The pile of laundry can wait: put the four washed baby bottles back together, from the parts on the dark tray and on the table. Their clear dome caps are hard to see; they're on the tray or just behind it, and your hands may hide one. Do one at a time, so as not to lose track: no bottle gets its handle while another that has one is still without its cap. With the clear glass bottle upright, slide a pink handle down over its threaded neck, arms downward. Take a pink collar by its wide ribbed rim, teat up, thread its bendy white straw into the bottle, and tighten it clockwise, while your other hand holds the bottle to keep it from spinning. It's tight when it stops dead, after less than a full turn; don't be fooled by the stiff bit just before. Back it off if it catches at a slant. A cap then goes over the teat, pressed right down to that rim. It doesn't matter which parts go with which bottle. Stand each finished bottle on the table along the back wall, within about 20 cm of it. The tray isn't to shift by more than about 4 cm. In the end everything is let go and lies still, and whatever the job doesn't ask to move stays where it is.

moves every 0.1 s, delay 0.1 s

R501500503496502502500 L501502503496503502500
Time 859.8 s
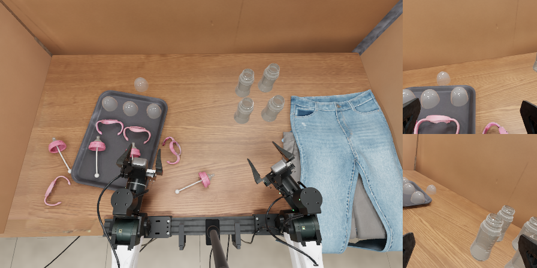C570 R542675303445500584580471552091 L451679308516506599598510484091

R502499506492505504500 L502505506492505505500
R504498511486508508500 L504505510488509508490
R507491514484512510500 L506494512489513510490
R509484518484516511500 L508489514490516511489
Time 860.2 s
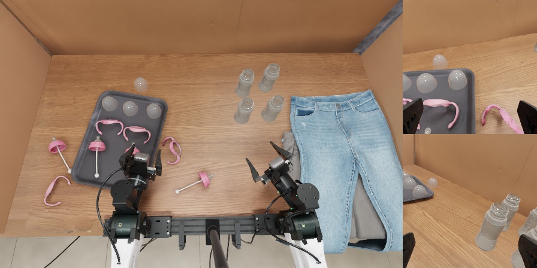C570 R542679305448511585583482553091 L450687310518526595597511478082

R510484520484518512500 L510489515490518512494
R510488522484520511500 L511492515489519512491
R511490523484522511500 L510493515488519512493
R510491524485523509500 L508493516489518512491
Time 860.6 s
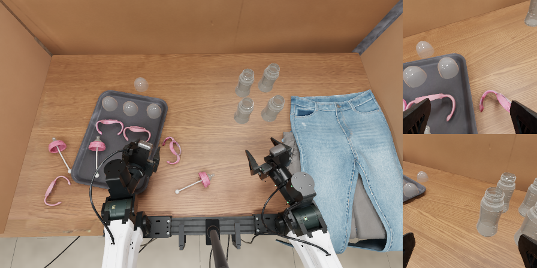C570 R543680311460526588591499542091 L452690314529549582591514460070

R509491525487525509500 L507492518490518513494
R507493526488526508500 L505494518491518513491
R506495527489528506500 L505494520491518513493
R504496528492530505500 L506496519490518512491
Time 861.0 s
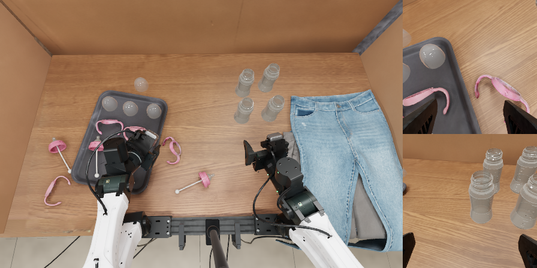C570 R543684317478543588597509521091 L453694317534569564581513443058

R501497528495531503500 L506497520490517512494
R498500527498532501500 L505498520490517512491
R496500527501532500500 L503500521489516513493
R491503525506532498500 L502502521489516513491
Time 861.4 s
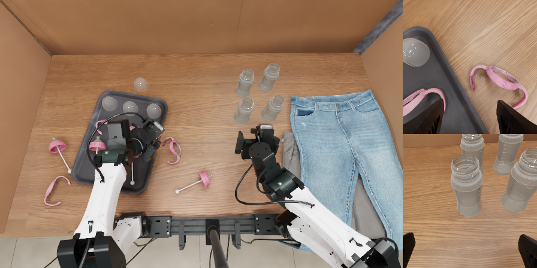C570 R540691325502554584600505494091 L455697320535583542569507428046

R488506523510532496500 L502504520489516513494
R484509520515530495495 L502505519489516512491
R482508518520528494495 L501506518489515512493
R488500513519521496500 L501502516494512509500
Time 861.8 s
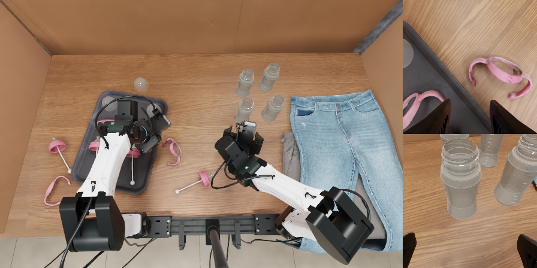C570 R533701330529550582595494470087 L456701324530594519557499418034

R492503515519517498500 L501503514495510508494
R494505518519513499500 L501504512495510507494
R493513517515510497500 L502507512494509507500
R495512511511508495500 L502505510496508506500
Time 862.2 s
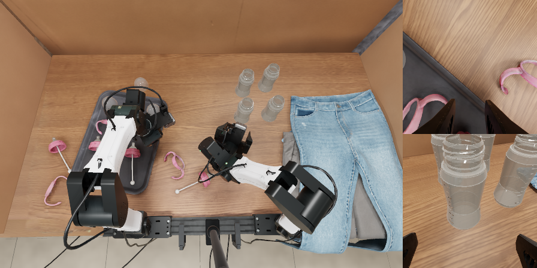C570 R531707335541536584590496457087 L456704326524597507549495413029

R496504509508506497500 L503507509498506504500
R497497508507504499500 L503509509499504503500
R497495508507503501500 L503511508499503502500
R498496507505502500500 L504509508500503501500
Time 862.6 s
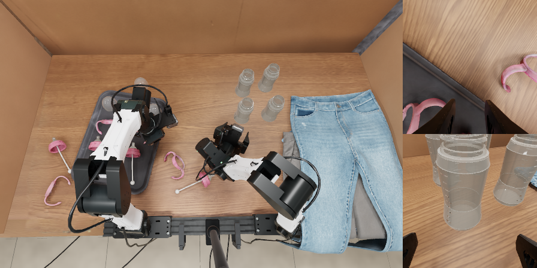C570 R531710336544532584589497454087 L457708326520598501545492411029

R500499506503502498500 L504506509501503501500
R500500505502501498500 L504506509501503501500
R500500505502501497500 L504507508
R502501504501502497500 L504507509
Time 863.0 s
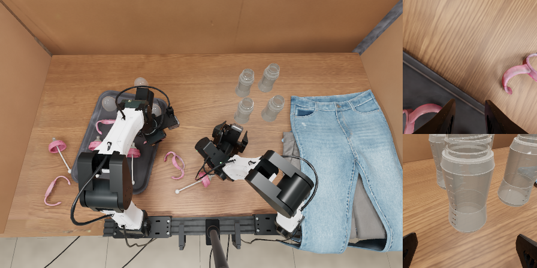C570 R530710338543530585589500455087 L457710326519598499544491411029

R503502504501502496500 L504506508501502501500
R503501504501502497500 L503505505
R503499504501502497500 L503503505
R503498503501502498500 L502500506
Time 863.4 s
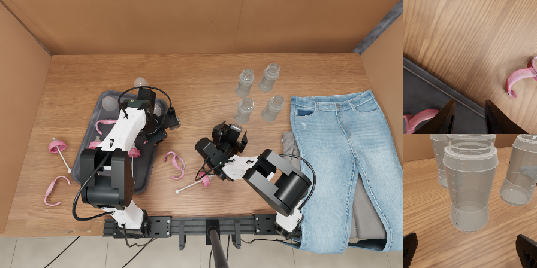C570 R530712338543530585589498455087 L457712326518598499543491410029

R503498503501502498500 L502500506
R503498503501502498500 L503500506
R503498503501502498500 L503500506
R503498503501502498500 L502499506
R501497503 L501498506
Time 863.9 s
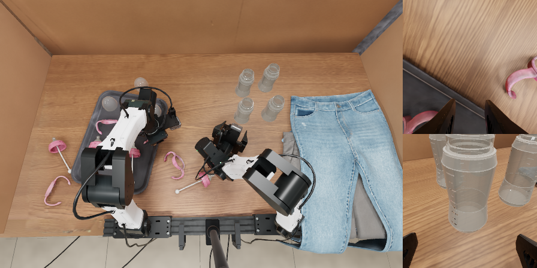C570 R531712338545530584589497454087 L458713327518598498543491410029

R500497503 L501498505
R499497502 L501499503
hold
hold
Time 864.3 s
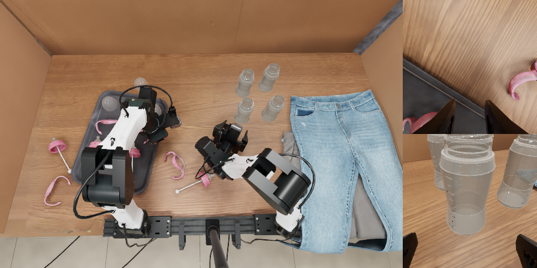C570 R531711338546529584588496453087 L458712328518598499543492410029

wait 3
L500492493500499499500
L499485487500497499500
L501484474501493499500
L503484466502491499500
L504488462501489499500
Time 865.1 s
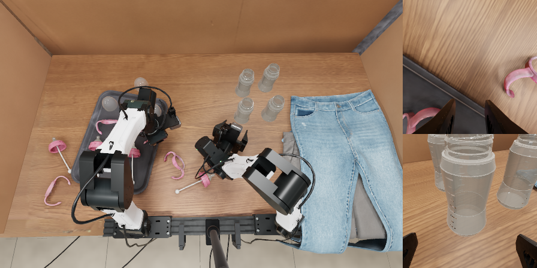C570 R531711338546529584588497453087 L458709323518598501545493411029

L504493469500490499500
L503503476499491499500
L502508483499493499500
L502510485499494500500
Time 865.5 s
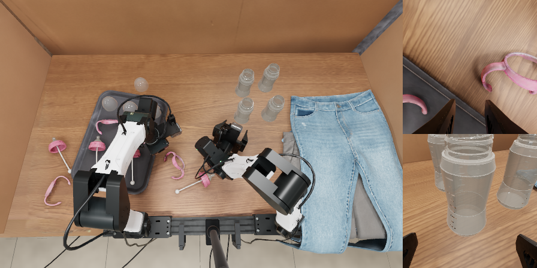C570 R531711338546529584588497453087 L460709317518598503551493414029

L502508486499495500500
L502507487499496500500
L500506488500496500500
L500506488500496500500
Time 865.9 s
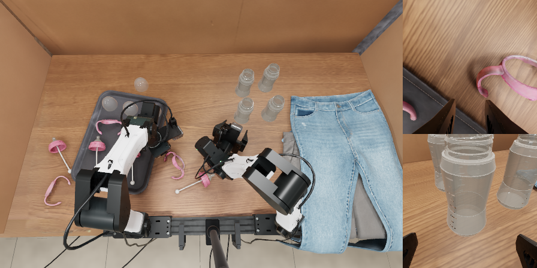C570 R531711338546529584588497453087 L461712316518598503553493415029

L500506487499496500500
L499503488500497500500
L499500490
L498499491
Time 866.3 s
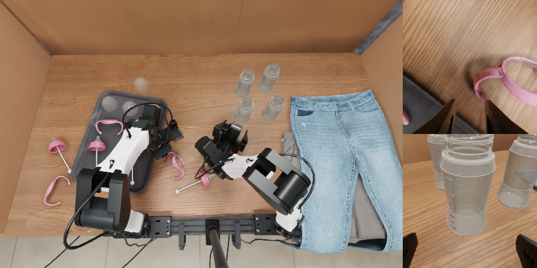C570 R531711338546529584588497453087 L461714315518598503554493416029

L498498492
L498498492
L498498491
L499498494
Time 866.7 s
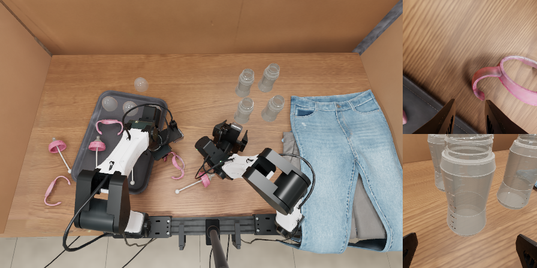C570 R531711338546529584588497453087 L461714314518598504554493416029

L499499496
L499500497
L499501498
hold
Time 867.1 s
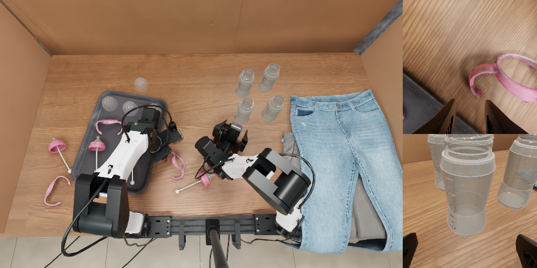C570 R531711338546529584588497453087 L461714313518598504555493417029

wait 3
R503501507502500499500 L502507500
R506501514504500498500 L503514500499500500500
R513506519503500493500 L505523500
R519512519501500488500 L506531499
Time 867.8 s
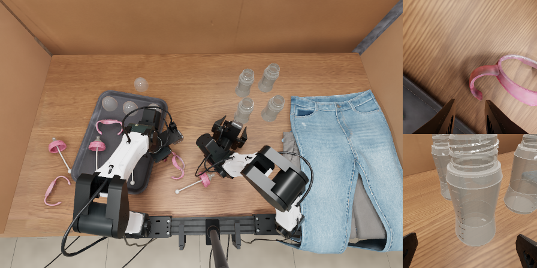C570 R530709344545522587587509452087 L461716314519598507555495417029

R522518518500499484500 L505534496496499501495
R523521517499499482500 L504531495495499501495
R521523515497498480500 L503521496496499501495
R517522516496498480500 L501513497496500501500
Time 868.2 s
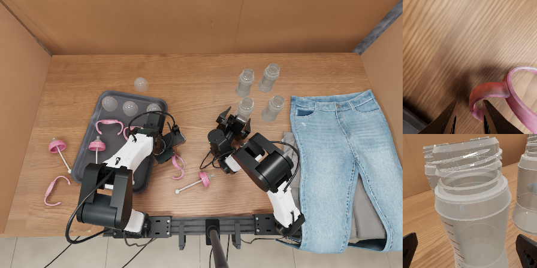C570 R537711353549509587586511451087 L463724314518598506556495417023

R510516514495497483491 L501509497497500500500
R503511513496496487491 L500508498
R499505508496496491490 L500508498497500500500
R497504504496496493493 L501508498497500500500
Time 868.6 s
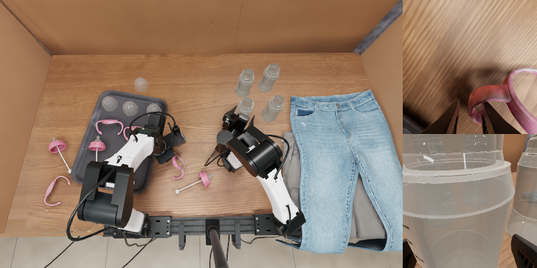C570 R541715356550504587587501450075 L463724313518598505556494417022

R497503501497497495500 L501507498
R497503501498497497500 L501503500
R497503501498497498500
R497503501498497498500
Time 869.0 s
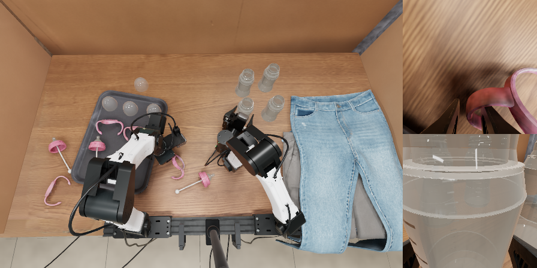C570 R541715357549504587587498451072 L463726313518598503556493417022

R498503500
R499502500
R500502499
R501502499
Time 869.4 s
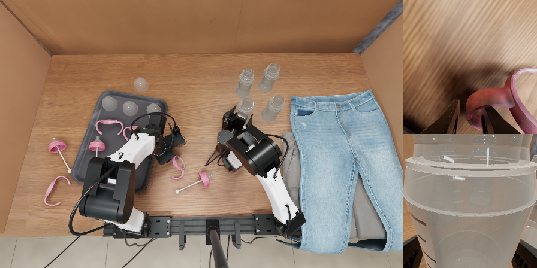C570 R540715357547504588588497453072 L463726313518598503556493417022

R501502499
R501502499499501500460 L501500501500500500478
R501501499500501500460 L501500501500500500478
R501501499500501500460 L501499501500500500494
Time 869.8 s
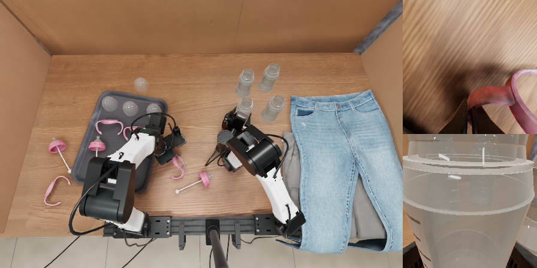C570 R540715357547504588588497453060 L463726313518598503556492417006

R501501499500501500460 L500499501500500500494
R501501499500500500460 L500499501500500500494
R500495499500498500490 L500490501501501499494
R500489499500496500490 L501481502501501497494
R500482499499491500490 L503466505503502493494
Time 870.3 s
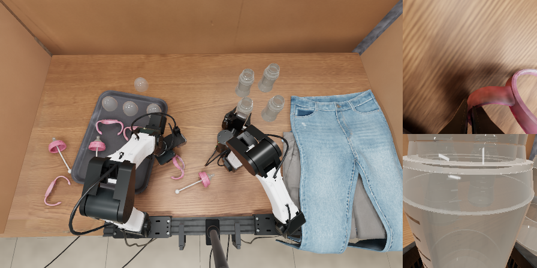C570 R540715357546504588589497454060 L463726311518598500556490418006

R500475499499486500490 L505453512508502489494
R497471501501484502490 L506448517511503488494
R494468504503483503490 L508447519511503486494
R491466505504482504490 L510448518510504485494
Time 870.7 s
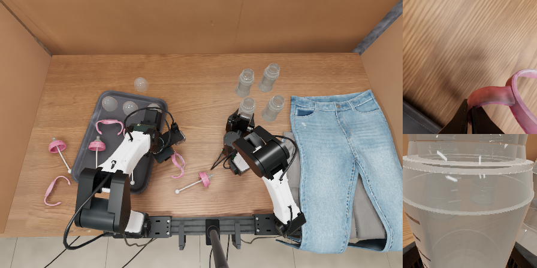C570 R542714355535509593594493465060 L465714313527596503554487417006

R490465505505481504490 L511447518510504483494
R491468505505484504490 L509456515510504486494
R490468505505484503490 L512456517510504486494
R490466504505483503490 L514454517509504485494
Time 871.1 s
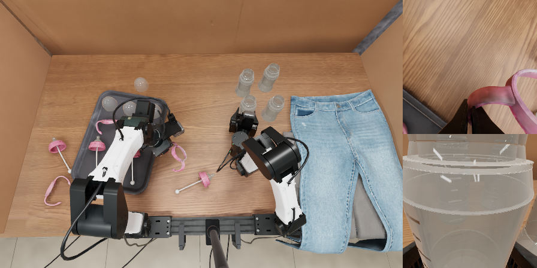C570 R541711356521511597598494480060 L468703317540591506550484415006

R491463503506482503490 L516449521510504483494
R492467503506485503490 L512458517509503486494
R491468502505484503490 L514461517508503486494
R491468501505482502490 L516460518507503485494
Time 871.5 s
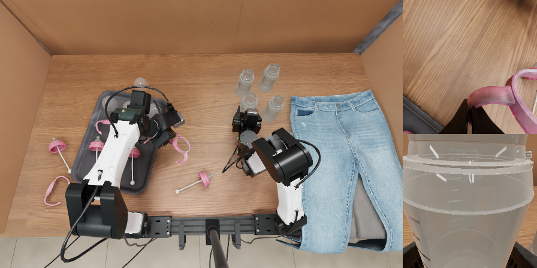C570 R541707357507512599600495494060 L472692322552585510545483412006

R491464501506481503490 L518456522508503483494
R490466502506484502490 L514467517506503486494
R489467500506483502490 L515469517505503486494
R489466499506482502490 L518468520505503486494
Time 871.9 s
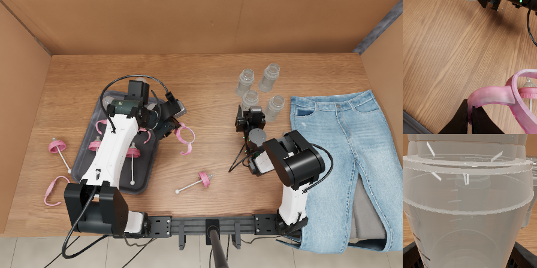C570 R541703357492513599600497508060 L478682328563576513540482410006

R491464499506481502490 L521463524506503484494
R491466499507484502490 L517469518505503486494
R489466498507483502490 L519470519504503485494
R488467496506482501490 L523469523505503485494
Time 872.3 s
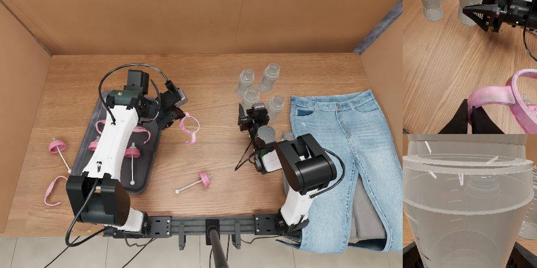C570 R540700358478513597598499522060 L483674335573567515536481409006

R488465496506481501490 L527465527506504483494
R489464496508484502490 L522471518504503486494
R486467495508483502490 L523474519504503485494
R484469494508482501490 L525475523504503484494
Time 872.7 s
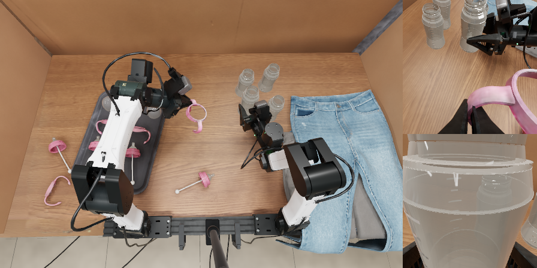C570 R539698357464514592593501536060 L490668343581556517531482407006

R484468494508481501490 L529473527504504483494
R486466496509484501490 L522478518501503486494
R484467496509484502490 L522485517501503487494
R483467497510483502490 L521490518502503487494
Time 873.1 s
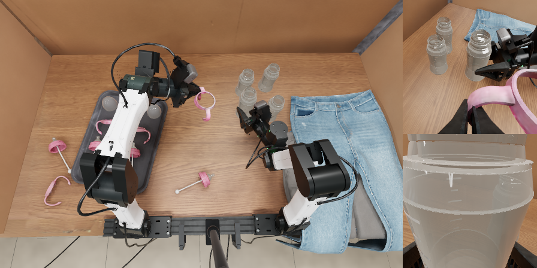C570 R536698354451516586587503549060 L498663352589543517526484405006

R483467498510483502490 L521495519501504487494
R485468499510485501490 L518498514498503489494
R488471499509489501490 L512496509498502492494
R486473498509486501490 L508496504498502494494
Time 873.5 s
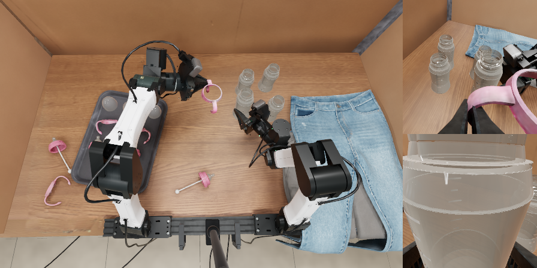C570 R533696353440514579580504560060 L504665358593533516523484404006

R485474498510484501490 L505499502499502496494
R485476498510483501490 L503503502500502497494
R487481497508486501490 L502504501
R487484497507487500490 L502502499
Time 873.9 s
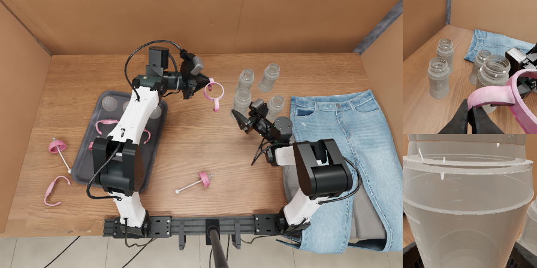C570 R530694352430511571571503570060 L505665359594531515521483404006

R488484497507487500490 L501501498
R488483498507486501490 L501502498
R489486498506487501490 L500502498
R491487499506490500490 L500502498
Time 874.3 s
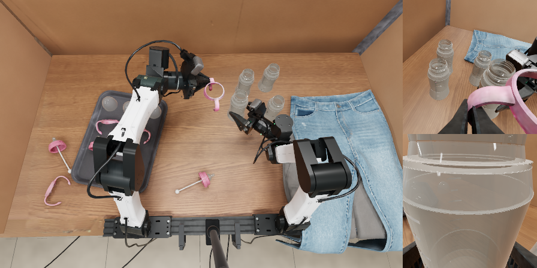C570 R527694350422509562563503578060 L505665359594530515521483404006

R494486500506493500490 L500502498
R496485502506496500490 L500503499
R498485503506497500490 L500503499
R498486504506498500490 L500503499
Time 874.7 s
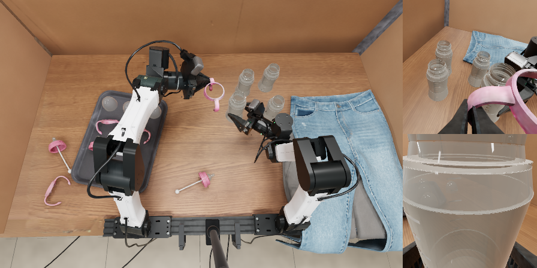C570 R526694349420509559559503581060 L505665359594530514520483404006

R498485505506498500490
R499488503505499500490
R500491502504499500490
R500494501
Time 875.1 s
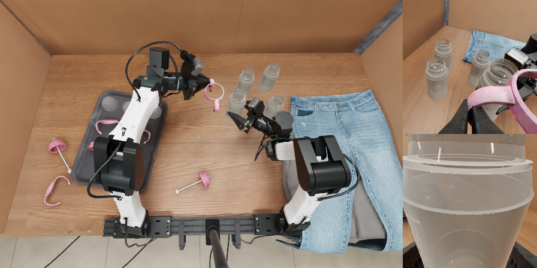C570 R525692350419508558558501582060 L505666359594530514520482404006

R500494501
R500495500
R500496500
R500497500
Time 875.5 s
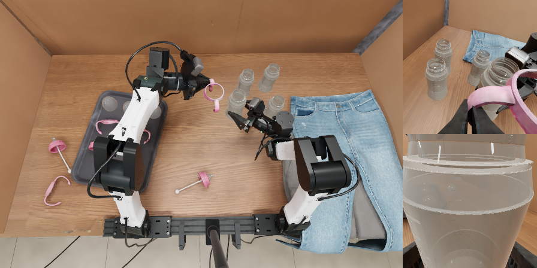C570 R525691350418507557558499582060 L505666359594530514520482404006

R500497500
R500497500
R500498500
R500498500
R500498500
R500498500
R500498500
R500498500
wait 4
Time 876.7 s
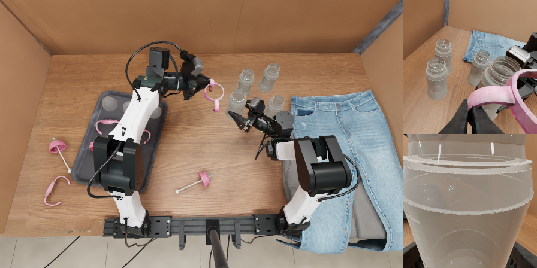C570 R525691350418506558558499582060 L505666359594530514520482404006

L509501502500499498494
L518502503499498496494
L530505503496498495494
L536507503493497496494
L536509506492496497494
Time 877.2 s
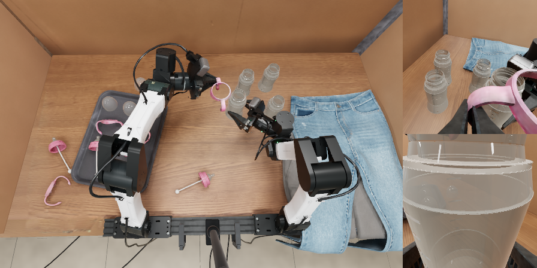C570 R525691350418506558558499582060 L514664359596522515518488402006

L533513509491495499494
L524517510492495501494
L518518511494495501494
L509515512498496501494
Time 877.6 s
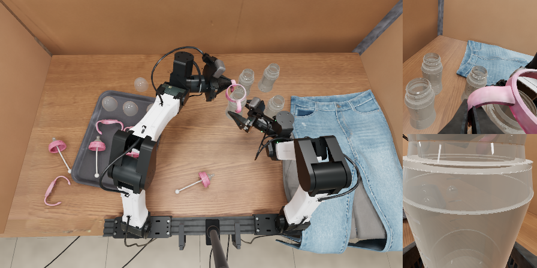C570 R525691350418506558558499582060 L524670360596523514519480404006

L504514509499496501494
L502511507
L501513505
L500516504
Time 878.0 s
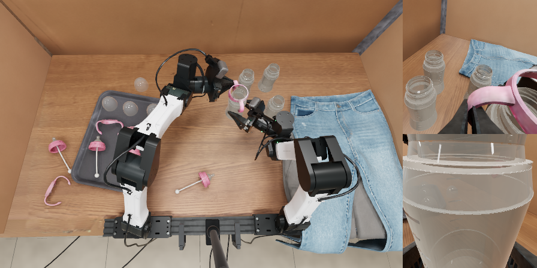C570 R525691350418506558558499582060 L526672361596522515520481404006

L500518504
L500518504
L500513504
L499512504
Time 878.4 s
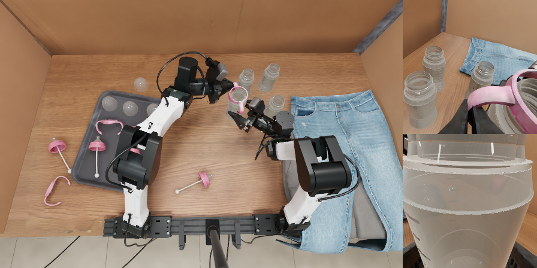C570 R525691350418506558558499582060 L526675361596523516520480404006

L499512504
L499514504
L499513503
L499512503
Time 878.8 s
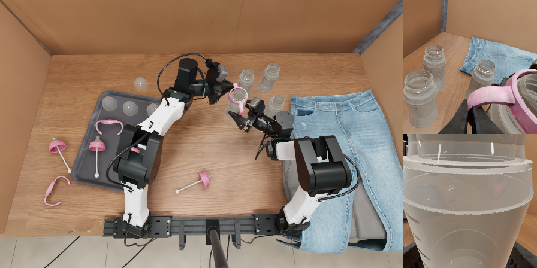C570 R525691350418506558558499582060 L526676361596522516520481404006

L499512503
L499512503
L499512503
L499512503
L499511503
L499509502
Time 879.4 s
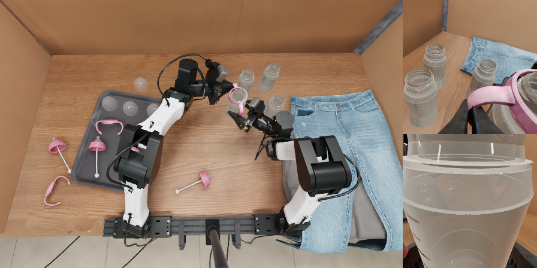C570 R525691350418506557557499582060 L526679361596523516521479405006

hold
L500498501
L500498501
L500498501
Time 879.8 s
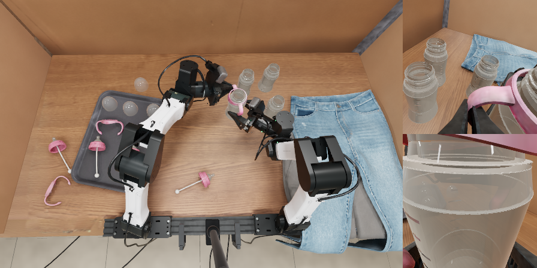C570 R525691350418506557557499582060 L526680362596524517522478405006

L500498500
L500498500
L500498500
L500498500
L500498500
L500498500
L498499500501497500494
L497499500501495500494
L495501499500489500494
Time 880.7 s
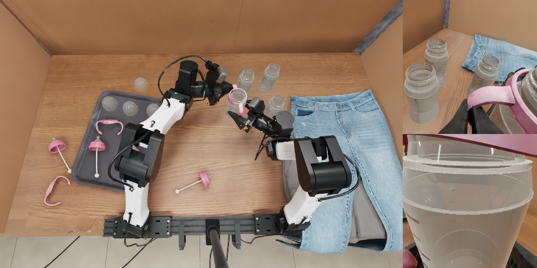C570 R525691350418506557557499582060 L526680362596523518523480405006

L494503498499485500494
L493507498497482501494
L492507498495481500494
L493507499496482500494
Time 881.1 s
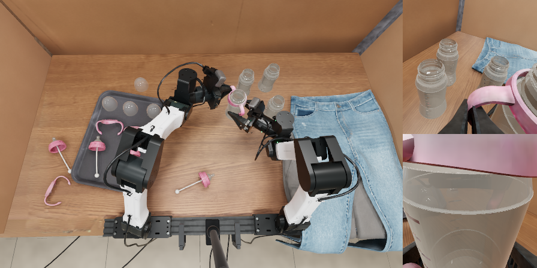C570 R525691350418506557557498582060 L524681361591523533538482409006

L493507500496484500494
L495505500497489500516
L497505500497493500516
L497503500497496500512
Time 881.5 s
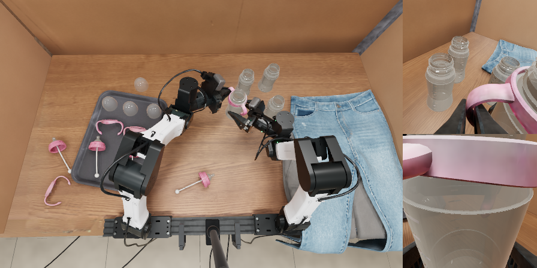C570 R526690350419506558558499582060 L523684360587524543547481414021

L497497501498497499500
L497496501498497498500
L497496500498498498500
L489494495
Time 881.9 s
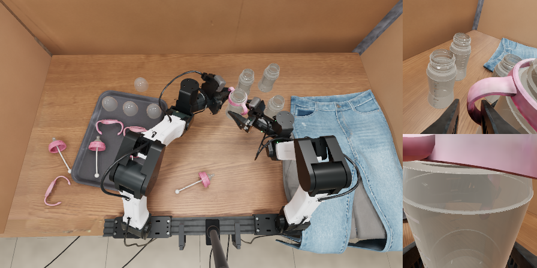C570 R526691350419506558558499581060 L523684360586524544549481415021

L481491490499499500500
L474490480498501505500
L469483476498502509500
L474472478503504508500
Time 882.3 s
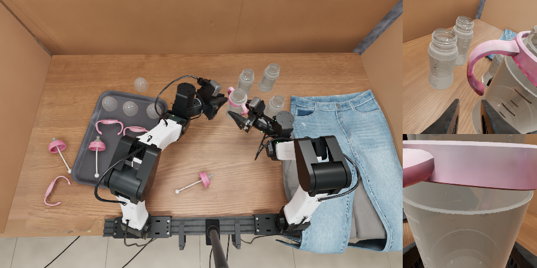C570 R526691350419506558558499581060 L515689354583537542553474419021

L482470474505506511510
L486480468502508515510
L488487464500508519510
L492485465502508520506
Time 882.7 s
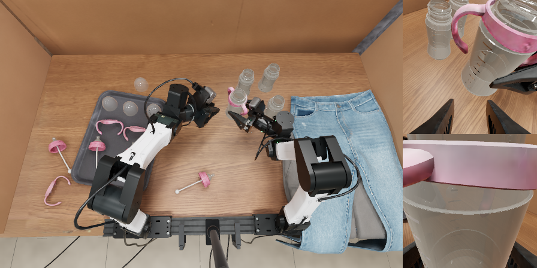C570 R526691350419506558558499581060 L508688341576556534554476419034

L496482468504509520508
L500478471505509519506
L500479474505509519508
L500482474504508519506
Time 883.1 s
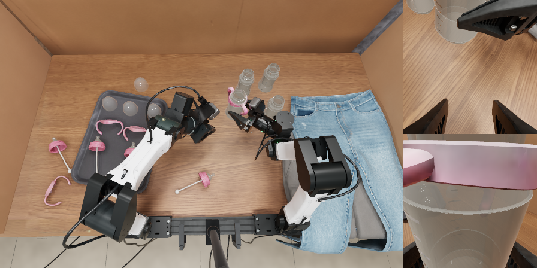C570 R526691350419506558558499582060 L504691325560577520552482417044

L501485474503507519508
L501487473502506519506
L503484488505504511500
L503486489504504511506
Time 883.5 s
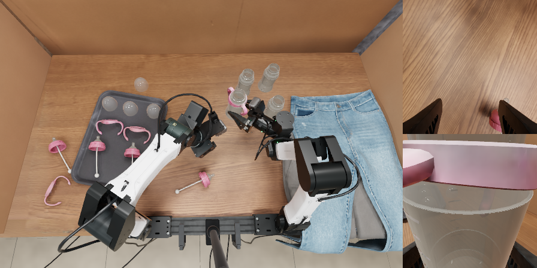C570 R526691350419506558558499582060 L503693312540591511548489413052

L502488482501504513506
L504493473498504517508
L505497472498504517506
L505503474497502518508
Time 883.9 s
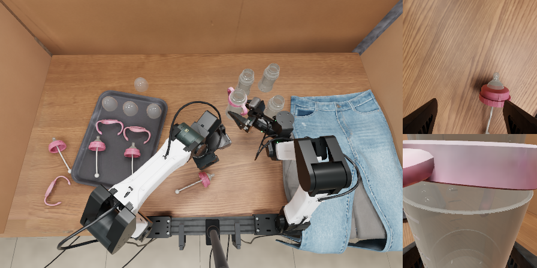C570 R526691350419506558558499582060 L501693300520598504543495410063

L504510474495501520506
L504517479495500519508
L505519485497500515506
L505517490498499512500
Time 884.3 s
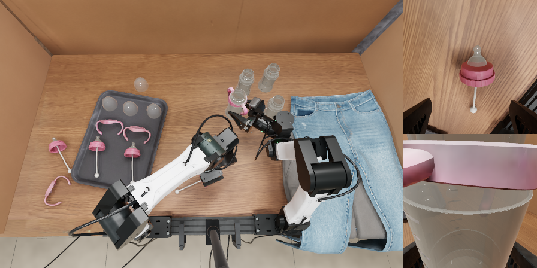C570 R526691350419506558558499582060 L500700290496600496539498408073

L505509495499498507500
L504510498499498504500
L505511501
L504513499499498501500
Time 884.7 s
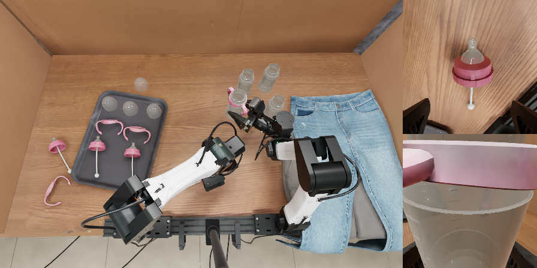C570 R526691350419506558558499582060 L499703288489599495539500408074

L503515498
L503514497498499501500
L503513498
L504512498498499501500
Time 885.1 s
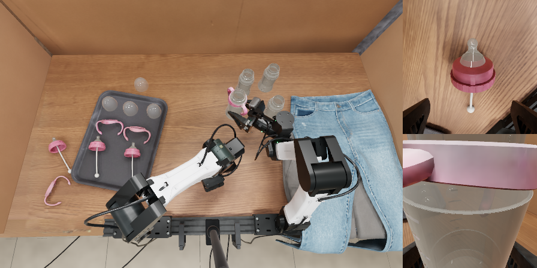C570 R526691350419506558558499582060 L499707287487599495539500408074

L504512498
L504511498
L504508498
L504506499
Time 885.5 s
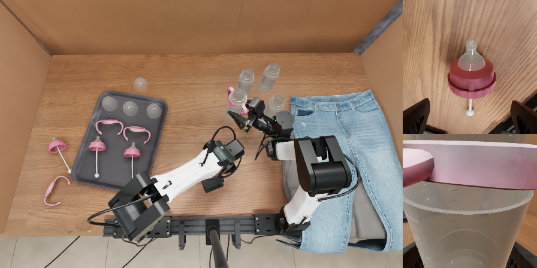C570 R526691350419506558558499582060 L498709287486599494539500408074

L505505499
L505505499
L505504500
L505504500
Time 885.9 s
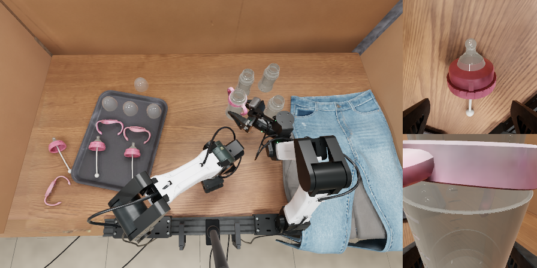C570 R526691350419506558558499582060 L498709287486599494539500408074

L504503499
L504501500
L504500500
L503499500
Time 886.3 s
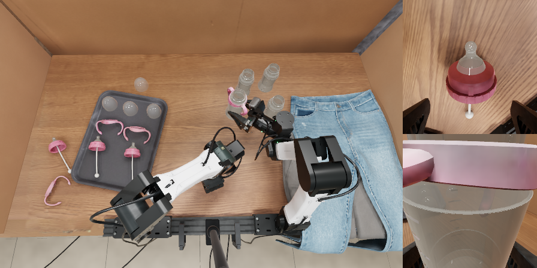C570 R526691350419506558558499582060 L499710287485599494540500408074

L503499500
L503498500
L503498501
L502498501
L502498501
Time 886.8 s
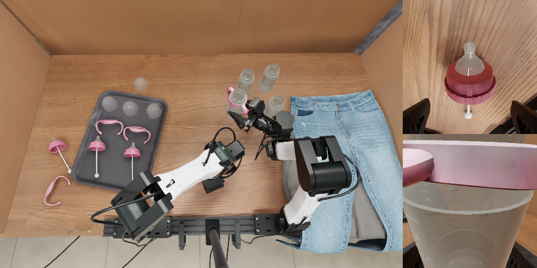C570 R526691350419506558558499582060 L499711287485599493540500408074

L502498501
L502498502
L502499502
L501499501
hold
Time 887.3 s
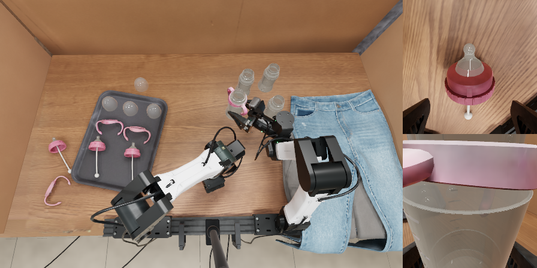C570 R526691350419506558558499582060 L499710287486599493540500408074

hold
L499506500
L499513500500498500500
L495522498
L489531494498497502500
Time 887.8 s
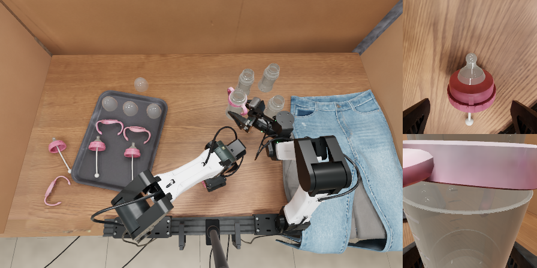C570 R526691350419506558558499582060 L502712289490599496540501408074

L485534490497497504500
L484532490497498504500
L486523491497499504500
L487516491497499504500
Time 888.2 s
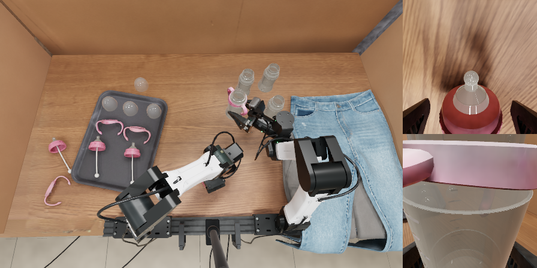C570 R526691350419506558558499582060 L501721288490599496541501409074

L489510493497499504500
L489508493497499504500
L489507493497499503500
L490506493498499503500
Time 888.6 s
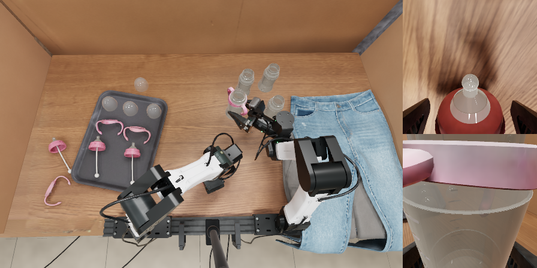C570 R526691350419506558558499582060 L501722288489599496541500409074

L490506494498499503500
L492505495498499503495
L494503497499499502495
L496502498
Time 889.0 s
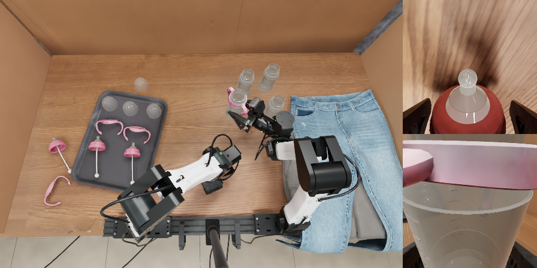C570 R526691350419506558558499582060 L499723286487599494542500409069

L497501499
hold
hold
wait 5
L500500501500500500480
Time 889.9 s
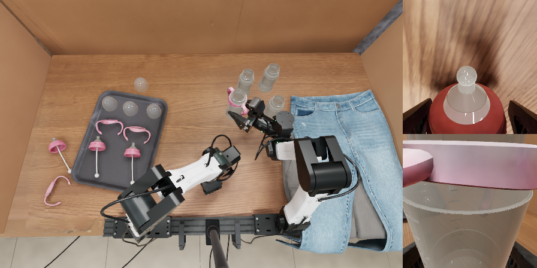C570 R526691350419506558558499582060 L498723286487599494542500409069

L500500501500500500480
L500500501500500500489
L500500501500500500490
L500500501500500500490
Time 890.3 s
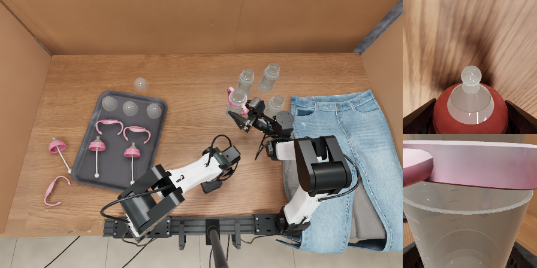C570 R526691350419506558558499582060 L498723286487599494542500409061

L500492502501500499490
L501483502502500497490
L503465505505499492490
L507446509509499486490
L512432515513498480490
L514428518515498477490
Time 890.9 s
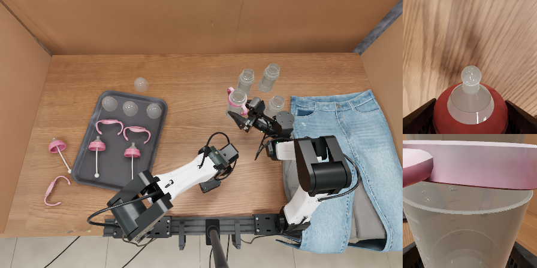C570 R526691350419506558558499582060 L497712287495600499544501410061

L517428522515498476490
L519426525515499475490
L521426528516499475490
L520426528516500475490
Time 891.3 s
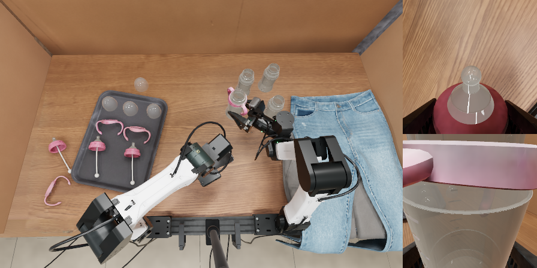C570 R526691350419506558558499582060 L501694295516598513549503413061

L520427529516500475490
L522425531516500474490
L523424533517501474490
L522424532517501474490
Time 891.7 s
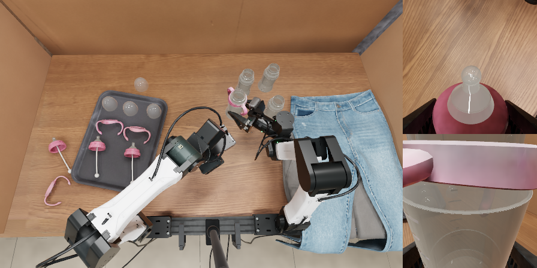C570 R526690350419506558558499582060 L506677305537589527554503416061

L521424532518501474490
L521423532518501474490
L521423532518501474490
L521423532517501475490
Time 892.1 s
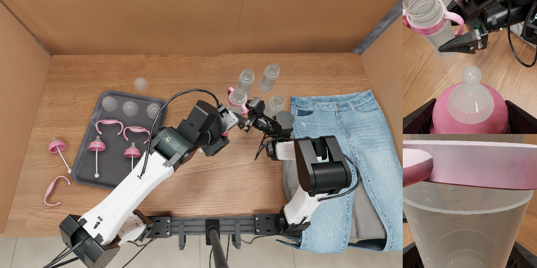C570 R526690350419506558558499582060 L512659318555572542557504418061

L521428533516500476490
L522433535515500476490
L522441537513500477490
L522444538512500477490
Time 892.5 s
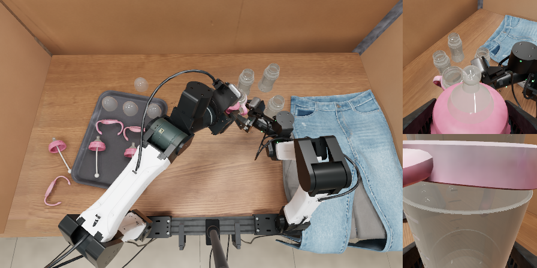C570 R526690350419506558558499582060 L519642332569548554560503420061

L521452534511500479490
L518461527509500482490
L514469521507501486490
L511471517507501488490
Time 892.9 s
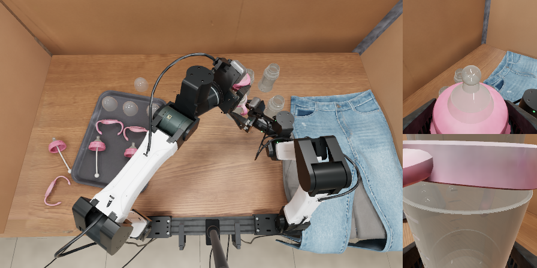C570 R526690350419506558558499582060 L525635344575530559562499422061

L507472510506501491490
L506477506506501492490
L506480505506501493490
L505486504505501494490
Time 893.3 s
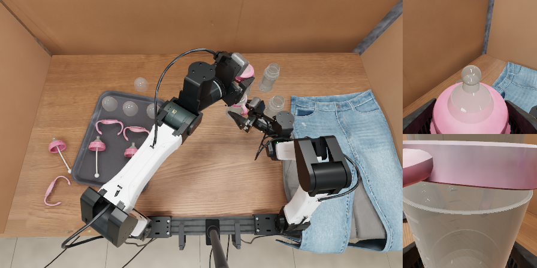C570 R526690350419506558558499582060 L527632348576521561563498422061

L504494504503501496490
L504499503503501496490
L504502503502501497490
L504505503501501498490
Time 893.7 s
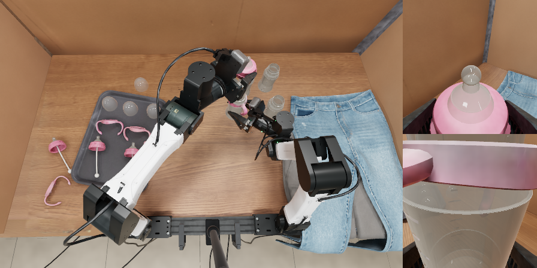C570 R526690350419506558558499582060 L528632350577517562563498423061

L503502502
L502498501
L501495499502502498490
L501494499502502498490
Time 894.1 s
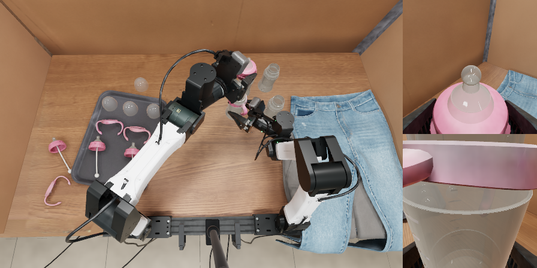C570 R526690350419506558558499582060 L528634351577517562563497423061

L501495498
L502495498
L501495498
L501496499
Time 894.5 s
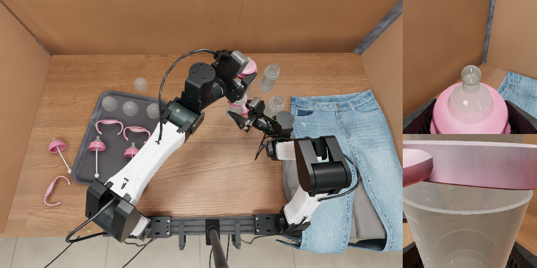C570 R526690350419506558558499582060 L529633350577516561562497422061

L500496499
L500497499
L500497500
L500497500
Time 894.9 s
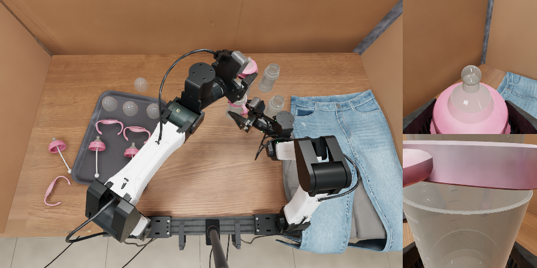C570 R526690350419506558558499582060 L529633350578515561562497421061

L500497500
L500497500
L500497500
L499497500
L500498500
L500497500
L499498500
L500503500
L500507501
L500517501500501500490
L500529501499502501490
L500540500497504502490
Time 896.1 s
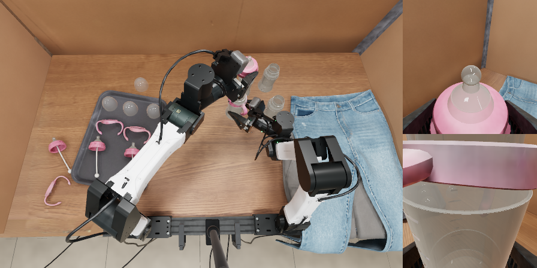C570 R526690350419506558558499582060 L529633351579511561561499421061

L501545499497506503490
L502552499497508503490
L503554498497508503490
L503552497497508504490
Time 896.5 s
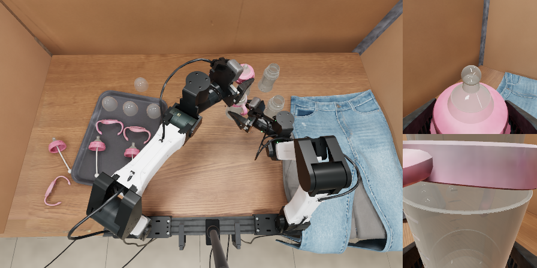C570 R526690350419506558558499582060 L528644351582510557557498418061

L503539496497506504490
L503532496498506503490
L502527497499505502490
L501529498498505502490
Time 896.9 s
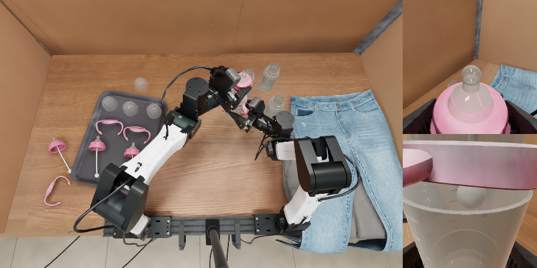C570 R526690350419506558558499582060 L529651351584510553553498415061

L501531498497504503490
L501527497498504503490
L501524497499503503490
L500522497499503503490
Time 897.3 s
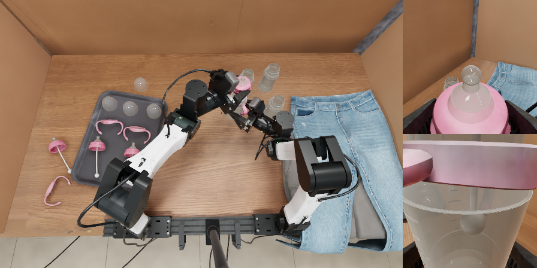C570 R526690350419506558558499582060 L529656351586511550551497414061

L500523498498503503490
L500524498498503503490
L500521498498502503490
L500518497498502503490
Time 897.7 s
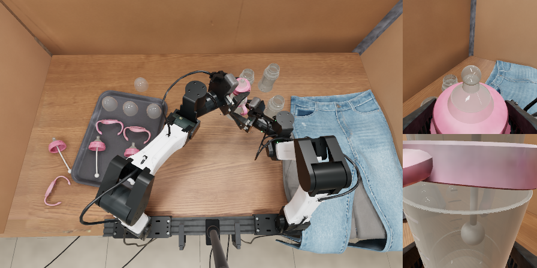C570 R526690350419506558558499582060 L529659351587512548549497413061

L500515498
L499514498
L499514498
L499514498
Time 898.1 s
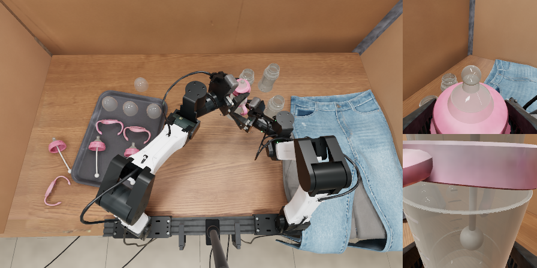C570 R526690350419506558558499582060 L529659350587512548548497413061

L500513499
L500509499
L500504499
hold
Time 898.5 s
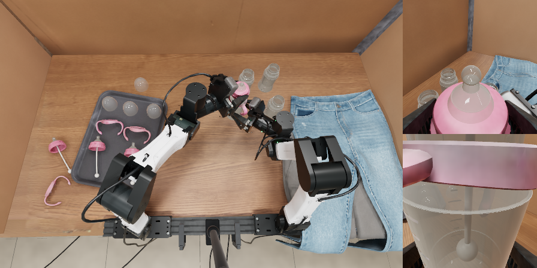C570 R526690350419506558558499582060 L529663350587514547548497412061

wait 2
L500502500
L499505499
L499510499
L500514500
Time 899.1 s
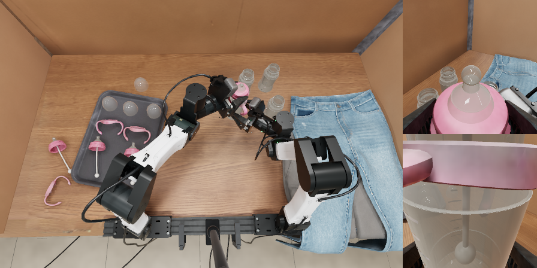C570 R526690350419506558558499582060 L529664350587514547548498412061

L500517501
L500519501
L500513500
L500507500
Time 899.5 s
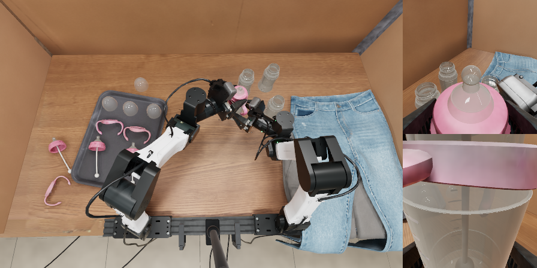C570 R526690350418506558558499582060 L529669350587515547548497412061

L500502500501499500518
L500502501500499500518
L500502501500499500512
L500502501
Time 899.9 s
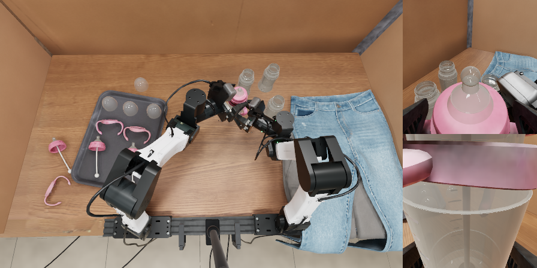C570 R526690350418506558558499582060 L529669349587514547548498412077

L500502501
L500503501
L499501500498498501500
R499500500501501499490 L497500498496497501500
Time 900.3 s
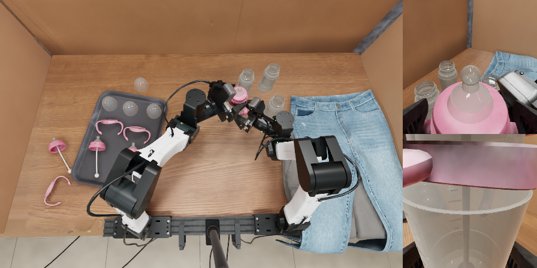C570 R526690350418506558558499582060 L529670349587514547548498412077

R498500499503501498490 L494495496491494502500
R498500499506501496490 L491489493488491502500
R498499499508501495490 L488483491485487502500
R496499498510500494490 L487481491484485501500
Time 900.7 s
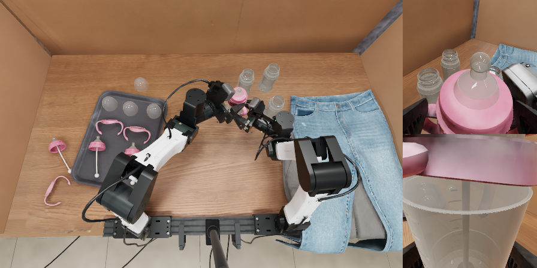C570 R525691350418507558557495582060 L526672348582526551555489417077

R496500498510501494490 L489479490484484500500
R496500497510501494490 L490478491484484500500
R494503496509501493490 L492472493486484499500
R494505495508500493490 L492459496489483497500
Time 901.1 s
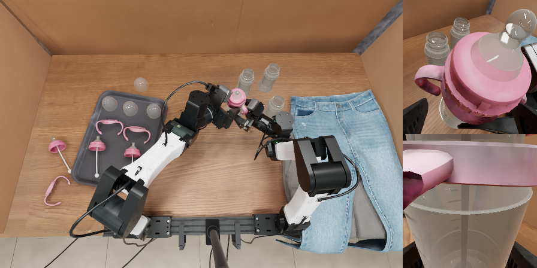C570 R525689350419505558557484581060 L521678343570548553569476432077

R494505495508500493490 L493453496491483496500
R495505494509501493490 L494456496491483497500
R494506494509501493490 L494460495490483497500
R494508494508501493490 L494463496490483497500
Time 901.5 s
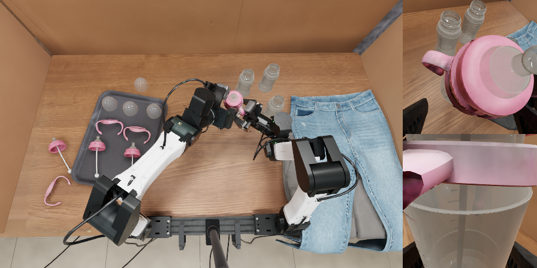C570 R523688350419504558555472578060 L518675340559561553580468448077

R495509494507501493490 L494464496490482497500
R495510493506501493490 L495465497490482497500
R494511493506500492490 L495468499490482498500
R494511493507500492490 L495475500488481499500
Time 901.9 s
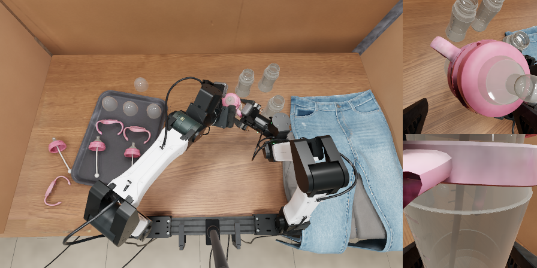C570 R522688350419503559553462575060 L515670337548572550588464468077

R495510493507500493490 L496484500487482499500
R495510493507501493490 L497490499486482500500
R495510493506500493490 L497494501486482500500
R494511492505500494490 L497497504488483501500
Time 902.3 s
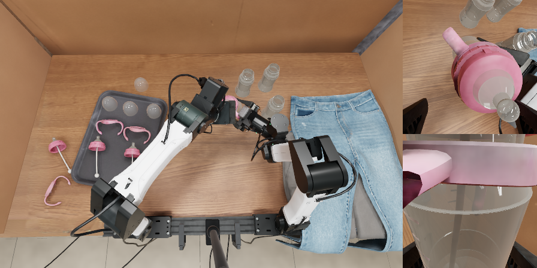C570 R521688350420503560552452571060 L513670334538583541592464488077

R494510492503499495490 L498497505493486500500
R494510492502499496490 L499498507497489500500
R495509492501498497490 L499499508499492500500
R495509492500498498490 L499501509500493501500
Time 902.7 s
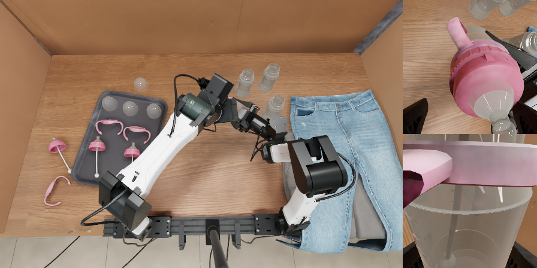C570 R521689350421503562551447568060 L514671334535586536593463499078

R495509491499498498490 L499502509500494501500
R495510491499498499490 L499502508500495501500
R495508493499497499490 L498500508493475492500
R494505494500497499490 L498497508486455483500
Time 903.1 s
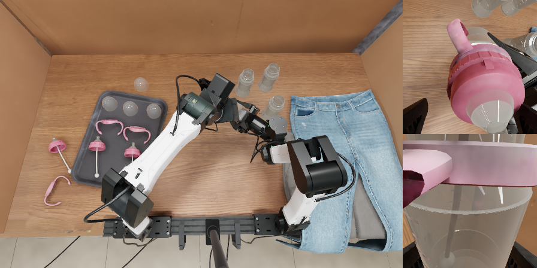C570 R521690350422504563552447568060 L515673335534587535592462505078

R494503494500496499490 L497496508480438476500
R495502494500497499490 L496496510478429473500
R497501496 L495496511476424471500
R498500497 L493496512476422471500
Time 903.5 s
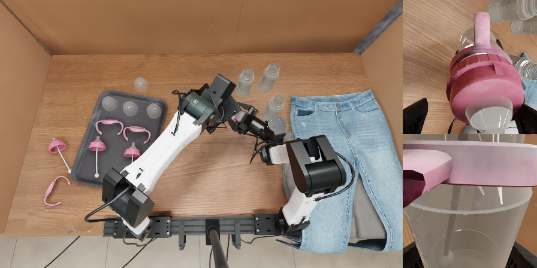C570 R520691348421506561550447569060 L516673334536587533562451561078

L491496513483440480500
R504501503 L493495510491462488500
R506501506498504501490 L496492507497480493500
R506501506498504501490 L498491506500489496500
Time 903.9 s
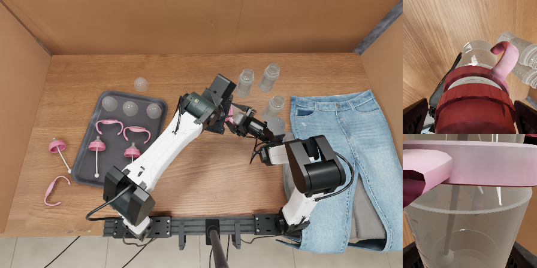C570 R518690346418504557546445570060 L514674336531588536520457588078

R506501506498504501490 L498491505501494497500
R505501505498503501490 L499492505501496498500
R504501504499503501490 L499491505502497499500
R502501503 L500492504
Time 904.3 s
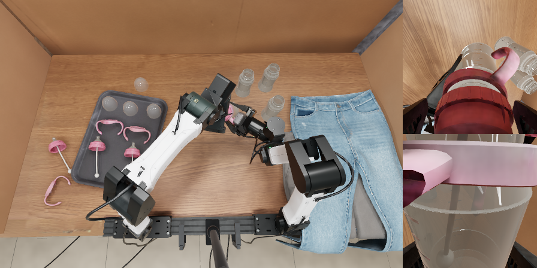C570 R518690347419504558547446570060 L514673337531588537514457589078

R502501503 L500495502
R501501502 L500498500
L501498500
hold
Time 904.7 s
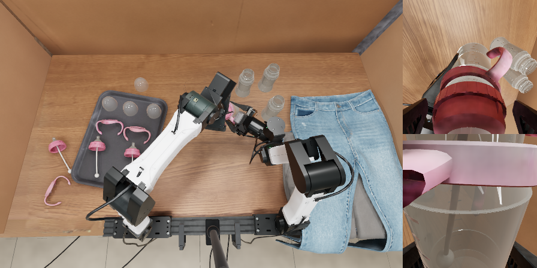C570 R519690347419504559548446569060 L514672338531587539513456589078

hold
hold
hold
hold
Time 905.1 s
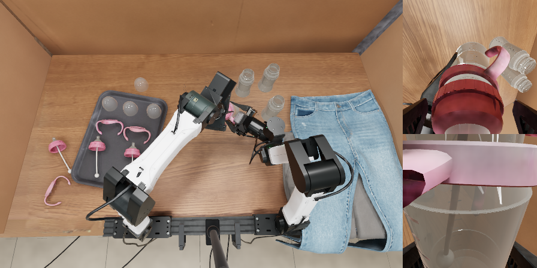C570 R519691347419504559548447570060 L514672338531587539513456589078

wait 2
L499499498
L498498497501501500500
L498498497506514506500
L498498497511527512500
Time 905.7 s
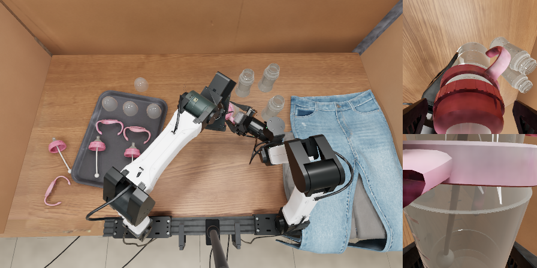C570 R519691347419504559548447570060 L514672337530587539516456588078

L498498497514537517500
L498498497516542519500
L498499498510531518500
L499500498503518517500
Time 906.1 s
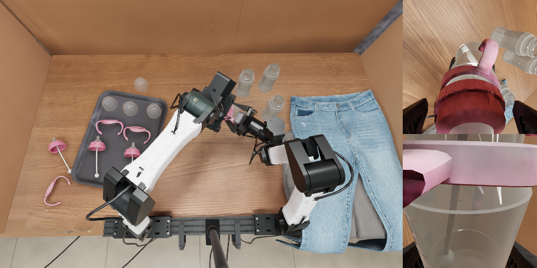C570 R519691347419504559548447570060 L513672337530588538551452571078

L501499500500507515500
L504501503499502512500
L504503502500501508500
L503502502501501504500
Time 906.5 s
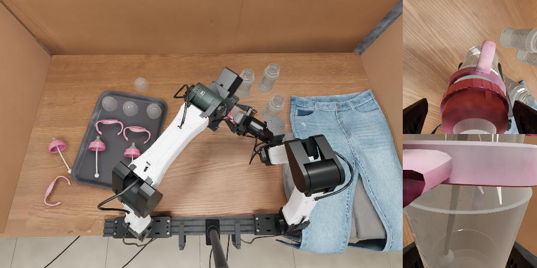C570 R519691347419504559548447570060 L513672337519592535560461570078

L501501501501500502495
L501501499501501502495
L502501499500501501494
L502502498500501501494
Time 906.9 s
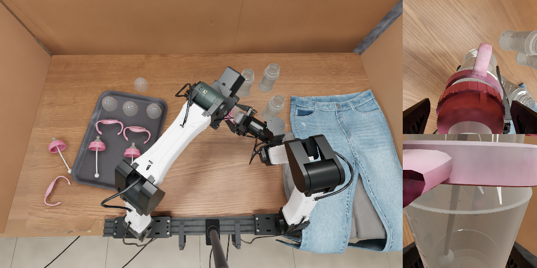C570 R519691347419504559548447570060 L513672338518592536560461570072

L502502498500501501494
L502502499500501501494
L500502499500501501494
L500501500500500500494
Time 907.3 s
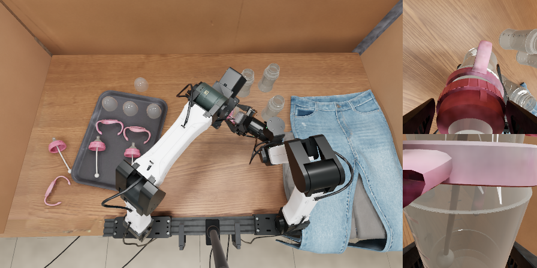C570 R519691347419504559548447570060 L514672337518592536561461569062

L500501500500500500494
L500501500500500500494
L500501500500500500495
L500501500500500500495
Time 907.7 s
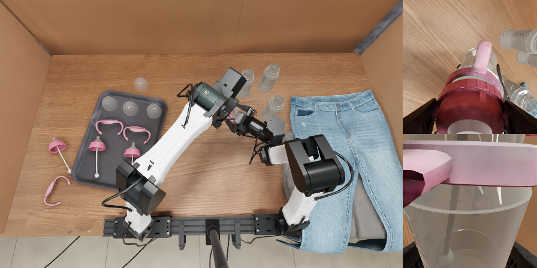C570 R519691347419504559548447570060 L514672337518592536561461569061

L500502500502502496507
L500503501504503492500
R499498499 L499504498503504489500
R497496497 L498504495501504489500
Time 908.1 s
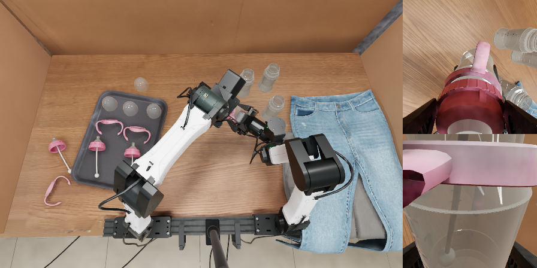C570 R520692349421505562550447569060 L515673339524588541560454565061

R496495497 L498505495499504492500
R497495497 L498507495498503495500
R497496497 L498506495493488491500
R497495497 L498506495488475485500
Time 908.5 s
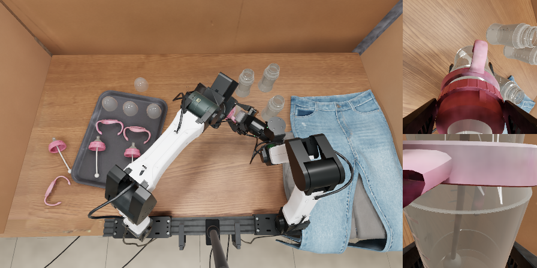C570 R520692349421506562550447569060 L515673339530586542558449564061

R497495497 L498506495484463480500
R497495497 L498506495481457477500
R497496497 L498505496491484490500
R497496497 L498505496502513505500
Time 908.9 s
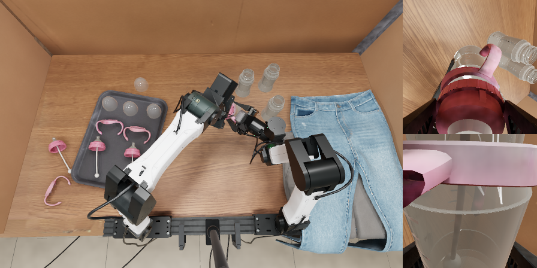C570 R521692349422506562550448569060 L515673339530586541527451583061

R497496497 L498505496511539518500
R497496497 L498505496517556526500
R497496498 L498505496521565530500
R498496498 L499505497522569532500
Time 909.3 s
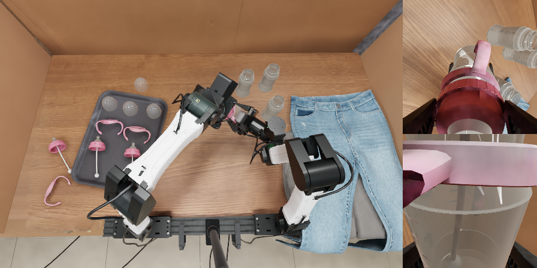C570 R520692348421505561549447569060 L515673339530586541567450555061

R499497499 L498505496523571534500
R500497500 L498505497524572534500
R500498501 L498505497524572535500
R501498501 L497505497524572535500
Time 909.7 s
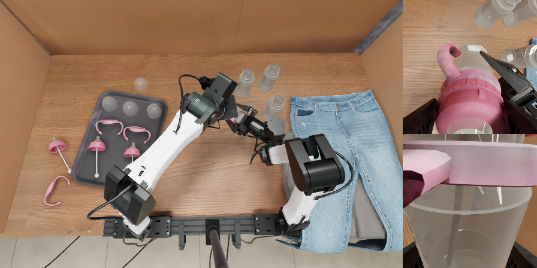C570 R519692348420505560548447569060 L515673338532586541595472485061

R502499501 L497506497524572535500
R502499502 L496506497525572535500
R502499502 L496506498525572536500
R502500501 L495506498525572536500
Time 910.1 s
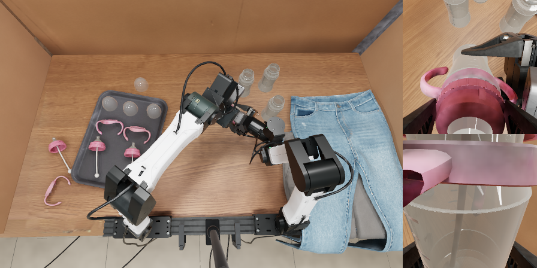C570 R519691348420505560549446569060 L516673338533585540564511424061

R502500501 L494506498525571536500
R502501501 L494506498525571536500
R502501501 L493506499526571536500
R502502501 L492506499526571537500
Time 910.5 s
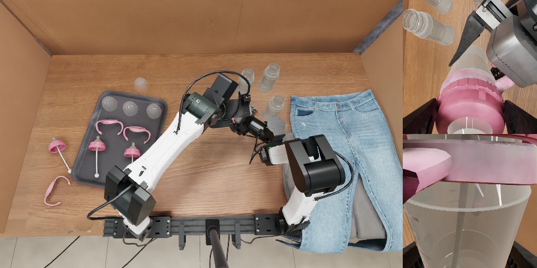C570 R520690348421504561550446568060 L515673338533586540496543410061

R500504499 L493507498526574538500
R499506497498497499490 L495507497526576538500
R499507497497497499490 L497507495518559529500
R499506498498498499490 L499506494511541519500
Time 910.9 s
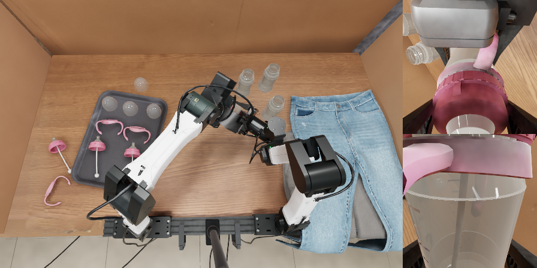C570 R520689348421503561550446568060 L512673340529586542437550441061

R499506498 L501506492506527511520
R500505500 L502506492502519507521
R502505503 L503505492500512503511
R504504506499504499490 L503502494499507500500
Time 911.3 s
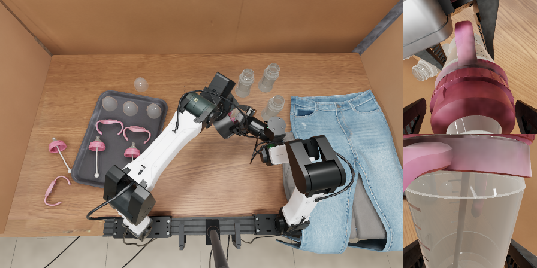C570 R518690346417504556546446571059 L512674340528586542421545459081

R504504506499505499490 L503502494498504499500
R504503506499505500490 L503502494498502498500
R504502505500504500490 L502501495
R503502504500503500490 L501500497
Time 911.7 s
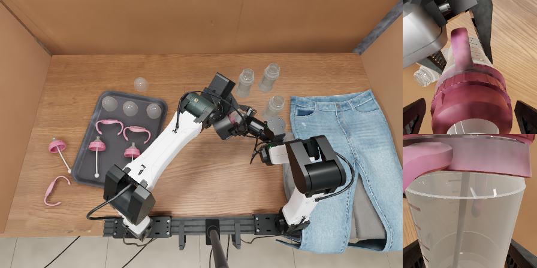C570 R518690347418505558547447570059 L512676339530587539419545462081

R502502502 L501497499
R501502501 L500496500
R500502501 L500496500
R500503500 L500496500
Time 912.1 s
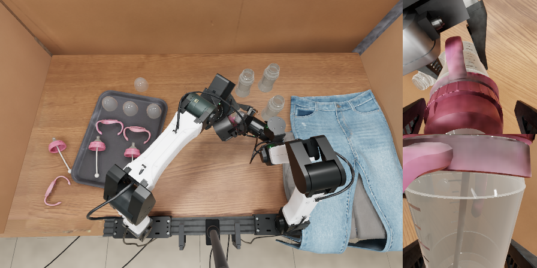C570 R519690347419504559548446569059 L513676338530587538419545462081

R500503500 L500496500
R500503500 L500495501
R499503500 L499495501
R499501499 L499495501
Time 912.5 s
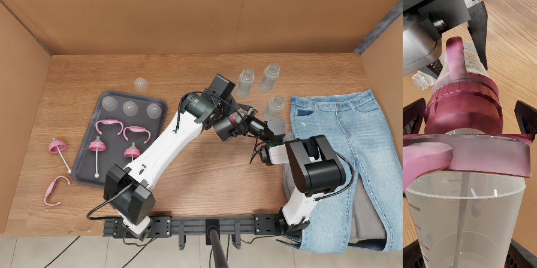C570 R519691347419504559548446569059 L513676338530587538420545461081

L499496501
L500497501
hold
hold
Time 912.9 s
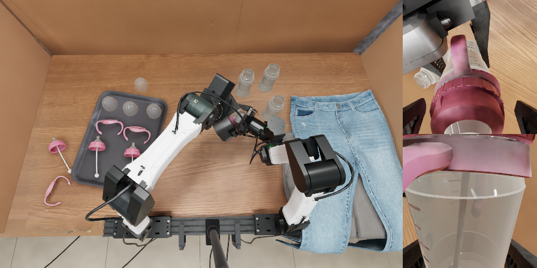C570 R519691347419505559548446570059 L513675338531587539420546461081

hold
L495487495
L490475489
L474462486499496500500
L462451490499493499500
L456465501498489499500
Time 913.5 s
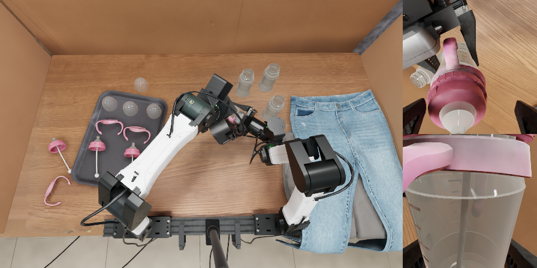C570 R519691347419505559547446570059 L506668332527590535419541457081

L456483513498487498500
L458503515495487499500
L470508510494490500500
L471513509493491500500
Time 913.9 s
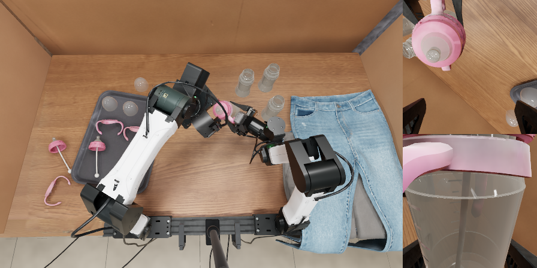C570 R519691347419505559547446570059 L492663337523590538427542446081

L468517510492490500500
L461522513490488500500
L469523509490490501500
L471527509489491501500
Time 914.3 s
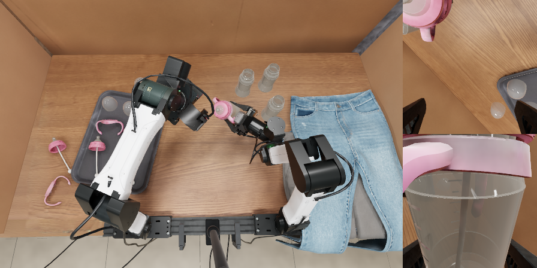C570 R519691347419505559548446569059 L481664340520591538435541436081

L470532511488490501500
L463535514487488501500
L471530511489490501500
L472529510489491501500
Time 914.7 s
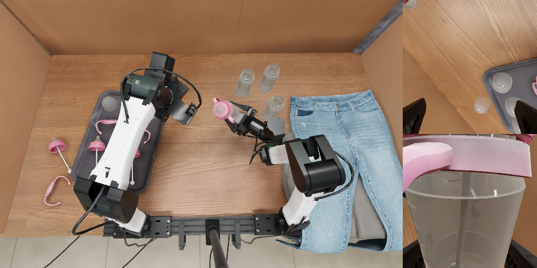C570 R519691347419505559548446569059 L471670344515593533442535426081

L469528512489490501500
L463530515489488500500
L471524515491490500500
L472522514492490500500
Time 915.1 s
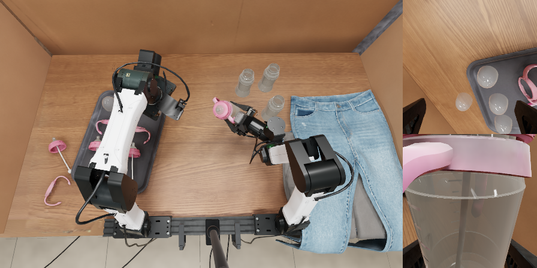C570 R519691347419505559548446570059 L461677347510596526451528417081

L470522516492489500500
L462526517491487500500
L469524514492490500500
L470525513491490500500
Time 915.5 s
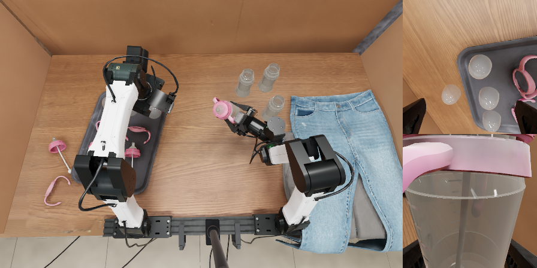C570 R519691347419505559548446570059 L451681351507597522461523411081

L468525514491489501500
L462528517491487501500
L468526512492490501500
L468527512492490501495
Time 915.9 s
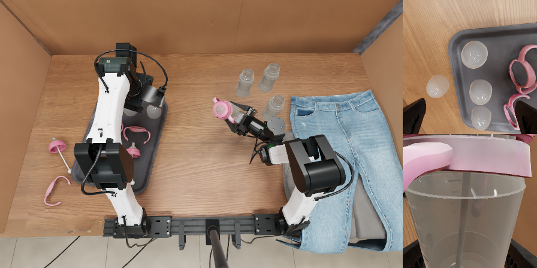C570 R519691347419505559548446570059 L442686356505599516471517406081

L467528512491489501495
L461532515491487501500
L467531511491489501500
L469533509491489502500
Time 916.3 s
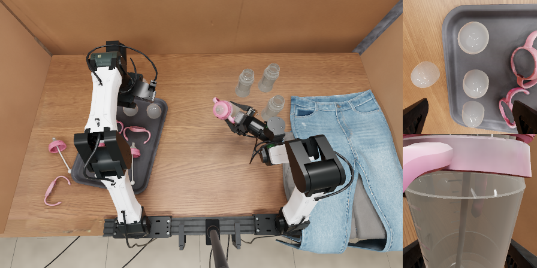C570 R519691347419505559548446570059 L432692360503599511482511402077

L471534510491489502500
L471536510492489501500
L471537507491489501500
L477534503492492501500
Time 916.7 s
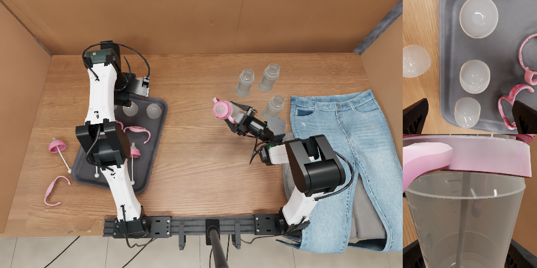C570 R519691347419505559548446570059 L425699363502600505492505400077

L484530502494494501500
L488527501495496501500
L490526501495496501500
L489526501496496501500
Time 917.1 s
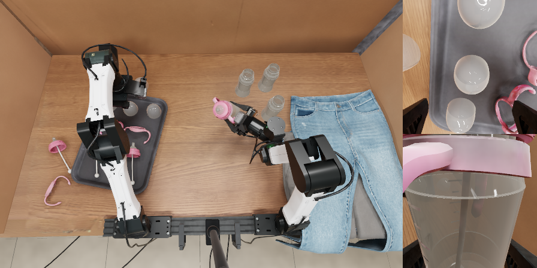C570 R519691347419505559548446570059 L423704364501600502497502400077

L488525502496497501500
L488525500496497500500
L489527499495497500500
L490526499495497500500
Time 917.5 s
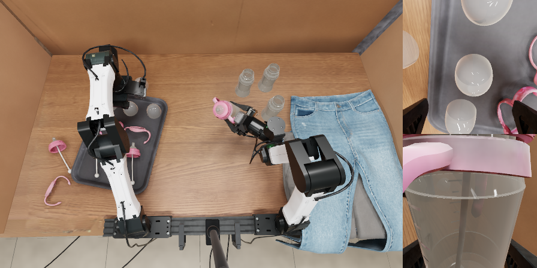C570 R519691347419505559548446570059 L421706365501600502499502400077

L492523498495498500500
L492520499496499500500
L492517499496499501500
L492517499497499501500
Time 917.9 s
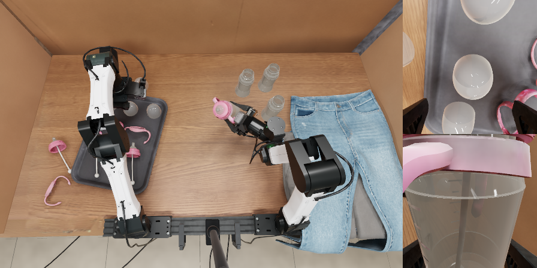C570 R519691347419505559548446570059 L421708364501600501500501400077

L492517499497499501500
L493517498496499500500
L494516497496499500500
L496510499
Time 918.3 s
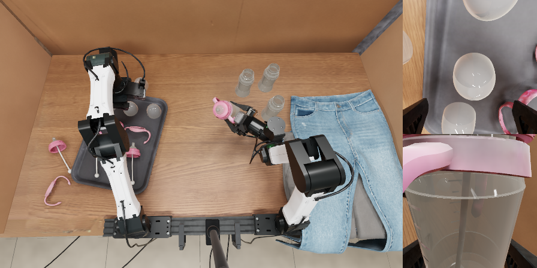C570 R519691347419505559548446570059 L420712365501600499501499400077

L498501500
L500497501
L500497501
L500498501
L501498500
L500498500
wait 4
L502505499
L503511498
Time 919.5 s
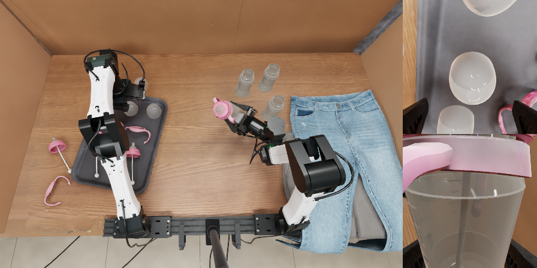C570 R519691347419505559548446570059 L419713365500600499501499400077

L504521496
L505524495
L504522496
L504519497
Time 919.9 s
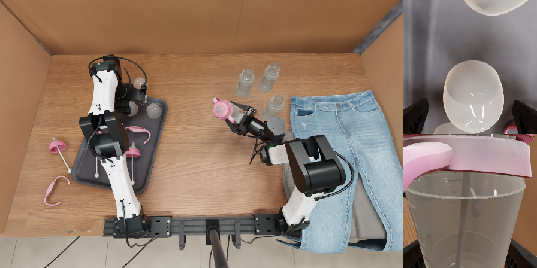C570 R519691347419505559548446570059 L419723364500600498501498400077

L504511498500500500495
L504507497499500500495
L504504497499500500495
L504503497
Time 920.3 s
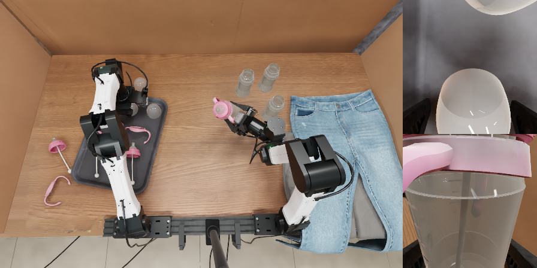C570 R519691347419505559548446570059 L419725364500600498501498400071

L504503497
L504502497
L504501497
L504501497
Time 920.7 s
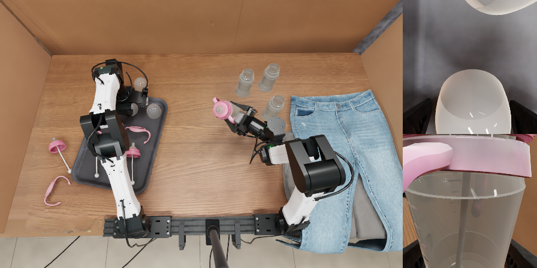C570 R519691347419505559548446570059 L419726364500600498501498400070

L503500498
L501498500
L501497501
L501497501
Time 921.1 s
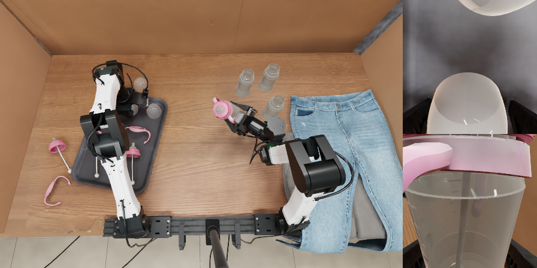C570 R519691347419505559548446570059 L420727363501600497502497400070

L501497501
L501497501501500500478
L501497501501500500478
L501497500500501500488
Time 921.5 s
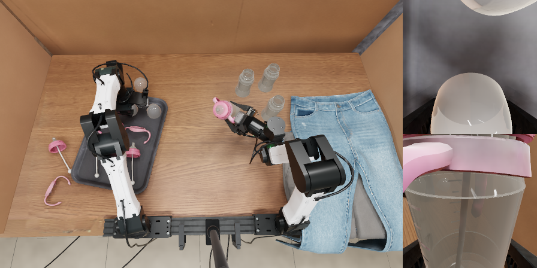C570 R519691347419505559548446570059 L420727363500600497502497400060

L501497501501501500488
L501497501501501500488
L502487500
L502479500502502499490
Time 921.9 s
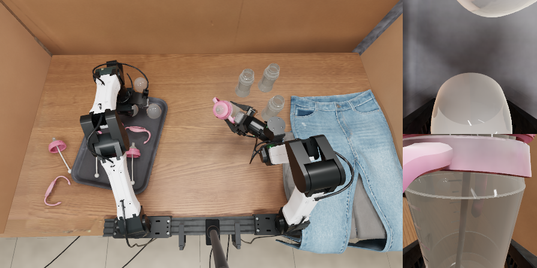C570 R519691347419505559548446570059 L420726363500600498502497400060

L508461498504504498490
L514447497506506497490
L526439492508509495490
L537440488509511493490
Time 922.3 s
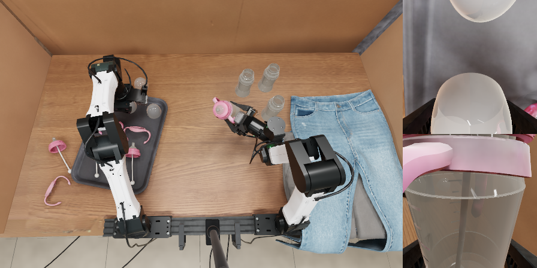C570 R519691347419505559548446570059 L422711362500600504498504400060

L546447482508512492490
L550453479507512491490
L552457477506511491490
L553459476506511491490
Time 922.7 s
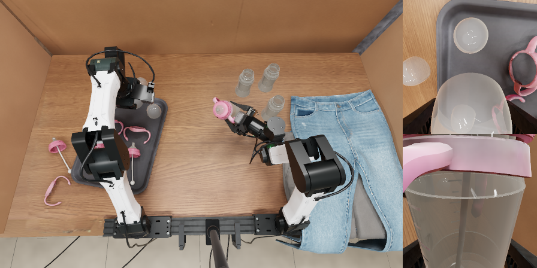C570 R519691347419505559548446570059 L437691356507599514487515402060

L555461476506510491490
L557463475506510492490
L558465475506509491490
L558467474505509491490
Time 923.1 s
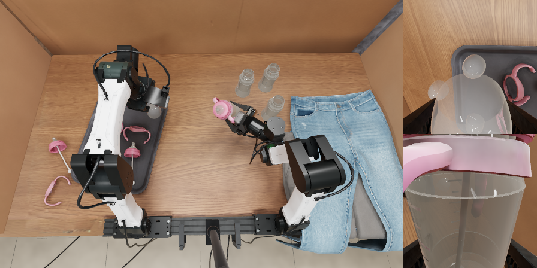C570 R519691347419505559548446570059 L455676348515596523475527407060

L550474478503507492490
L543480481502505493490
L538485483501504494490
L527492488499502495490
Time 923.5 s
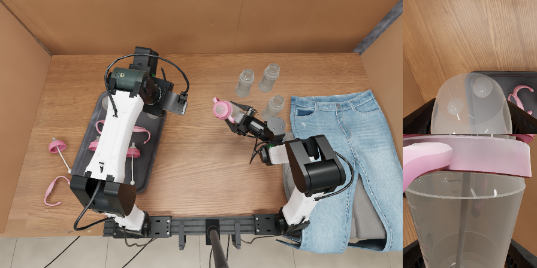C570 R519691347419505559548446570059 L470666341523593529468535412060

L528491488500503495490
L531489487500503495490
L538485485502505495490
L530488489501503496490
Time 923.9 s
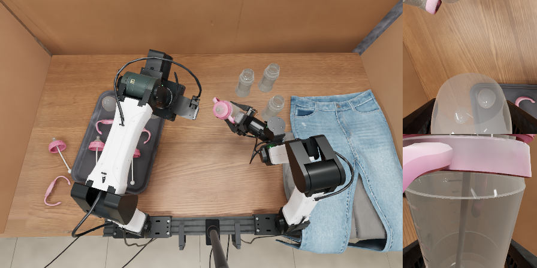C570 R519691347419505559548446570059 L480662336527592530464538415060

L530488491502503496490
L533487493503503495490
L539483492504504495490
L530484496505502496490
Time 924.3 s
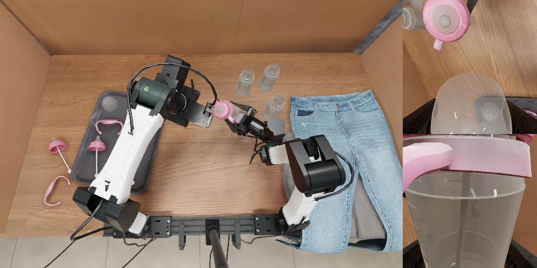C570 R519691347419505559548446570059 L491659331532590529460541418060

L528491502505501496490
L527498506505500497490
L527504505503501497490
L523509503
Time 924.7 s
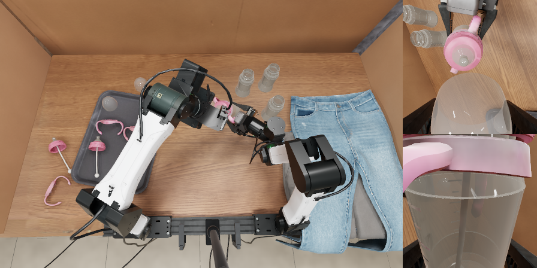C570 R519691347419505559548446570059 L501656331537586535459549423060

L513512503
L509516506
L507520509
L506523509497499502490
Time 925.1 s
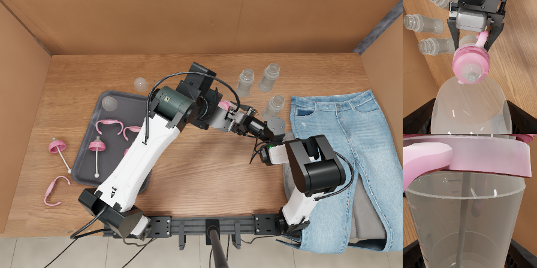C570 R519691347419505559548446570059 L504656331539585536460551424060

L506525508497499502490
L506525508496500502490
L506524508496500502490
L507523508496499502490
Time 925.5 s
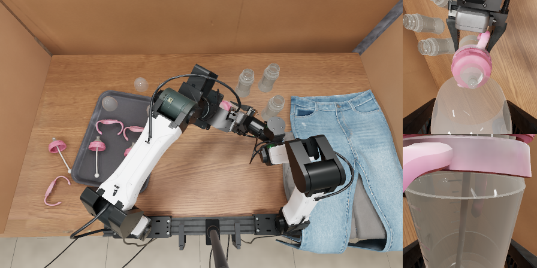C570 R519691347419505559548446570059 L505658332539584537460552424060

L506524507496499502490
L505523506495499502490
L504521506495499502490
L503519506495500502490
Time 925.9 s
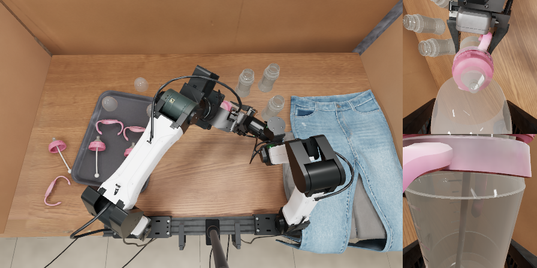C570 R519691347419505559548446570059 L506659332539584537461552424060

L503519506495500502490
L504519506496500502490
L503516505496500502490
L501508503
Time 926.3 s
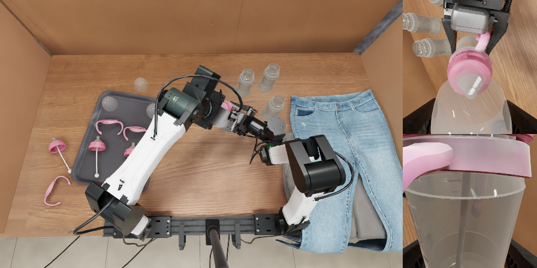C570 R519691347419505559548446570059 L507663333537586534460549422060

L501503502
hold
L501498500
L501497500
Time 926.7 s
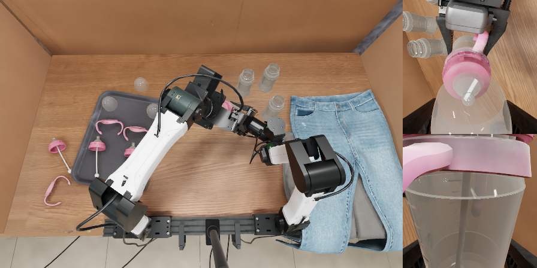C570 R519691347419505559548446570059 L507665334537587533459547422060

L501497500
L501497500
L500497500
L501497500
L501497500
L500498500
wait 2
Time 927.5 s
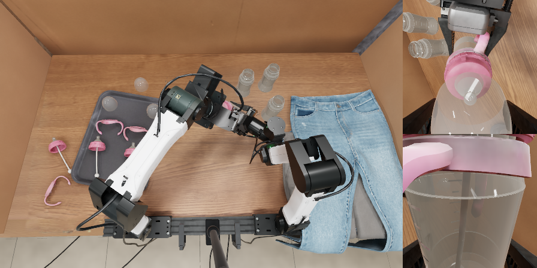C570 R519691347419505559548446570059 L507664334537587533459548422060

hold
L502502501
L503505502
L505509504
L507513505
L508516506502503502490
L509520504503507504490
L506523503504513508490
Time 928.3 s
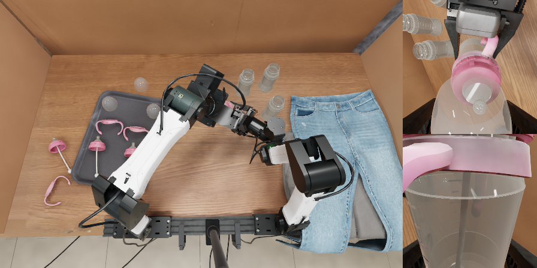C570 R519691347419505559548446570059 L510665336539585536459551424060

L504524502505516511490
L502520501505514510490
L501518501506514510490
L501518502506515510490
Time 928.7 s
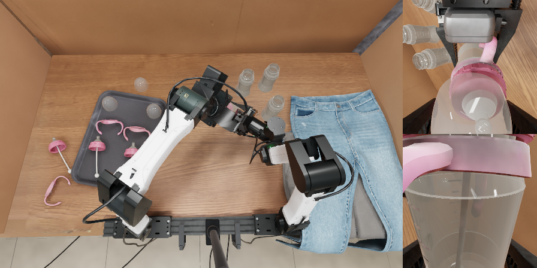C570 R519691347420505559548446569059 L512668337539585535446552433060

L500518502506514510490
L501520503506515510490
L502521503506516511490
R498499498 L501521503505512509490
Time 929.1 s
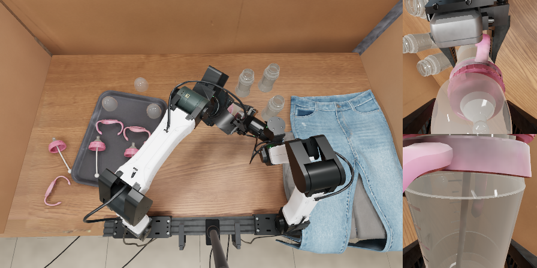C570 R520691348421505561550447568059 L512669338539585535435552445060

R498499498 L500520502503508508490
R497499497 L500518501501505506490
R496499497 L500517500500503505490
R496499497 L500517500500502504490
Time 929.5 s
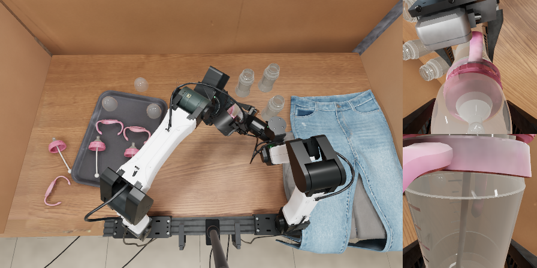C570 R521691349422505562550447568059 L513670338538585535430552450060

R496499497 L500517500499502504490
R496499497 L500514500499501503490
R498500499 L499507500
L498505500
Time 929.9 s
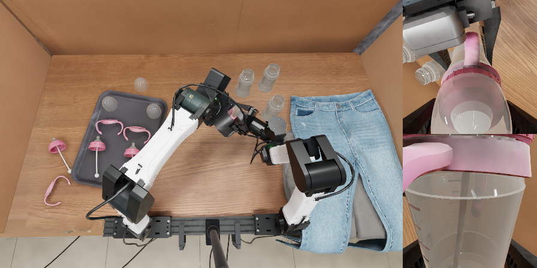C570 R520691348420505560549447569059 L513673339537586535428550451060

L498505499
L498504499
R498499500 L498504499
R498498500 L498504499
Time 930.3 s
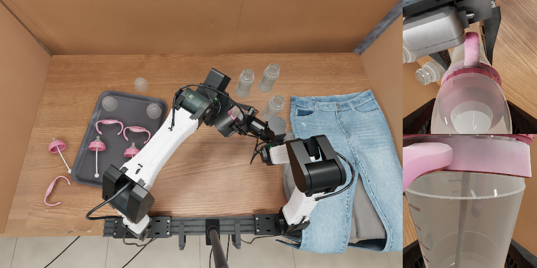C570 R520692348421505561549447569059 L513673339537586535428550452060

R498498500 L498504499
R498499500 L498504499
R499499500 L498504499
R499498500 L498504499
R498498500 L498503499
R499498500 L498503499
R499498500 L498503499
R499498500 L498503499499499501520
R499498500 L498503499499499501520
L498503499499499501513
R508504507497505499490 L499497499
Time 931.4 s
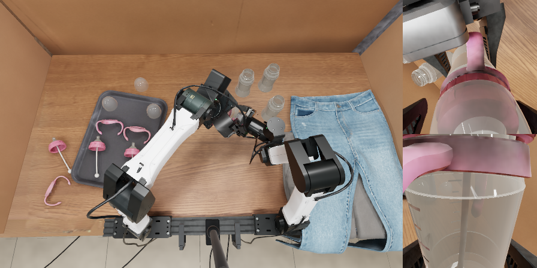C570 R517690345417503555545445571059 L513676339535587534427548451079

R511504510497507499490 L499493499
R510502510499507500490 L500493499
R507499508500505500490 L495483495501500499507
R506499506500504500490 L491473491501500499507
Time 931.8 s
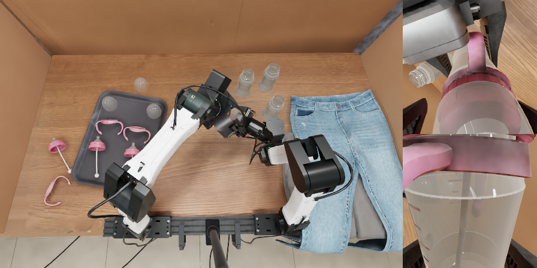C570 R517691346418505557546447571059 L512676338534588533427547450082

R505499505 L487459488
R504499503 L487443489505500496500
R503499503 L488438490507500495500
R503500502 L480442491507495493500
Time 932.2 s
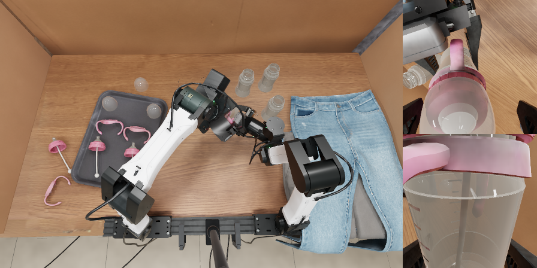C570 R518691347419505559547446570059 L508669333532590529426543448085

L471450492505491493500
L470459493503489494500
L466471497501484492494
L463480500500480491494
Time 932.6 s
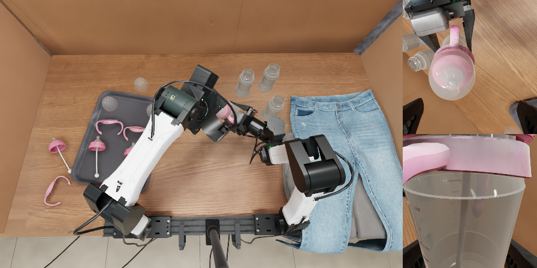C570 R519691347420505559548446569059 L500660330532589533432546443083

R498500503499501501490 L456491500497476491494
R498500507499503502490 L456499499496475490500
R496501522497509506490 L459502500496475490495
R494503534495515509490 L460502499496475490500
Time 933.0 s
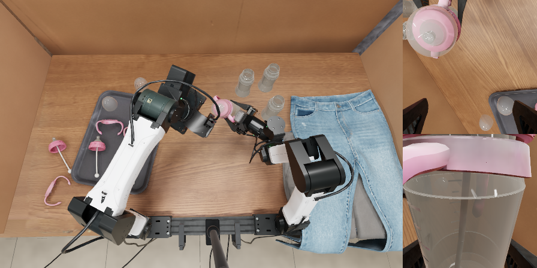C570 R520689350422502562551446567059 L485662331527589537452545425076

R494510530494514508490 L473497499498482492500
R493519532491516509490 L473498499498482492500
R494520537490518510490 L470499499498480491500
R495517531492515508490 L474498499498483492500
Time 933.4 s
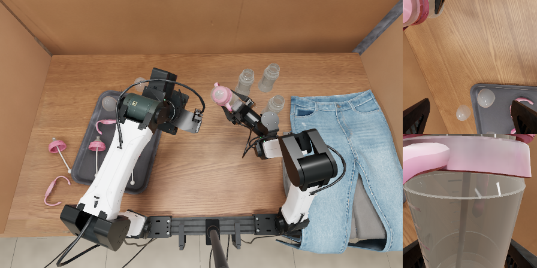C570 R518688361432497573565453559059 L475665331523590537470543415074

R496517533492517509490 L473498499498482492492
R495519537491519510490 L471500500498481491492
R495521530491515508490 L475499500499484493500
R496522531491517509490 L474500500499483493500
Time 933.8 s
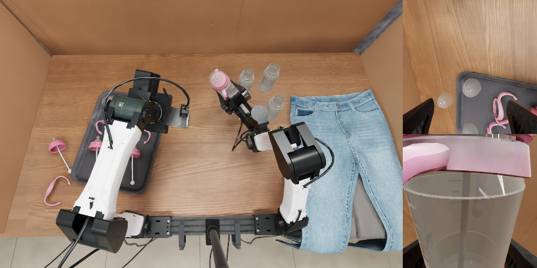C570 R516688372445495583578462549059 L466668332520591537489540409067

R496522536492519510490 L471501500499481492500
R495521530493516509490 L475499499500483493500
R495523530493516509490 L474500499499482493493
R495524534492518510490 L471501500499481492493
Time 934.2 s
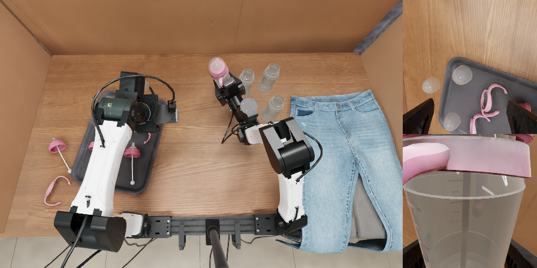C570 R515689383460494591588471537059 L458671332517591537507536407063

R496522528493515508490 L475499500500484493500
R495523528493517509490 L474501500499483493500
R494524533493519510490 L472503501499481492500
R494524526495515508490 L476502501499484493500
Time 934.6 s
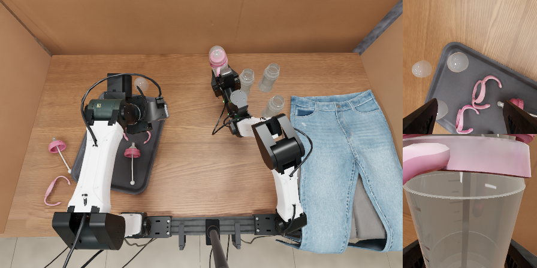C570 R514691395477496597596481522059 L448673333514592537526532409060

R495528525495516509490 L474505501498483493493
R495532530493518510490 L472509502497481493493
R495530523494515508490 L476509502497484494500
R495538516495514508490 L476512502496483493500
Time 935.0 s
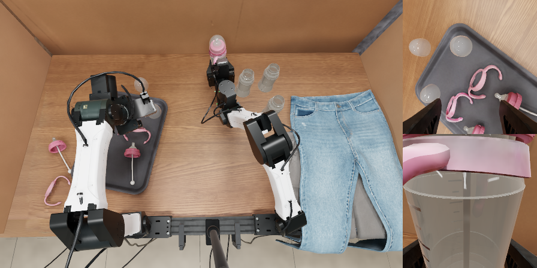C570 R513694405493499600599490507059 L439675333511592537544529415054

R495547514496513507490 L473513503496482493500
R494549512496511506490 L475512503497483494500
R495547503495507503490 L472514503496481493493
R495537498496504501490 L468515503496479492493
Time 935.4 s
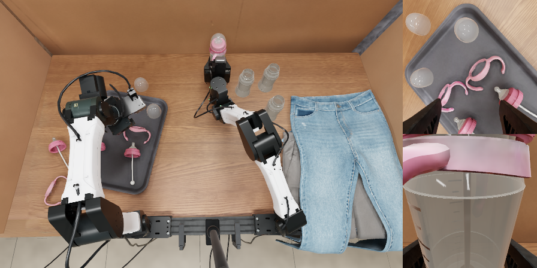C570 R514703410505501600600497495059 L432679334509593534558523422050

R494524497 L461517504495476492493
R492519497 L460516505495475492500
R491520496 L461514507496474492495
R491521496 L459510510498473493500
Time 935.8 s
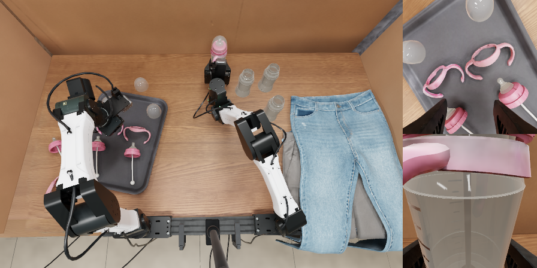C570 R515703410507501600600498493059 L419687333508596527578511438042

R490521496 L458508511498473493495
R492519496 L457509511498473494500
R495512497 L458511510498473494494
R499503499 L459512508497473494500
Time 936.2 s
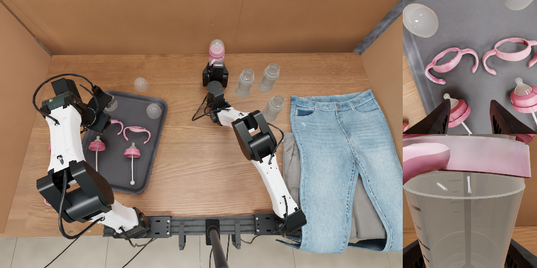C570 R512709409506503600600496494059 L407693335507597523592503461035

R501498501 L458514508497473494495
R502498501 L458515508496473494500
R501498501 L463519507496474495495
L469520507497477496500
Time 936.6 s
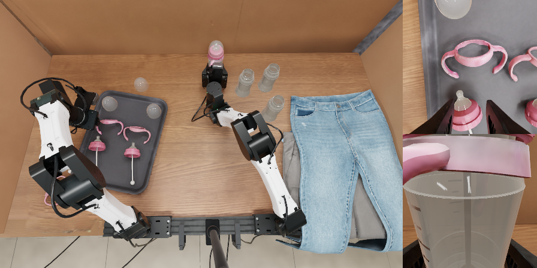C570 R512709409506503600600497494059 L395700338507598519599495486029

L475518506497480496500
L480509506499486499500
L483507507501490500500
L486506507502493501500
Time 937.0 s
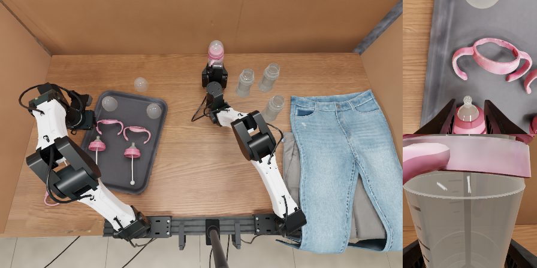C570 R512709409506503600600497494059 L392707338509598515600491501027

L487509507502494501500
L489509505501495500500
L490509503500496500500
L491510502500496500500
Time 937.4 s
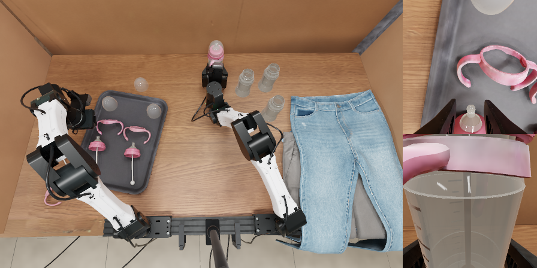C570 R512709409506503600600497494059 L391710340508598516599491504027

L490509503501496500500
L491509502500496500500
L492510500500496500500
L493508500500497500500
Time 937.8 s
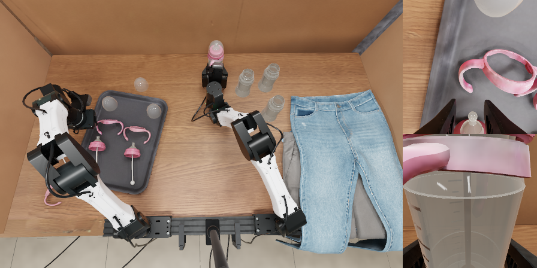C570 R512709409506503600600497494059 L390712341508598517599491506027

L494505498
L495505497
L495505497
L494505497
L494505497
L495504497
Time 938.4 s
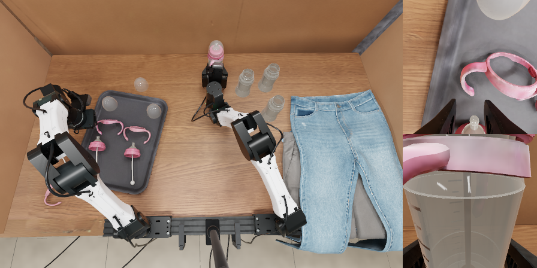C570 R512709409506503600600497494059 L389713341508598517599491507027

L497502499
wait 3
R500504500
R500508500
R500514500
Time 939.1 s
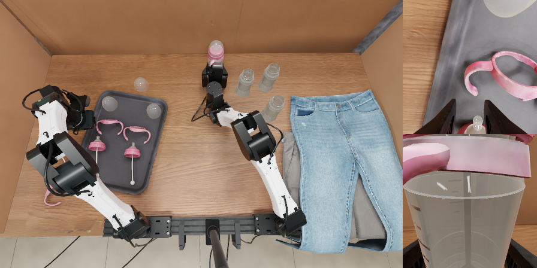C570 R512708409506502600600497494059 L388713341507598517599491508027

R501521499
R501523498
R501522498
R500514499
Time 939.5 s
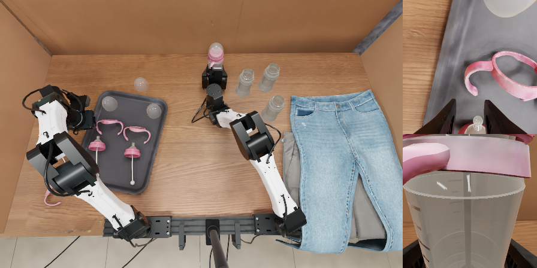C570 R512714409506503600600497494059 L388713341507598517599491508027

R500507500
R500504500500500500521
R500504500500500500521
R500505499499500500518
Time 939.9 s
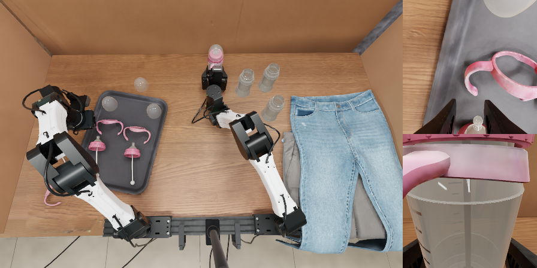C570 R511712410506500600600498494079 L388713341507598517599491508027

R501512498497500499500
R502513497497500498500
R502513497497500498500
R501512488497500498500 L498500500
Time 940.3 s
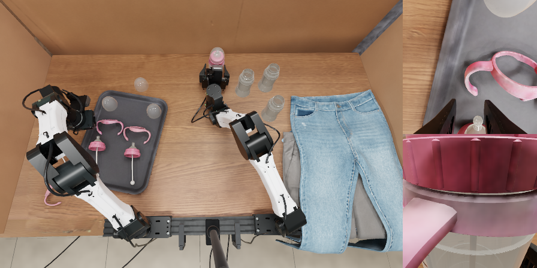C570 R511712410506500600600499494079 L388713341507598517599491508027

R500510479497500498500 L497500501
R499500468497500499500 L497500501
R493480463 L496498502500501501500
R490464471501500501500 L496496502
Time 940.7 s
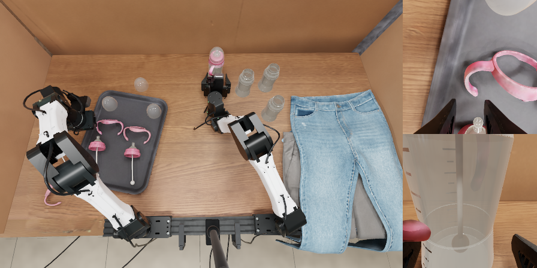C570 R513720401507506600600496493079 L388714340508598516599491508027

R491457472501500501500 L496495503
R496452470500502502500 L496494503
R499449466499503502500 L496494503
R506452465499503503500 L497495502
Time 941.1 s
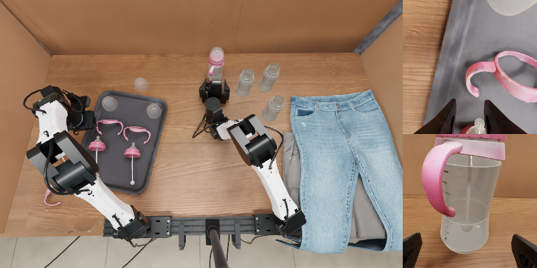C570 R512713391508511599600493493079 L388714341507598517599491508027

R514459463499503504500 L499497501
R521468463498503503500
R517476473498503503500
R520479477498502503505
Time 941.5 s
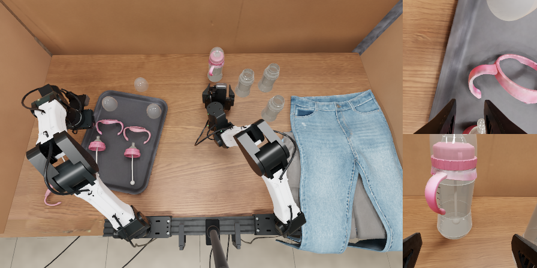C570 R517706380511516598599494490079 L387713341506598517599492508027

R526481477498502503505
R534483475498502503500
R527482483499501504500
R532488489499501504500
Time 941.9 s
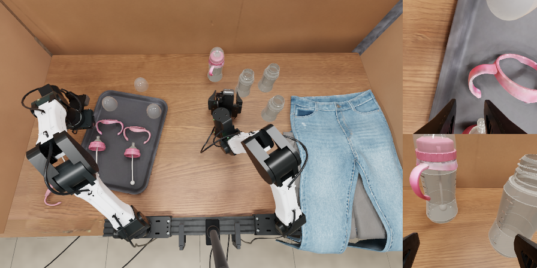C570 R524706372513521597599493488084 L387713341507598517599492508027

R533493492498501504500
R533497492498500504500
R528494494499500504500
R516490496500499504500
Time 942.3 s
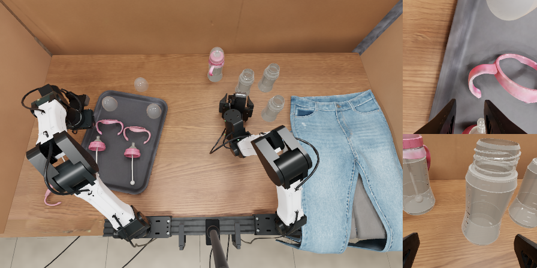C570 R536709369517526595599494485084 L387713341507598517599492508027

R508490501502498504500
R505493503502498503500
R507497504502498503500
R507500504
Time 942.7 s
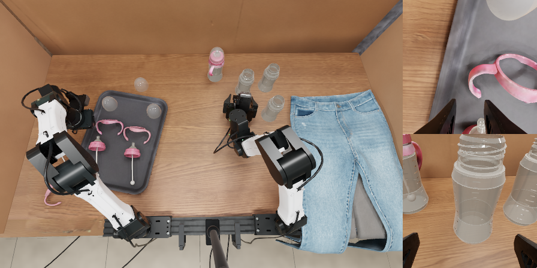C570 R537708370515525596599496485084 L387713341507598517599492508027

R506505504
R505509503498499500500
R505510504
R505507505
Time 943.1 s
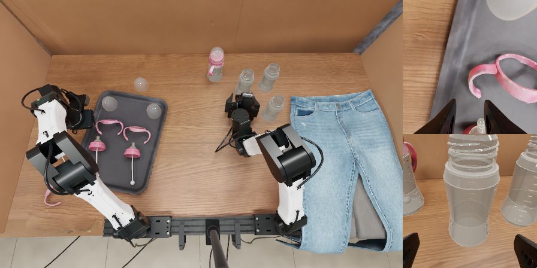C570 R539710371515526595599497485084 L387713341507598517599492508027

R504504505
R502499505
R500495505
R500494505
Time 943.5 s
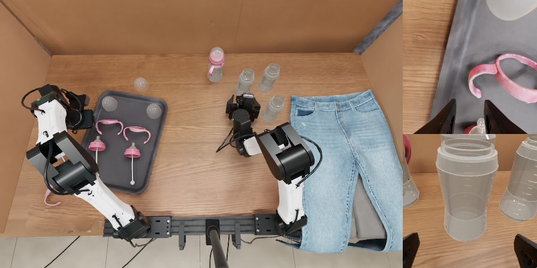C570 R540713371516528595599496485084 L387713341507598517599492508027

R500494505
R500494505
R500495504
R500497503
R500498501
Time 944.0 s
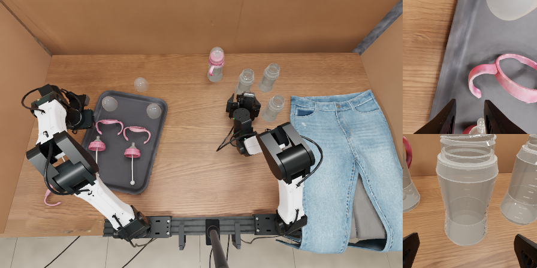C570 R540712372515527595599497486084 L387713341507598517599492508027

hold
hold
hold
R500501506503500500500 L501506500
R501502513505500499500 L502513501
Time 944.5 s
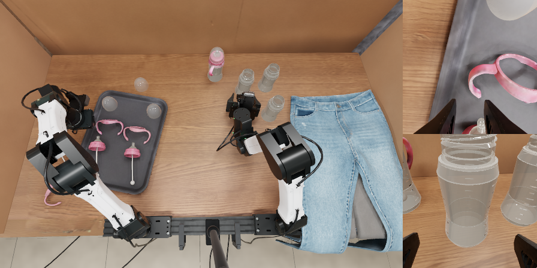C570 R540711373514524596599499486084 L387713341507598517599492508027

R502508521507500498500 L503523502
R503513524507500496500 L504532501
R504514525508500495500 L508536497497500498500
R504514524507500495500 L509535496496500497500
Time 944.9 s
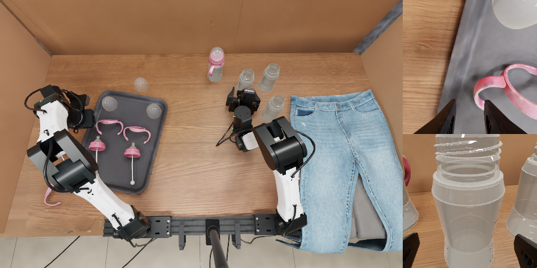C570 R541712381515513598599501485084 L386719344505598519599493507027

R503513522506499495500 L509525496497500498494
R502511520506499495500 L508517496498500498494
R500509513503499496491 L507511495
R499508506500499497491 L507510495
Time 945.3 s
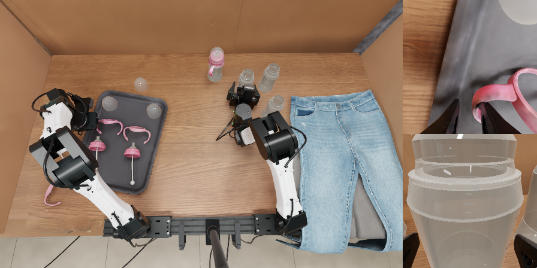C570 R542715389516504599599500484080 L386723344506598518599493507022

R499505501499499498491 L507510495
R499504500499499498495 L507509495
R499504499 L507509495
R500505499 L507509495
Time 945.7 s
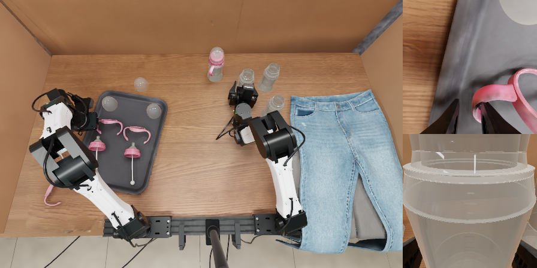C570 R542715389515503599599499485071 L387724344506598518599493507022

R500504499 L506507496
R500504499 L504504499
R500502500 L502502500
hold
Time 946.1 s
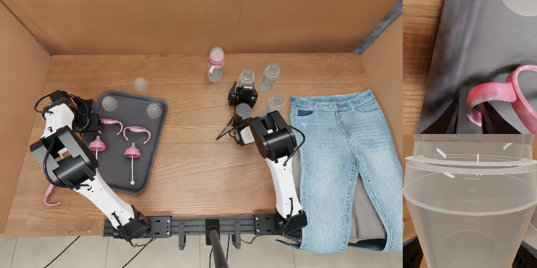C570 R542715389515504599599497485071 L388725343507598517599492507022

hold
hold
hold
R500501500500500500460 L500500500500500500478
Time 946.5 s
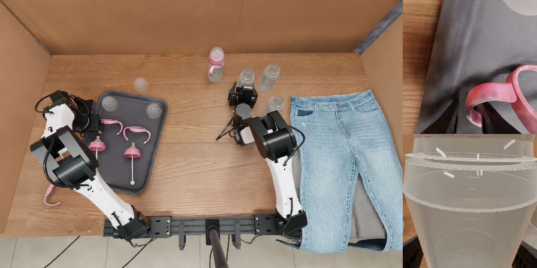C570 R542716389515504599599497485071 L388725343507598517599492508022

R500500500500500500460 L500500500500500500478
R500500500500500500460 L500500500500500500494
R500500500500500500460 L500500500500500500494
R500501500500500500460 L500500500500500500494
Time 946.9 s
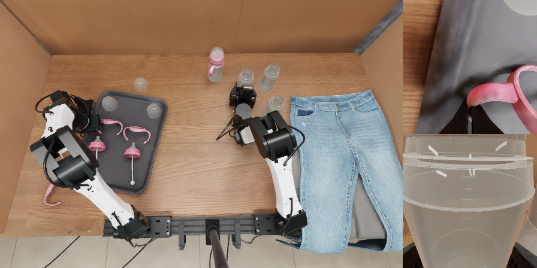C570 R542716389515504599599497485060 L388725343507598517599492508006

R499492499499501500490 L502491500501501499494
R499483499497502499490 L503482500501502499494
R496467496492499498490 L512465502505507496494
R491451492488495498490 L519448506509511494494
R489451487492490500490 L525439513514514494494
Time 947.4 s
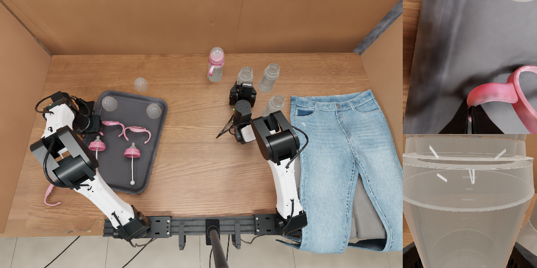C570 R542715388515519597599490487060 L392725339515598512599484505006

R486451487499487504490 L527433520519515495494
R485461488501484505490 L530435522520515495494
R491475490500488504490 L522449516515511497494
R492477488500488504490 L525456513514511496494
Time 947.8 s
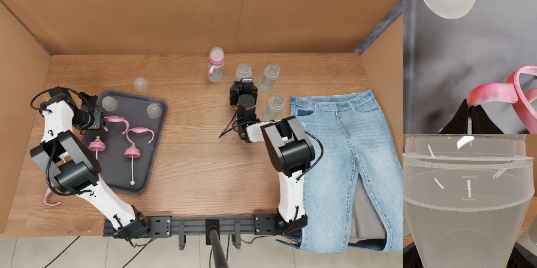C570 R539708385502524597600491500060 L402712343524595521597477491006

R491475484500487505490 L530458511514511495494
R490470482501484505490 L537455510515513494494
R491469486503487505490 L532460507512511495494
R491470485503486505490 L533462506512511495494
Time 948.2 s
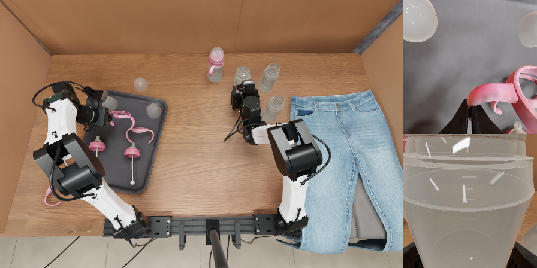C570 R537707381489528595599495513060 L411706345533591526594472479006

R491472480502485505490 L536464506512511494494
R491472477501483505490 L542462506513512493494
R492471482503487504490 L534464505512510494494
R491470481504486504490 L534463504512510493494
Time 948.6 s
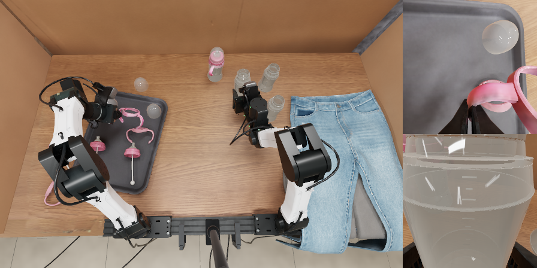C570 R536705376476530592597500526060 L422701347542586528589468468006

R491471478504484504490 L536463504513510493494
R491471475505482504490 L542461505514512492494
R492471480505486504490 L535464504513510494494
R490471479506485504490 L534463505514510494494
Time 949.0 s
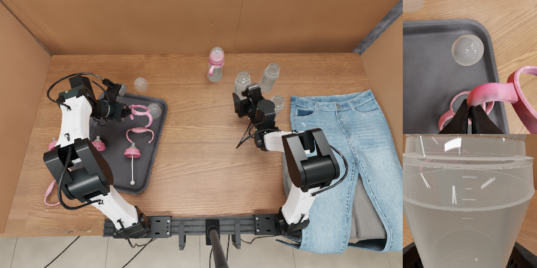C570 R535703371462530588592503538060 L433696348551581529583463457006

R490471478507484504490 L535463505514510493494
R492470475508482504490 L541460506515511492494
R493472479507486504490 L533463505513509493494
R491472478508485504490 L533462504513509493494
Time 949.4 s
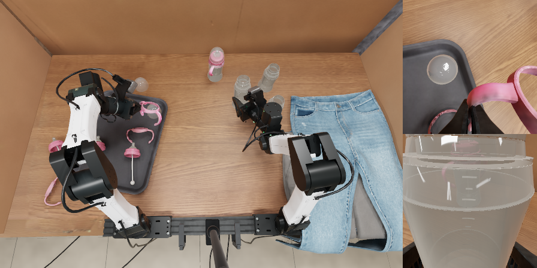C570 R534700366450526583586506550060 L444691350559575530575461447006

R489472477509484504490 L535461505514510493494
R490473475509482504490 L541458506516511492494
R492476478508485503490 L533460504514509493494
R490476477508485503490 L533459502513509492494
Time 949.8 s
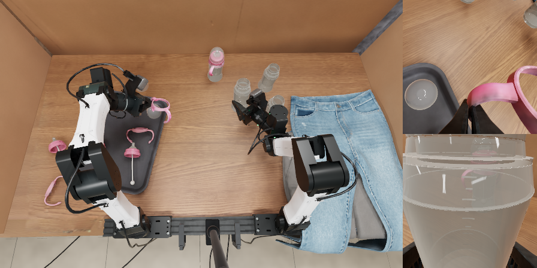C570 R532698362438520576578507562060 L455687352567568530567462437006

R488476476509485503490 L534458503514509491494
R487476474510483503490 L540454505515511491494
R489480477509486502490 L532457502513509492494
R489484478508487502490 L532454504514509492494
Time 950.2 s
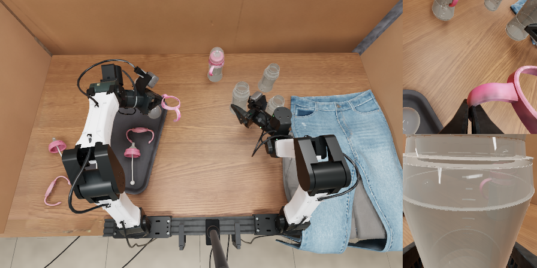C570 R530694357428513568569504572060 L466683352575561526557461428006

R488487478507488502490 L533450508516509491494
R487490478507488502490 L539446509518510490494
R490496481504490502490 L531452506515508491494
R493501485501493501490 L531453504513508491494
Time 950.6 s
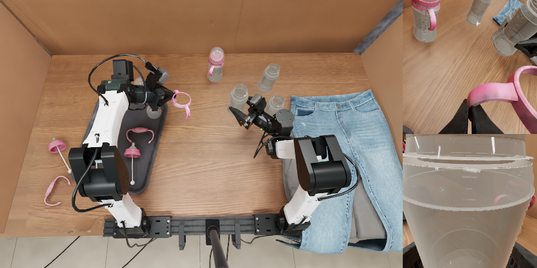C570 R526689353421504561561497579060 L476677354581553525548465419006

R496504489498496500490 L533452505514509491494
R497501491 L539450507516511490494
R498500492 L531458503512509492494
R498500493 L530465503510509492494
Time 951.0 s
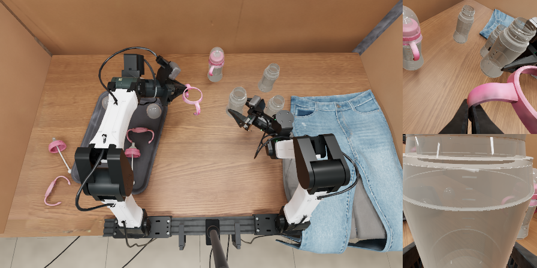C570 R526691352419505559559498581060 L487669356587544523538471412006

R498498494 L530472506510508492494
R499496496 L531474507510509492494
R499495498 L528478503507508492494
R499494499 L520480503506506494494
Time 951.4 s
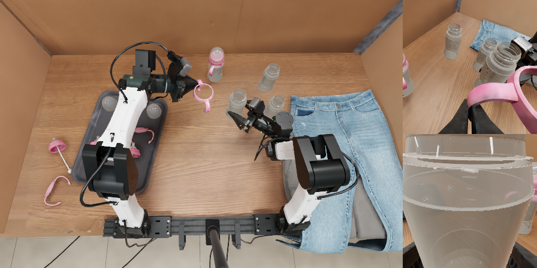C570 R526692351419506558558500581060 L497666357591537519529477407006

R499493499 L515484502505505495494
R499494500 L512488503505504495494
R500496500 L511490503505504496494
L509492501504503496494
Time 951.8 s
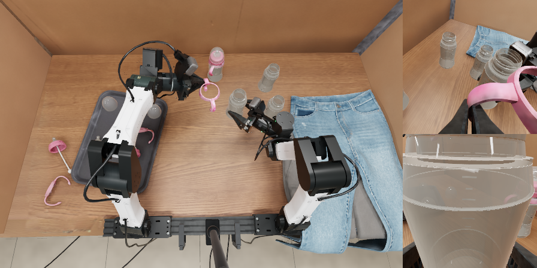C570 R526690350419505558558499581060 L501665358593533517525480405006

L509494500503503497494
L508497499502503497494
L508501498501503498494
L506501498500503498494
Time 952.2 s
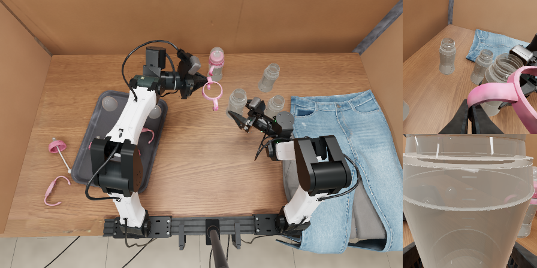C570 R526690350419505558558499581060 L503665359594531517523483404006

L504500497
L502497497
L501495497
L501495497
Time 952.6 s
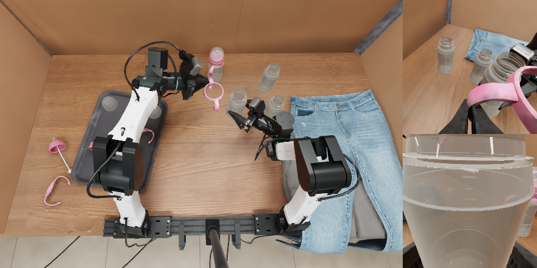C570 R526690350419505558558499581060 L504666359594531516522482404006

L501495498
L501496498
L501496499
L500497499
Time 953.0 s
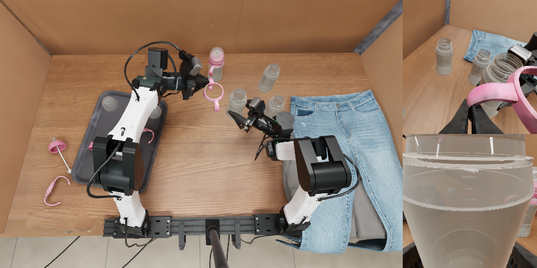C570 R526690350419505558558499581060 L504666359594530514520482404006

L500497500
L500498500
L500498500
L500498500
L500498500
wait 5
L509499501499500499494
L519501502498500499494
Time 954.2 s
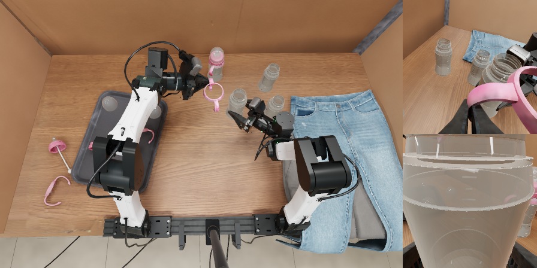C570 R526690350419505558558499581060 L505665359595529514520483404006

L531504502494500498495
L538509504491499499494
L538514508490498500494
L535515513491497501494
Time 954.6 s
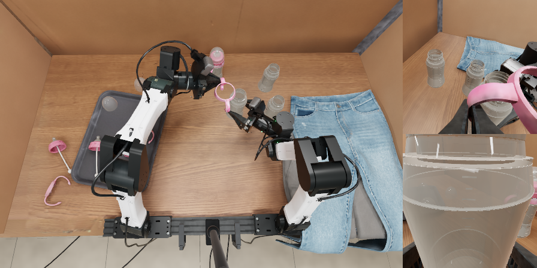C570 R526690350419505558558499581060 L517665357596526510515480403006

L526512515494496501494
L520511514497496501494
L511516512498496501494
L505520511499496501494
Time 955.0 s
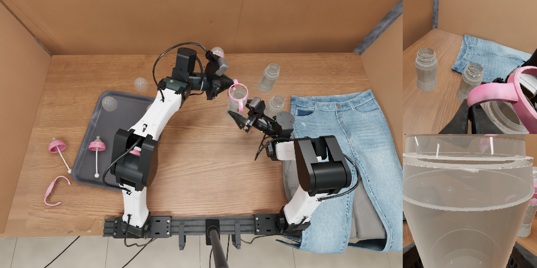C570 R526690350419506558558499581060 L525668359596526509516477404006

L501519509498496502494
L499524506496497502495
L499527505496497503495
L499530504496497503495
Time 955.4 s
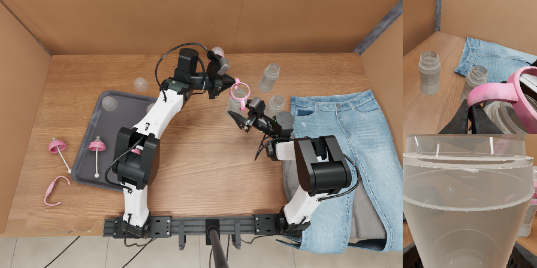C570 R526690350419506558558499581060 L526670360596525511516478404006

L499528504496497503495
L499526504496498502494
L499525503496498502495
L499526503496498502494
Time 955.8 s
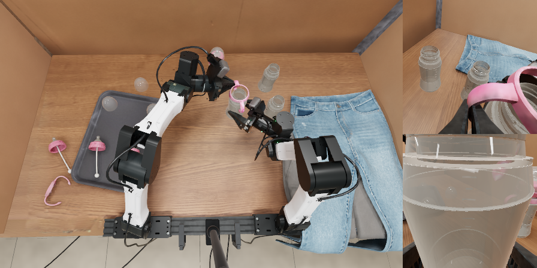C570 R526690350419506558558499581060 L526673361596526511517478404006

L499524502496498502495
L499521503496498502495
L499518502496498502494
L499517503497498502495
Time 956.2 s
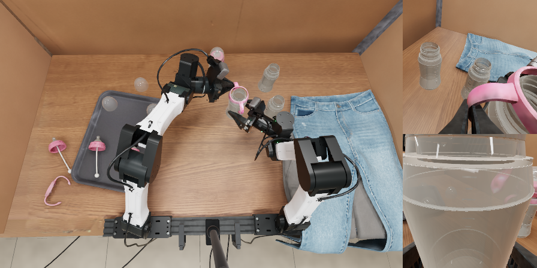C570 R526690350419506558558499581060 L526675361596526511517477404006

L499517502497498502494
L499516502497498502494
L499515502497498502495
L499511502498499502495
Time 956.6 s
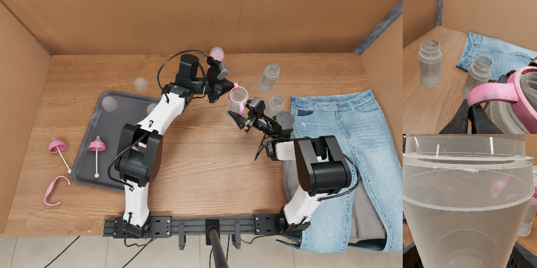C570 R526690350419506558558499581060 L526677361596526512518476405006

L499508501
hold
L500497500
L500496500
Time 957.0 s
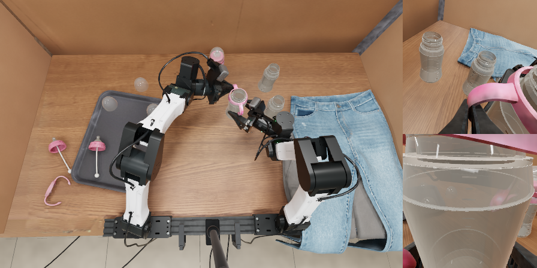C570 R526690350419506558558499582060 L526680361595528512519474405006

L500496500
L500496500
L500496500
L500496500
L500496500
L500496500
L500496500
L498497500501496500495
L496498500501491500495
L493502498500484500495
L491506498497478501495
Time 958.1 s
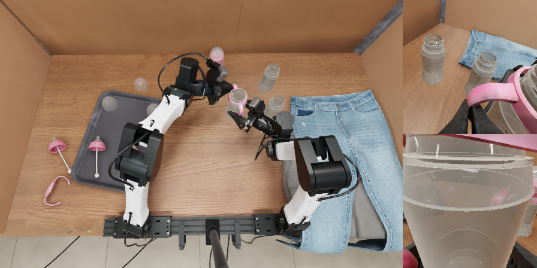C570 R526690350419506558558499582060 L525679361595526517523479405006

L491511498494475501494
L491512498493476500495
L494508499494482500517
L495505501495488500517
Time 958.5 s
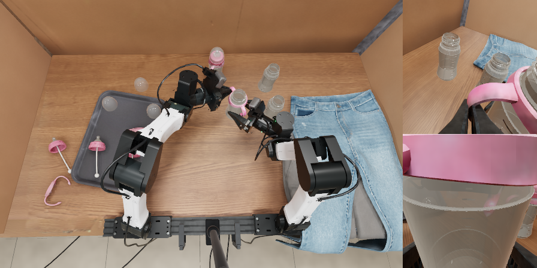C570 R525690350418505558558498582060 L523682360589527536542478412009

L496503502496492500512
L496498502497494499500
L496497501497495498500
L496497501498496498500
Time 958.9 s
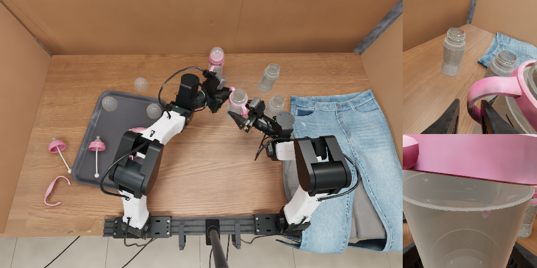C570 R526690350419505558558499582060 L523684360588529538545477414021

L488494496498496499500
L480491491498497500500
L470489486496497502500
L462484486495496504500
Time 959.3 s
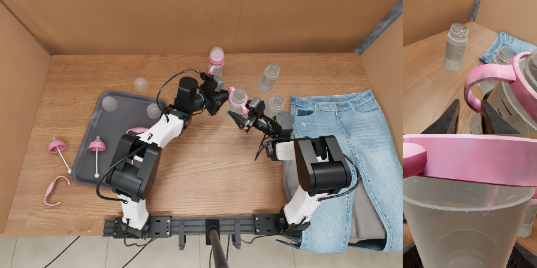C570 R526690350419505558558499582060 L519684356586533540549473417021

L462482487496496504500
L463484487495496506509
L462491485492495508509
L467494488494495507500
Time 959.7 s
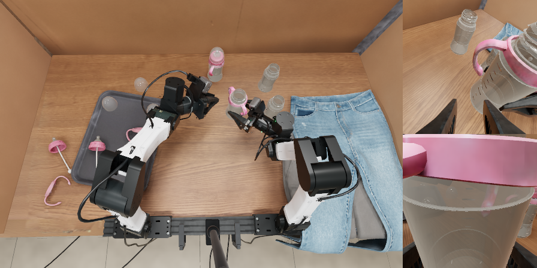C570 R526690350419505558558499582060 L506682351580546540557466425030

L466494490495494508505
L463497487493494509505
L467496491494494508500
L465494493495494509506
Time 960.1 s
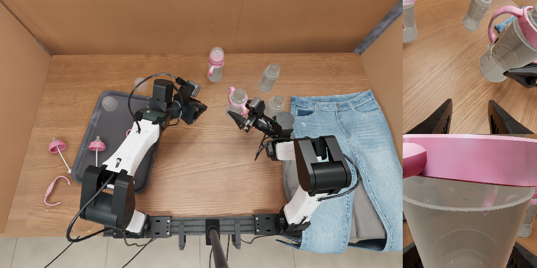C570 R526690350419505558558499582060 L495683345571559539566463435034

L464495491493494510505
L468490496496495508500
L467484500499494508505
L465485497497494509505
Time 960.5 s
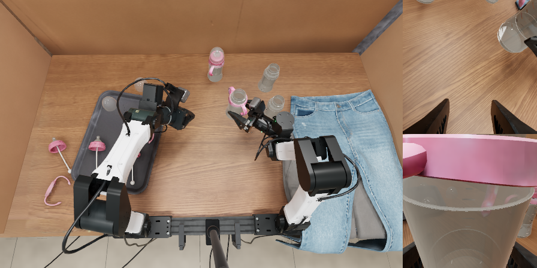C570 R526690350419505558558499582060 L484687339560572533575462446042

L469486498498495508500
L467488500497494509506
L464490497495494509506
L467490499497494508500
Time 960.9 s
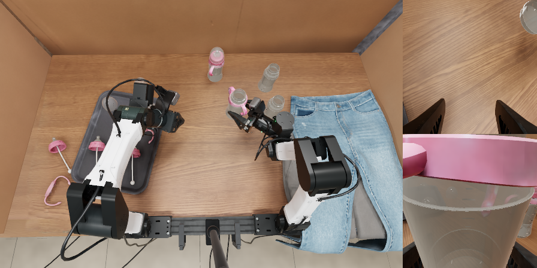C570 R526690350419505558558499582060 L473688333549583526583464458049

L466491499497494509505
L464493495494494510505
L468492497496495509500
L466495498495494509506
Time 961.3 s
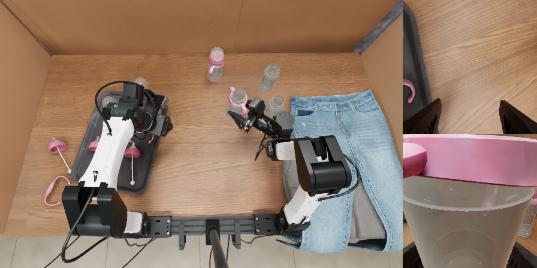C570 R526690350419505558558499582060 L462689329538590520590470468054

L463498495493494510506
L466499498494494509500
L465503498492494510505
L463508494489493510505
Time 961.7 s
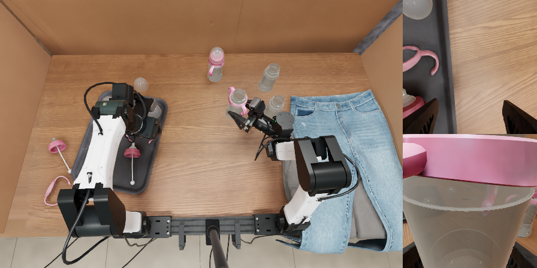C570 R526690350419505558558499582060 L452689324527595513594477477062

L466509495490494509500
L465511495490493510506
L463512493489493511505
L467511495490494510500
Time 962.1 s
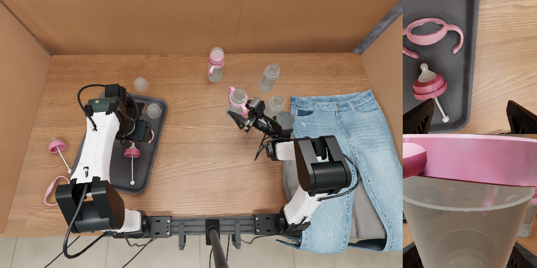C570 R526690350419505558558499582060 L442693319515599502598485487069

L468517494489493510505
L471520494490493509505
L472522493489492508500
L479519493491494506500
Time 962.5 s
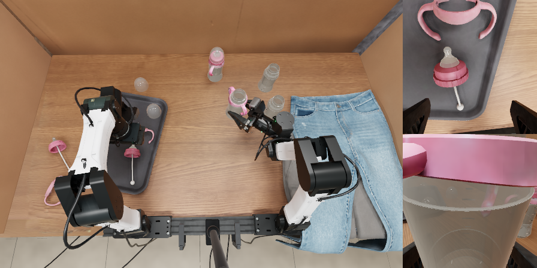C570 R526690350419505558558499582060 L433697317506600493600494494073

L486522493492495504500
L491522494494496502500
L493523495495496501500
L495521496496497501500
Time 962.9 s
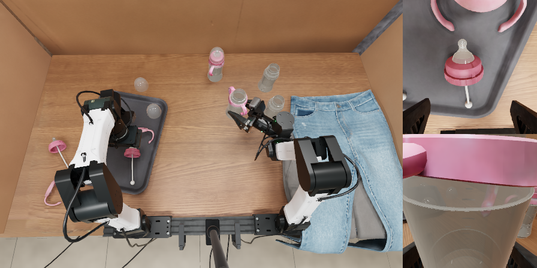C570 R526690350419505558558499582060 L430702315501599488600498497073

L496518497496497500500
L496517497496497500500
L496517498496497500500
L496517497496497500500
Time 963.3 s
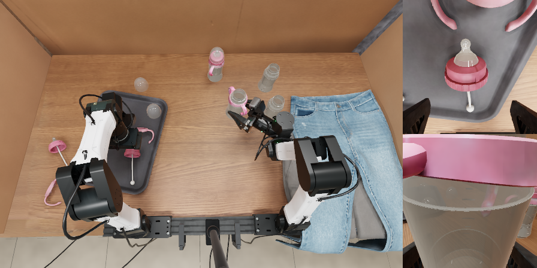C570 R526690350419505558558499582060 L430705314500599487600500498073

L496516497496497499500
L497513498497498499500
L497510499497498499500
L498508499498498499500
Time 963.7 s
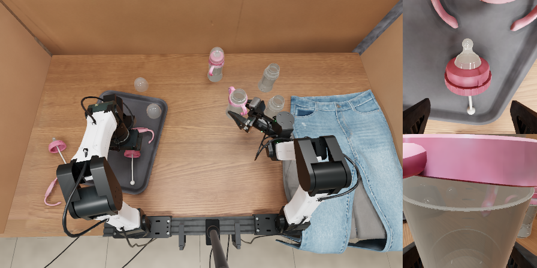C570 R526690350419505558558499582060 L429707314500599486600500498073

L498508500498498499500
L498508500498498499500
L499507500498498499500
L499504500
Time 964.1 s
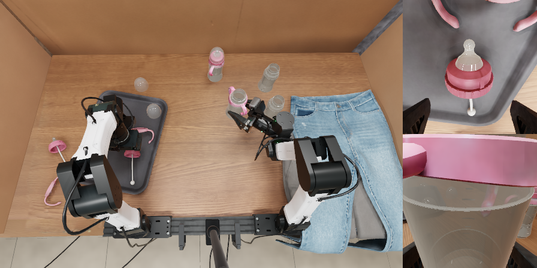C570 R526690350419505558558499582060 L429709313500599484600500499073

hold
hold
hold
hold
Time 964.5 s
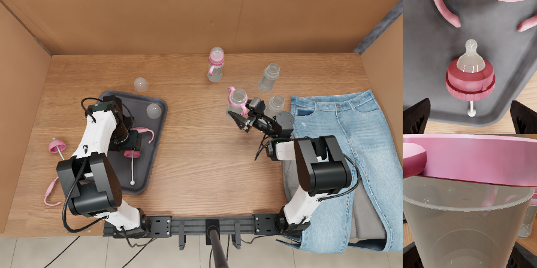C570 R526690350419505558558499582060 L429709313500599483600500500073

L500506501
L500513501502501500500
L500522498
L501527493
L501527492
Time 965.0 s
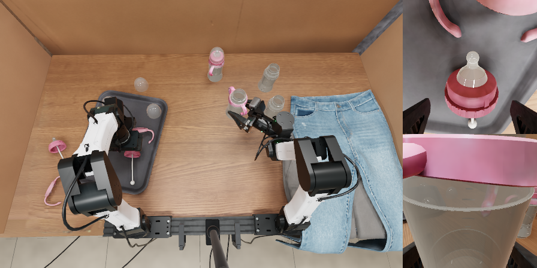C570 R526690350419505558558499582060 L428715315499599487600501500073

L501525492
L501517494
L501510495
L500504497
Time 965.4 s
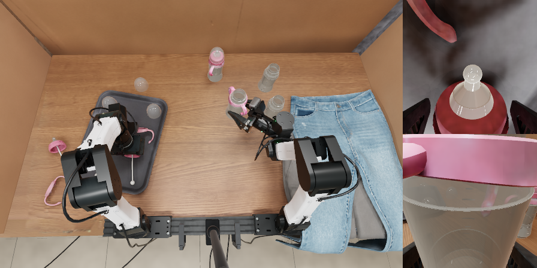C570 R526690350419505558558499582060 L428722313500599485600500501073

L500502498
L500501498
L501501498
L501501498
L500501498500501499496
hold
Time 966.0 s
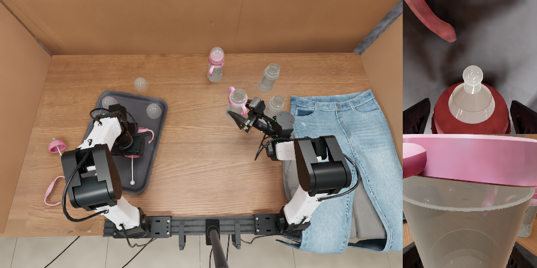C570 R526690350419505558558499582060 L428722313500599485600500501072

hold
hold
hold
hold
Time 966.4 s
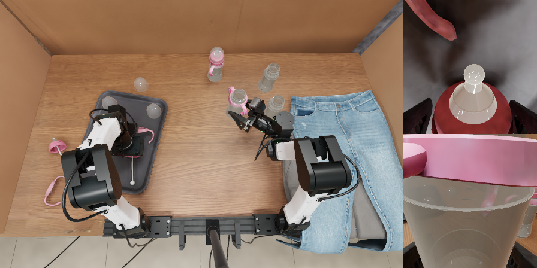C570 R526690350419505558558499582060 L428723312500599485600500500070

hold
hold
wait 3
L500499500500500500480
L500499500500500500480
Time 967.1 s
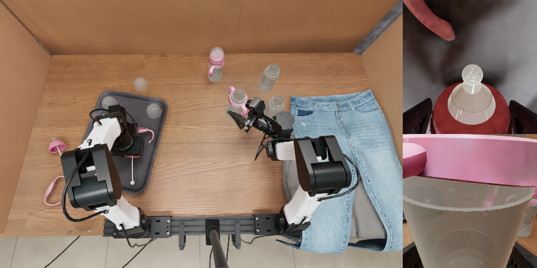C570 R526690350419505558558499582060 L428723312501599485600499500061

L500499500500500500490
L500499500500500500490
L500499500500500500490
L501490500501501500490
L502481501503501499490
L506462505508504497490
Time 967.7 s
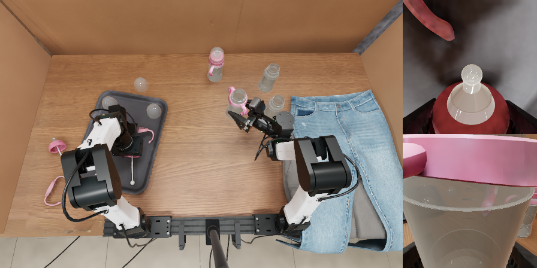C570 R526690350419505558558499582060 L429722311501599484600499499061

L510444510515506495490
L517431518521508493490
L523426524525509492490
L532428527526511490490
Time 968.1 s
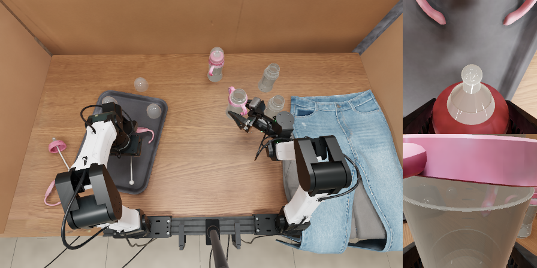C570 R526690350419505558558499582060 L432705312507600498600493494061

L540430526526512489490
L547432525525512488490
L550432524525512488490
L553433523525511488490
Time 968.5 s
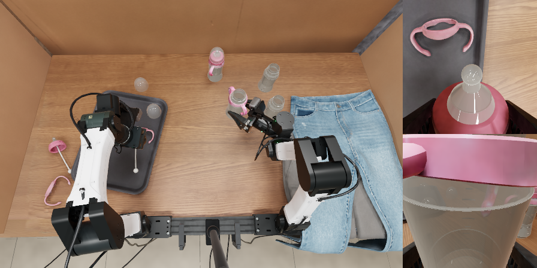C570 R526690350419505558558499582060 L444686319518596520597486479061

L554434522524511487490
L555434523524510487490
L556434524525509487490
L558435522525509486490
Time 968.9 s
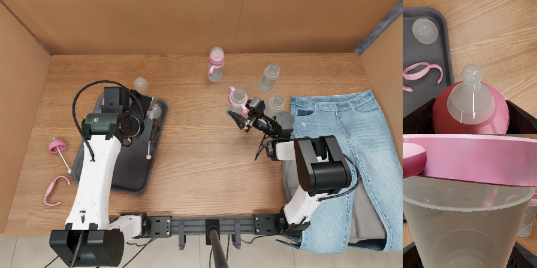C570 R526690350419505558558499582060 L460670326532586539591483463061

L558435519524509486490
L559436518523509486490
L559437517523509486490
L559438516522509486490
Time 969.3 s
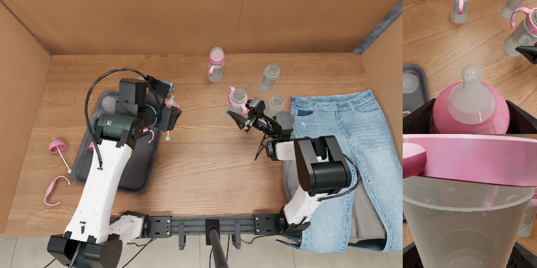C570 R526690350419505558558499582060 L479655334547570554584483449061

L559440516521509487490
L560443517521509487490
L560450519520509488490
L553462517515508490490
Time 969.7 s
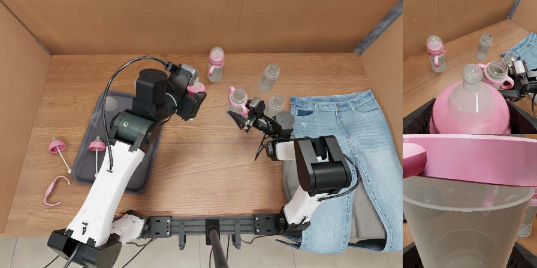C570 R526690350419505558558499582060 L498639340562546563575487435061

L545468515513506492490
L541469514513505492490
L530472510510503494490
L531476510510503494490
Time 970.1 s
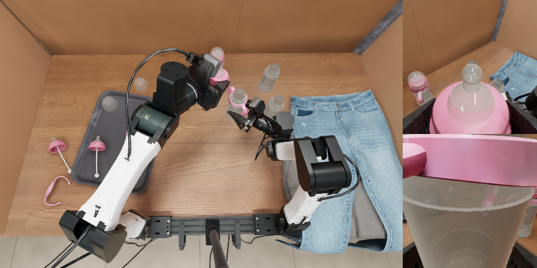C570 R526690350419505558558499582060 L512633344570534563569491428061

L532477511511503494490
L534479511511504494490
L529483509509503495490
L522483506508502495490
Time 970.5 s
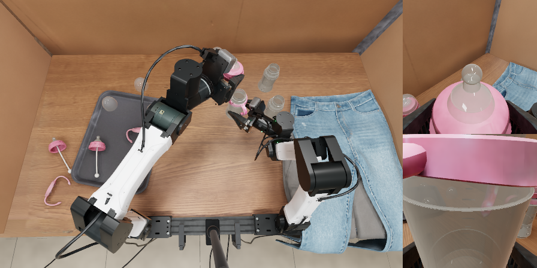C570 R526690350419505558558499582060 L521631348575524562565494424061

L518486504507502496490
L515489503506501496490
L513495502505501497490
L512501502503501498490
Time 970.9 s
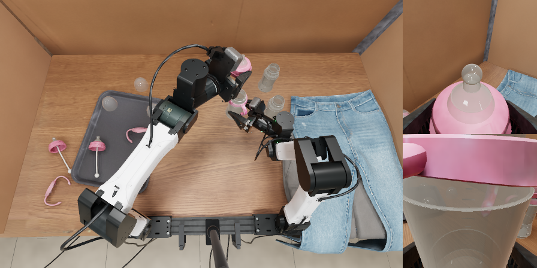C570 R526690350419505558558499582060 L525628349577516562563497423061

L512507501
L512512502500501500490
L513512501
L511510501501501500490
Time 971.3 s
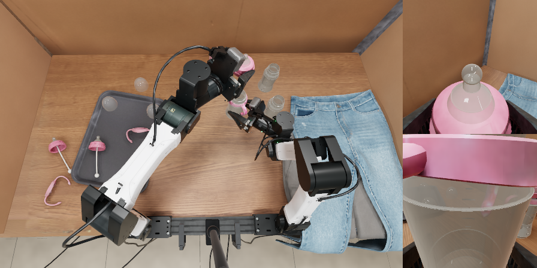C570 R526690350419505558558499582060 L526630350577515562563498422061

L509507500
L507505500
L507504500
L507503500
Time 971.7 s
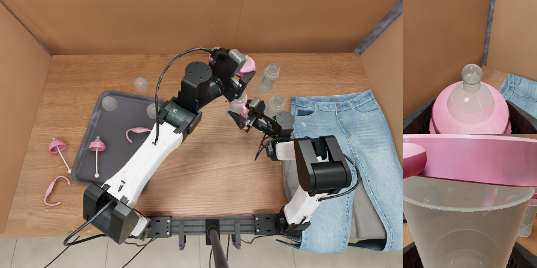C570 R526690350419505558558499582060 L527631350578514561562498422061

L507503499
L506502499
L505502500
L502501501
hold
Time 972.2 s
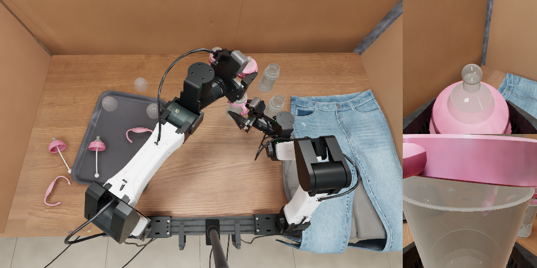C570 R526690350419505558558499581060 L529632350578514561562498421061

hold
hold
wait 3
L501502500
L501506501499501500490
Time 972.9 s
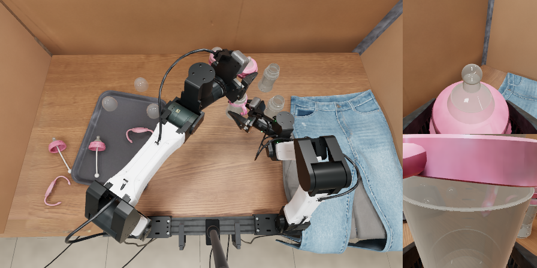C570 R526690350419505558558499581060 L529631350578514561562498422061

L501514501
L501521502498502501490
L501528502497503502490
L501530501497504502490
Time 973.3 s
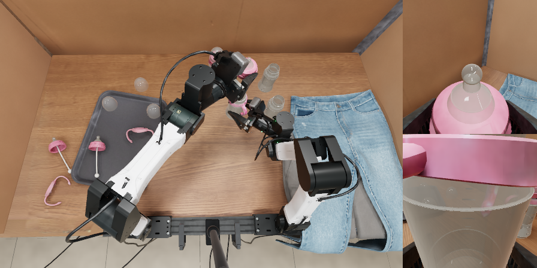C570 R526690350419505558558499581060 L529635351578514561562499421061

L501535499498507501490
L501539498498508501490
L499544499497508502490
L498542499497508502490
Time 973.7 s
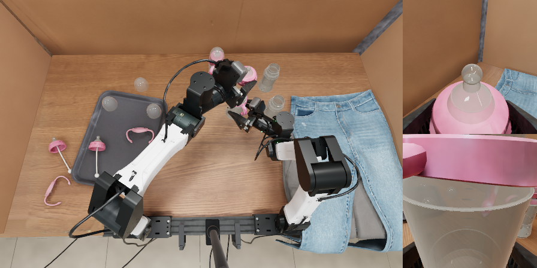C570 R526690350419505558558499581060 L531646350581514556557499418061

L498535499498507501490
L497526499498506501490
L497522499498505501490
L497518499499505500490
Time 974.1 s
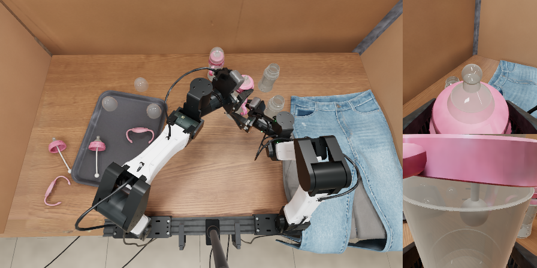C570 R526690350419505558558499581060 L531654350584515552553498415061

L497517499499504500490
L496517499498504501490
L496516500498503501490
L495514501498503500490
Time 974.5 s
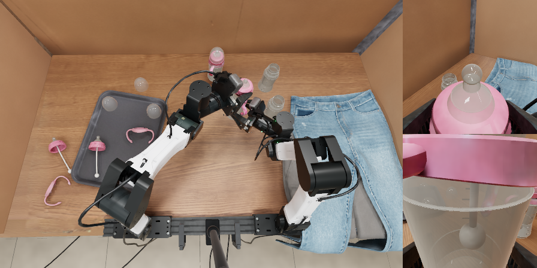C570 R526690350419505558558499581060 L531658350586515549550499413061

L495515501498503500490
L495515500498503501490
L496512500
L496508500
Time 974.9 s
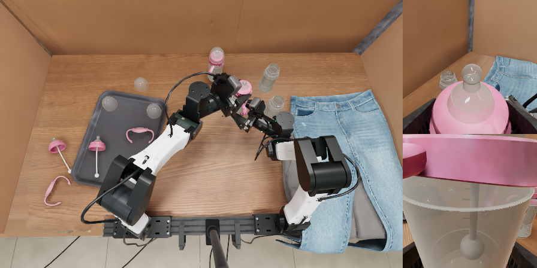C570 R526690350419505558558499581060 L531661350587515548548498413061

L496505500
L495505501
L495505501
L496504501
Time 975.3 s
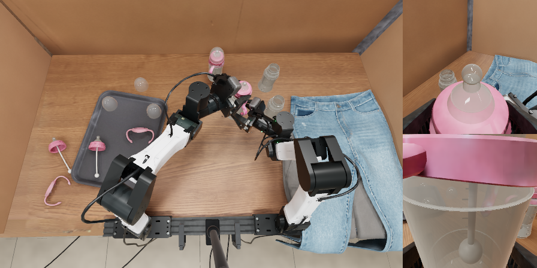C570 R526690350419505558558499581060 L531661350587515547548498412061

L498503500
L500502499
hold
hold
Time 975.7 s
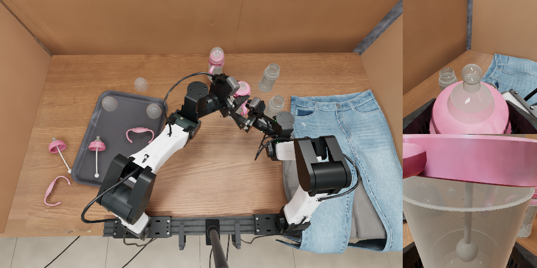C570 R526690350419505558558499581060 L530662350587516546547498412061

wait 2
L499503500
L498506501
L499511500
L499514501
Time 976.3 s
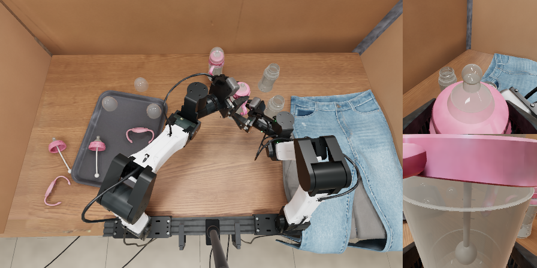C570 R526690350419505558558499581060 L530664350587516546547498412061

L499516500
L500517500
L499512500
L500509500
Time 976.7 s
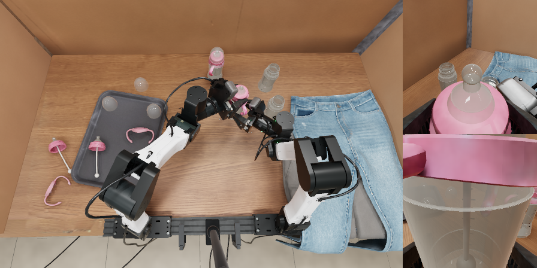C570 R526690350419506558558499581060 L530669350587516546547498412061

L500503500500499499518
L500503500500499500518
L500503500499499500511
L500503501
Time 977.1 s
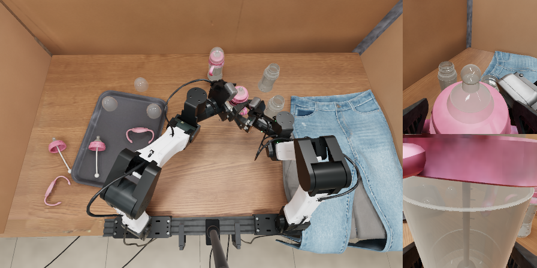C570 R526690350419506558558499581060 L530669349587515546547499412077

L500503501
L500503501
R499500500501500500490 L498501500497498501500
R499500499502500499490 L496499498495497501500
R498501499504500498490 L493495496491493501500
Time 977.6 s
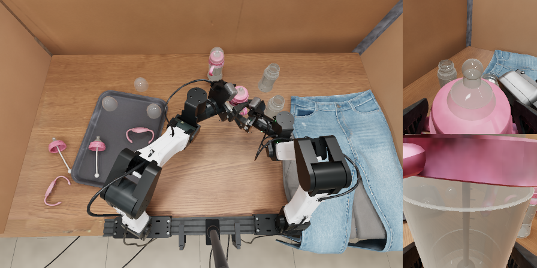C570 R526690350419505558558498581060 L530670349587516546547497412077

R498502499505500496490 L489490493488490502500
R497502498507500495490 L486487491484487502500
R496502497509500494490 L486484490483485502500
R494503497510500493490 L488480490484484501500
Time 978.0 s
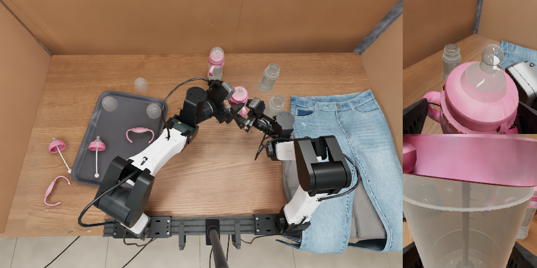C570 R526689351419505558558492581060 L525672347580532551558484420077

R494504496509500493490 L489475491487484500500
R495506496508500493490 L490473493488483500500
R495506496508501493490 L491470494488483500500
R495507496508501493490 L491467495488483499500
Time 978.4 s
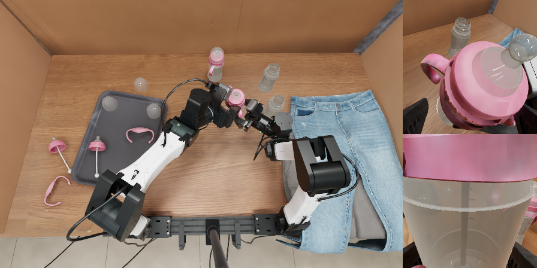C570 R524689350419504558557480580060 L521674343568550553571472435077

R494508495507500493490 L492465496490483498500
R495509494507500493490 L492464496490483498500
R495509494507500493490 L493463496490483498500
R494510493507500493490 L494463497491482498500
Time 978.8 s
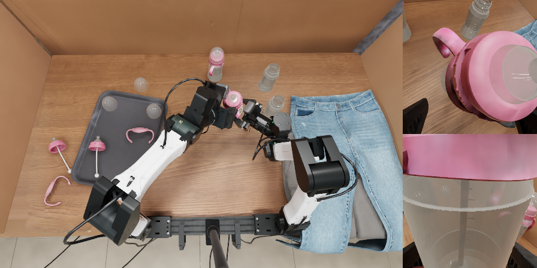C570 R523688350419502559555469577060 L517675339556566551582466454077

R494512493506500493490 L495465498491482497500
R494513492506500492490 L494470500491482498500
R494514492506500492490 L494475501489481499500
R494514491506500492490 L495482502488481500500
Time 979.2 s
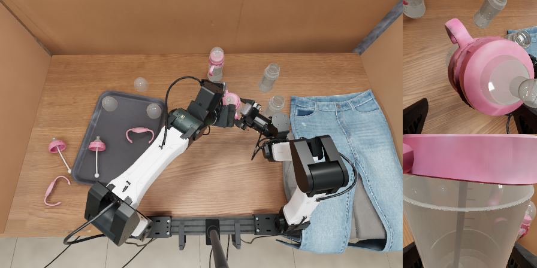C570 R522687350420502560554459574060 L514671336545576546589463473077

R494514492506500492490 L495486503488481500500
R493514491505499492490 L496490505489482500500
R493514490504498493490 L497492506491483500500
R493514490503497494490 L498493508495486500500
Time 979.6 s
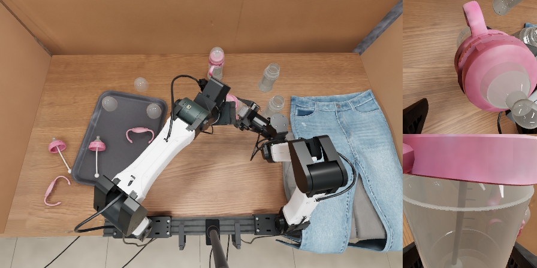C570 R522687351422502563554450568060 L513671333536586537593464493077

R492513489501496496490 L499495511498489500500
R491513488500495496490 L499497512501491500500
R490513486500495497490 L499499513502492500500
R489513485500494497490 L499501513502493501500
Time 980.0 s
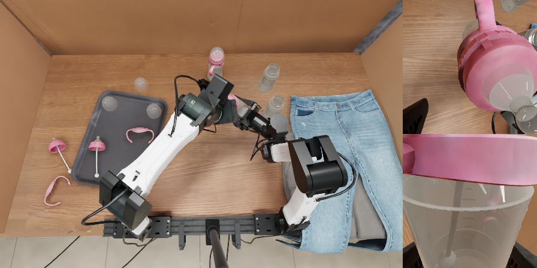C570 R522688351423503564554448566060 L514672333535587534593463500077

R490511487500494497490 L498501514502494501500
R494508492499495498490 L497498513495474492500
R501505499 L497492511489454482500
R504505503498503500490 L498488509483439474500
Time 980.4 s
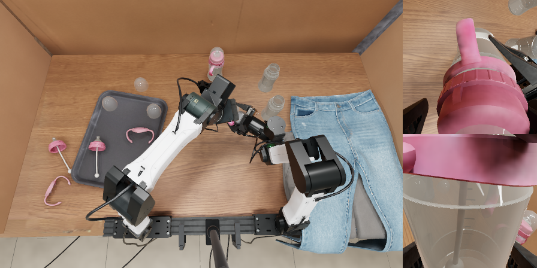C570 R518690347418504557546445569060 L514675335532588534590460518077

R505504504498503501490 L498489507480431471500
R505502505498503501490 L497489507478427469500
R505501505498503501490 L498489507477425468500
R503500504499503501490 L498489506484445476500
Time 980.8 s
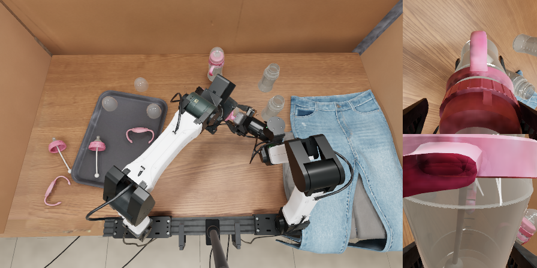C570 R518691347418504557546446570060 L514675336531588535545454577077

R502499503 L499489506492466485500
R502500503 L499489506497482492500
R502500502 L499489505500490496500
L499489505502494497500
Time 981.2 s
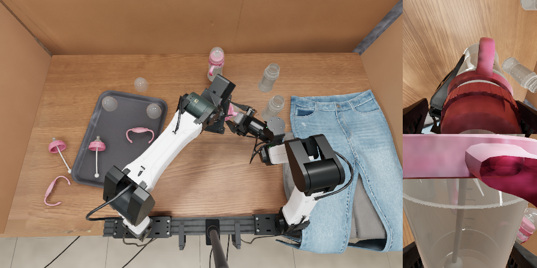C570 R518691347419504558547446570060 L514675336531588535517458589077

L499489506502496498500
L499490505502498499500
L499491504
L499496501
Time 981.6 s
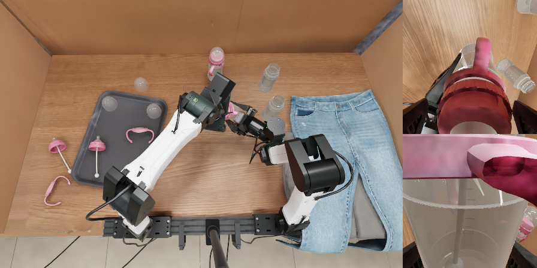C570 R519691348420504559549447569060 L514672338531587538513456589077

hold
hold
hold
hold
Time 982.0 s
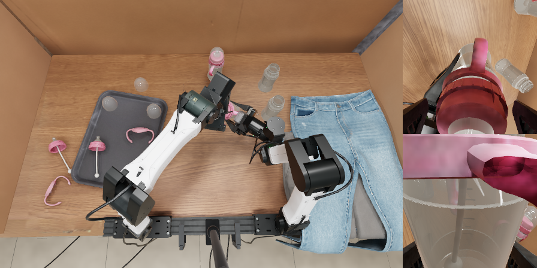C570 R519691348420504559549447569060 L514672337531587538513457589077

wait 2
L500499500
L501498501
L501499501500501500495
L501501501500501500495
L500503500500501501494
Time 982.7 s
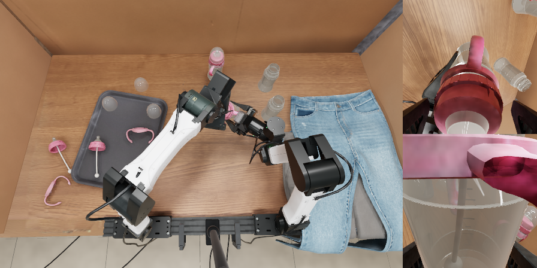C570 R519691348420504559549447569060 L514671338531587538513456589073

L501503500499501501494
L501503500499501501494
L501503500500500500494
L500502500500500500494
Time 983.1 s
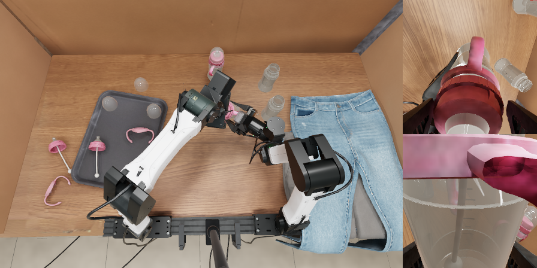C570 R519691348420504559549447569060 L514672338531587538514457589064

L500501499500500500494
L500501499500500500494
L500501499500500500495
L500501499500500500495
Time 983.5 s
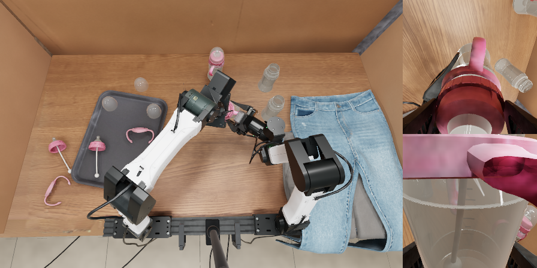C570 R519691348420504560549447569060 L514672338531587538514457589061

L501504501500500500507
L502506502
L503509503
L502509503
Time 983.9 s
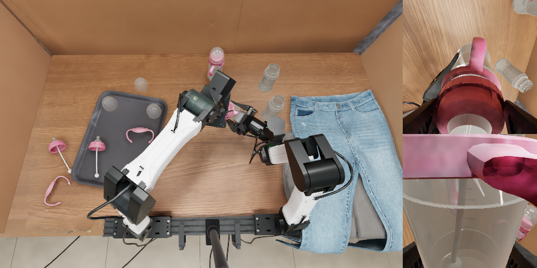C570 R519691348420504560549447569060 L514672338531587538514456589061

R499499499 L502509502
R499499499 L501508502
R499499499 L501508501505517509500
R499499499 L501508501512535517500
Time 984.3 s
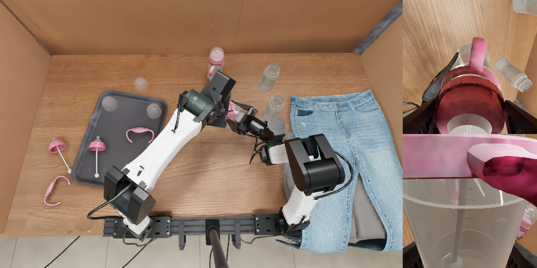C570 R520691348421504561550447569060 L514672338531587538517455588061

R499499499 L501508501518552525500
R499499499 L501508501522562529500
R499498499 L501508501524567532500
L500508501524570533500
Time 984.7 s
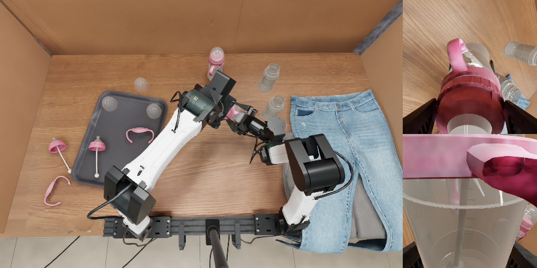C570 R519691348420504560549447569060 L515672338532586539568450554061

L500508500525571534500
L500507500525572535500
R501498501 L500507500525572535500
R501498501 L499507501526572535500
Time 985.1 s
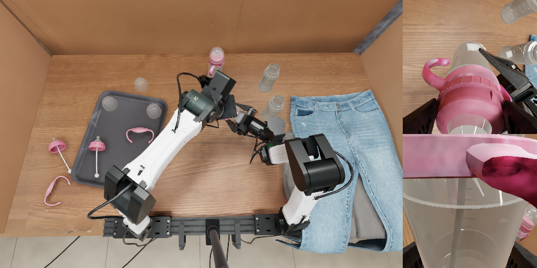C570 R519691348420505559548447570060 L515673338533586538594471484061

R501498501 L499507501526572535500
R501498501 L498507500526572535500
R501498501 L499506499526573535500
L499506499526573535500
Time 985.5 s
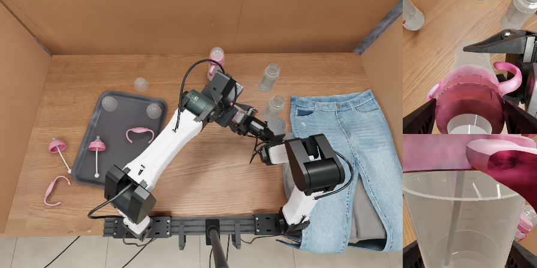C570 R519691348420504560548446569060 L514673338533586538563510423061

L499506499526573535500
L499506499526573535500
L499505498526573535500
L499505498526573535500
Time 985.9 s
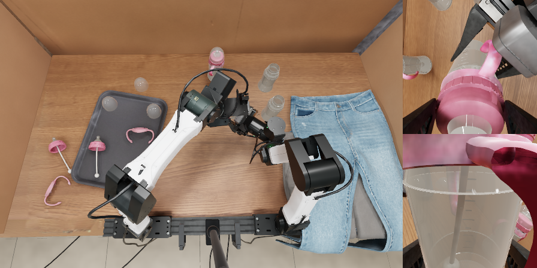C570 R520691348420504560549447569060 L514673339532586538495542409061

L499505497526574536500
R498500498 L500505496526576537500
R498501498 L501505495519558528500
R498501498 L502505494512541520500
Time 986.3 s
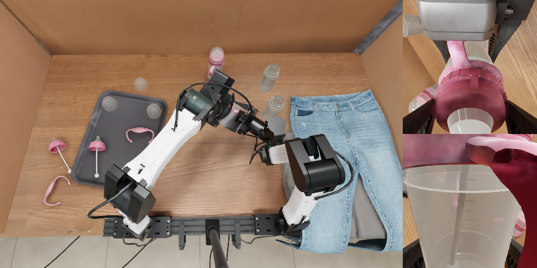C570 R520691348421504561550446568060 L512673340530586540436550441061

R498500498 L503505493506526512520
R498500498 L504505492503519508520
L505505493500512504511
R502499503 L505505493499507502500
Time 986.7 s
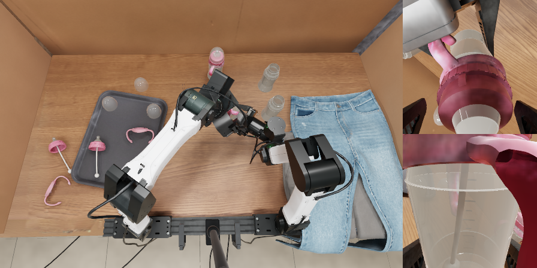C570 R519691347419505558547447570060 L512673341530586541421546459081

R502499504 L505504493498504501500
R502499504 L505504493497502500500
R502499504 L504504495
R502499503 L503502498
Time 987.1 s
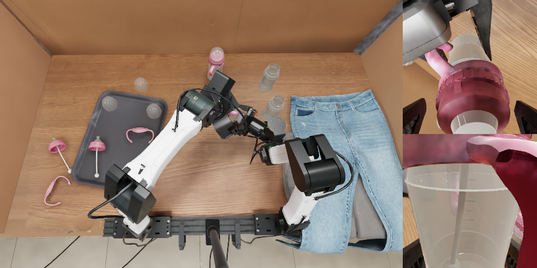C570 R519691347419505558547447570060 L512674339530587538419544462081

R501499503
R501499502
hold
hold
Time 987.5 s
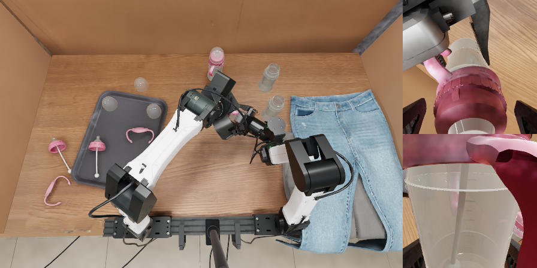C570 R519691348420504559548447570060 L513675339530588537419544461081

hold
hold
L496487496
L492476491
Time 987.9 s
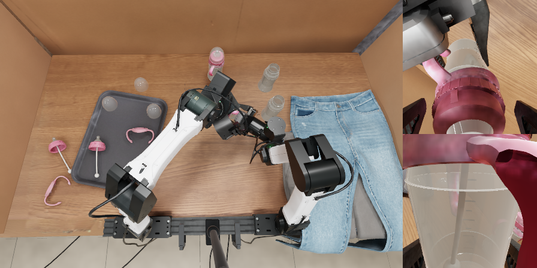C570 R519691348420504559549447569060 L512675338529589536419543460081

L479461490501497499500
L467448490501494498500
L459457498500491498500
R502500502 L453468511501487497500
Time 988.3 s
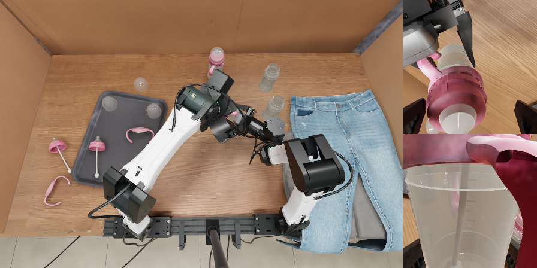C570 R518691347419504558547446570060 L505669333525592530419536454081

R502500502 L453484517500486498500
L457496516498487499500
L460501516497487500500
L461507517495487500500
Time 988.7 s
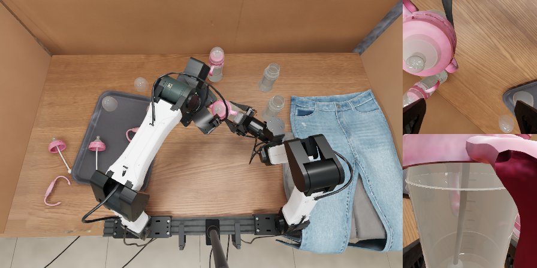C570 R518691347419504559548446569060 L491668338520594529427534441081

L474505513497491500500
L475509514496491500500
L472511515496490501500
L463514519495488501500
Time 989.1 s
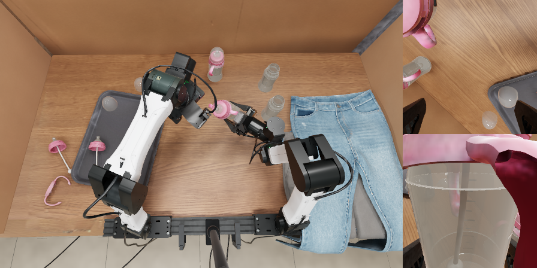C570 R519691347419504559548447570060 L482673342515596525433529432081

L460517520494487502500
L461517520494487502500
L463517520494487502500
L474509514497491501500
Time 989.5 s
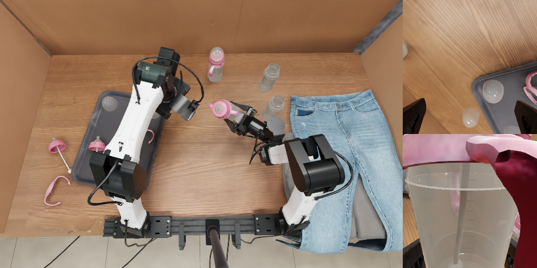C570 R519691347419504559548447570060 L471680348510598518443520421081

L473510514497490502500
L470512516497489502500
L463518519495487503500
L469514514496490503500
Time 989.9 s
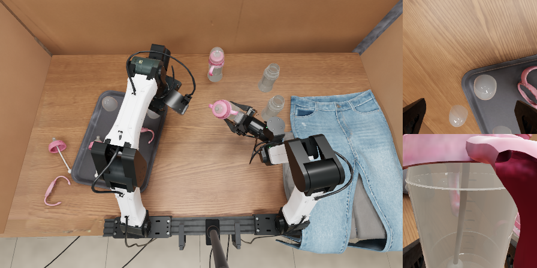C570 R519691347419504559548447570060 L463686352508599512451514414081

L471515513497490503495
L470515515497490503495
L464521517495487504500
L463529516494487504500
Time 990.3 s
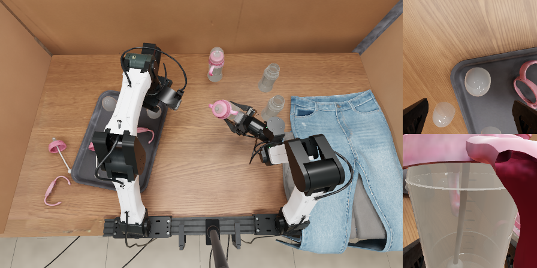C570 R519691347419504559548447570060 L456692356505600506460508409077

L468530513495488504500
L474526510496490504500
L479519510498492503500
L483515509500494503500
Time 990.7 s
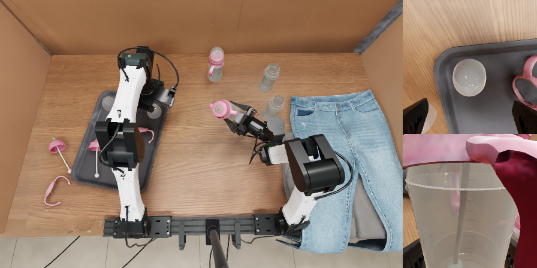C570 R519691347419504559548447570060 L449703359503600499470499405077

L486513507501496503500
L488511506501497503500
L488512502500497502500
L488515501499498502500
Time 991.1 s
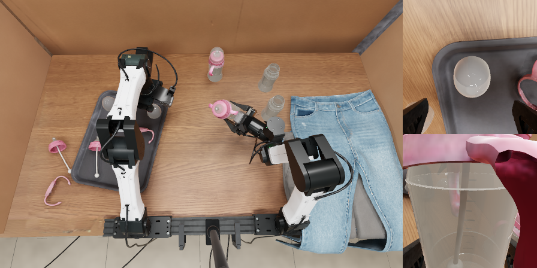C570 R519691347419504559548447570060 L448705361502600500473500404077

L488515499498498502500
L489516498498498502500
L489516498498498502500
L489513498498498502500
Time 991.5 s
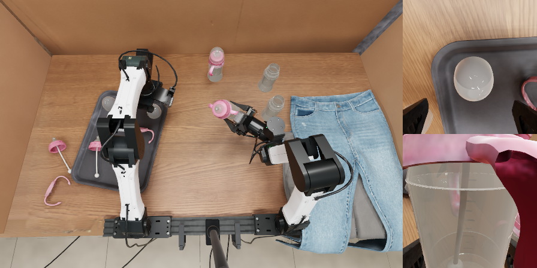C570 R519691348419504559548447569060 L448708361502600499474500404077

L489510498498498502500
L489508498499498502500
L490507499
L490506498
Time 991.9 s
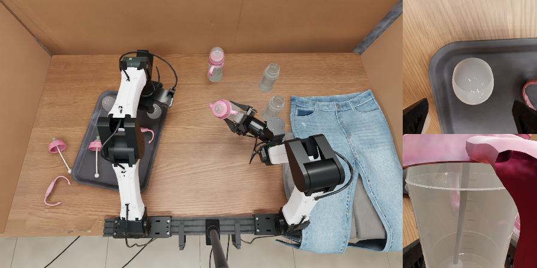C570 R519691348419504559548447569060 L448709361502600499474499403077

L490506498
L491505498
L494502500
L498500500
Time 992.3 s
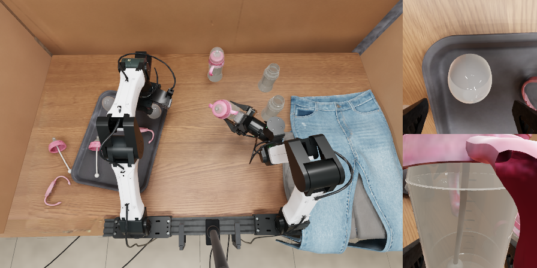C570 R519691348419504559548447569060 L445711360500600498476498403077

hold
hold
hold
L501507501500501500495
L502514501500501500495
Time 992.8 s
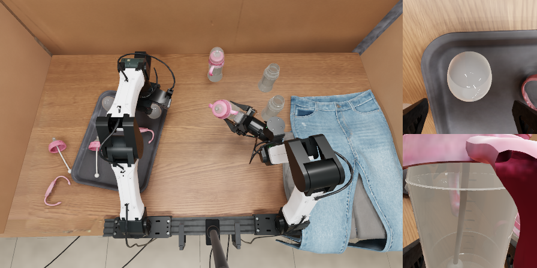C570 R519691348419504559548447569060 L445711361500600499476499403074

L502523499499501500495
L502530498
L502532497
L502531496
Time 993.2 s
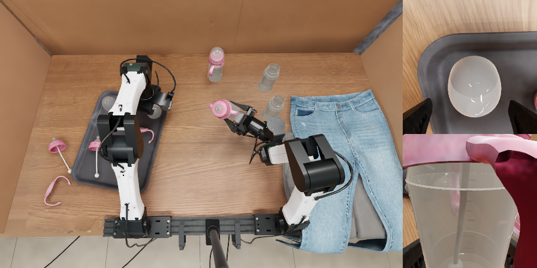C570 R519691348419504559548447569060 L445719362500600500476500403070

L502522496
L502514497
L502507499
L502504499
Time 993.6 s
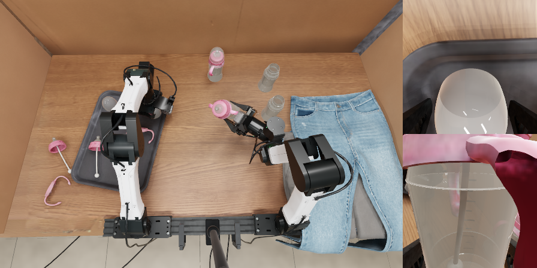C570 R519691348419504559548447569060 L445725361500600498476499403070

L502503499
L502503499
L502502499
L502502499
L502502499
L502502499
hold
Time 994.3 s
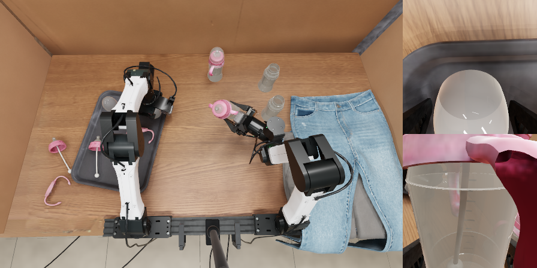C570 R519691348419504559548447569060 L445725361500600498476498403070

hold
L500500500500500500478
L500500500500500500478
L500500500500500500488
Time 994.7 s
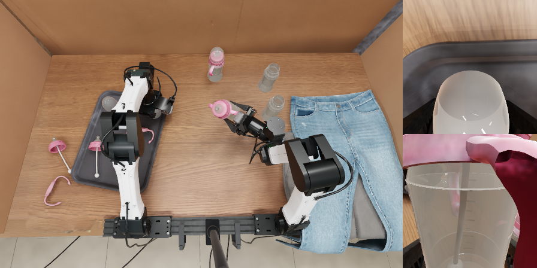C570 R519691348419504559548447569060 L445725361500600498476498403059

L500500500500500500489
L500500500500500500489
L501491500
L502483499501501499490
L505464499504502497490
L509446497506503496490
L518427496510504493490
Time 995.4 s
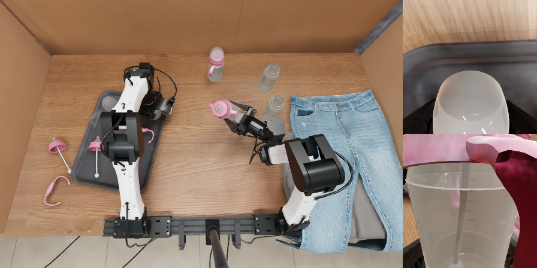C570 R519691348419504559548447569060 L445724358500600494475494403059

L525413496515505491490
L523430498513504492490
L528436491511505492490
L532441485509505491490
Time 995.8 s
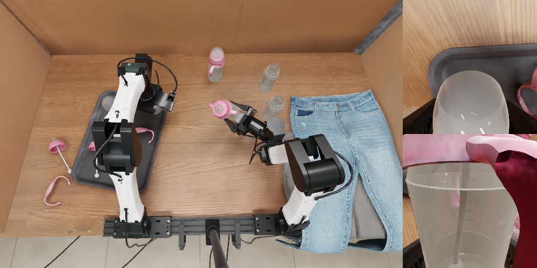C570 R519691348419504559548447569060 L450705357506600505471507405059

L540434479510505490490
L545424478513505489490
L547424476514505489490
L547429474513504488490
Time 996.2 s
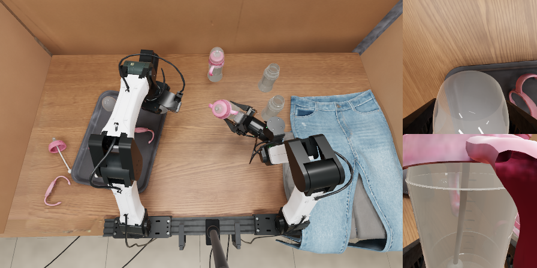C570 R519691348419504559548447569060 L462688351514598513464517408059

L548435471511504488490
L548438470510503488490
L550440469510503488490
L551439469510502488490
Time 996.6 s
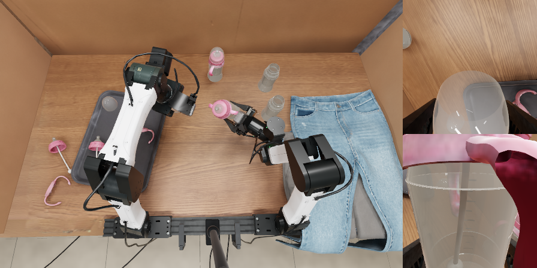C570 R519691348419504559548447569060 L477673343523595520460528413059

L547445472510502488490
L543448478510501488490
L539451482511500489490
L527457488509499490490
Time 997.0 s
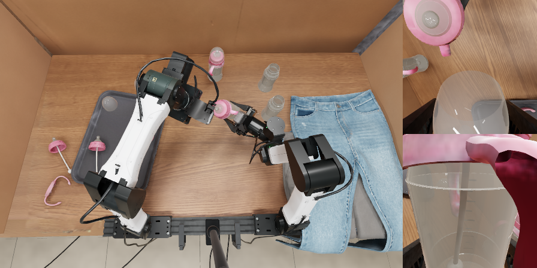C570 R519691348419504559548447569060 L492665335530593523457534416059

L525466492509499491490
L525473496509499491490
L525478496508499492490
L521483492506499494490
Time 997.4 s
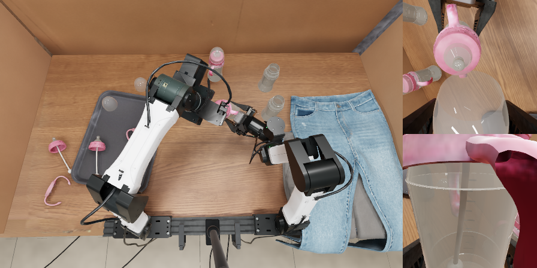C570 R519691348419504559548447569060 L501662335535589527458541419059

L511484493505498495490
L505487495504498496490
L502488497504498496490
L503488498504498496490
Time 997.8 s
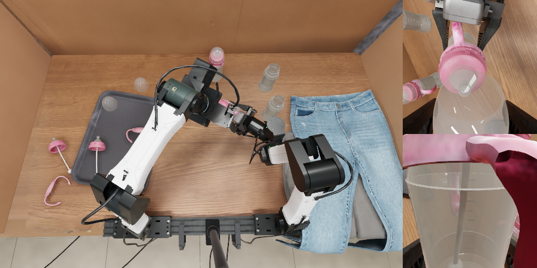C570 R519691348419504559548447569060 L504665335536589528459542419059

L503487497504498497490
L504488497504499497490
L504489498503499497490
L503491498503499497490
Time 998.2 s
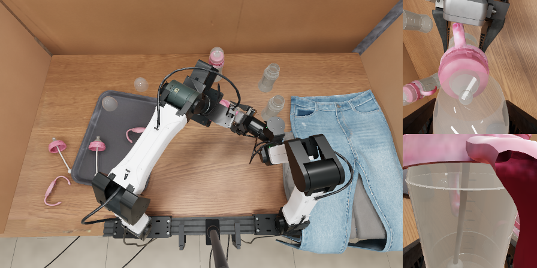C570 R519691348419504559548447569060 L505666335536588529459543420059

L503490498503499497490
L502489497502499497490
L502487496502499497490
L502487497503499497490
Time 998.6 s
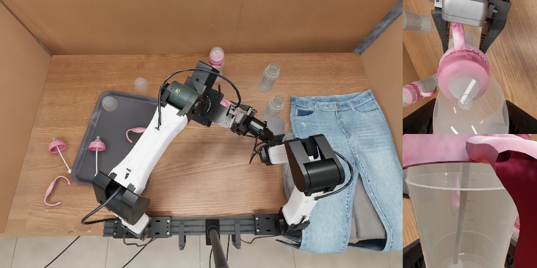C570 R519691348419504559548447569060 L506667335537588529459544420059

L502486497503499497490
L501487497502499497490
L500487497502499497490
L500487497502499498490
L500488497502499498490
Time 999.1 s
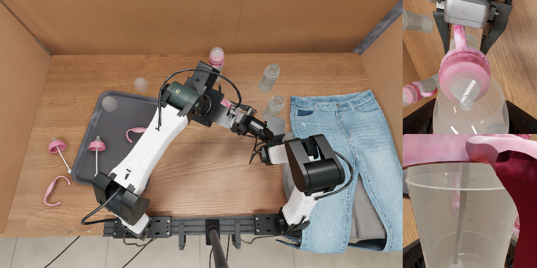C570 R519691348419504559548447569060 L506665335537588530461545420059

L500492498
L500496500
hold
hold
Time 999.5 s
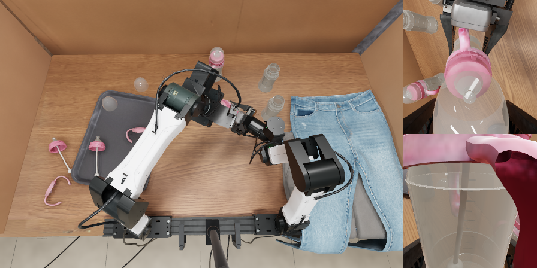C570 R519691348419504559548447569060 L506664334538587531462546420059

hold
L503502502
L505505502
L508510504501502501490
L510515506502504502490
L509521506503509506490
L507527505504514509490
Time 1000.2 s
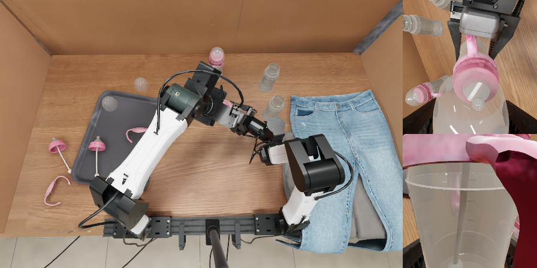C570 R519691348419504559548447569060 L509662335541585534460550423059

L504528505503513510490
L503530505503514511490
L503530506503515511490
L504531506503517511490
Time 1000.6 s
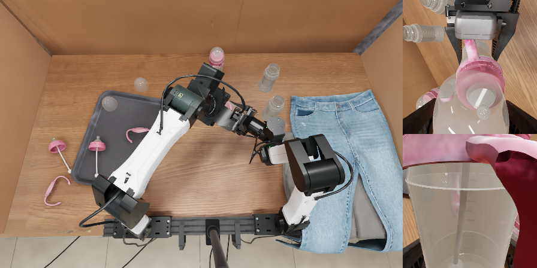C570 R519691348419504559548447569060 L510664337541584535448553433059

L504531506504517512490
L504531505504518512490
L503529504503515511490
L502527503501511508490
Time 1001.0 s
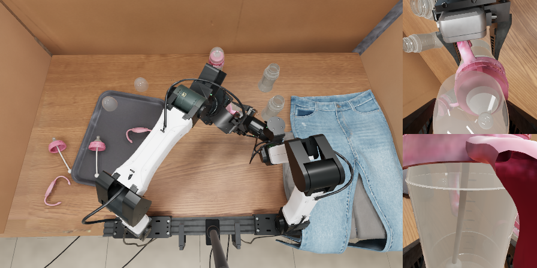C570 R519691348420504560549447569060 L511666338540585535435553446059

L501526502499506506490
R498500499 L501525502497504506490
R498499498 L500525501496503505490
R498499498 L500524501496502505490
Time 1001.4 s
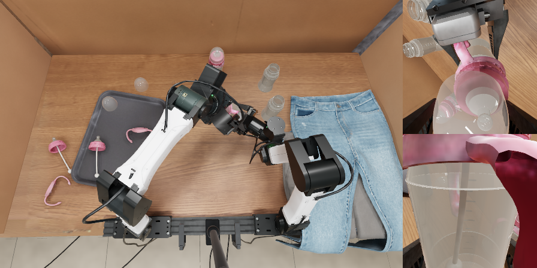C570 R519691348420505560549447569060 L512667338540584536432553450059

R498499498 L501524501496502505490
R498499498 L500524501496501504490
R498498498 L500522501496501504490
R498497498 L499520500496500504490
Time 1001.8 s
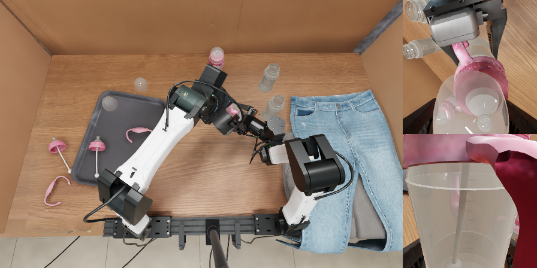C570 R520692349421506561549447569060 L512667339540585536431553451059

R498498498 L499519499496500504490
R498498498 L499519499496500503490
R498498498 L499519499496500503490
R498498498 L499520499496500504490
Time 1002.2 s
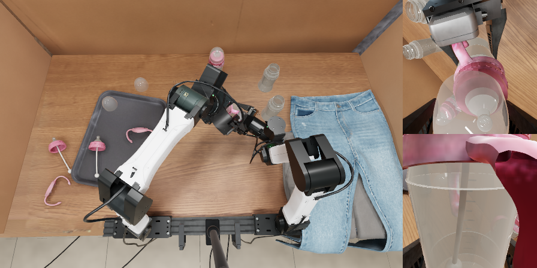C570 R520692349421505561549446568060 L512667339540585536431553451059

R498498497 L498520499495500504490
R498499498 L498520499495500503490
R497499498 L499519499496499503490
R497500497 L499519499495499503490
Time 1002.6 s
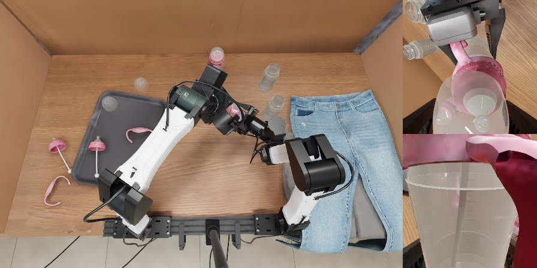C570 R521690349422504562551447568060 L512668339539585535430552451059

R495503496 L500516500496499502490
R499504500 L499507499
R499503500 L499506499
R499502500 L500506499
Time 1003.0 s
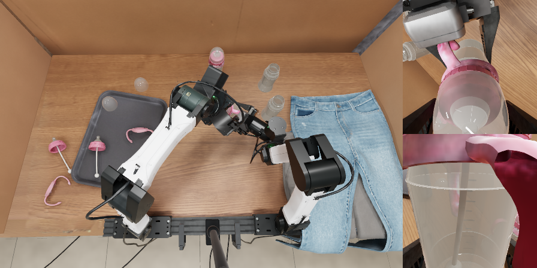C570 R520691348420504560549448570060 L512671339538586534429550450059

L500505499
L500504499
L500503499
L500503499
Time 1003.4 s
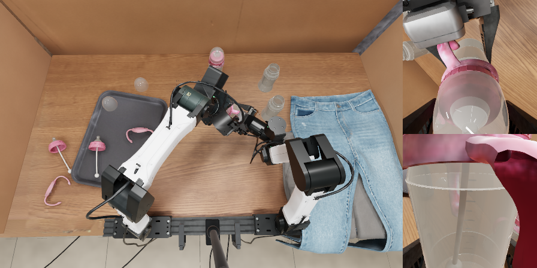C570 R520691348420505560549448570060 L512672339537587533430550449059

L500503499
L500503499
L500502499
L501502499
L501502499
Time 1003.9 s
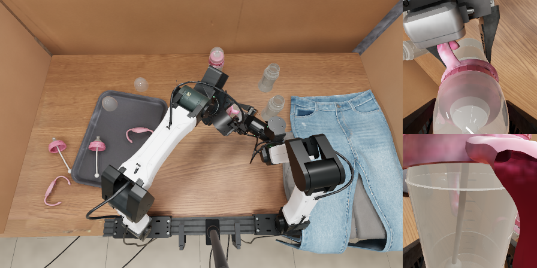C570 R520691348420505560549448569060 L512672339537587534430550449059

L501502499
L501502499
L501502499
L501502499499501500521
L501502499499501500521
L501500499499501500513
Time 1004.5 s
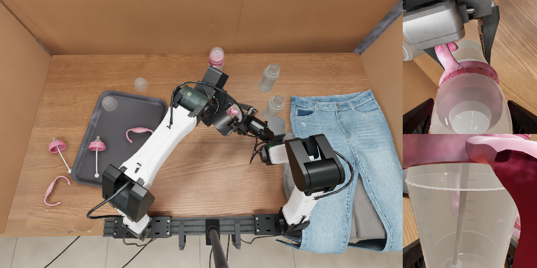C570 R518689347419503558547445569060 L512676339535589530428546448079

R507506505496503500490 L501484499503501497500
R508505505497503500490 L501480500504501497500
R507505505497503500490 L501481500504501497500
R505504504497502500490 L496471496504501497506
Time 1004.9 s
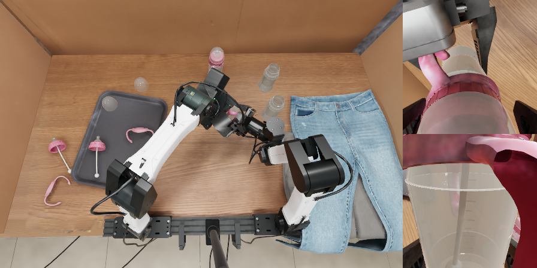C570 R518690347418503558547445569060 L512678338534589529428545447079

R505504503498502500490 L492461493505500497506
R505502503 L488449491506500497500
R504501503 L486443491506500496500
R502501502 L487450492506500497500
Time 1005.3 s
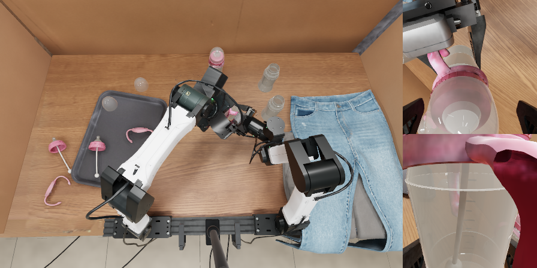C570 R518691347419504558547446570060 L509668333535590528427544447084

L480457494504494496500
L471462493502489496500
L473469496501488495500
L473478499501483494495
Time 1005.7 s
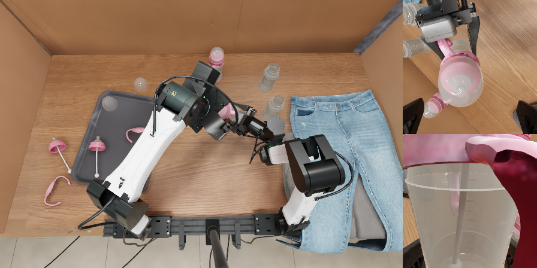C570 R519691347419504558547446570060 L502658330534589530431545443084

L471489500499479493495
R497501504499502501490 L466501499496475493494
R494501508498503502490 L464509500495472493500
R485502519497508505490 L467511500494474494495
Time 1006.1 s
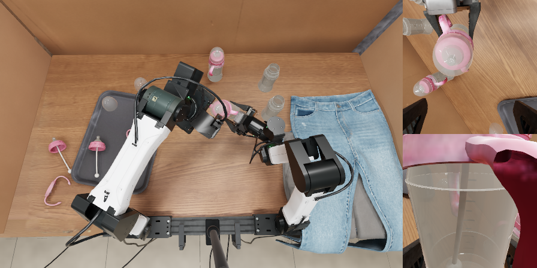C570 R519690348420504560549447569060 L493657329534588535447548430077

R477504529496512507490 L470510501495475495500
R472510531494513508490 L474508502496478496500
R474512534492515509490 L474508502497479496500
R476510537493517509490 L472508502497478496500
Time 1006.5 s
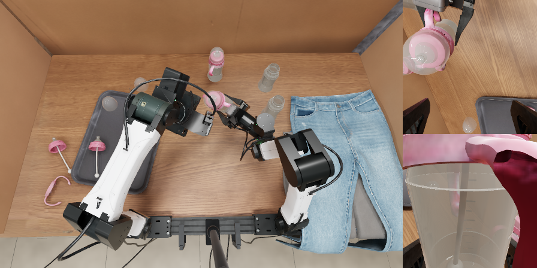C570 R511690357426500568559452565060 L486661328531588535465545418074

R477509537493517509490 L472508502497479496500
R477511536493517509490 L472508502497479497492
R477513537492518509490 L473509502497479497493
R478513535493517509490 L474509502498479497500
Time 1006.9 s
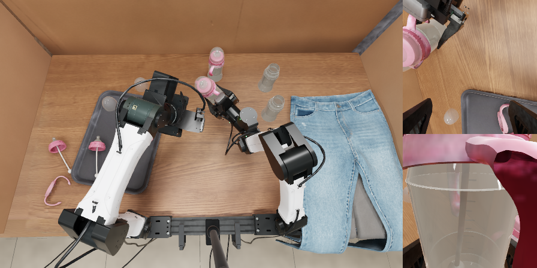C570 R503691369438498578573461557060 L479664328527589536483541411067

R478513535493518510490 L473510502498479497500
R478513536493518510490 L472510501497478497500
R479513534493517509490 L472509501497479497500
R479513534494517509490 L472510501497479497493
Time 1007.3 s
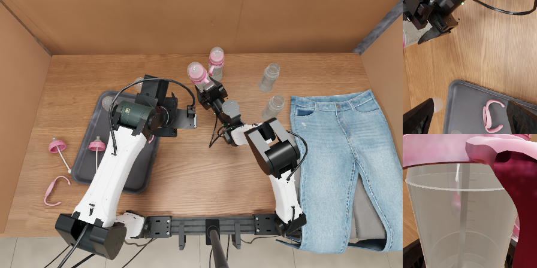C570 R495694381452498588584472546060 L473667328524590537502537407067

R478513534495517510490 L472510502497479497493
R479513532495517509490 L474510501497480497500
R480515532495517509490 L474510501498479497500
R480516533495517510490 L473511501498478497500
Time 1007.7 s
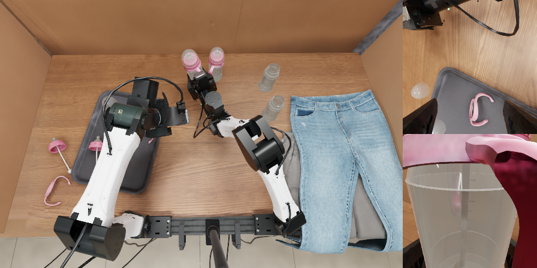C570 R489696393467499594593482532060 L466671328521591536520532407060

R482515531496516510490 L473510500498479497500
R484521529496515509490 L472511500497478497493
R485526529496515509490 L470513500496477497493
R488525521496512507490 L474510501497480498500
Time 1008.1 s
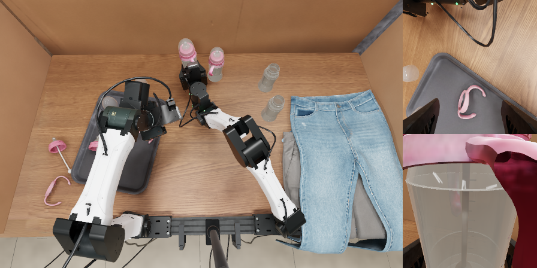C570 R484700406482501598598492518060 L459675328518592536539527412054

R492528511497509505490 L472512501497479497500
R493528504499506504490 L470515501496476497500
R492521500500503502490 L466519499494473496493
R491517497 L466521499494472495493
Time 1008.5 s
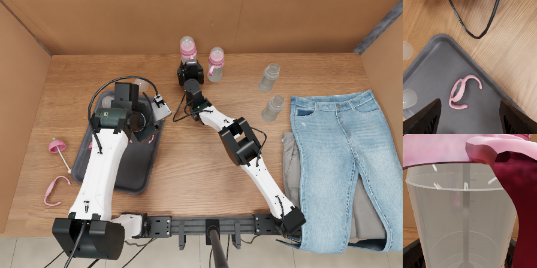C570 R484707411491502600600497509060 L452678328514593535558521421050

R490511495 L465523500493472495493
R489507495 L466525500492472495500
R489507495 L467527500492472495494
R489507495 L468529500491472495500
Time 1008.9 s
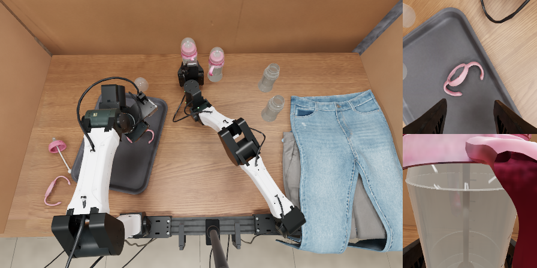C570 R484707411492502600600498508060 L442683328510594533578513439042

R490509495 L467530499491472495495
R494508496 L467530499492472495500
R499505499 L468530498492471495495
R502501501 L469530498491471494500
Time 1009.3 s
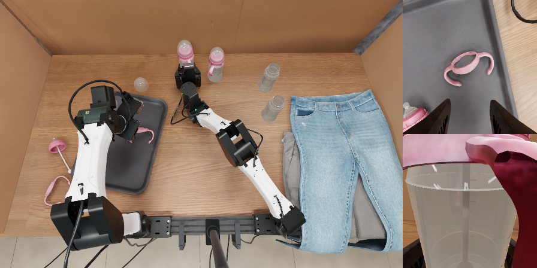C570 R481710409490502599599497510060 L433690329508595529592505461035

R503499501 L470531498491471494494
R503499501 L470532499491472494500
R503499501 L474534500492473495495
R502499501 L478535501493475495500
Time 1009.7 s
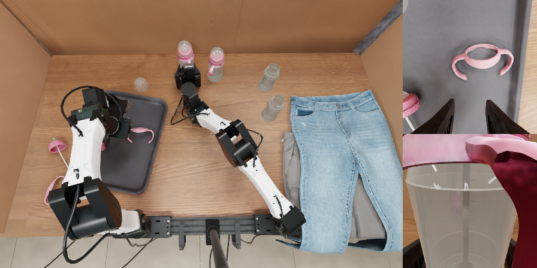C570 R481710409490503599599497510060 L425698329507597523599496487029

L483531500494479496500
L488530497494485497500
L492527497495489498500
L494525497496492499500
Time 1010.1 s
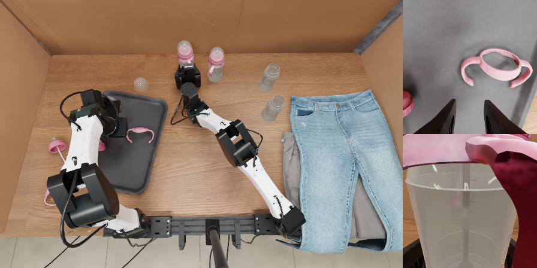C570 R481710409490503599599497510060 L422704331507598521600493502027

L494523497496494500500
L495521497496495500500
L495520496496495500500
L495520496496495500500
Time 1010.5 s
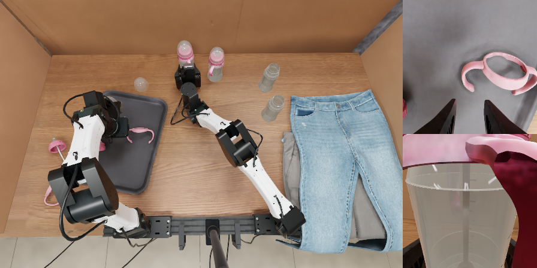C570 R481710409490503599599497510060 L422708332507598521600492506027

L495520496496496500500
L495518496496496500500
L495516495497497500500
L495513495497497501500
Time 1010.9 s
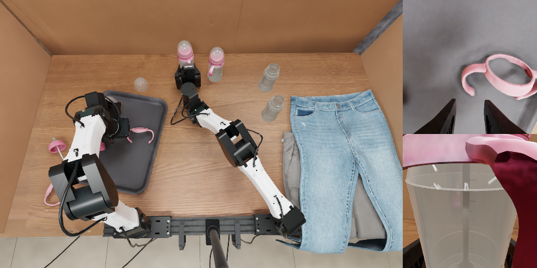C570 R481710409490503599599497510060 L422710332507598520599491507027

L495512494497497501500
L495511495497498501500
L495511494497498501500
L495509495497498501500
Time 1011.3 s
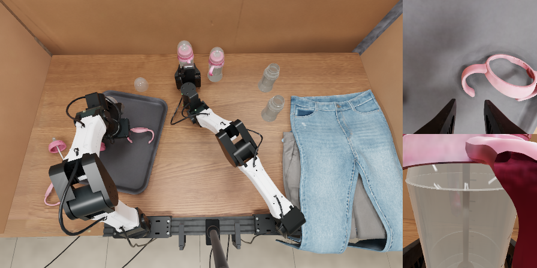C570 R481710409490503599599497510060 L422712332507598519599491508027

L496506496
L496502499
L498501499
hold
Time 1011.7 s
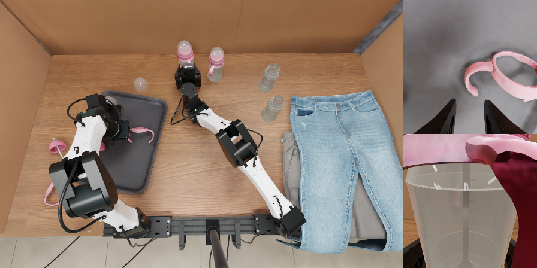C570 R481710409490503599599497510060 L421713331506598518599492510027

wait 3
R500504500
R500508500
R500514500
R500519500
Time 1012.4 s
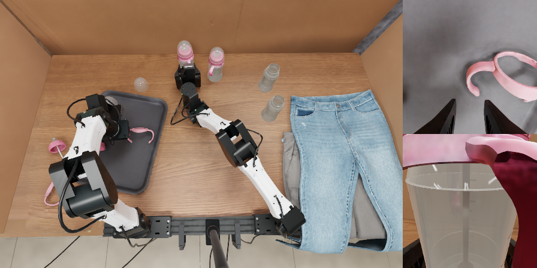C570 R481709409490502599599497510060 L421713331506598518599492510027

R500523500
R500524500
R499515501
R499505501
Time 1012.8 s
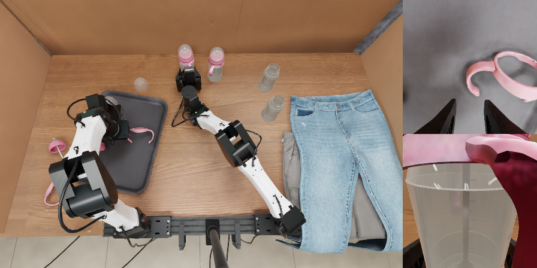C570 R481715409490503599599496510060 L421713331506598517599492510027

R499506501500500500521
R499506501500500500521
R499506501500500500517
R500509500
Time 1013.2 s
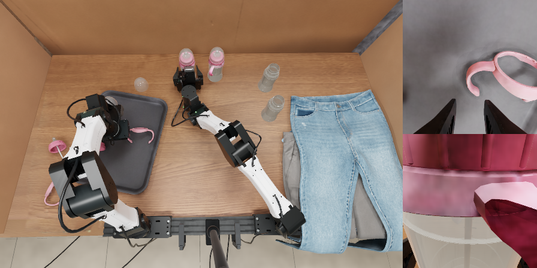C570 R481713409490501600599497510079 L421713331506598517599492510027

R500513500
R501514499
R502512490 L499500501
R502506481 L499499501
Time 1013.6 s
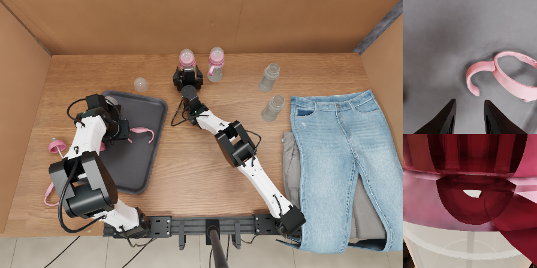C570 R481714409490500600599498510079 L421713331506598517599492510027

R507499471497502499500 L498499502499500499500
R505476464498504500500 L498499502
R500500500500500500500 L500500500
R500500500 L500500500500500500500
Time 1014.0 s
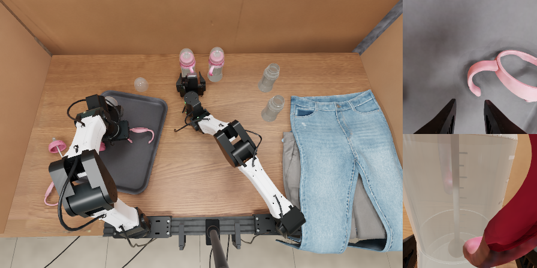C570 R484719403493504600600496507079 L420715330506599516599492510027

R498501505
R503508498
R503510498
R503510498
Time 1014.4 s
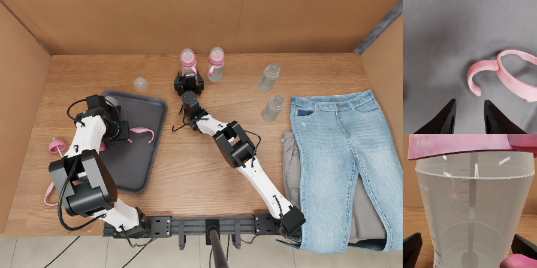C570 R482717405492501600600498508079 L420715330506599516599492510027

R503510498 L500500500
R503510498
R503508499
R502503500
R502500501
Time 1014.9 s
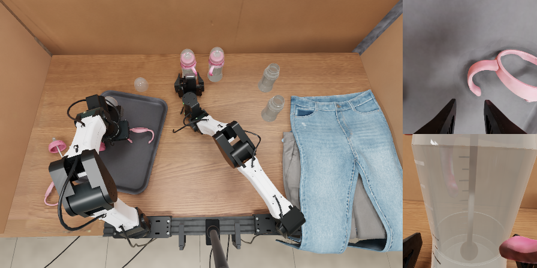C570 R482720404491503600600497509079 L420715330506599516599492510027

R502499501
R502498501
R501497501
R500497501
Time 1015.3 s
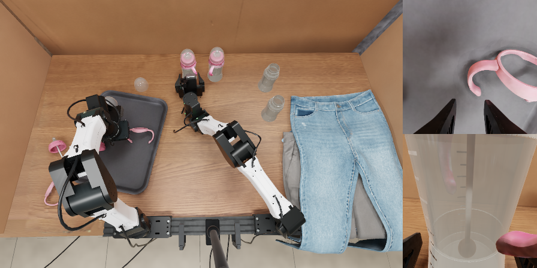C570 R483720404491503600600496509079 L420715330506599516599492510027

R500496500
R500497500
R500497500
R500497500
R500497500
R500497500
R500498500
R500499500
R500500500
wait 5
R500495499 L500498502
R500491498 L499496503
R500484494 L499495504501501500500
R500476490 L498494506
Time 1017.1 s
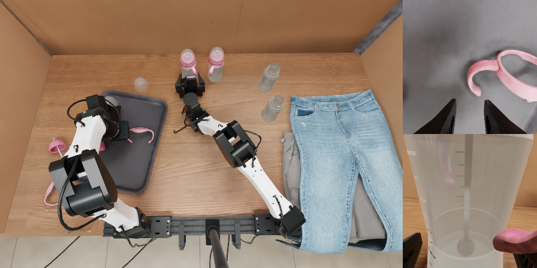C570 R484720403491504600600496509079 L420715330506599516599492510027

R500470481 L498494506
R498463473 L498494506
R501457468502502502500 L498494506
R502454465502505503500 L498494506
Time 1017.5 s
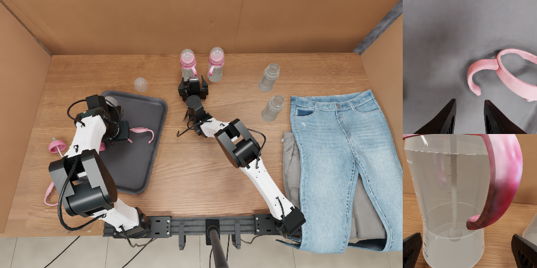C570 R488717396492507599599494508079 L420714330506599516599492510027

R499458471502505504500 L498495506
R509462476501511504500 L499497504
R522466480500516505500 L500499502
R525470483500517505500
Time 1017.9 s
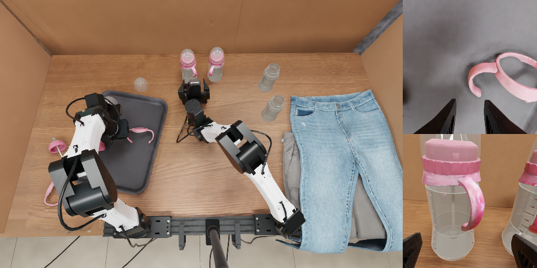C570 R491708388500508600600493501079 L420713331506598517599492510027

R531472486500519506500
R535475486499520506500
R532478488500518506500
R536479490501519507500
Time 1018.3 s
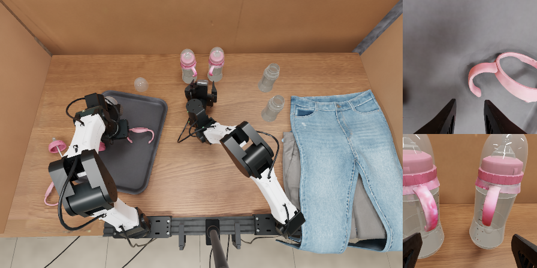C570 R501704384517511598598493484079 L420713331506598517599492510027

R540481490500521507500
R538483491500519507500
R543481494502521508500
R547482494502522508500
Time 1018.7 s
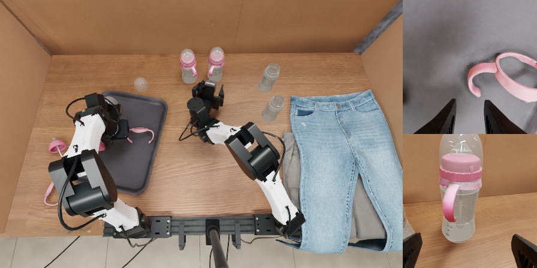C570 R511703382533516593594493468079 L420713331506598517599492510027

R542484494503520507500
R543484494504521507505
R545487494503522507505
R540486495504520507500
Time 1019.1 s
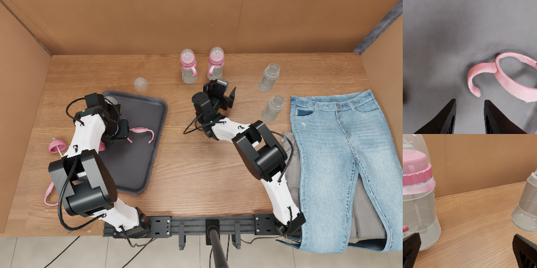C570 R525704379550521584587489451083 L420713331506598517599492510027

R540483499508521508500
R540480501509522508500
R533478503510520508500
R532482507512519509500
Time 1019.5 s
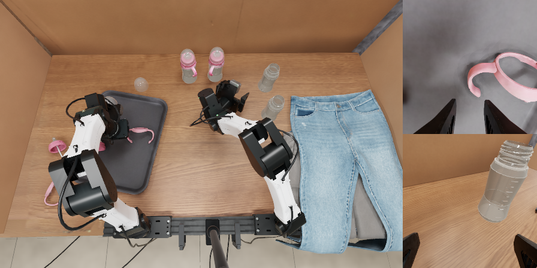C570 R539707378565526571575485436083 L420713331506598517599492510027

R529489508511518508500
R528496508510517507500
R521501507510514505500
R515510507508510503500
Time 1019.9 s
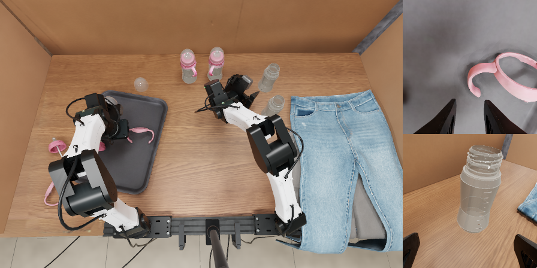C570 R549705379574527561565492425083 L420713331506598517599492510027

R510513507506507501500
R509512507505506500500
R508509506504505500500
R507506506504504500500
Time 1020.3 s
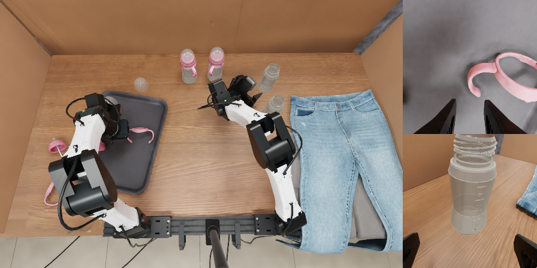C570 R552709380576528558562493422083 L420713331506598517599492510027

R505505507505504500500
R505506507504504499500
R505508506503504499500
R505507505503503499500
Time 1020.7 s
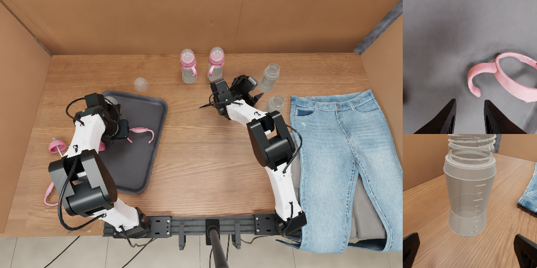C570 R553711381577527558561494421083 L420713331506598517599492510027

R503503505503503499500
R502502503502503499500
R501502503502503499500
R501502503502502499500
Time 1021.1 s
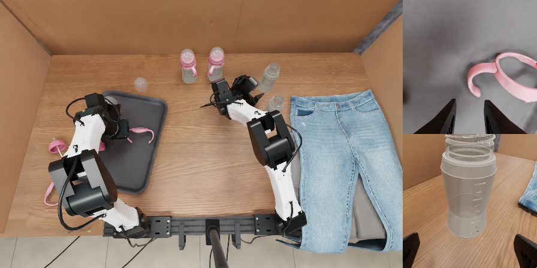C570 R554711382577527557560495420083 L420713331506598517599492510027

R500502503503502499500
R501503503502502499500
R501502502502502498500
hold
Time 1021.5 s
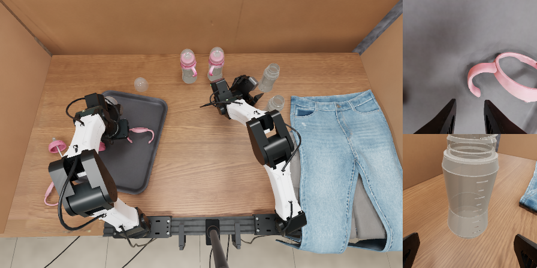C570 R554712382578527557560495420083 L420713331506598517599492510027

R501498500
R500497501
hold
hold
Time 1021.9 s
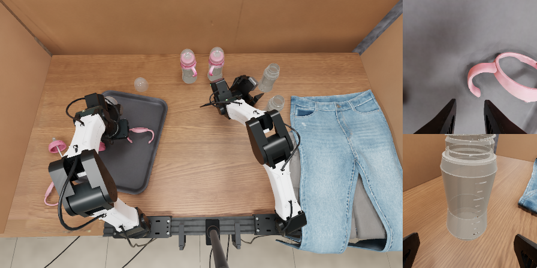C570 R554711382579525556559496419083 L420713331506598517599492510027

hold
hold
R505502505500501499500 L500506501
R510502509501503498500 L501513503
R518504514502503495500 L501523504
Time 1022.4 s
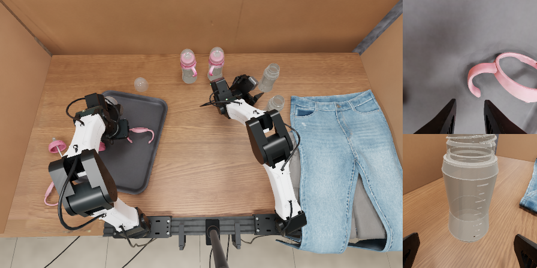C570 R555712384579524556558499418083 L420714332506598517599492509027

R523504515503503491500 L503530502
R524507512499501488500 L506532497
R525514506491501484500 L507532493496500498500
R524522502486500482500 L507522491496500498494
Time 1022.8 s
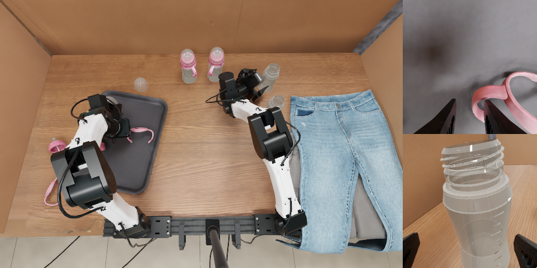C570 R562709392582510556554516417083 L419722335505598519599493509027

R523525503485499482500 L507514491497500499494
R517523501483499484494 L507509492
R512519502483498486494 L506507492
R503510503487497490491 L506507492
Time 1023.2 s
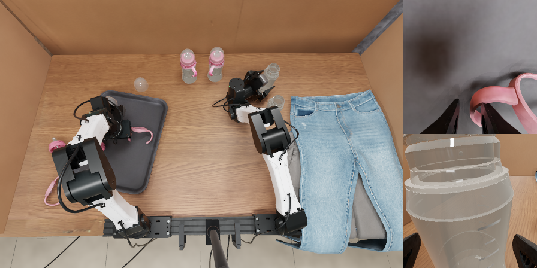C570 R570715392585503553553506415078 L419724335506598519599492510022

R498503504490497494494 L506507492
R496500505493496496500 L506505494
R496498505496496498500 L503503497
R496498505497496498500
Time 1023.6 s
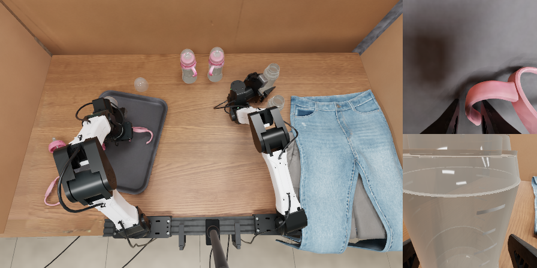C570 R570716392585502553553499415073 L420726333507598517599492510022

R496498505497496498500
R496498504498497499500
R497499503
R497499502
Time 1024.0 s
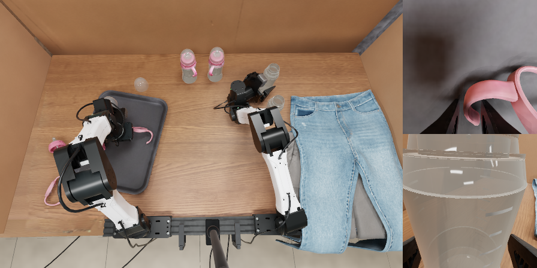C570 R570716393584502554554496416073 L420726333507598517599492510022

R498498501
R499498501
R499498500500500500460 L500499500500500500478
R499498500500500500460 L500499500500500500478
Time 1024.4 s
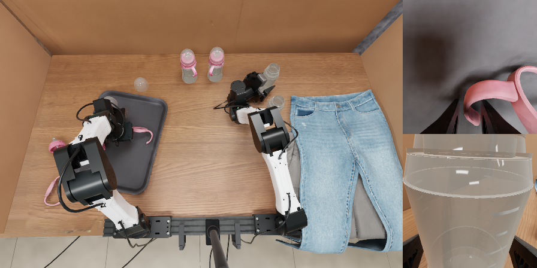C570 R570716393583503555555496417060 L421726333507598517599491510007

R499498500500500500460 L499499500500500500493
R499498500500500500460 L499500499500500501494
R499498500500500500460 L499500499500500501495
L499499499500500500495
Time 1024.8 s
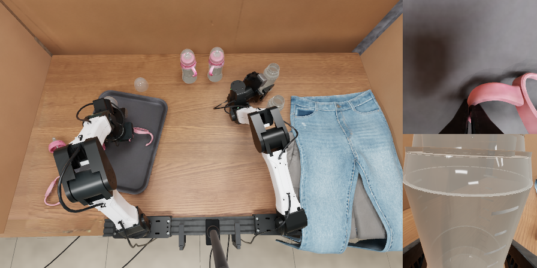C570 R570716393583503555555496417060 L421726333507598517599491510005

R498489499 L500490500501501500495
R496480498 L502481500502503499495
R484464494500497501490 L510464503506508496495
R474448490502494502490 L517447510512513493495
R462445487505488503490 L524441519518515491495
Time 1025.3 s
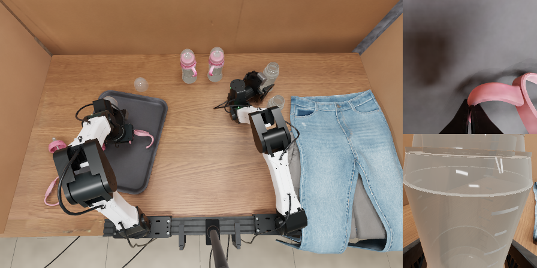C570 R568713392583505556556487418060 L423721330511598514599488506005

R454450487508484505490 L528443524520516490495
R459465487506483504490 L529453522517515490495
R465479487503482503490 L535457520516516489495
R469484486502481503490 L538457520516517489495
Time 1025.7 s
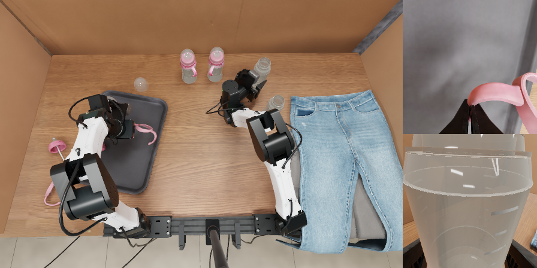C570 R555703388571506570570492429060 L431710333522594524597479491005

R471483488503482503490 L536457520516516490495
R470479489504481504490 L537455521517516490495
R470478489504480504490 L539454520518516489495
R473480489504481503490 L538456519517515489495
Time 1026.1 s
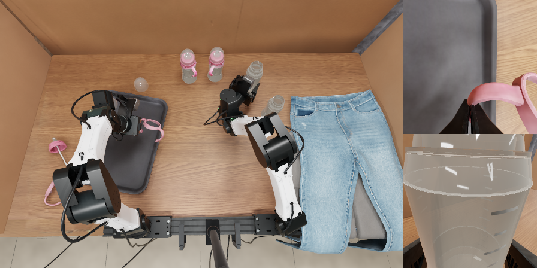C570 R547702384557508582582492443060 L441703336535589530593472474005

R474481489504481503490 L539455519517515489495
R475483488503479502490 L539453520517515488495
R477483488502480502490 L537454519517515489495
R477482488503480502490 L538452519518515489495
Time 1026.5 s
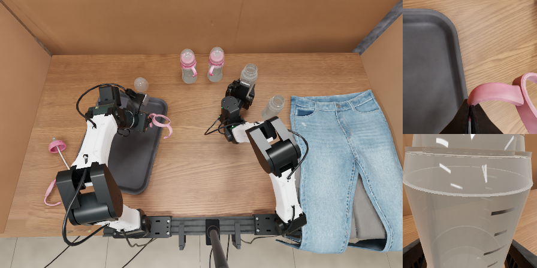C570 R541701380542509591591493459060 L452696340547582532585467460005

R476481488503479502490 L540451519518516488495
R477482488503480502490 L537451518518515489495
R479483487503479501490 L538450518518515488495
R480482486504478502490 L539452517518516488495
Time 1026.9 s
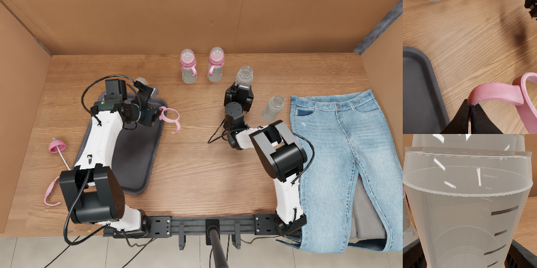C570 R536699377524510597597495477060 L462688344558574534576465445005

R483482487503479502490 L538454516517516488495
R484482487503479502490 L538455515516516488495
R486481486504478502490 L539457515515516487495
R491481487504481502490 L537462514513516488495
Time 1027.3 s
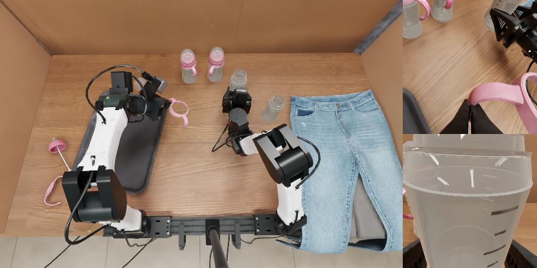C570 R530698373502510599600496499060 L472677348569563535564468431005

R493483487504480501490 L539465514512516488495
R493482486504479501490 L539465514513517487495
R494482486504480501490 L538466513513516488495
R494482484504479502490 L539466512513517488495
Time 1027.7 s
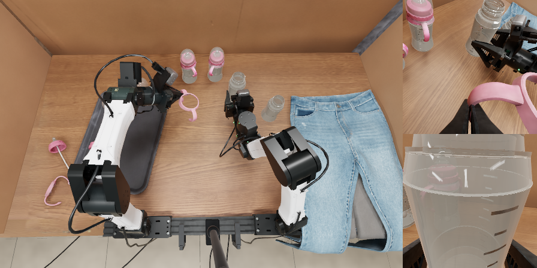C570 R529698370483511598598497517060 L483670352580552531551470419005

R494481483504478502490 L541466512513517487495
R495482483504480502490 L538469511512516488495
R495482482505479502490 L540478510511517488495
R495482480505477501490 L541484510512517488495
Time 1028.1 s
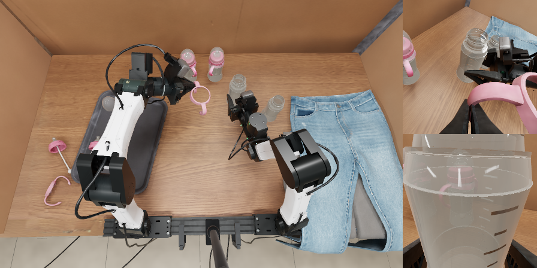C570 R529696366465510593594499535060 L494664356588541525537476410005

R496484481504479501490 L538490509510516489495
R496483478505477501490 L527497503506512491495
R496483474505473501490 L517500502505509493495
R496485471504472501490 L509497500503506495495
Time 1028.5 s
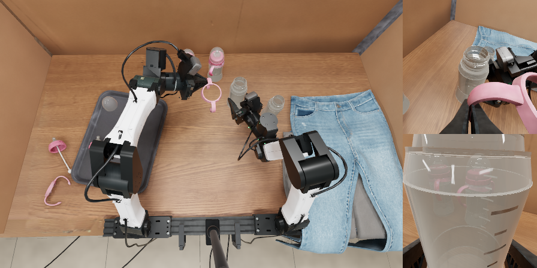C570 R529694362447509584584500554060 L503665359593533518525483405005

R494485471504474501490 L506499497500505496495
R491486472504476501490 L506499497500504497495
R492489478504483500490 L505498497500504497495
R494491481503487500490 L505499497500504497495
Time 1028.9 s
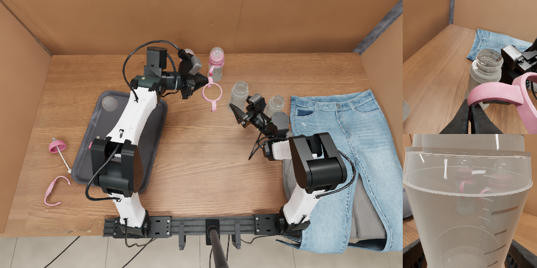C570 R528692356429507571571501571060 L503665359593532518524483404005

R495491483503489500490 L505499497500504497495
R497491484503490501490 L504500498500503498495
R498492484503490501490 L503499499
R498492484503491500490 L501498500
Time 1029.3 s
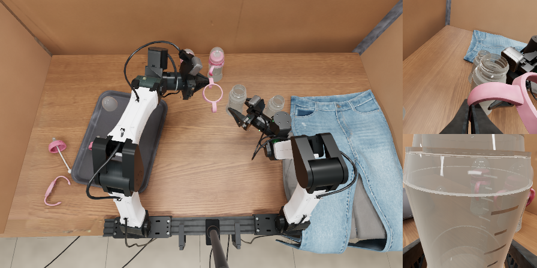C570 R526692353423506563563501578060 L504665359594530515521481404005

R498493486503493500490 L501497501
R499493489503495500490 L500498501
R501493492503497500490 L500498501
R502493494503499500490 L500498501
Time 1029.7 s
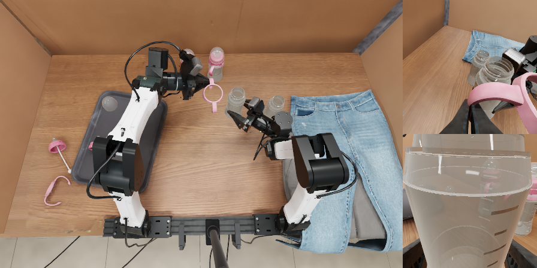C570 R525692351419506558558500581060 L505665358594530514520481404005

R503493495 L500498501
R503493495 L500498501
R503493496 L500498501
R502495498 L500498501
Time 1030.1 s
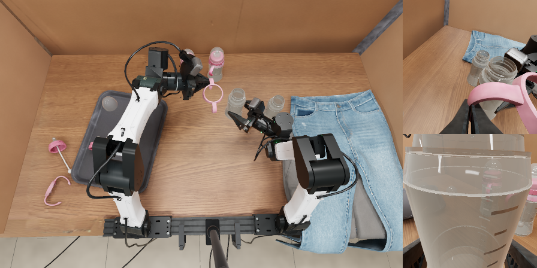C570 R526691350419505558558499581060 L505665358594530514520482404005

R501498499 L500498501
L500498501
hold
hold
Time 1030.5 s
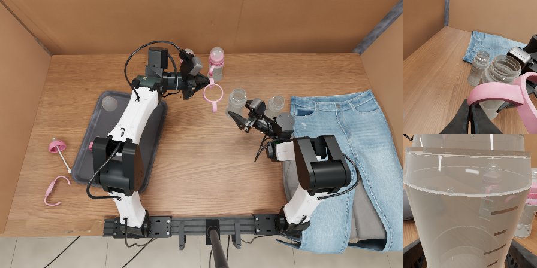C570 R526690350419504558558498581060 L505665359595529514520482404005

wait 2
L508502501495498499495
L516504501490497497495
L528509501482495496495
L536517501475493496495
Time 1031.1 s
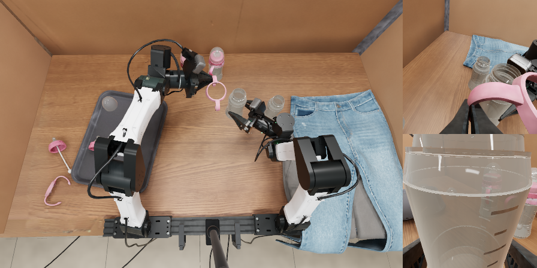C570 R526690350419504558558498581060 L510662360596526515520483403005

L537522502474492498495
L534524504477493500495
L524526506483493501495
L517523509489494501495
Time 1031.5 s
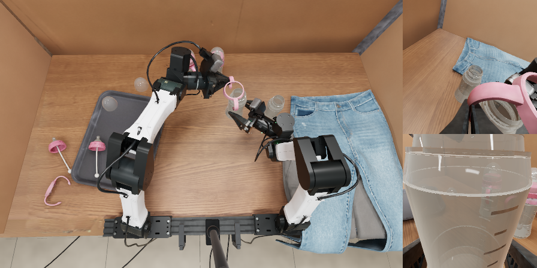C570 R526690350419504558558498581060 L523667359596526512521466409005

L508522507493495501495
L502525505495496501495
L499529503495496501495
L497536500494496502495
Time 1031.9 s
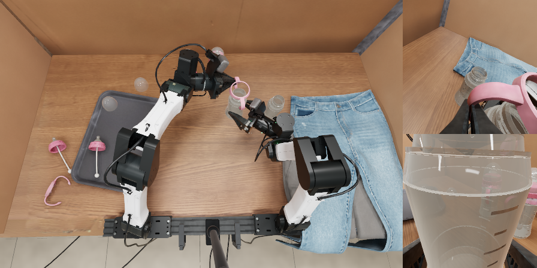C570 R526690350419504558558498581060 L526669361596525515523466409005

L495541497492492503495
L493540496492487503495
L491533496492482502495
L489522496492478502495
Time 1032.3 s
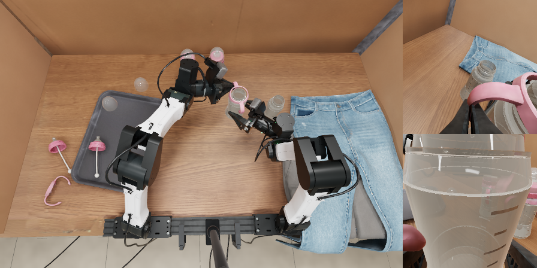C570 R526690350419504558558498581060 L526681361594526522530464412005

L487509497493476501495
R499497501 L487504497495476502495
R499497501 L489504499496482502517
R498497501 L491503499496488502517
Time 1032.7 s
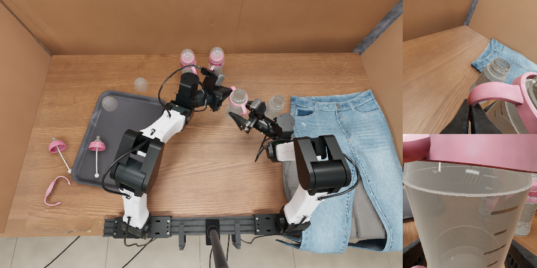C570 R526691350419505559559499581060 L524683360588527538546462420009

R498497501 L492502499497492501512
R498497501 L492498498498494500500
R499497501 L492498497499495500500
R499498501 L493497497499496500500
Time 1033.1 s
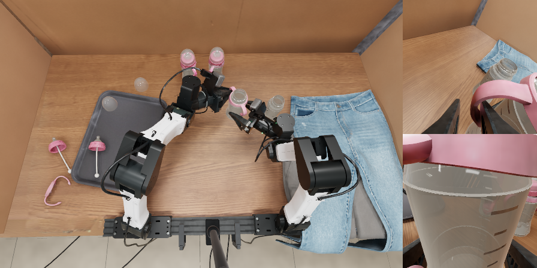C570 R526691350419505559559499581060 L524684360587528541550461422021

R499498501 L486494493499497501500
R499498501 L479490490
R500498502 L470489486497498502500
R500498502 L460490486496497504500
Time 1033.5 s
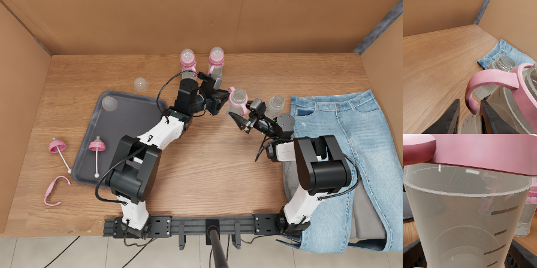C570 R526690350419504559559498581060 L519683357585531543553459426021

L461491487496497504500
L462493487496498505508
L461496485494498506508
L458498485493498507500
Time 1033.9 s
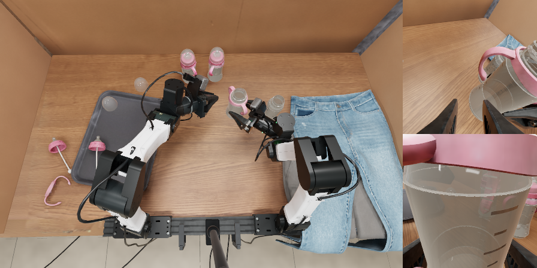C570 R526690350419504559559498581060 L506681352579541545561456434028

L469497490497499505500
L470497491497500505506
L466501488494499507506
L459500488493498508500
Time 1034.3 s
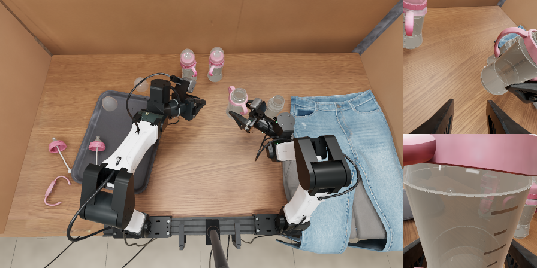C570 R526690350419504559559498581060 L494683348573553542567454442034

L469491496499499505500
L469487499501499506506
L466488498499498507506
L458489497497497508500
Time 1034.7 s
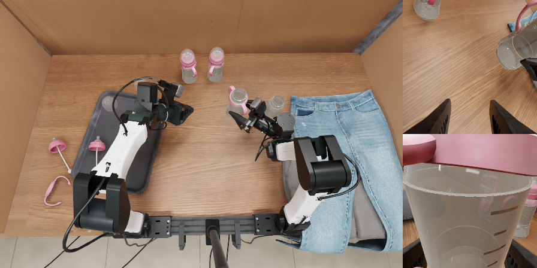C570 R526690350419504559559498581060 L483685343567563538573453450039

L467487502501498506500
L467488503501498507505
L464491499498498508505
L457492497496497509500
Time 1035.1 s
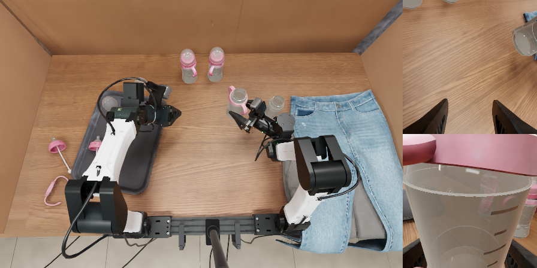C570 R526690350419504559559498581060 L471686340560572535579454458044

L466491502500498507500
L467493502500498508506
L464497498496498508506
L456499497494497509500
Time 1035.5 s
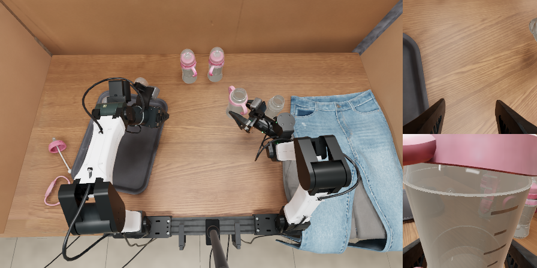C570 R526690350419504559559498581060 L460685337552579532584458466049

L464499502497498508500
L465505502495498508505
L462509498492498508505
L455510496490496509500
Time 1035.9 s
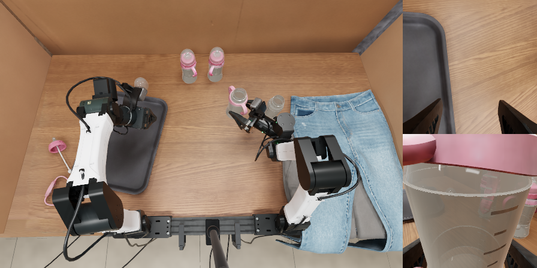C570 R526690350419504559559498581060 L449684334544586528589464472054

L463508499494497507500
L463508499494498507506
L461509496491497508506
L454511495489496509500
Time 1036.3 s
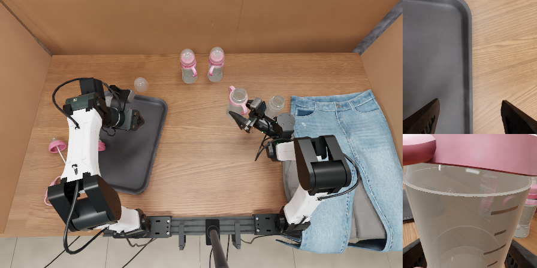C570 R526690350419504559559498581060 L437686332535591522593469480059

L463510498492498507500
L463511497492498507505
L461512494491497508505
L454513493489496509500
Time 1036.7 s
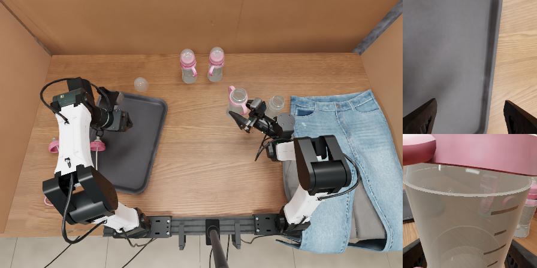C570 R526690350419504559559498581060 L426688330526595515596476487064

L463511495491497507500
L462513495491497507506
L460514492489496507506
L454516490488495508500
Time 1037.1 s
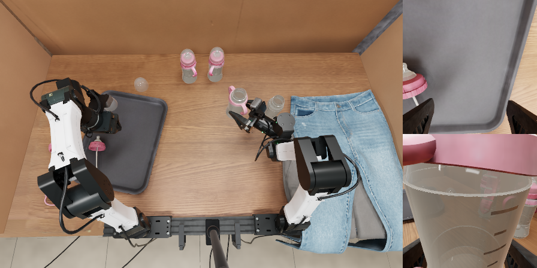C570 R526690350419504559559498581060 L415690327517598507598484494069

L463515492490497507500
L465519492490497507505
L466522491490497507505
L465525490489496506500
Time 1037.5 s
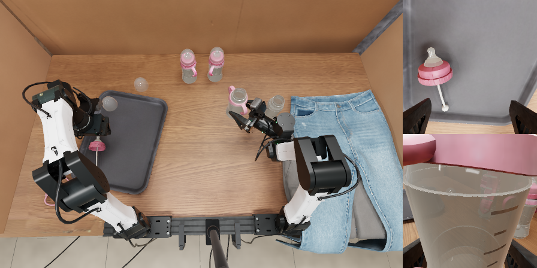C570 R526690350419504559559498581060 L404695324509600498600491500073

L469524491490496505500
L476523495493498504500
L482521498496499503500
L487521498496499502500
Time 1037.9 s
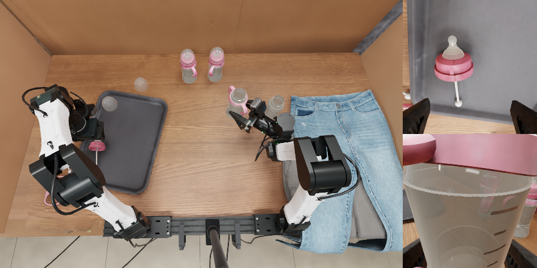C570 R526690350419504559559498581060 L397700322503600492600497503074

L491523494495499500500
L494525492494499498500
L495524492494499498500
L495523493495499498500
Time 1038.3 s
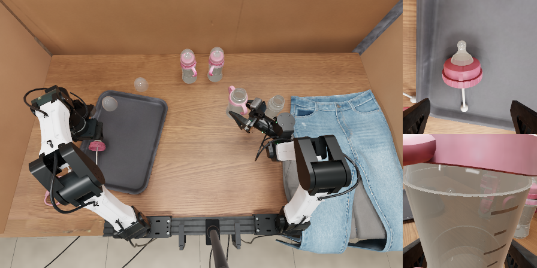C570 R526690350419504559559498581060 L396703322500600492600500504074

L496523493495499498500
L496522492495499498500
L497520492495499497500
L498517493495499497500
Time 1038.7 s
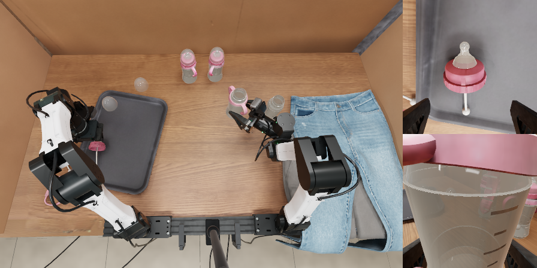C570 R526690350419504559559498581060 L395705322500600491600501504074

L498516494496499497500
L498515494496499497500
L499515494496499497500
L499515494496499497500
L499513495497499498500
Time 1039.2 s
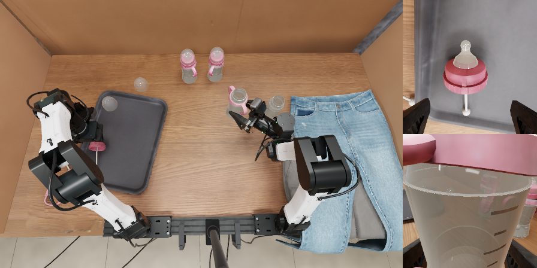C570 R526690350419504559559498581060 L394707321501599489600500505074

L499507498
hold
hold
hold
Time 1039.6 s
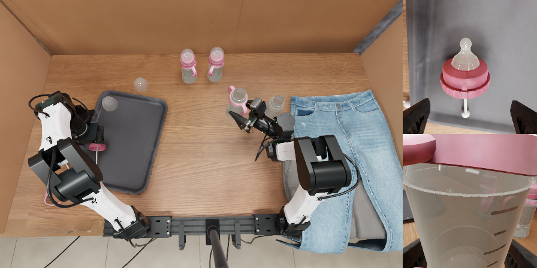C570 R526690350419504559559498581060 L394709320502599487600499506074

L497505502499501500500
L495511502
L494520502
L495524501500502500500
L499526496
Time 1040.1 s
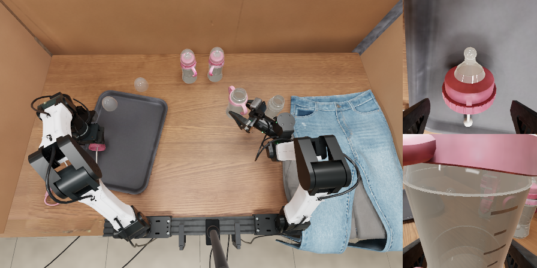C570 R526690350419504559559498581060 L393714322501599488600499505074

L501527494
L501520495
L501512496
L501505497
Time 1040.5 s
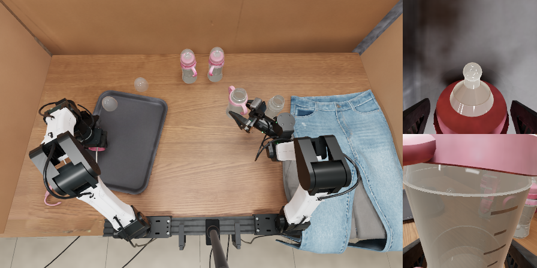C570 R526690350419504559559498581060 L393722320502599486600498504074

L500502498
hold
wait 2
L500500500500500500495
L500500500500500500495
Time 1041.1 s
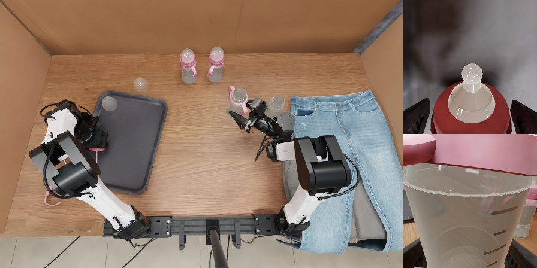C570 R526690350419504559559498581060 L393723320502599486600498504072

hold
hold
hold
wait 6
L500500500500500500480
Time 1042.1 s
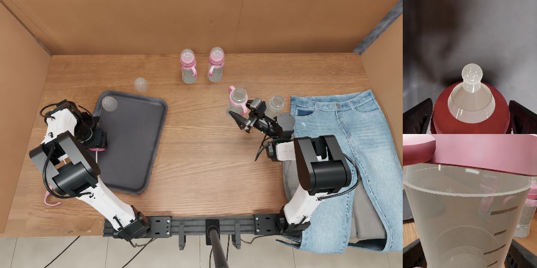C570 R526690350419504559559498581060 L393723320502599486600498504069

L500500500500500501480
L500500500500500501489
L500500500500500500490
L500500500500500500490
L501490500501500500490
L503481501502501499490
L508462503507503498490
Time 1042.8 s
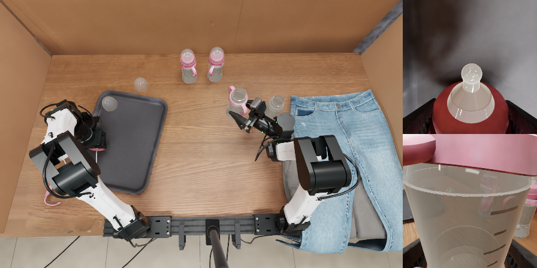C570 R526690350419504559559498581060 L393723319503599486600498504061

L514443507512505496490
L522426515520507496490
L531419520524508494490
L541422523526510492490
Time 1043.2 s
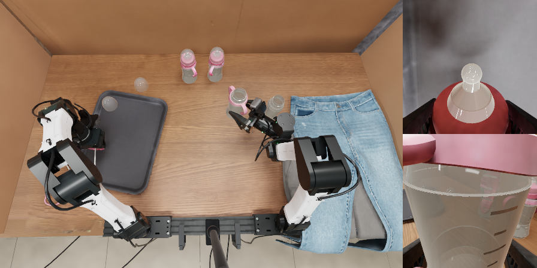C570 R526690350419504559559498581060 L398707318506600494600494499061

L550426524525511491490
L557429527526511490490
L542447521520508492490
L543446521521507492490
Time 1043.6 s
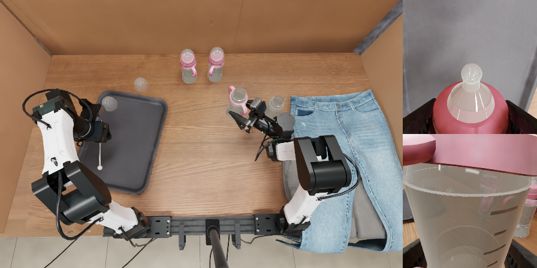C570 R526690350419504559559498581060 L412691323515598512598487487061

L549444520521508491490
L560435521524509490490
L547445516520506492490
L548445515520506491490
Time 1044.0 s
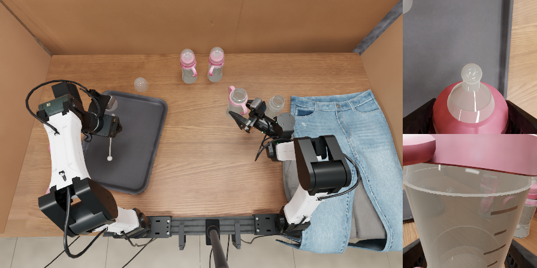C570 R526690350419504559559498581060 L425680327523594525596483476061

L554445515520506490490
L565438518523508489490
L549446514520506490490
L549446511519506489490
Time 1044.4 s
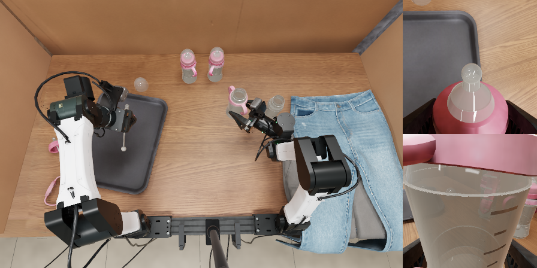C570 R526690350419504559559498581060 L440670331532588537592481466061

L554445513520506489490
L567439515523508488490
L551448506517506489490
L542454501513505489490
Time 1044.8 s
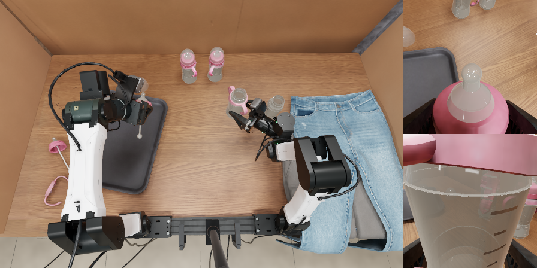C570 R526690350419504559559498581060 L456660336541578548588482456061

L539458503513504490490
L545454505516506491490
L538458500513505492490
L537459498512505491490
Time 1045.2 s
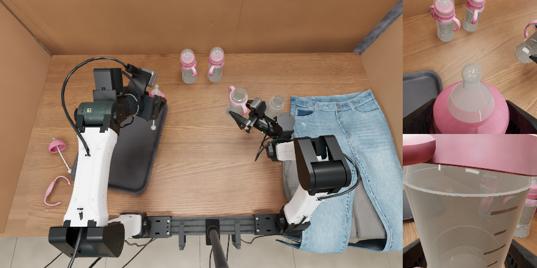C570 R526690350419504559559498581060 L466654339546570554585482451061

L538458500513505491490
L544456500514507491490
L535461497511505492490
L534460497512505492490
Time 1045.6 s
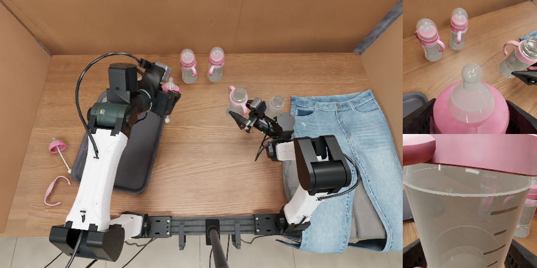C570 R526690350419504559559498581060 L477649342553562557581482444061

L536458500514505492490
L542457500514506492490
L532464497510505494490
L532466499510504494490
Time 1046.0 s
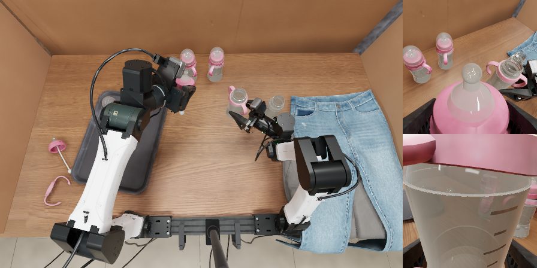C570 R526690350419504559559498581060 L489642343560553560577484438061

L535463504513504493490
L542461505514505492490
L533470503509504494490
L533471503509504494490
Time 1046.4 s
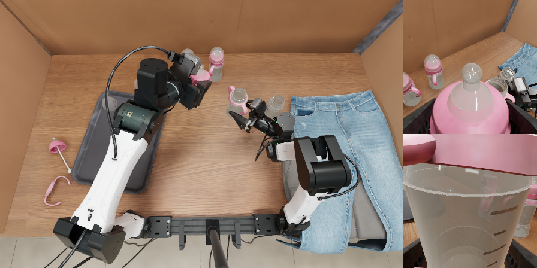C570 R526690350419504559559498581060 L500637345565543563573488433061

L536467505511505493490
L542464505513506492490
L533468502510505494490
L533473503510504494490
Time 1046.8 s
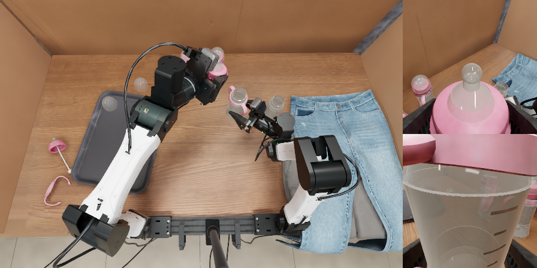C570 R526690350419504559559498581060 L511633348570533563569491428061

L534473504511504493490
L535475503511505493490
L531478501509504494490
L523478499507503495490
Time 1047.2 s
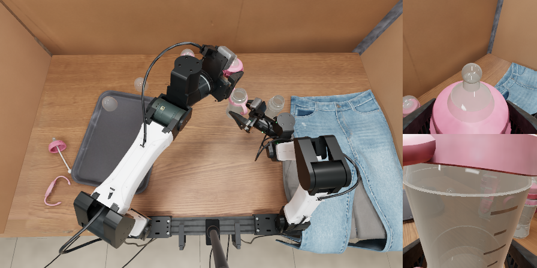C570 R526690350419504559559498581060 L521632350574524562565495424061

L518481498506503496490
L514483498506503496490
L512485498506502496490
L512489496505502497490
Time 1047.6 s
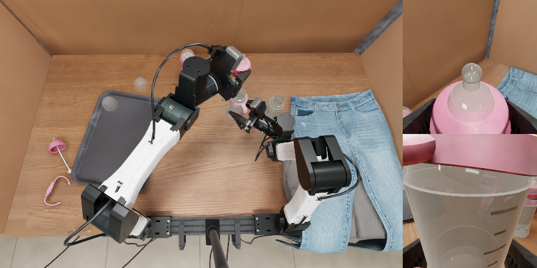C570 R526690350419504559559498581060 L525631351576519562564497423061

L512496496503502498490
L511502496502503498490
L511505497501503499490
L510504496
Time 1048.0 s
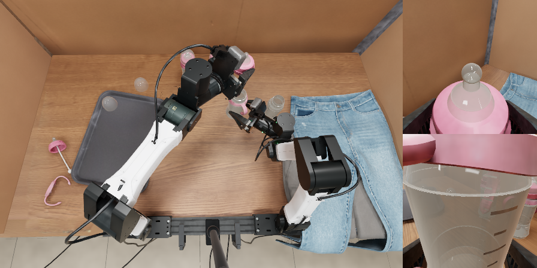C570 R526690350419504559559498581060 L527631352576516563564498423061

L509500495
L507496494
L506495495
L506495495
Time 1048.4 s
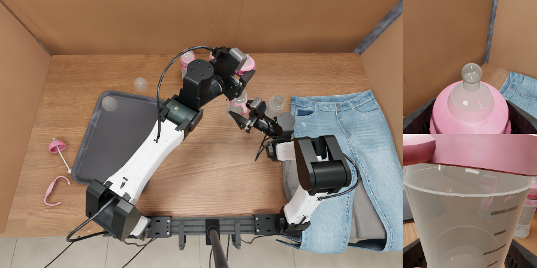C570 R526690350419504559559498581060 L527632352577516562563498423061

L506495495
L505495495
L504496497
L502496498
L501496499
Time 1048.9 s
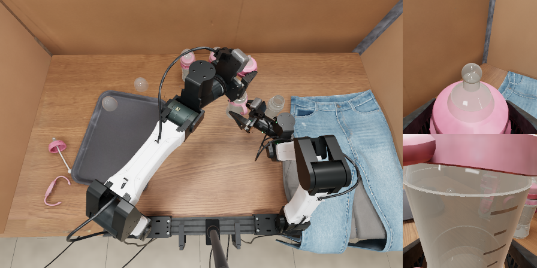C570 R526690350419504559559498581060 L529632351577516561562498422061

L500496500
L500496500
L500496500
L500496500
L500497500
L500496500
L500497500
L500496500
L500497500
L501500500
L501504500
L502512500500502500490
L502521500499502501490
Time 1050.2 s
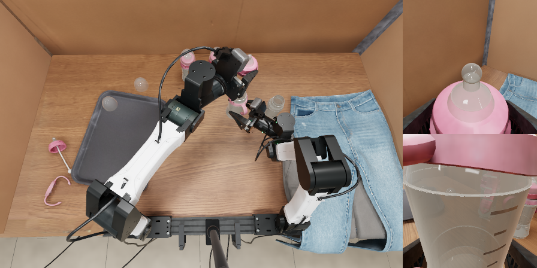C570 R526690350419504559559498581060 L529630351578513562562499422061

L502533500497504502490
L502544500496504504490
L502552499495506504490
L501556499496507504490
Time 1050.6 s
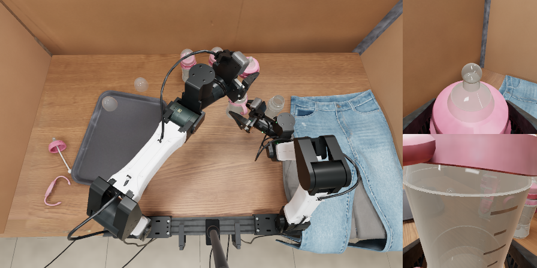C570 R526690350419504559559498581060 L531635350580511558559499419061

L499558499496507504490
L496556500496506504490
L496551499496506504490
L496541498497505504490
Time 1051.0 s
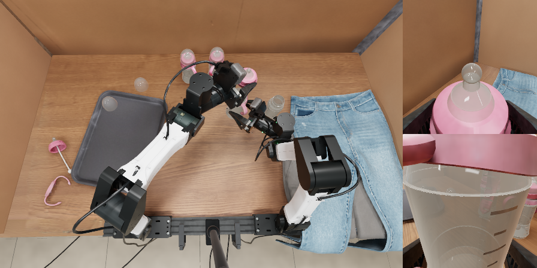C570 R526690350419504559559498581060 L531647350584512553553498415061

L495536498497504504490
L495532498498503503490
L494531499498503503490
L494532500497502504490
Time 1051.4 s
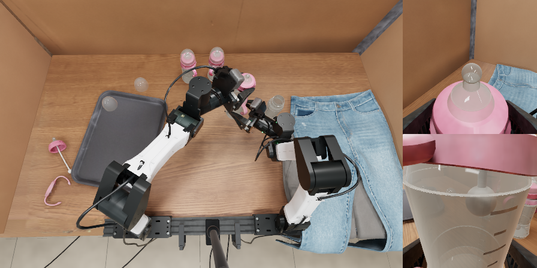C570 R526690350419504559559498581060 L532652350586511549550499413061

L494531500497502504490
L494529499497502503490
L494528499497502503490
L494529499497501503490
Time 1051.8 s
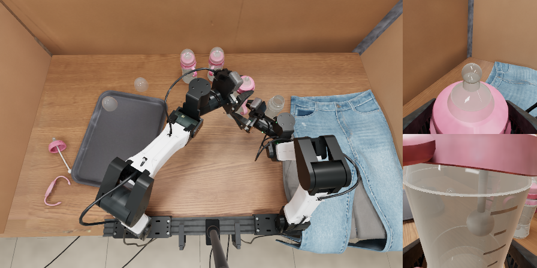C570 R526690350419504559559498581060 L532655350587512547548498412061

L494526499497501503490
L493523499497500504490
L493520500497500504490
L493519500498500503490
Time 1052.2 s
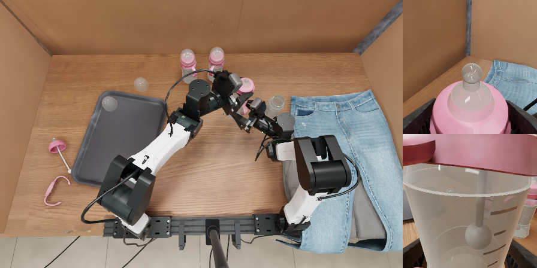C570 R526690350419504559559498581060 L532657350588512546547499412061

L493519500497500503490
L493519500497499503490
L494515500498499503490
L497510500
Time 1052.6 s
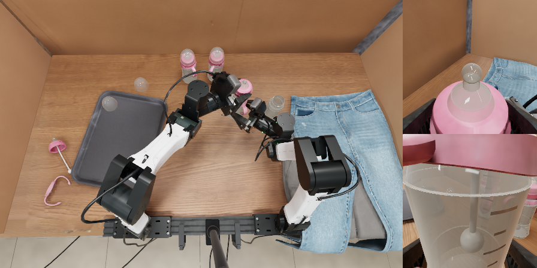C570 R526690350419504559559498581060 L531660350587514546547498412061

L499505500
L499504500
L499503500
L500502500
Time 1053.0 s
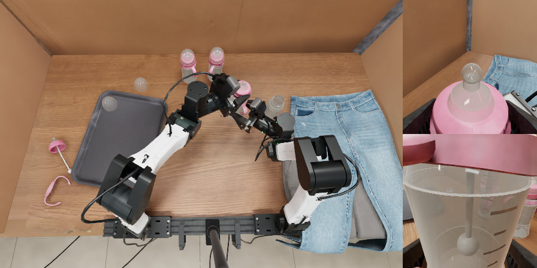C570 R526690350419504559559498581060 L530661350587515546547498412061

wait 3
L499503501
L498506501
L498510501
L498512501
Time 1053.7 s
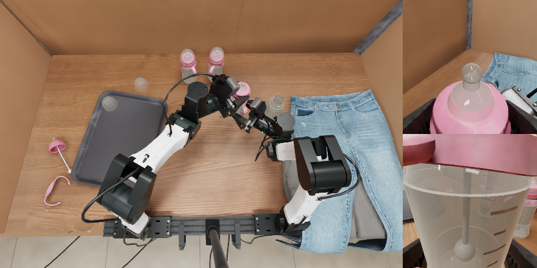C570 R526690350419504559559498581060 L530664350587517546547498412061

L499513501
L499514501
L499509501
L499504500
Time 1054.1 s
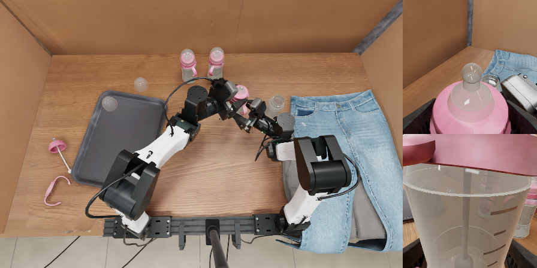C570 R526690350419504559559498581060 L530668350587516547548498412061

L499503500500500499518
L500503500499500499518
L500503501499500500512
hold
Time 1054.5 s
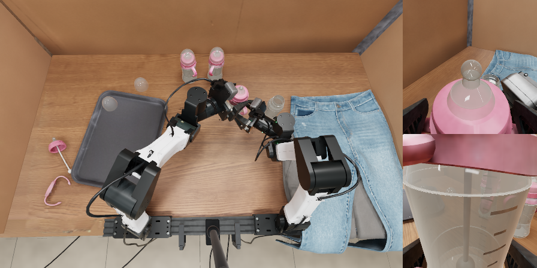C570 R526690350419504559559498581060 L530669350587516547548498412077

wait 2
L498498499498499500506
R499500500502500499490 L497497498496498500506
R498500499504500498490 L494494495492494501500
R498501499506500496490 L490488493489490501500
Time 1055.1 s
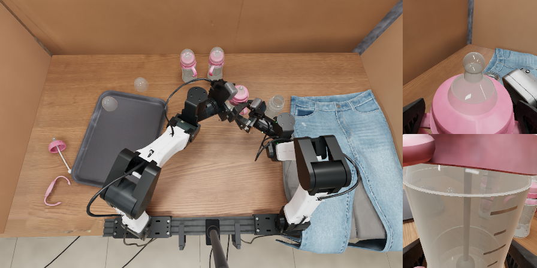C570 R526690350419504558558498581060 L529670350586519547548495413083

R497501499507500495490 L488485490485487502500
R496501498509500494490 L487484490484485502500
R495502498509500494490 L489482490484484501500
R494503497509500493490 L490473491487483500500
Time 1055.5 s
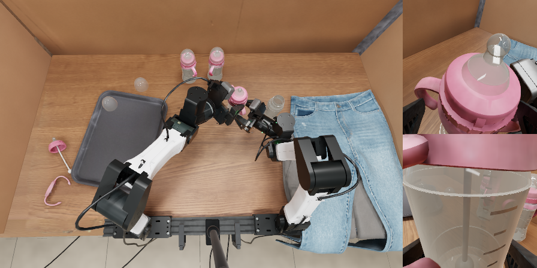C570 R526689350419503558557489581060 L524673346578536551560480423083

R495504497509500493490 L491470492488483500500
R495505497509501493490 L492468493489483500500
R495506497508501493490 L492465495491483499500
R495508497507501493490 L492464495491483499500
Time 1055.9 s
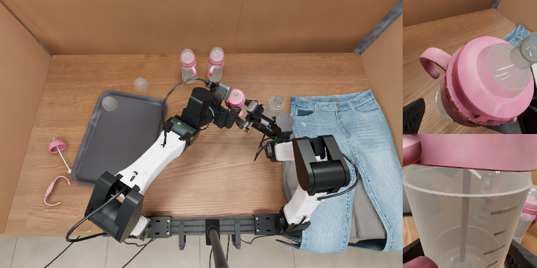C570 R524688350418502558556477580060 L520674342566553553573470439083

R495509497507501493490 L492464495491483499500
R495509496507501493490 L493463496491482498500
R495510496507501493490 L495463496492482498500
R495511495507501492490 L495465496491482498500
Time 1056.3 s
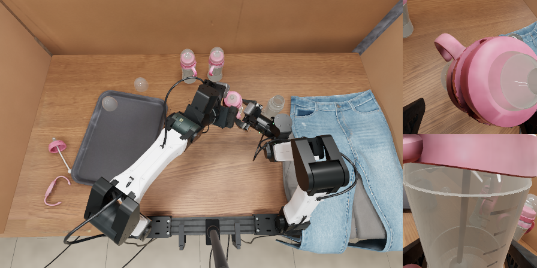C570 R523688349419501558554466577060 L517673339554567551584465458083

R495513495507501492490 L495470497491482498500
R495513495506501492490 L495476499490482499500
R496513495506501493490 L496484498488483500500
R496514495505501493490 L496490499487483501500
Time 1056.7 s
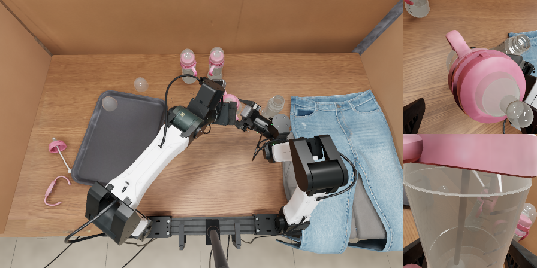C570 R522687349419501558552456573060 L514669336544577546590462478083

R496515494505501493490 L496493500487483501500
R495515494505500493490 L496496502488482502500
R495514494503500494490 L498495505494486501500
R495513493501499496490 L500495508499490500500
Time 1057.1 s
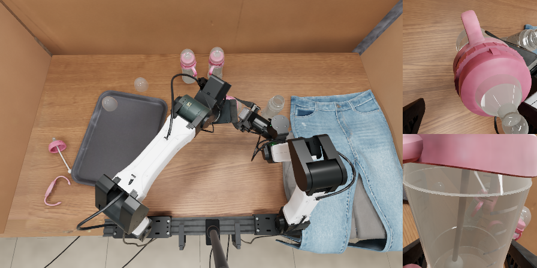C570 R522688350420501561552448568060 L513670333536586536593463496083

R494512492500498497490 L500496509501492500500
R494512491499498497490 L500498509501493501500
R495512492499498497490 L500500509501494502500
R495511492499498497490 L499501509501494502500
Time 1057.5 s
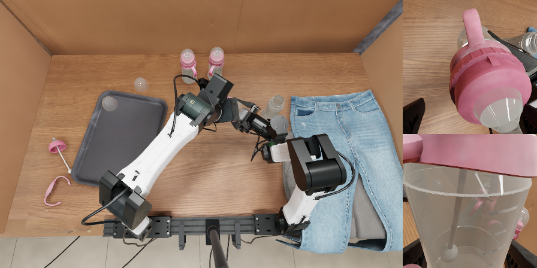C570 R521689349421502561550446568060 L514672334535587536593462501083

R496509494 L499500508502495502500
R496505495 L499497508495475493500
R498504497 L499494507488456483500
R501502500 L500490505482440475500
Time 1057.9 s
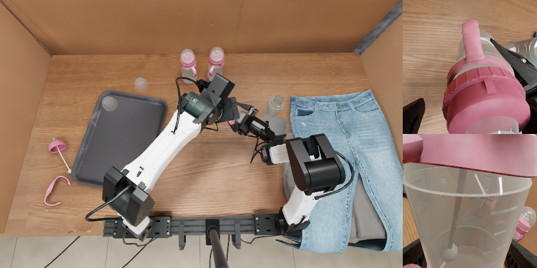C570 R520690348419503559548445568060 L514675335532588535590460519083

R502502501 L501489505480432471500
R502502501 L500489505478428469500
R502502501 L500489505477426468500
R502501502 L501490505484446477500
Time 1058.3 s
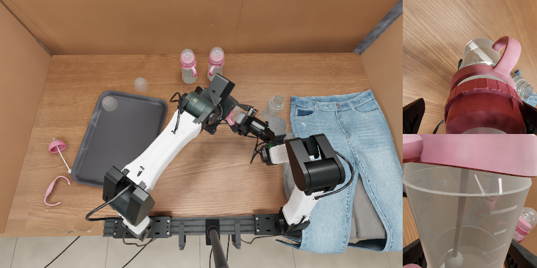C570 R520691347419503559547445569060 L514674336531588535544454577083

R502501502 L500490505492466486500
R502501502 L501489505498482493500
R502501501 L500489504501491496500
L501489504502495498500
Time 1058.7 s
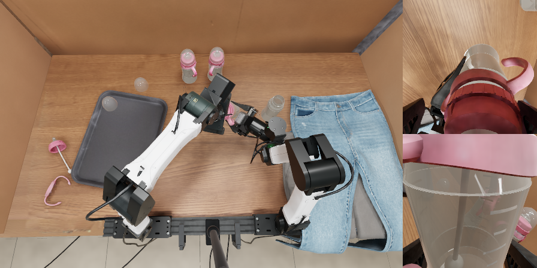C570 R520691347419503559547445569060 L514675336531588535517458589083

L501489504503497499500
L501490504503498499500
L501493502
L501496500
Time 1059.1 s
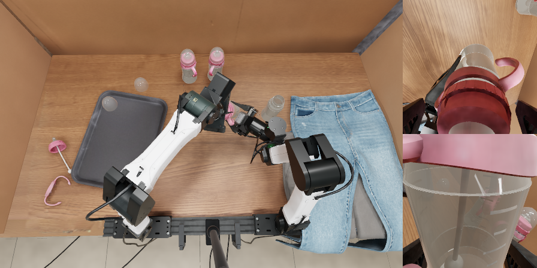C570 R520691347419503559547445569060 L513673337531587538513457589083

L501496500
hold
hold
hold
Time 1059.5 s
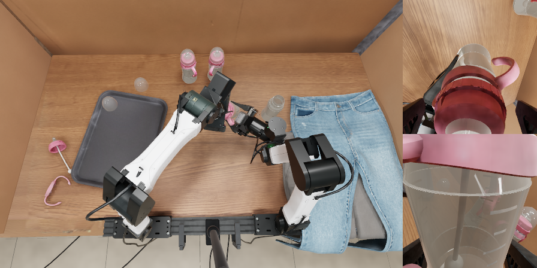C570 R520691347419504559548445569060 L514672338531587538513456589083

hold
L500499499500501500495
L500498499500501500495
L500498499500501500494
L500499499500501500494
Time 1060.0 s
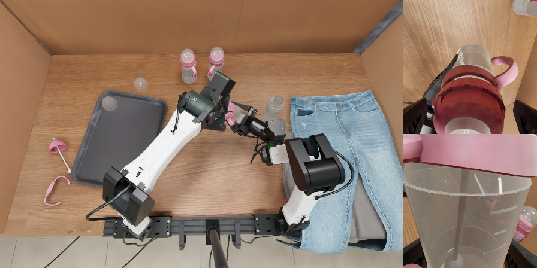C570 R520691347419504559548445569060 L514672338531587539513456589077

L500500499500501500494
L500500499500501500494
L500500499500501500494
L501500499500500500494
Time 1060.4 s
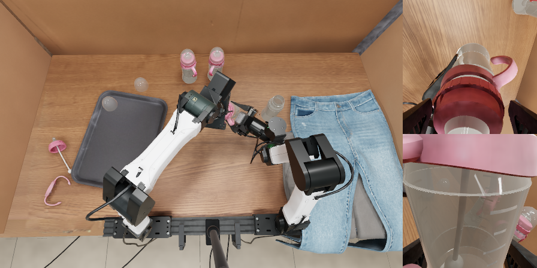C570 R520691347419504559548446569060 L514672338531587539513456589068

L501500499500500500494
L500500500500500500494
L500500500500500499494
L500500500500500499494
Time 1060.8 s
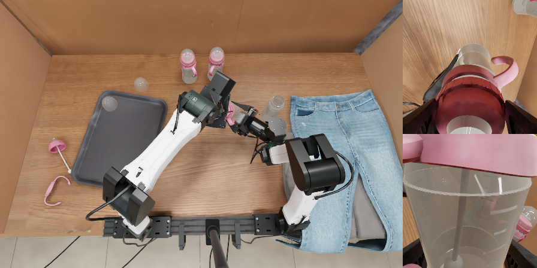C570 R520691347419504559548446569060 L513672338531587538513456589061

L501500499500500500495
L501500499500500500495
L501502501500500500507
L501505503
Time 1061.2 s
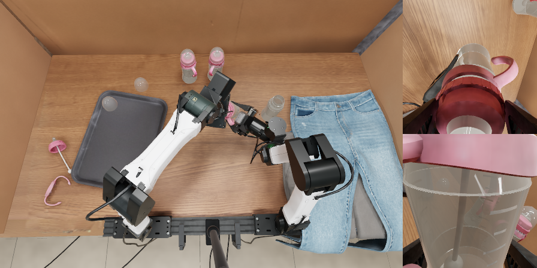C570 R520691347419504559548446569060 L513672338531587538513456589061

L502507504
L503508503
L503508503
L502508503
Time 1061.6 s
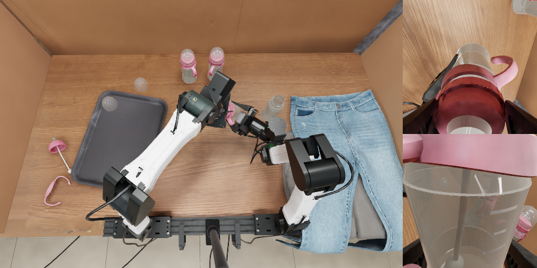C570 R520691348420504559548446569060 L514672338531587539513456589061

L502508503506517508500
L502508503512534516500
L502509502518551524500
L502509502522561529500
L501509501524567532500
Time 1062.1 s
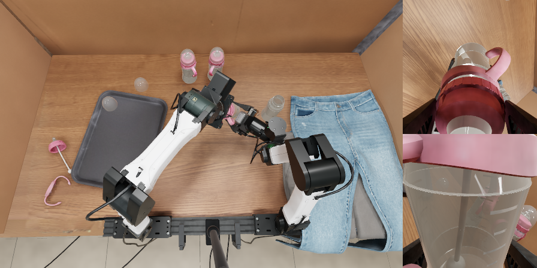C570 R520691348420504559548446569060 L514671338532586540553449568061

L501510500524570534500
L501510500525571535500
L501509500525571535500
L500510500525571535500
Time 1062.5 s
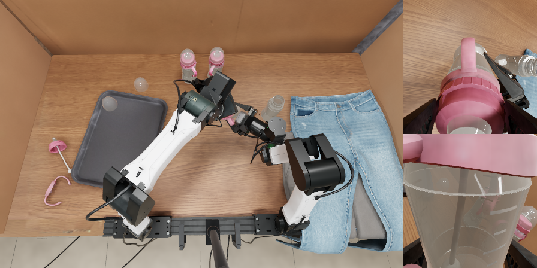C570 R520691347419504559548446569060 L515671338533586540593463504061

L499510500525571535500
L499510501526571536500
L498510501526571536500
L497511500528575539500
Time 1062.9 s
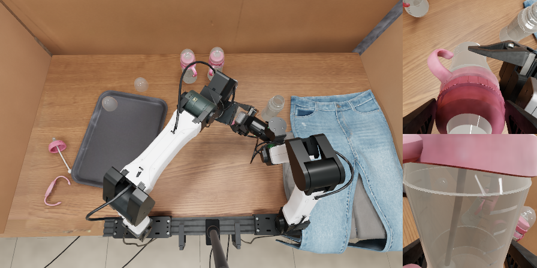C570 R520691348420503560548445568060 L515671338535585539580495440061

L496511500528576540500
R498501498 L495511499530580542500
R498500498 L495511500531582543500
R498499499 L495511500532584545500
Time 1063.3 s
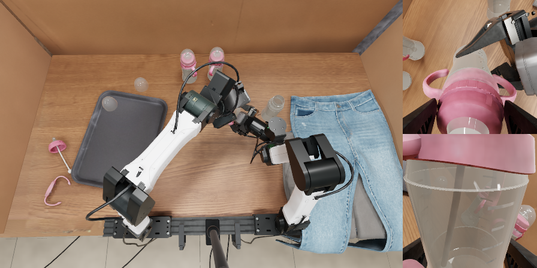C570 R520691348420504560548445568060 L515671338536585539528530409060

R499498499 L495511499532586545500
R499496500 L494512500531581543507
R500496501 L492511503529575540500
R500496501 L490510505521552530507
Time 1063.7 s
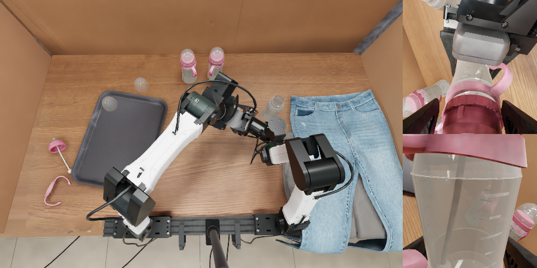C570 R520692348420505559549447570060 L517672336537586536446551433056

R500496500 L489510507514530520500
R499496500503499500490 L489509509508513512526
R499497500503499500490 L490509509505505508527
R499498500 L490509508502501506513
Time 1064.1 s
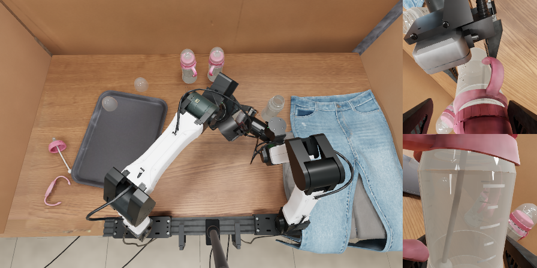C570 R520691347419503558548446570060 L515672336534586537424549457081

R501501503 L492509505500500504500
R501501503 L493509505500499503500
R502501503 L494509504499498503500
R501500503 L494508504499498502500
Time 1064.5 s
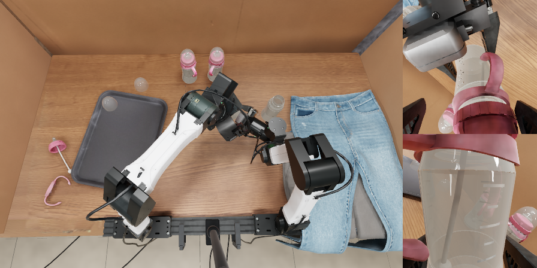C570 R520691347419503558548446570060 L515673337534586537423548459081

R501499502 L495506504
R501499502 L501504499
R501499502 L508502495
R501499502 L508501494
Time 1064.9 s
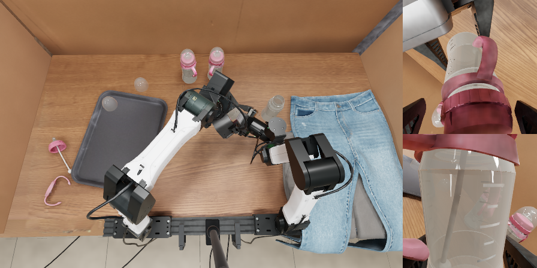C570 R520691347419503558547446569060 L512674339529587539422546456081

R501500502 L507500495
R501500502 L506500495
R501500502 L505500496
L504500496
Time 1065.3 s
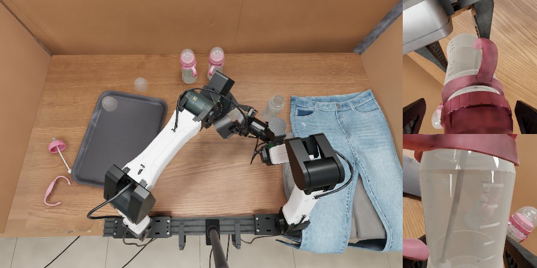C570 R520691347419503558547446569060 L512674339530587538422546457081

L502500498
hold
hold
hold
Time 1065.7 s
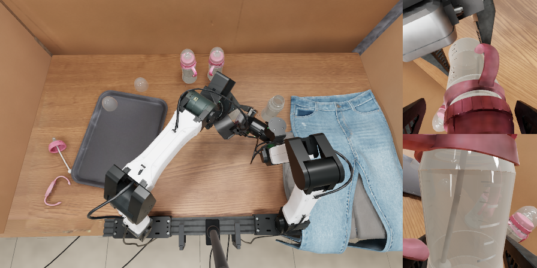C570 R520691347419504558547446570060 L513674338531587538423546457081

hold
R500499501500500500507 L496498502497500494500
L491498504493500488500
L489496505490500483500
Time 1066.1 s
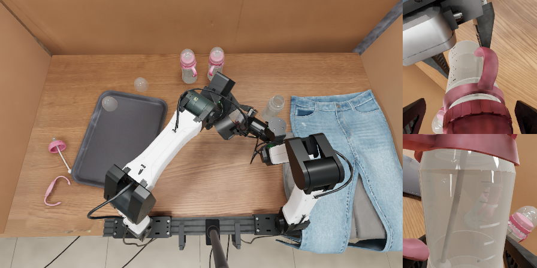C570 R520691347419503558548446569060 L513675338535587534424548456081

L486493507490499481500
L493491503493500486500
L499491498496501491500
L502491497499502494495
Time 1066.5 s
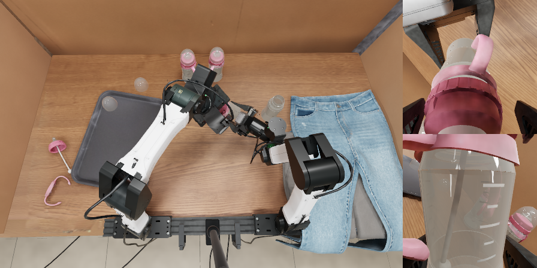C570 R520691347419503558548446569060 L510675340546585527432553449081

L500492499500501496495
L498493500501500498494
L497493501501500498494
L496493502501499499494
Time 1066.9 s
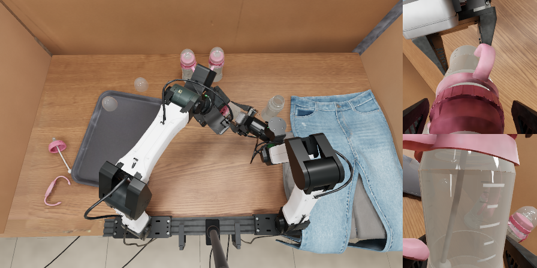C570 R520691347419503558548446569060 L510675339548584525432554450073

L496494502502499499494
L498494501502500499494
L499494500502500500494
L498494499501500500494
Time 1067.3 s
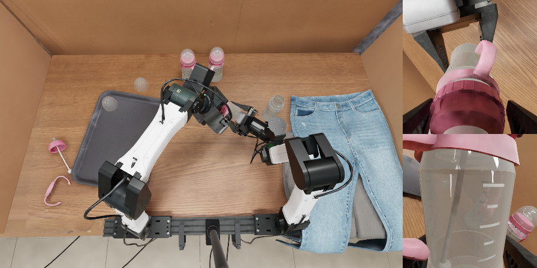C570 R520691347419504558547446569060 L510675340549584525433554449064

L498495500501500500494
L498496500501500500494
L499497500501500500494
L499497500501500500495
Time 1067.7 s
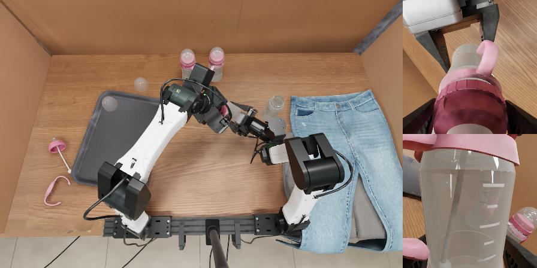C570 R519691347418503558547445570060 L510675340549583526433555450061

L499497500501500500507
L501497498504500504500
L503497496506500507500
L505497495509500510500
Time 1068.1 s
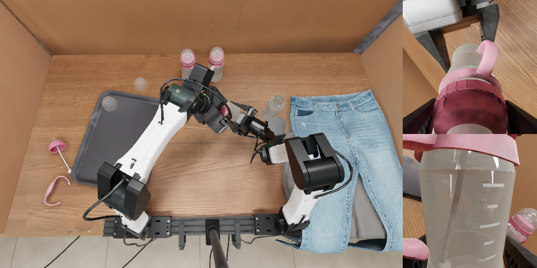C570 R519691347418503557547445569060 L510674340548584527433555450061

R501501500 L506498495510500513500
R501502500 L504499496509501511500
R501502499 L504499496510502512500
R501502499 L505499496511503513500
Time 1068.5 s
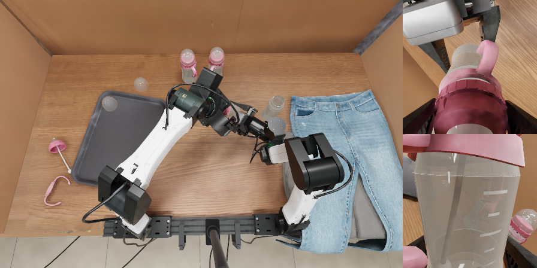C570 R519690347418503558547445569060 L511673339541585533431552450061

R501502499 L504499496510504512500
R501502498 L503500496509505511500
R500503498 L502501497508505510500
R500503498 L501501497507505509500
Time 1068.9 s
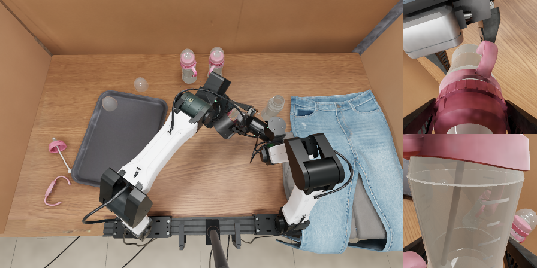C570 R519690348419502558548445568060 L513673338535586538428551452061

R500503498 L501500497506505508500
R500502498 L500500498505505507500
R500502498 L500500498505505506500
R501502498 L500500498505505506500
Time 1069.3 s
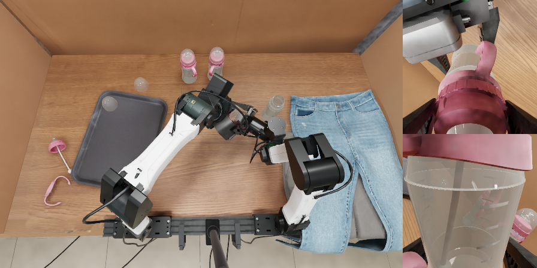C570 R519690348419503558548445569060 L513673337534586539427550453061

R500502498 L500500498504505505500
R500502498 L499500499503505505500
R501502499 L499500500502504504500
R501502499 L499499500502503502500
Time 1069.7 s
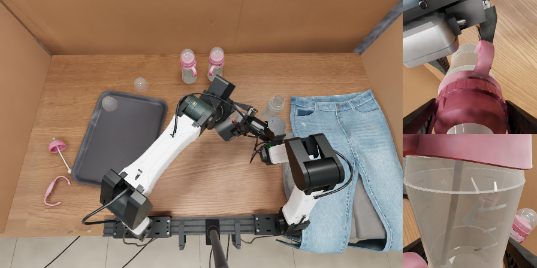C570 R519690348419503559548445569060 L513673337532586541424549456061

R501502499 L500499500
hold
hold
hold
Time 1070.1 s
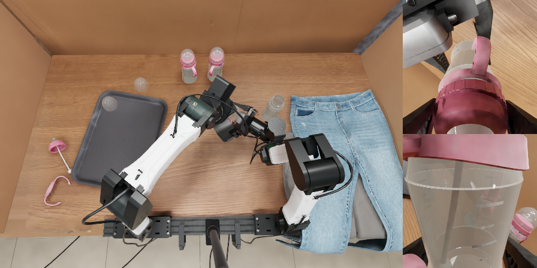C570 R519691347419503558548446569060 L513673337531586542422547460061

L501499499
L502499499
R501500501501501499490 L502499499498499497490
L502500500498500497490
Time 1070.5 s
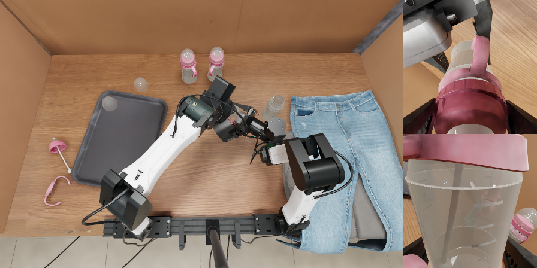C570 R519691347419503558548446570060 L512673337531586542422547460061

L502500500499500496490
L502500501498500496490
L502500500492483487490
L504499500485467479490
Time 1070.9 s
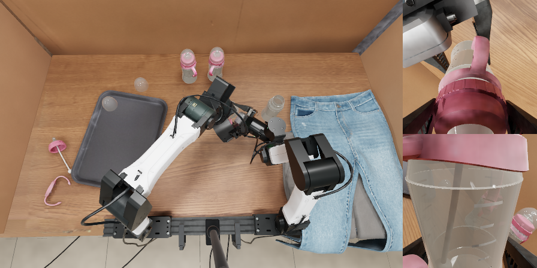C570 R519691347418504557547446570060 L512674337531586541422548459060

R501499502 L504498500478449470490
R502495505503503500490 L505496503474433462490
R503495506503504500490 L505495504471424457490
R501495504 L504499504470425458490
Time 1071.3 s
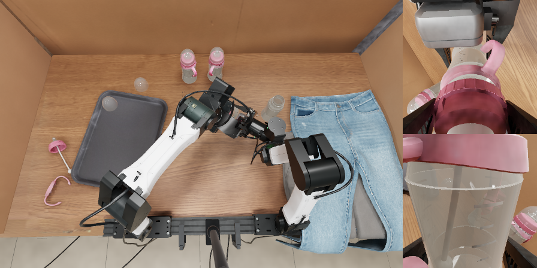C570 R520692347419505558547445570060 L512673336532585542465551422060

R498496501 L505503504468425458490
R496496498501497502490 L504506505468425459490
R495496497500497502490 L504506505468425460490
R495498497500497501490 L503507505468426460490
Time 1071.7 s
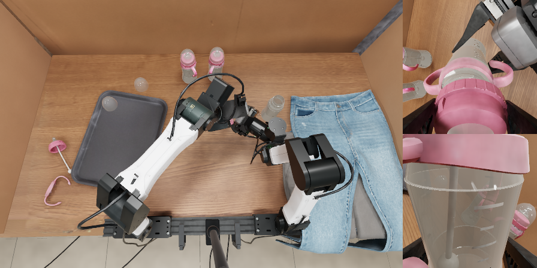C570 R521691348421504561549444567060 L513671335534584542541528413060

R495500497499497501490 L503508505467426460490
R496500498499497501490 L503509505467426461490
R496500498 L503509505467426461490
R497499499 L502509506468426461490
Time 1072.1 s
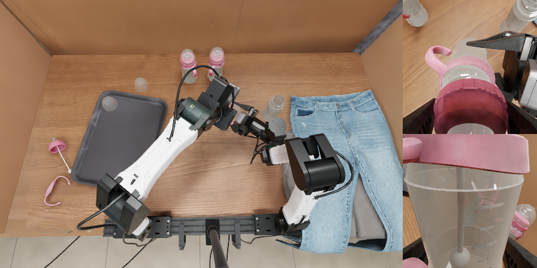C570 R520691348420504560549446568059 L514671335534584542589485458060

R498499500 L502509506467426461490
L502509506467426461490
L502509506467426462490
L502509506467426462490
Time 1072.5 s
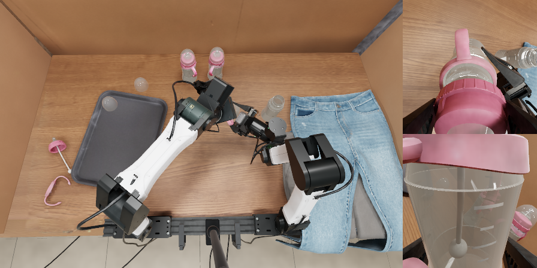C570 R520691347419504559548446569059 L514671335535584542582451529060

L502509506468427463490
L502509506469429464490
L502509506477448474490
L502510506484467483490
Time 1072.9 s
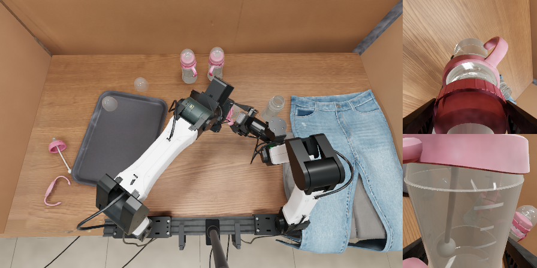C570 R520691347419503559548446569059 L514670336534584543529447580060

L502510506490481491522
L502510506493489495522
L502510506495492496514
R501502499 L501510506496494497500
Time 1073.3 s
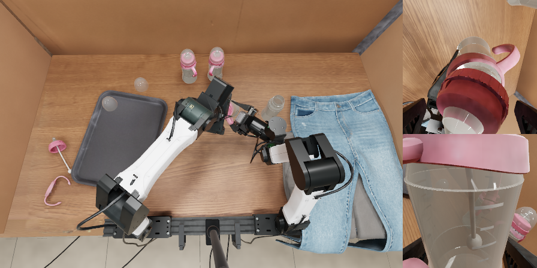C570 R520690348419503559548445569059 L514670336535584542517450585081

R501502499 L501510506496495499500
R500502499 L500510506497496500500
R500502499 L500509506
R501502499 L500506505
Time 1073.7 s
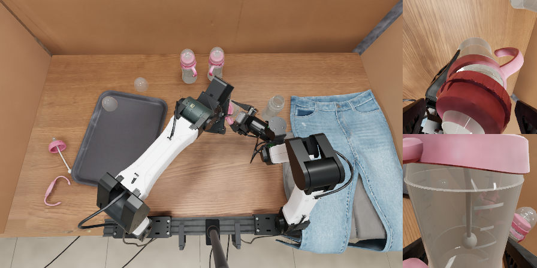C570 R520690348419503559548445569059 L514672336534585541512453588081

R501502499 L501501503
R500502499 L501498502
R500502499 L501498501
R500502499
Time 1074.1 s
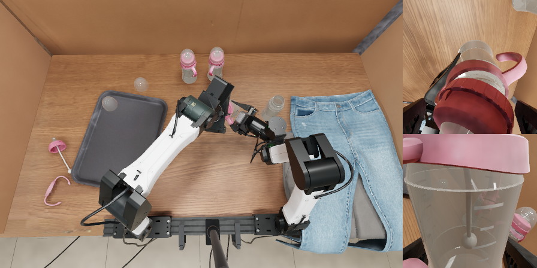C570 R520690348419503559548445569059 L514673337534585541511453588081

R500502499
R500502499
R501502499
R500502499
R500502498
R500502499
R501502499
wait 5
L498498501501500500500
L496496502
L497496502508515507500
L497496502514529515500
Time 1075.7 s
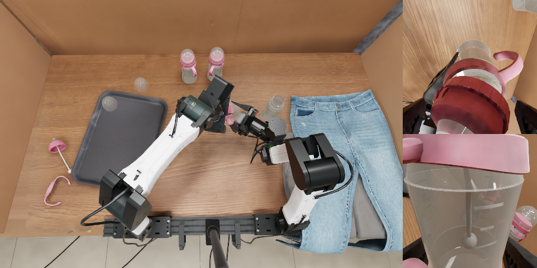C570 R520691348419503559548446569059 L514673337534585541514452587081

L497496501518541521500
L497497500520547525500
L497497501522550526500
L497497501522551527500
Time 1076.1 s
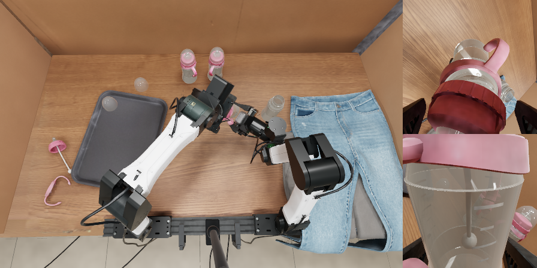C570 R520691348419503559548446569059 L515672337534584541557446562081

L497497500523534521500
L497497499524516514500
L493501494522502510500
L491498489521495508500
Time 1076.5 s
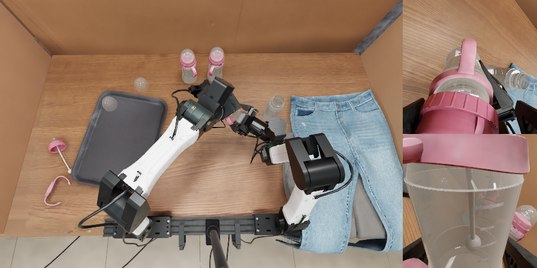C570 R520691348420503559548446569059 L516674339535578552577445531081

L489494491522491506500
L487495492521489505500
L486497493514490505500
L486497495508493504500
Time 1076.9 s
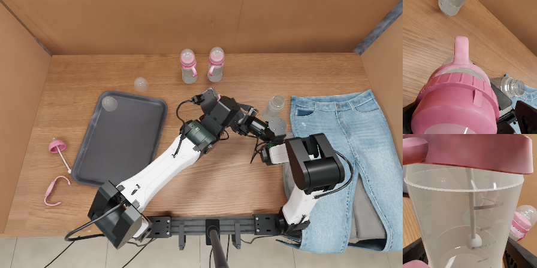C570 R520691348420503559548446569059 L517673337530566569578441523081

L487496496504494502500
L489495496503496501500
L490495495503497500495
L491495494502497500495
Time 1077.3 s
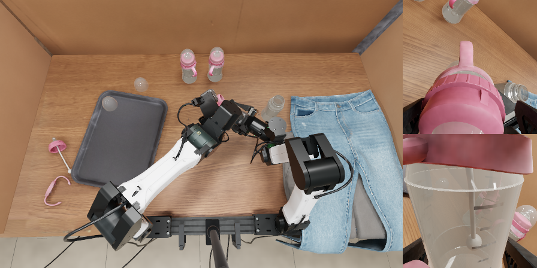C570 R520691348419503559548446569059 L515674338526565571578443524079

L494495495502498500494
L497497497501499500494
L498501498500500500494
L499503499499500500494
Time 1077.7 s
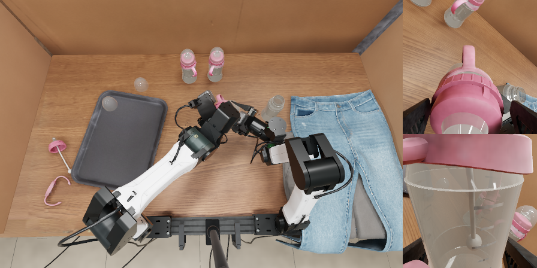C570 R520691348419503559548446569059 L514672337525564573578442524071

L500501499500500500494
L500500500500500500494
L500500500500500500494
L501500500500500500494
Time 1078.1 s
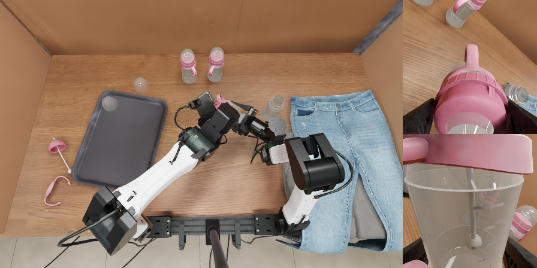C570 R520691348419503559548446569059 L514672337525564573578442524062

L500500500500500500494
L500500500500500500495
L500500500500500500495
L500499501493503500507
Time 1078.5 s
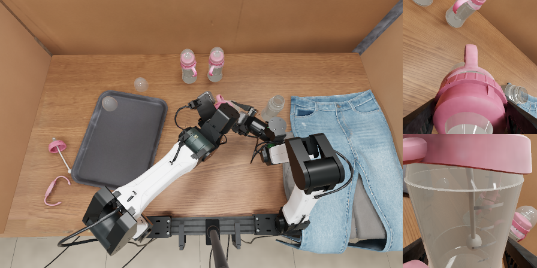C570 R520691348419503559548446569059 L514672337525564573578442524061

L500499501487506499500
L502498502482509498500
R501499502 L505498507481509497500
R501499502 L508500509480511497500
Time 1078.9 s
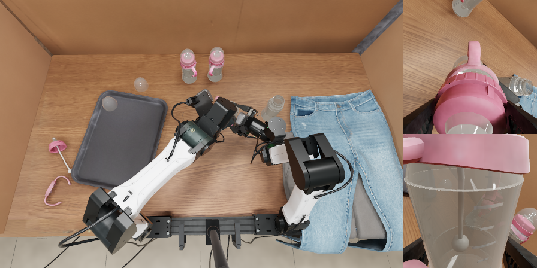C570 R519691347418503557547445570059 L512671335527575560580448530061

R501499502 L508501509480511497500
L509503510487509496500
L510506510493507496500
L509509508496505498500
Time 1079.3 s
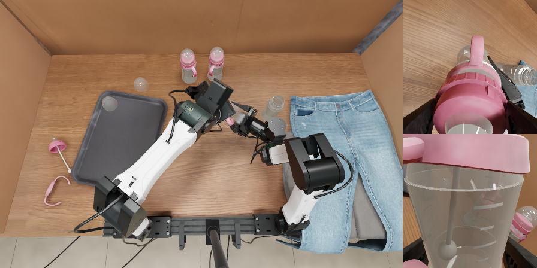C570 R520691347419503558548446569059 L513671336532583545581451532061

L508507508497503498500
L506506508498502499500
L505506508498502499500
L504506508
L504506508
L504506508
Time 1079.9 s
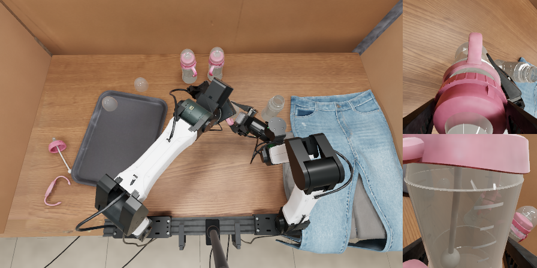C570 R520691347419504559548446569059 L513672337533583544581451532061

L503505506
L502501503
hold
hold
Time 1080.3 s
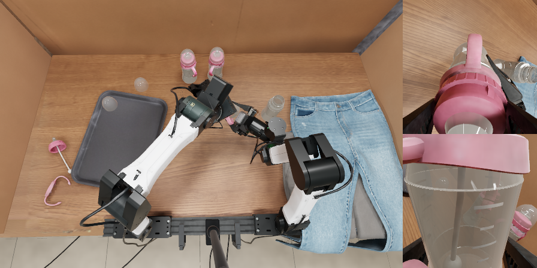C570 R520691348420504560549446569059 L514673338534584543581451531061

hold
R499499499
R499499499
R498499499
R498499499
L500501500499500501500
L501502500498500502500
L501501500492485493500
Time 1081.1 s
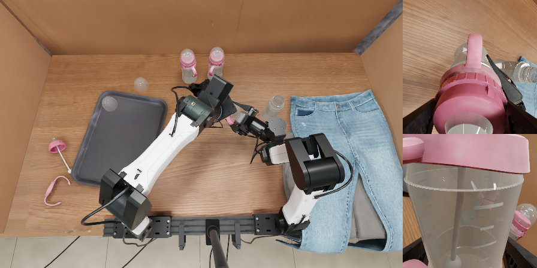C570 R520691348420504560549446569059 L514673338534584542582452532061

L501501499487469485500
L500501499482457478500
L500502499480450475500
L500502499479447473500
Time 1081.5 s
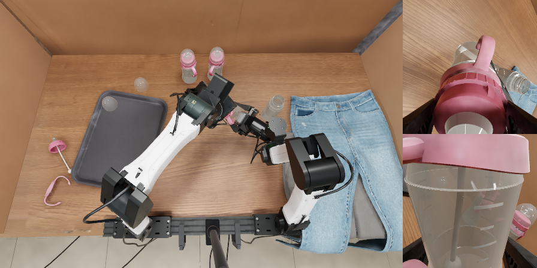C570 R521691348420504560549446569059 L514673338534585541559447561061

L500502499478445473500
L500502499484459480500
L499501500490474488500
L499500500495486494500
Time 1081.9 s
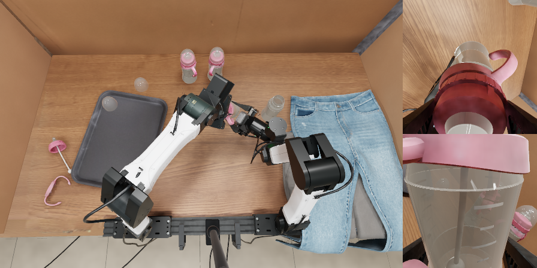C570 R520691347419503559548446569059 L514673338534585540517452586061

L500500499498493497500
L500500499499496498500
L499501499499497499500
hold
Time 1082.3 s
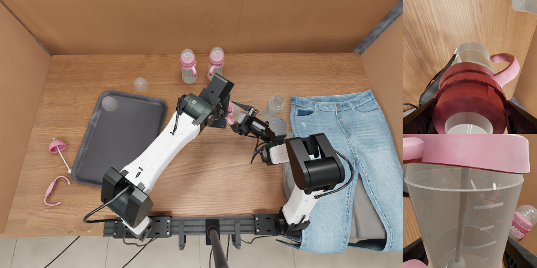C570 R520691348419503559548446569059 L514673338534585540511454588061

hold
hold
hold
L499501499500500501514
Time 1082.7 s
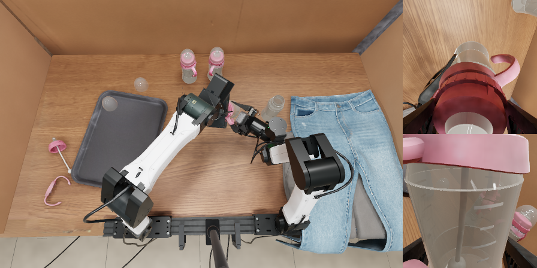C570 R520691348419503559548446569059 L514673339534585541509454588061

L499501499500500501511
L499501499500500501505
hold
hold
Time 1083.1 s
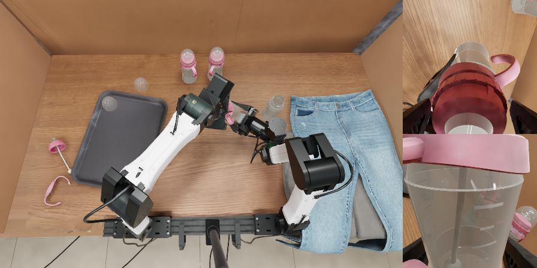C570 R520691348419503559548446569059 L514673339533585541509454588072

hold
L499499498501501500500
L498497498502502500500
L498497498
L499494498
L499493498
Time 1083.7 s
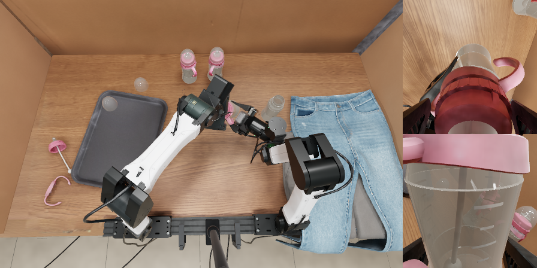C570 R520691348419503559548446569059 L514674339533585541509454588072

L499492498
L499492498
L499492498
L500493499
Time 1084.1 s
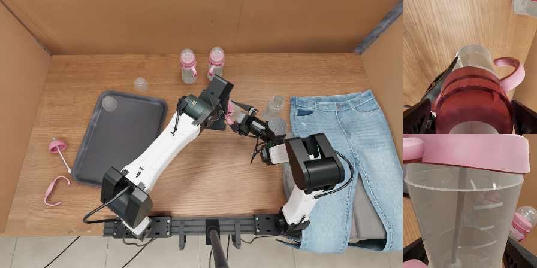C570 R520691348419503559548446569059 L514674338533585541510454588072

L500495499
hold
hold
hold
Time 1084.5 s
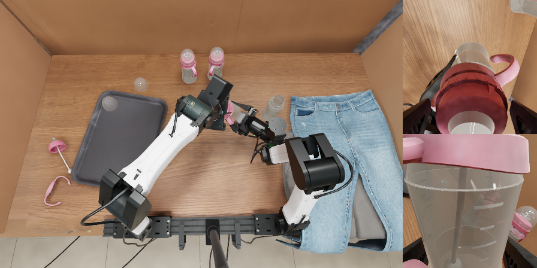C570 R520691348419503559548446569059 L514673338534584542511453587072

L500499500500500499495
L500499500500499499495
L500500500500500499494
L500501500499500500494
L500501500499500500494
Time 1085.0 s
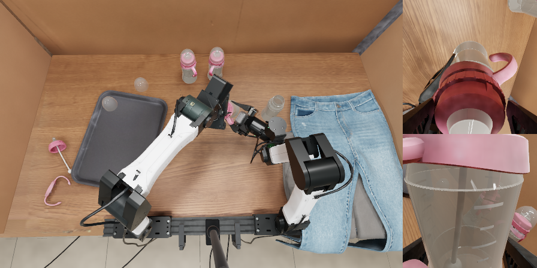C570 R520691348419503559548446569059 L514672338534584542510452587063

L500501500499500500494
L500501500499500500494
L500501500499500500494
L500501500499500500495
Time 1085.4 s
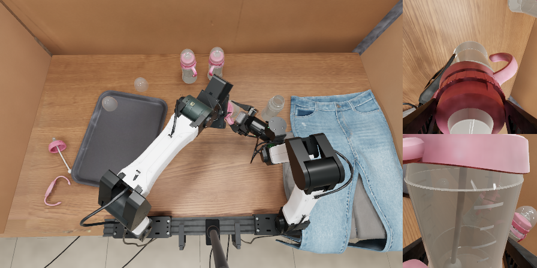C570 R520691348419503559548446569059 L514672338534584542510452587061

L500501500500500500507
L501503502
L502506503
L503507504
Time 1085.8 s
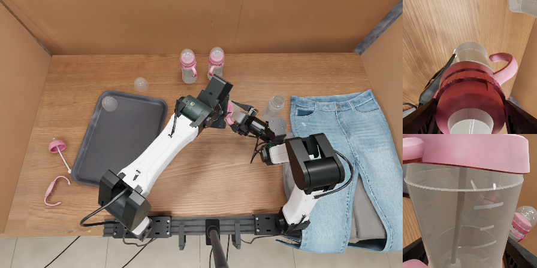C570 R520691348419503559548446569059 L514672338534584542510452587061

L503507504
L503507504
L503507503
L503507504
L503507504
L502508502
L502508502
R499500498 L501508501
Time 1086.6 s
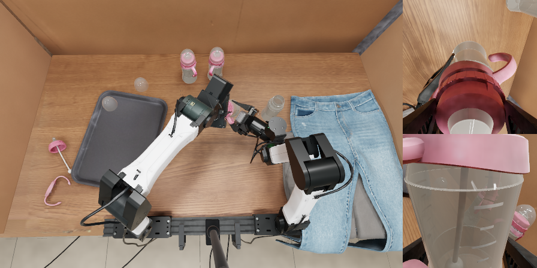C570 R521691348420503560549446568059 L514672339534583543510451587061

R499500497 L500507500
R498499497 L500506500
R498499497 L500506499
R498499497 L500506499
R498499497 L500506499
R498499497 L500505499
R498499498 L500505500
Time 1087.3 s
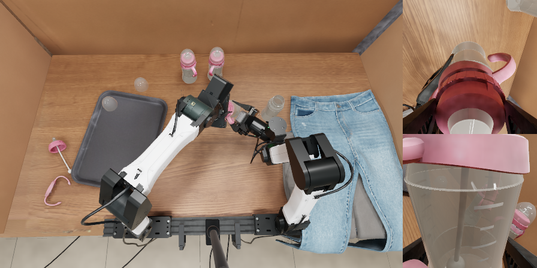C570 R521692348421504561550446568059 L514673339535583543510451587061

R498498498 L500504499
R498498498 L500504499
R498497498 L500503499
R498497499 L500503500
R498497499 L500502500
R498497499 L499502500
R498497499 L500502500
R498497499 L500502500
R498498499 L500502500
R498498499 L500502500
R498498499 L500502500
R498498499 L500502500
R498498499 L500502500505515509500
R498498499 L500502500512530517500
R498498499 L500502500519546525500
R498498499 L499501501523555530500
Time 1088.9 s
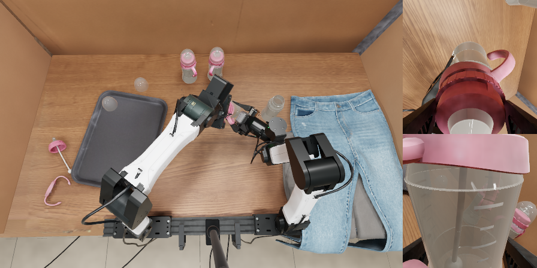C570 R521692348421504561549446568059 L515673339535584542532447578061

R498498499 L499501501525561533500
R498498499 L499501501527564534500
R498498499 L499501501527565535500
R499499500 L499501501528566535500
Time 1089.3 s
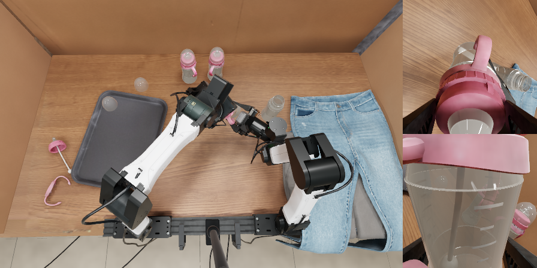C570 R521692348420504560549446568059 L515674338535584542581450530061

L499500501528566536500
L499500501528566536500
L499500501528566536500
L499499502528566536500
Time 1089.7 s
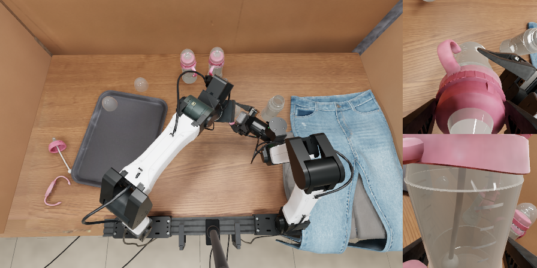C570 R521692348420504560549446569059 L515674338536584541591479463061

L498499502529566536500
L498499501530570538500
L498497500531572538500
L498496500532574539500
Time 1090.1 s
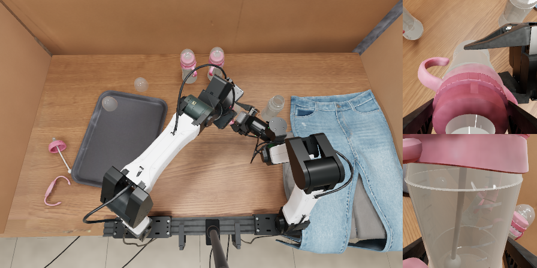C570 R521691348420503560549445568060 L514676339535584541559515420061

L498494499532574539500
L499494499531573538500
R499501498 L500494498525559530500
R499501498 L503493497518544521500
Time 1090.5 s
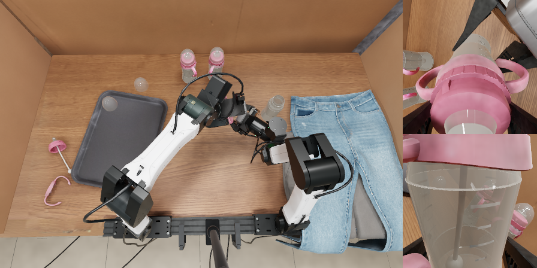C570 R521691348420503560549446568059 L512676340532585542502544410061

L505492496512530513521
L505492495508520508521
R502500502 L505491495505513504511
R511500511500508500490 L504486496504507500500
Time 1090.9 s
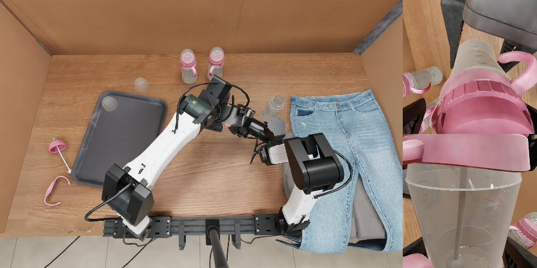C570 R517691345415503553543446572059 L512679340531586540477548415081

R512500512500509500490 L504484497504505499500
R511500512500509500490 L504484498503503498500
R510500511500508500490 L503484498502501497500
R508500509500507500490 L502485499502500497500
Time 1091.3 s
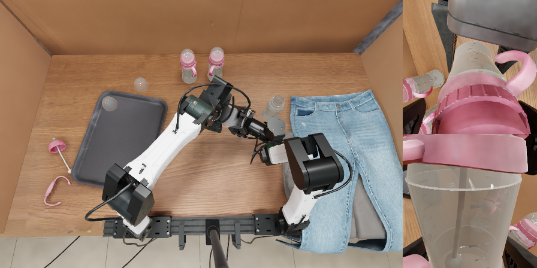C570 R518691346416503555544446571059 L513679339532586540472548417081

R506500506500505500490 L501484501503499497500
R505501504500504500490 L501484501503499497500
R503501502 L500485501503499497500
R502502501 L500489501502499498500
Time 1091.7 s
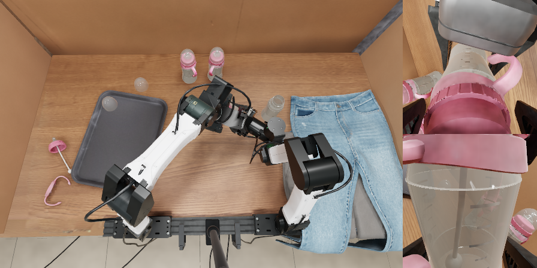C570 R519691347419503558548445569059 L513676339533585541473550418081

R501502499 L500495501
R501502499
R501502499 L499502500
R500502499 L499502500
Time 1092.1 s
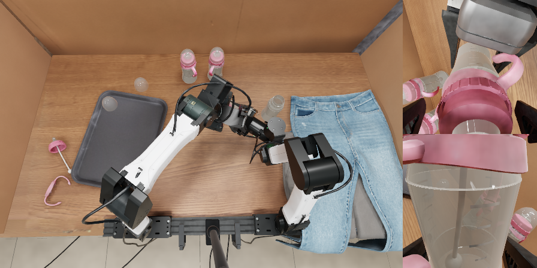C570 R519691348419503559548445569059 L513674339534584542474551418081

R500502498 L500502500
R500502498
R500502498 L500502501
R500502498
R500502498
R500502499
hold
L500502500
L500502500
L495490494
L490478488
L478463484500496498500
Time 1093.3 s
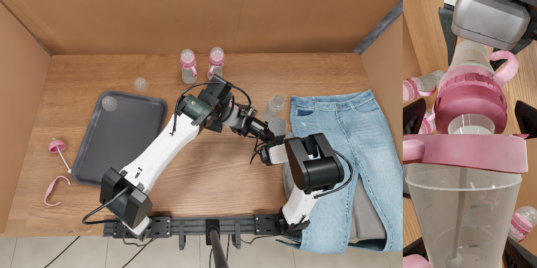C570 R519691347419503559548446569059 L512674337532586539473548416081

L467449484502491496500
L461458493502484493500
L456475505502478492500
L454498510498474493500
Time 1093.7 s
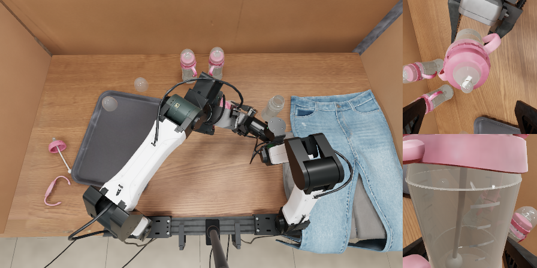C570 R519691347419503559548446569059 L502660333532584544486550415081

L453514509494473494500
L453519510493473495500
L453518511494473494500
L453516511496473494500
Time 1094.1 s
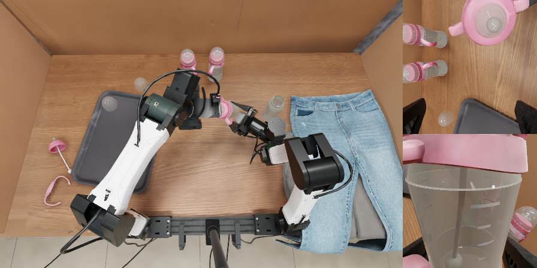C570 R519691347419503559548446569059 L488664337525585546512545411081

L453515509496472494500
L454516508495472494500
L454517509495472494500
L454518510495473494500
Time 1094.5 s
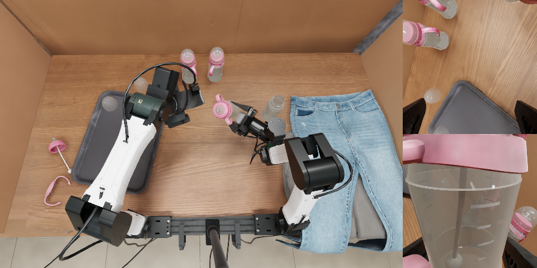C570 R519691347419503559548446569059 L475667341518586548539539417081

L454519509495473495500
L454522509494473495500
L455526510493473495500
L455530511492472495500
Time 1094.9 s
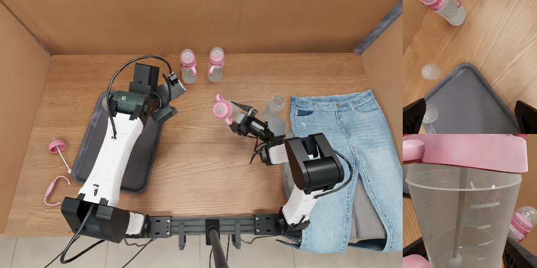C570 R519691347419503559548446569059 L461668345510586550563533430081

L455533511491472495500
L455531512492472494500
L455528512493472494500
L455525514494473494500
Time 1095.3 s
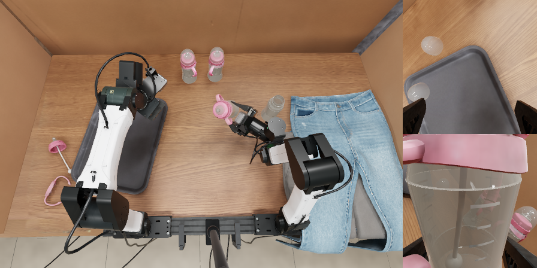C570 R519691347419503559548446569059 L448676348503590544582523448081

L456521516495473495500
L456520515496473495500
L456521513495472495500
L455523512494472495496
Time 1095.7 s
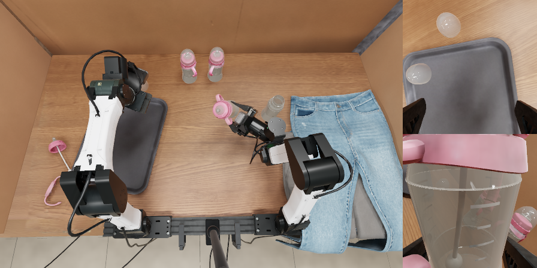C570 R519691347419503559548446569059 L436681354498591540594515471081

L455524512494472495500
L456526511494472495500
L456526511493472495500
L456527511493472495500
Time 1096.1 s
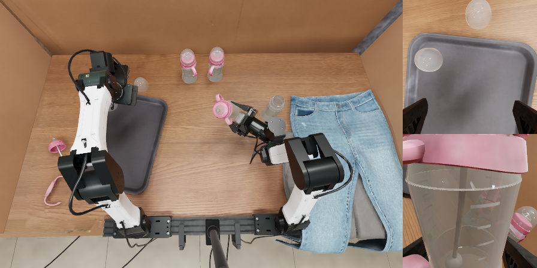C570 R519691347419503559548446569059 L423687358494594534600508497078

L455527511494472495500
L456529510494472495500
L457530509494472495500
L461534509494474495500
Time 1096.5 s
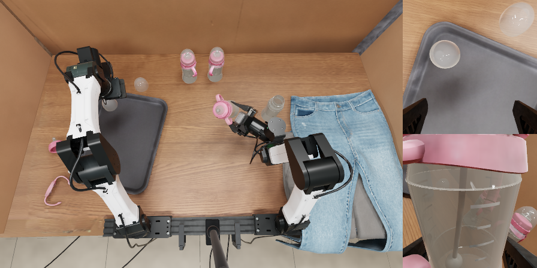C570 R519691347419503559548446569059 L411693363492596526597502524078

L466535507494476496500
L472534505494480497500
L481525502496486498500
L485523500497490500500
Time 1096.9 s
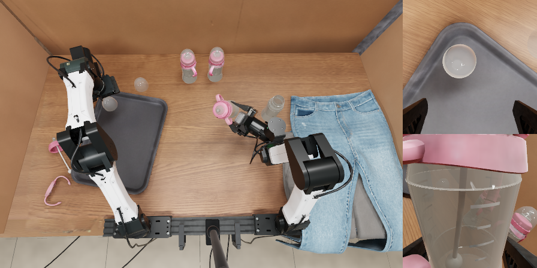C570 R519691347419503559548446569059 L404701367492597521590498543078

L488523500497493500500
L488525500497495501500
L487527501497495501500
L487525499497496501500
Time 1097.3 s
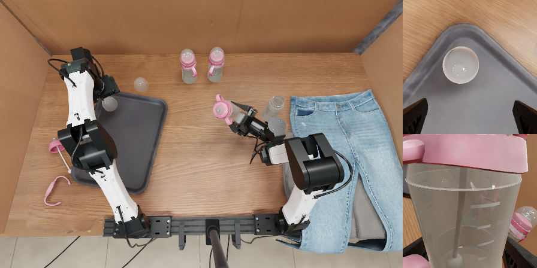C570 R519691347419503559548446569059 L403703368492598521588497547078

L488524498496496501500
L488523497496496501500
L488523498497497501500
L488521498497497501500
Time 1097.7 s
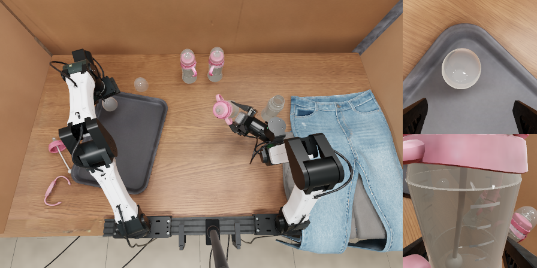C570 R519691347419503559548446569059 L402707368492598519587497549078

L489519497497497501500
L490518496497498501500
L491516497497498501500
L491515497497498501500
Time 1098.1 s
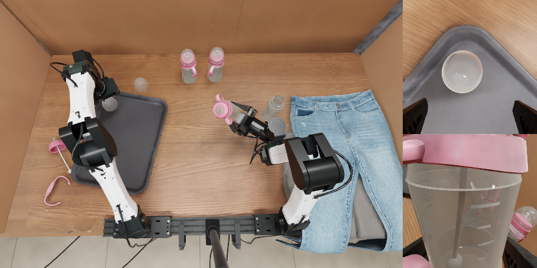C570 R519691347419503559548446569059 L401708369492598520587497549078

L491515496497498501500
L491515496497498501500
L492512496497498501500
L495509497
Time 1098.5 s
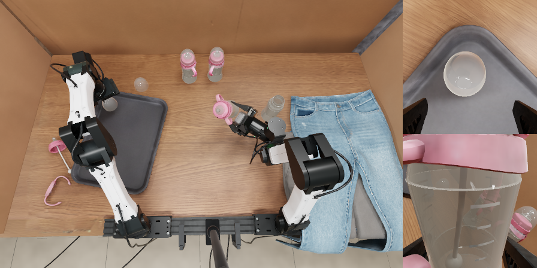C570 R519691347419503559548446569059 L400710368492598518586498551078

L498504499
hold
hold
hold
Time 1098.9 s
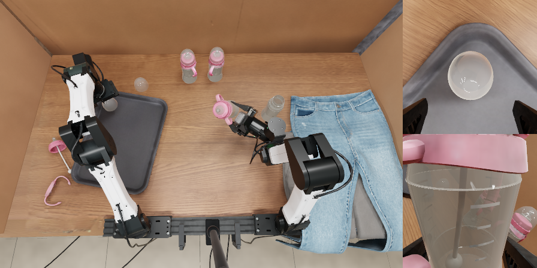C570 R519691347419503559548446569059 L399712368491598516586500551078

hold
L499505503
L497512505
L496522507
L495529507
L496530505
L496528504
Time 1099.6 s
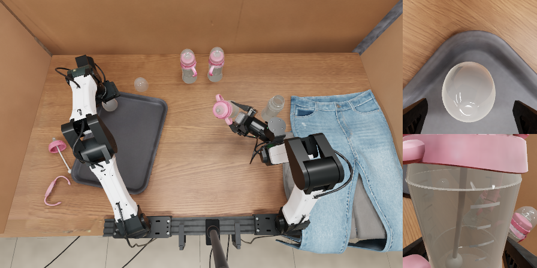C570 R519691347419503559548446569059 L398720371491598517586499551078

L497520502500501500494
L498514499499501500494
L500510496498501500495
L501509494
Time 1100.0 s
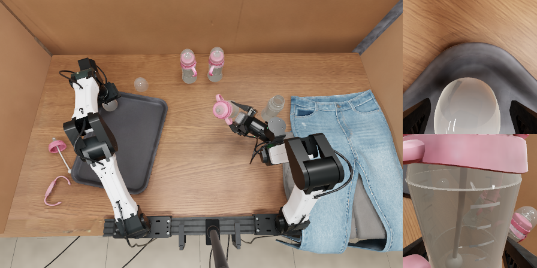C570 R519691347419503559548446569059 L397723373490598519586499551071

L501509494
L501509494
L502509494
L502509494
L502508494
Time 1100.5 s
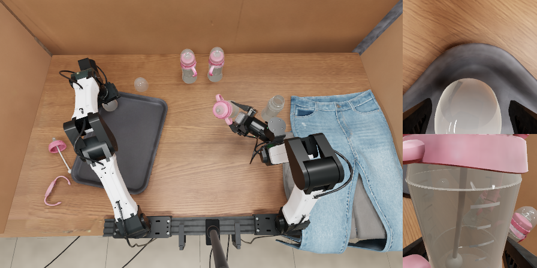C570 R519691347419503559548446569059 L397724372490598518586500552070

L501506496
L500503497
L500502498
hold
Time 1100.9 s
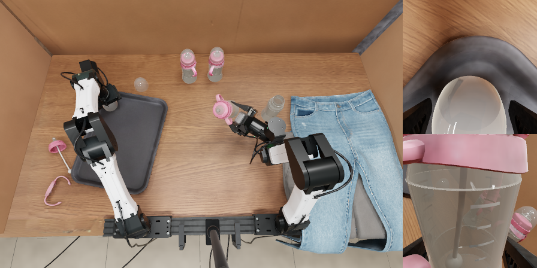C570 R519691347419503559548446569059 L397726371490598517586500551070

L500499500500500499477
L500499500500500499477
L500499500501500500488
L501499501501500500489
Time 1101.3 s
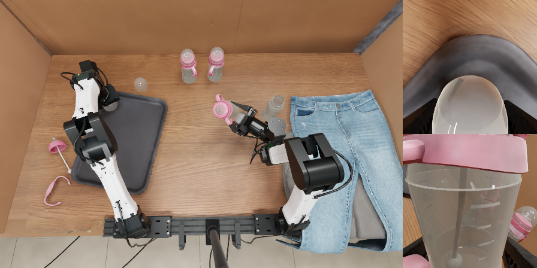C570 R519691347419503559548446569059 L397726371490598517586500551059

L501499500500500499489
L502490499501501500490
L503481499502503500490
L511463496504509500490
L518446493506515501490
L529430493511521502490
L537419495515525502490
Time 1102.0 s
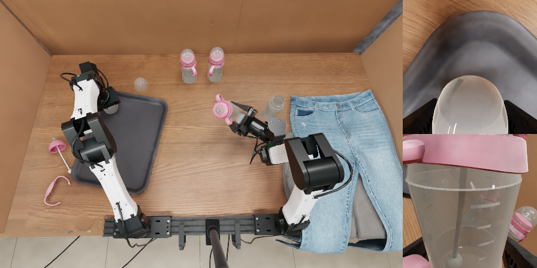C570 R519691347419503559548446569059 L400721366492599515591500542059

L530433502514519502490
L538441501514521502490
L545448494512523501490
L555446486512526501490
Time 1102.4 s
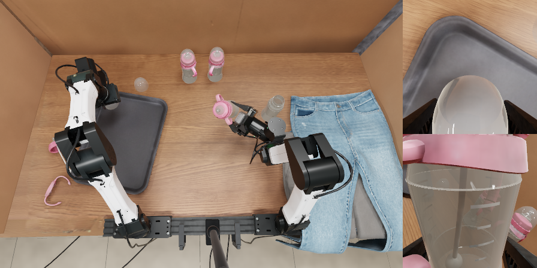C570 R519691347419503559548446569059 L409706362495596526597498524059

L558437489516528502490
L560436488517528502490
L560440486516528501490
L555450487514526501490
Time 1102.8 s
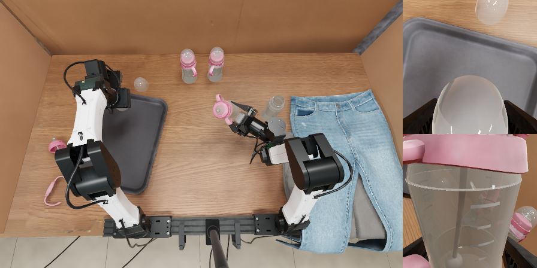C570 R519691347419503559548446569059 L426692356502593537600499497059

L550456488513523500490
L546461488512521500490
L545461487511520500490
L546461487512520500490
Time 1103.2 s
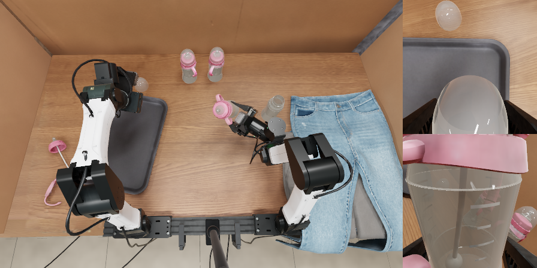C570 R519691347419503559548446569059 L438684352510590542597501476059

L546461486512520500490
L546462484511519500490
L546463484511519499490
L546465483511519499490
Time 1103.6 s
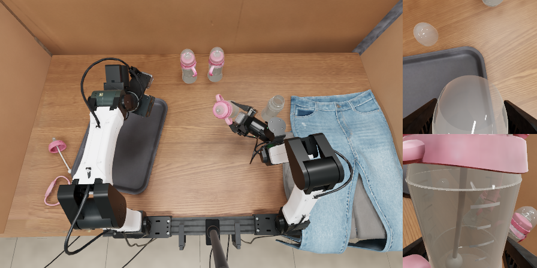C570 R519691347419503559548446569059 L451677348517587547591505458059

L546466481510519499490
L546467481510519499490
L546467480510519499490
L545468479510519499490
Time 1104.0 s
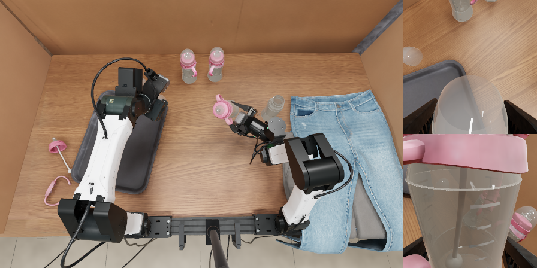C570 R519691347419503559548446569059 L464670344525583550582509443059

L546469478509519499490
L545469478509519499490
L545469478509519499490
L545467479510519499490
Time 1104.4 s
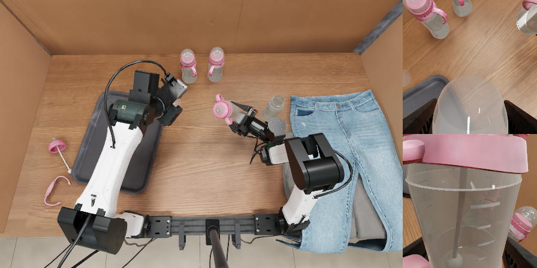C570 R519691347419503559548446569059 L476667338533581548570513430059

L545464480511519498490
L546462481512519497490
L547460483513519497490
L547459484513519496490
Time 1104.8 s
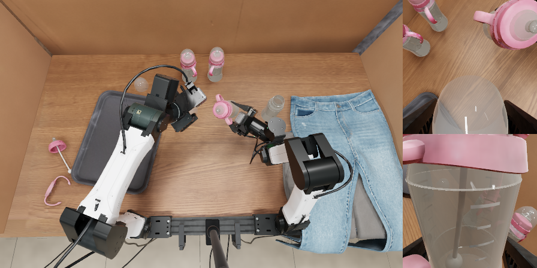C570 R519691347419503559548446569059 L490665333540580544555518418059

L544467489513517496490
L540476495512514496490
L535484497509512496490
L529490498506510498490
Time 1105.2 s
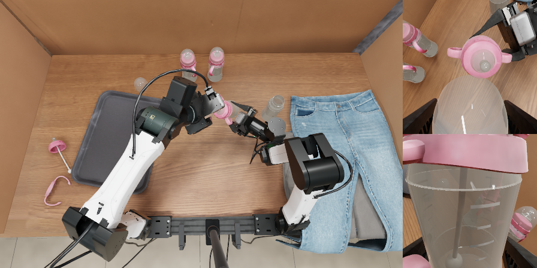C570 R519691347419503559548446569059 L501660331548575546543525413059

L521493498504507498490
L517494500504505498490
L514493501504503497490
L512497501502503497490
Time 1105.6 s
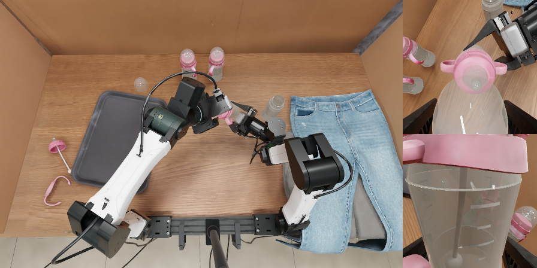C570 R519691347419503559548446569059 L505661332550574545539527412059

L511501500501503498490
L510503499501503499490
L510503499501503499490
L510503499501502498490
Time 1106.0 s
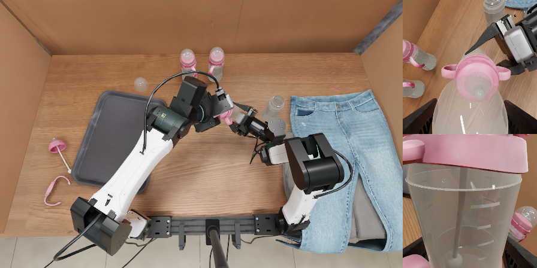C570 R519691347419503559548446569059 L506663334550573546539528412059

L510502498
L509500496
L508497495
L507496495
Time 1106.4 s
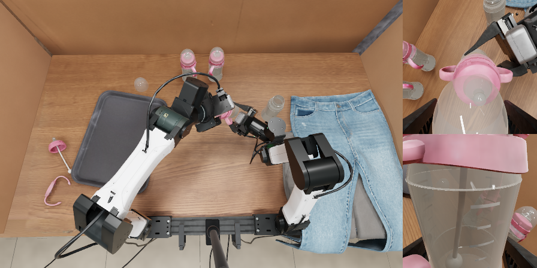C570 R519691347419503559548446569059 L507665334550573546539528412059

L507496495
L507495495
L505495496
L503495498
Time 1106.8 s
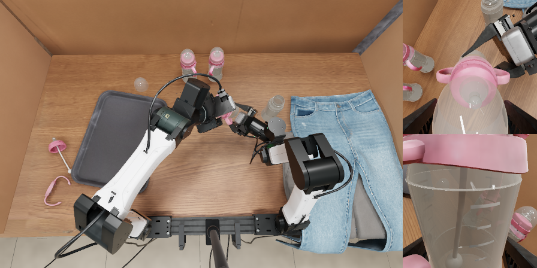C570 R519691347419503559548446569059 L508665333551573545538528412059

L502495498
L501496498
L501496499
L500496499
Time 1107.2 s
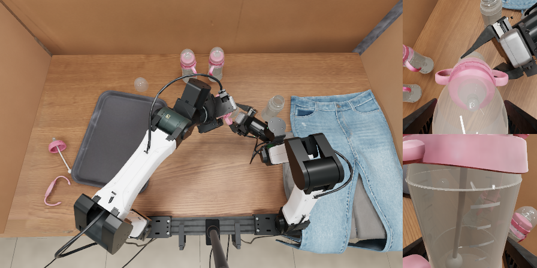C570 R519691347419503559548446569059 L509665333551573545538528412059

L500496499
L500496499
L500496499
L500497499
L500497500
L500497500
L500497500
L500498500
hold
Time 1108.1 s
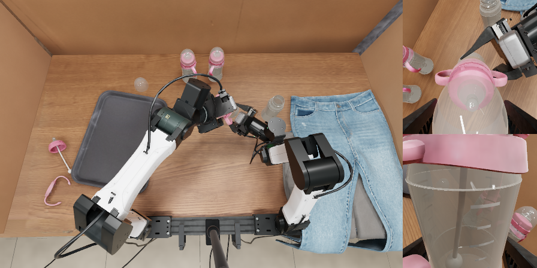C570 R519691347419503559548446569059 L509664333552573545538528412059

hold
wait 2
L502502501
L504504503
L507509505500503502490
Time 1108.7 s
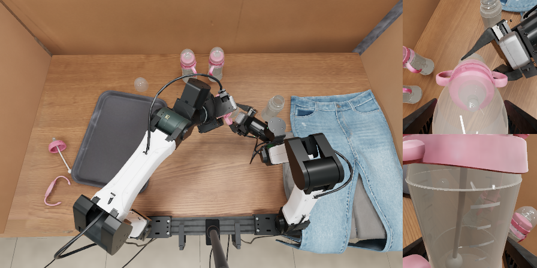C570 R519691347419503559548446569059 L509664333553572546538528412059

L509515506501505504490
L510519508503511507490
L509523508504515510490
L507522507503514510490
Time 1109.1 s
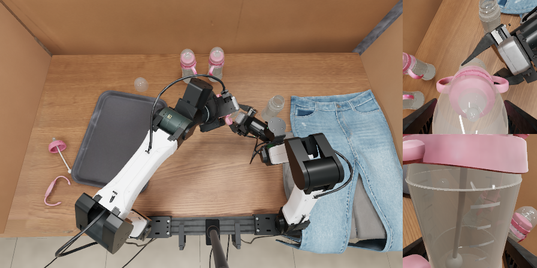C570 R519691347419503559548446569059 L511666334554572544531532410059

L506517508505515509490
L506513508506515509490
L506513509506516509490
L506513510506517509490
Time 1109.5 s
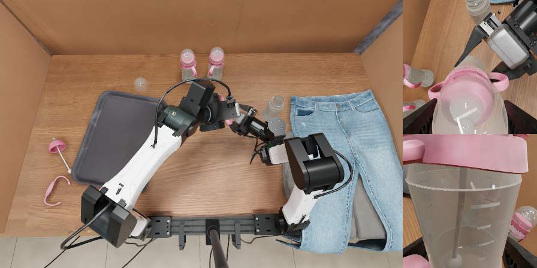C570 R520691348420503559549446568059 L512669335554573541516539409059

L506515509506518509490
R497499498 L505515507504514508490
R496499497 L504514505501510506490
R497498497 L503513505499506504490
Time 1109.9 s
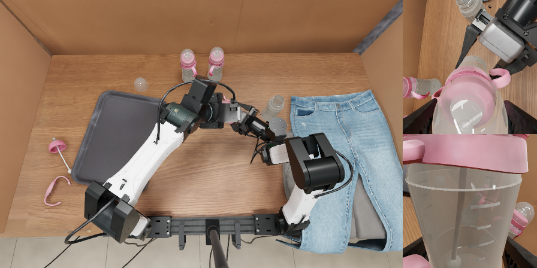C570 R521691349421503561550446567059 L513669336554574540501546411059

R497498497 L503512505498504502490
R497498497 L503512505497503502490
R497498497 L503512505497502501490
R497498497 L503511503497502501490
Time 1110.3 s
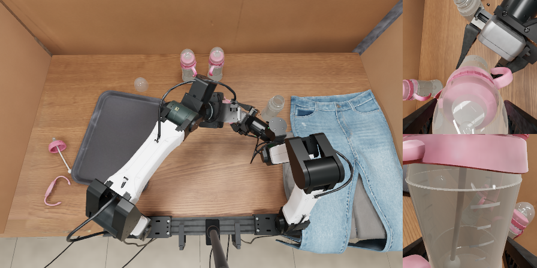C570 R521692348421504561550446568059 L514671337554575538499546411059

R498497498 L502506500
R498497498 L501504500
R498497499 L501502499
R498497499
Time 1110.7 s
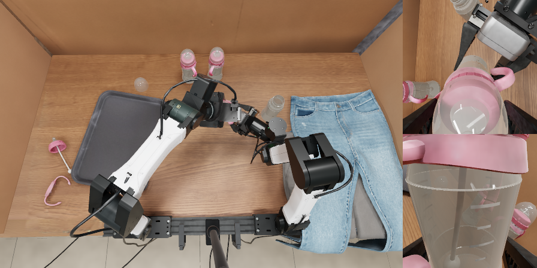C570 R521692348420504560549446569059 L514672337554576537498545411059

R498497499
R499497499
R499497499
R499498499
R499498499
R499498500
R499498500
R499498500
R499498500 L499501501500500500521
R499498500 L499501501500500500521
L499500500500500500513
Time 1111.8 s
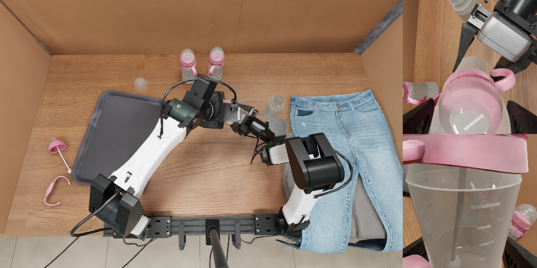C570 R519691347418502557547445569059 L514674337554576535497543410079

R506501505499503499490 L498495500
R507501507499504499490 L498493500
R507501506499504500490 L498493500
R506500506500503500490 L498494500
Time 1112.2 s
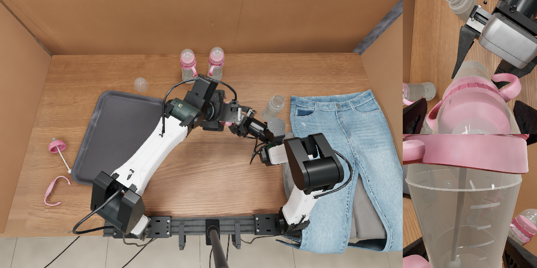C570 R518691346418503557546446570059 L514674337554577534497543410079

R504500504 L498494500
R504499504 L498494500
R504499504 L498494500
R503499503 L498494500
R502499503 L499495500
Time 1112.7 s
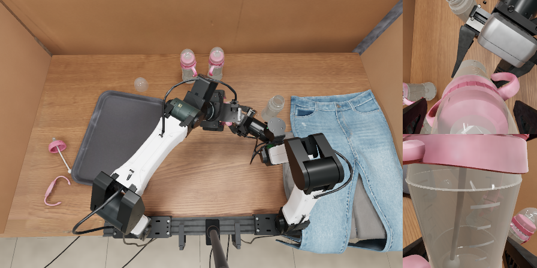C570 R519691347418503558547446570059 L514673337555576535497544410079

R501499502 L499497500
hold
hold
L493492496500499501506
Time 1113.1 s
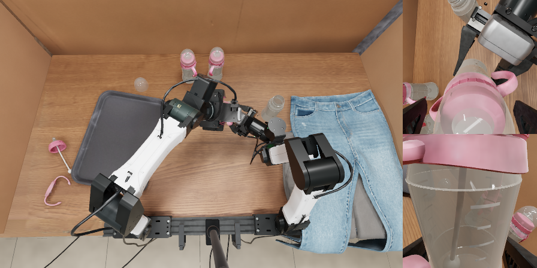C570 R519691347419503558548446570059 L514673337555576536497544410079

L487483491500500501506
L480471487
L478462488503499498500
L481462491503500497500
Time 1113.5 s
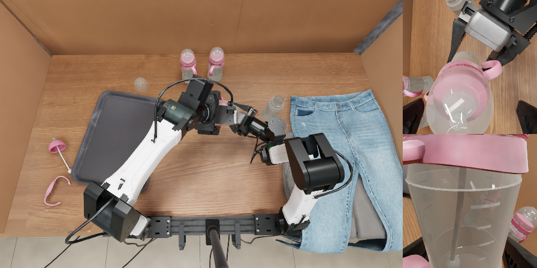C570 R519691347419503558548446569059 L508667332552578535497543410085

L479468489502497496500
L475475486500493496500
L473481484498492496500
L469494482495486495500
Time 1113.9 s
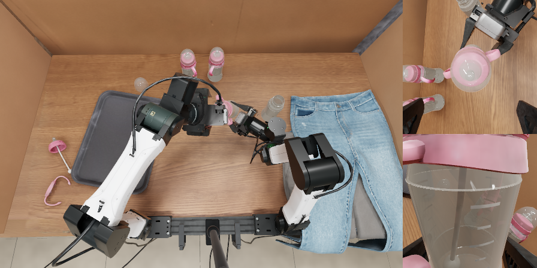C570 R519691347419503558548446569059 L500655328553574541503547412085

L465509482492482494500
L474516487491484495500
R500500505499502500490 L472516489491482495493
R501500510498504501490 L469517488491479494493
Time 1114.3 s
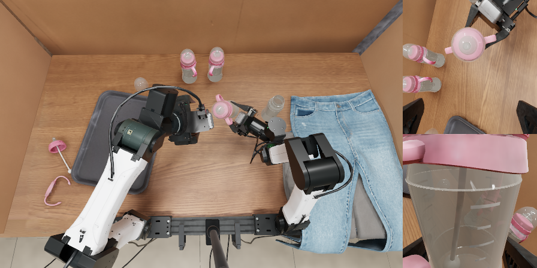C570 R519691347419504558548446570059 L490655322550573546519543411082

R501499510499504501490 L473515491492482495500
R504500521496509504490 L473513491493481495500
R506503533493514506490 L471516490493480495500
R506506532492514506490 L473518491493482496500
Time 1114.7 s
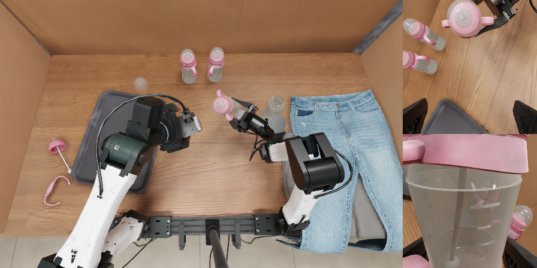C570 R521688354423501564554446565059 L480657317544573551537537415078

R508513536489517508490 L471516491493481495494
R509517539487519509490 L468518489492479494494
R507517533489516508490 L473518490492482495500
R507515533490517509490 L471519488492481495500
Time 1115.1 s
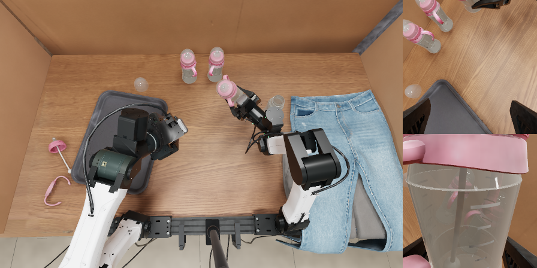C570 R525688366436501577568455558059 L471659314538573557555533423073

R508516536490518510490 L467521486491479494500
R505516529491515509490 L473520489491483495500
R508517529491516510490 L473518488492482494494
R509518532491518511490 L469521487491480494494
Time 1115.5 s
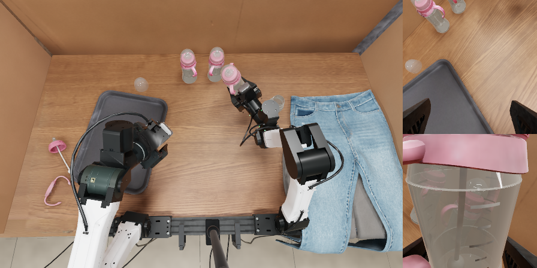C570 R529689376449501586580464548059 L462661310531573561569527433070

R506517526492515509490 L475520488491484494500
R508518527493516510490 L475519488492484494500
R509518530493518512490 L471521486491482493500
R506518524494515510490 L477519487492485493500
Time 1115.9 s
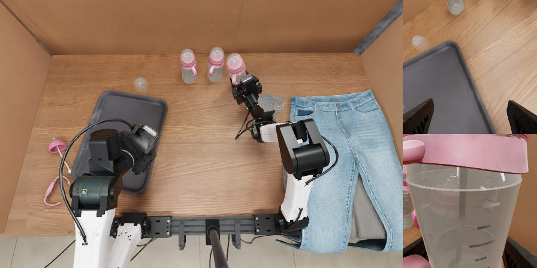C570 R532690386464501593590474535059 L451665305520575563583521448067

R509520524495516511490 L477518488493485492493
R511522527495518512490 L474519486492483491493
R508521523495515510490 L480519488492486492500
R509524524496516511490 L481518489493486492500
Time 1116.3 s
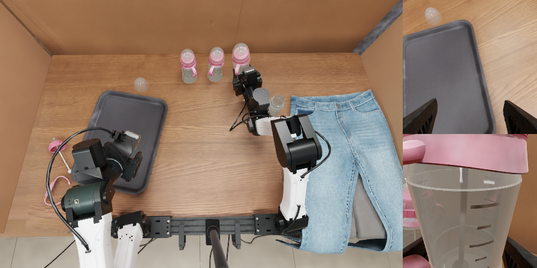C570 R537693394480502598597484520059 L441667301512577563592515464061

R509525529497517512490 L477519487493485491500
R507525526497514510490 L479519487493486491500
R506535523497512509490 L480518488494487492494
R504540523498511508490 L479518488495487491494
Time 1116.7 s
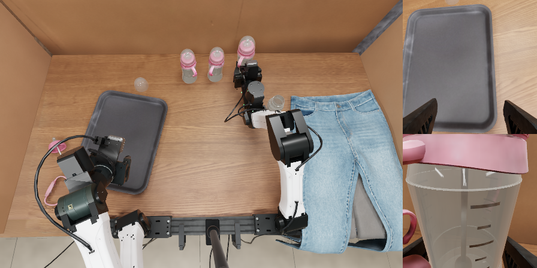C570 R541696404495501600600493505059 L432670297504579561598509482058

R502542521497509507490 L480518488495488492500
R500539510497506504490 L477519487494487491500
R497530502498503503490 L474520485494485490500
R495520500 L480519489494489491500
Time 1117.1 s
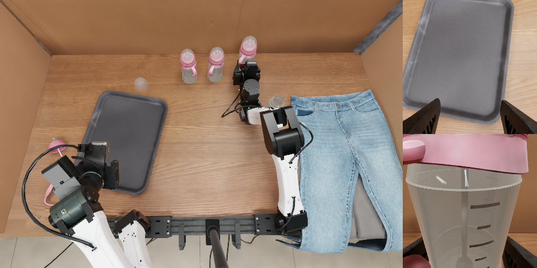C570 R543706409503503600600497497059 L422673292495580559600504502055

R493514499 L480521490494488491494
R493511499 L476522488494485490494
R493512499 L480520489495488490500
R492513499 L477520489495486490500
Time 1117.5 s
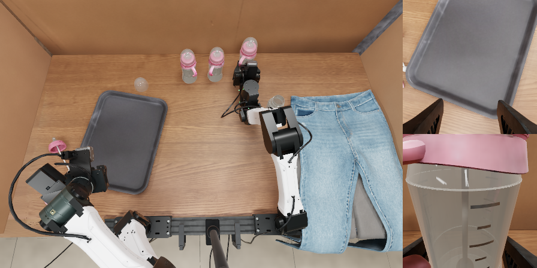C570 R544706409504502600600498497059 L414677288491584553598499519050

R492513499 L473521487495484490500
R493513498 L479519490496487491500
R494509498 L476519489496486491494
R497503499 L471520487496482491494
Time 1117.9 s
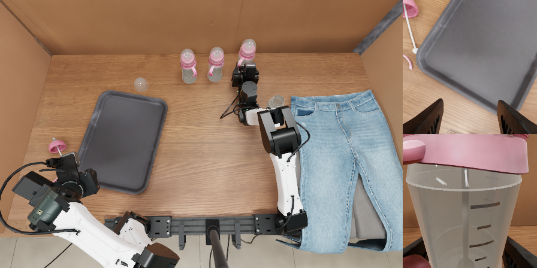C570 R542709409503503600600498497059 L406680285488586549594495533047

L475519489496485492500
L474518487495483492500
L470519485495481491500
L474517488496483492500
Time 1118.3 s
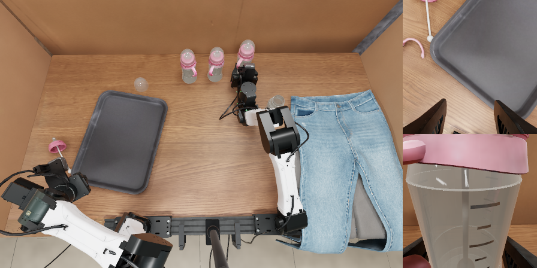C570 R542709409503503600600498497059 L397685281485589543587491549044

L471515487496482493493
L466514486496480494493
L470512488496483494500
L469513487496481493500
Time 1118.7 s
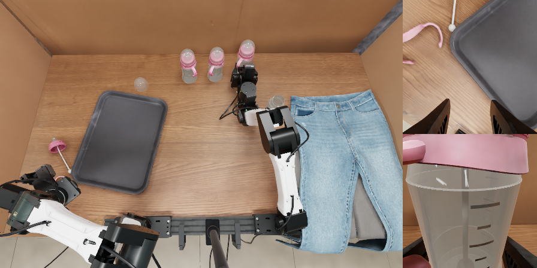C570 R542709409503503600600498497059 L389689277484592536576488564038

L464513485496479494500
L469512487496482495500
L470515486496481494494
L466516485495479494494
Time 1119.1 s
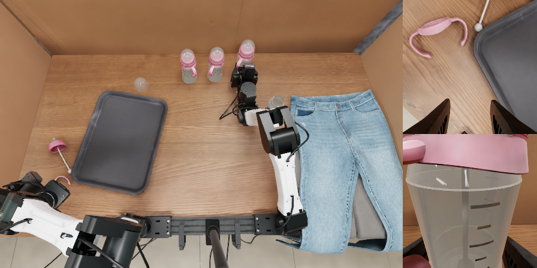C570 R542709409503503600600498497059 L381692273482594529563488576035

L469514487496482495500
L470518485496480494500
L466519484495478493500
L470517487496481494500
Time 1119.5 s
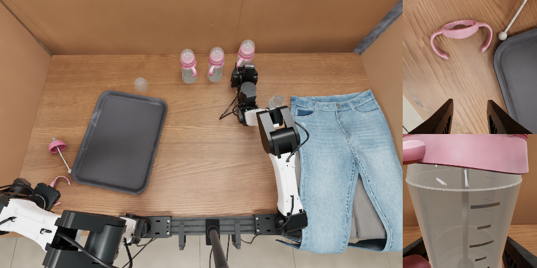C570 R542709409503503600600498497059 L371696269482596522548489587032

L473522488496481494494
L474524488496482495494
L473526488496482495500
L482522490497486495500
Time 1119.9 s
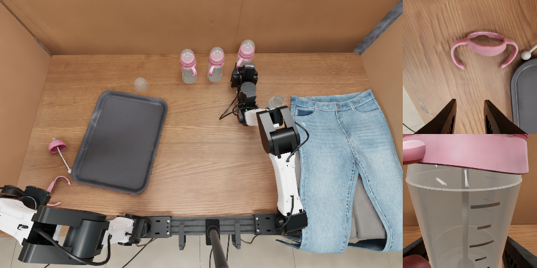C570 R542709409503503600600498497059 L363702267483597516532490594027

L486520493497489497500
L488520496498492498500
L490521497498494497500
L493522497498495496500
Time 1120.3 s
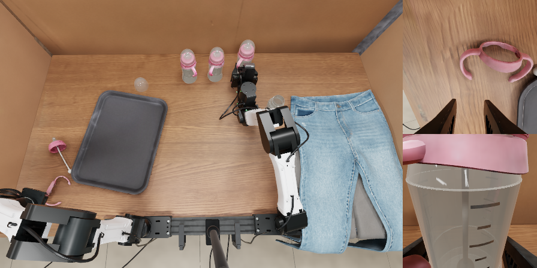C570 R542709409503503600600498497059 L360706266483598514525491596027

L494520497498496497500
L495519497499496497500
L497519497499496497500
L498521497498496496500
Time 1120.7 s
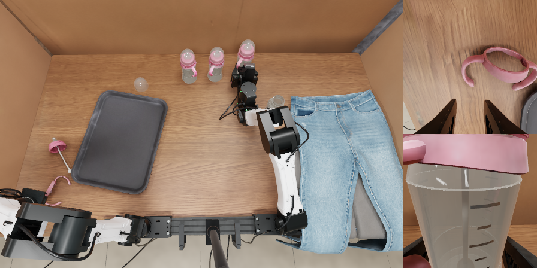C570 R542709409503503600600498497059 L358708267481597513523491597027

L500522497498496495500
L502520497498497495500
L502517497499498496500
L502515497499498496500
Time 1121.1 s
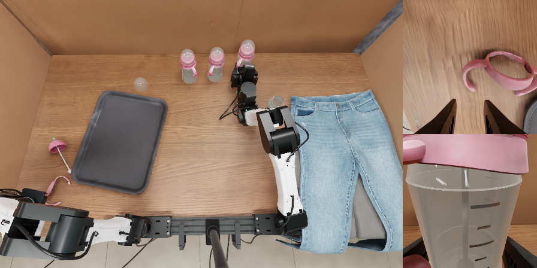C570 R542709409503503600600498497059 L357710266481597513522492597027

L503516497499498495500
L504516497499498495500
L504515497499498495500
L503512497499498496500
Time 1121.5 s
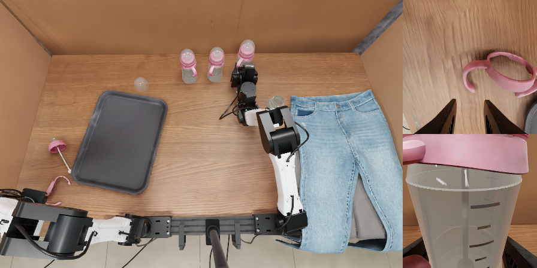C570 R542709409503503600600498497059 L357712266483598512521491597027

L502507497
L501504498
L501502499
hold
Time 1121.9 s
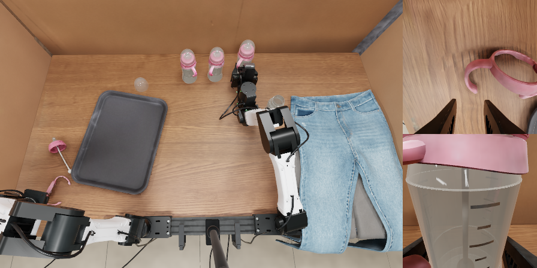C570 R542709409503503600600498497059 L357713266485598512520492598027

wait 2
R500504500
R499508500
R500514500
R500521500
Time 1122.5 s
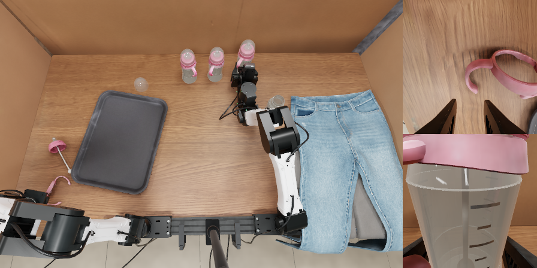C570 R542709409503501600600499497059 L357713266485598511520492598027

R500523499
R500520500
R500513501
R500506501
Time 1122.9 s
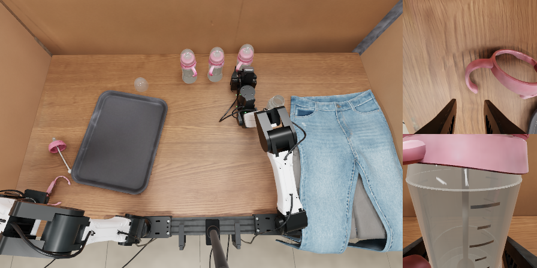C570 R542715408503503600600498497059 L357713266485598511520492598027

R500502501500500500531
R499503501500500500531
R500505500499500499518
R500511498497500499500
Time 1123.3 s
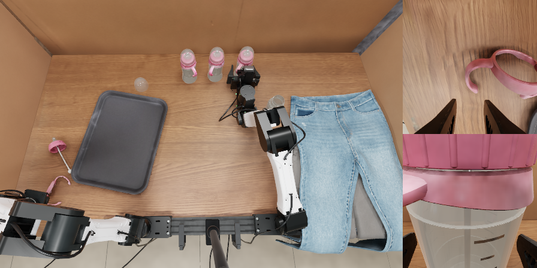C570 R542713409503500600600499497089 L357713266485598511520492598027

R500511498497500499500
R501511498497500499500
R501507496497500499500 L498501499
R500502494497500499500 L496502499
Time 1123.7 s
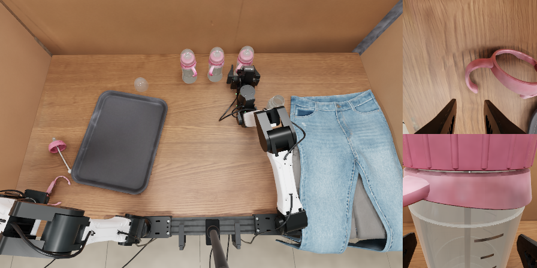C570 R542713409503500600600499497089 L357714266485598511520492598027

R500496485 L495502498
R500490477 L494500498
R498476468499501501500 L493497499
R495457465501502503500 L493496500
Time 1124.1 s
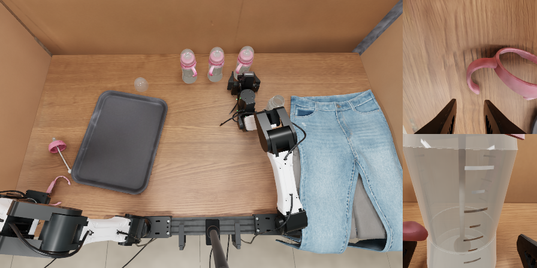C570 R543720402504509600600497497089 L358715265487599511519492598027

R494454475503502504500 L493495500
R495458476499506507500 L493495500
R498468471493510510500 L493495500
R499476466490514512500 L493495500
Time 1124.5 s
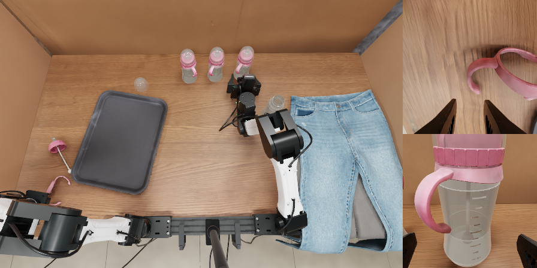C570 R541713394507516598600499493089 L358715265487599511519492598027

R500476468492517514500 L494495500
R504482466492520513500 L495495501
R509487463492523512500 L496497501
R512487458495525510500 L498498501
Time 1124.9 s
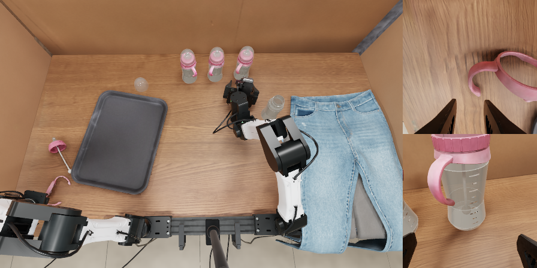C570 R539712383521534592597503477089 L356714265486598511519492598027

R514484456497527509500
R517482454500527506500
R519479454503527504500
R517478462506522503500
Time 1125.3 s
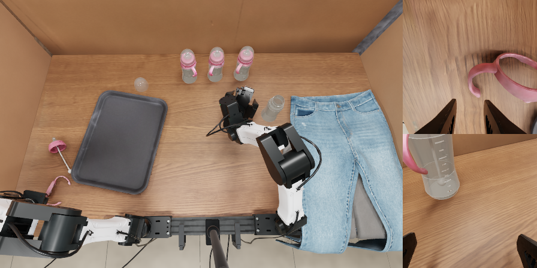C570 R542713369540545580589500455089 L356714265485598511519492598027

R518477462508521501500
R520477459508520498500
R520477460508519497500
R523478463511518495500
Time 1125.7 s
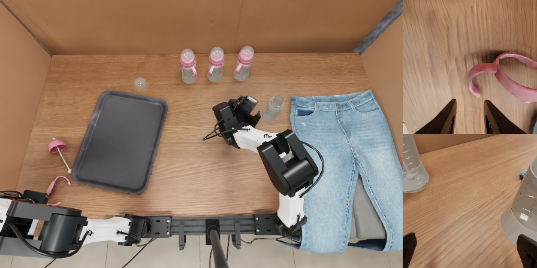C570 R546711357556544571580495440089 L356714265485598511519492598027

R524480468513516494500
R525484470512514493500
R520485475510512494500
R517488484509508496500
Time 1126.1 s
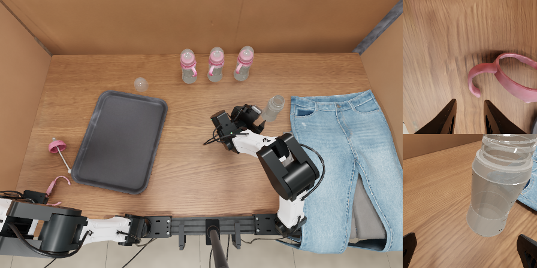C570 R552710349568536564571493430089 L356714265485598511519492598027

R514491492510506498500
R513496495507504497500
R514499494503503496500
R513502493501503495500
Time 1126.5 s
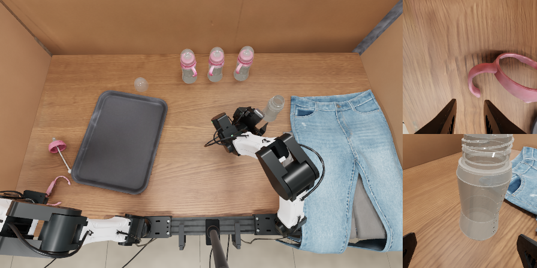C570 R553709349569530566569501428089 L356714265485598511519492598027

R515505493499503494500
R516507494499503494500
R518509493497503493500
R516508492496503493500
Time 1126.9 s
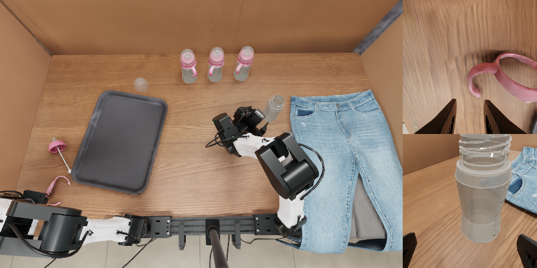C570 R554710349569529566568503427089 L356714265485598511519492598027

R513505492497502494500
R511503493498502495500
R511502492497502495500
R511502492497502495500
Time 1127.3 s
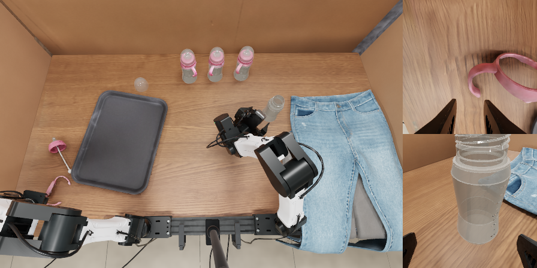C570 R555711349569528566568502427089 L356714265485598511519492598027

R511502492497503495500
R509501494498502496500
R505500497
R503500498
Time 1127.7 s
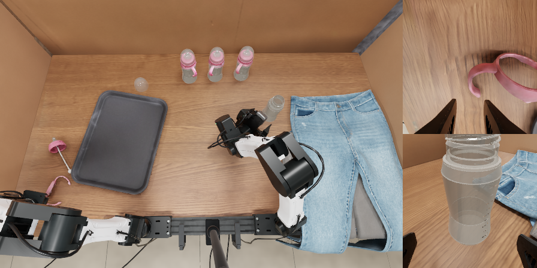C570 R557711347572527564567497426089 L356714265485598511519492598027

hold
hold
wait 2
R504501505502500498500 L499507500500501500500
R508503509504500496500 L498514502
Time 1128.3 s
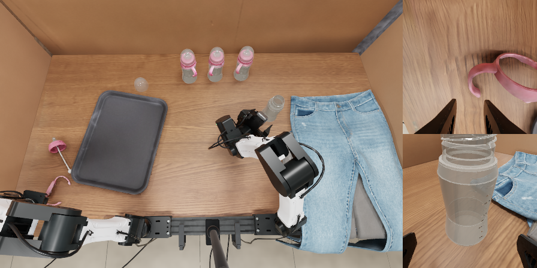C570 R558711348572526565567501426089 L355714265484598511520492598027

R514507510502500492500 L499525502
R517512508497500488500 L503535502499501496500
R512511504493499488500 L509531500499501494500
R512510505492499488500 L512528500499501494500
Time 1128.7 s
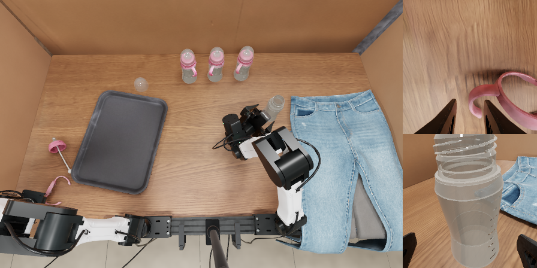C570 R562712352574517566566505425089 L352720266482598512520492598027

R511508508496499490500 L510524501499501496500
R510509507495499490500 L510523501499501495500
R509511505493499490496 L513520500499501494494
R506509506494498491500 L512515500499501495494
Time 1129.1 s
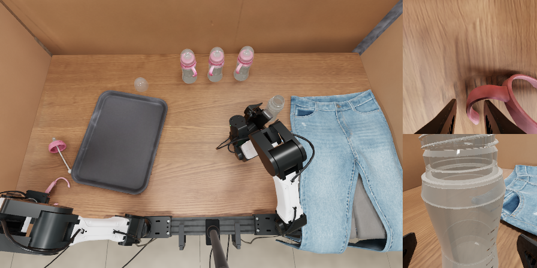C570 R566713354575510565565504424088 L351724266482598512520492598024

R505507507496498493500 L511511500499501496500
R504507508495498493500 L511511500499501496500
R503506510497497495500 L511511500499501496500
R500504511498497496500 L511511500499501496500
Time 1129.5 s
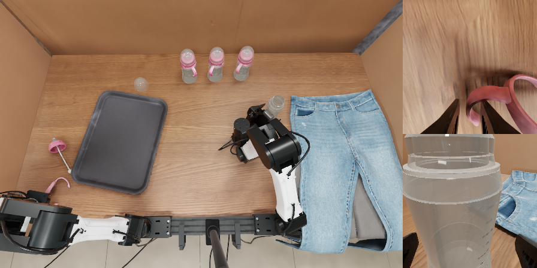C570 R569715354577506564564499423086 L352724266482598512520492598021

R498503512499496497491 L509509501499501496500
R496501514500496498491 L506506501
R495501514500496499490 L503503500
R495500512500496499494 L502501499
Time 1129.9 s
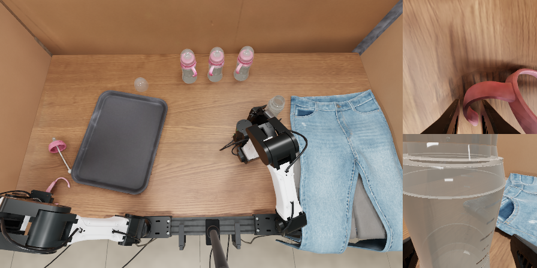C570 R571715355577504564564496423074 L354726267485598511520492598021

R495500510500496500500 L502501499
R495500510500496500500
R495500510501496501500
R494500510501496501500
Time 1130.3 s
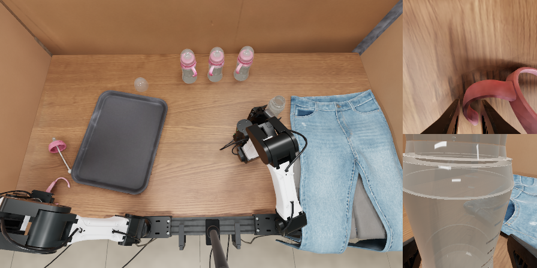C570 R571715355577504564564496423072 L354726266485598511520492598021

R495500508501496501500
R495500506500497500500
R497501503
R498500502
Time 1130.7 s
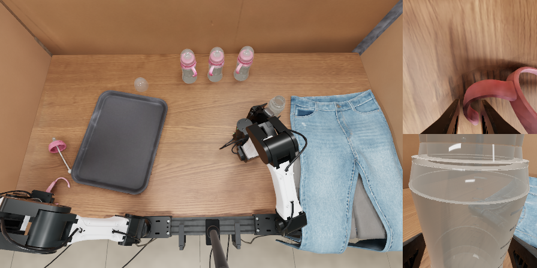C570 R570715357575504566566496425072 L354726266485598511520492598021

hold
R499500500500500500460 L500500500500500500478
R500500500500500500460 L500500500500500500478
R500500500500500500460 L500500500500500500493
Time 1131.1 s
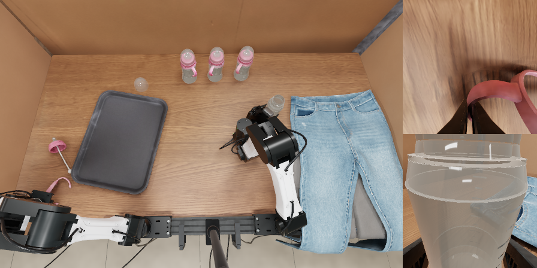C570 R570715358575504566566496425059 L354726267485598511520492598006

R500500499500500500460 L501500499500500500495
R500500499500500500460 L500500499500500500495
L500500499500500500495
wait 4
R499493499500498500490 L501491501501501500495
R499487499500496500490 L503482502502502500495
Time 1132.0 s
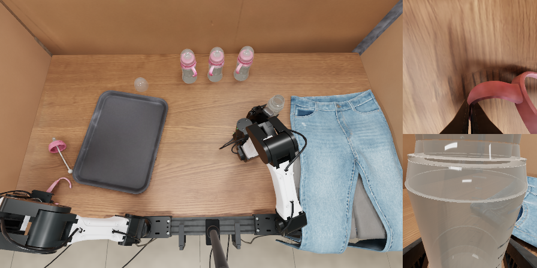C570 R570715358575504566566496425059 L354726267485598511521492597005

R498476500500489500490 L508464507506508501496
R496466500500482500490 L509447512509513503496
R495461503502479501490 L507439520514516507496
R493459506504478502490 L503439524516517509496
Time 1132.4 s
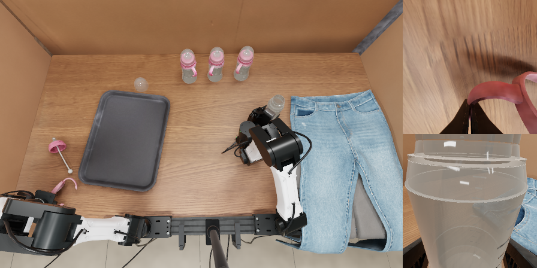C570 R570712356566507575575492435059 L363719267496599514529487595005

R491465507504479502490 L502446525516516509496
R489468506504479502490 L506450527516516509496
R487468505504479502490 L510452529516516509496
R487467504504480502490 L512453529516516509496
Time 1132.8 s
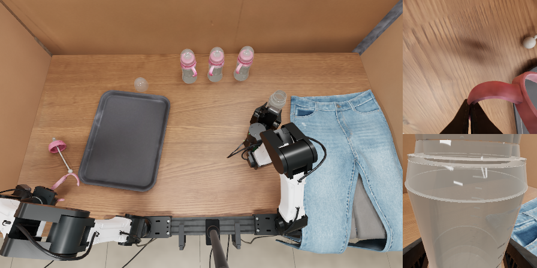C570 R568706357549508587587494451059 L369708271499597526542477588005

R486467503505480502490 L517456532516517508496
R485469502504479501490 L522459532516517506496
R484471501504480501490 L524462532516516505496
R482472501504479501490 L526464532516516505496
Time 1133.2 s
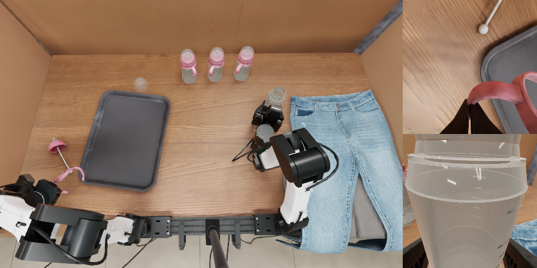C570 R565700358532509594595495468059 L377699278503593536556468577005

R481472500504479501490 L529466532517516505496
R481474499504479501490 L530468530516516504496
R479474498504479501490 L531469530516516503496
R478475497504479501490 L533470531517516503496
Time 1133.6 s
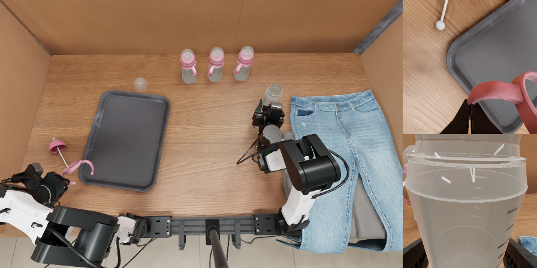C570 R560697358513509599599496487059 L387692285509589545567461563005

R478476497504480501490 L533471531517516503496
R478476496504480501490 L534470531517516503496
R477478495504479501490 L535470531517516502496
R477478494504479501490 L535471529516515501496
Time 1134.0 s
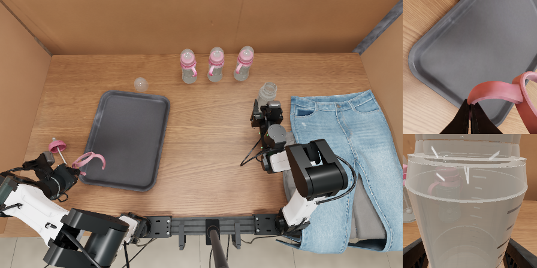C570 R554695358494510599600497506059 L398687293518583552577455546005

R477480493504479501490 L536472529516515501496
R476480493505479501490 L537472529517515501496
R477481492505480501490 L538472528517514500496
R476481492505479501490 L538472528517514499496
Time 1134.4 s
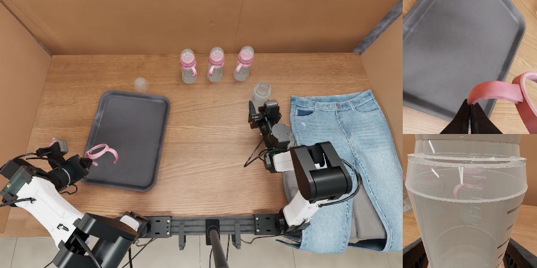C570 R548694357475510596597499525059 L409682300527578557582451528005

R476481492505479501490 L539472528516515499496
R477481493505480501490 L538473528516514499496
R476480494505479501490 L537473528517513499496
R476479494506479501490 L539473527516513498496
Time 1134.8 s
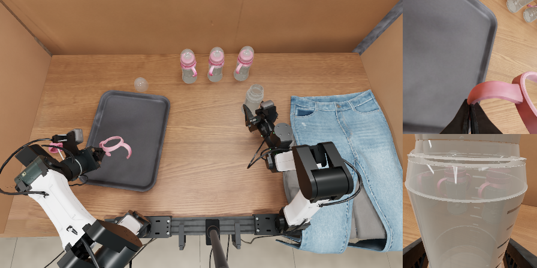C570 R542695355457512590590501543059 L421678307537571559586449508005

R477478496507480501490 L539473525515513497496
R477480495506479501490 L540473525515513496496
R478484495505479501490 L540474524515513495496
R479487494504480501490 L540474523514513495496
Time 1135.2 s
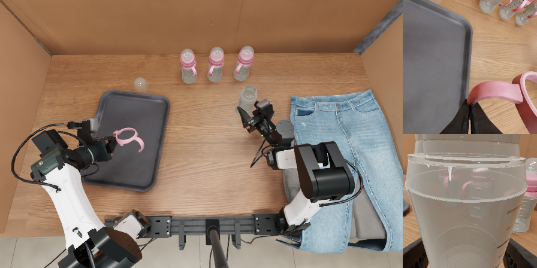C570 R535692353441509580580501560059 L432675315547565560585449488005

R479490493504479501490 L541474522513514495496
R478492492504479500490 L542474522513514495496
R480493492503480500490 L540475521513514495496
R484492493504484500490 L540476521512514494496
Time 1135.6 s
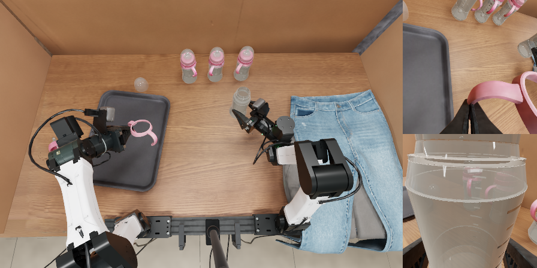C570 R529692351426508567567502574059 L444671323557558559582452469005

R489491495504488501490 L541478522511515494496
R493491497504491501490 L540478522510515494496
R496490499504494501490 L539476522511515494496
R498489501504496500490 L539472524513515494496
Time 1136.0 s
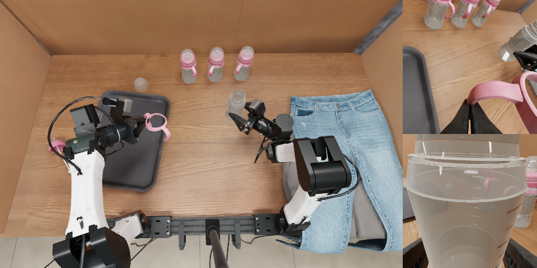C570 R526693349420508559560502580059 L456670329567552553575453453005

R499489503504498500490 L538469524513515495496
R500489504504499500490 L539469524513516495496
R501489504504499500490 L540469525514516495496
R501490503503500500490 L539470523514516495496
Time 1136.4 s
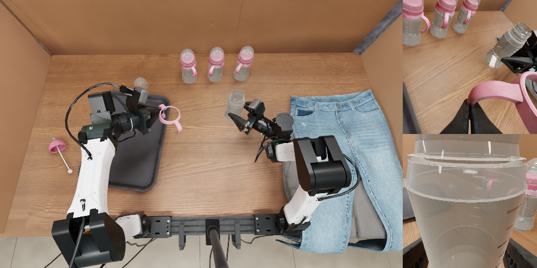C570 R526692349419507558558501581059 L468668337575546547565458437005

R501493501 L540470522513516495496
R500494500 L540470523513517495496
R500494500 L539471523514517495496
R500494500 L539472522515518496496
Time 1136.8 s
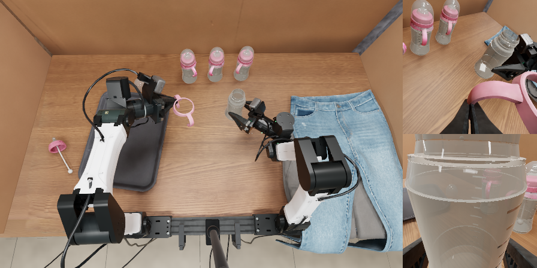C570 R526692350419507558558501581059 L479666344583541538554461425005

R500494500 L540473522515518496496
R500495500 L540472521516518496496
R500496500 L539476520516518495496
L536478518515517495496
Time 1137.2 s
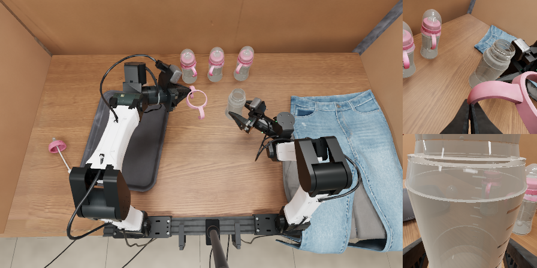C570 R526691350419506558558500581059 L491665352588537528541468414005

L532480515514515495496
L527480512513514496496
L520479508511511496496
L516482505510509496496
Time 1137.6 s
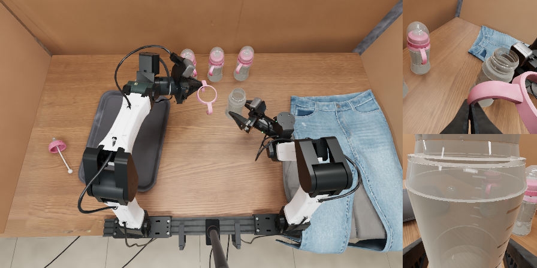C570 R526690350419506558558499581059 L499665357591535521531475408005

L514486503508508496496
L513488503507507496496
L512488503507507496496
L511486503507506495496
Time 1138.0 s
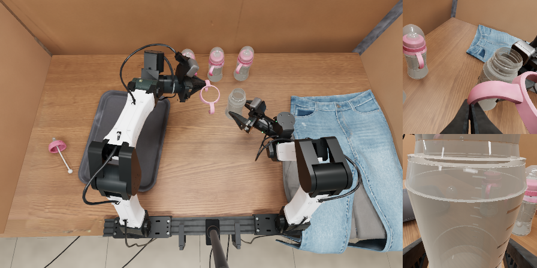C570 R526690350419506558558500581059 L501668358592535518527476407004

L512485504508506495496
L512485503507506495496
L511486502506506496496
L509484502506506496496
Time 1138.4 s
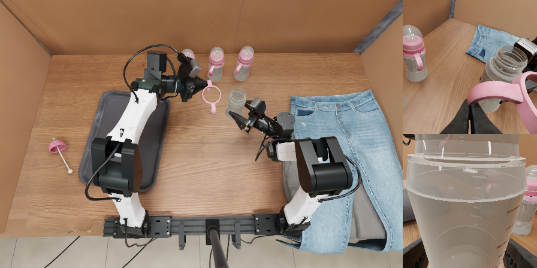C570 R526690350419506558558500581059 L503670359593534517525478406004

L507480501506505496496
L506479500506505496496
L506480499505504496496
L506480500505504496496
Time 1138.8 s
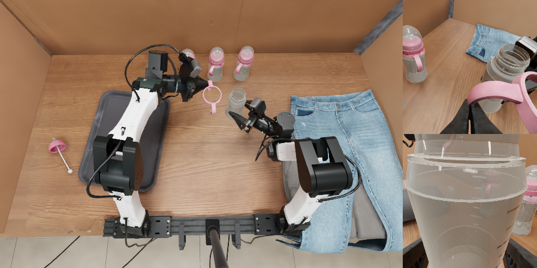C570 R526690350419506558558500581059 L503669359593533516524480405004

L505484499504503496496
L504489499503502497496
L502495499
L501497499
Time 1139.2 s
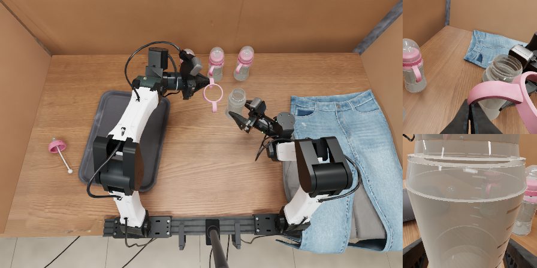C570 R526690350419506558558500581059 L505666359594529514520482404004

L500498500
L500498500
hold
hold
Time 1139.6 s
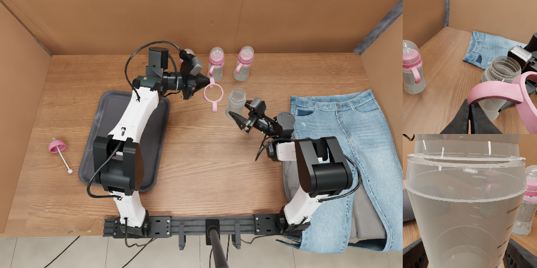C570 R526690350419506558558500581059 L505665359595529514520482404004

L507501500495498499496
L514503501490497498496
L526509501483495497496
L533515503477493497496
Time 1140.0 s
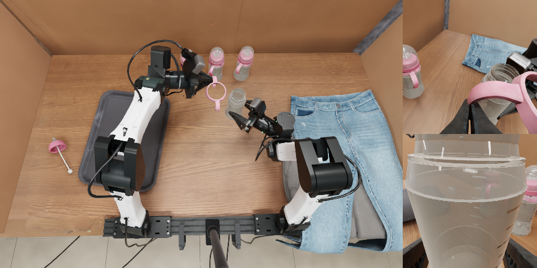C570 R526690350419506558558500581059 L509662359596526514520480404004

L536522505477492498496
L534528507478492500496
L525533509483493502496
L518533510488494502496
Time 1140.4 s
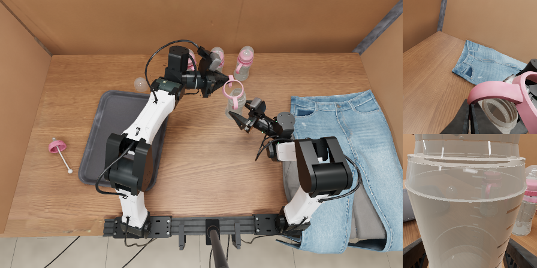C570 R526690350419506558558500581059 L522665359596525512521464409004

L509532511493495502496
L503533508495495503496
L499537505495495503496
L497541503495495503496
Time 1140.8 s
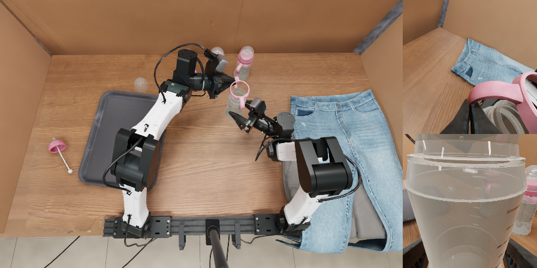C570 R526690350419506558558499581059 L525669361596524514523463410004

L497539502494496504496
L495538502494491504496
L494534501495488503496
L494531500494487503496
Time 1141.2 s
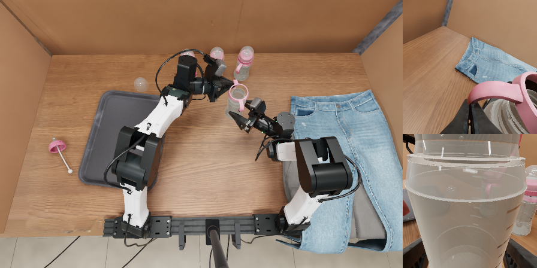C570 R526690350419506558558499581059 L525676361595524518527463411004

L492521500494485503496
L491513500496482503496
L491507499497482503496
L491504499498483502496
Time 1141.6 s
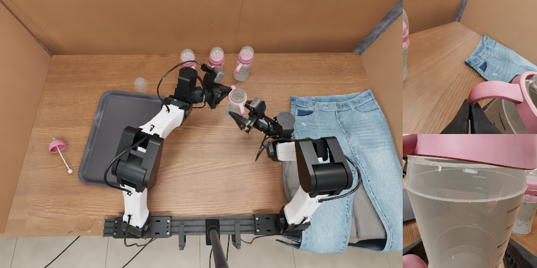C570 R526691350419507558558500581059 L524683360592527530539459417004

L491504499499483502496
L491505499499486502496
L493503500499489502518
L495503500499493502518
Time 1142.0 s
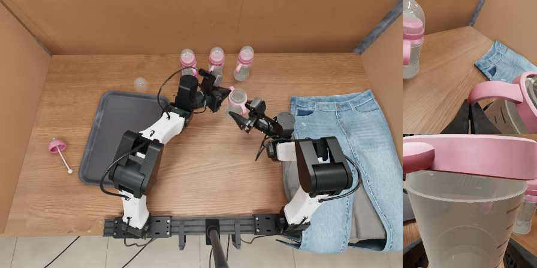C570 R526691350419507558559500581059 L523684360588527540548459422009

L495503499499495502512
L495500499500496502500
L495500498500497502500
L496499499500497501500
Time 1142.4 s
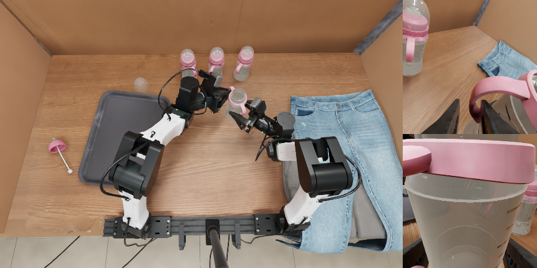C570 R526690350419506558559500581059 L522685360586529542551459424021

L497497500
L498499500
hold
hold
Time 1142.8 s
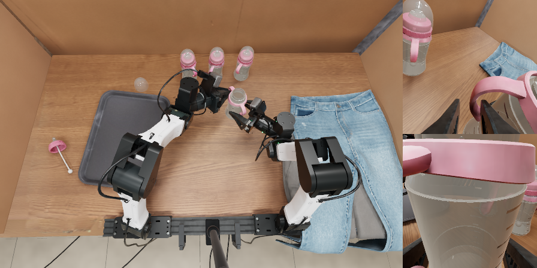C570 R526690350419506558559500581059 L522684360585529544552460425021

L491498495
L482495490
L471492487498499501500
L462490486497498502500
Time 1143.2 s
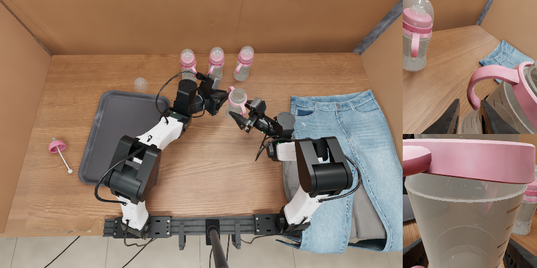C570 R526690350419506558559499581059 L518684357584531544554458427021

L461491488497497502500
L460493490496496503507
L460498490495496503506
L457500490494495504500
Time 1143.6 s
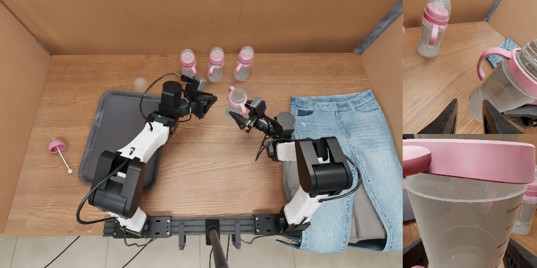C570 R526690350419506558559499581059 L505681352580537547560455434027

L467499493496497503500
L468499494497497503500
L465501492495497503500
L458502491493495504500
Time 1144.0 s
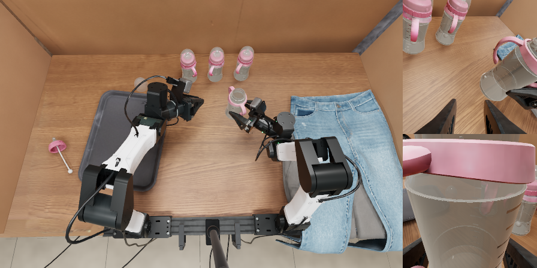C570 R526690350419506558559499581059 L493681349574546549567452443027

L466500495497496503500
L467499495498497503508
L464502493495496503508
L458503492493495504505
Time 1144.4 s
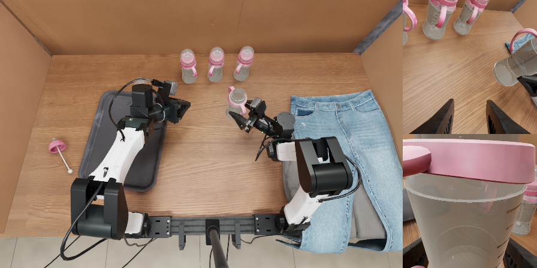C570 R526690350419506558559499581059 L480682346568553550573451453034

L468499496497497503500
L468495499499497503500
L464493499498497504500
L457492500497495504500
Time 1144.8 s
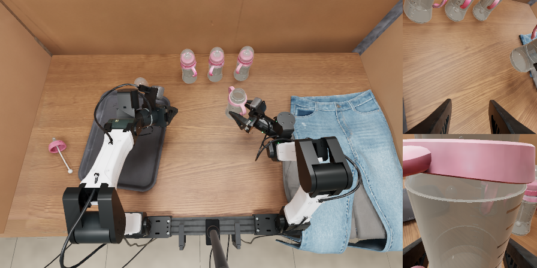C570 R526690350419506558559499581059 L469686341563562547578449464035

L466488505501497504500
L466488505502497504508
L462490503500496505508
L454492502498494506500
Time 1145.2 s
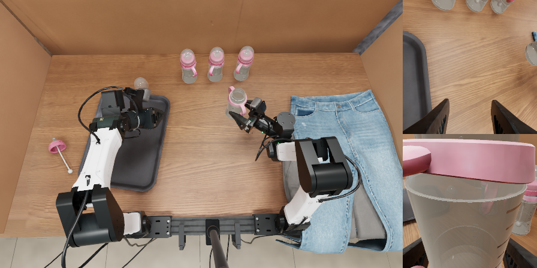C570 R526690350419506558559499581059 L458686339557568546582449474043

L463491505500496505500
L463494505500496506500
L460498502497496506500
L453501501495494506500
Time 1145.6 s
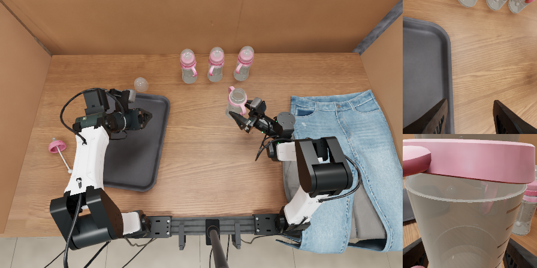C570 R526690350419506558559499581059 L446684336550573546586452482043

L461502505497496505500
L461506504495496505508
L458507501493496505508
L451508501493494505500
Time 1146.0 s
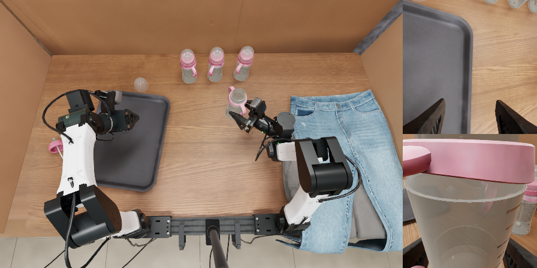C570 R526690350419506558559499581059 L434684334544579543589455492050

L459507503495496505500
L460508502494496505505
L457508501493496505505
L450509500492494505500
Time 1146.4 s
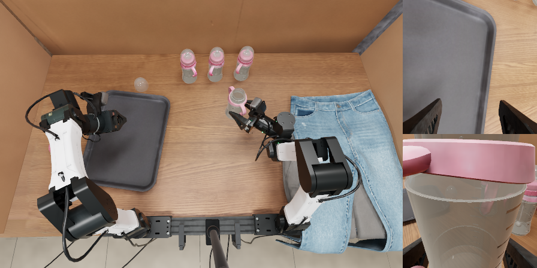C570 R526690350419506558559499581059 L423685333537584539591459501055

L458509501494495504500
L459510500494495505500
L457510498492495505500
L450511496491494505500
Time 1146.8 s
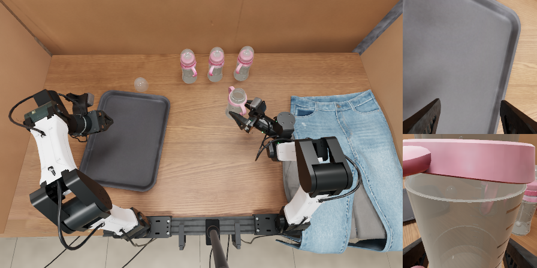C570 R526690350419506558559499581059 L411686331530589535593464511055

L457511498493495504500
L457512498493495504508
L456512497492495504508
L450514496491493504500
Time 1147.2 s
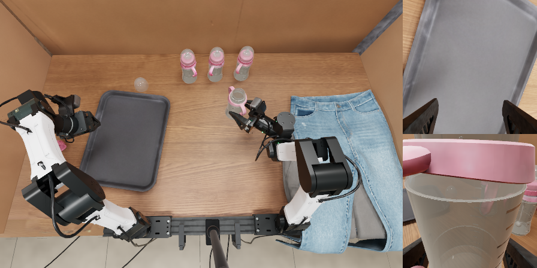C570 R526690350419506558559499581059 L399687329523593530593470520062

L458514496492495504500
L458515495492494504505
L456515494491494504505
L449516493490493504500
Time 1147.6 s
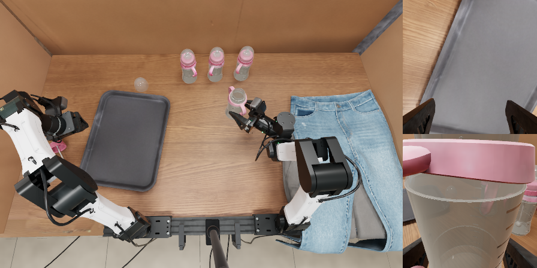C570 R526690350419506558559499581059 L387689327517596524593477529067

L457516494491494503500
L458518494491494504500
L456519493491494504500
L450521492490492504500
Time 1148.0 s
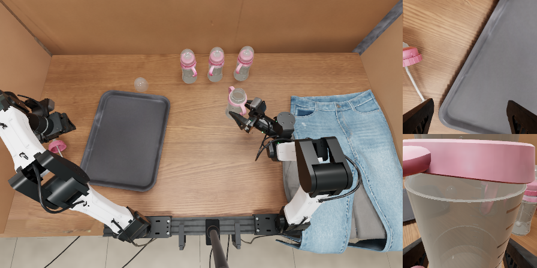C570 R526690350419506558559499581059 L375691326510598516592484536067

L458521491491493503500
L460526491491492503508
L462528492491492503508
L461530492491492502500
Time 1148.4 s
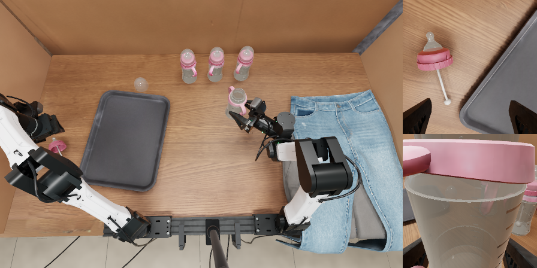C570 R526690350419506558559499581059 L363694324504599509590492543074

L465531490491493502500
L475525492493495501500
L483524494495496500500
L487524496496496500500
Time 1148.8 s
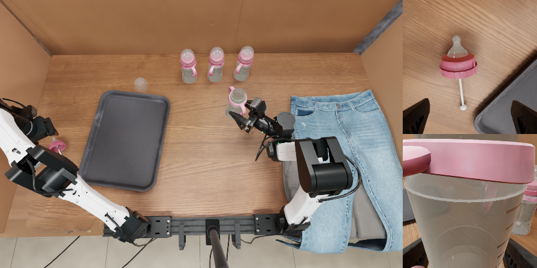C570 R526690350419506558559499581059 L356699322502600503588497547074

L488527496497496499500
L488530496497497499500
L490532495496497498500
L493533493495497497500
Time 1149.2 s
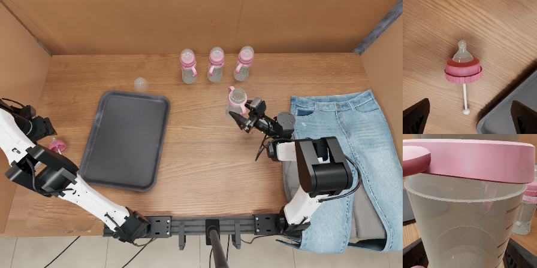C570 R526690350419506558559499581059 L354701323499600503587499548074

L493533493496497496500
L493533493496497496500
L494532494496497496500
L495529494496498496500
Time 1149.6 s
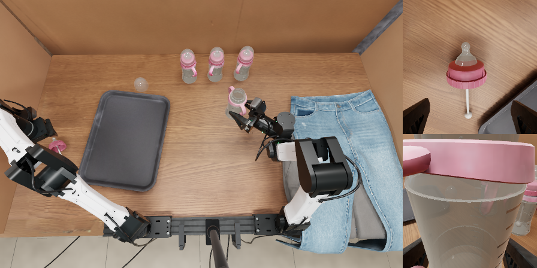C570 R526690350419506558559499581059 L353703323499600502587500549074

L496526494496498496500
L496525495497498497500
L496523495497498497500
L497523495497498497500
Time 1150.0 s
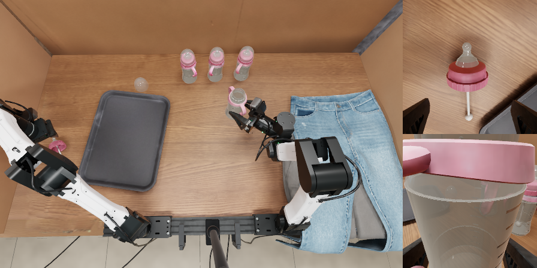C570 R526690350419506558559499581059 L353705322500600501587500550074

L497519495497498497500
L498512496
L498505499
L499499501
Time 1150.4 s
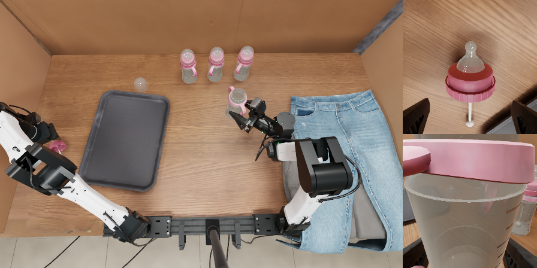C570 R526690350419506558559499581059 L353711321503600498586499551074

L499498501
L499498501
L499498501
L499498501
L499498501
L499498501
L499498501
L499498501
L499498501
L499505501502500501500
L500511501
L504519497
L506517495
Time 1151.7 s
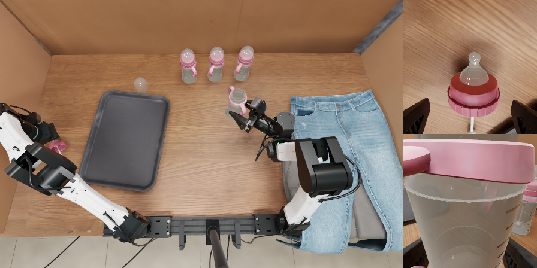C570 R526690350419506558559499581059 L351715322501600500586500551074

L505513496500500499500
L505508496
L505506496
L504505497
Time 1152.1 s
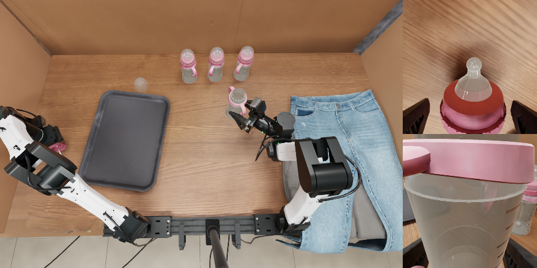C570 R526690350419506558559499581059 L352720322501600500586500551074

L504506496
L504506496
L504507496
L505505496
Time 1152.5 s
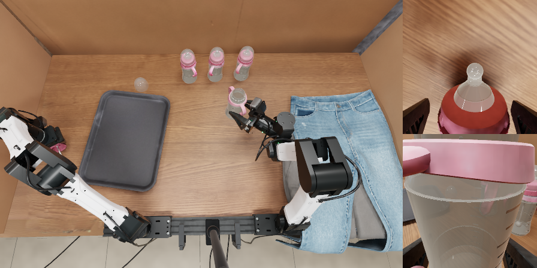C570 R526690350419506558559499581059 L351722322500600500586500551074

L505505495
L505505496
L505504496
L504503496
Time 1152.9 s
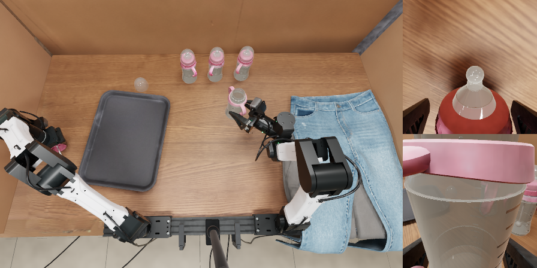C570 R526690350419506558559499581059 L351723322500600500586500551074

L504502496
L505502496
L504502496
L504502496500499499495
L503501497500499499495
L503498498
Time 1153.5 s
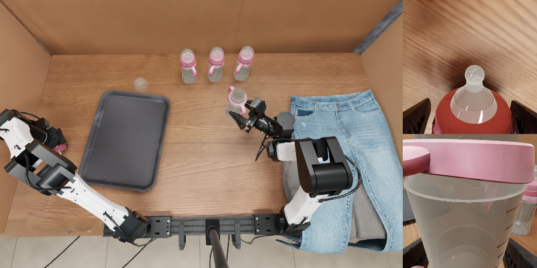C570 R526690350419506558559499581059 L352725321501600499586499551070

L501495500
L501495501
L501495501
L500495501
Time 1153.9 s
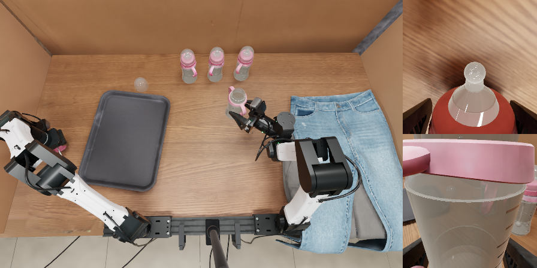C570 R526690350419506558559499581059 L353725320502600499585499552070

L500495501
L500494501
L499494502
L499496501
L499498501501501500480
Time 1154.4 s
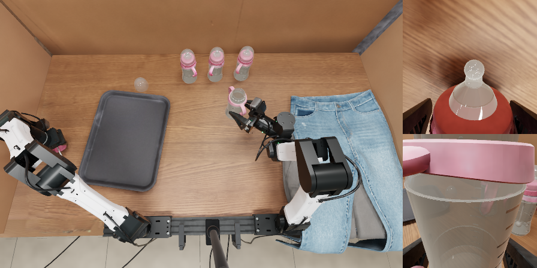C570 R526690350419506558559499581059 L353724321501600500585499552070

L500499501500501500480
L500500500500501500490
L499500500500501501490
L499500500500501501490
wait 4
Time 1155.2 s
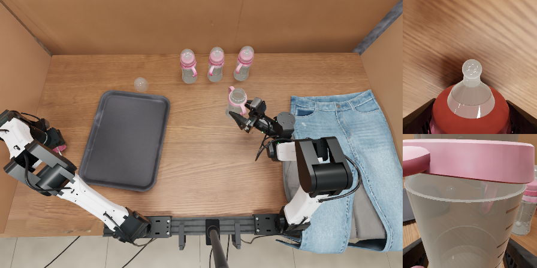C570 R526690350419506558559499581059 L353724321501600500585499552060

hold
L500491501501500500490
L502482501502501500490
L509464503506504499490
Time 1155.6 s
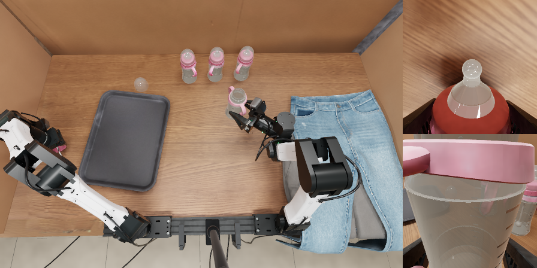C570 R526690350419506558559499581059 L353723321501600500586499551060

L515449505510506499490
L528441509515509498490
L538441511517511496490
L550448513517512494490
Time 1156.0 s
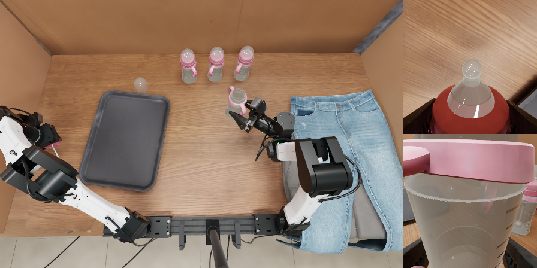C570 R526690350419506558559499581059 L358704321500599513589494545060

L556455515518513493490
L563460519518514492490
L565461521518515492490
L565462522519514493490
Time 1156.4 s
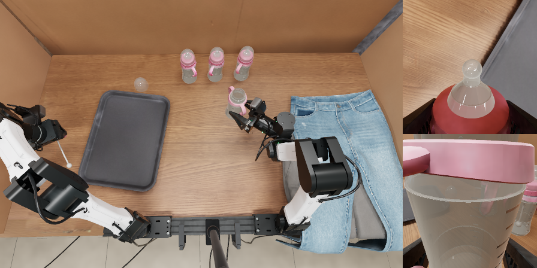C570 R526690350419506558559499581059 L376688323506595529593484532060

L566463521519514493490
L567464520519514493490
L567465520519514492490
L560471518516512492490
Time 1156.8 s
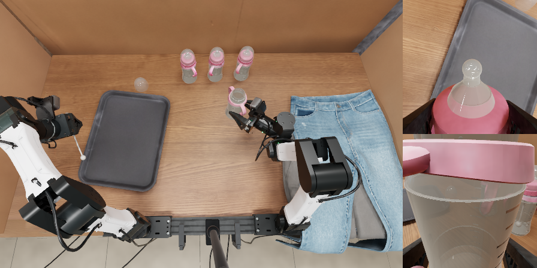C570 R526690350419506558559499581059 L395674327514588546596478514060

L553477517514510492490
L548481515511508492490
L536489511507505492490
L536488511507505492490
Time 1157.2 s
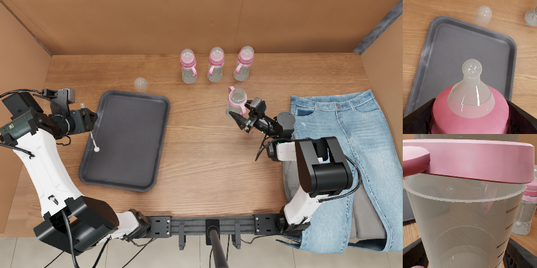C570 R526690350419506558559499581059 L410666330521580556597474501060

L538487511508506493490
L545484512509508492490
L536486509507506493490
L536487509507506492490
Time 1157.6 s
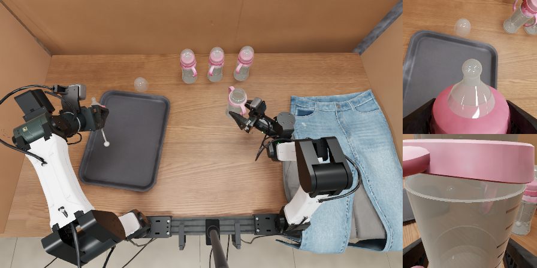C570 R526690350419506558559499581059 L420661332526574563596473492060

L538488510507506493490
L545486511507507492490
L536489508505506492490
L536490508505506492490
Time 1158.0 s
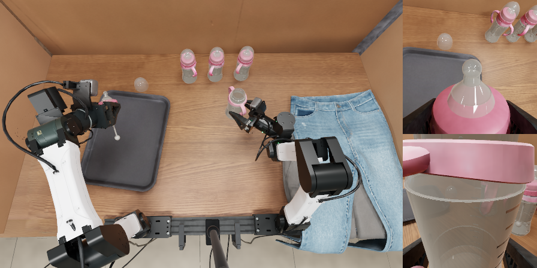C570 R526690350419506558559499581059 L431655334532566568595473483060

L538490509505506493490
L545488510506508493490
L535491507504506493490
L534492506504505493490
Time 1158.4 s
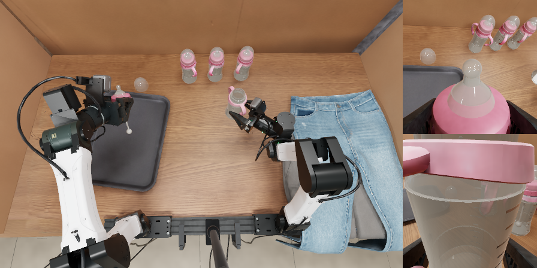C570 R526690350419506558559499581059 L442650337538559572593473473060

L538492508504506493490
L544489509505507494490
L533493507503505495490
L531495507503504495490
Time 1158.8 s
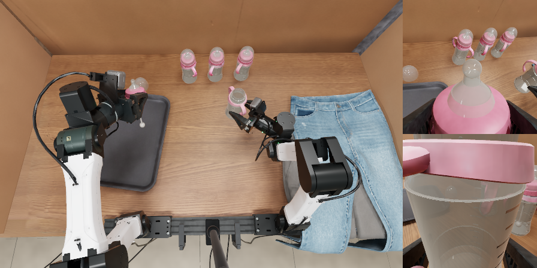C570 R526690350419506558559499581059 L454644338546550574589473463060

L534495509504504496490
L541493510504506496490
L531496507502504496490
L530496508502503496490
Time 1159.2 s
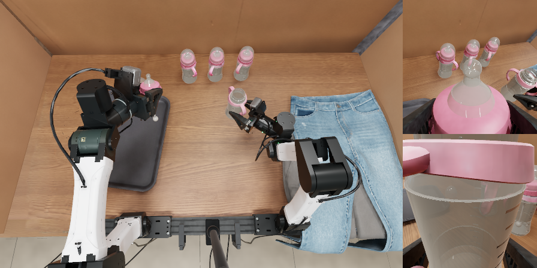C570 R526690350419506558559499581059 L465640340552541575585475455060

L533496510503504497490
L540493510505505497490
L530499510502504497490
L530502511501503497490
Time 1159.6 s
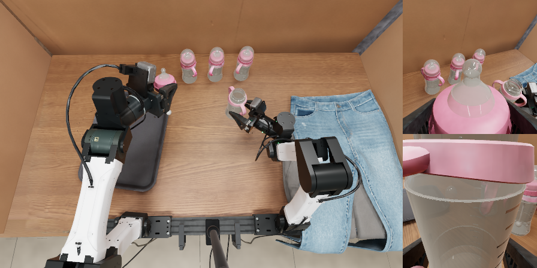C570 R526690350419506558559499581059 L476634341558532575582478446060

L534502514502504498490
L543502515503505498490
L533509516500504499490
L532508516500503499490
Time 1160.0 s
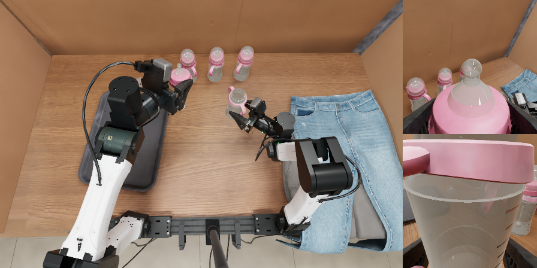C570 R526690350419506558559499581059 L487630342564524573577481439060

L536503517502504498490
L544500518504505498490
L535502516502504499490
L534499516503503499490
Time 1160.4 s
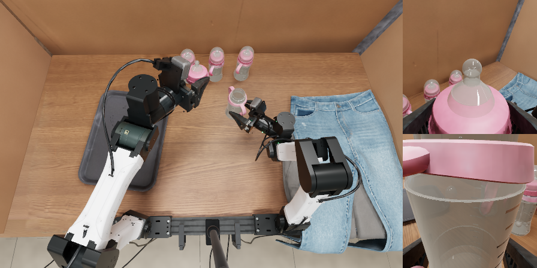C570 R526690350419506558559499581059 L498630344568519570573484433060

L538491517507504498490
L546488517509505498490
L536495515505504499490
L536500516505504500490
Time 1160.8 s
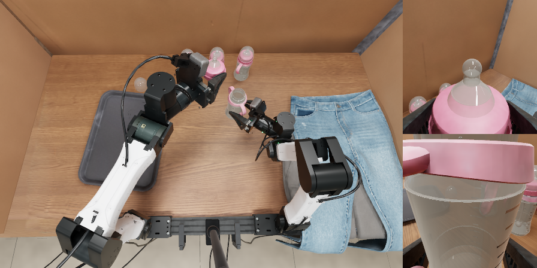C570 R526690350419506558559499581059 L509626345573511568568488428060

L537500517506504499490
L540500516507505499490
L536504514505504500490
L528504513503502501490
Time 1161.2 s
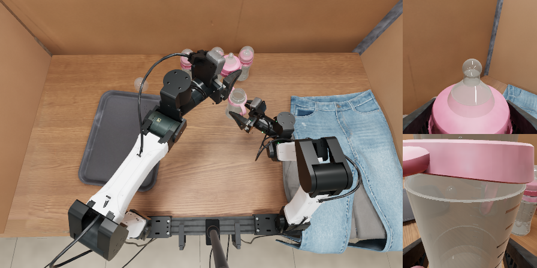C570 R526690350419506558559499581059 L519626348576504564565493424060

L522507512503502501490
L519508511503501500490
L518512510
L518517510500501501490
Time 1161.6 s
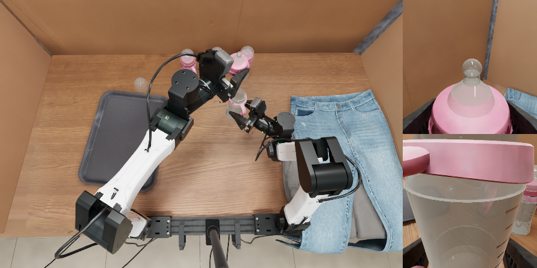C570 R526690350419506558559499581059 L522625348577500563563496423060

L517521510
L516525511498501502490
L517528510498501502490
L516529510497501503490
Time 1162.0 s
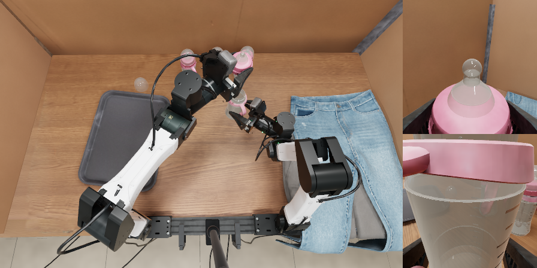C570 R526690350419506558559499581059 L524624349578496563563498422060

L515530510495501503490
L513527509495501503490
L511525508496501503490
L511524508496501503490
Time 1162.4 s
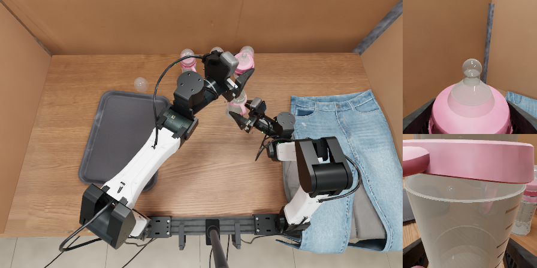C570 R526690350419506558559499581059 L525626349578497562562498422060

L511523508496501503490
L510520507496501502490
L506511504
L502502501
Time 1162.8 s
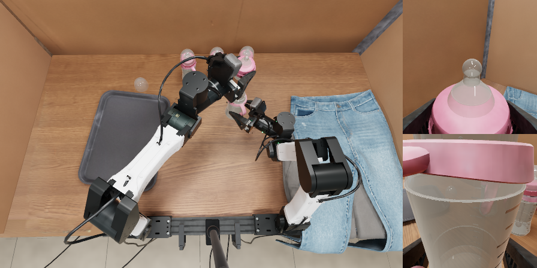C570 R526690350419506558559499581059 L528632351579501562562497421060

L500497500
L500497500
L500497500
L500497500
L500497500
L500497500
L500497500
L500497500
L500497500
L501501500
L501504501
L502512502499501501490
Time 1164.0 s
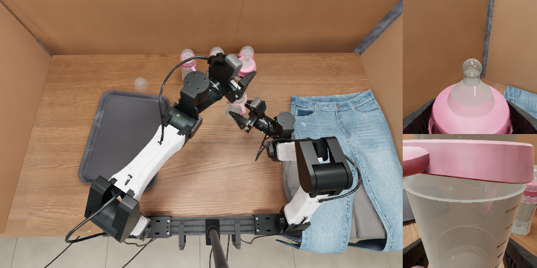C570 R526690350419506558559499581059 L528631351579500562562497421060

L503521503497502502490
L503530503497503502490
L503535501497504502490
L502544499496506503490
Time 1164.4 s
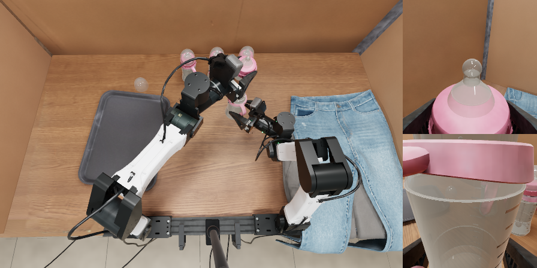C570 R526690350419506558559499581059 L529634352579498561561498421060

L502549498496508503490
L501552498496509503490
L499551499496508503490
L497547499496507503490
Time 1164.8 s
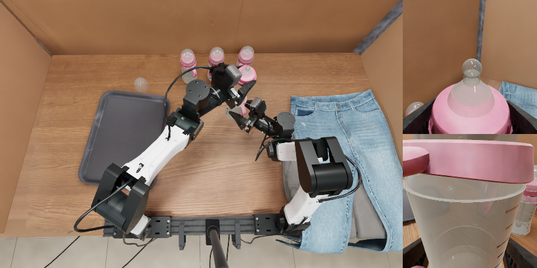C570 R526690350419506558559499581059 L531646351584499555555498416060

L497536499497505502490
L496531499497505502490
L496528499497504502490
L496527499497504502490
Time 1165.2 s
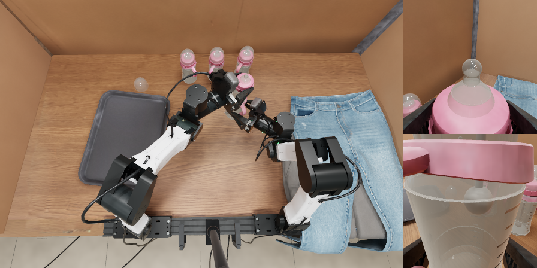C570 R526690350419506558559499581059 L531653351586499551551498414060

L496526499497503502490
L495525499497503502490
L495524500497502502490
L495524500497502502490
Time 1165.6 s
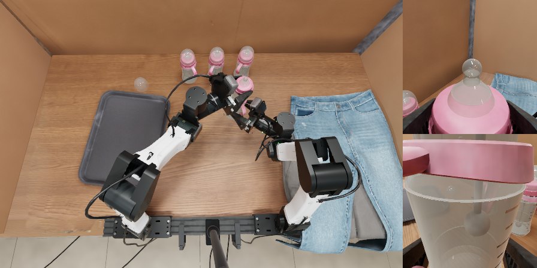C570 R526690350419506558559499581059 L531656351587499549549498413060

L494524500497502502490
L494521500497502502490
L494518500497501502490
L494515500497501502490
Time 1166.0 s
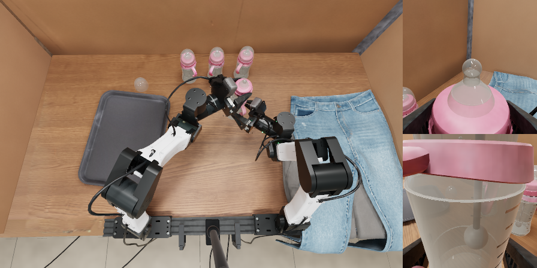C570 R526690350419506558559499581059 L531659350588499547547498412060

L494513500497501502490
L494513500497500502490
L494513501497500502490
L495511501
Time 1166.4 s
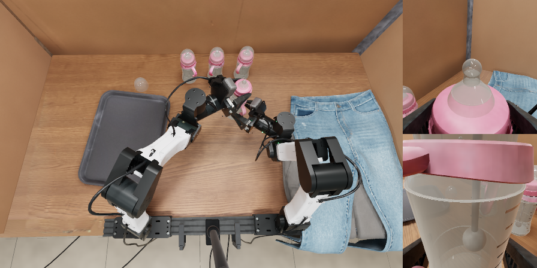C570 R526690350419506558559499581059 L531660350588500547547497412060

L498508500
L499506500
L500504500
L500502500
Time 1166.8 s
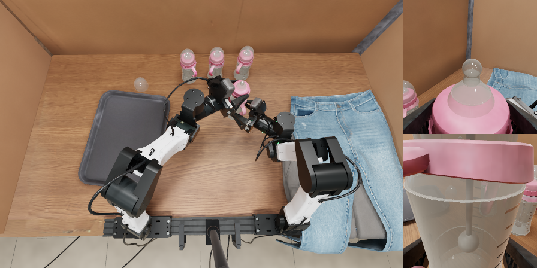C570 R526690350419506558559499581059 L530662351588502547547496412060

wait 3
L499503500
L499506500
L499511500
L499513500
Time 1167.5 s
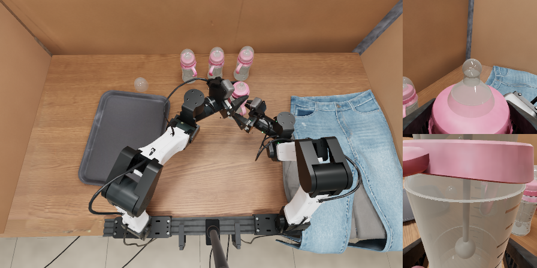C570 R526690350419506558559499581059 L530664350588503547547495412060

L499515500
L500516500
L500511500
L500508500
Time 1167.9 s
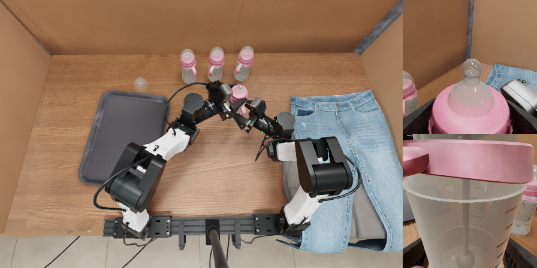C570 R526690350419506559559500581059 L530670350588503547547495412060

L500501500501500499518
L500501500501500500518
L500502500501500500511
hold
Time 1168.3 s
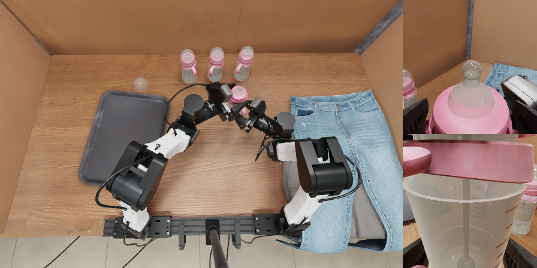C570 R526690350419506559559500581059 L530670350588502547547496412077

hold
hold
R499500500501499500490 L499499499498499500506
R499500499502499499490 L497498498496497501507
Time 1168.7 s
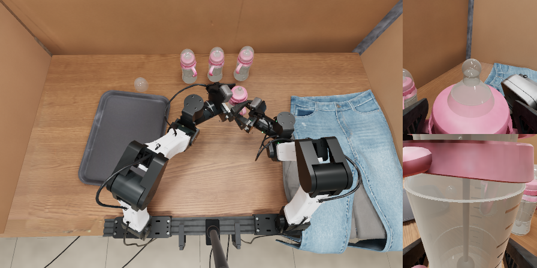C570 R526690350419506559559499581059 L530670350588502547547496412080

R498501499504499498490 L494495495491494502500
R497501499506499496490 L491492492486491503500
R496501498508500495490 L488488489484488503500
R496502498509500494490 L487485488482485503500
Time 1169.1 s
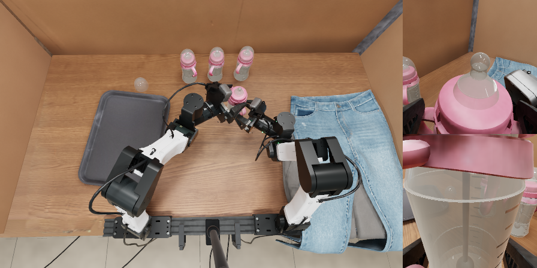C570 R526690350419506559558495581059 L527670349585513551553488416083

R496503498509500494490 L488484487482484502500
R496503498509500493490 L489484488482484502500
R495506498508501493490 L490480490484484501500
R494507497508501493490 L490470493487483500500
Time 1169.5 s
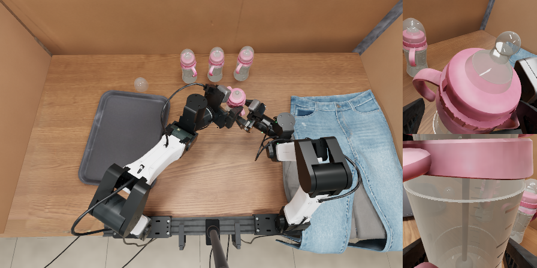C570 R525689349418504558556483581059 L522674344575536556566473430083

R495507497508501493490 L492466494488483500500
R496508498508501493490 L493464495489483499500
R496509497507501493490 L494463496489482499500
R495510497507502493490 L494462497490482499500
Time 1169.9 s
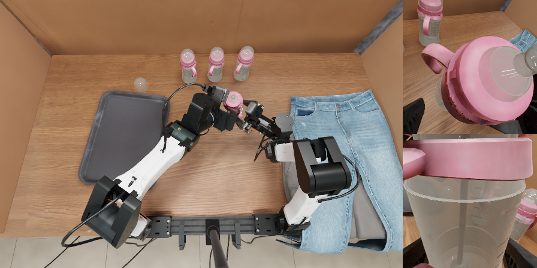C570 R524688349418503558555472579059 L519675340562555556578466447083

R495511497507502493490 L494462497490482499500
R495511497507502493490 L494463498490482499500
R496512498506502492490 L495467498490482499500
R496514498505502492490 L496472499489482499500
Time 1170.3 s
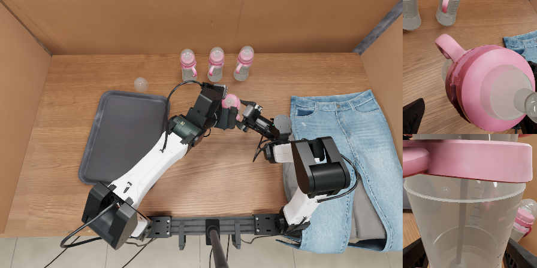C570 R522687348418502558553461575059 L516671337549569554587463467083

R496513497505502492490 L497482499487482500500
R496513497505502493490 L497488499486483501500
R497513497505502493490 L499492500487483501500
R497512498505502494490 L501493502489484501500
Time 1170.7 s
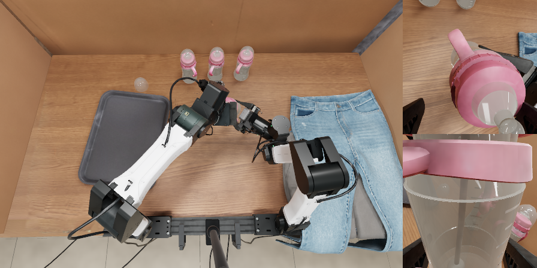C570 R521688348419502558550452572059 L514671335537581545593464488083

R498512498503501495490 L502493504493487500500
R498511498501501496490 L502494506497490499500
R497511497 L502496507500493500500
R496510496 L502499507501494500500
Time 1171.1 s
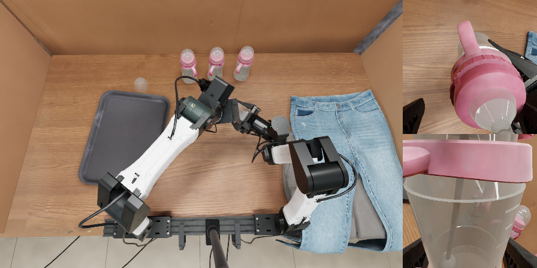C570 R522688349421502561551448568059 L514672335534585541593464499083

R495510495 L503501507501495501500
R494509494500497498490 L502502507501496501500
R494508494500497498490 L502501507493476491500
R494504494501497499490 L502498506487456481500
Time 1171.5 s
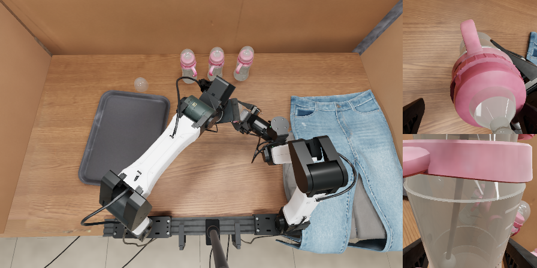C570 R522690349422504562551448568059 L514673335533586539593463504083

R494501494501497499490 L502495506481440472500
R499502498 L502491506479432468500
R505503503498502500490 L502488505479429465500
R506502504498503501490 L503488505478427465500
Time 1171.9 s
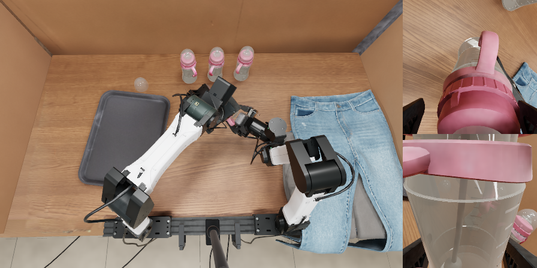C570 R519690346418503558547445569059 L514675336531587539561451562083

R505502504498503501490 L502488504485446474500
R504502504498502501490 L502488504492466484500
R503502503 L502487504498482492500
R502501503 L502487504501490496500
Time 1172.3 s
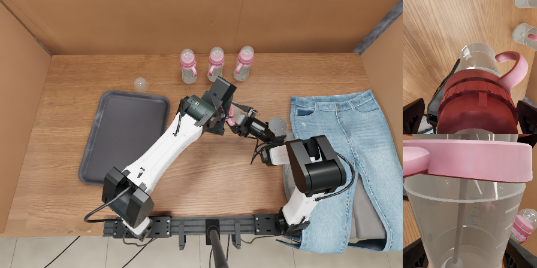C570 R519690346418504558547445569059 L514675337531587539519454587083

R502501502 L502487504502494497500
R502501502 L502487504503496498500
R502501502 L502490503503498499500
R502501502 L501493501
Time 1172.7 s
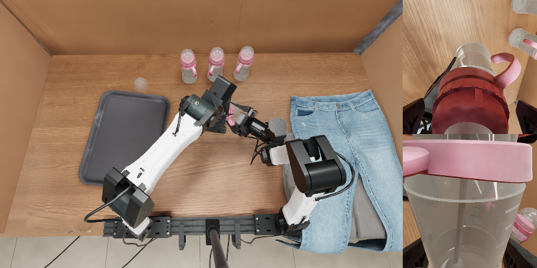C570 R519691346418504558547447570059 L514673338530586541513453587083

R502500502 L501495500
R502499502 L501496499
R501499501 L501497499
L501498499
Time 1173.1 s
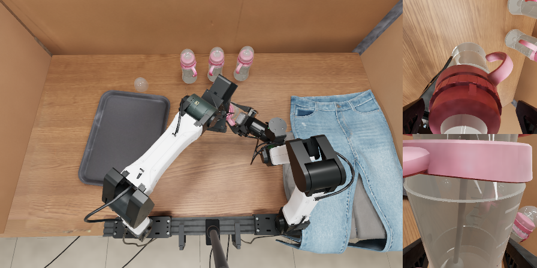C570 R520691346419504558548447570059 L514673338530585542513452587083

L501498499
L500498499
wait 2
L500500498500500500495
L500501497500500500495
L500501497500500500494
L499501497500500500494
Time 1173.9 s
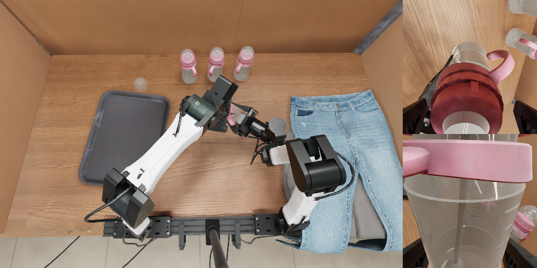C570 R520691346419504558548447570059 L515673338530585542514452587077

L499501498500500500494
L498501498500500500494
L498501498500500500494
L498501498500500500494
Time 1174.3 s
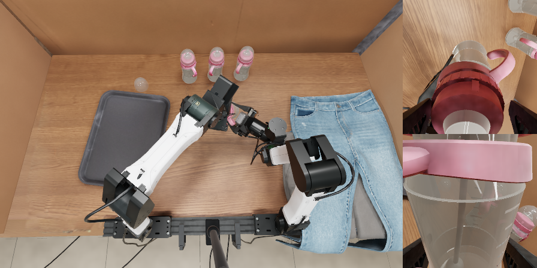C570 R520691346419504558548447570059 L515673338530585542514452587068

L498501498500500500494
L498501498500500500494
L499500498500500500494
L499500499500500500494
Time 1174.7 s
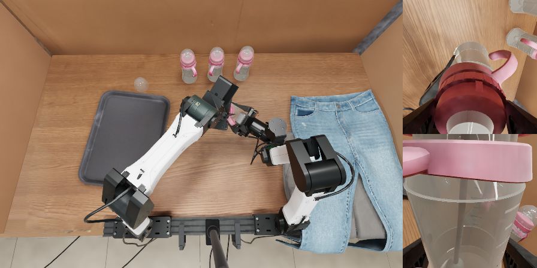C570 R520691347419504559548447570059 L515673337530585542514452587061

L499500499500500500495
L499500499500500500495
L500503501500500500507
L501505502
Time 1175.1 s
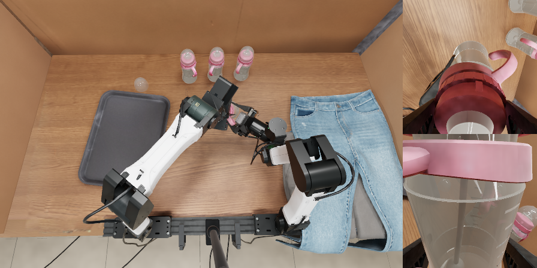C570 R520691346419504558548447570059 L515673337530585542514452587061

L502506503
L502506503
L501506502
L501506502
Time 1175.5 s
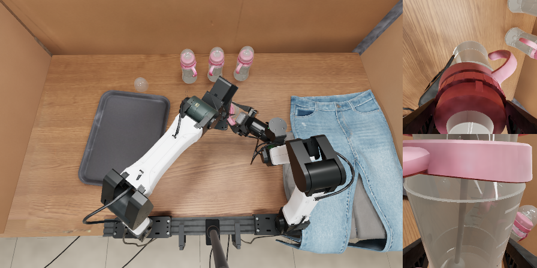C570 R520691347419504559548447570059 L515673338531585543513451586061

L501506502
L501506502
L501506501
L501506501
L501506501
L501506501
L501506501
L501506501
L501505501
L500505500
L501505501
L501505500
L500505500
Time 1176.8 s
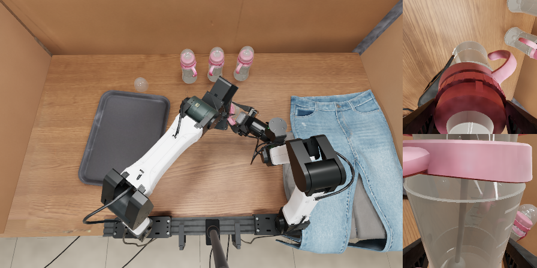C570 R520691347420504559549447570059 L515673338531585543513451586061

R499498500 L500503500
R499498499 L500503500
R499497500 L500503500
R499497500 L500503499
R499497500 L500502499
R499497500 L500502499
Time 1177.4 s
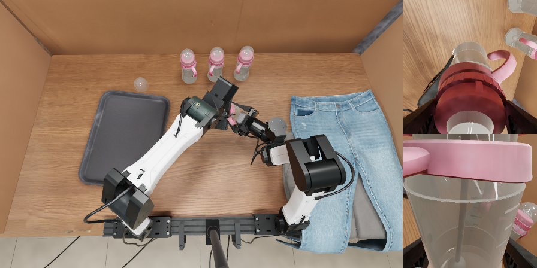C570 R520692347420505559549448570059 L515674338531585543513451586061

R500497500
R500497500
R499497500
R499497500
R500497500
R500497500
R499497500
R499497500
R500497500 L500502500505516509500
R500498500 L500502500511532517500
R500498500 L500501500517548525500
R499497500 L500501500520557530500
R499497500 L500500500522562533500
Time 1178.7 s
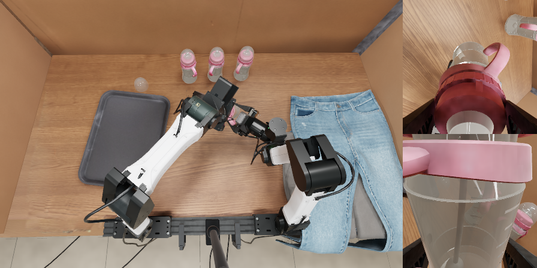C570 R521692347420505559548447570059 L516674338531585543551447568061

R500497500 L500500500524565534500
R500497501 L500499500524566534500
R500497501 L499499500524567535500
R500498501 L499499500525567535500
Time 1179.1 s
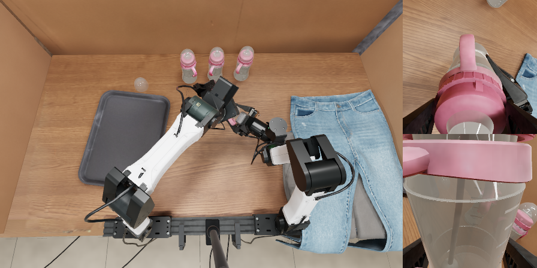C570 R521692347419505559548447570059 L516674337531585542592461510061

R501498501 L499498500525568535500
L499499499525568535500
L499498499525568535500
R499500499 L498499498526570537500
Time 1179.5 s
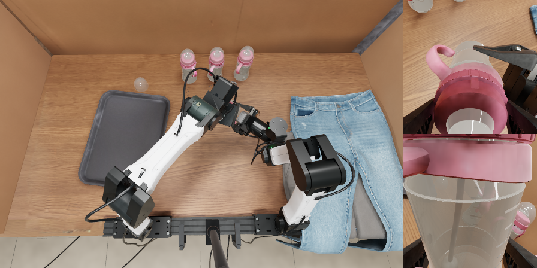C570 R521691348421504561550447568059 L516675338532585542585493448061

R498501497 L498497498526570538500
R497502496 L499496498520554528500
R496502495 L501493498514536518500
R495502495500497499490 L505491498508522508522
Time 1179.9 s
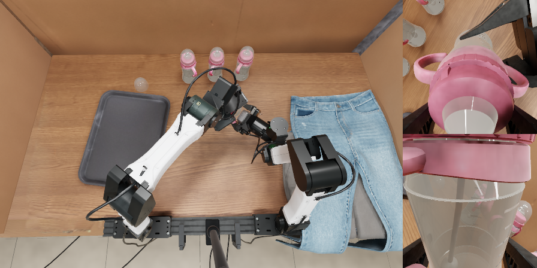C570 R522691349422504562551448568059 L513677338527587542546526415059

R495502495 L507490497505513502523
R497502498 L507487498504508499511
R501504502500503499490 L507483498504505497500
R502504502 L507483498504504496500
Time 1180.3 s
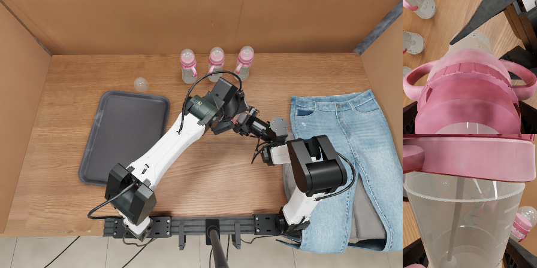C570 R520690347419503558548448570059 L513679338526588540536530412081

R501504502 L507484498503502496500
R501504502 L506484498503502495500
R501504501 L506484498503501495500
R501504500 L506485498502501496500
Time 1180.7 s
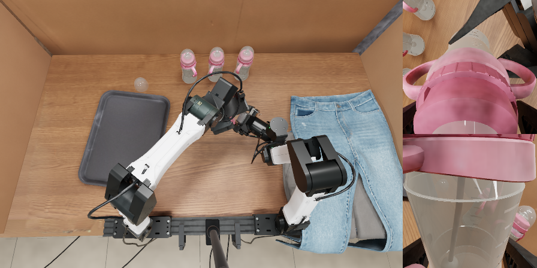C570 R521690348420503560549447569059 L513678338527587541535530411081

R500504499 L504488498502501497500
R499504498 L503491499
R499504498 L502493500
R500504498 L498498502
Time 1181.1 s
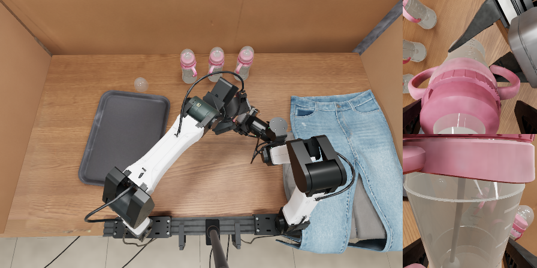C570 R520690347420503559548446569059 L516674336533585541533530411081

R504504501 L493503506500497502500
R505504502 L492503507500496502500
R505504502 L493503506500496502500
R505504502 L494504505500497503500
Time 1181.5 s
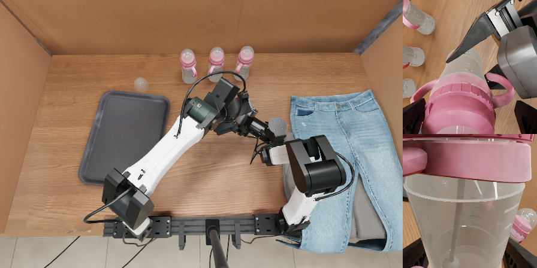C570 R519690347419503559548446569059 L517674336534585541533530410081

R504504501 L494505504500497503500
R503503501 L494506503499497502500
R502503501 L495506502
R502502502 L496506502
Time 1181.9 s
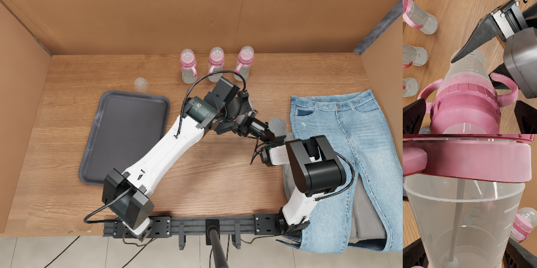C570 R519690346419503559548446569059 L516673336533585542534531411081

R502502502 L498506501
R502502502 L500505501
R502502501 L500505500
R502501501 L500504500
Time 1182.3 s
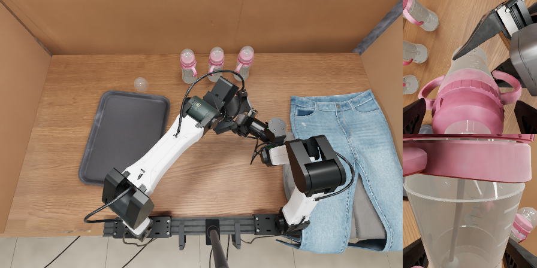C570 R519690346419504559548446569059 L515674337532585542535530411081

hold
hold
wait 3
L496489493
L491477487
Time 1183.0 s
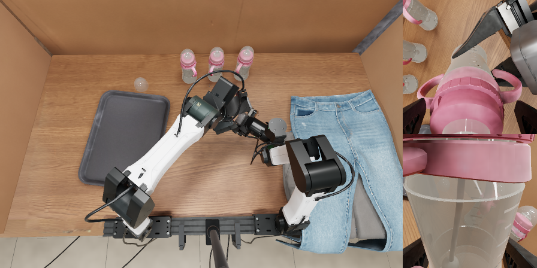C570 R520691347419504559548447569059 L515675336530586540535529411081

L477462488501498499500
L466446492503496496500
L459453502505494494500
L462465511506494492500
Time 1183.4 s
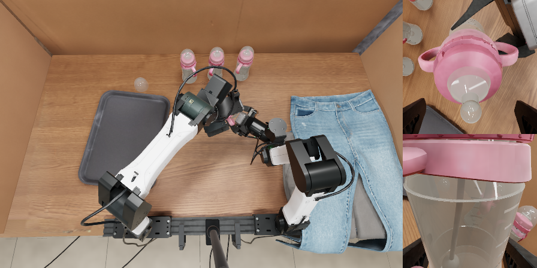C570 R520691347419504559548447569059 L504669334525589538540526412081

L465484512502496493500
L478494506501499495500
L479500506500499496500
L478504507499499496500
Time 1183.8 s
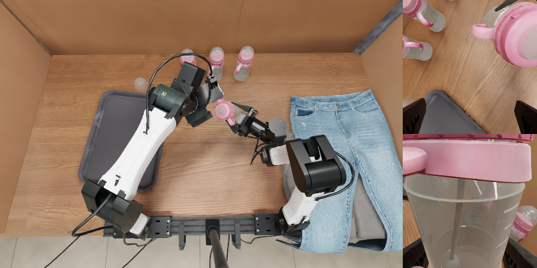C570 R520691347419504559548447569059 L493667340525588541548525416081

L470506512499497495500
L479505508499499496500
L481509508498499497500
L480513510498499497500
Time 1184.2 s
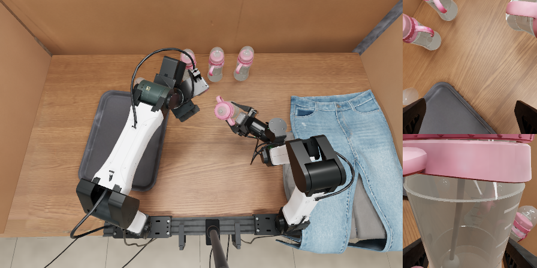C570 R520691347419504559548447569059 L483668345525587542555523420081

L473518515497497496500
L480517511497499497500
L482519510496499497500
L481519512496499497500
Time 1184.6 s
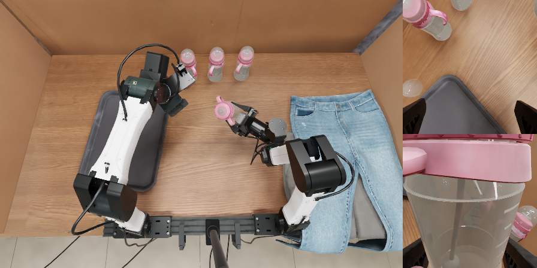C570 R520691347419504559548447569059 L473671350524588541561520423081

L474520517496497497500
L481514514498499497500
L483509516500499496500
L482505520502499496500
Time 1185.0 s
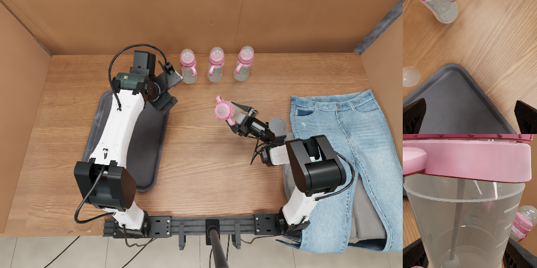C570 R520691347419504559548447569059 L464679354522590537566514427081

L476508524501497496500
L482506519501498497500
L483507519501498496500
L482507521501498496500
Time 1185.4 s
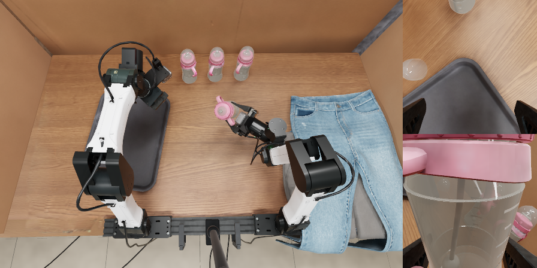C570 R520691347419504559548447569059 L455684360521591536572511431081

L476510525501497496500
L482508518501498497500
L483509518500498497500
L482508521501498496500
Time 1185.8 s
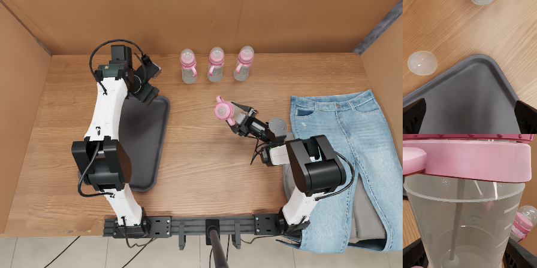C570 R520691347419504559548447569059 L446688366520591536577508436081

L476511525500496496500
L482511516499497496500
L484512517499497496495
L484512519499497496495
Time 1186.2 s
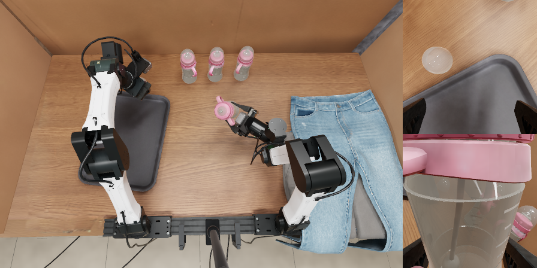C570 R520691347419504559548447569059 L438693373520592535581505441079

L479515524499496496500
L484514517499496496500
L487518517499496496500
L491518518500497496500
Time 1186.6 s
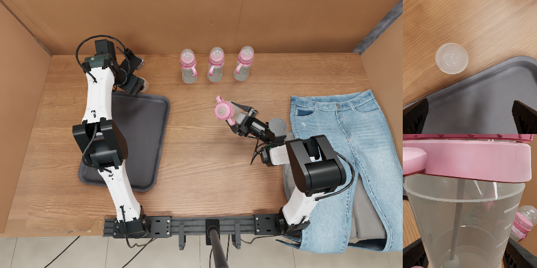C570 R520691347419504559548447569059 L430700379519592534584502446077

L492519520500497496500
L493520515499497496500
L497512510500498497500
L502508508501499497500
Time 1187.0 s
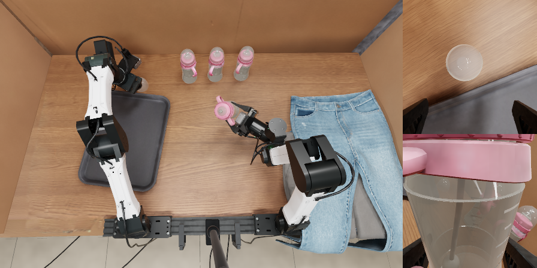C570 R520691347419504559548447569059 L426707384519593533586500450077

L504505509
L505507510
L505509509501500498500
L505509509
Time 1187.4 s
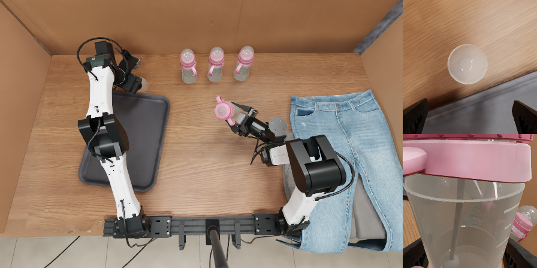C570 R520691347419504559548447569059 L426710385519593532587500451077

L506507509
L506506509
L506506509
L506504508502501498500
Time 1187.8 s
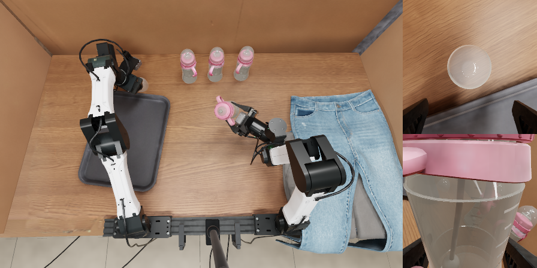C570 R520691347419504559548447569059 L426713387519593532587499452077

L507501507
L507499506502501498500
L507498505502501498500
L507499504
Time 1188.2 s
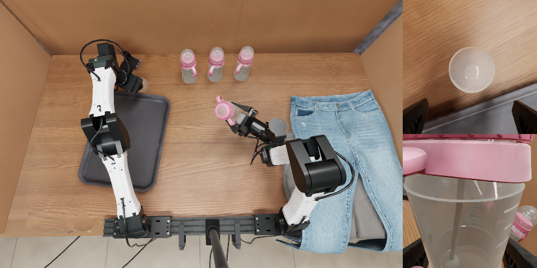C570 R520691347419504559548447569059 L426713387519593532588499452077

L507499504502502498500
L507499504
L505499503
L503500502
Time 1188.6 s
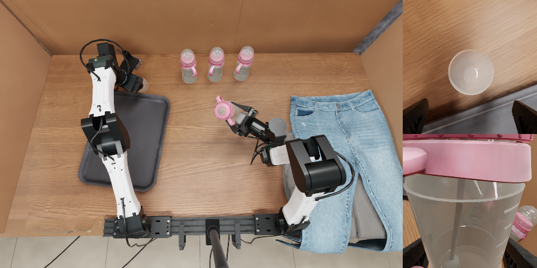C570 R520691347419504559548447569059 L426713388520592533588498452077

L502500501
hold
hold
hold
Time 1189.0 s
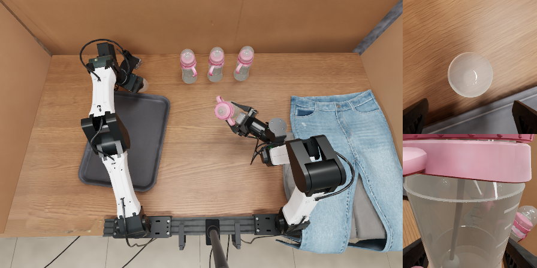C570 R520691347419504559548447569059 L427713388521592534587498452077

hold
L502502502500497501500
L504504504500493501500
L505513506498491500500
L506522505496489500500
L503528507497491501500
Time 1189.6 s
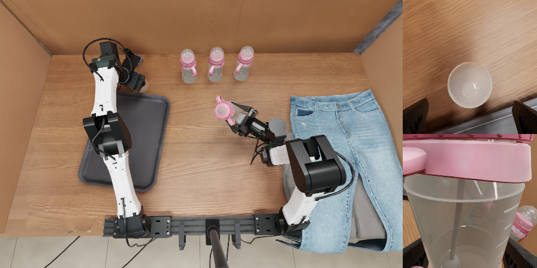C570 R520691347419504559548447569059 L429715391520591537590498455077

L501530508497493501500
L499527506498496501500
L498522508499497502500
L497512506500497502495
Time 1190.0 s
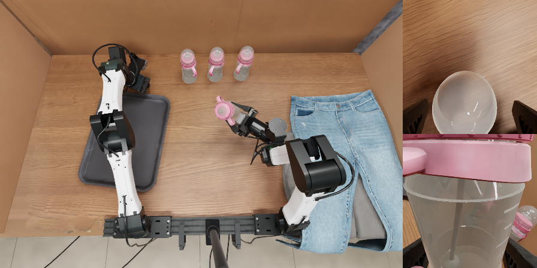C570 R520691347419504559548447569059 L431725394519592535591497459077

L498504504500497502495
L497499503500498502495
L497498503500498502500
L496499501
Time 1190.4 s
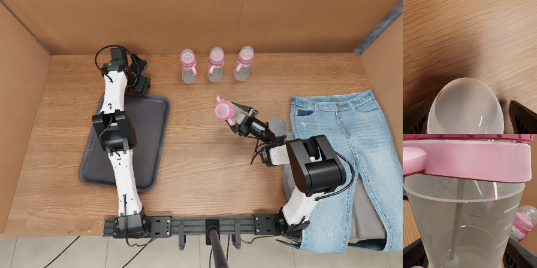C570 R520691347419504559548447569059 L431725395519591537591498459070

L497502498499498502500
L497502498
L498502498
L499502498
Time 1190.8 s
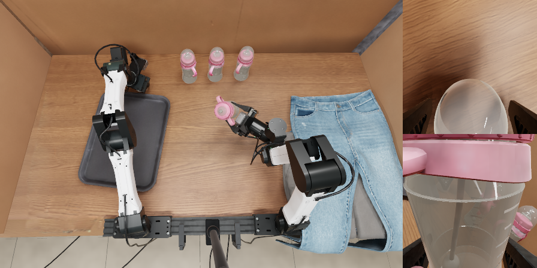C570 R520691347419504559548447569059 L430726395517592536592499460070

L500502498
L501502498
hold
L500496501
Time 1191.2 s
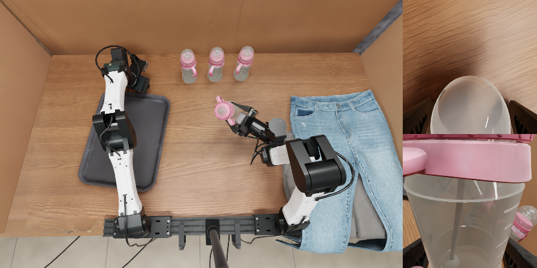C570 R520691347419504559548447569059 L430727394516592535592499461070

L500496501500500500478
L500496501500500500478
L500496501501500500488
L500496502501500500488
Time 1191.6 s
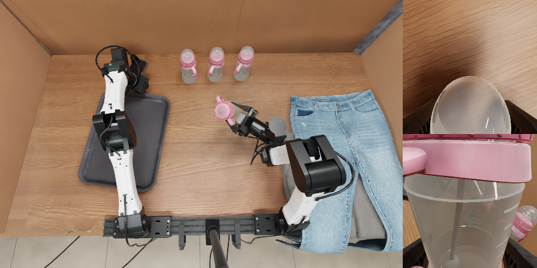C570 R520691347419504559548447569059 L430727394516592535592498461060

L500496501501500500488
L501487501501501500490
L502478499502502500490
L508460496505505499490
L513443492508508499490
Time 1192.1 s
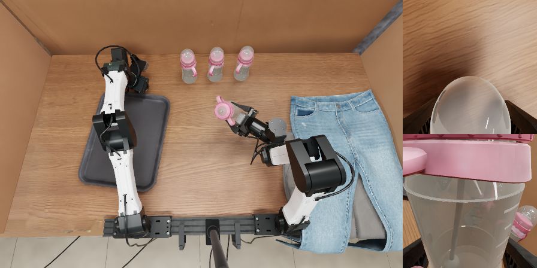C570 R520691347419504559548447569059 L430727393517593533592497461060

L523426484512512498490
L530417481516515498490
L538421473515517497490
L542432468513518497490
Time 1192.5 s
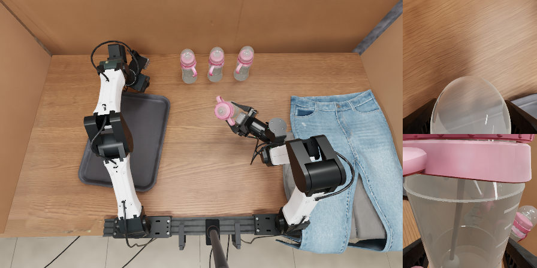C570 R520691347419504559548447569059 L438706386522589541587501451060

L545443463512518497490
L546449461512518497490
L547450459512518497490
L547450459512517497490
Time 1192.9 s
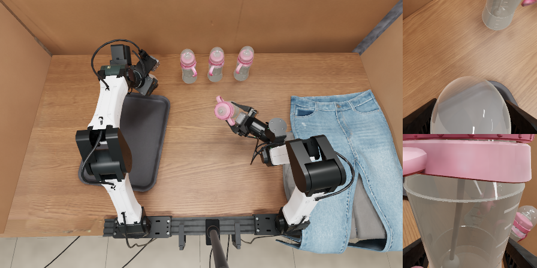C570 R520691347419504559548447569059 L452690374531584545578505437060

L547451458512517496490
L548454458512517496490
L542461462511515497490
L537468466509513497490
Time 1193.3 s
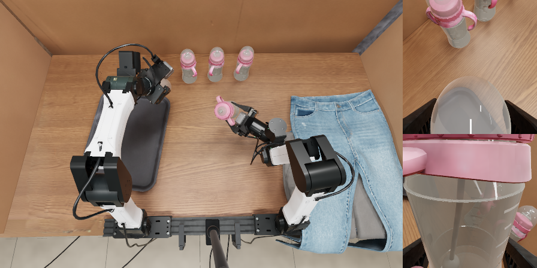C570 R520691347419504559548447569059 L466676361540577549567511427060

L532473469508512497490
L522482477506509498490
L523481477506509498490
L526480475507509498490
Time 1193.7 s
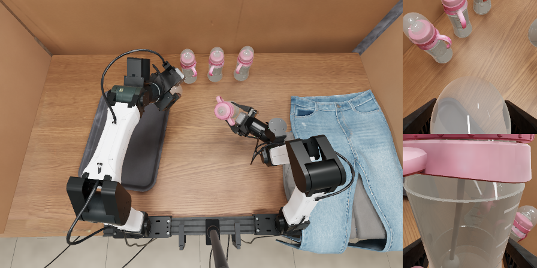C570 R520691347419504559548447569059 L475670353546574549560514422060

L531477471508510498490
L523479476507508498490
L522480477506508498490
L524483475506508498490
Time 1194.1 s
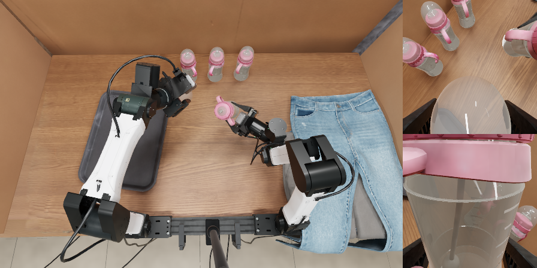C570 R520691347419504559548447569059 L483664346551570550554519418060

L530482471506510498490
L522484477505507498490
L522485478506506498490
L525488477506506498490
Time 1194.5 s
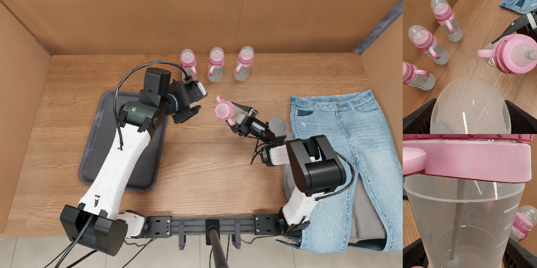C570 R520691347419504559548447569059 L492659339557566549546523414060

L530488473506508498490
L520489479504505499490
L519497486504504499490
L520504491504503499490
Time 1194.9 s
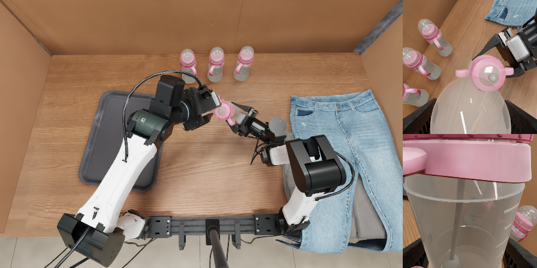C570 R520691347419504559548447569059 L502655332562563547538527412060

L521509491503503500490
L517510492502502500490
L508507496
L503510500
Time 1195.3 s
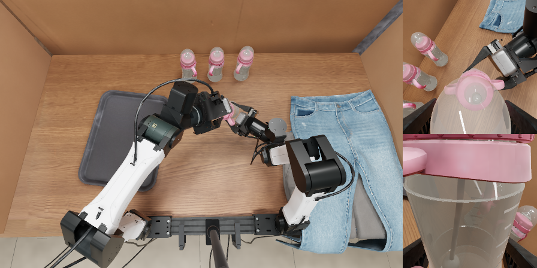C570 R520691347419504559548447569059 L509657330565560546535530411060

L501512503
L502514503
L502517503
L502518503
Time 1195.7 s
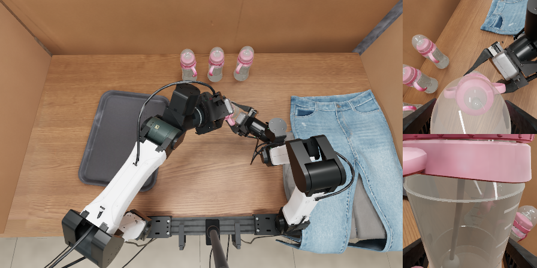C570 R520691347419504559548447569059 L510658331565559548536532412060

L502520504
L502521504
L502519503
L501516501
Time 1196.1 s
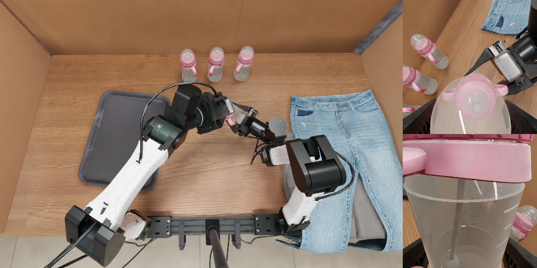C570 R520691347419504559548447569059 L511660332565559548536532412060

L500513500
L500511500
L499511501
L499511501
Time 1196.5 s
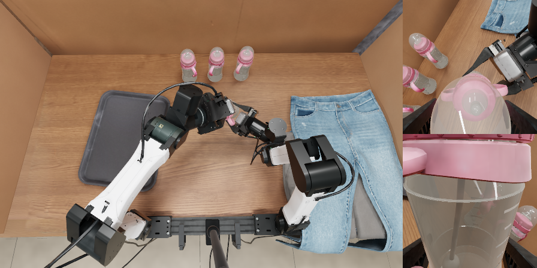C570 R520691347419504559548447569059 L511661332565559548536531412060

L499510500
L499507500
L499503501
L500500501
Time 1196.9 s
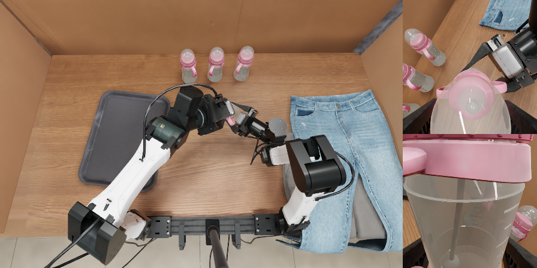C570 R520691347419504559548447569059 L511663332564561547535530412060

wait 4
L501502501
L503505503
L505510504501502501490
L507516504501504503490
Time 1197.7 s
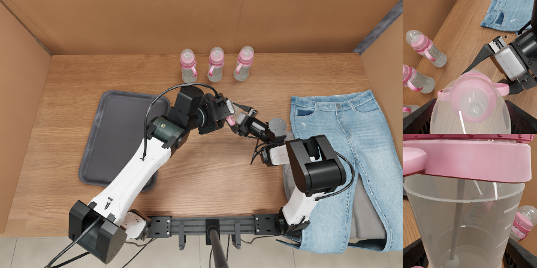C570 R520691347419504559548447569059 L512664334565560547536531412060

L507518503503511506490
L507516502505515508490
L506509501505515507490
L506502501507516506490
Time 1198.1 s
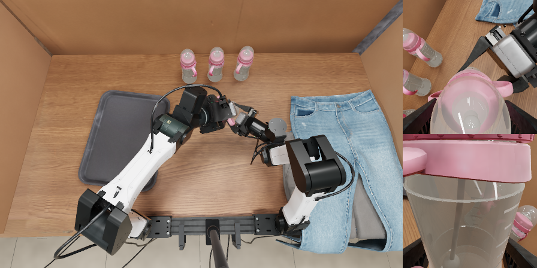C570 R520691346419504559548447570059 L514670335565563543525535410060

L505502501507517507490
L505504501506518507490
L505505502506519508490
R498499499 L505507502506520508490
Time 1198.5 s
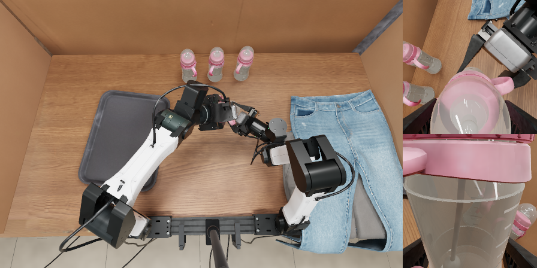C570 R521691347420504560549447569059 L515671336566565537510541410060

R497499499 L505507501505517506490
R498499499 L503504500504513504490
R498499499 L502503499502508502490
R498499499 L502503499501506501490
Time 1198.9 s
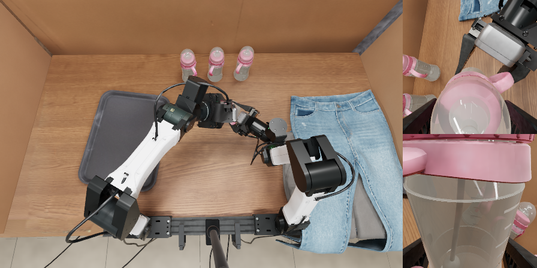C570 R521691347421504561550447569059 L515672336567567533498546411060

R498499499 L502503499500505501490
R498499499 L502503499500504501490
R498499499 L502503499500503500490
R498498499 L501502499
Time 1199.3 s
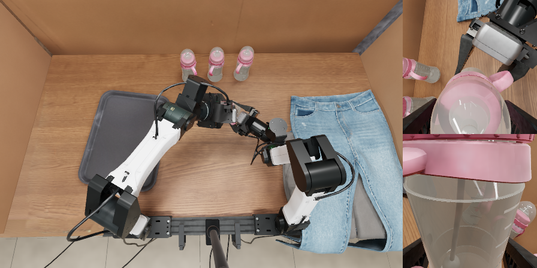C570 R521691347421505561550447569059 L515672337567567532495546412060

R498498499 L501502499
R498497499 L501502499
R498497499 L501501499
R498497499
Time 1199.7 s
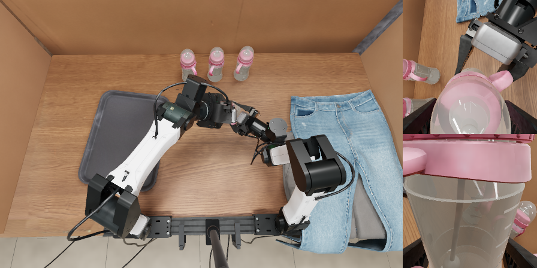C570 R521692347421505561550447569059 L515673337568567531495546412060

R498498499
R499498499
R499498499 L500501500499500500520
R499498499 L500501500499500501520
L500500500500499501514
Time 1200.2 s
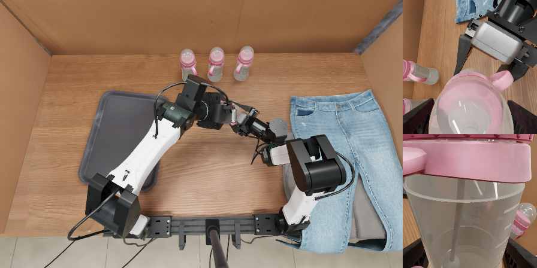C570 R520690346419503558548446569059 L515675336567569528493544410078

R502502504 L500490501
R503501505499503499490 L499487502503499498500
R503501505499503499490 L499488502503499499500
R503500505500503500490 L492480498503499499506
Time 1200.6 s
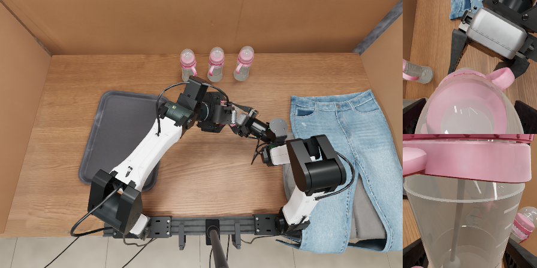C570 R520691346418504557547447571059 L515676336567569528493543410079

R502497504501503500490 L485473494503499499506
R502498503 L477464489504499498500
R501498502 L471457490505499498500
R500498501 L473462491504500498500
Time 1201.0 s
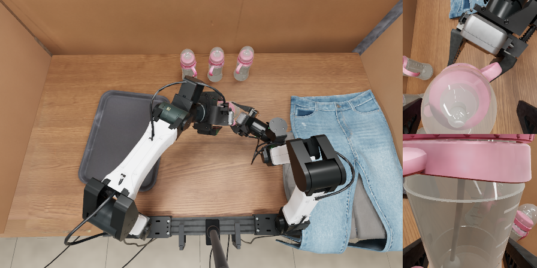C570 R521691347419504559548447570059 L509670333565570529494542410085

L474466489504502497500
L471470486503502497500
L471473485503502498500
L469475484504502498500
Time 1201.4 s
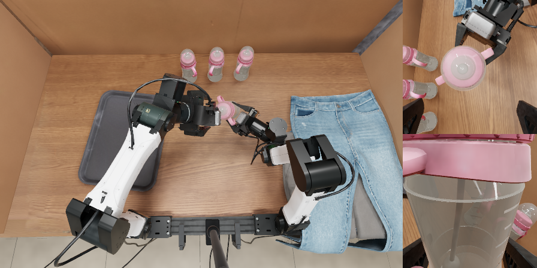C570 R521691347420504559549447570059 L499662329565570530495543410085

L467479482503503498500
L469483483503503498500
R505500505500502501490 L482488488503503498500
R510500510499504502490 L494493493503504498500
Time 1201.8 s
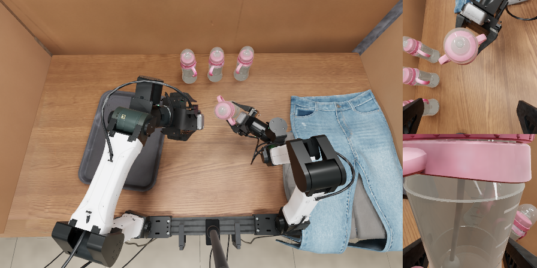C570 R520691347420504559549447569059 L489657325566569532496545411085

R520502520497509505490 L499498495501503498500
R529505528495513507490 L499500496
R536512533492516509490 L498501496
R539520536489517509490 L498501496
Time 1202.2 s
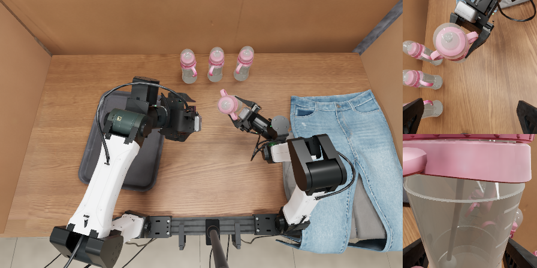C570 R525686353425498566557448563059 L489656324567568531494547412085

R539522536488517510490 L498501496
R538519535490517510490 L499503496
R540519536490518510490 L499504498
R540520536490518511490 L500503499
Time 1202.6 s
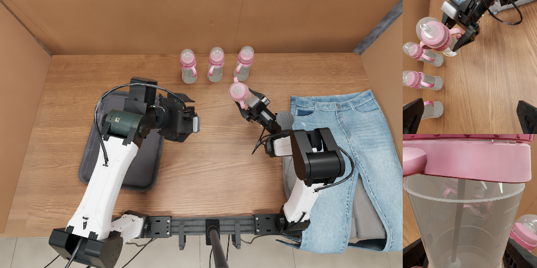C570 R535688364436496577571457556059 L489656324568567531494547412085

R540521535490518511490
R541523536490518511490
R541523536490518511490
R541524535490518510490
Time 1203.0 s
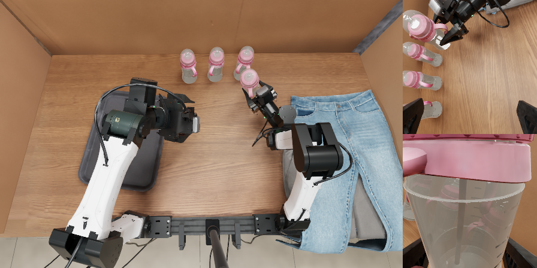C570 R544689375449494586582467546059 L489656323568567531494547412085

R541525535490519511490
R541525536490519511490
R540526535490518511490
R541526536491519511490
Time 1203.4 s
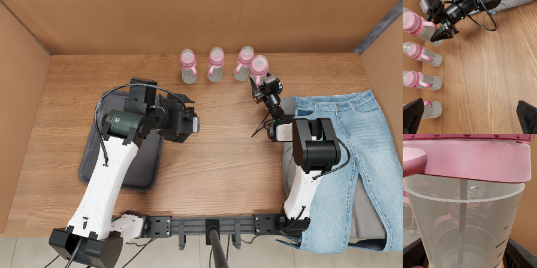C570 R553691386464496593591478534059 L489656323568567531494546412085

R541527536492519511490
R540528535492519510490
R537531534492519510490
R534532531493518509490
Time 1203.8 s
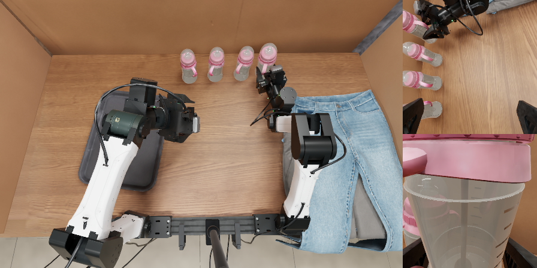C570 R561694398480498598597488519059 L489656323568567531494546412085

R531532527493516508490
R526532522494513507490
R521528514495510505490
R516529509496507504490
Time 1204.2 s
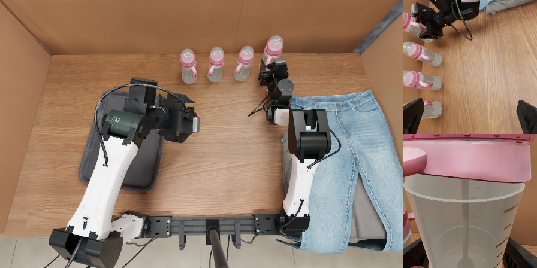C570 R567697406493501600600495507059 L489656323568567531494546412085

R513531507496506503490
R511534506495505503490
R510534504495504502490
R510532504496504502490
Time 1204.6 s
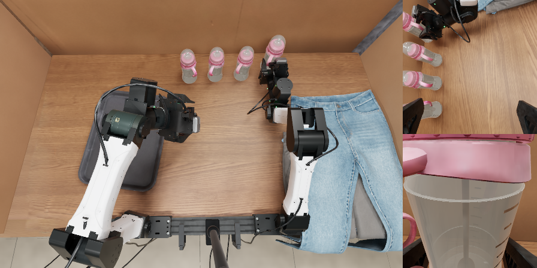C570 R568700408497502600600497503059 L489656323568567531494546412085

R509530504496503502490
R509530504496503502490
R509529503496503501490
R508526501496503501490
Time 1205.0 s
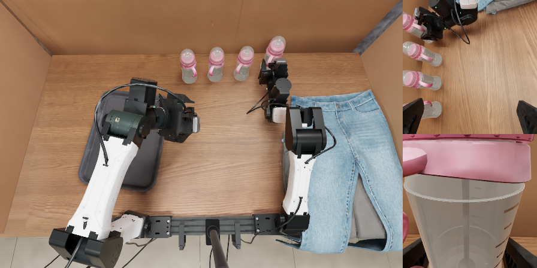C570 R569703409498502600600498502059 L489656323568567531494546412085

R507525500496502501490
R507524500497502501490
R507524500497502500490
R507524500496502500490
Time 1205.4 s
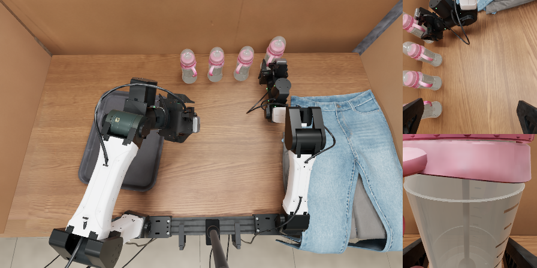C570 R570703409499502600600499501059 L489656323568567531494546412085

R507522499497501500490
R505518499
R503511499
R503503500
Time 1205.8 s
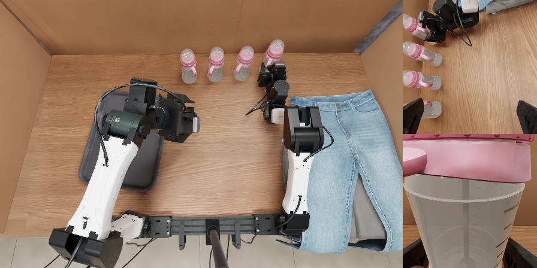C570 R570710409500506600600499500059 L489656323568567531494546412085

R503498500
R503497500
R502498500
R502499500
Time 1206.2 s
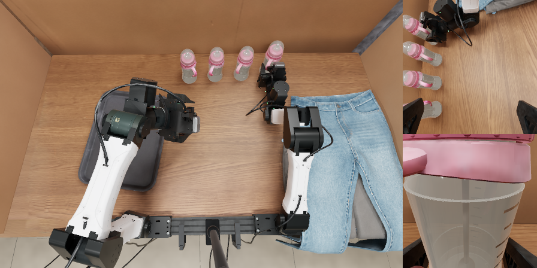C570 R570709409500505600600499500059 L489656323568567531494546412085

hold
hold
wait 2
R500503500
R500507500
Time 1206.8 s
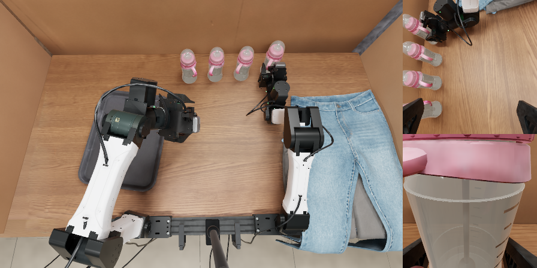C570 R571709409500505600600499500059 L489656324568567531494546412085

R500514500
R500521499
R500523499
R500521499
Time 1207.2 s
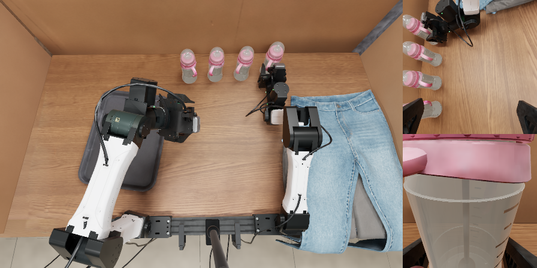C570 R571713409500504600600499500059 L489656324568567531494546412085

R500513500
R500507500
R500504500499500500531
R500503500499500500531
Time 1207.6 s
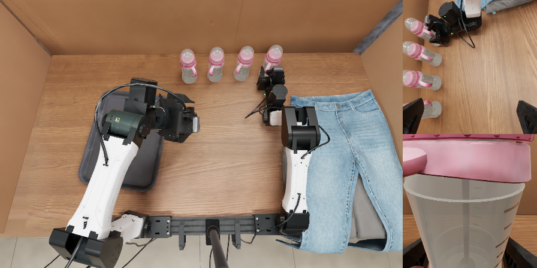C570 R571715409500504600600499500064 L489656324568567531494546411085

R500504499499500500525
R500510497
R500510497
R500510497
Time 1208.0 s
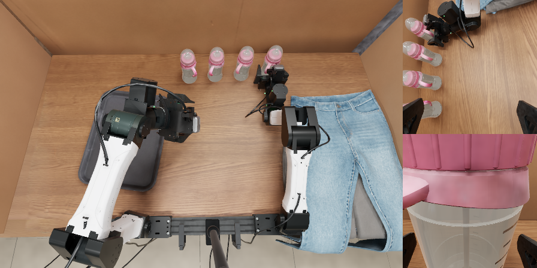C570 R571714410500502600600499500089 L489656324568567531494546411085

R500510497
R500505495
R500500493
R500494483
R500484476
R500470470
R500457471505500500500
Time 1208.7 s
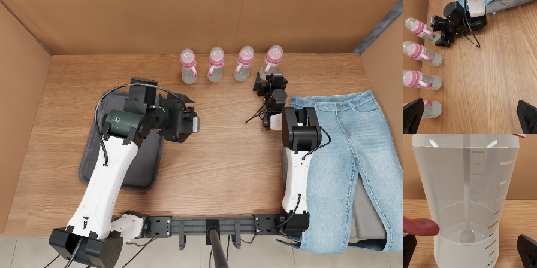C570 R571718401500510600600499500089 L489656324568567531494546411085

R500458474505500500500
R500468484504500500500
R500469478504500500500
R500464468503500500500
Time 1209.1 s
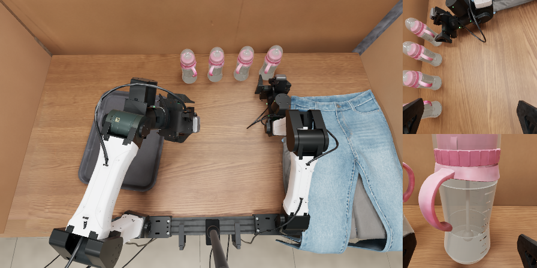C570 R571712394500508600600499500089 L489656324568567531494546411085

R500466474503500500500
R500468488505500500500
R500478497505500500500
R500487497
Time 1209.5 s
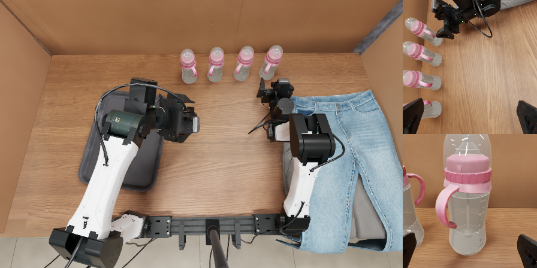C570 R570706388500507600600499500089 L489656324568567531494546411085

R500487497
R500488497
R500487498
R500488500
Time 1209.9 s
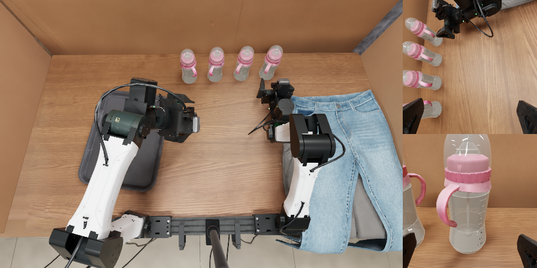C570 R570705388500506600600499500089 L489656324568567531494546411085

R500492500
hold
hold
hold
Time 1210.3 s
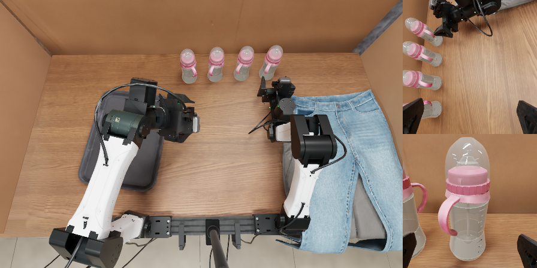C570 R570703388500504600600499500089 L489656324568567531494546411085

hold
hold
hold
hold
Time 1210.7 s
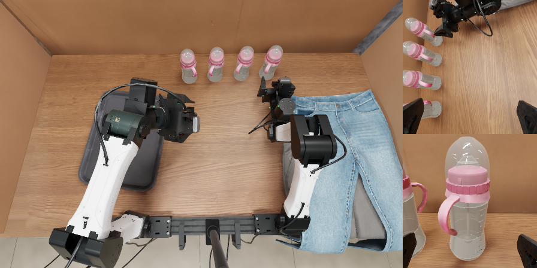C570 R570703388500504600600499500089 L489656324568567531494546411085

hold
hold
hold
hold
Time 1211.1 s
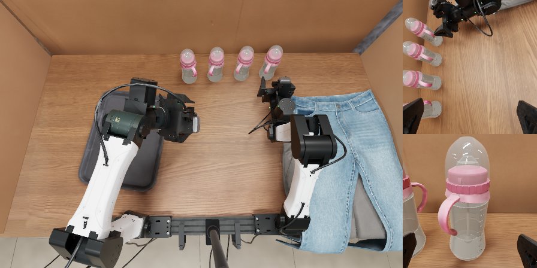C570 R570703388500504600600499500089 L489656324568567531494546411085

hold
hold
hold
hold
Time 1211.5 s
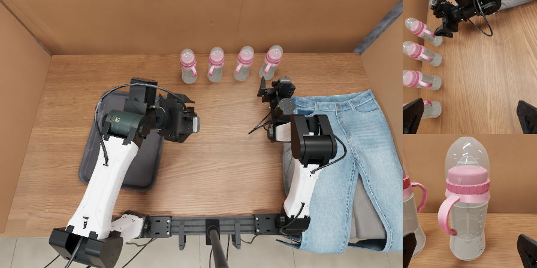C570 R570703388500504600600499500089 L489656324568567531494546411085

done
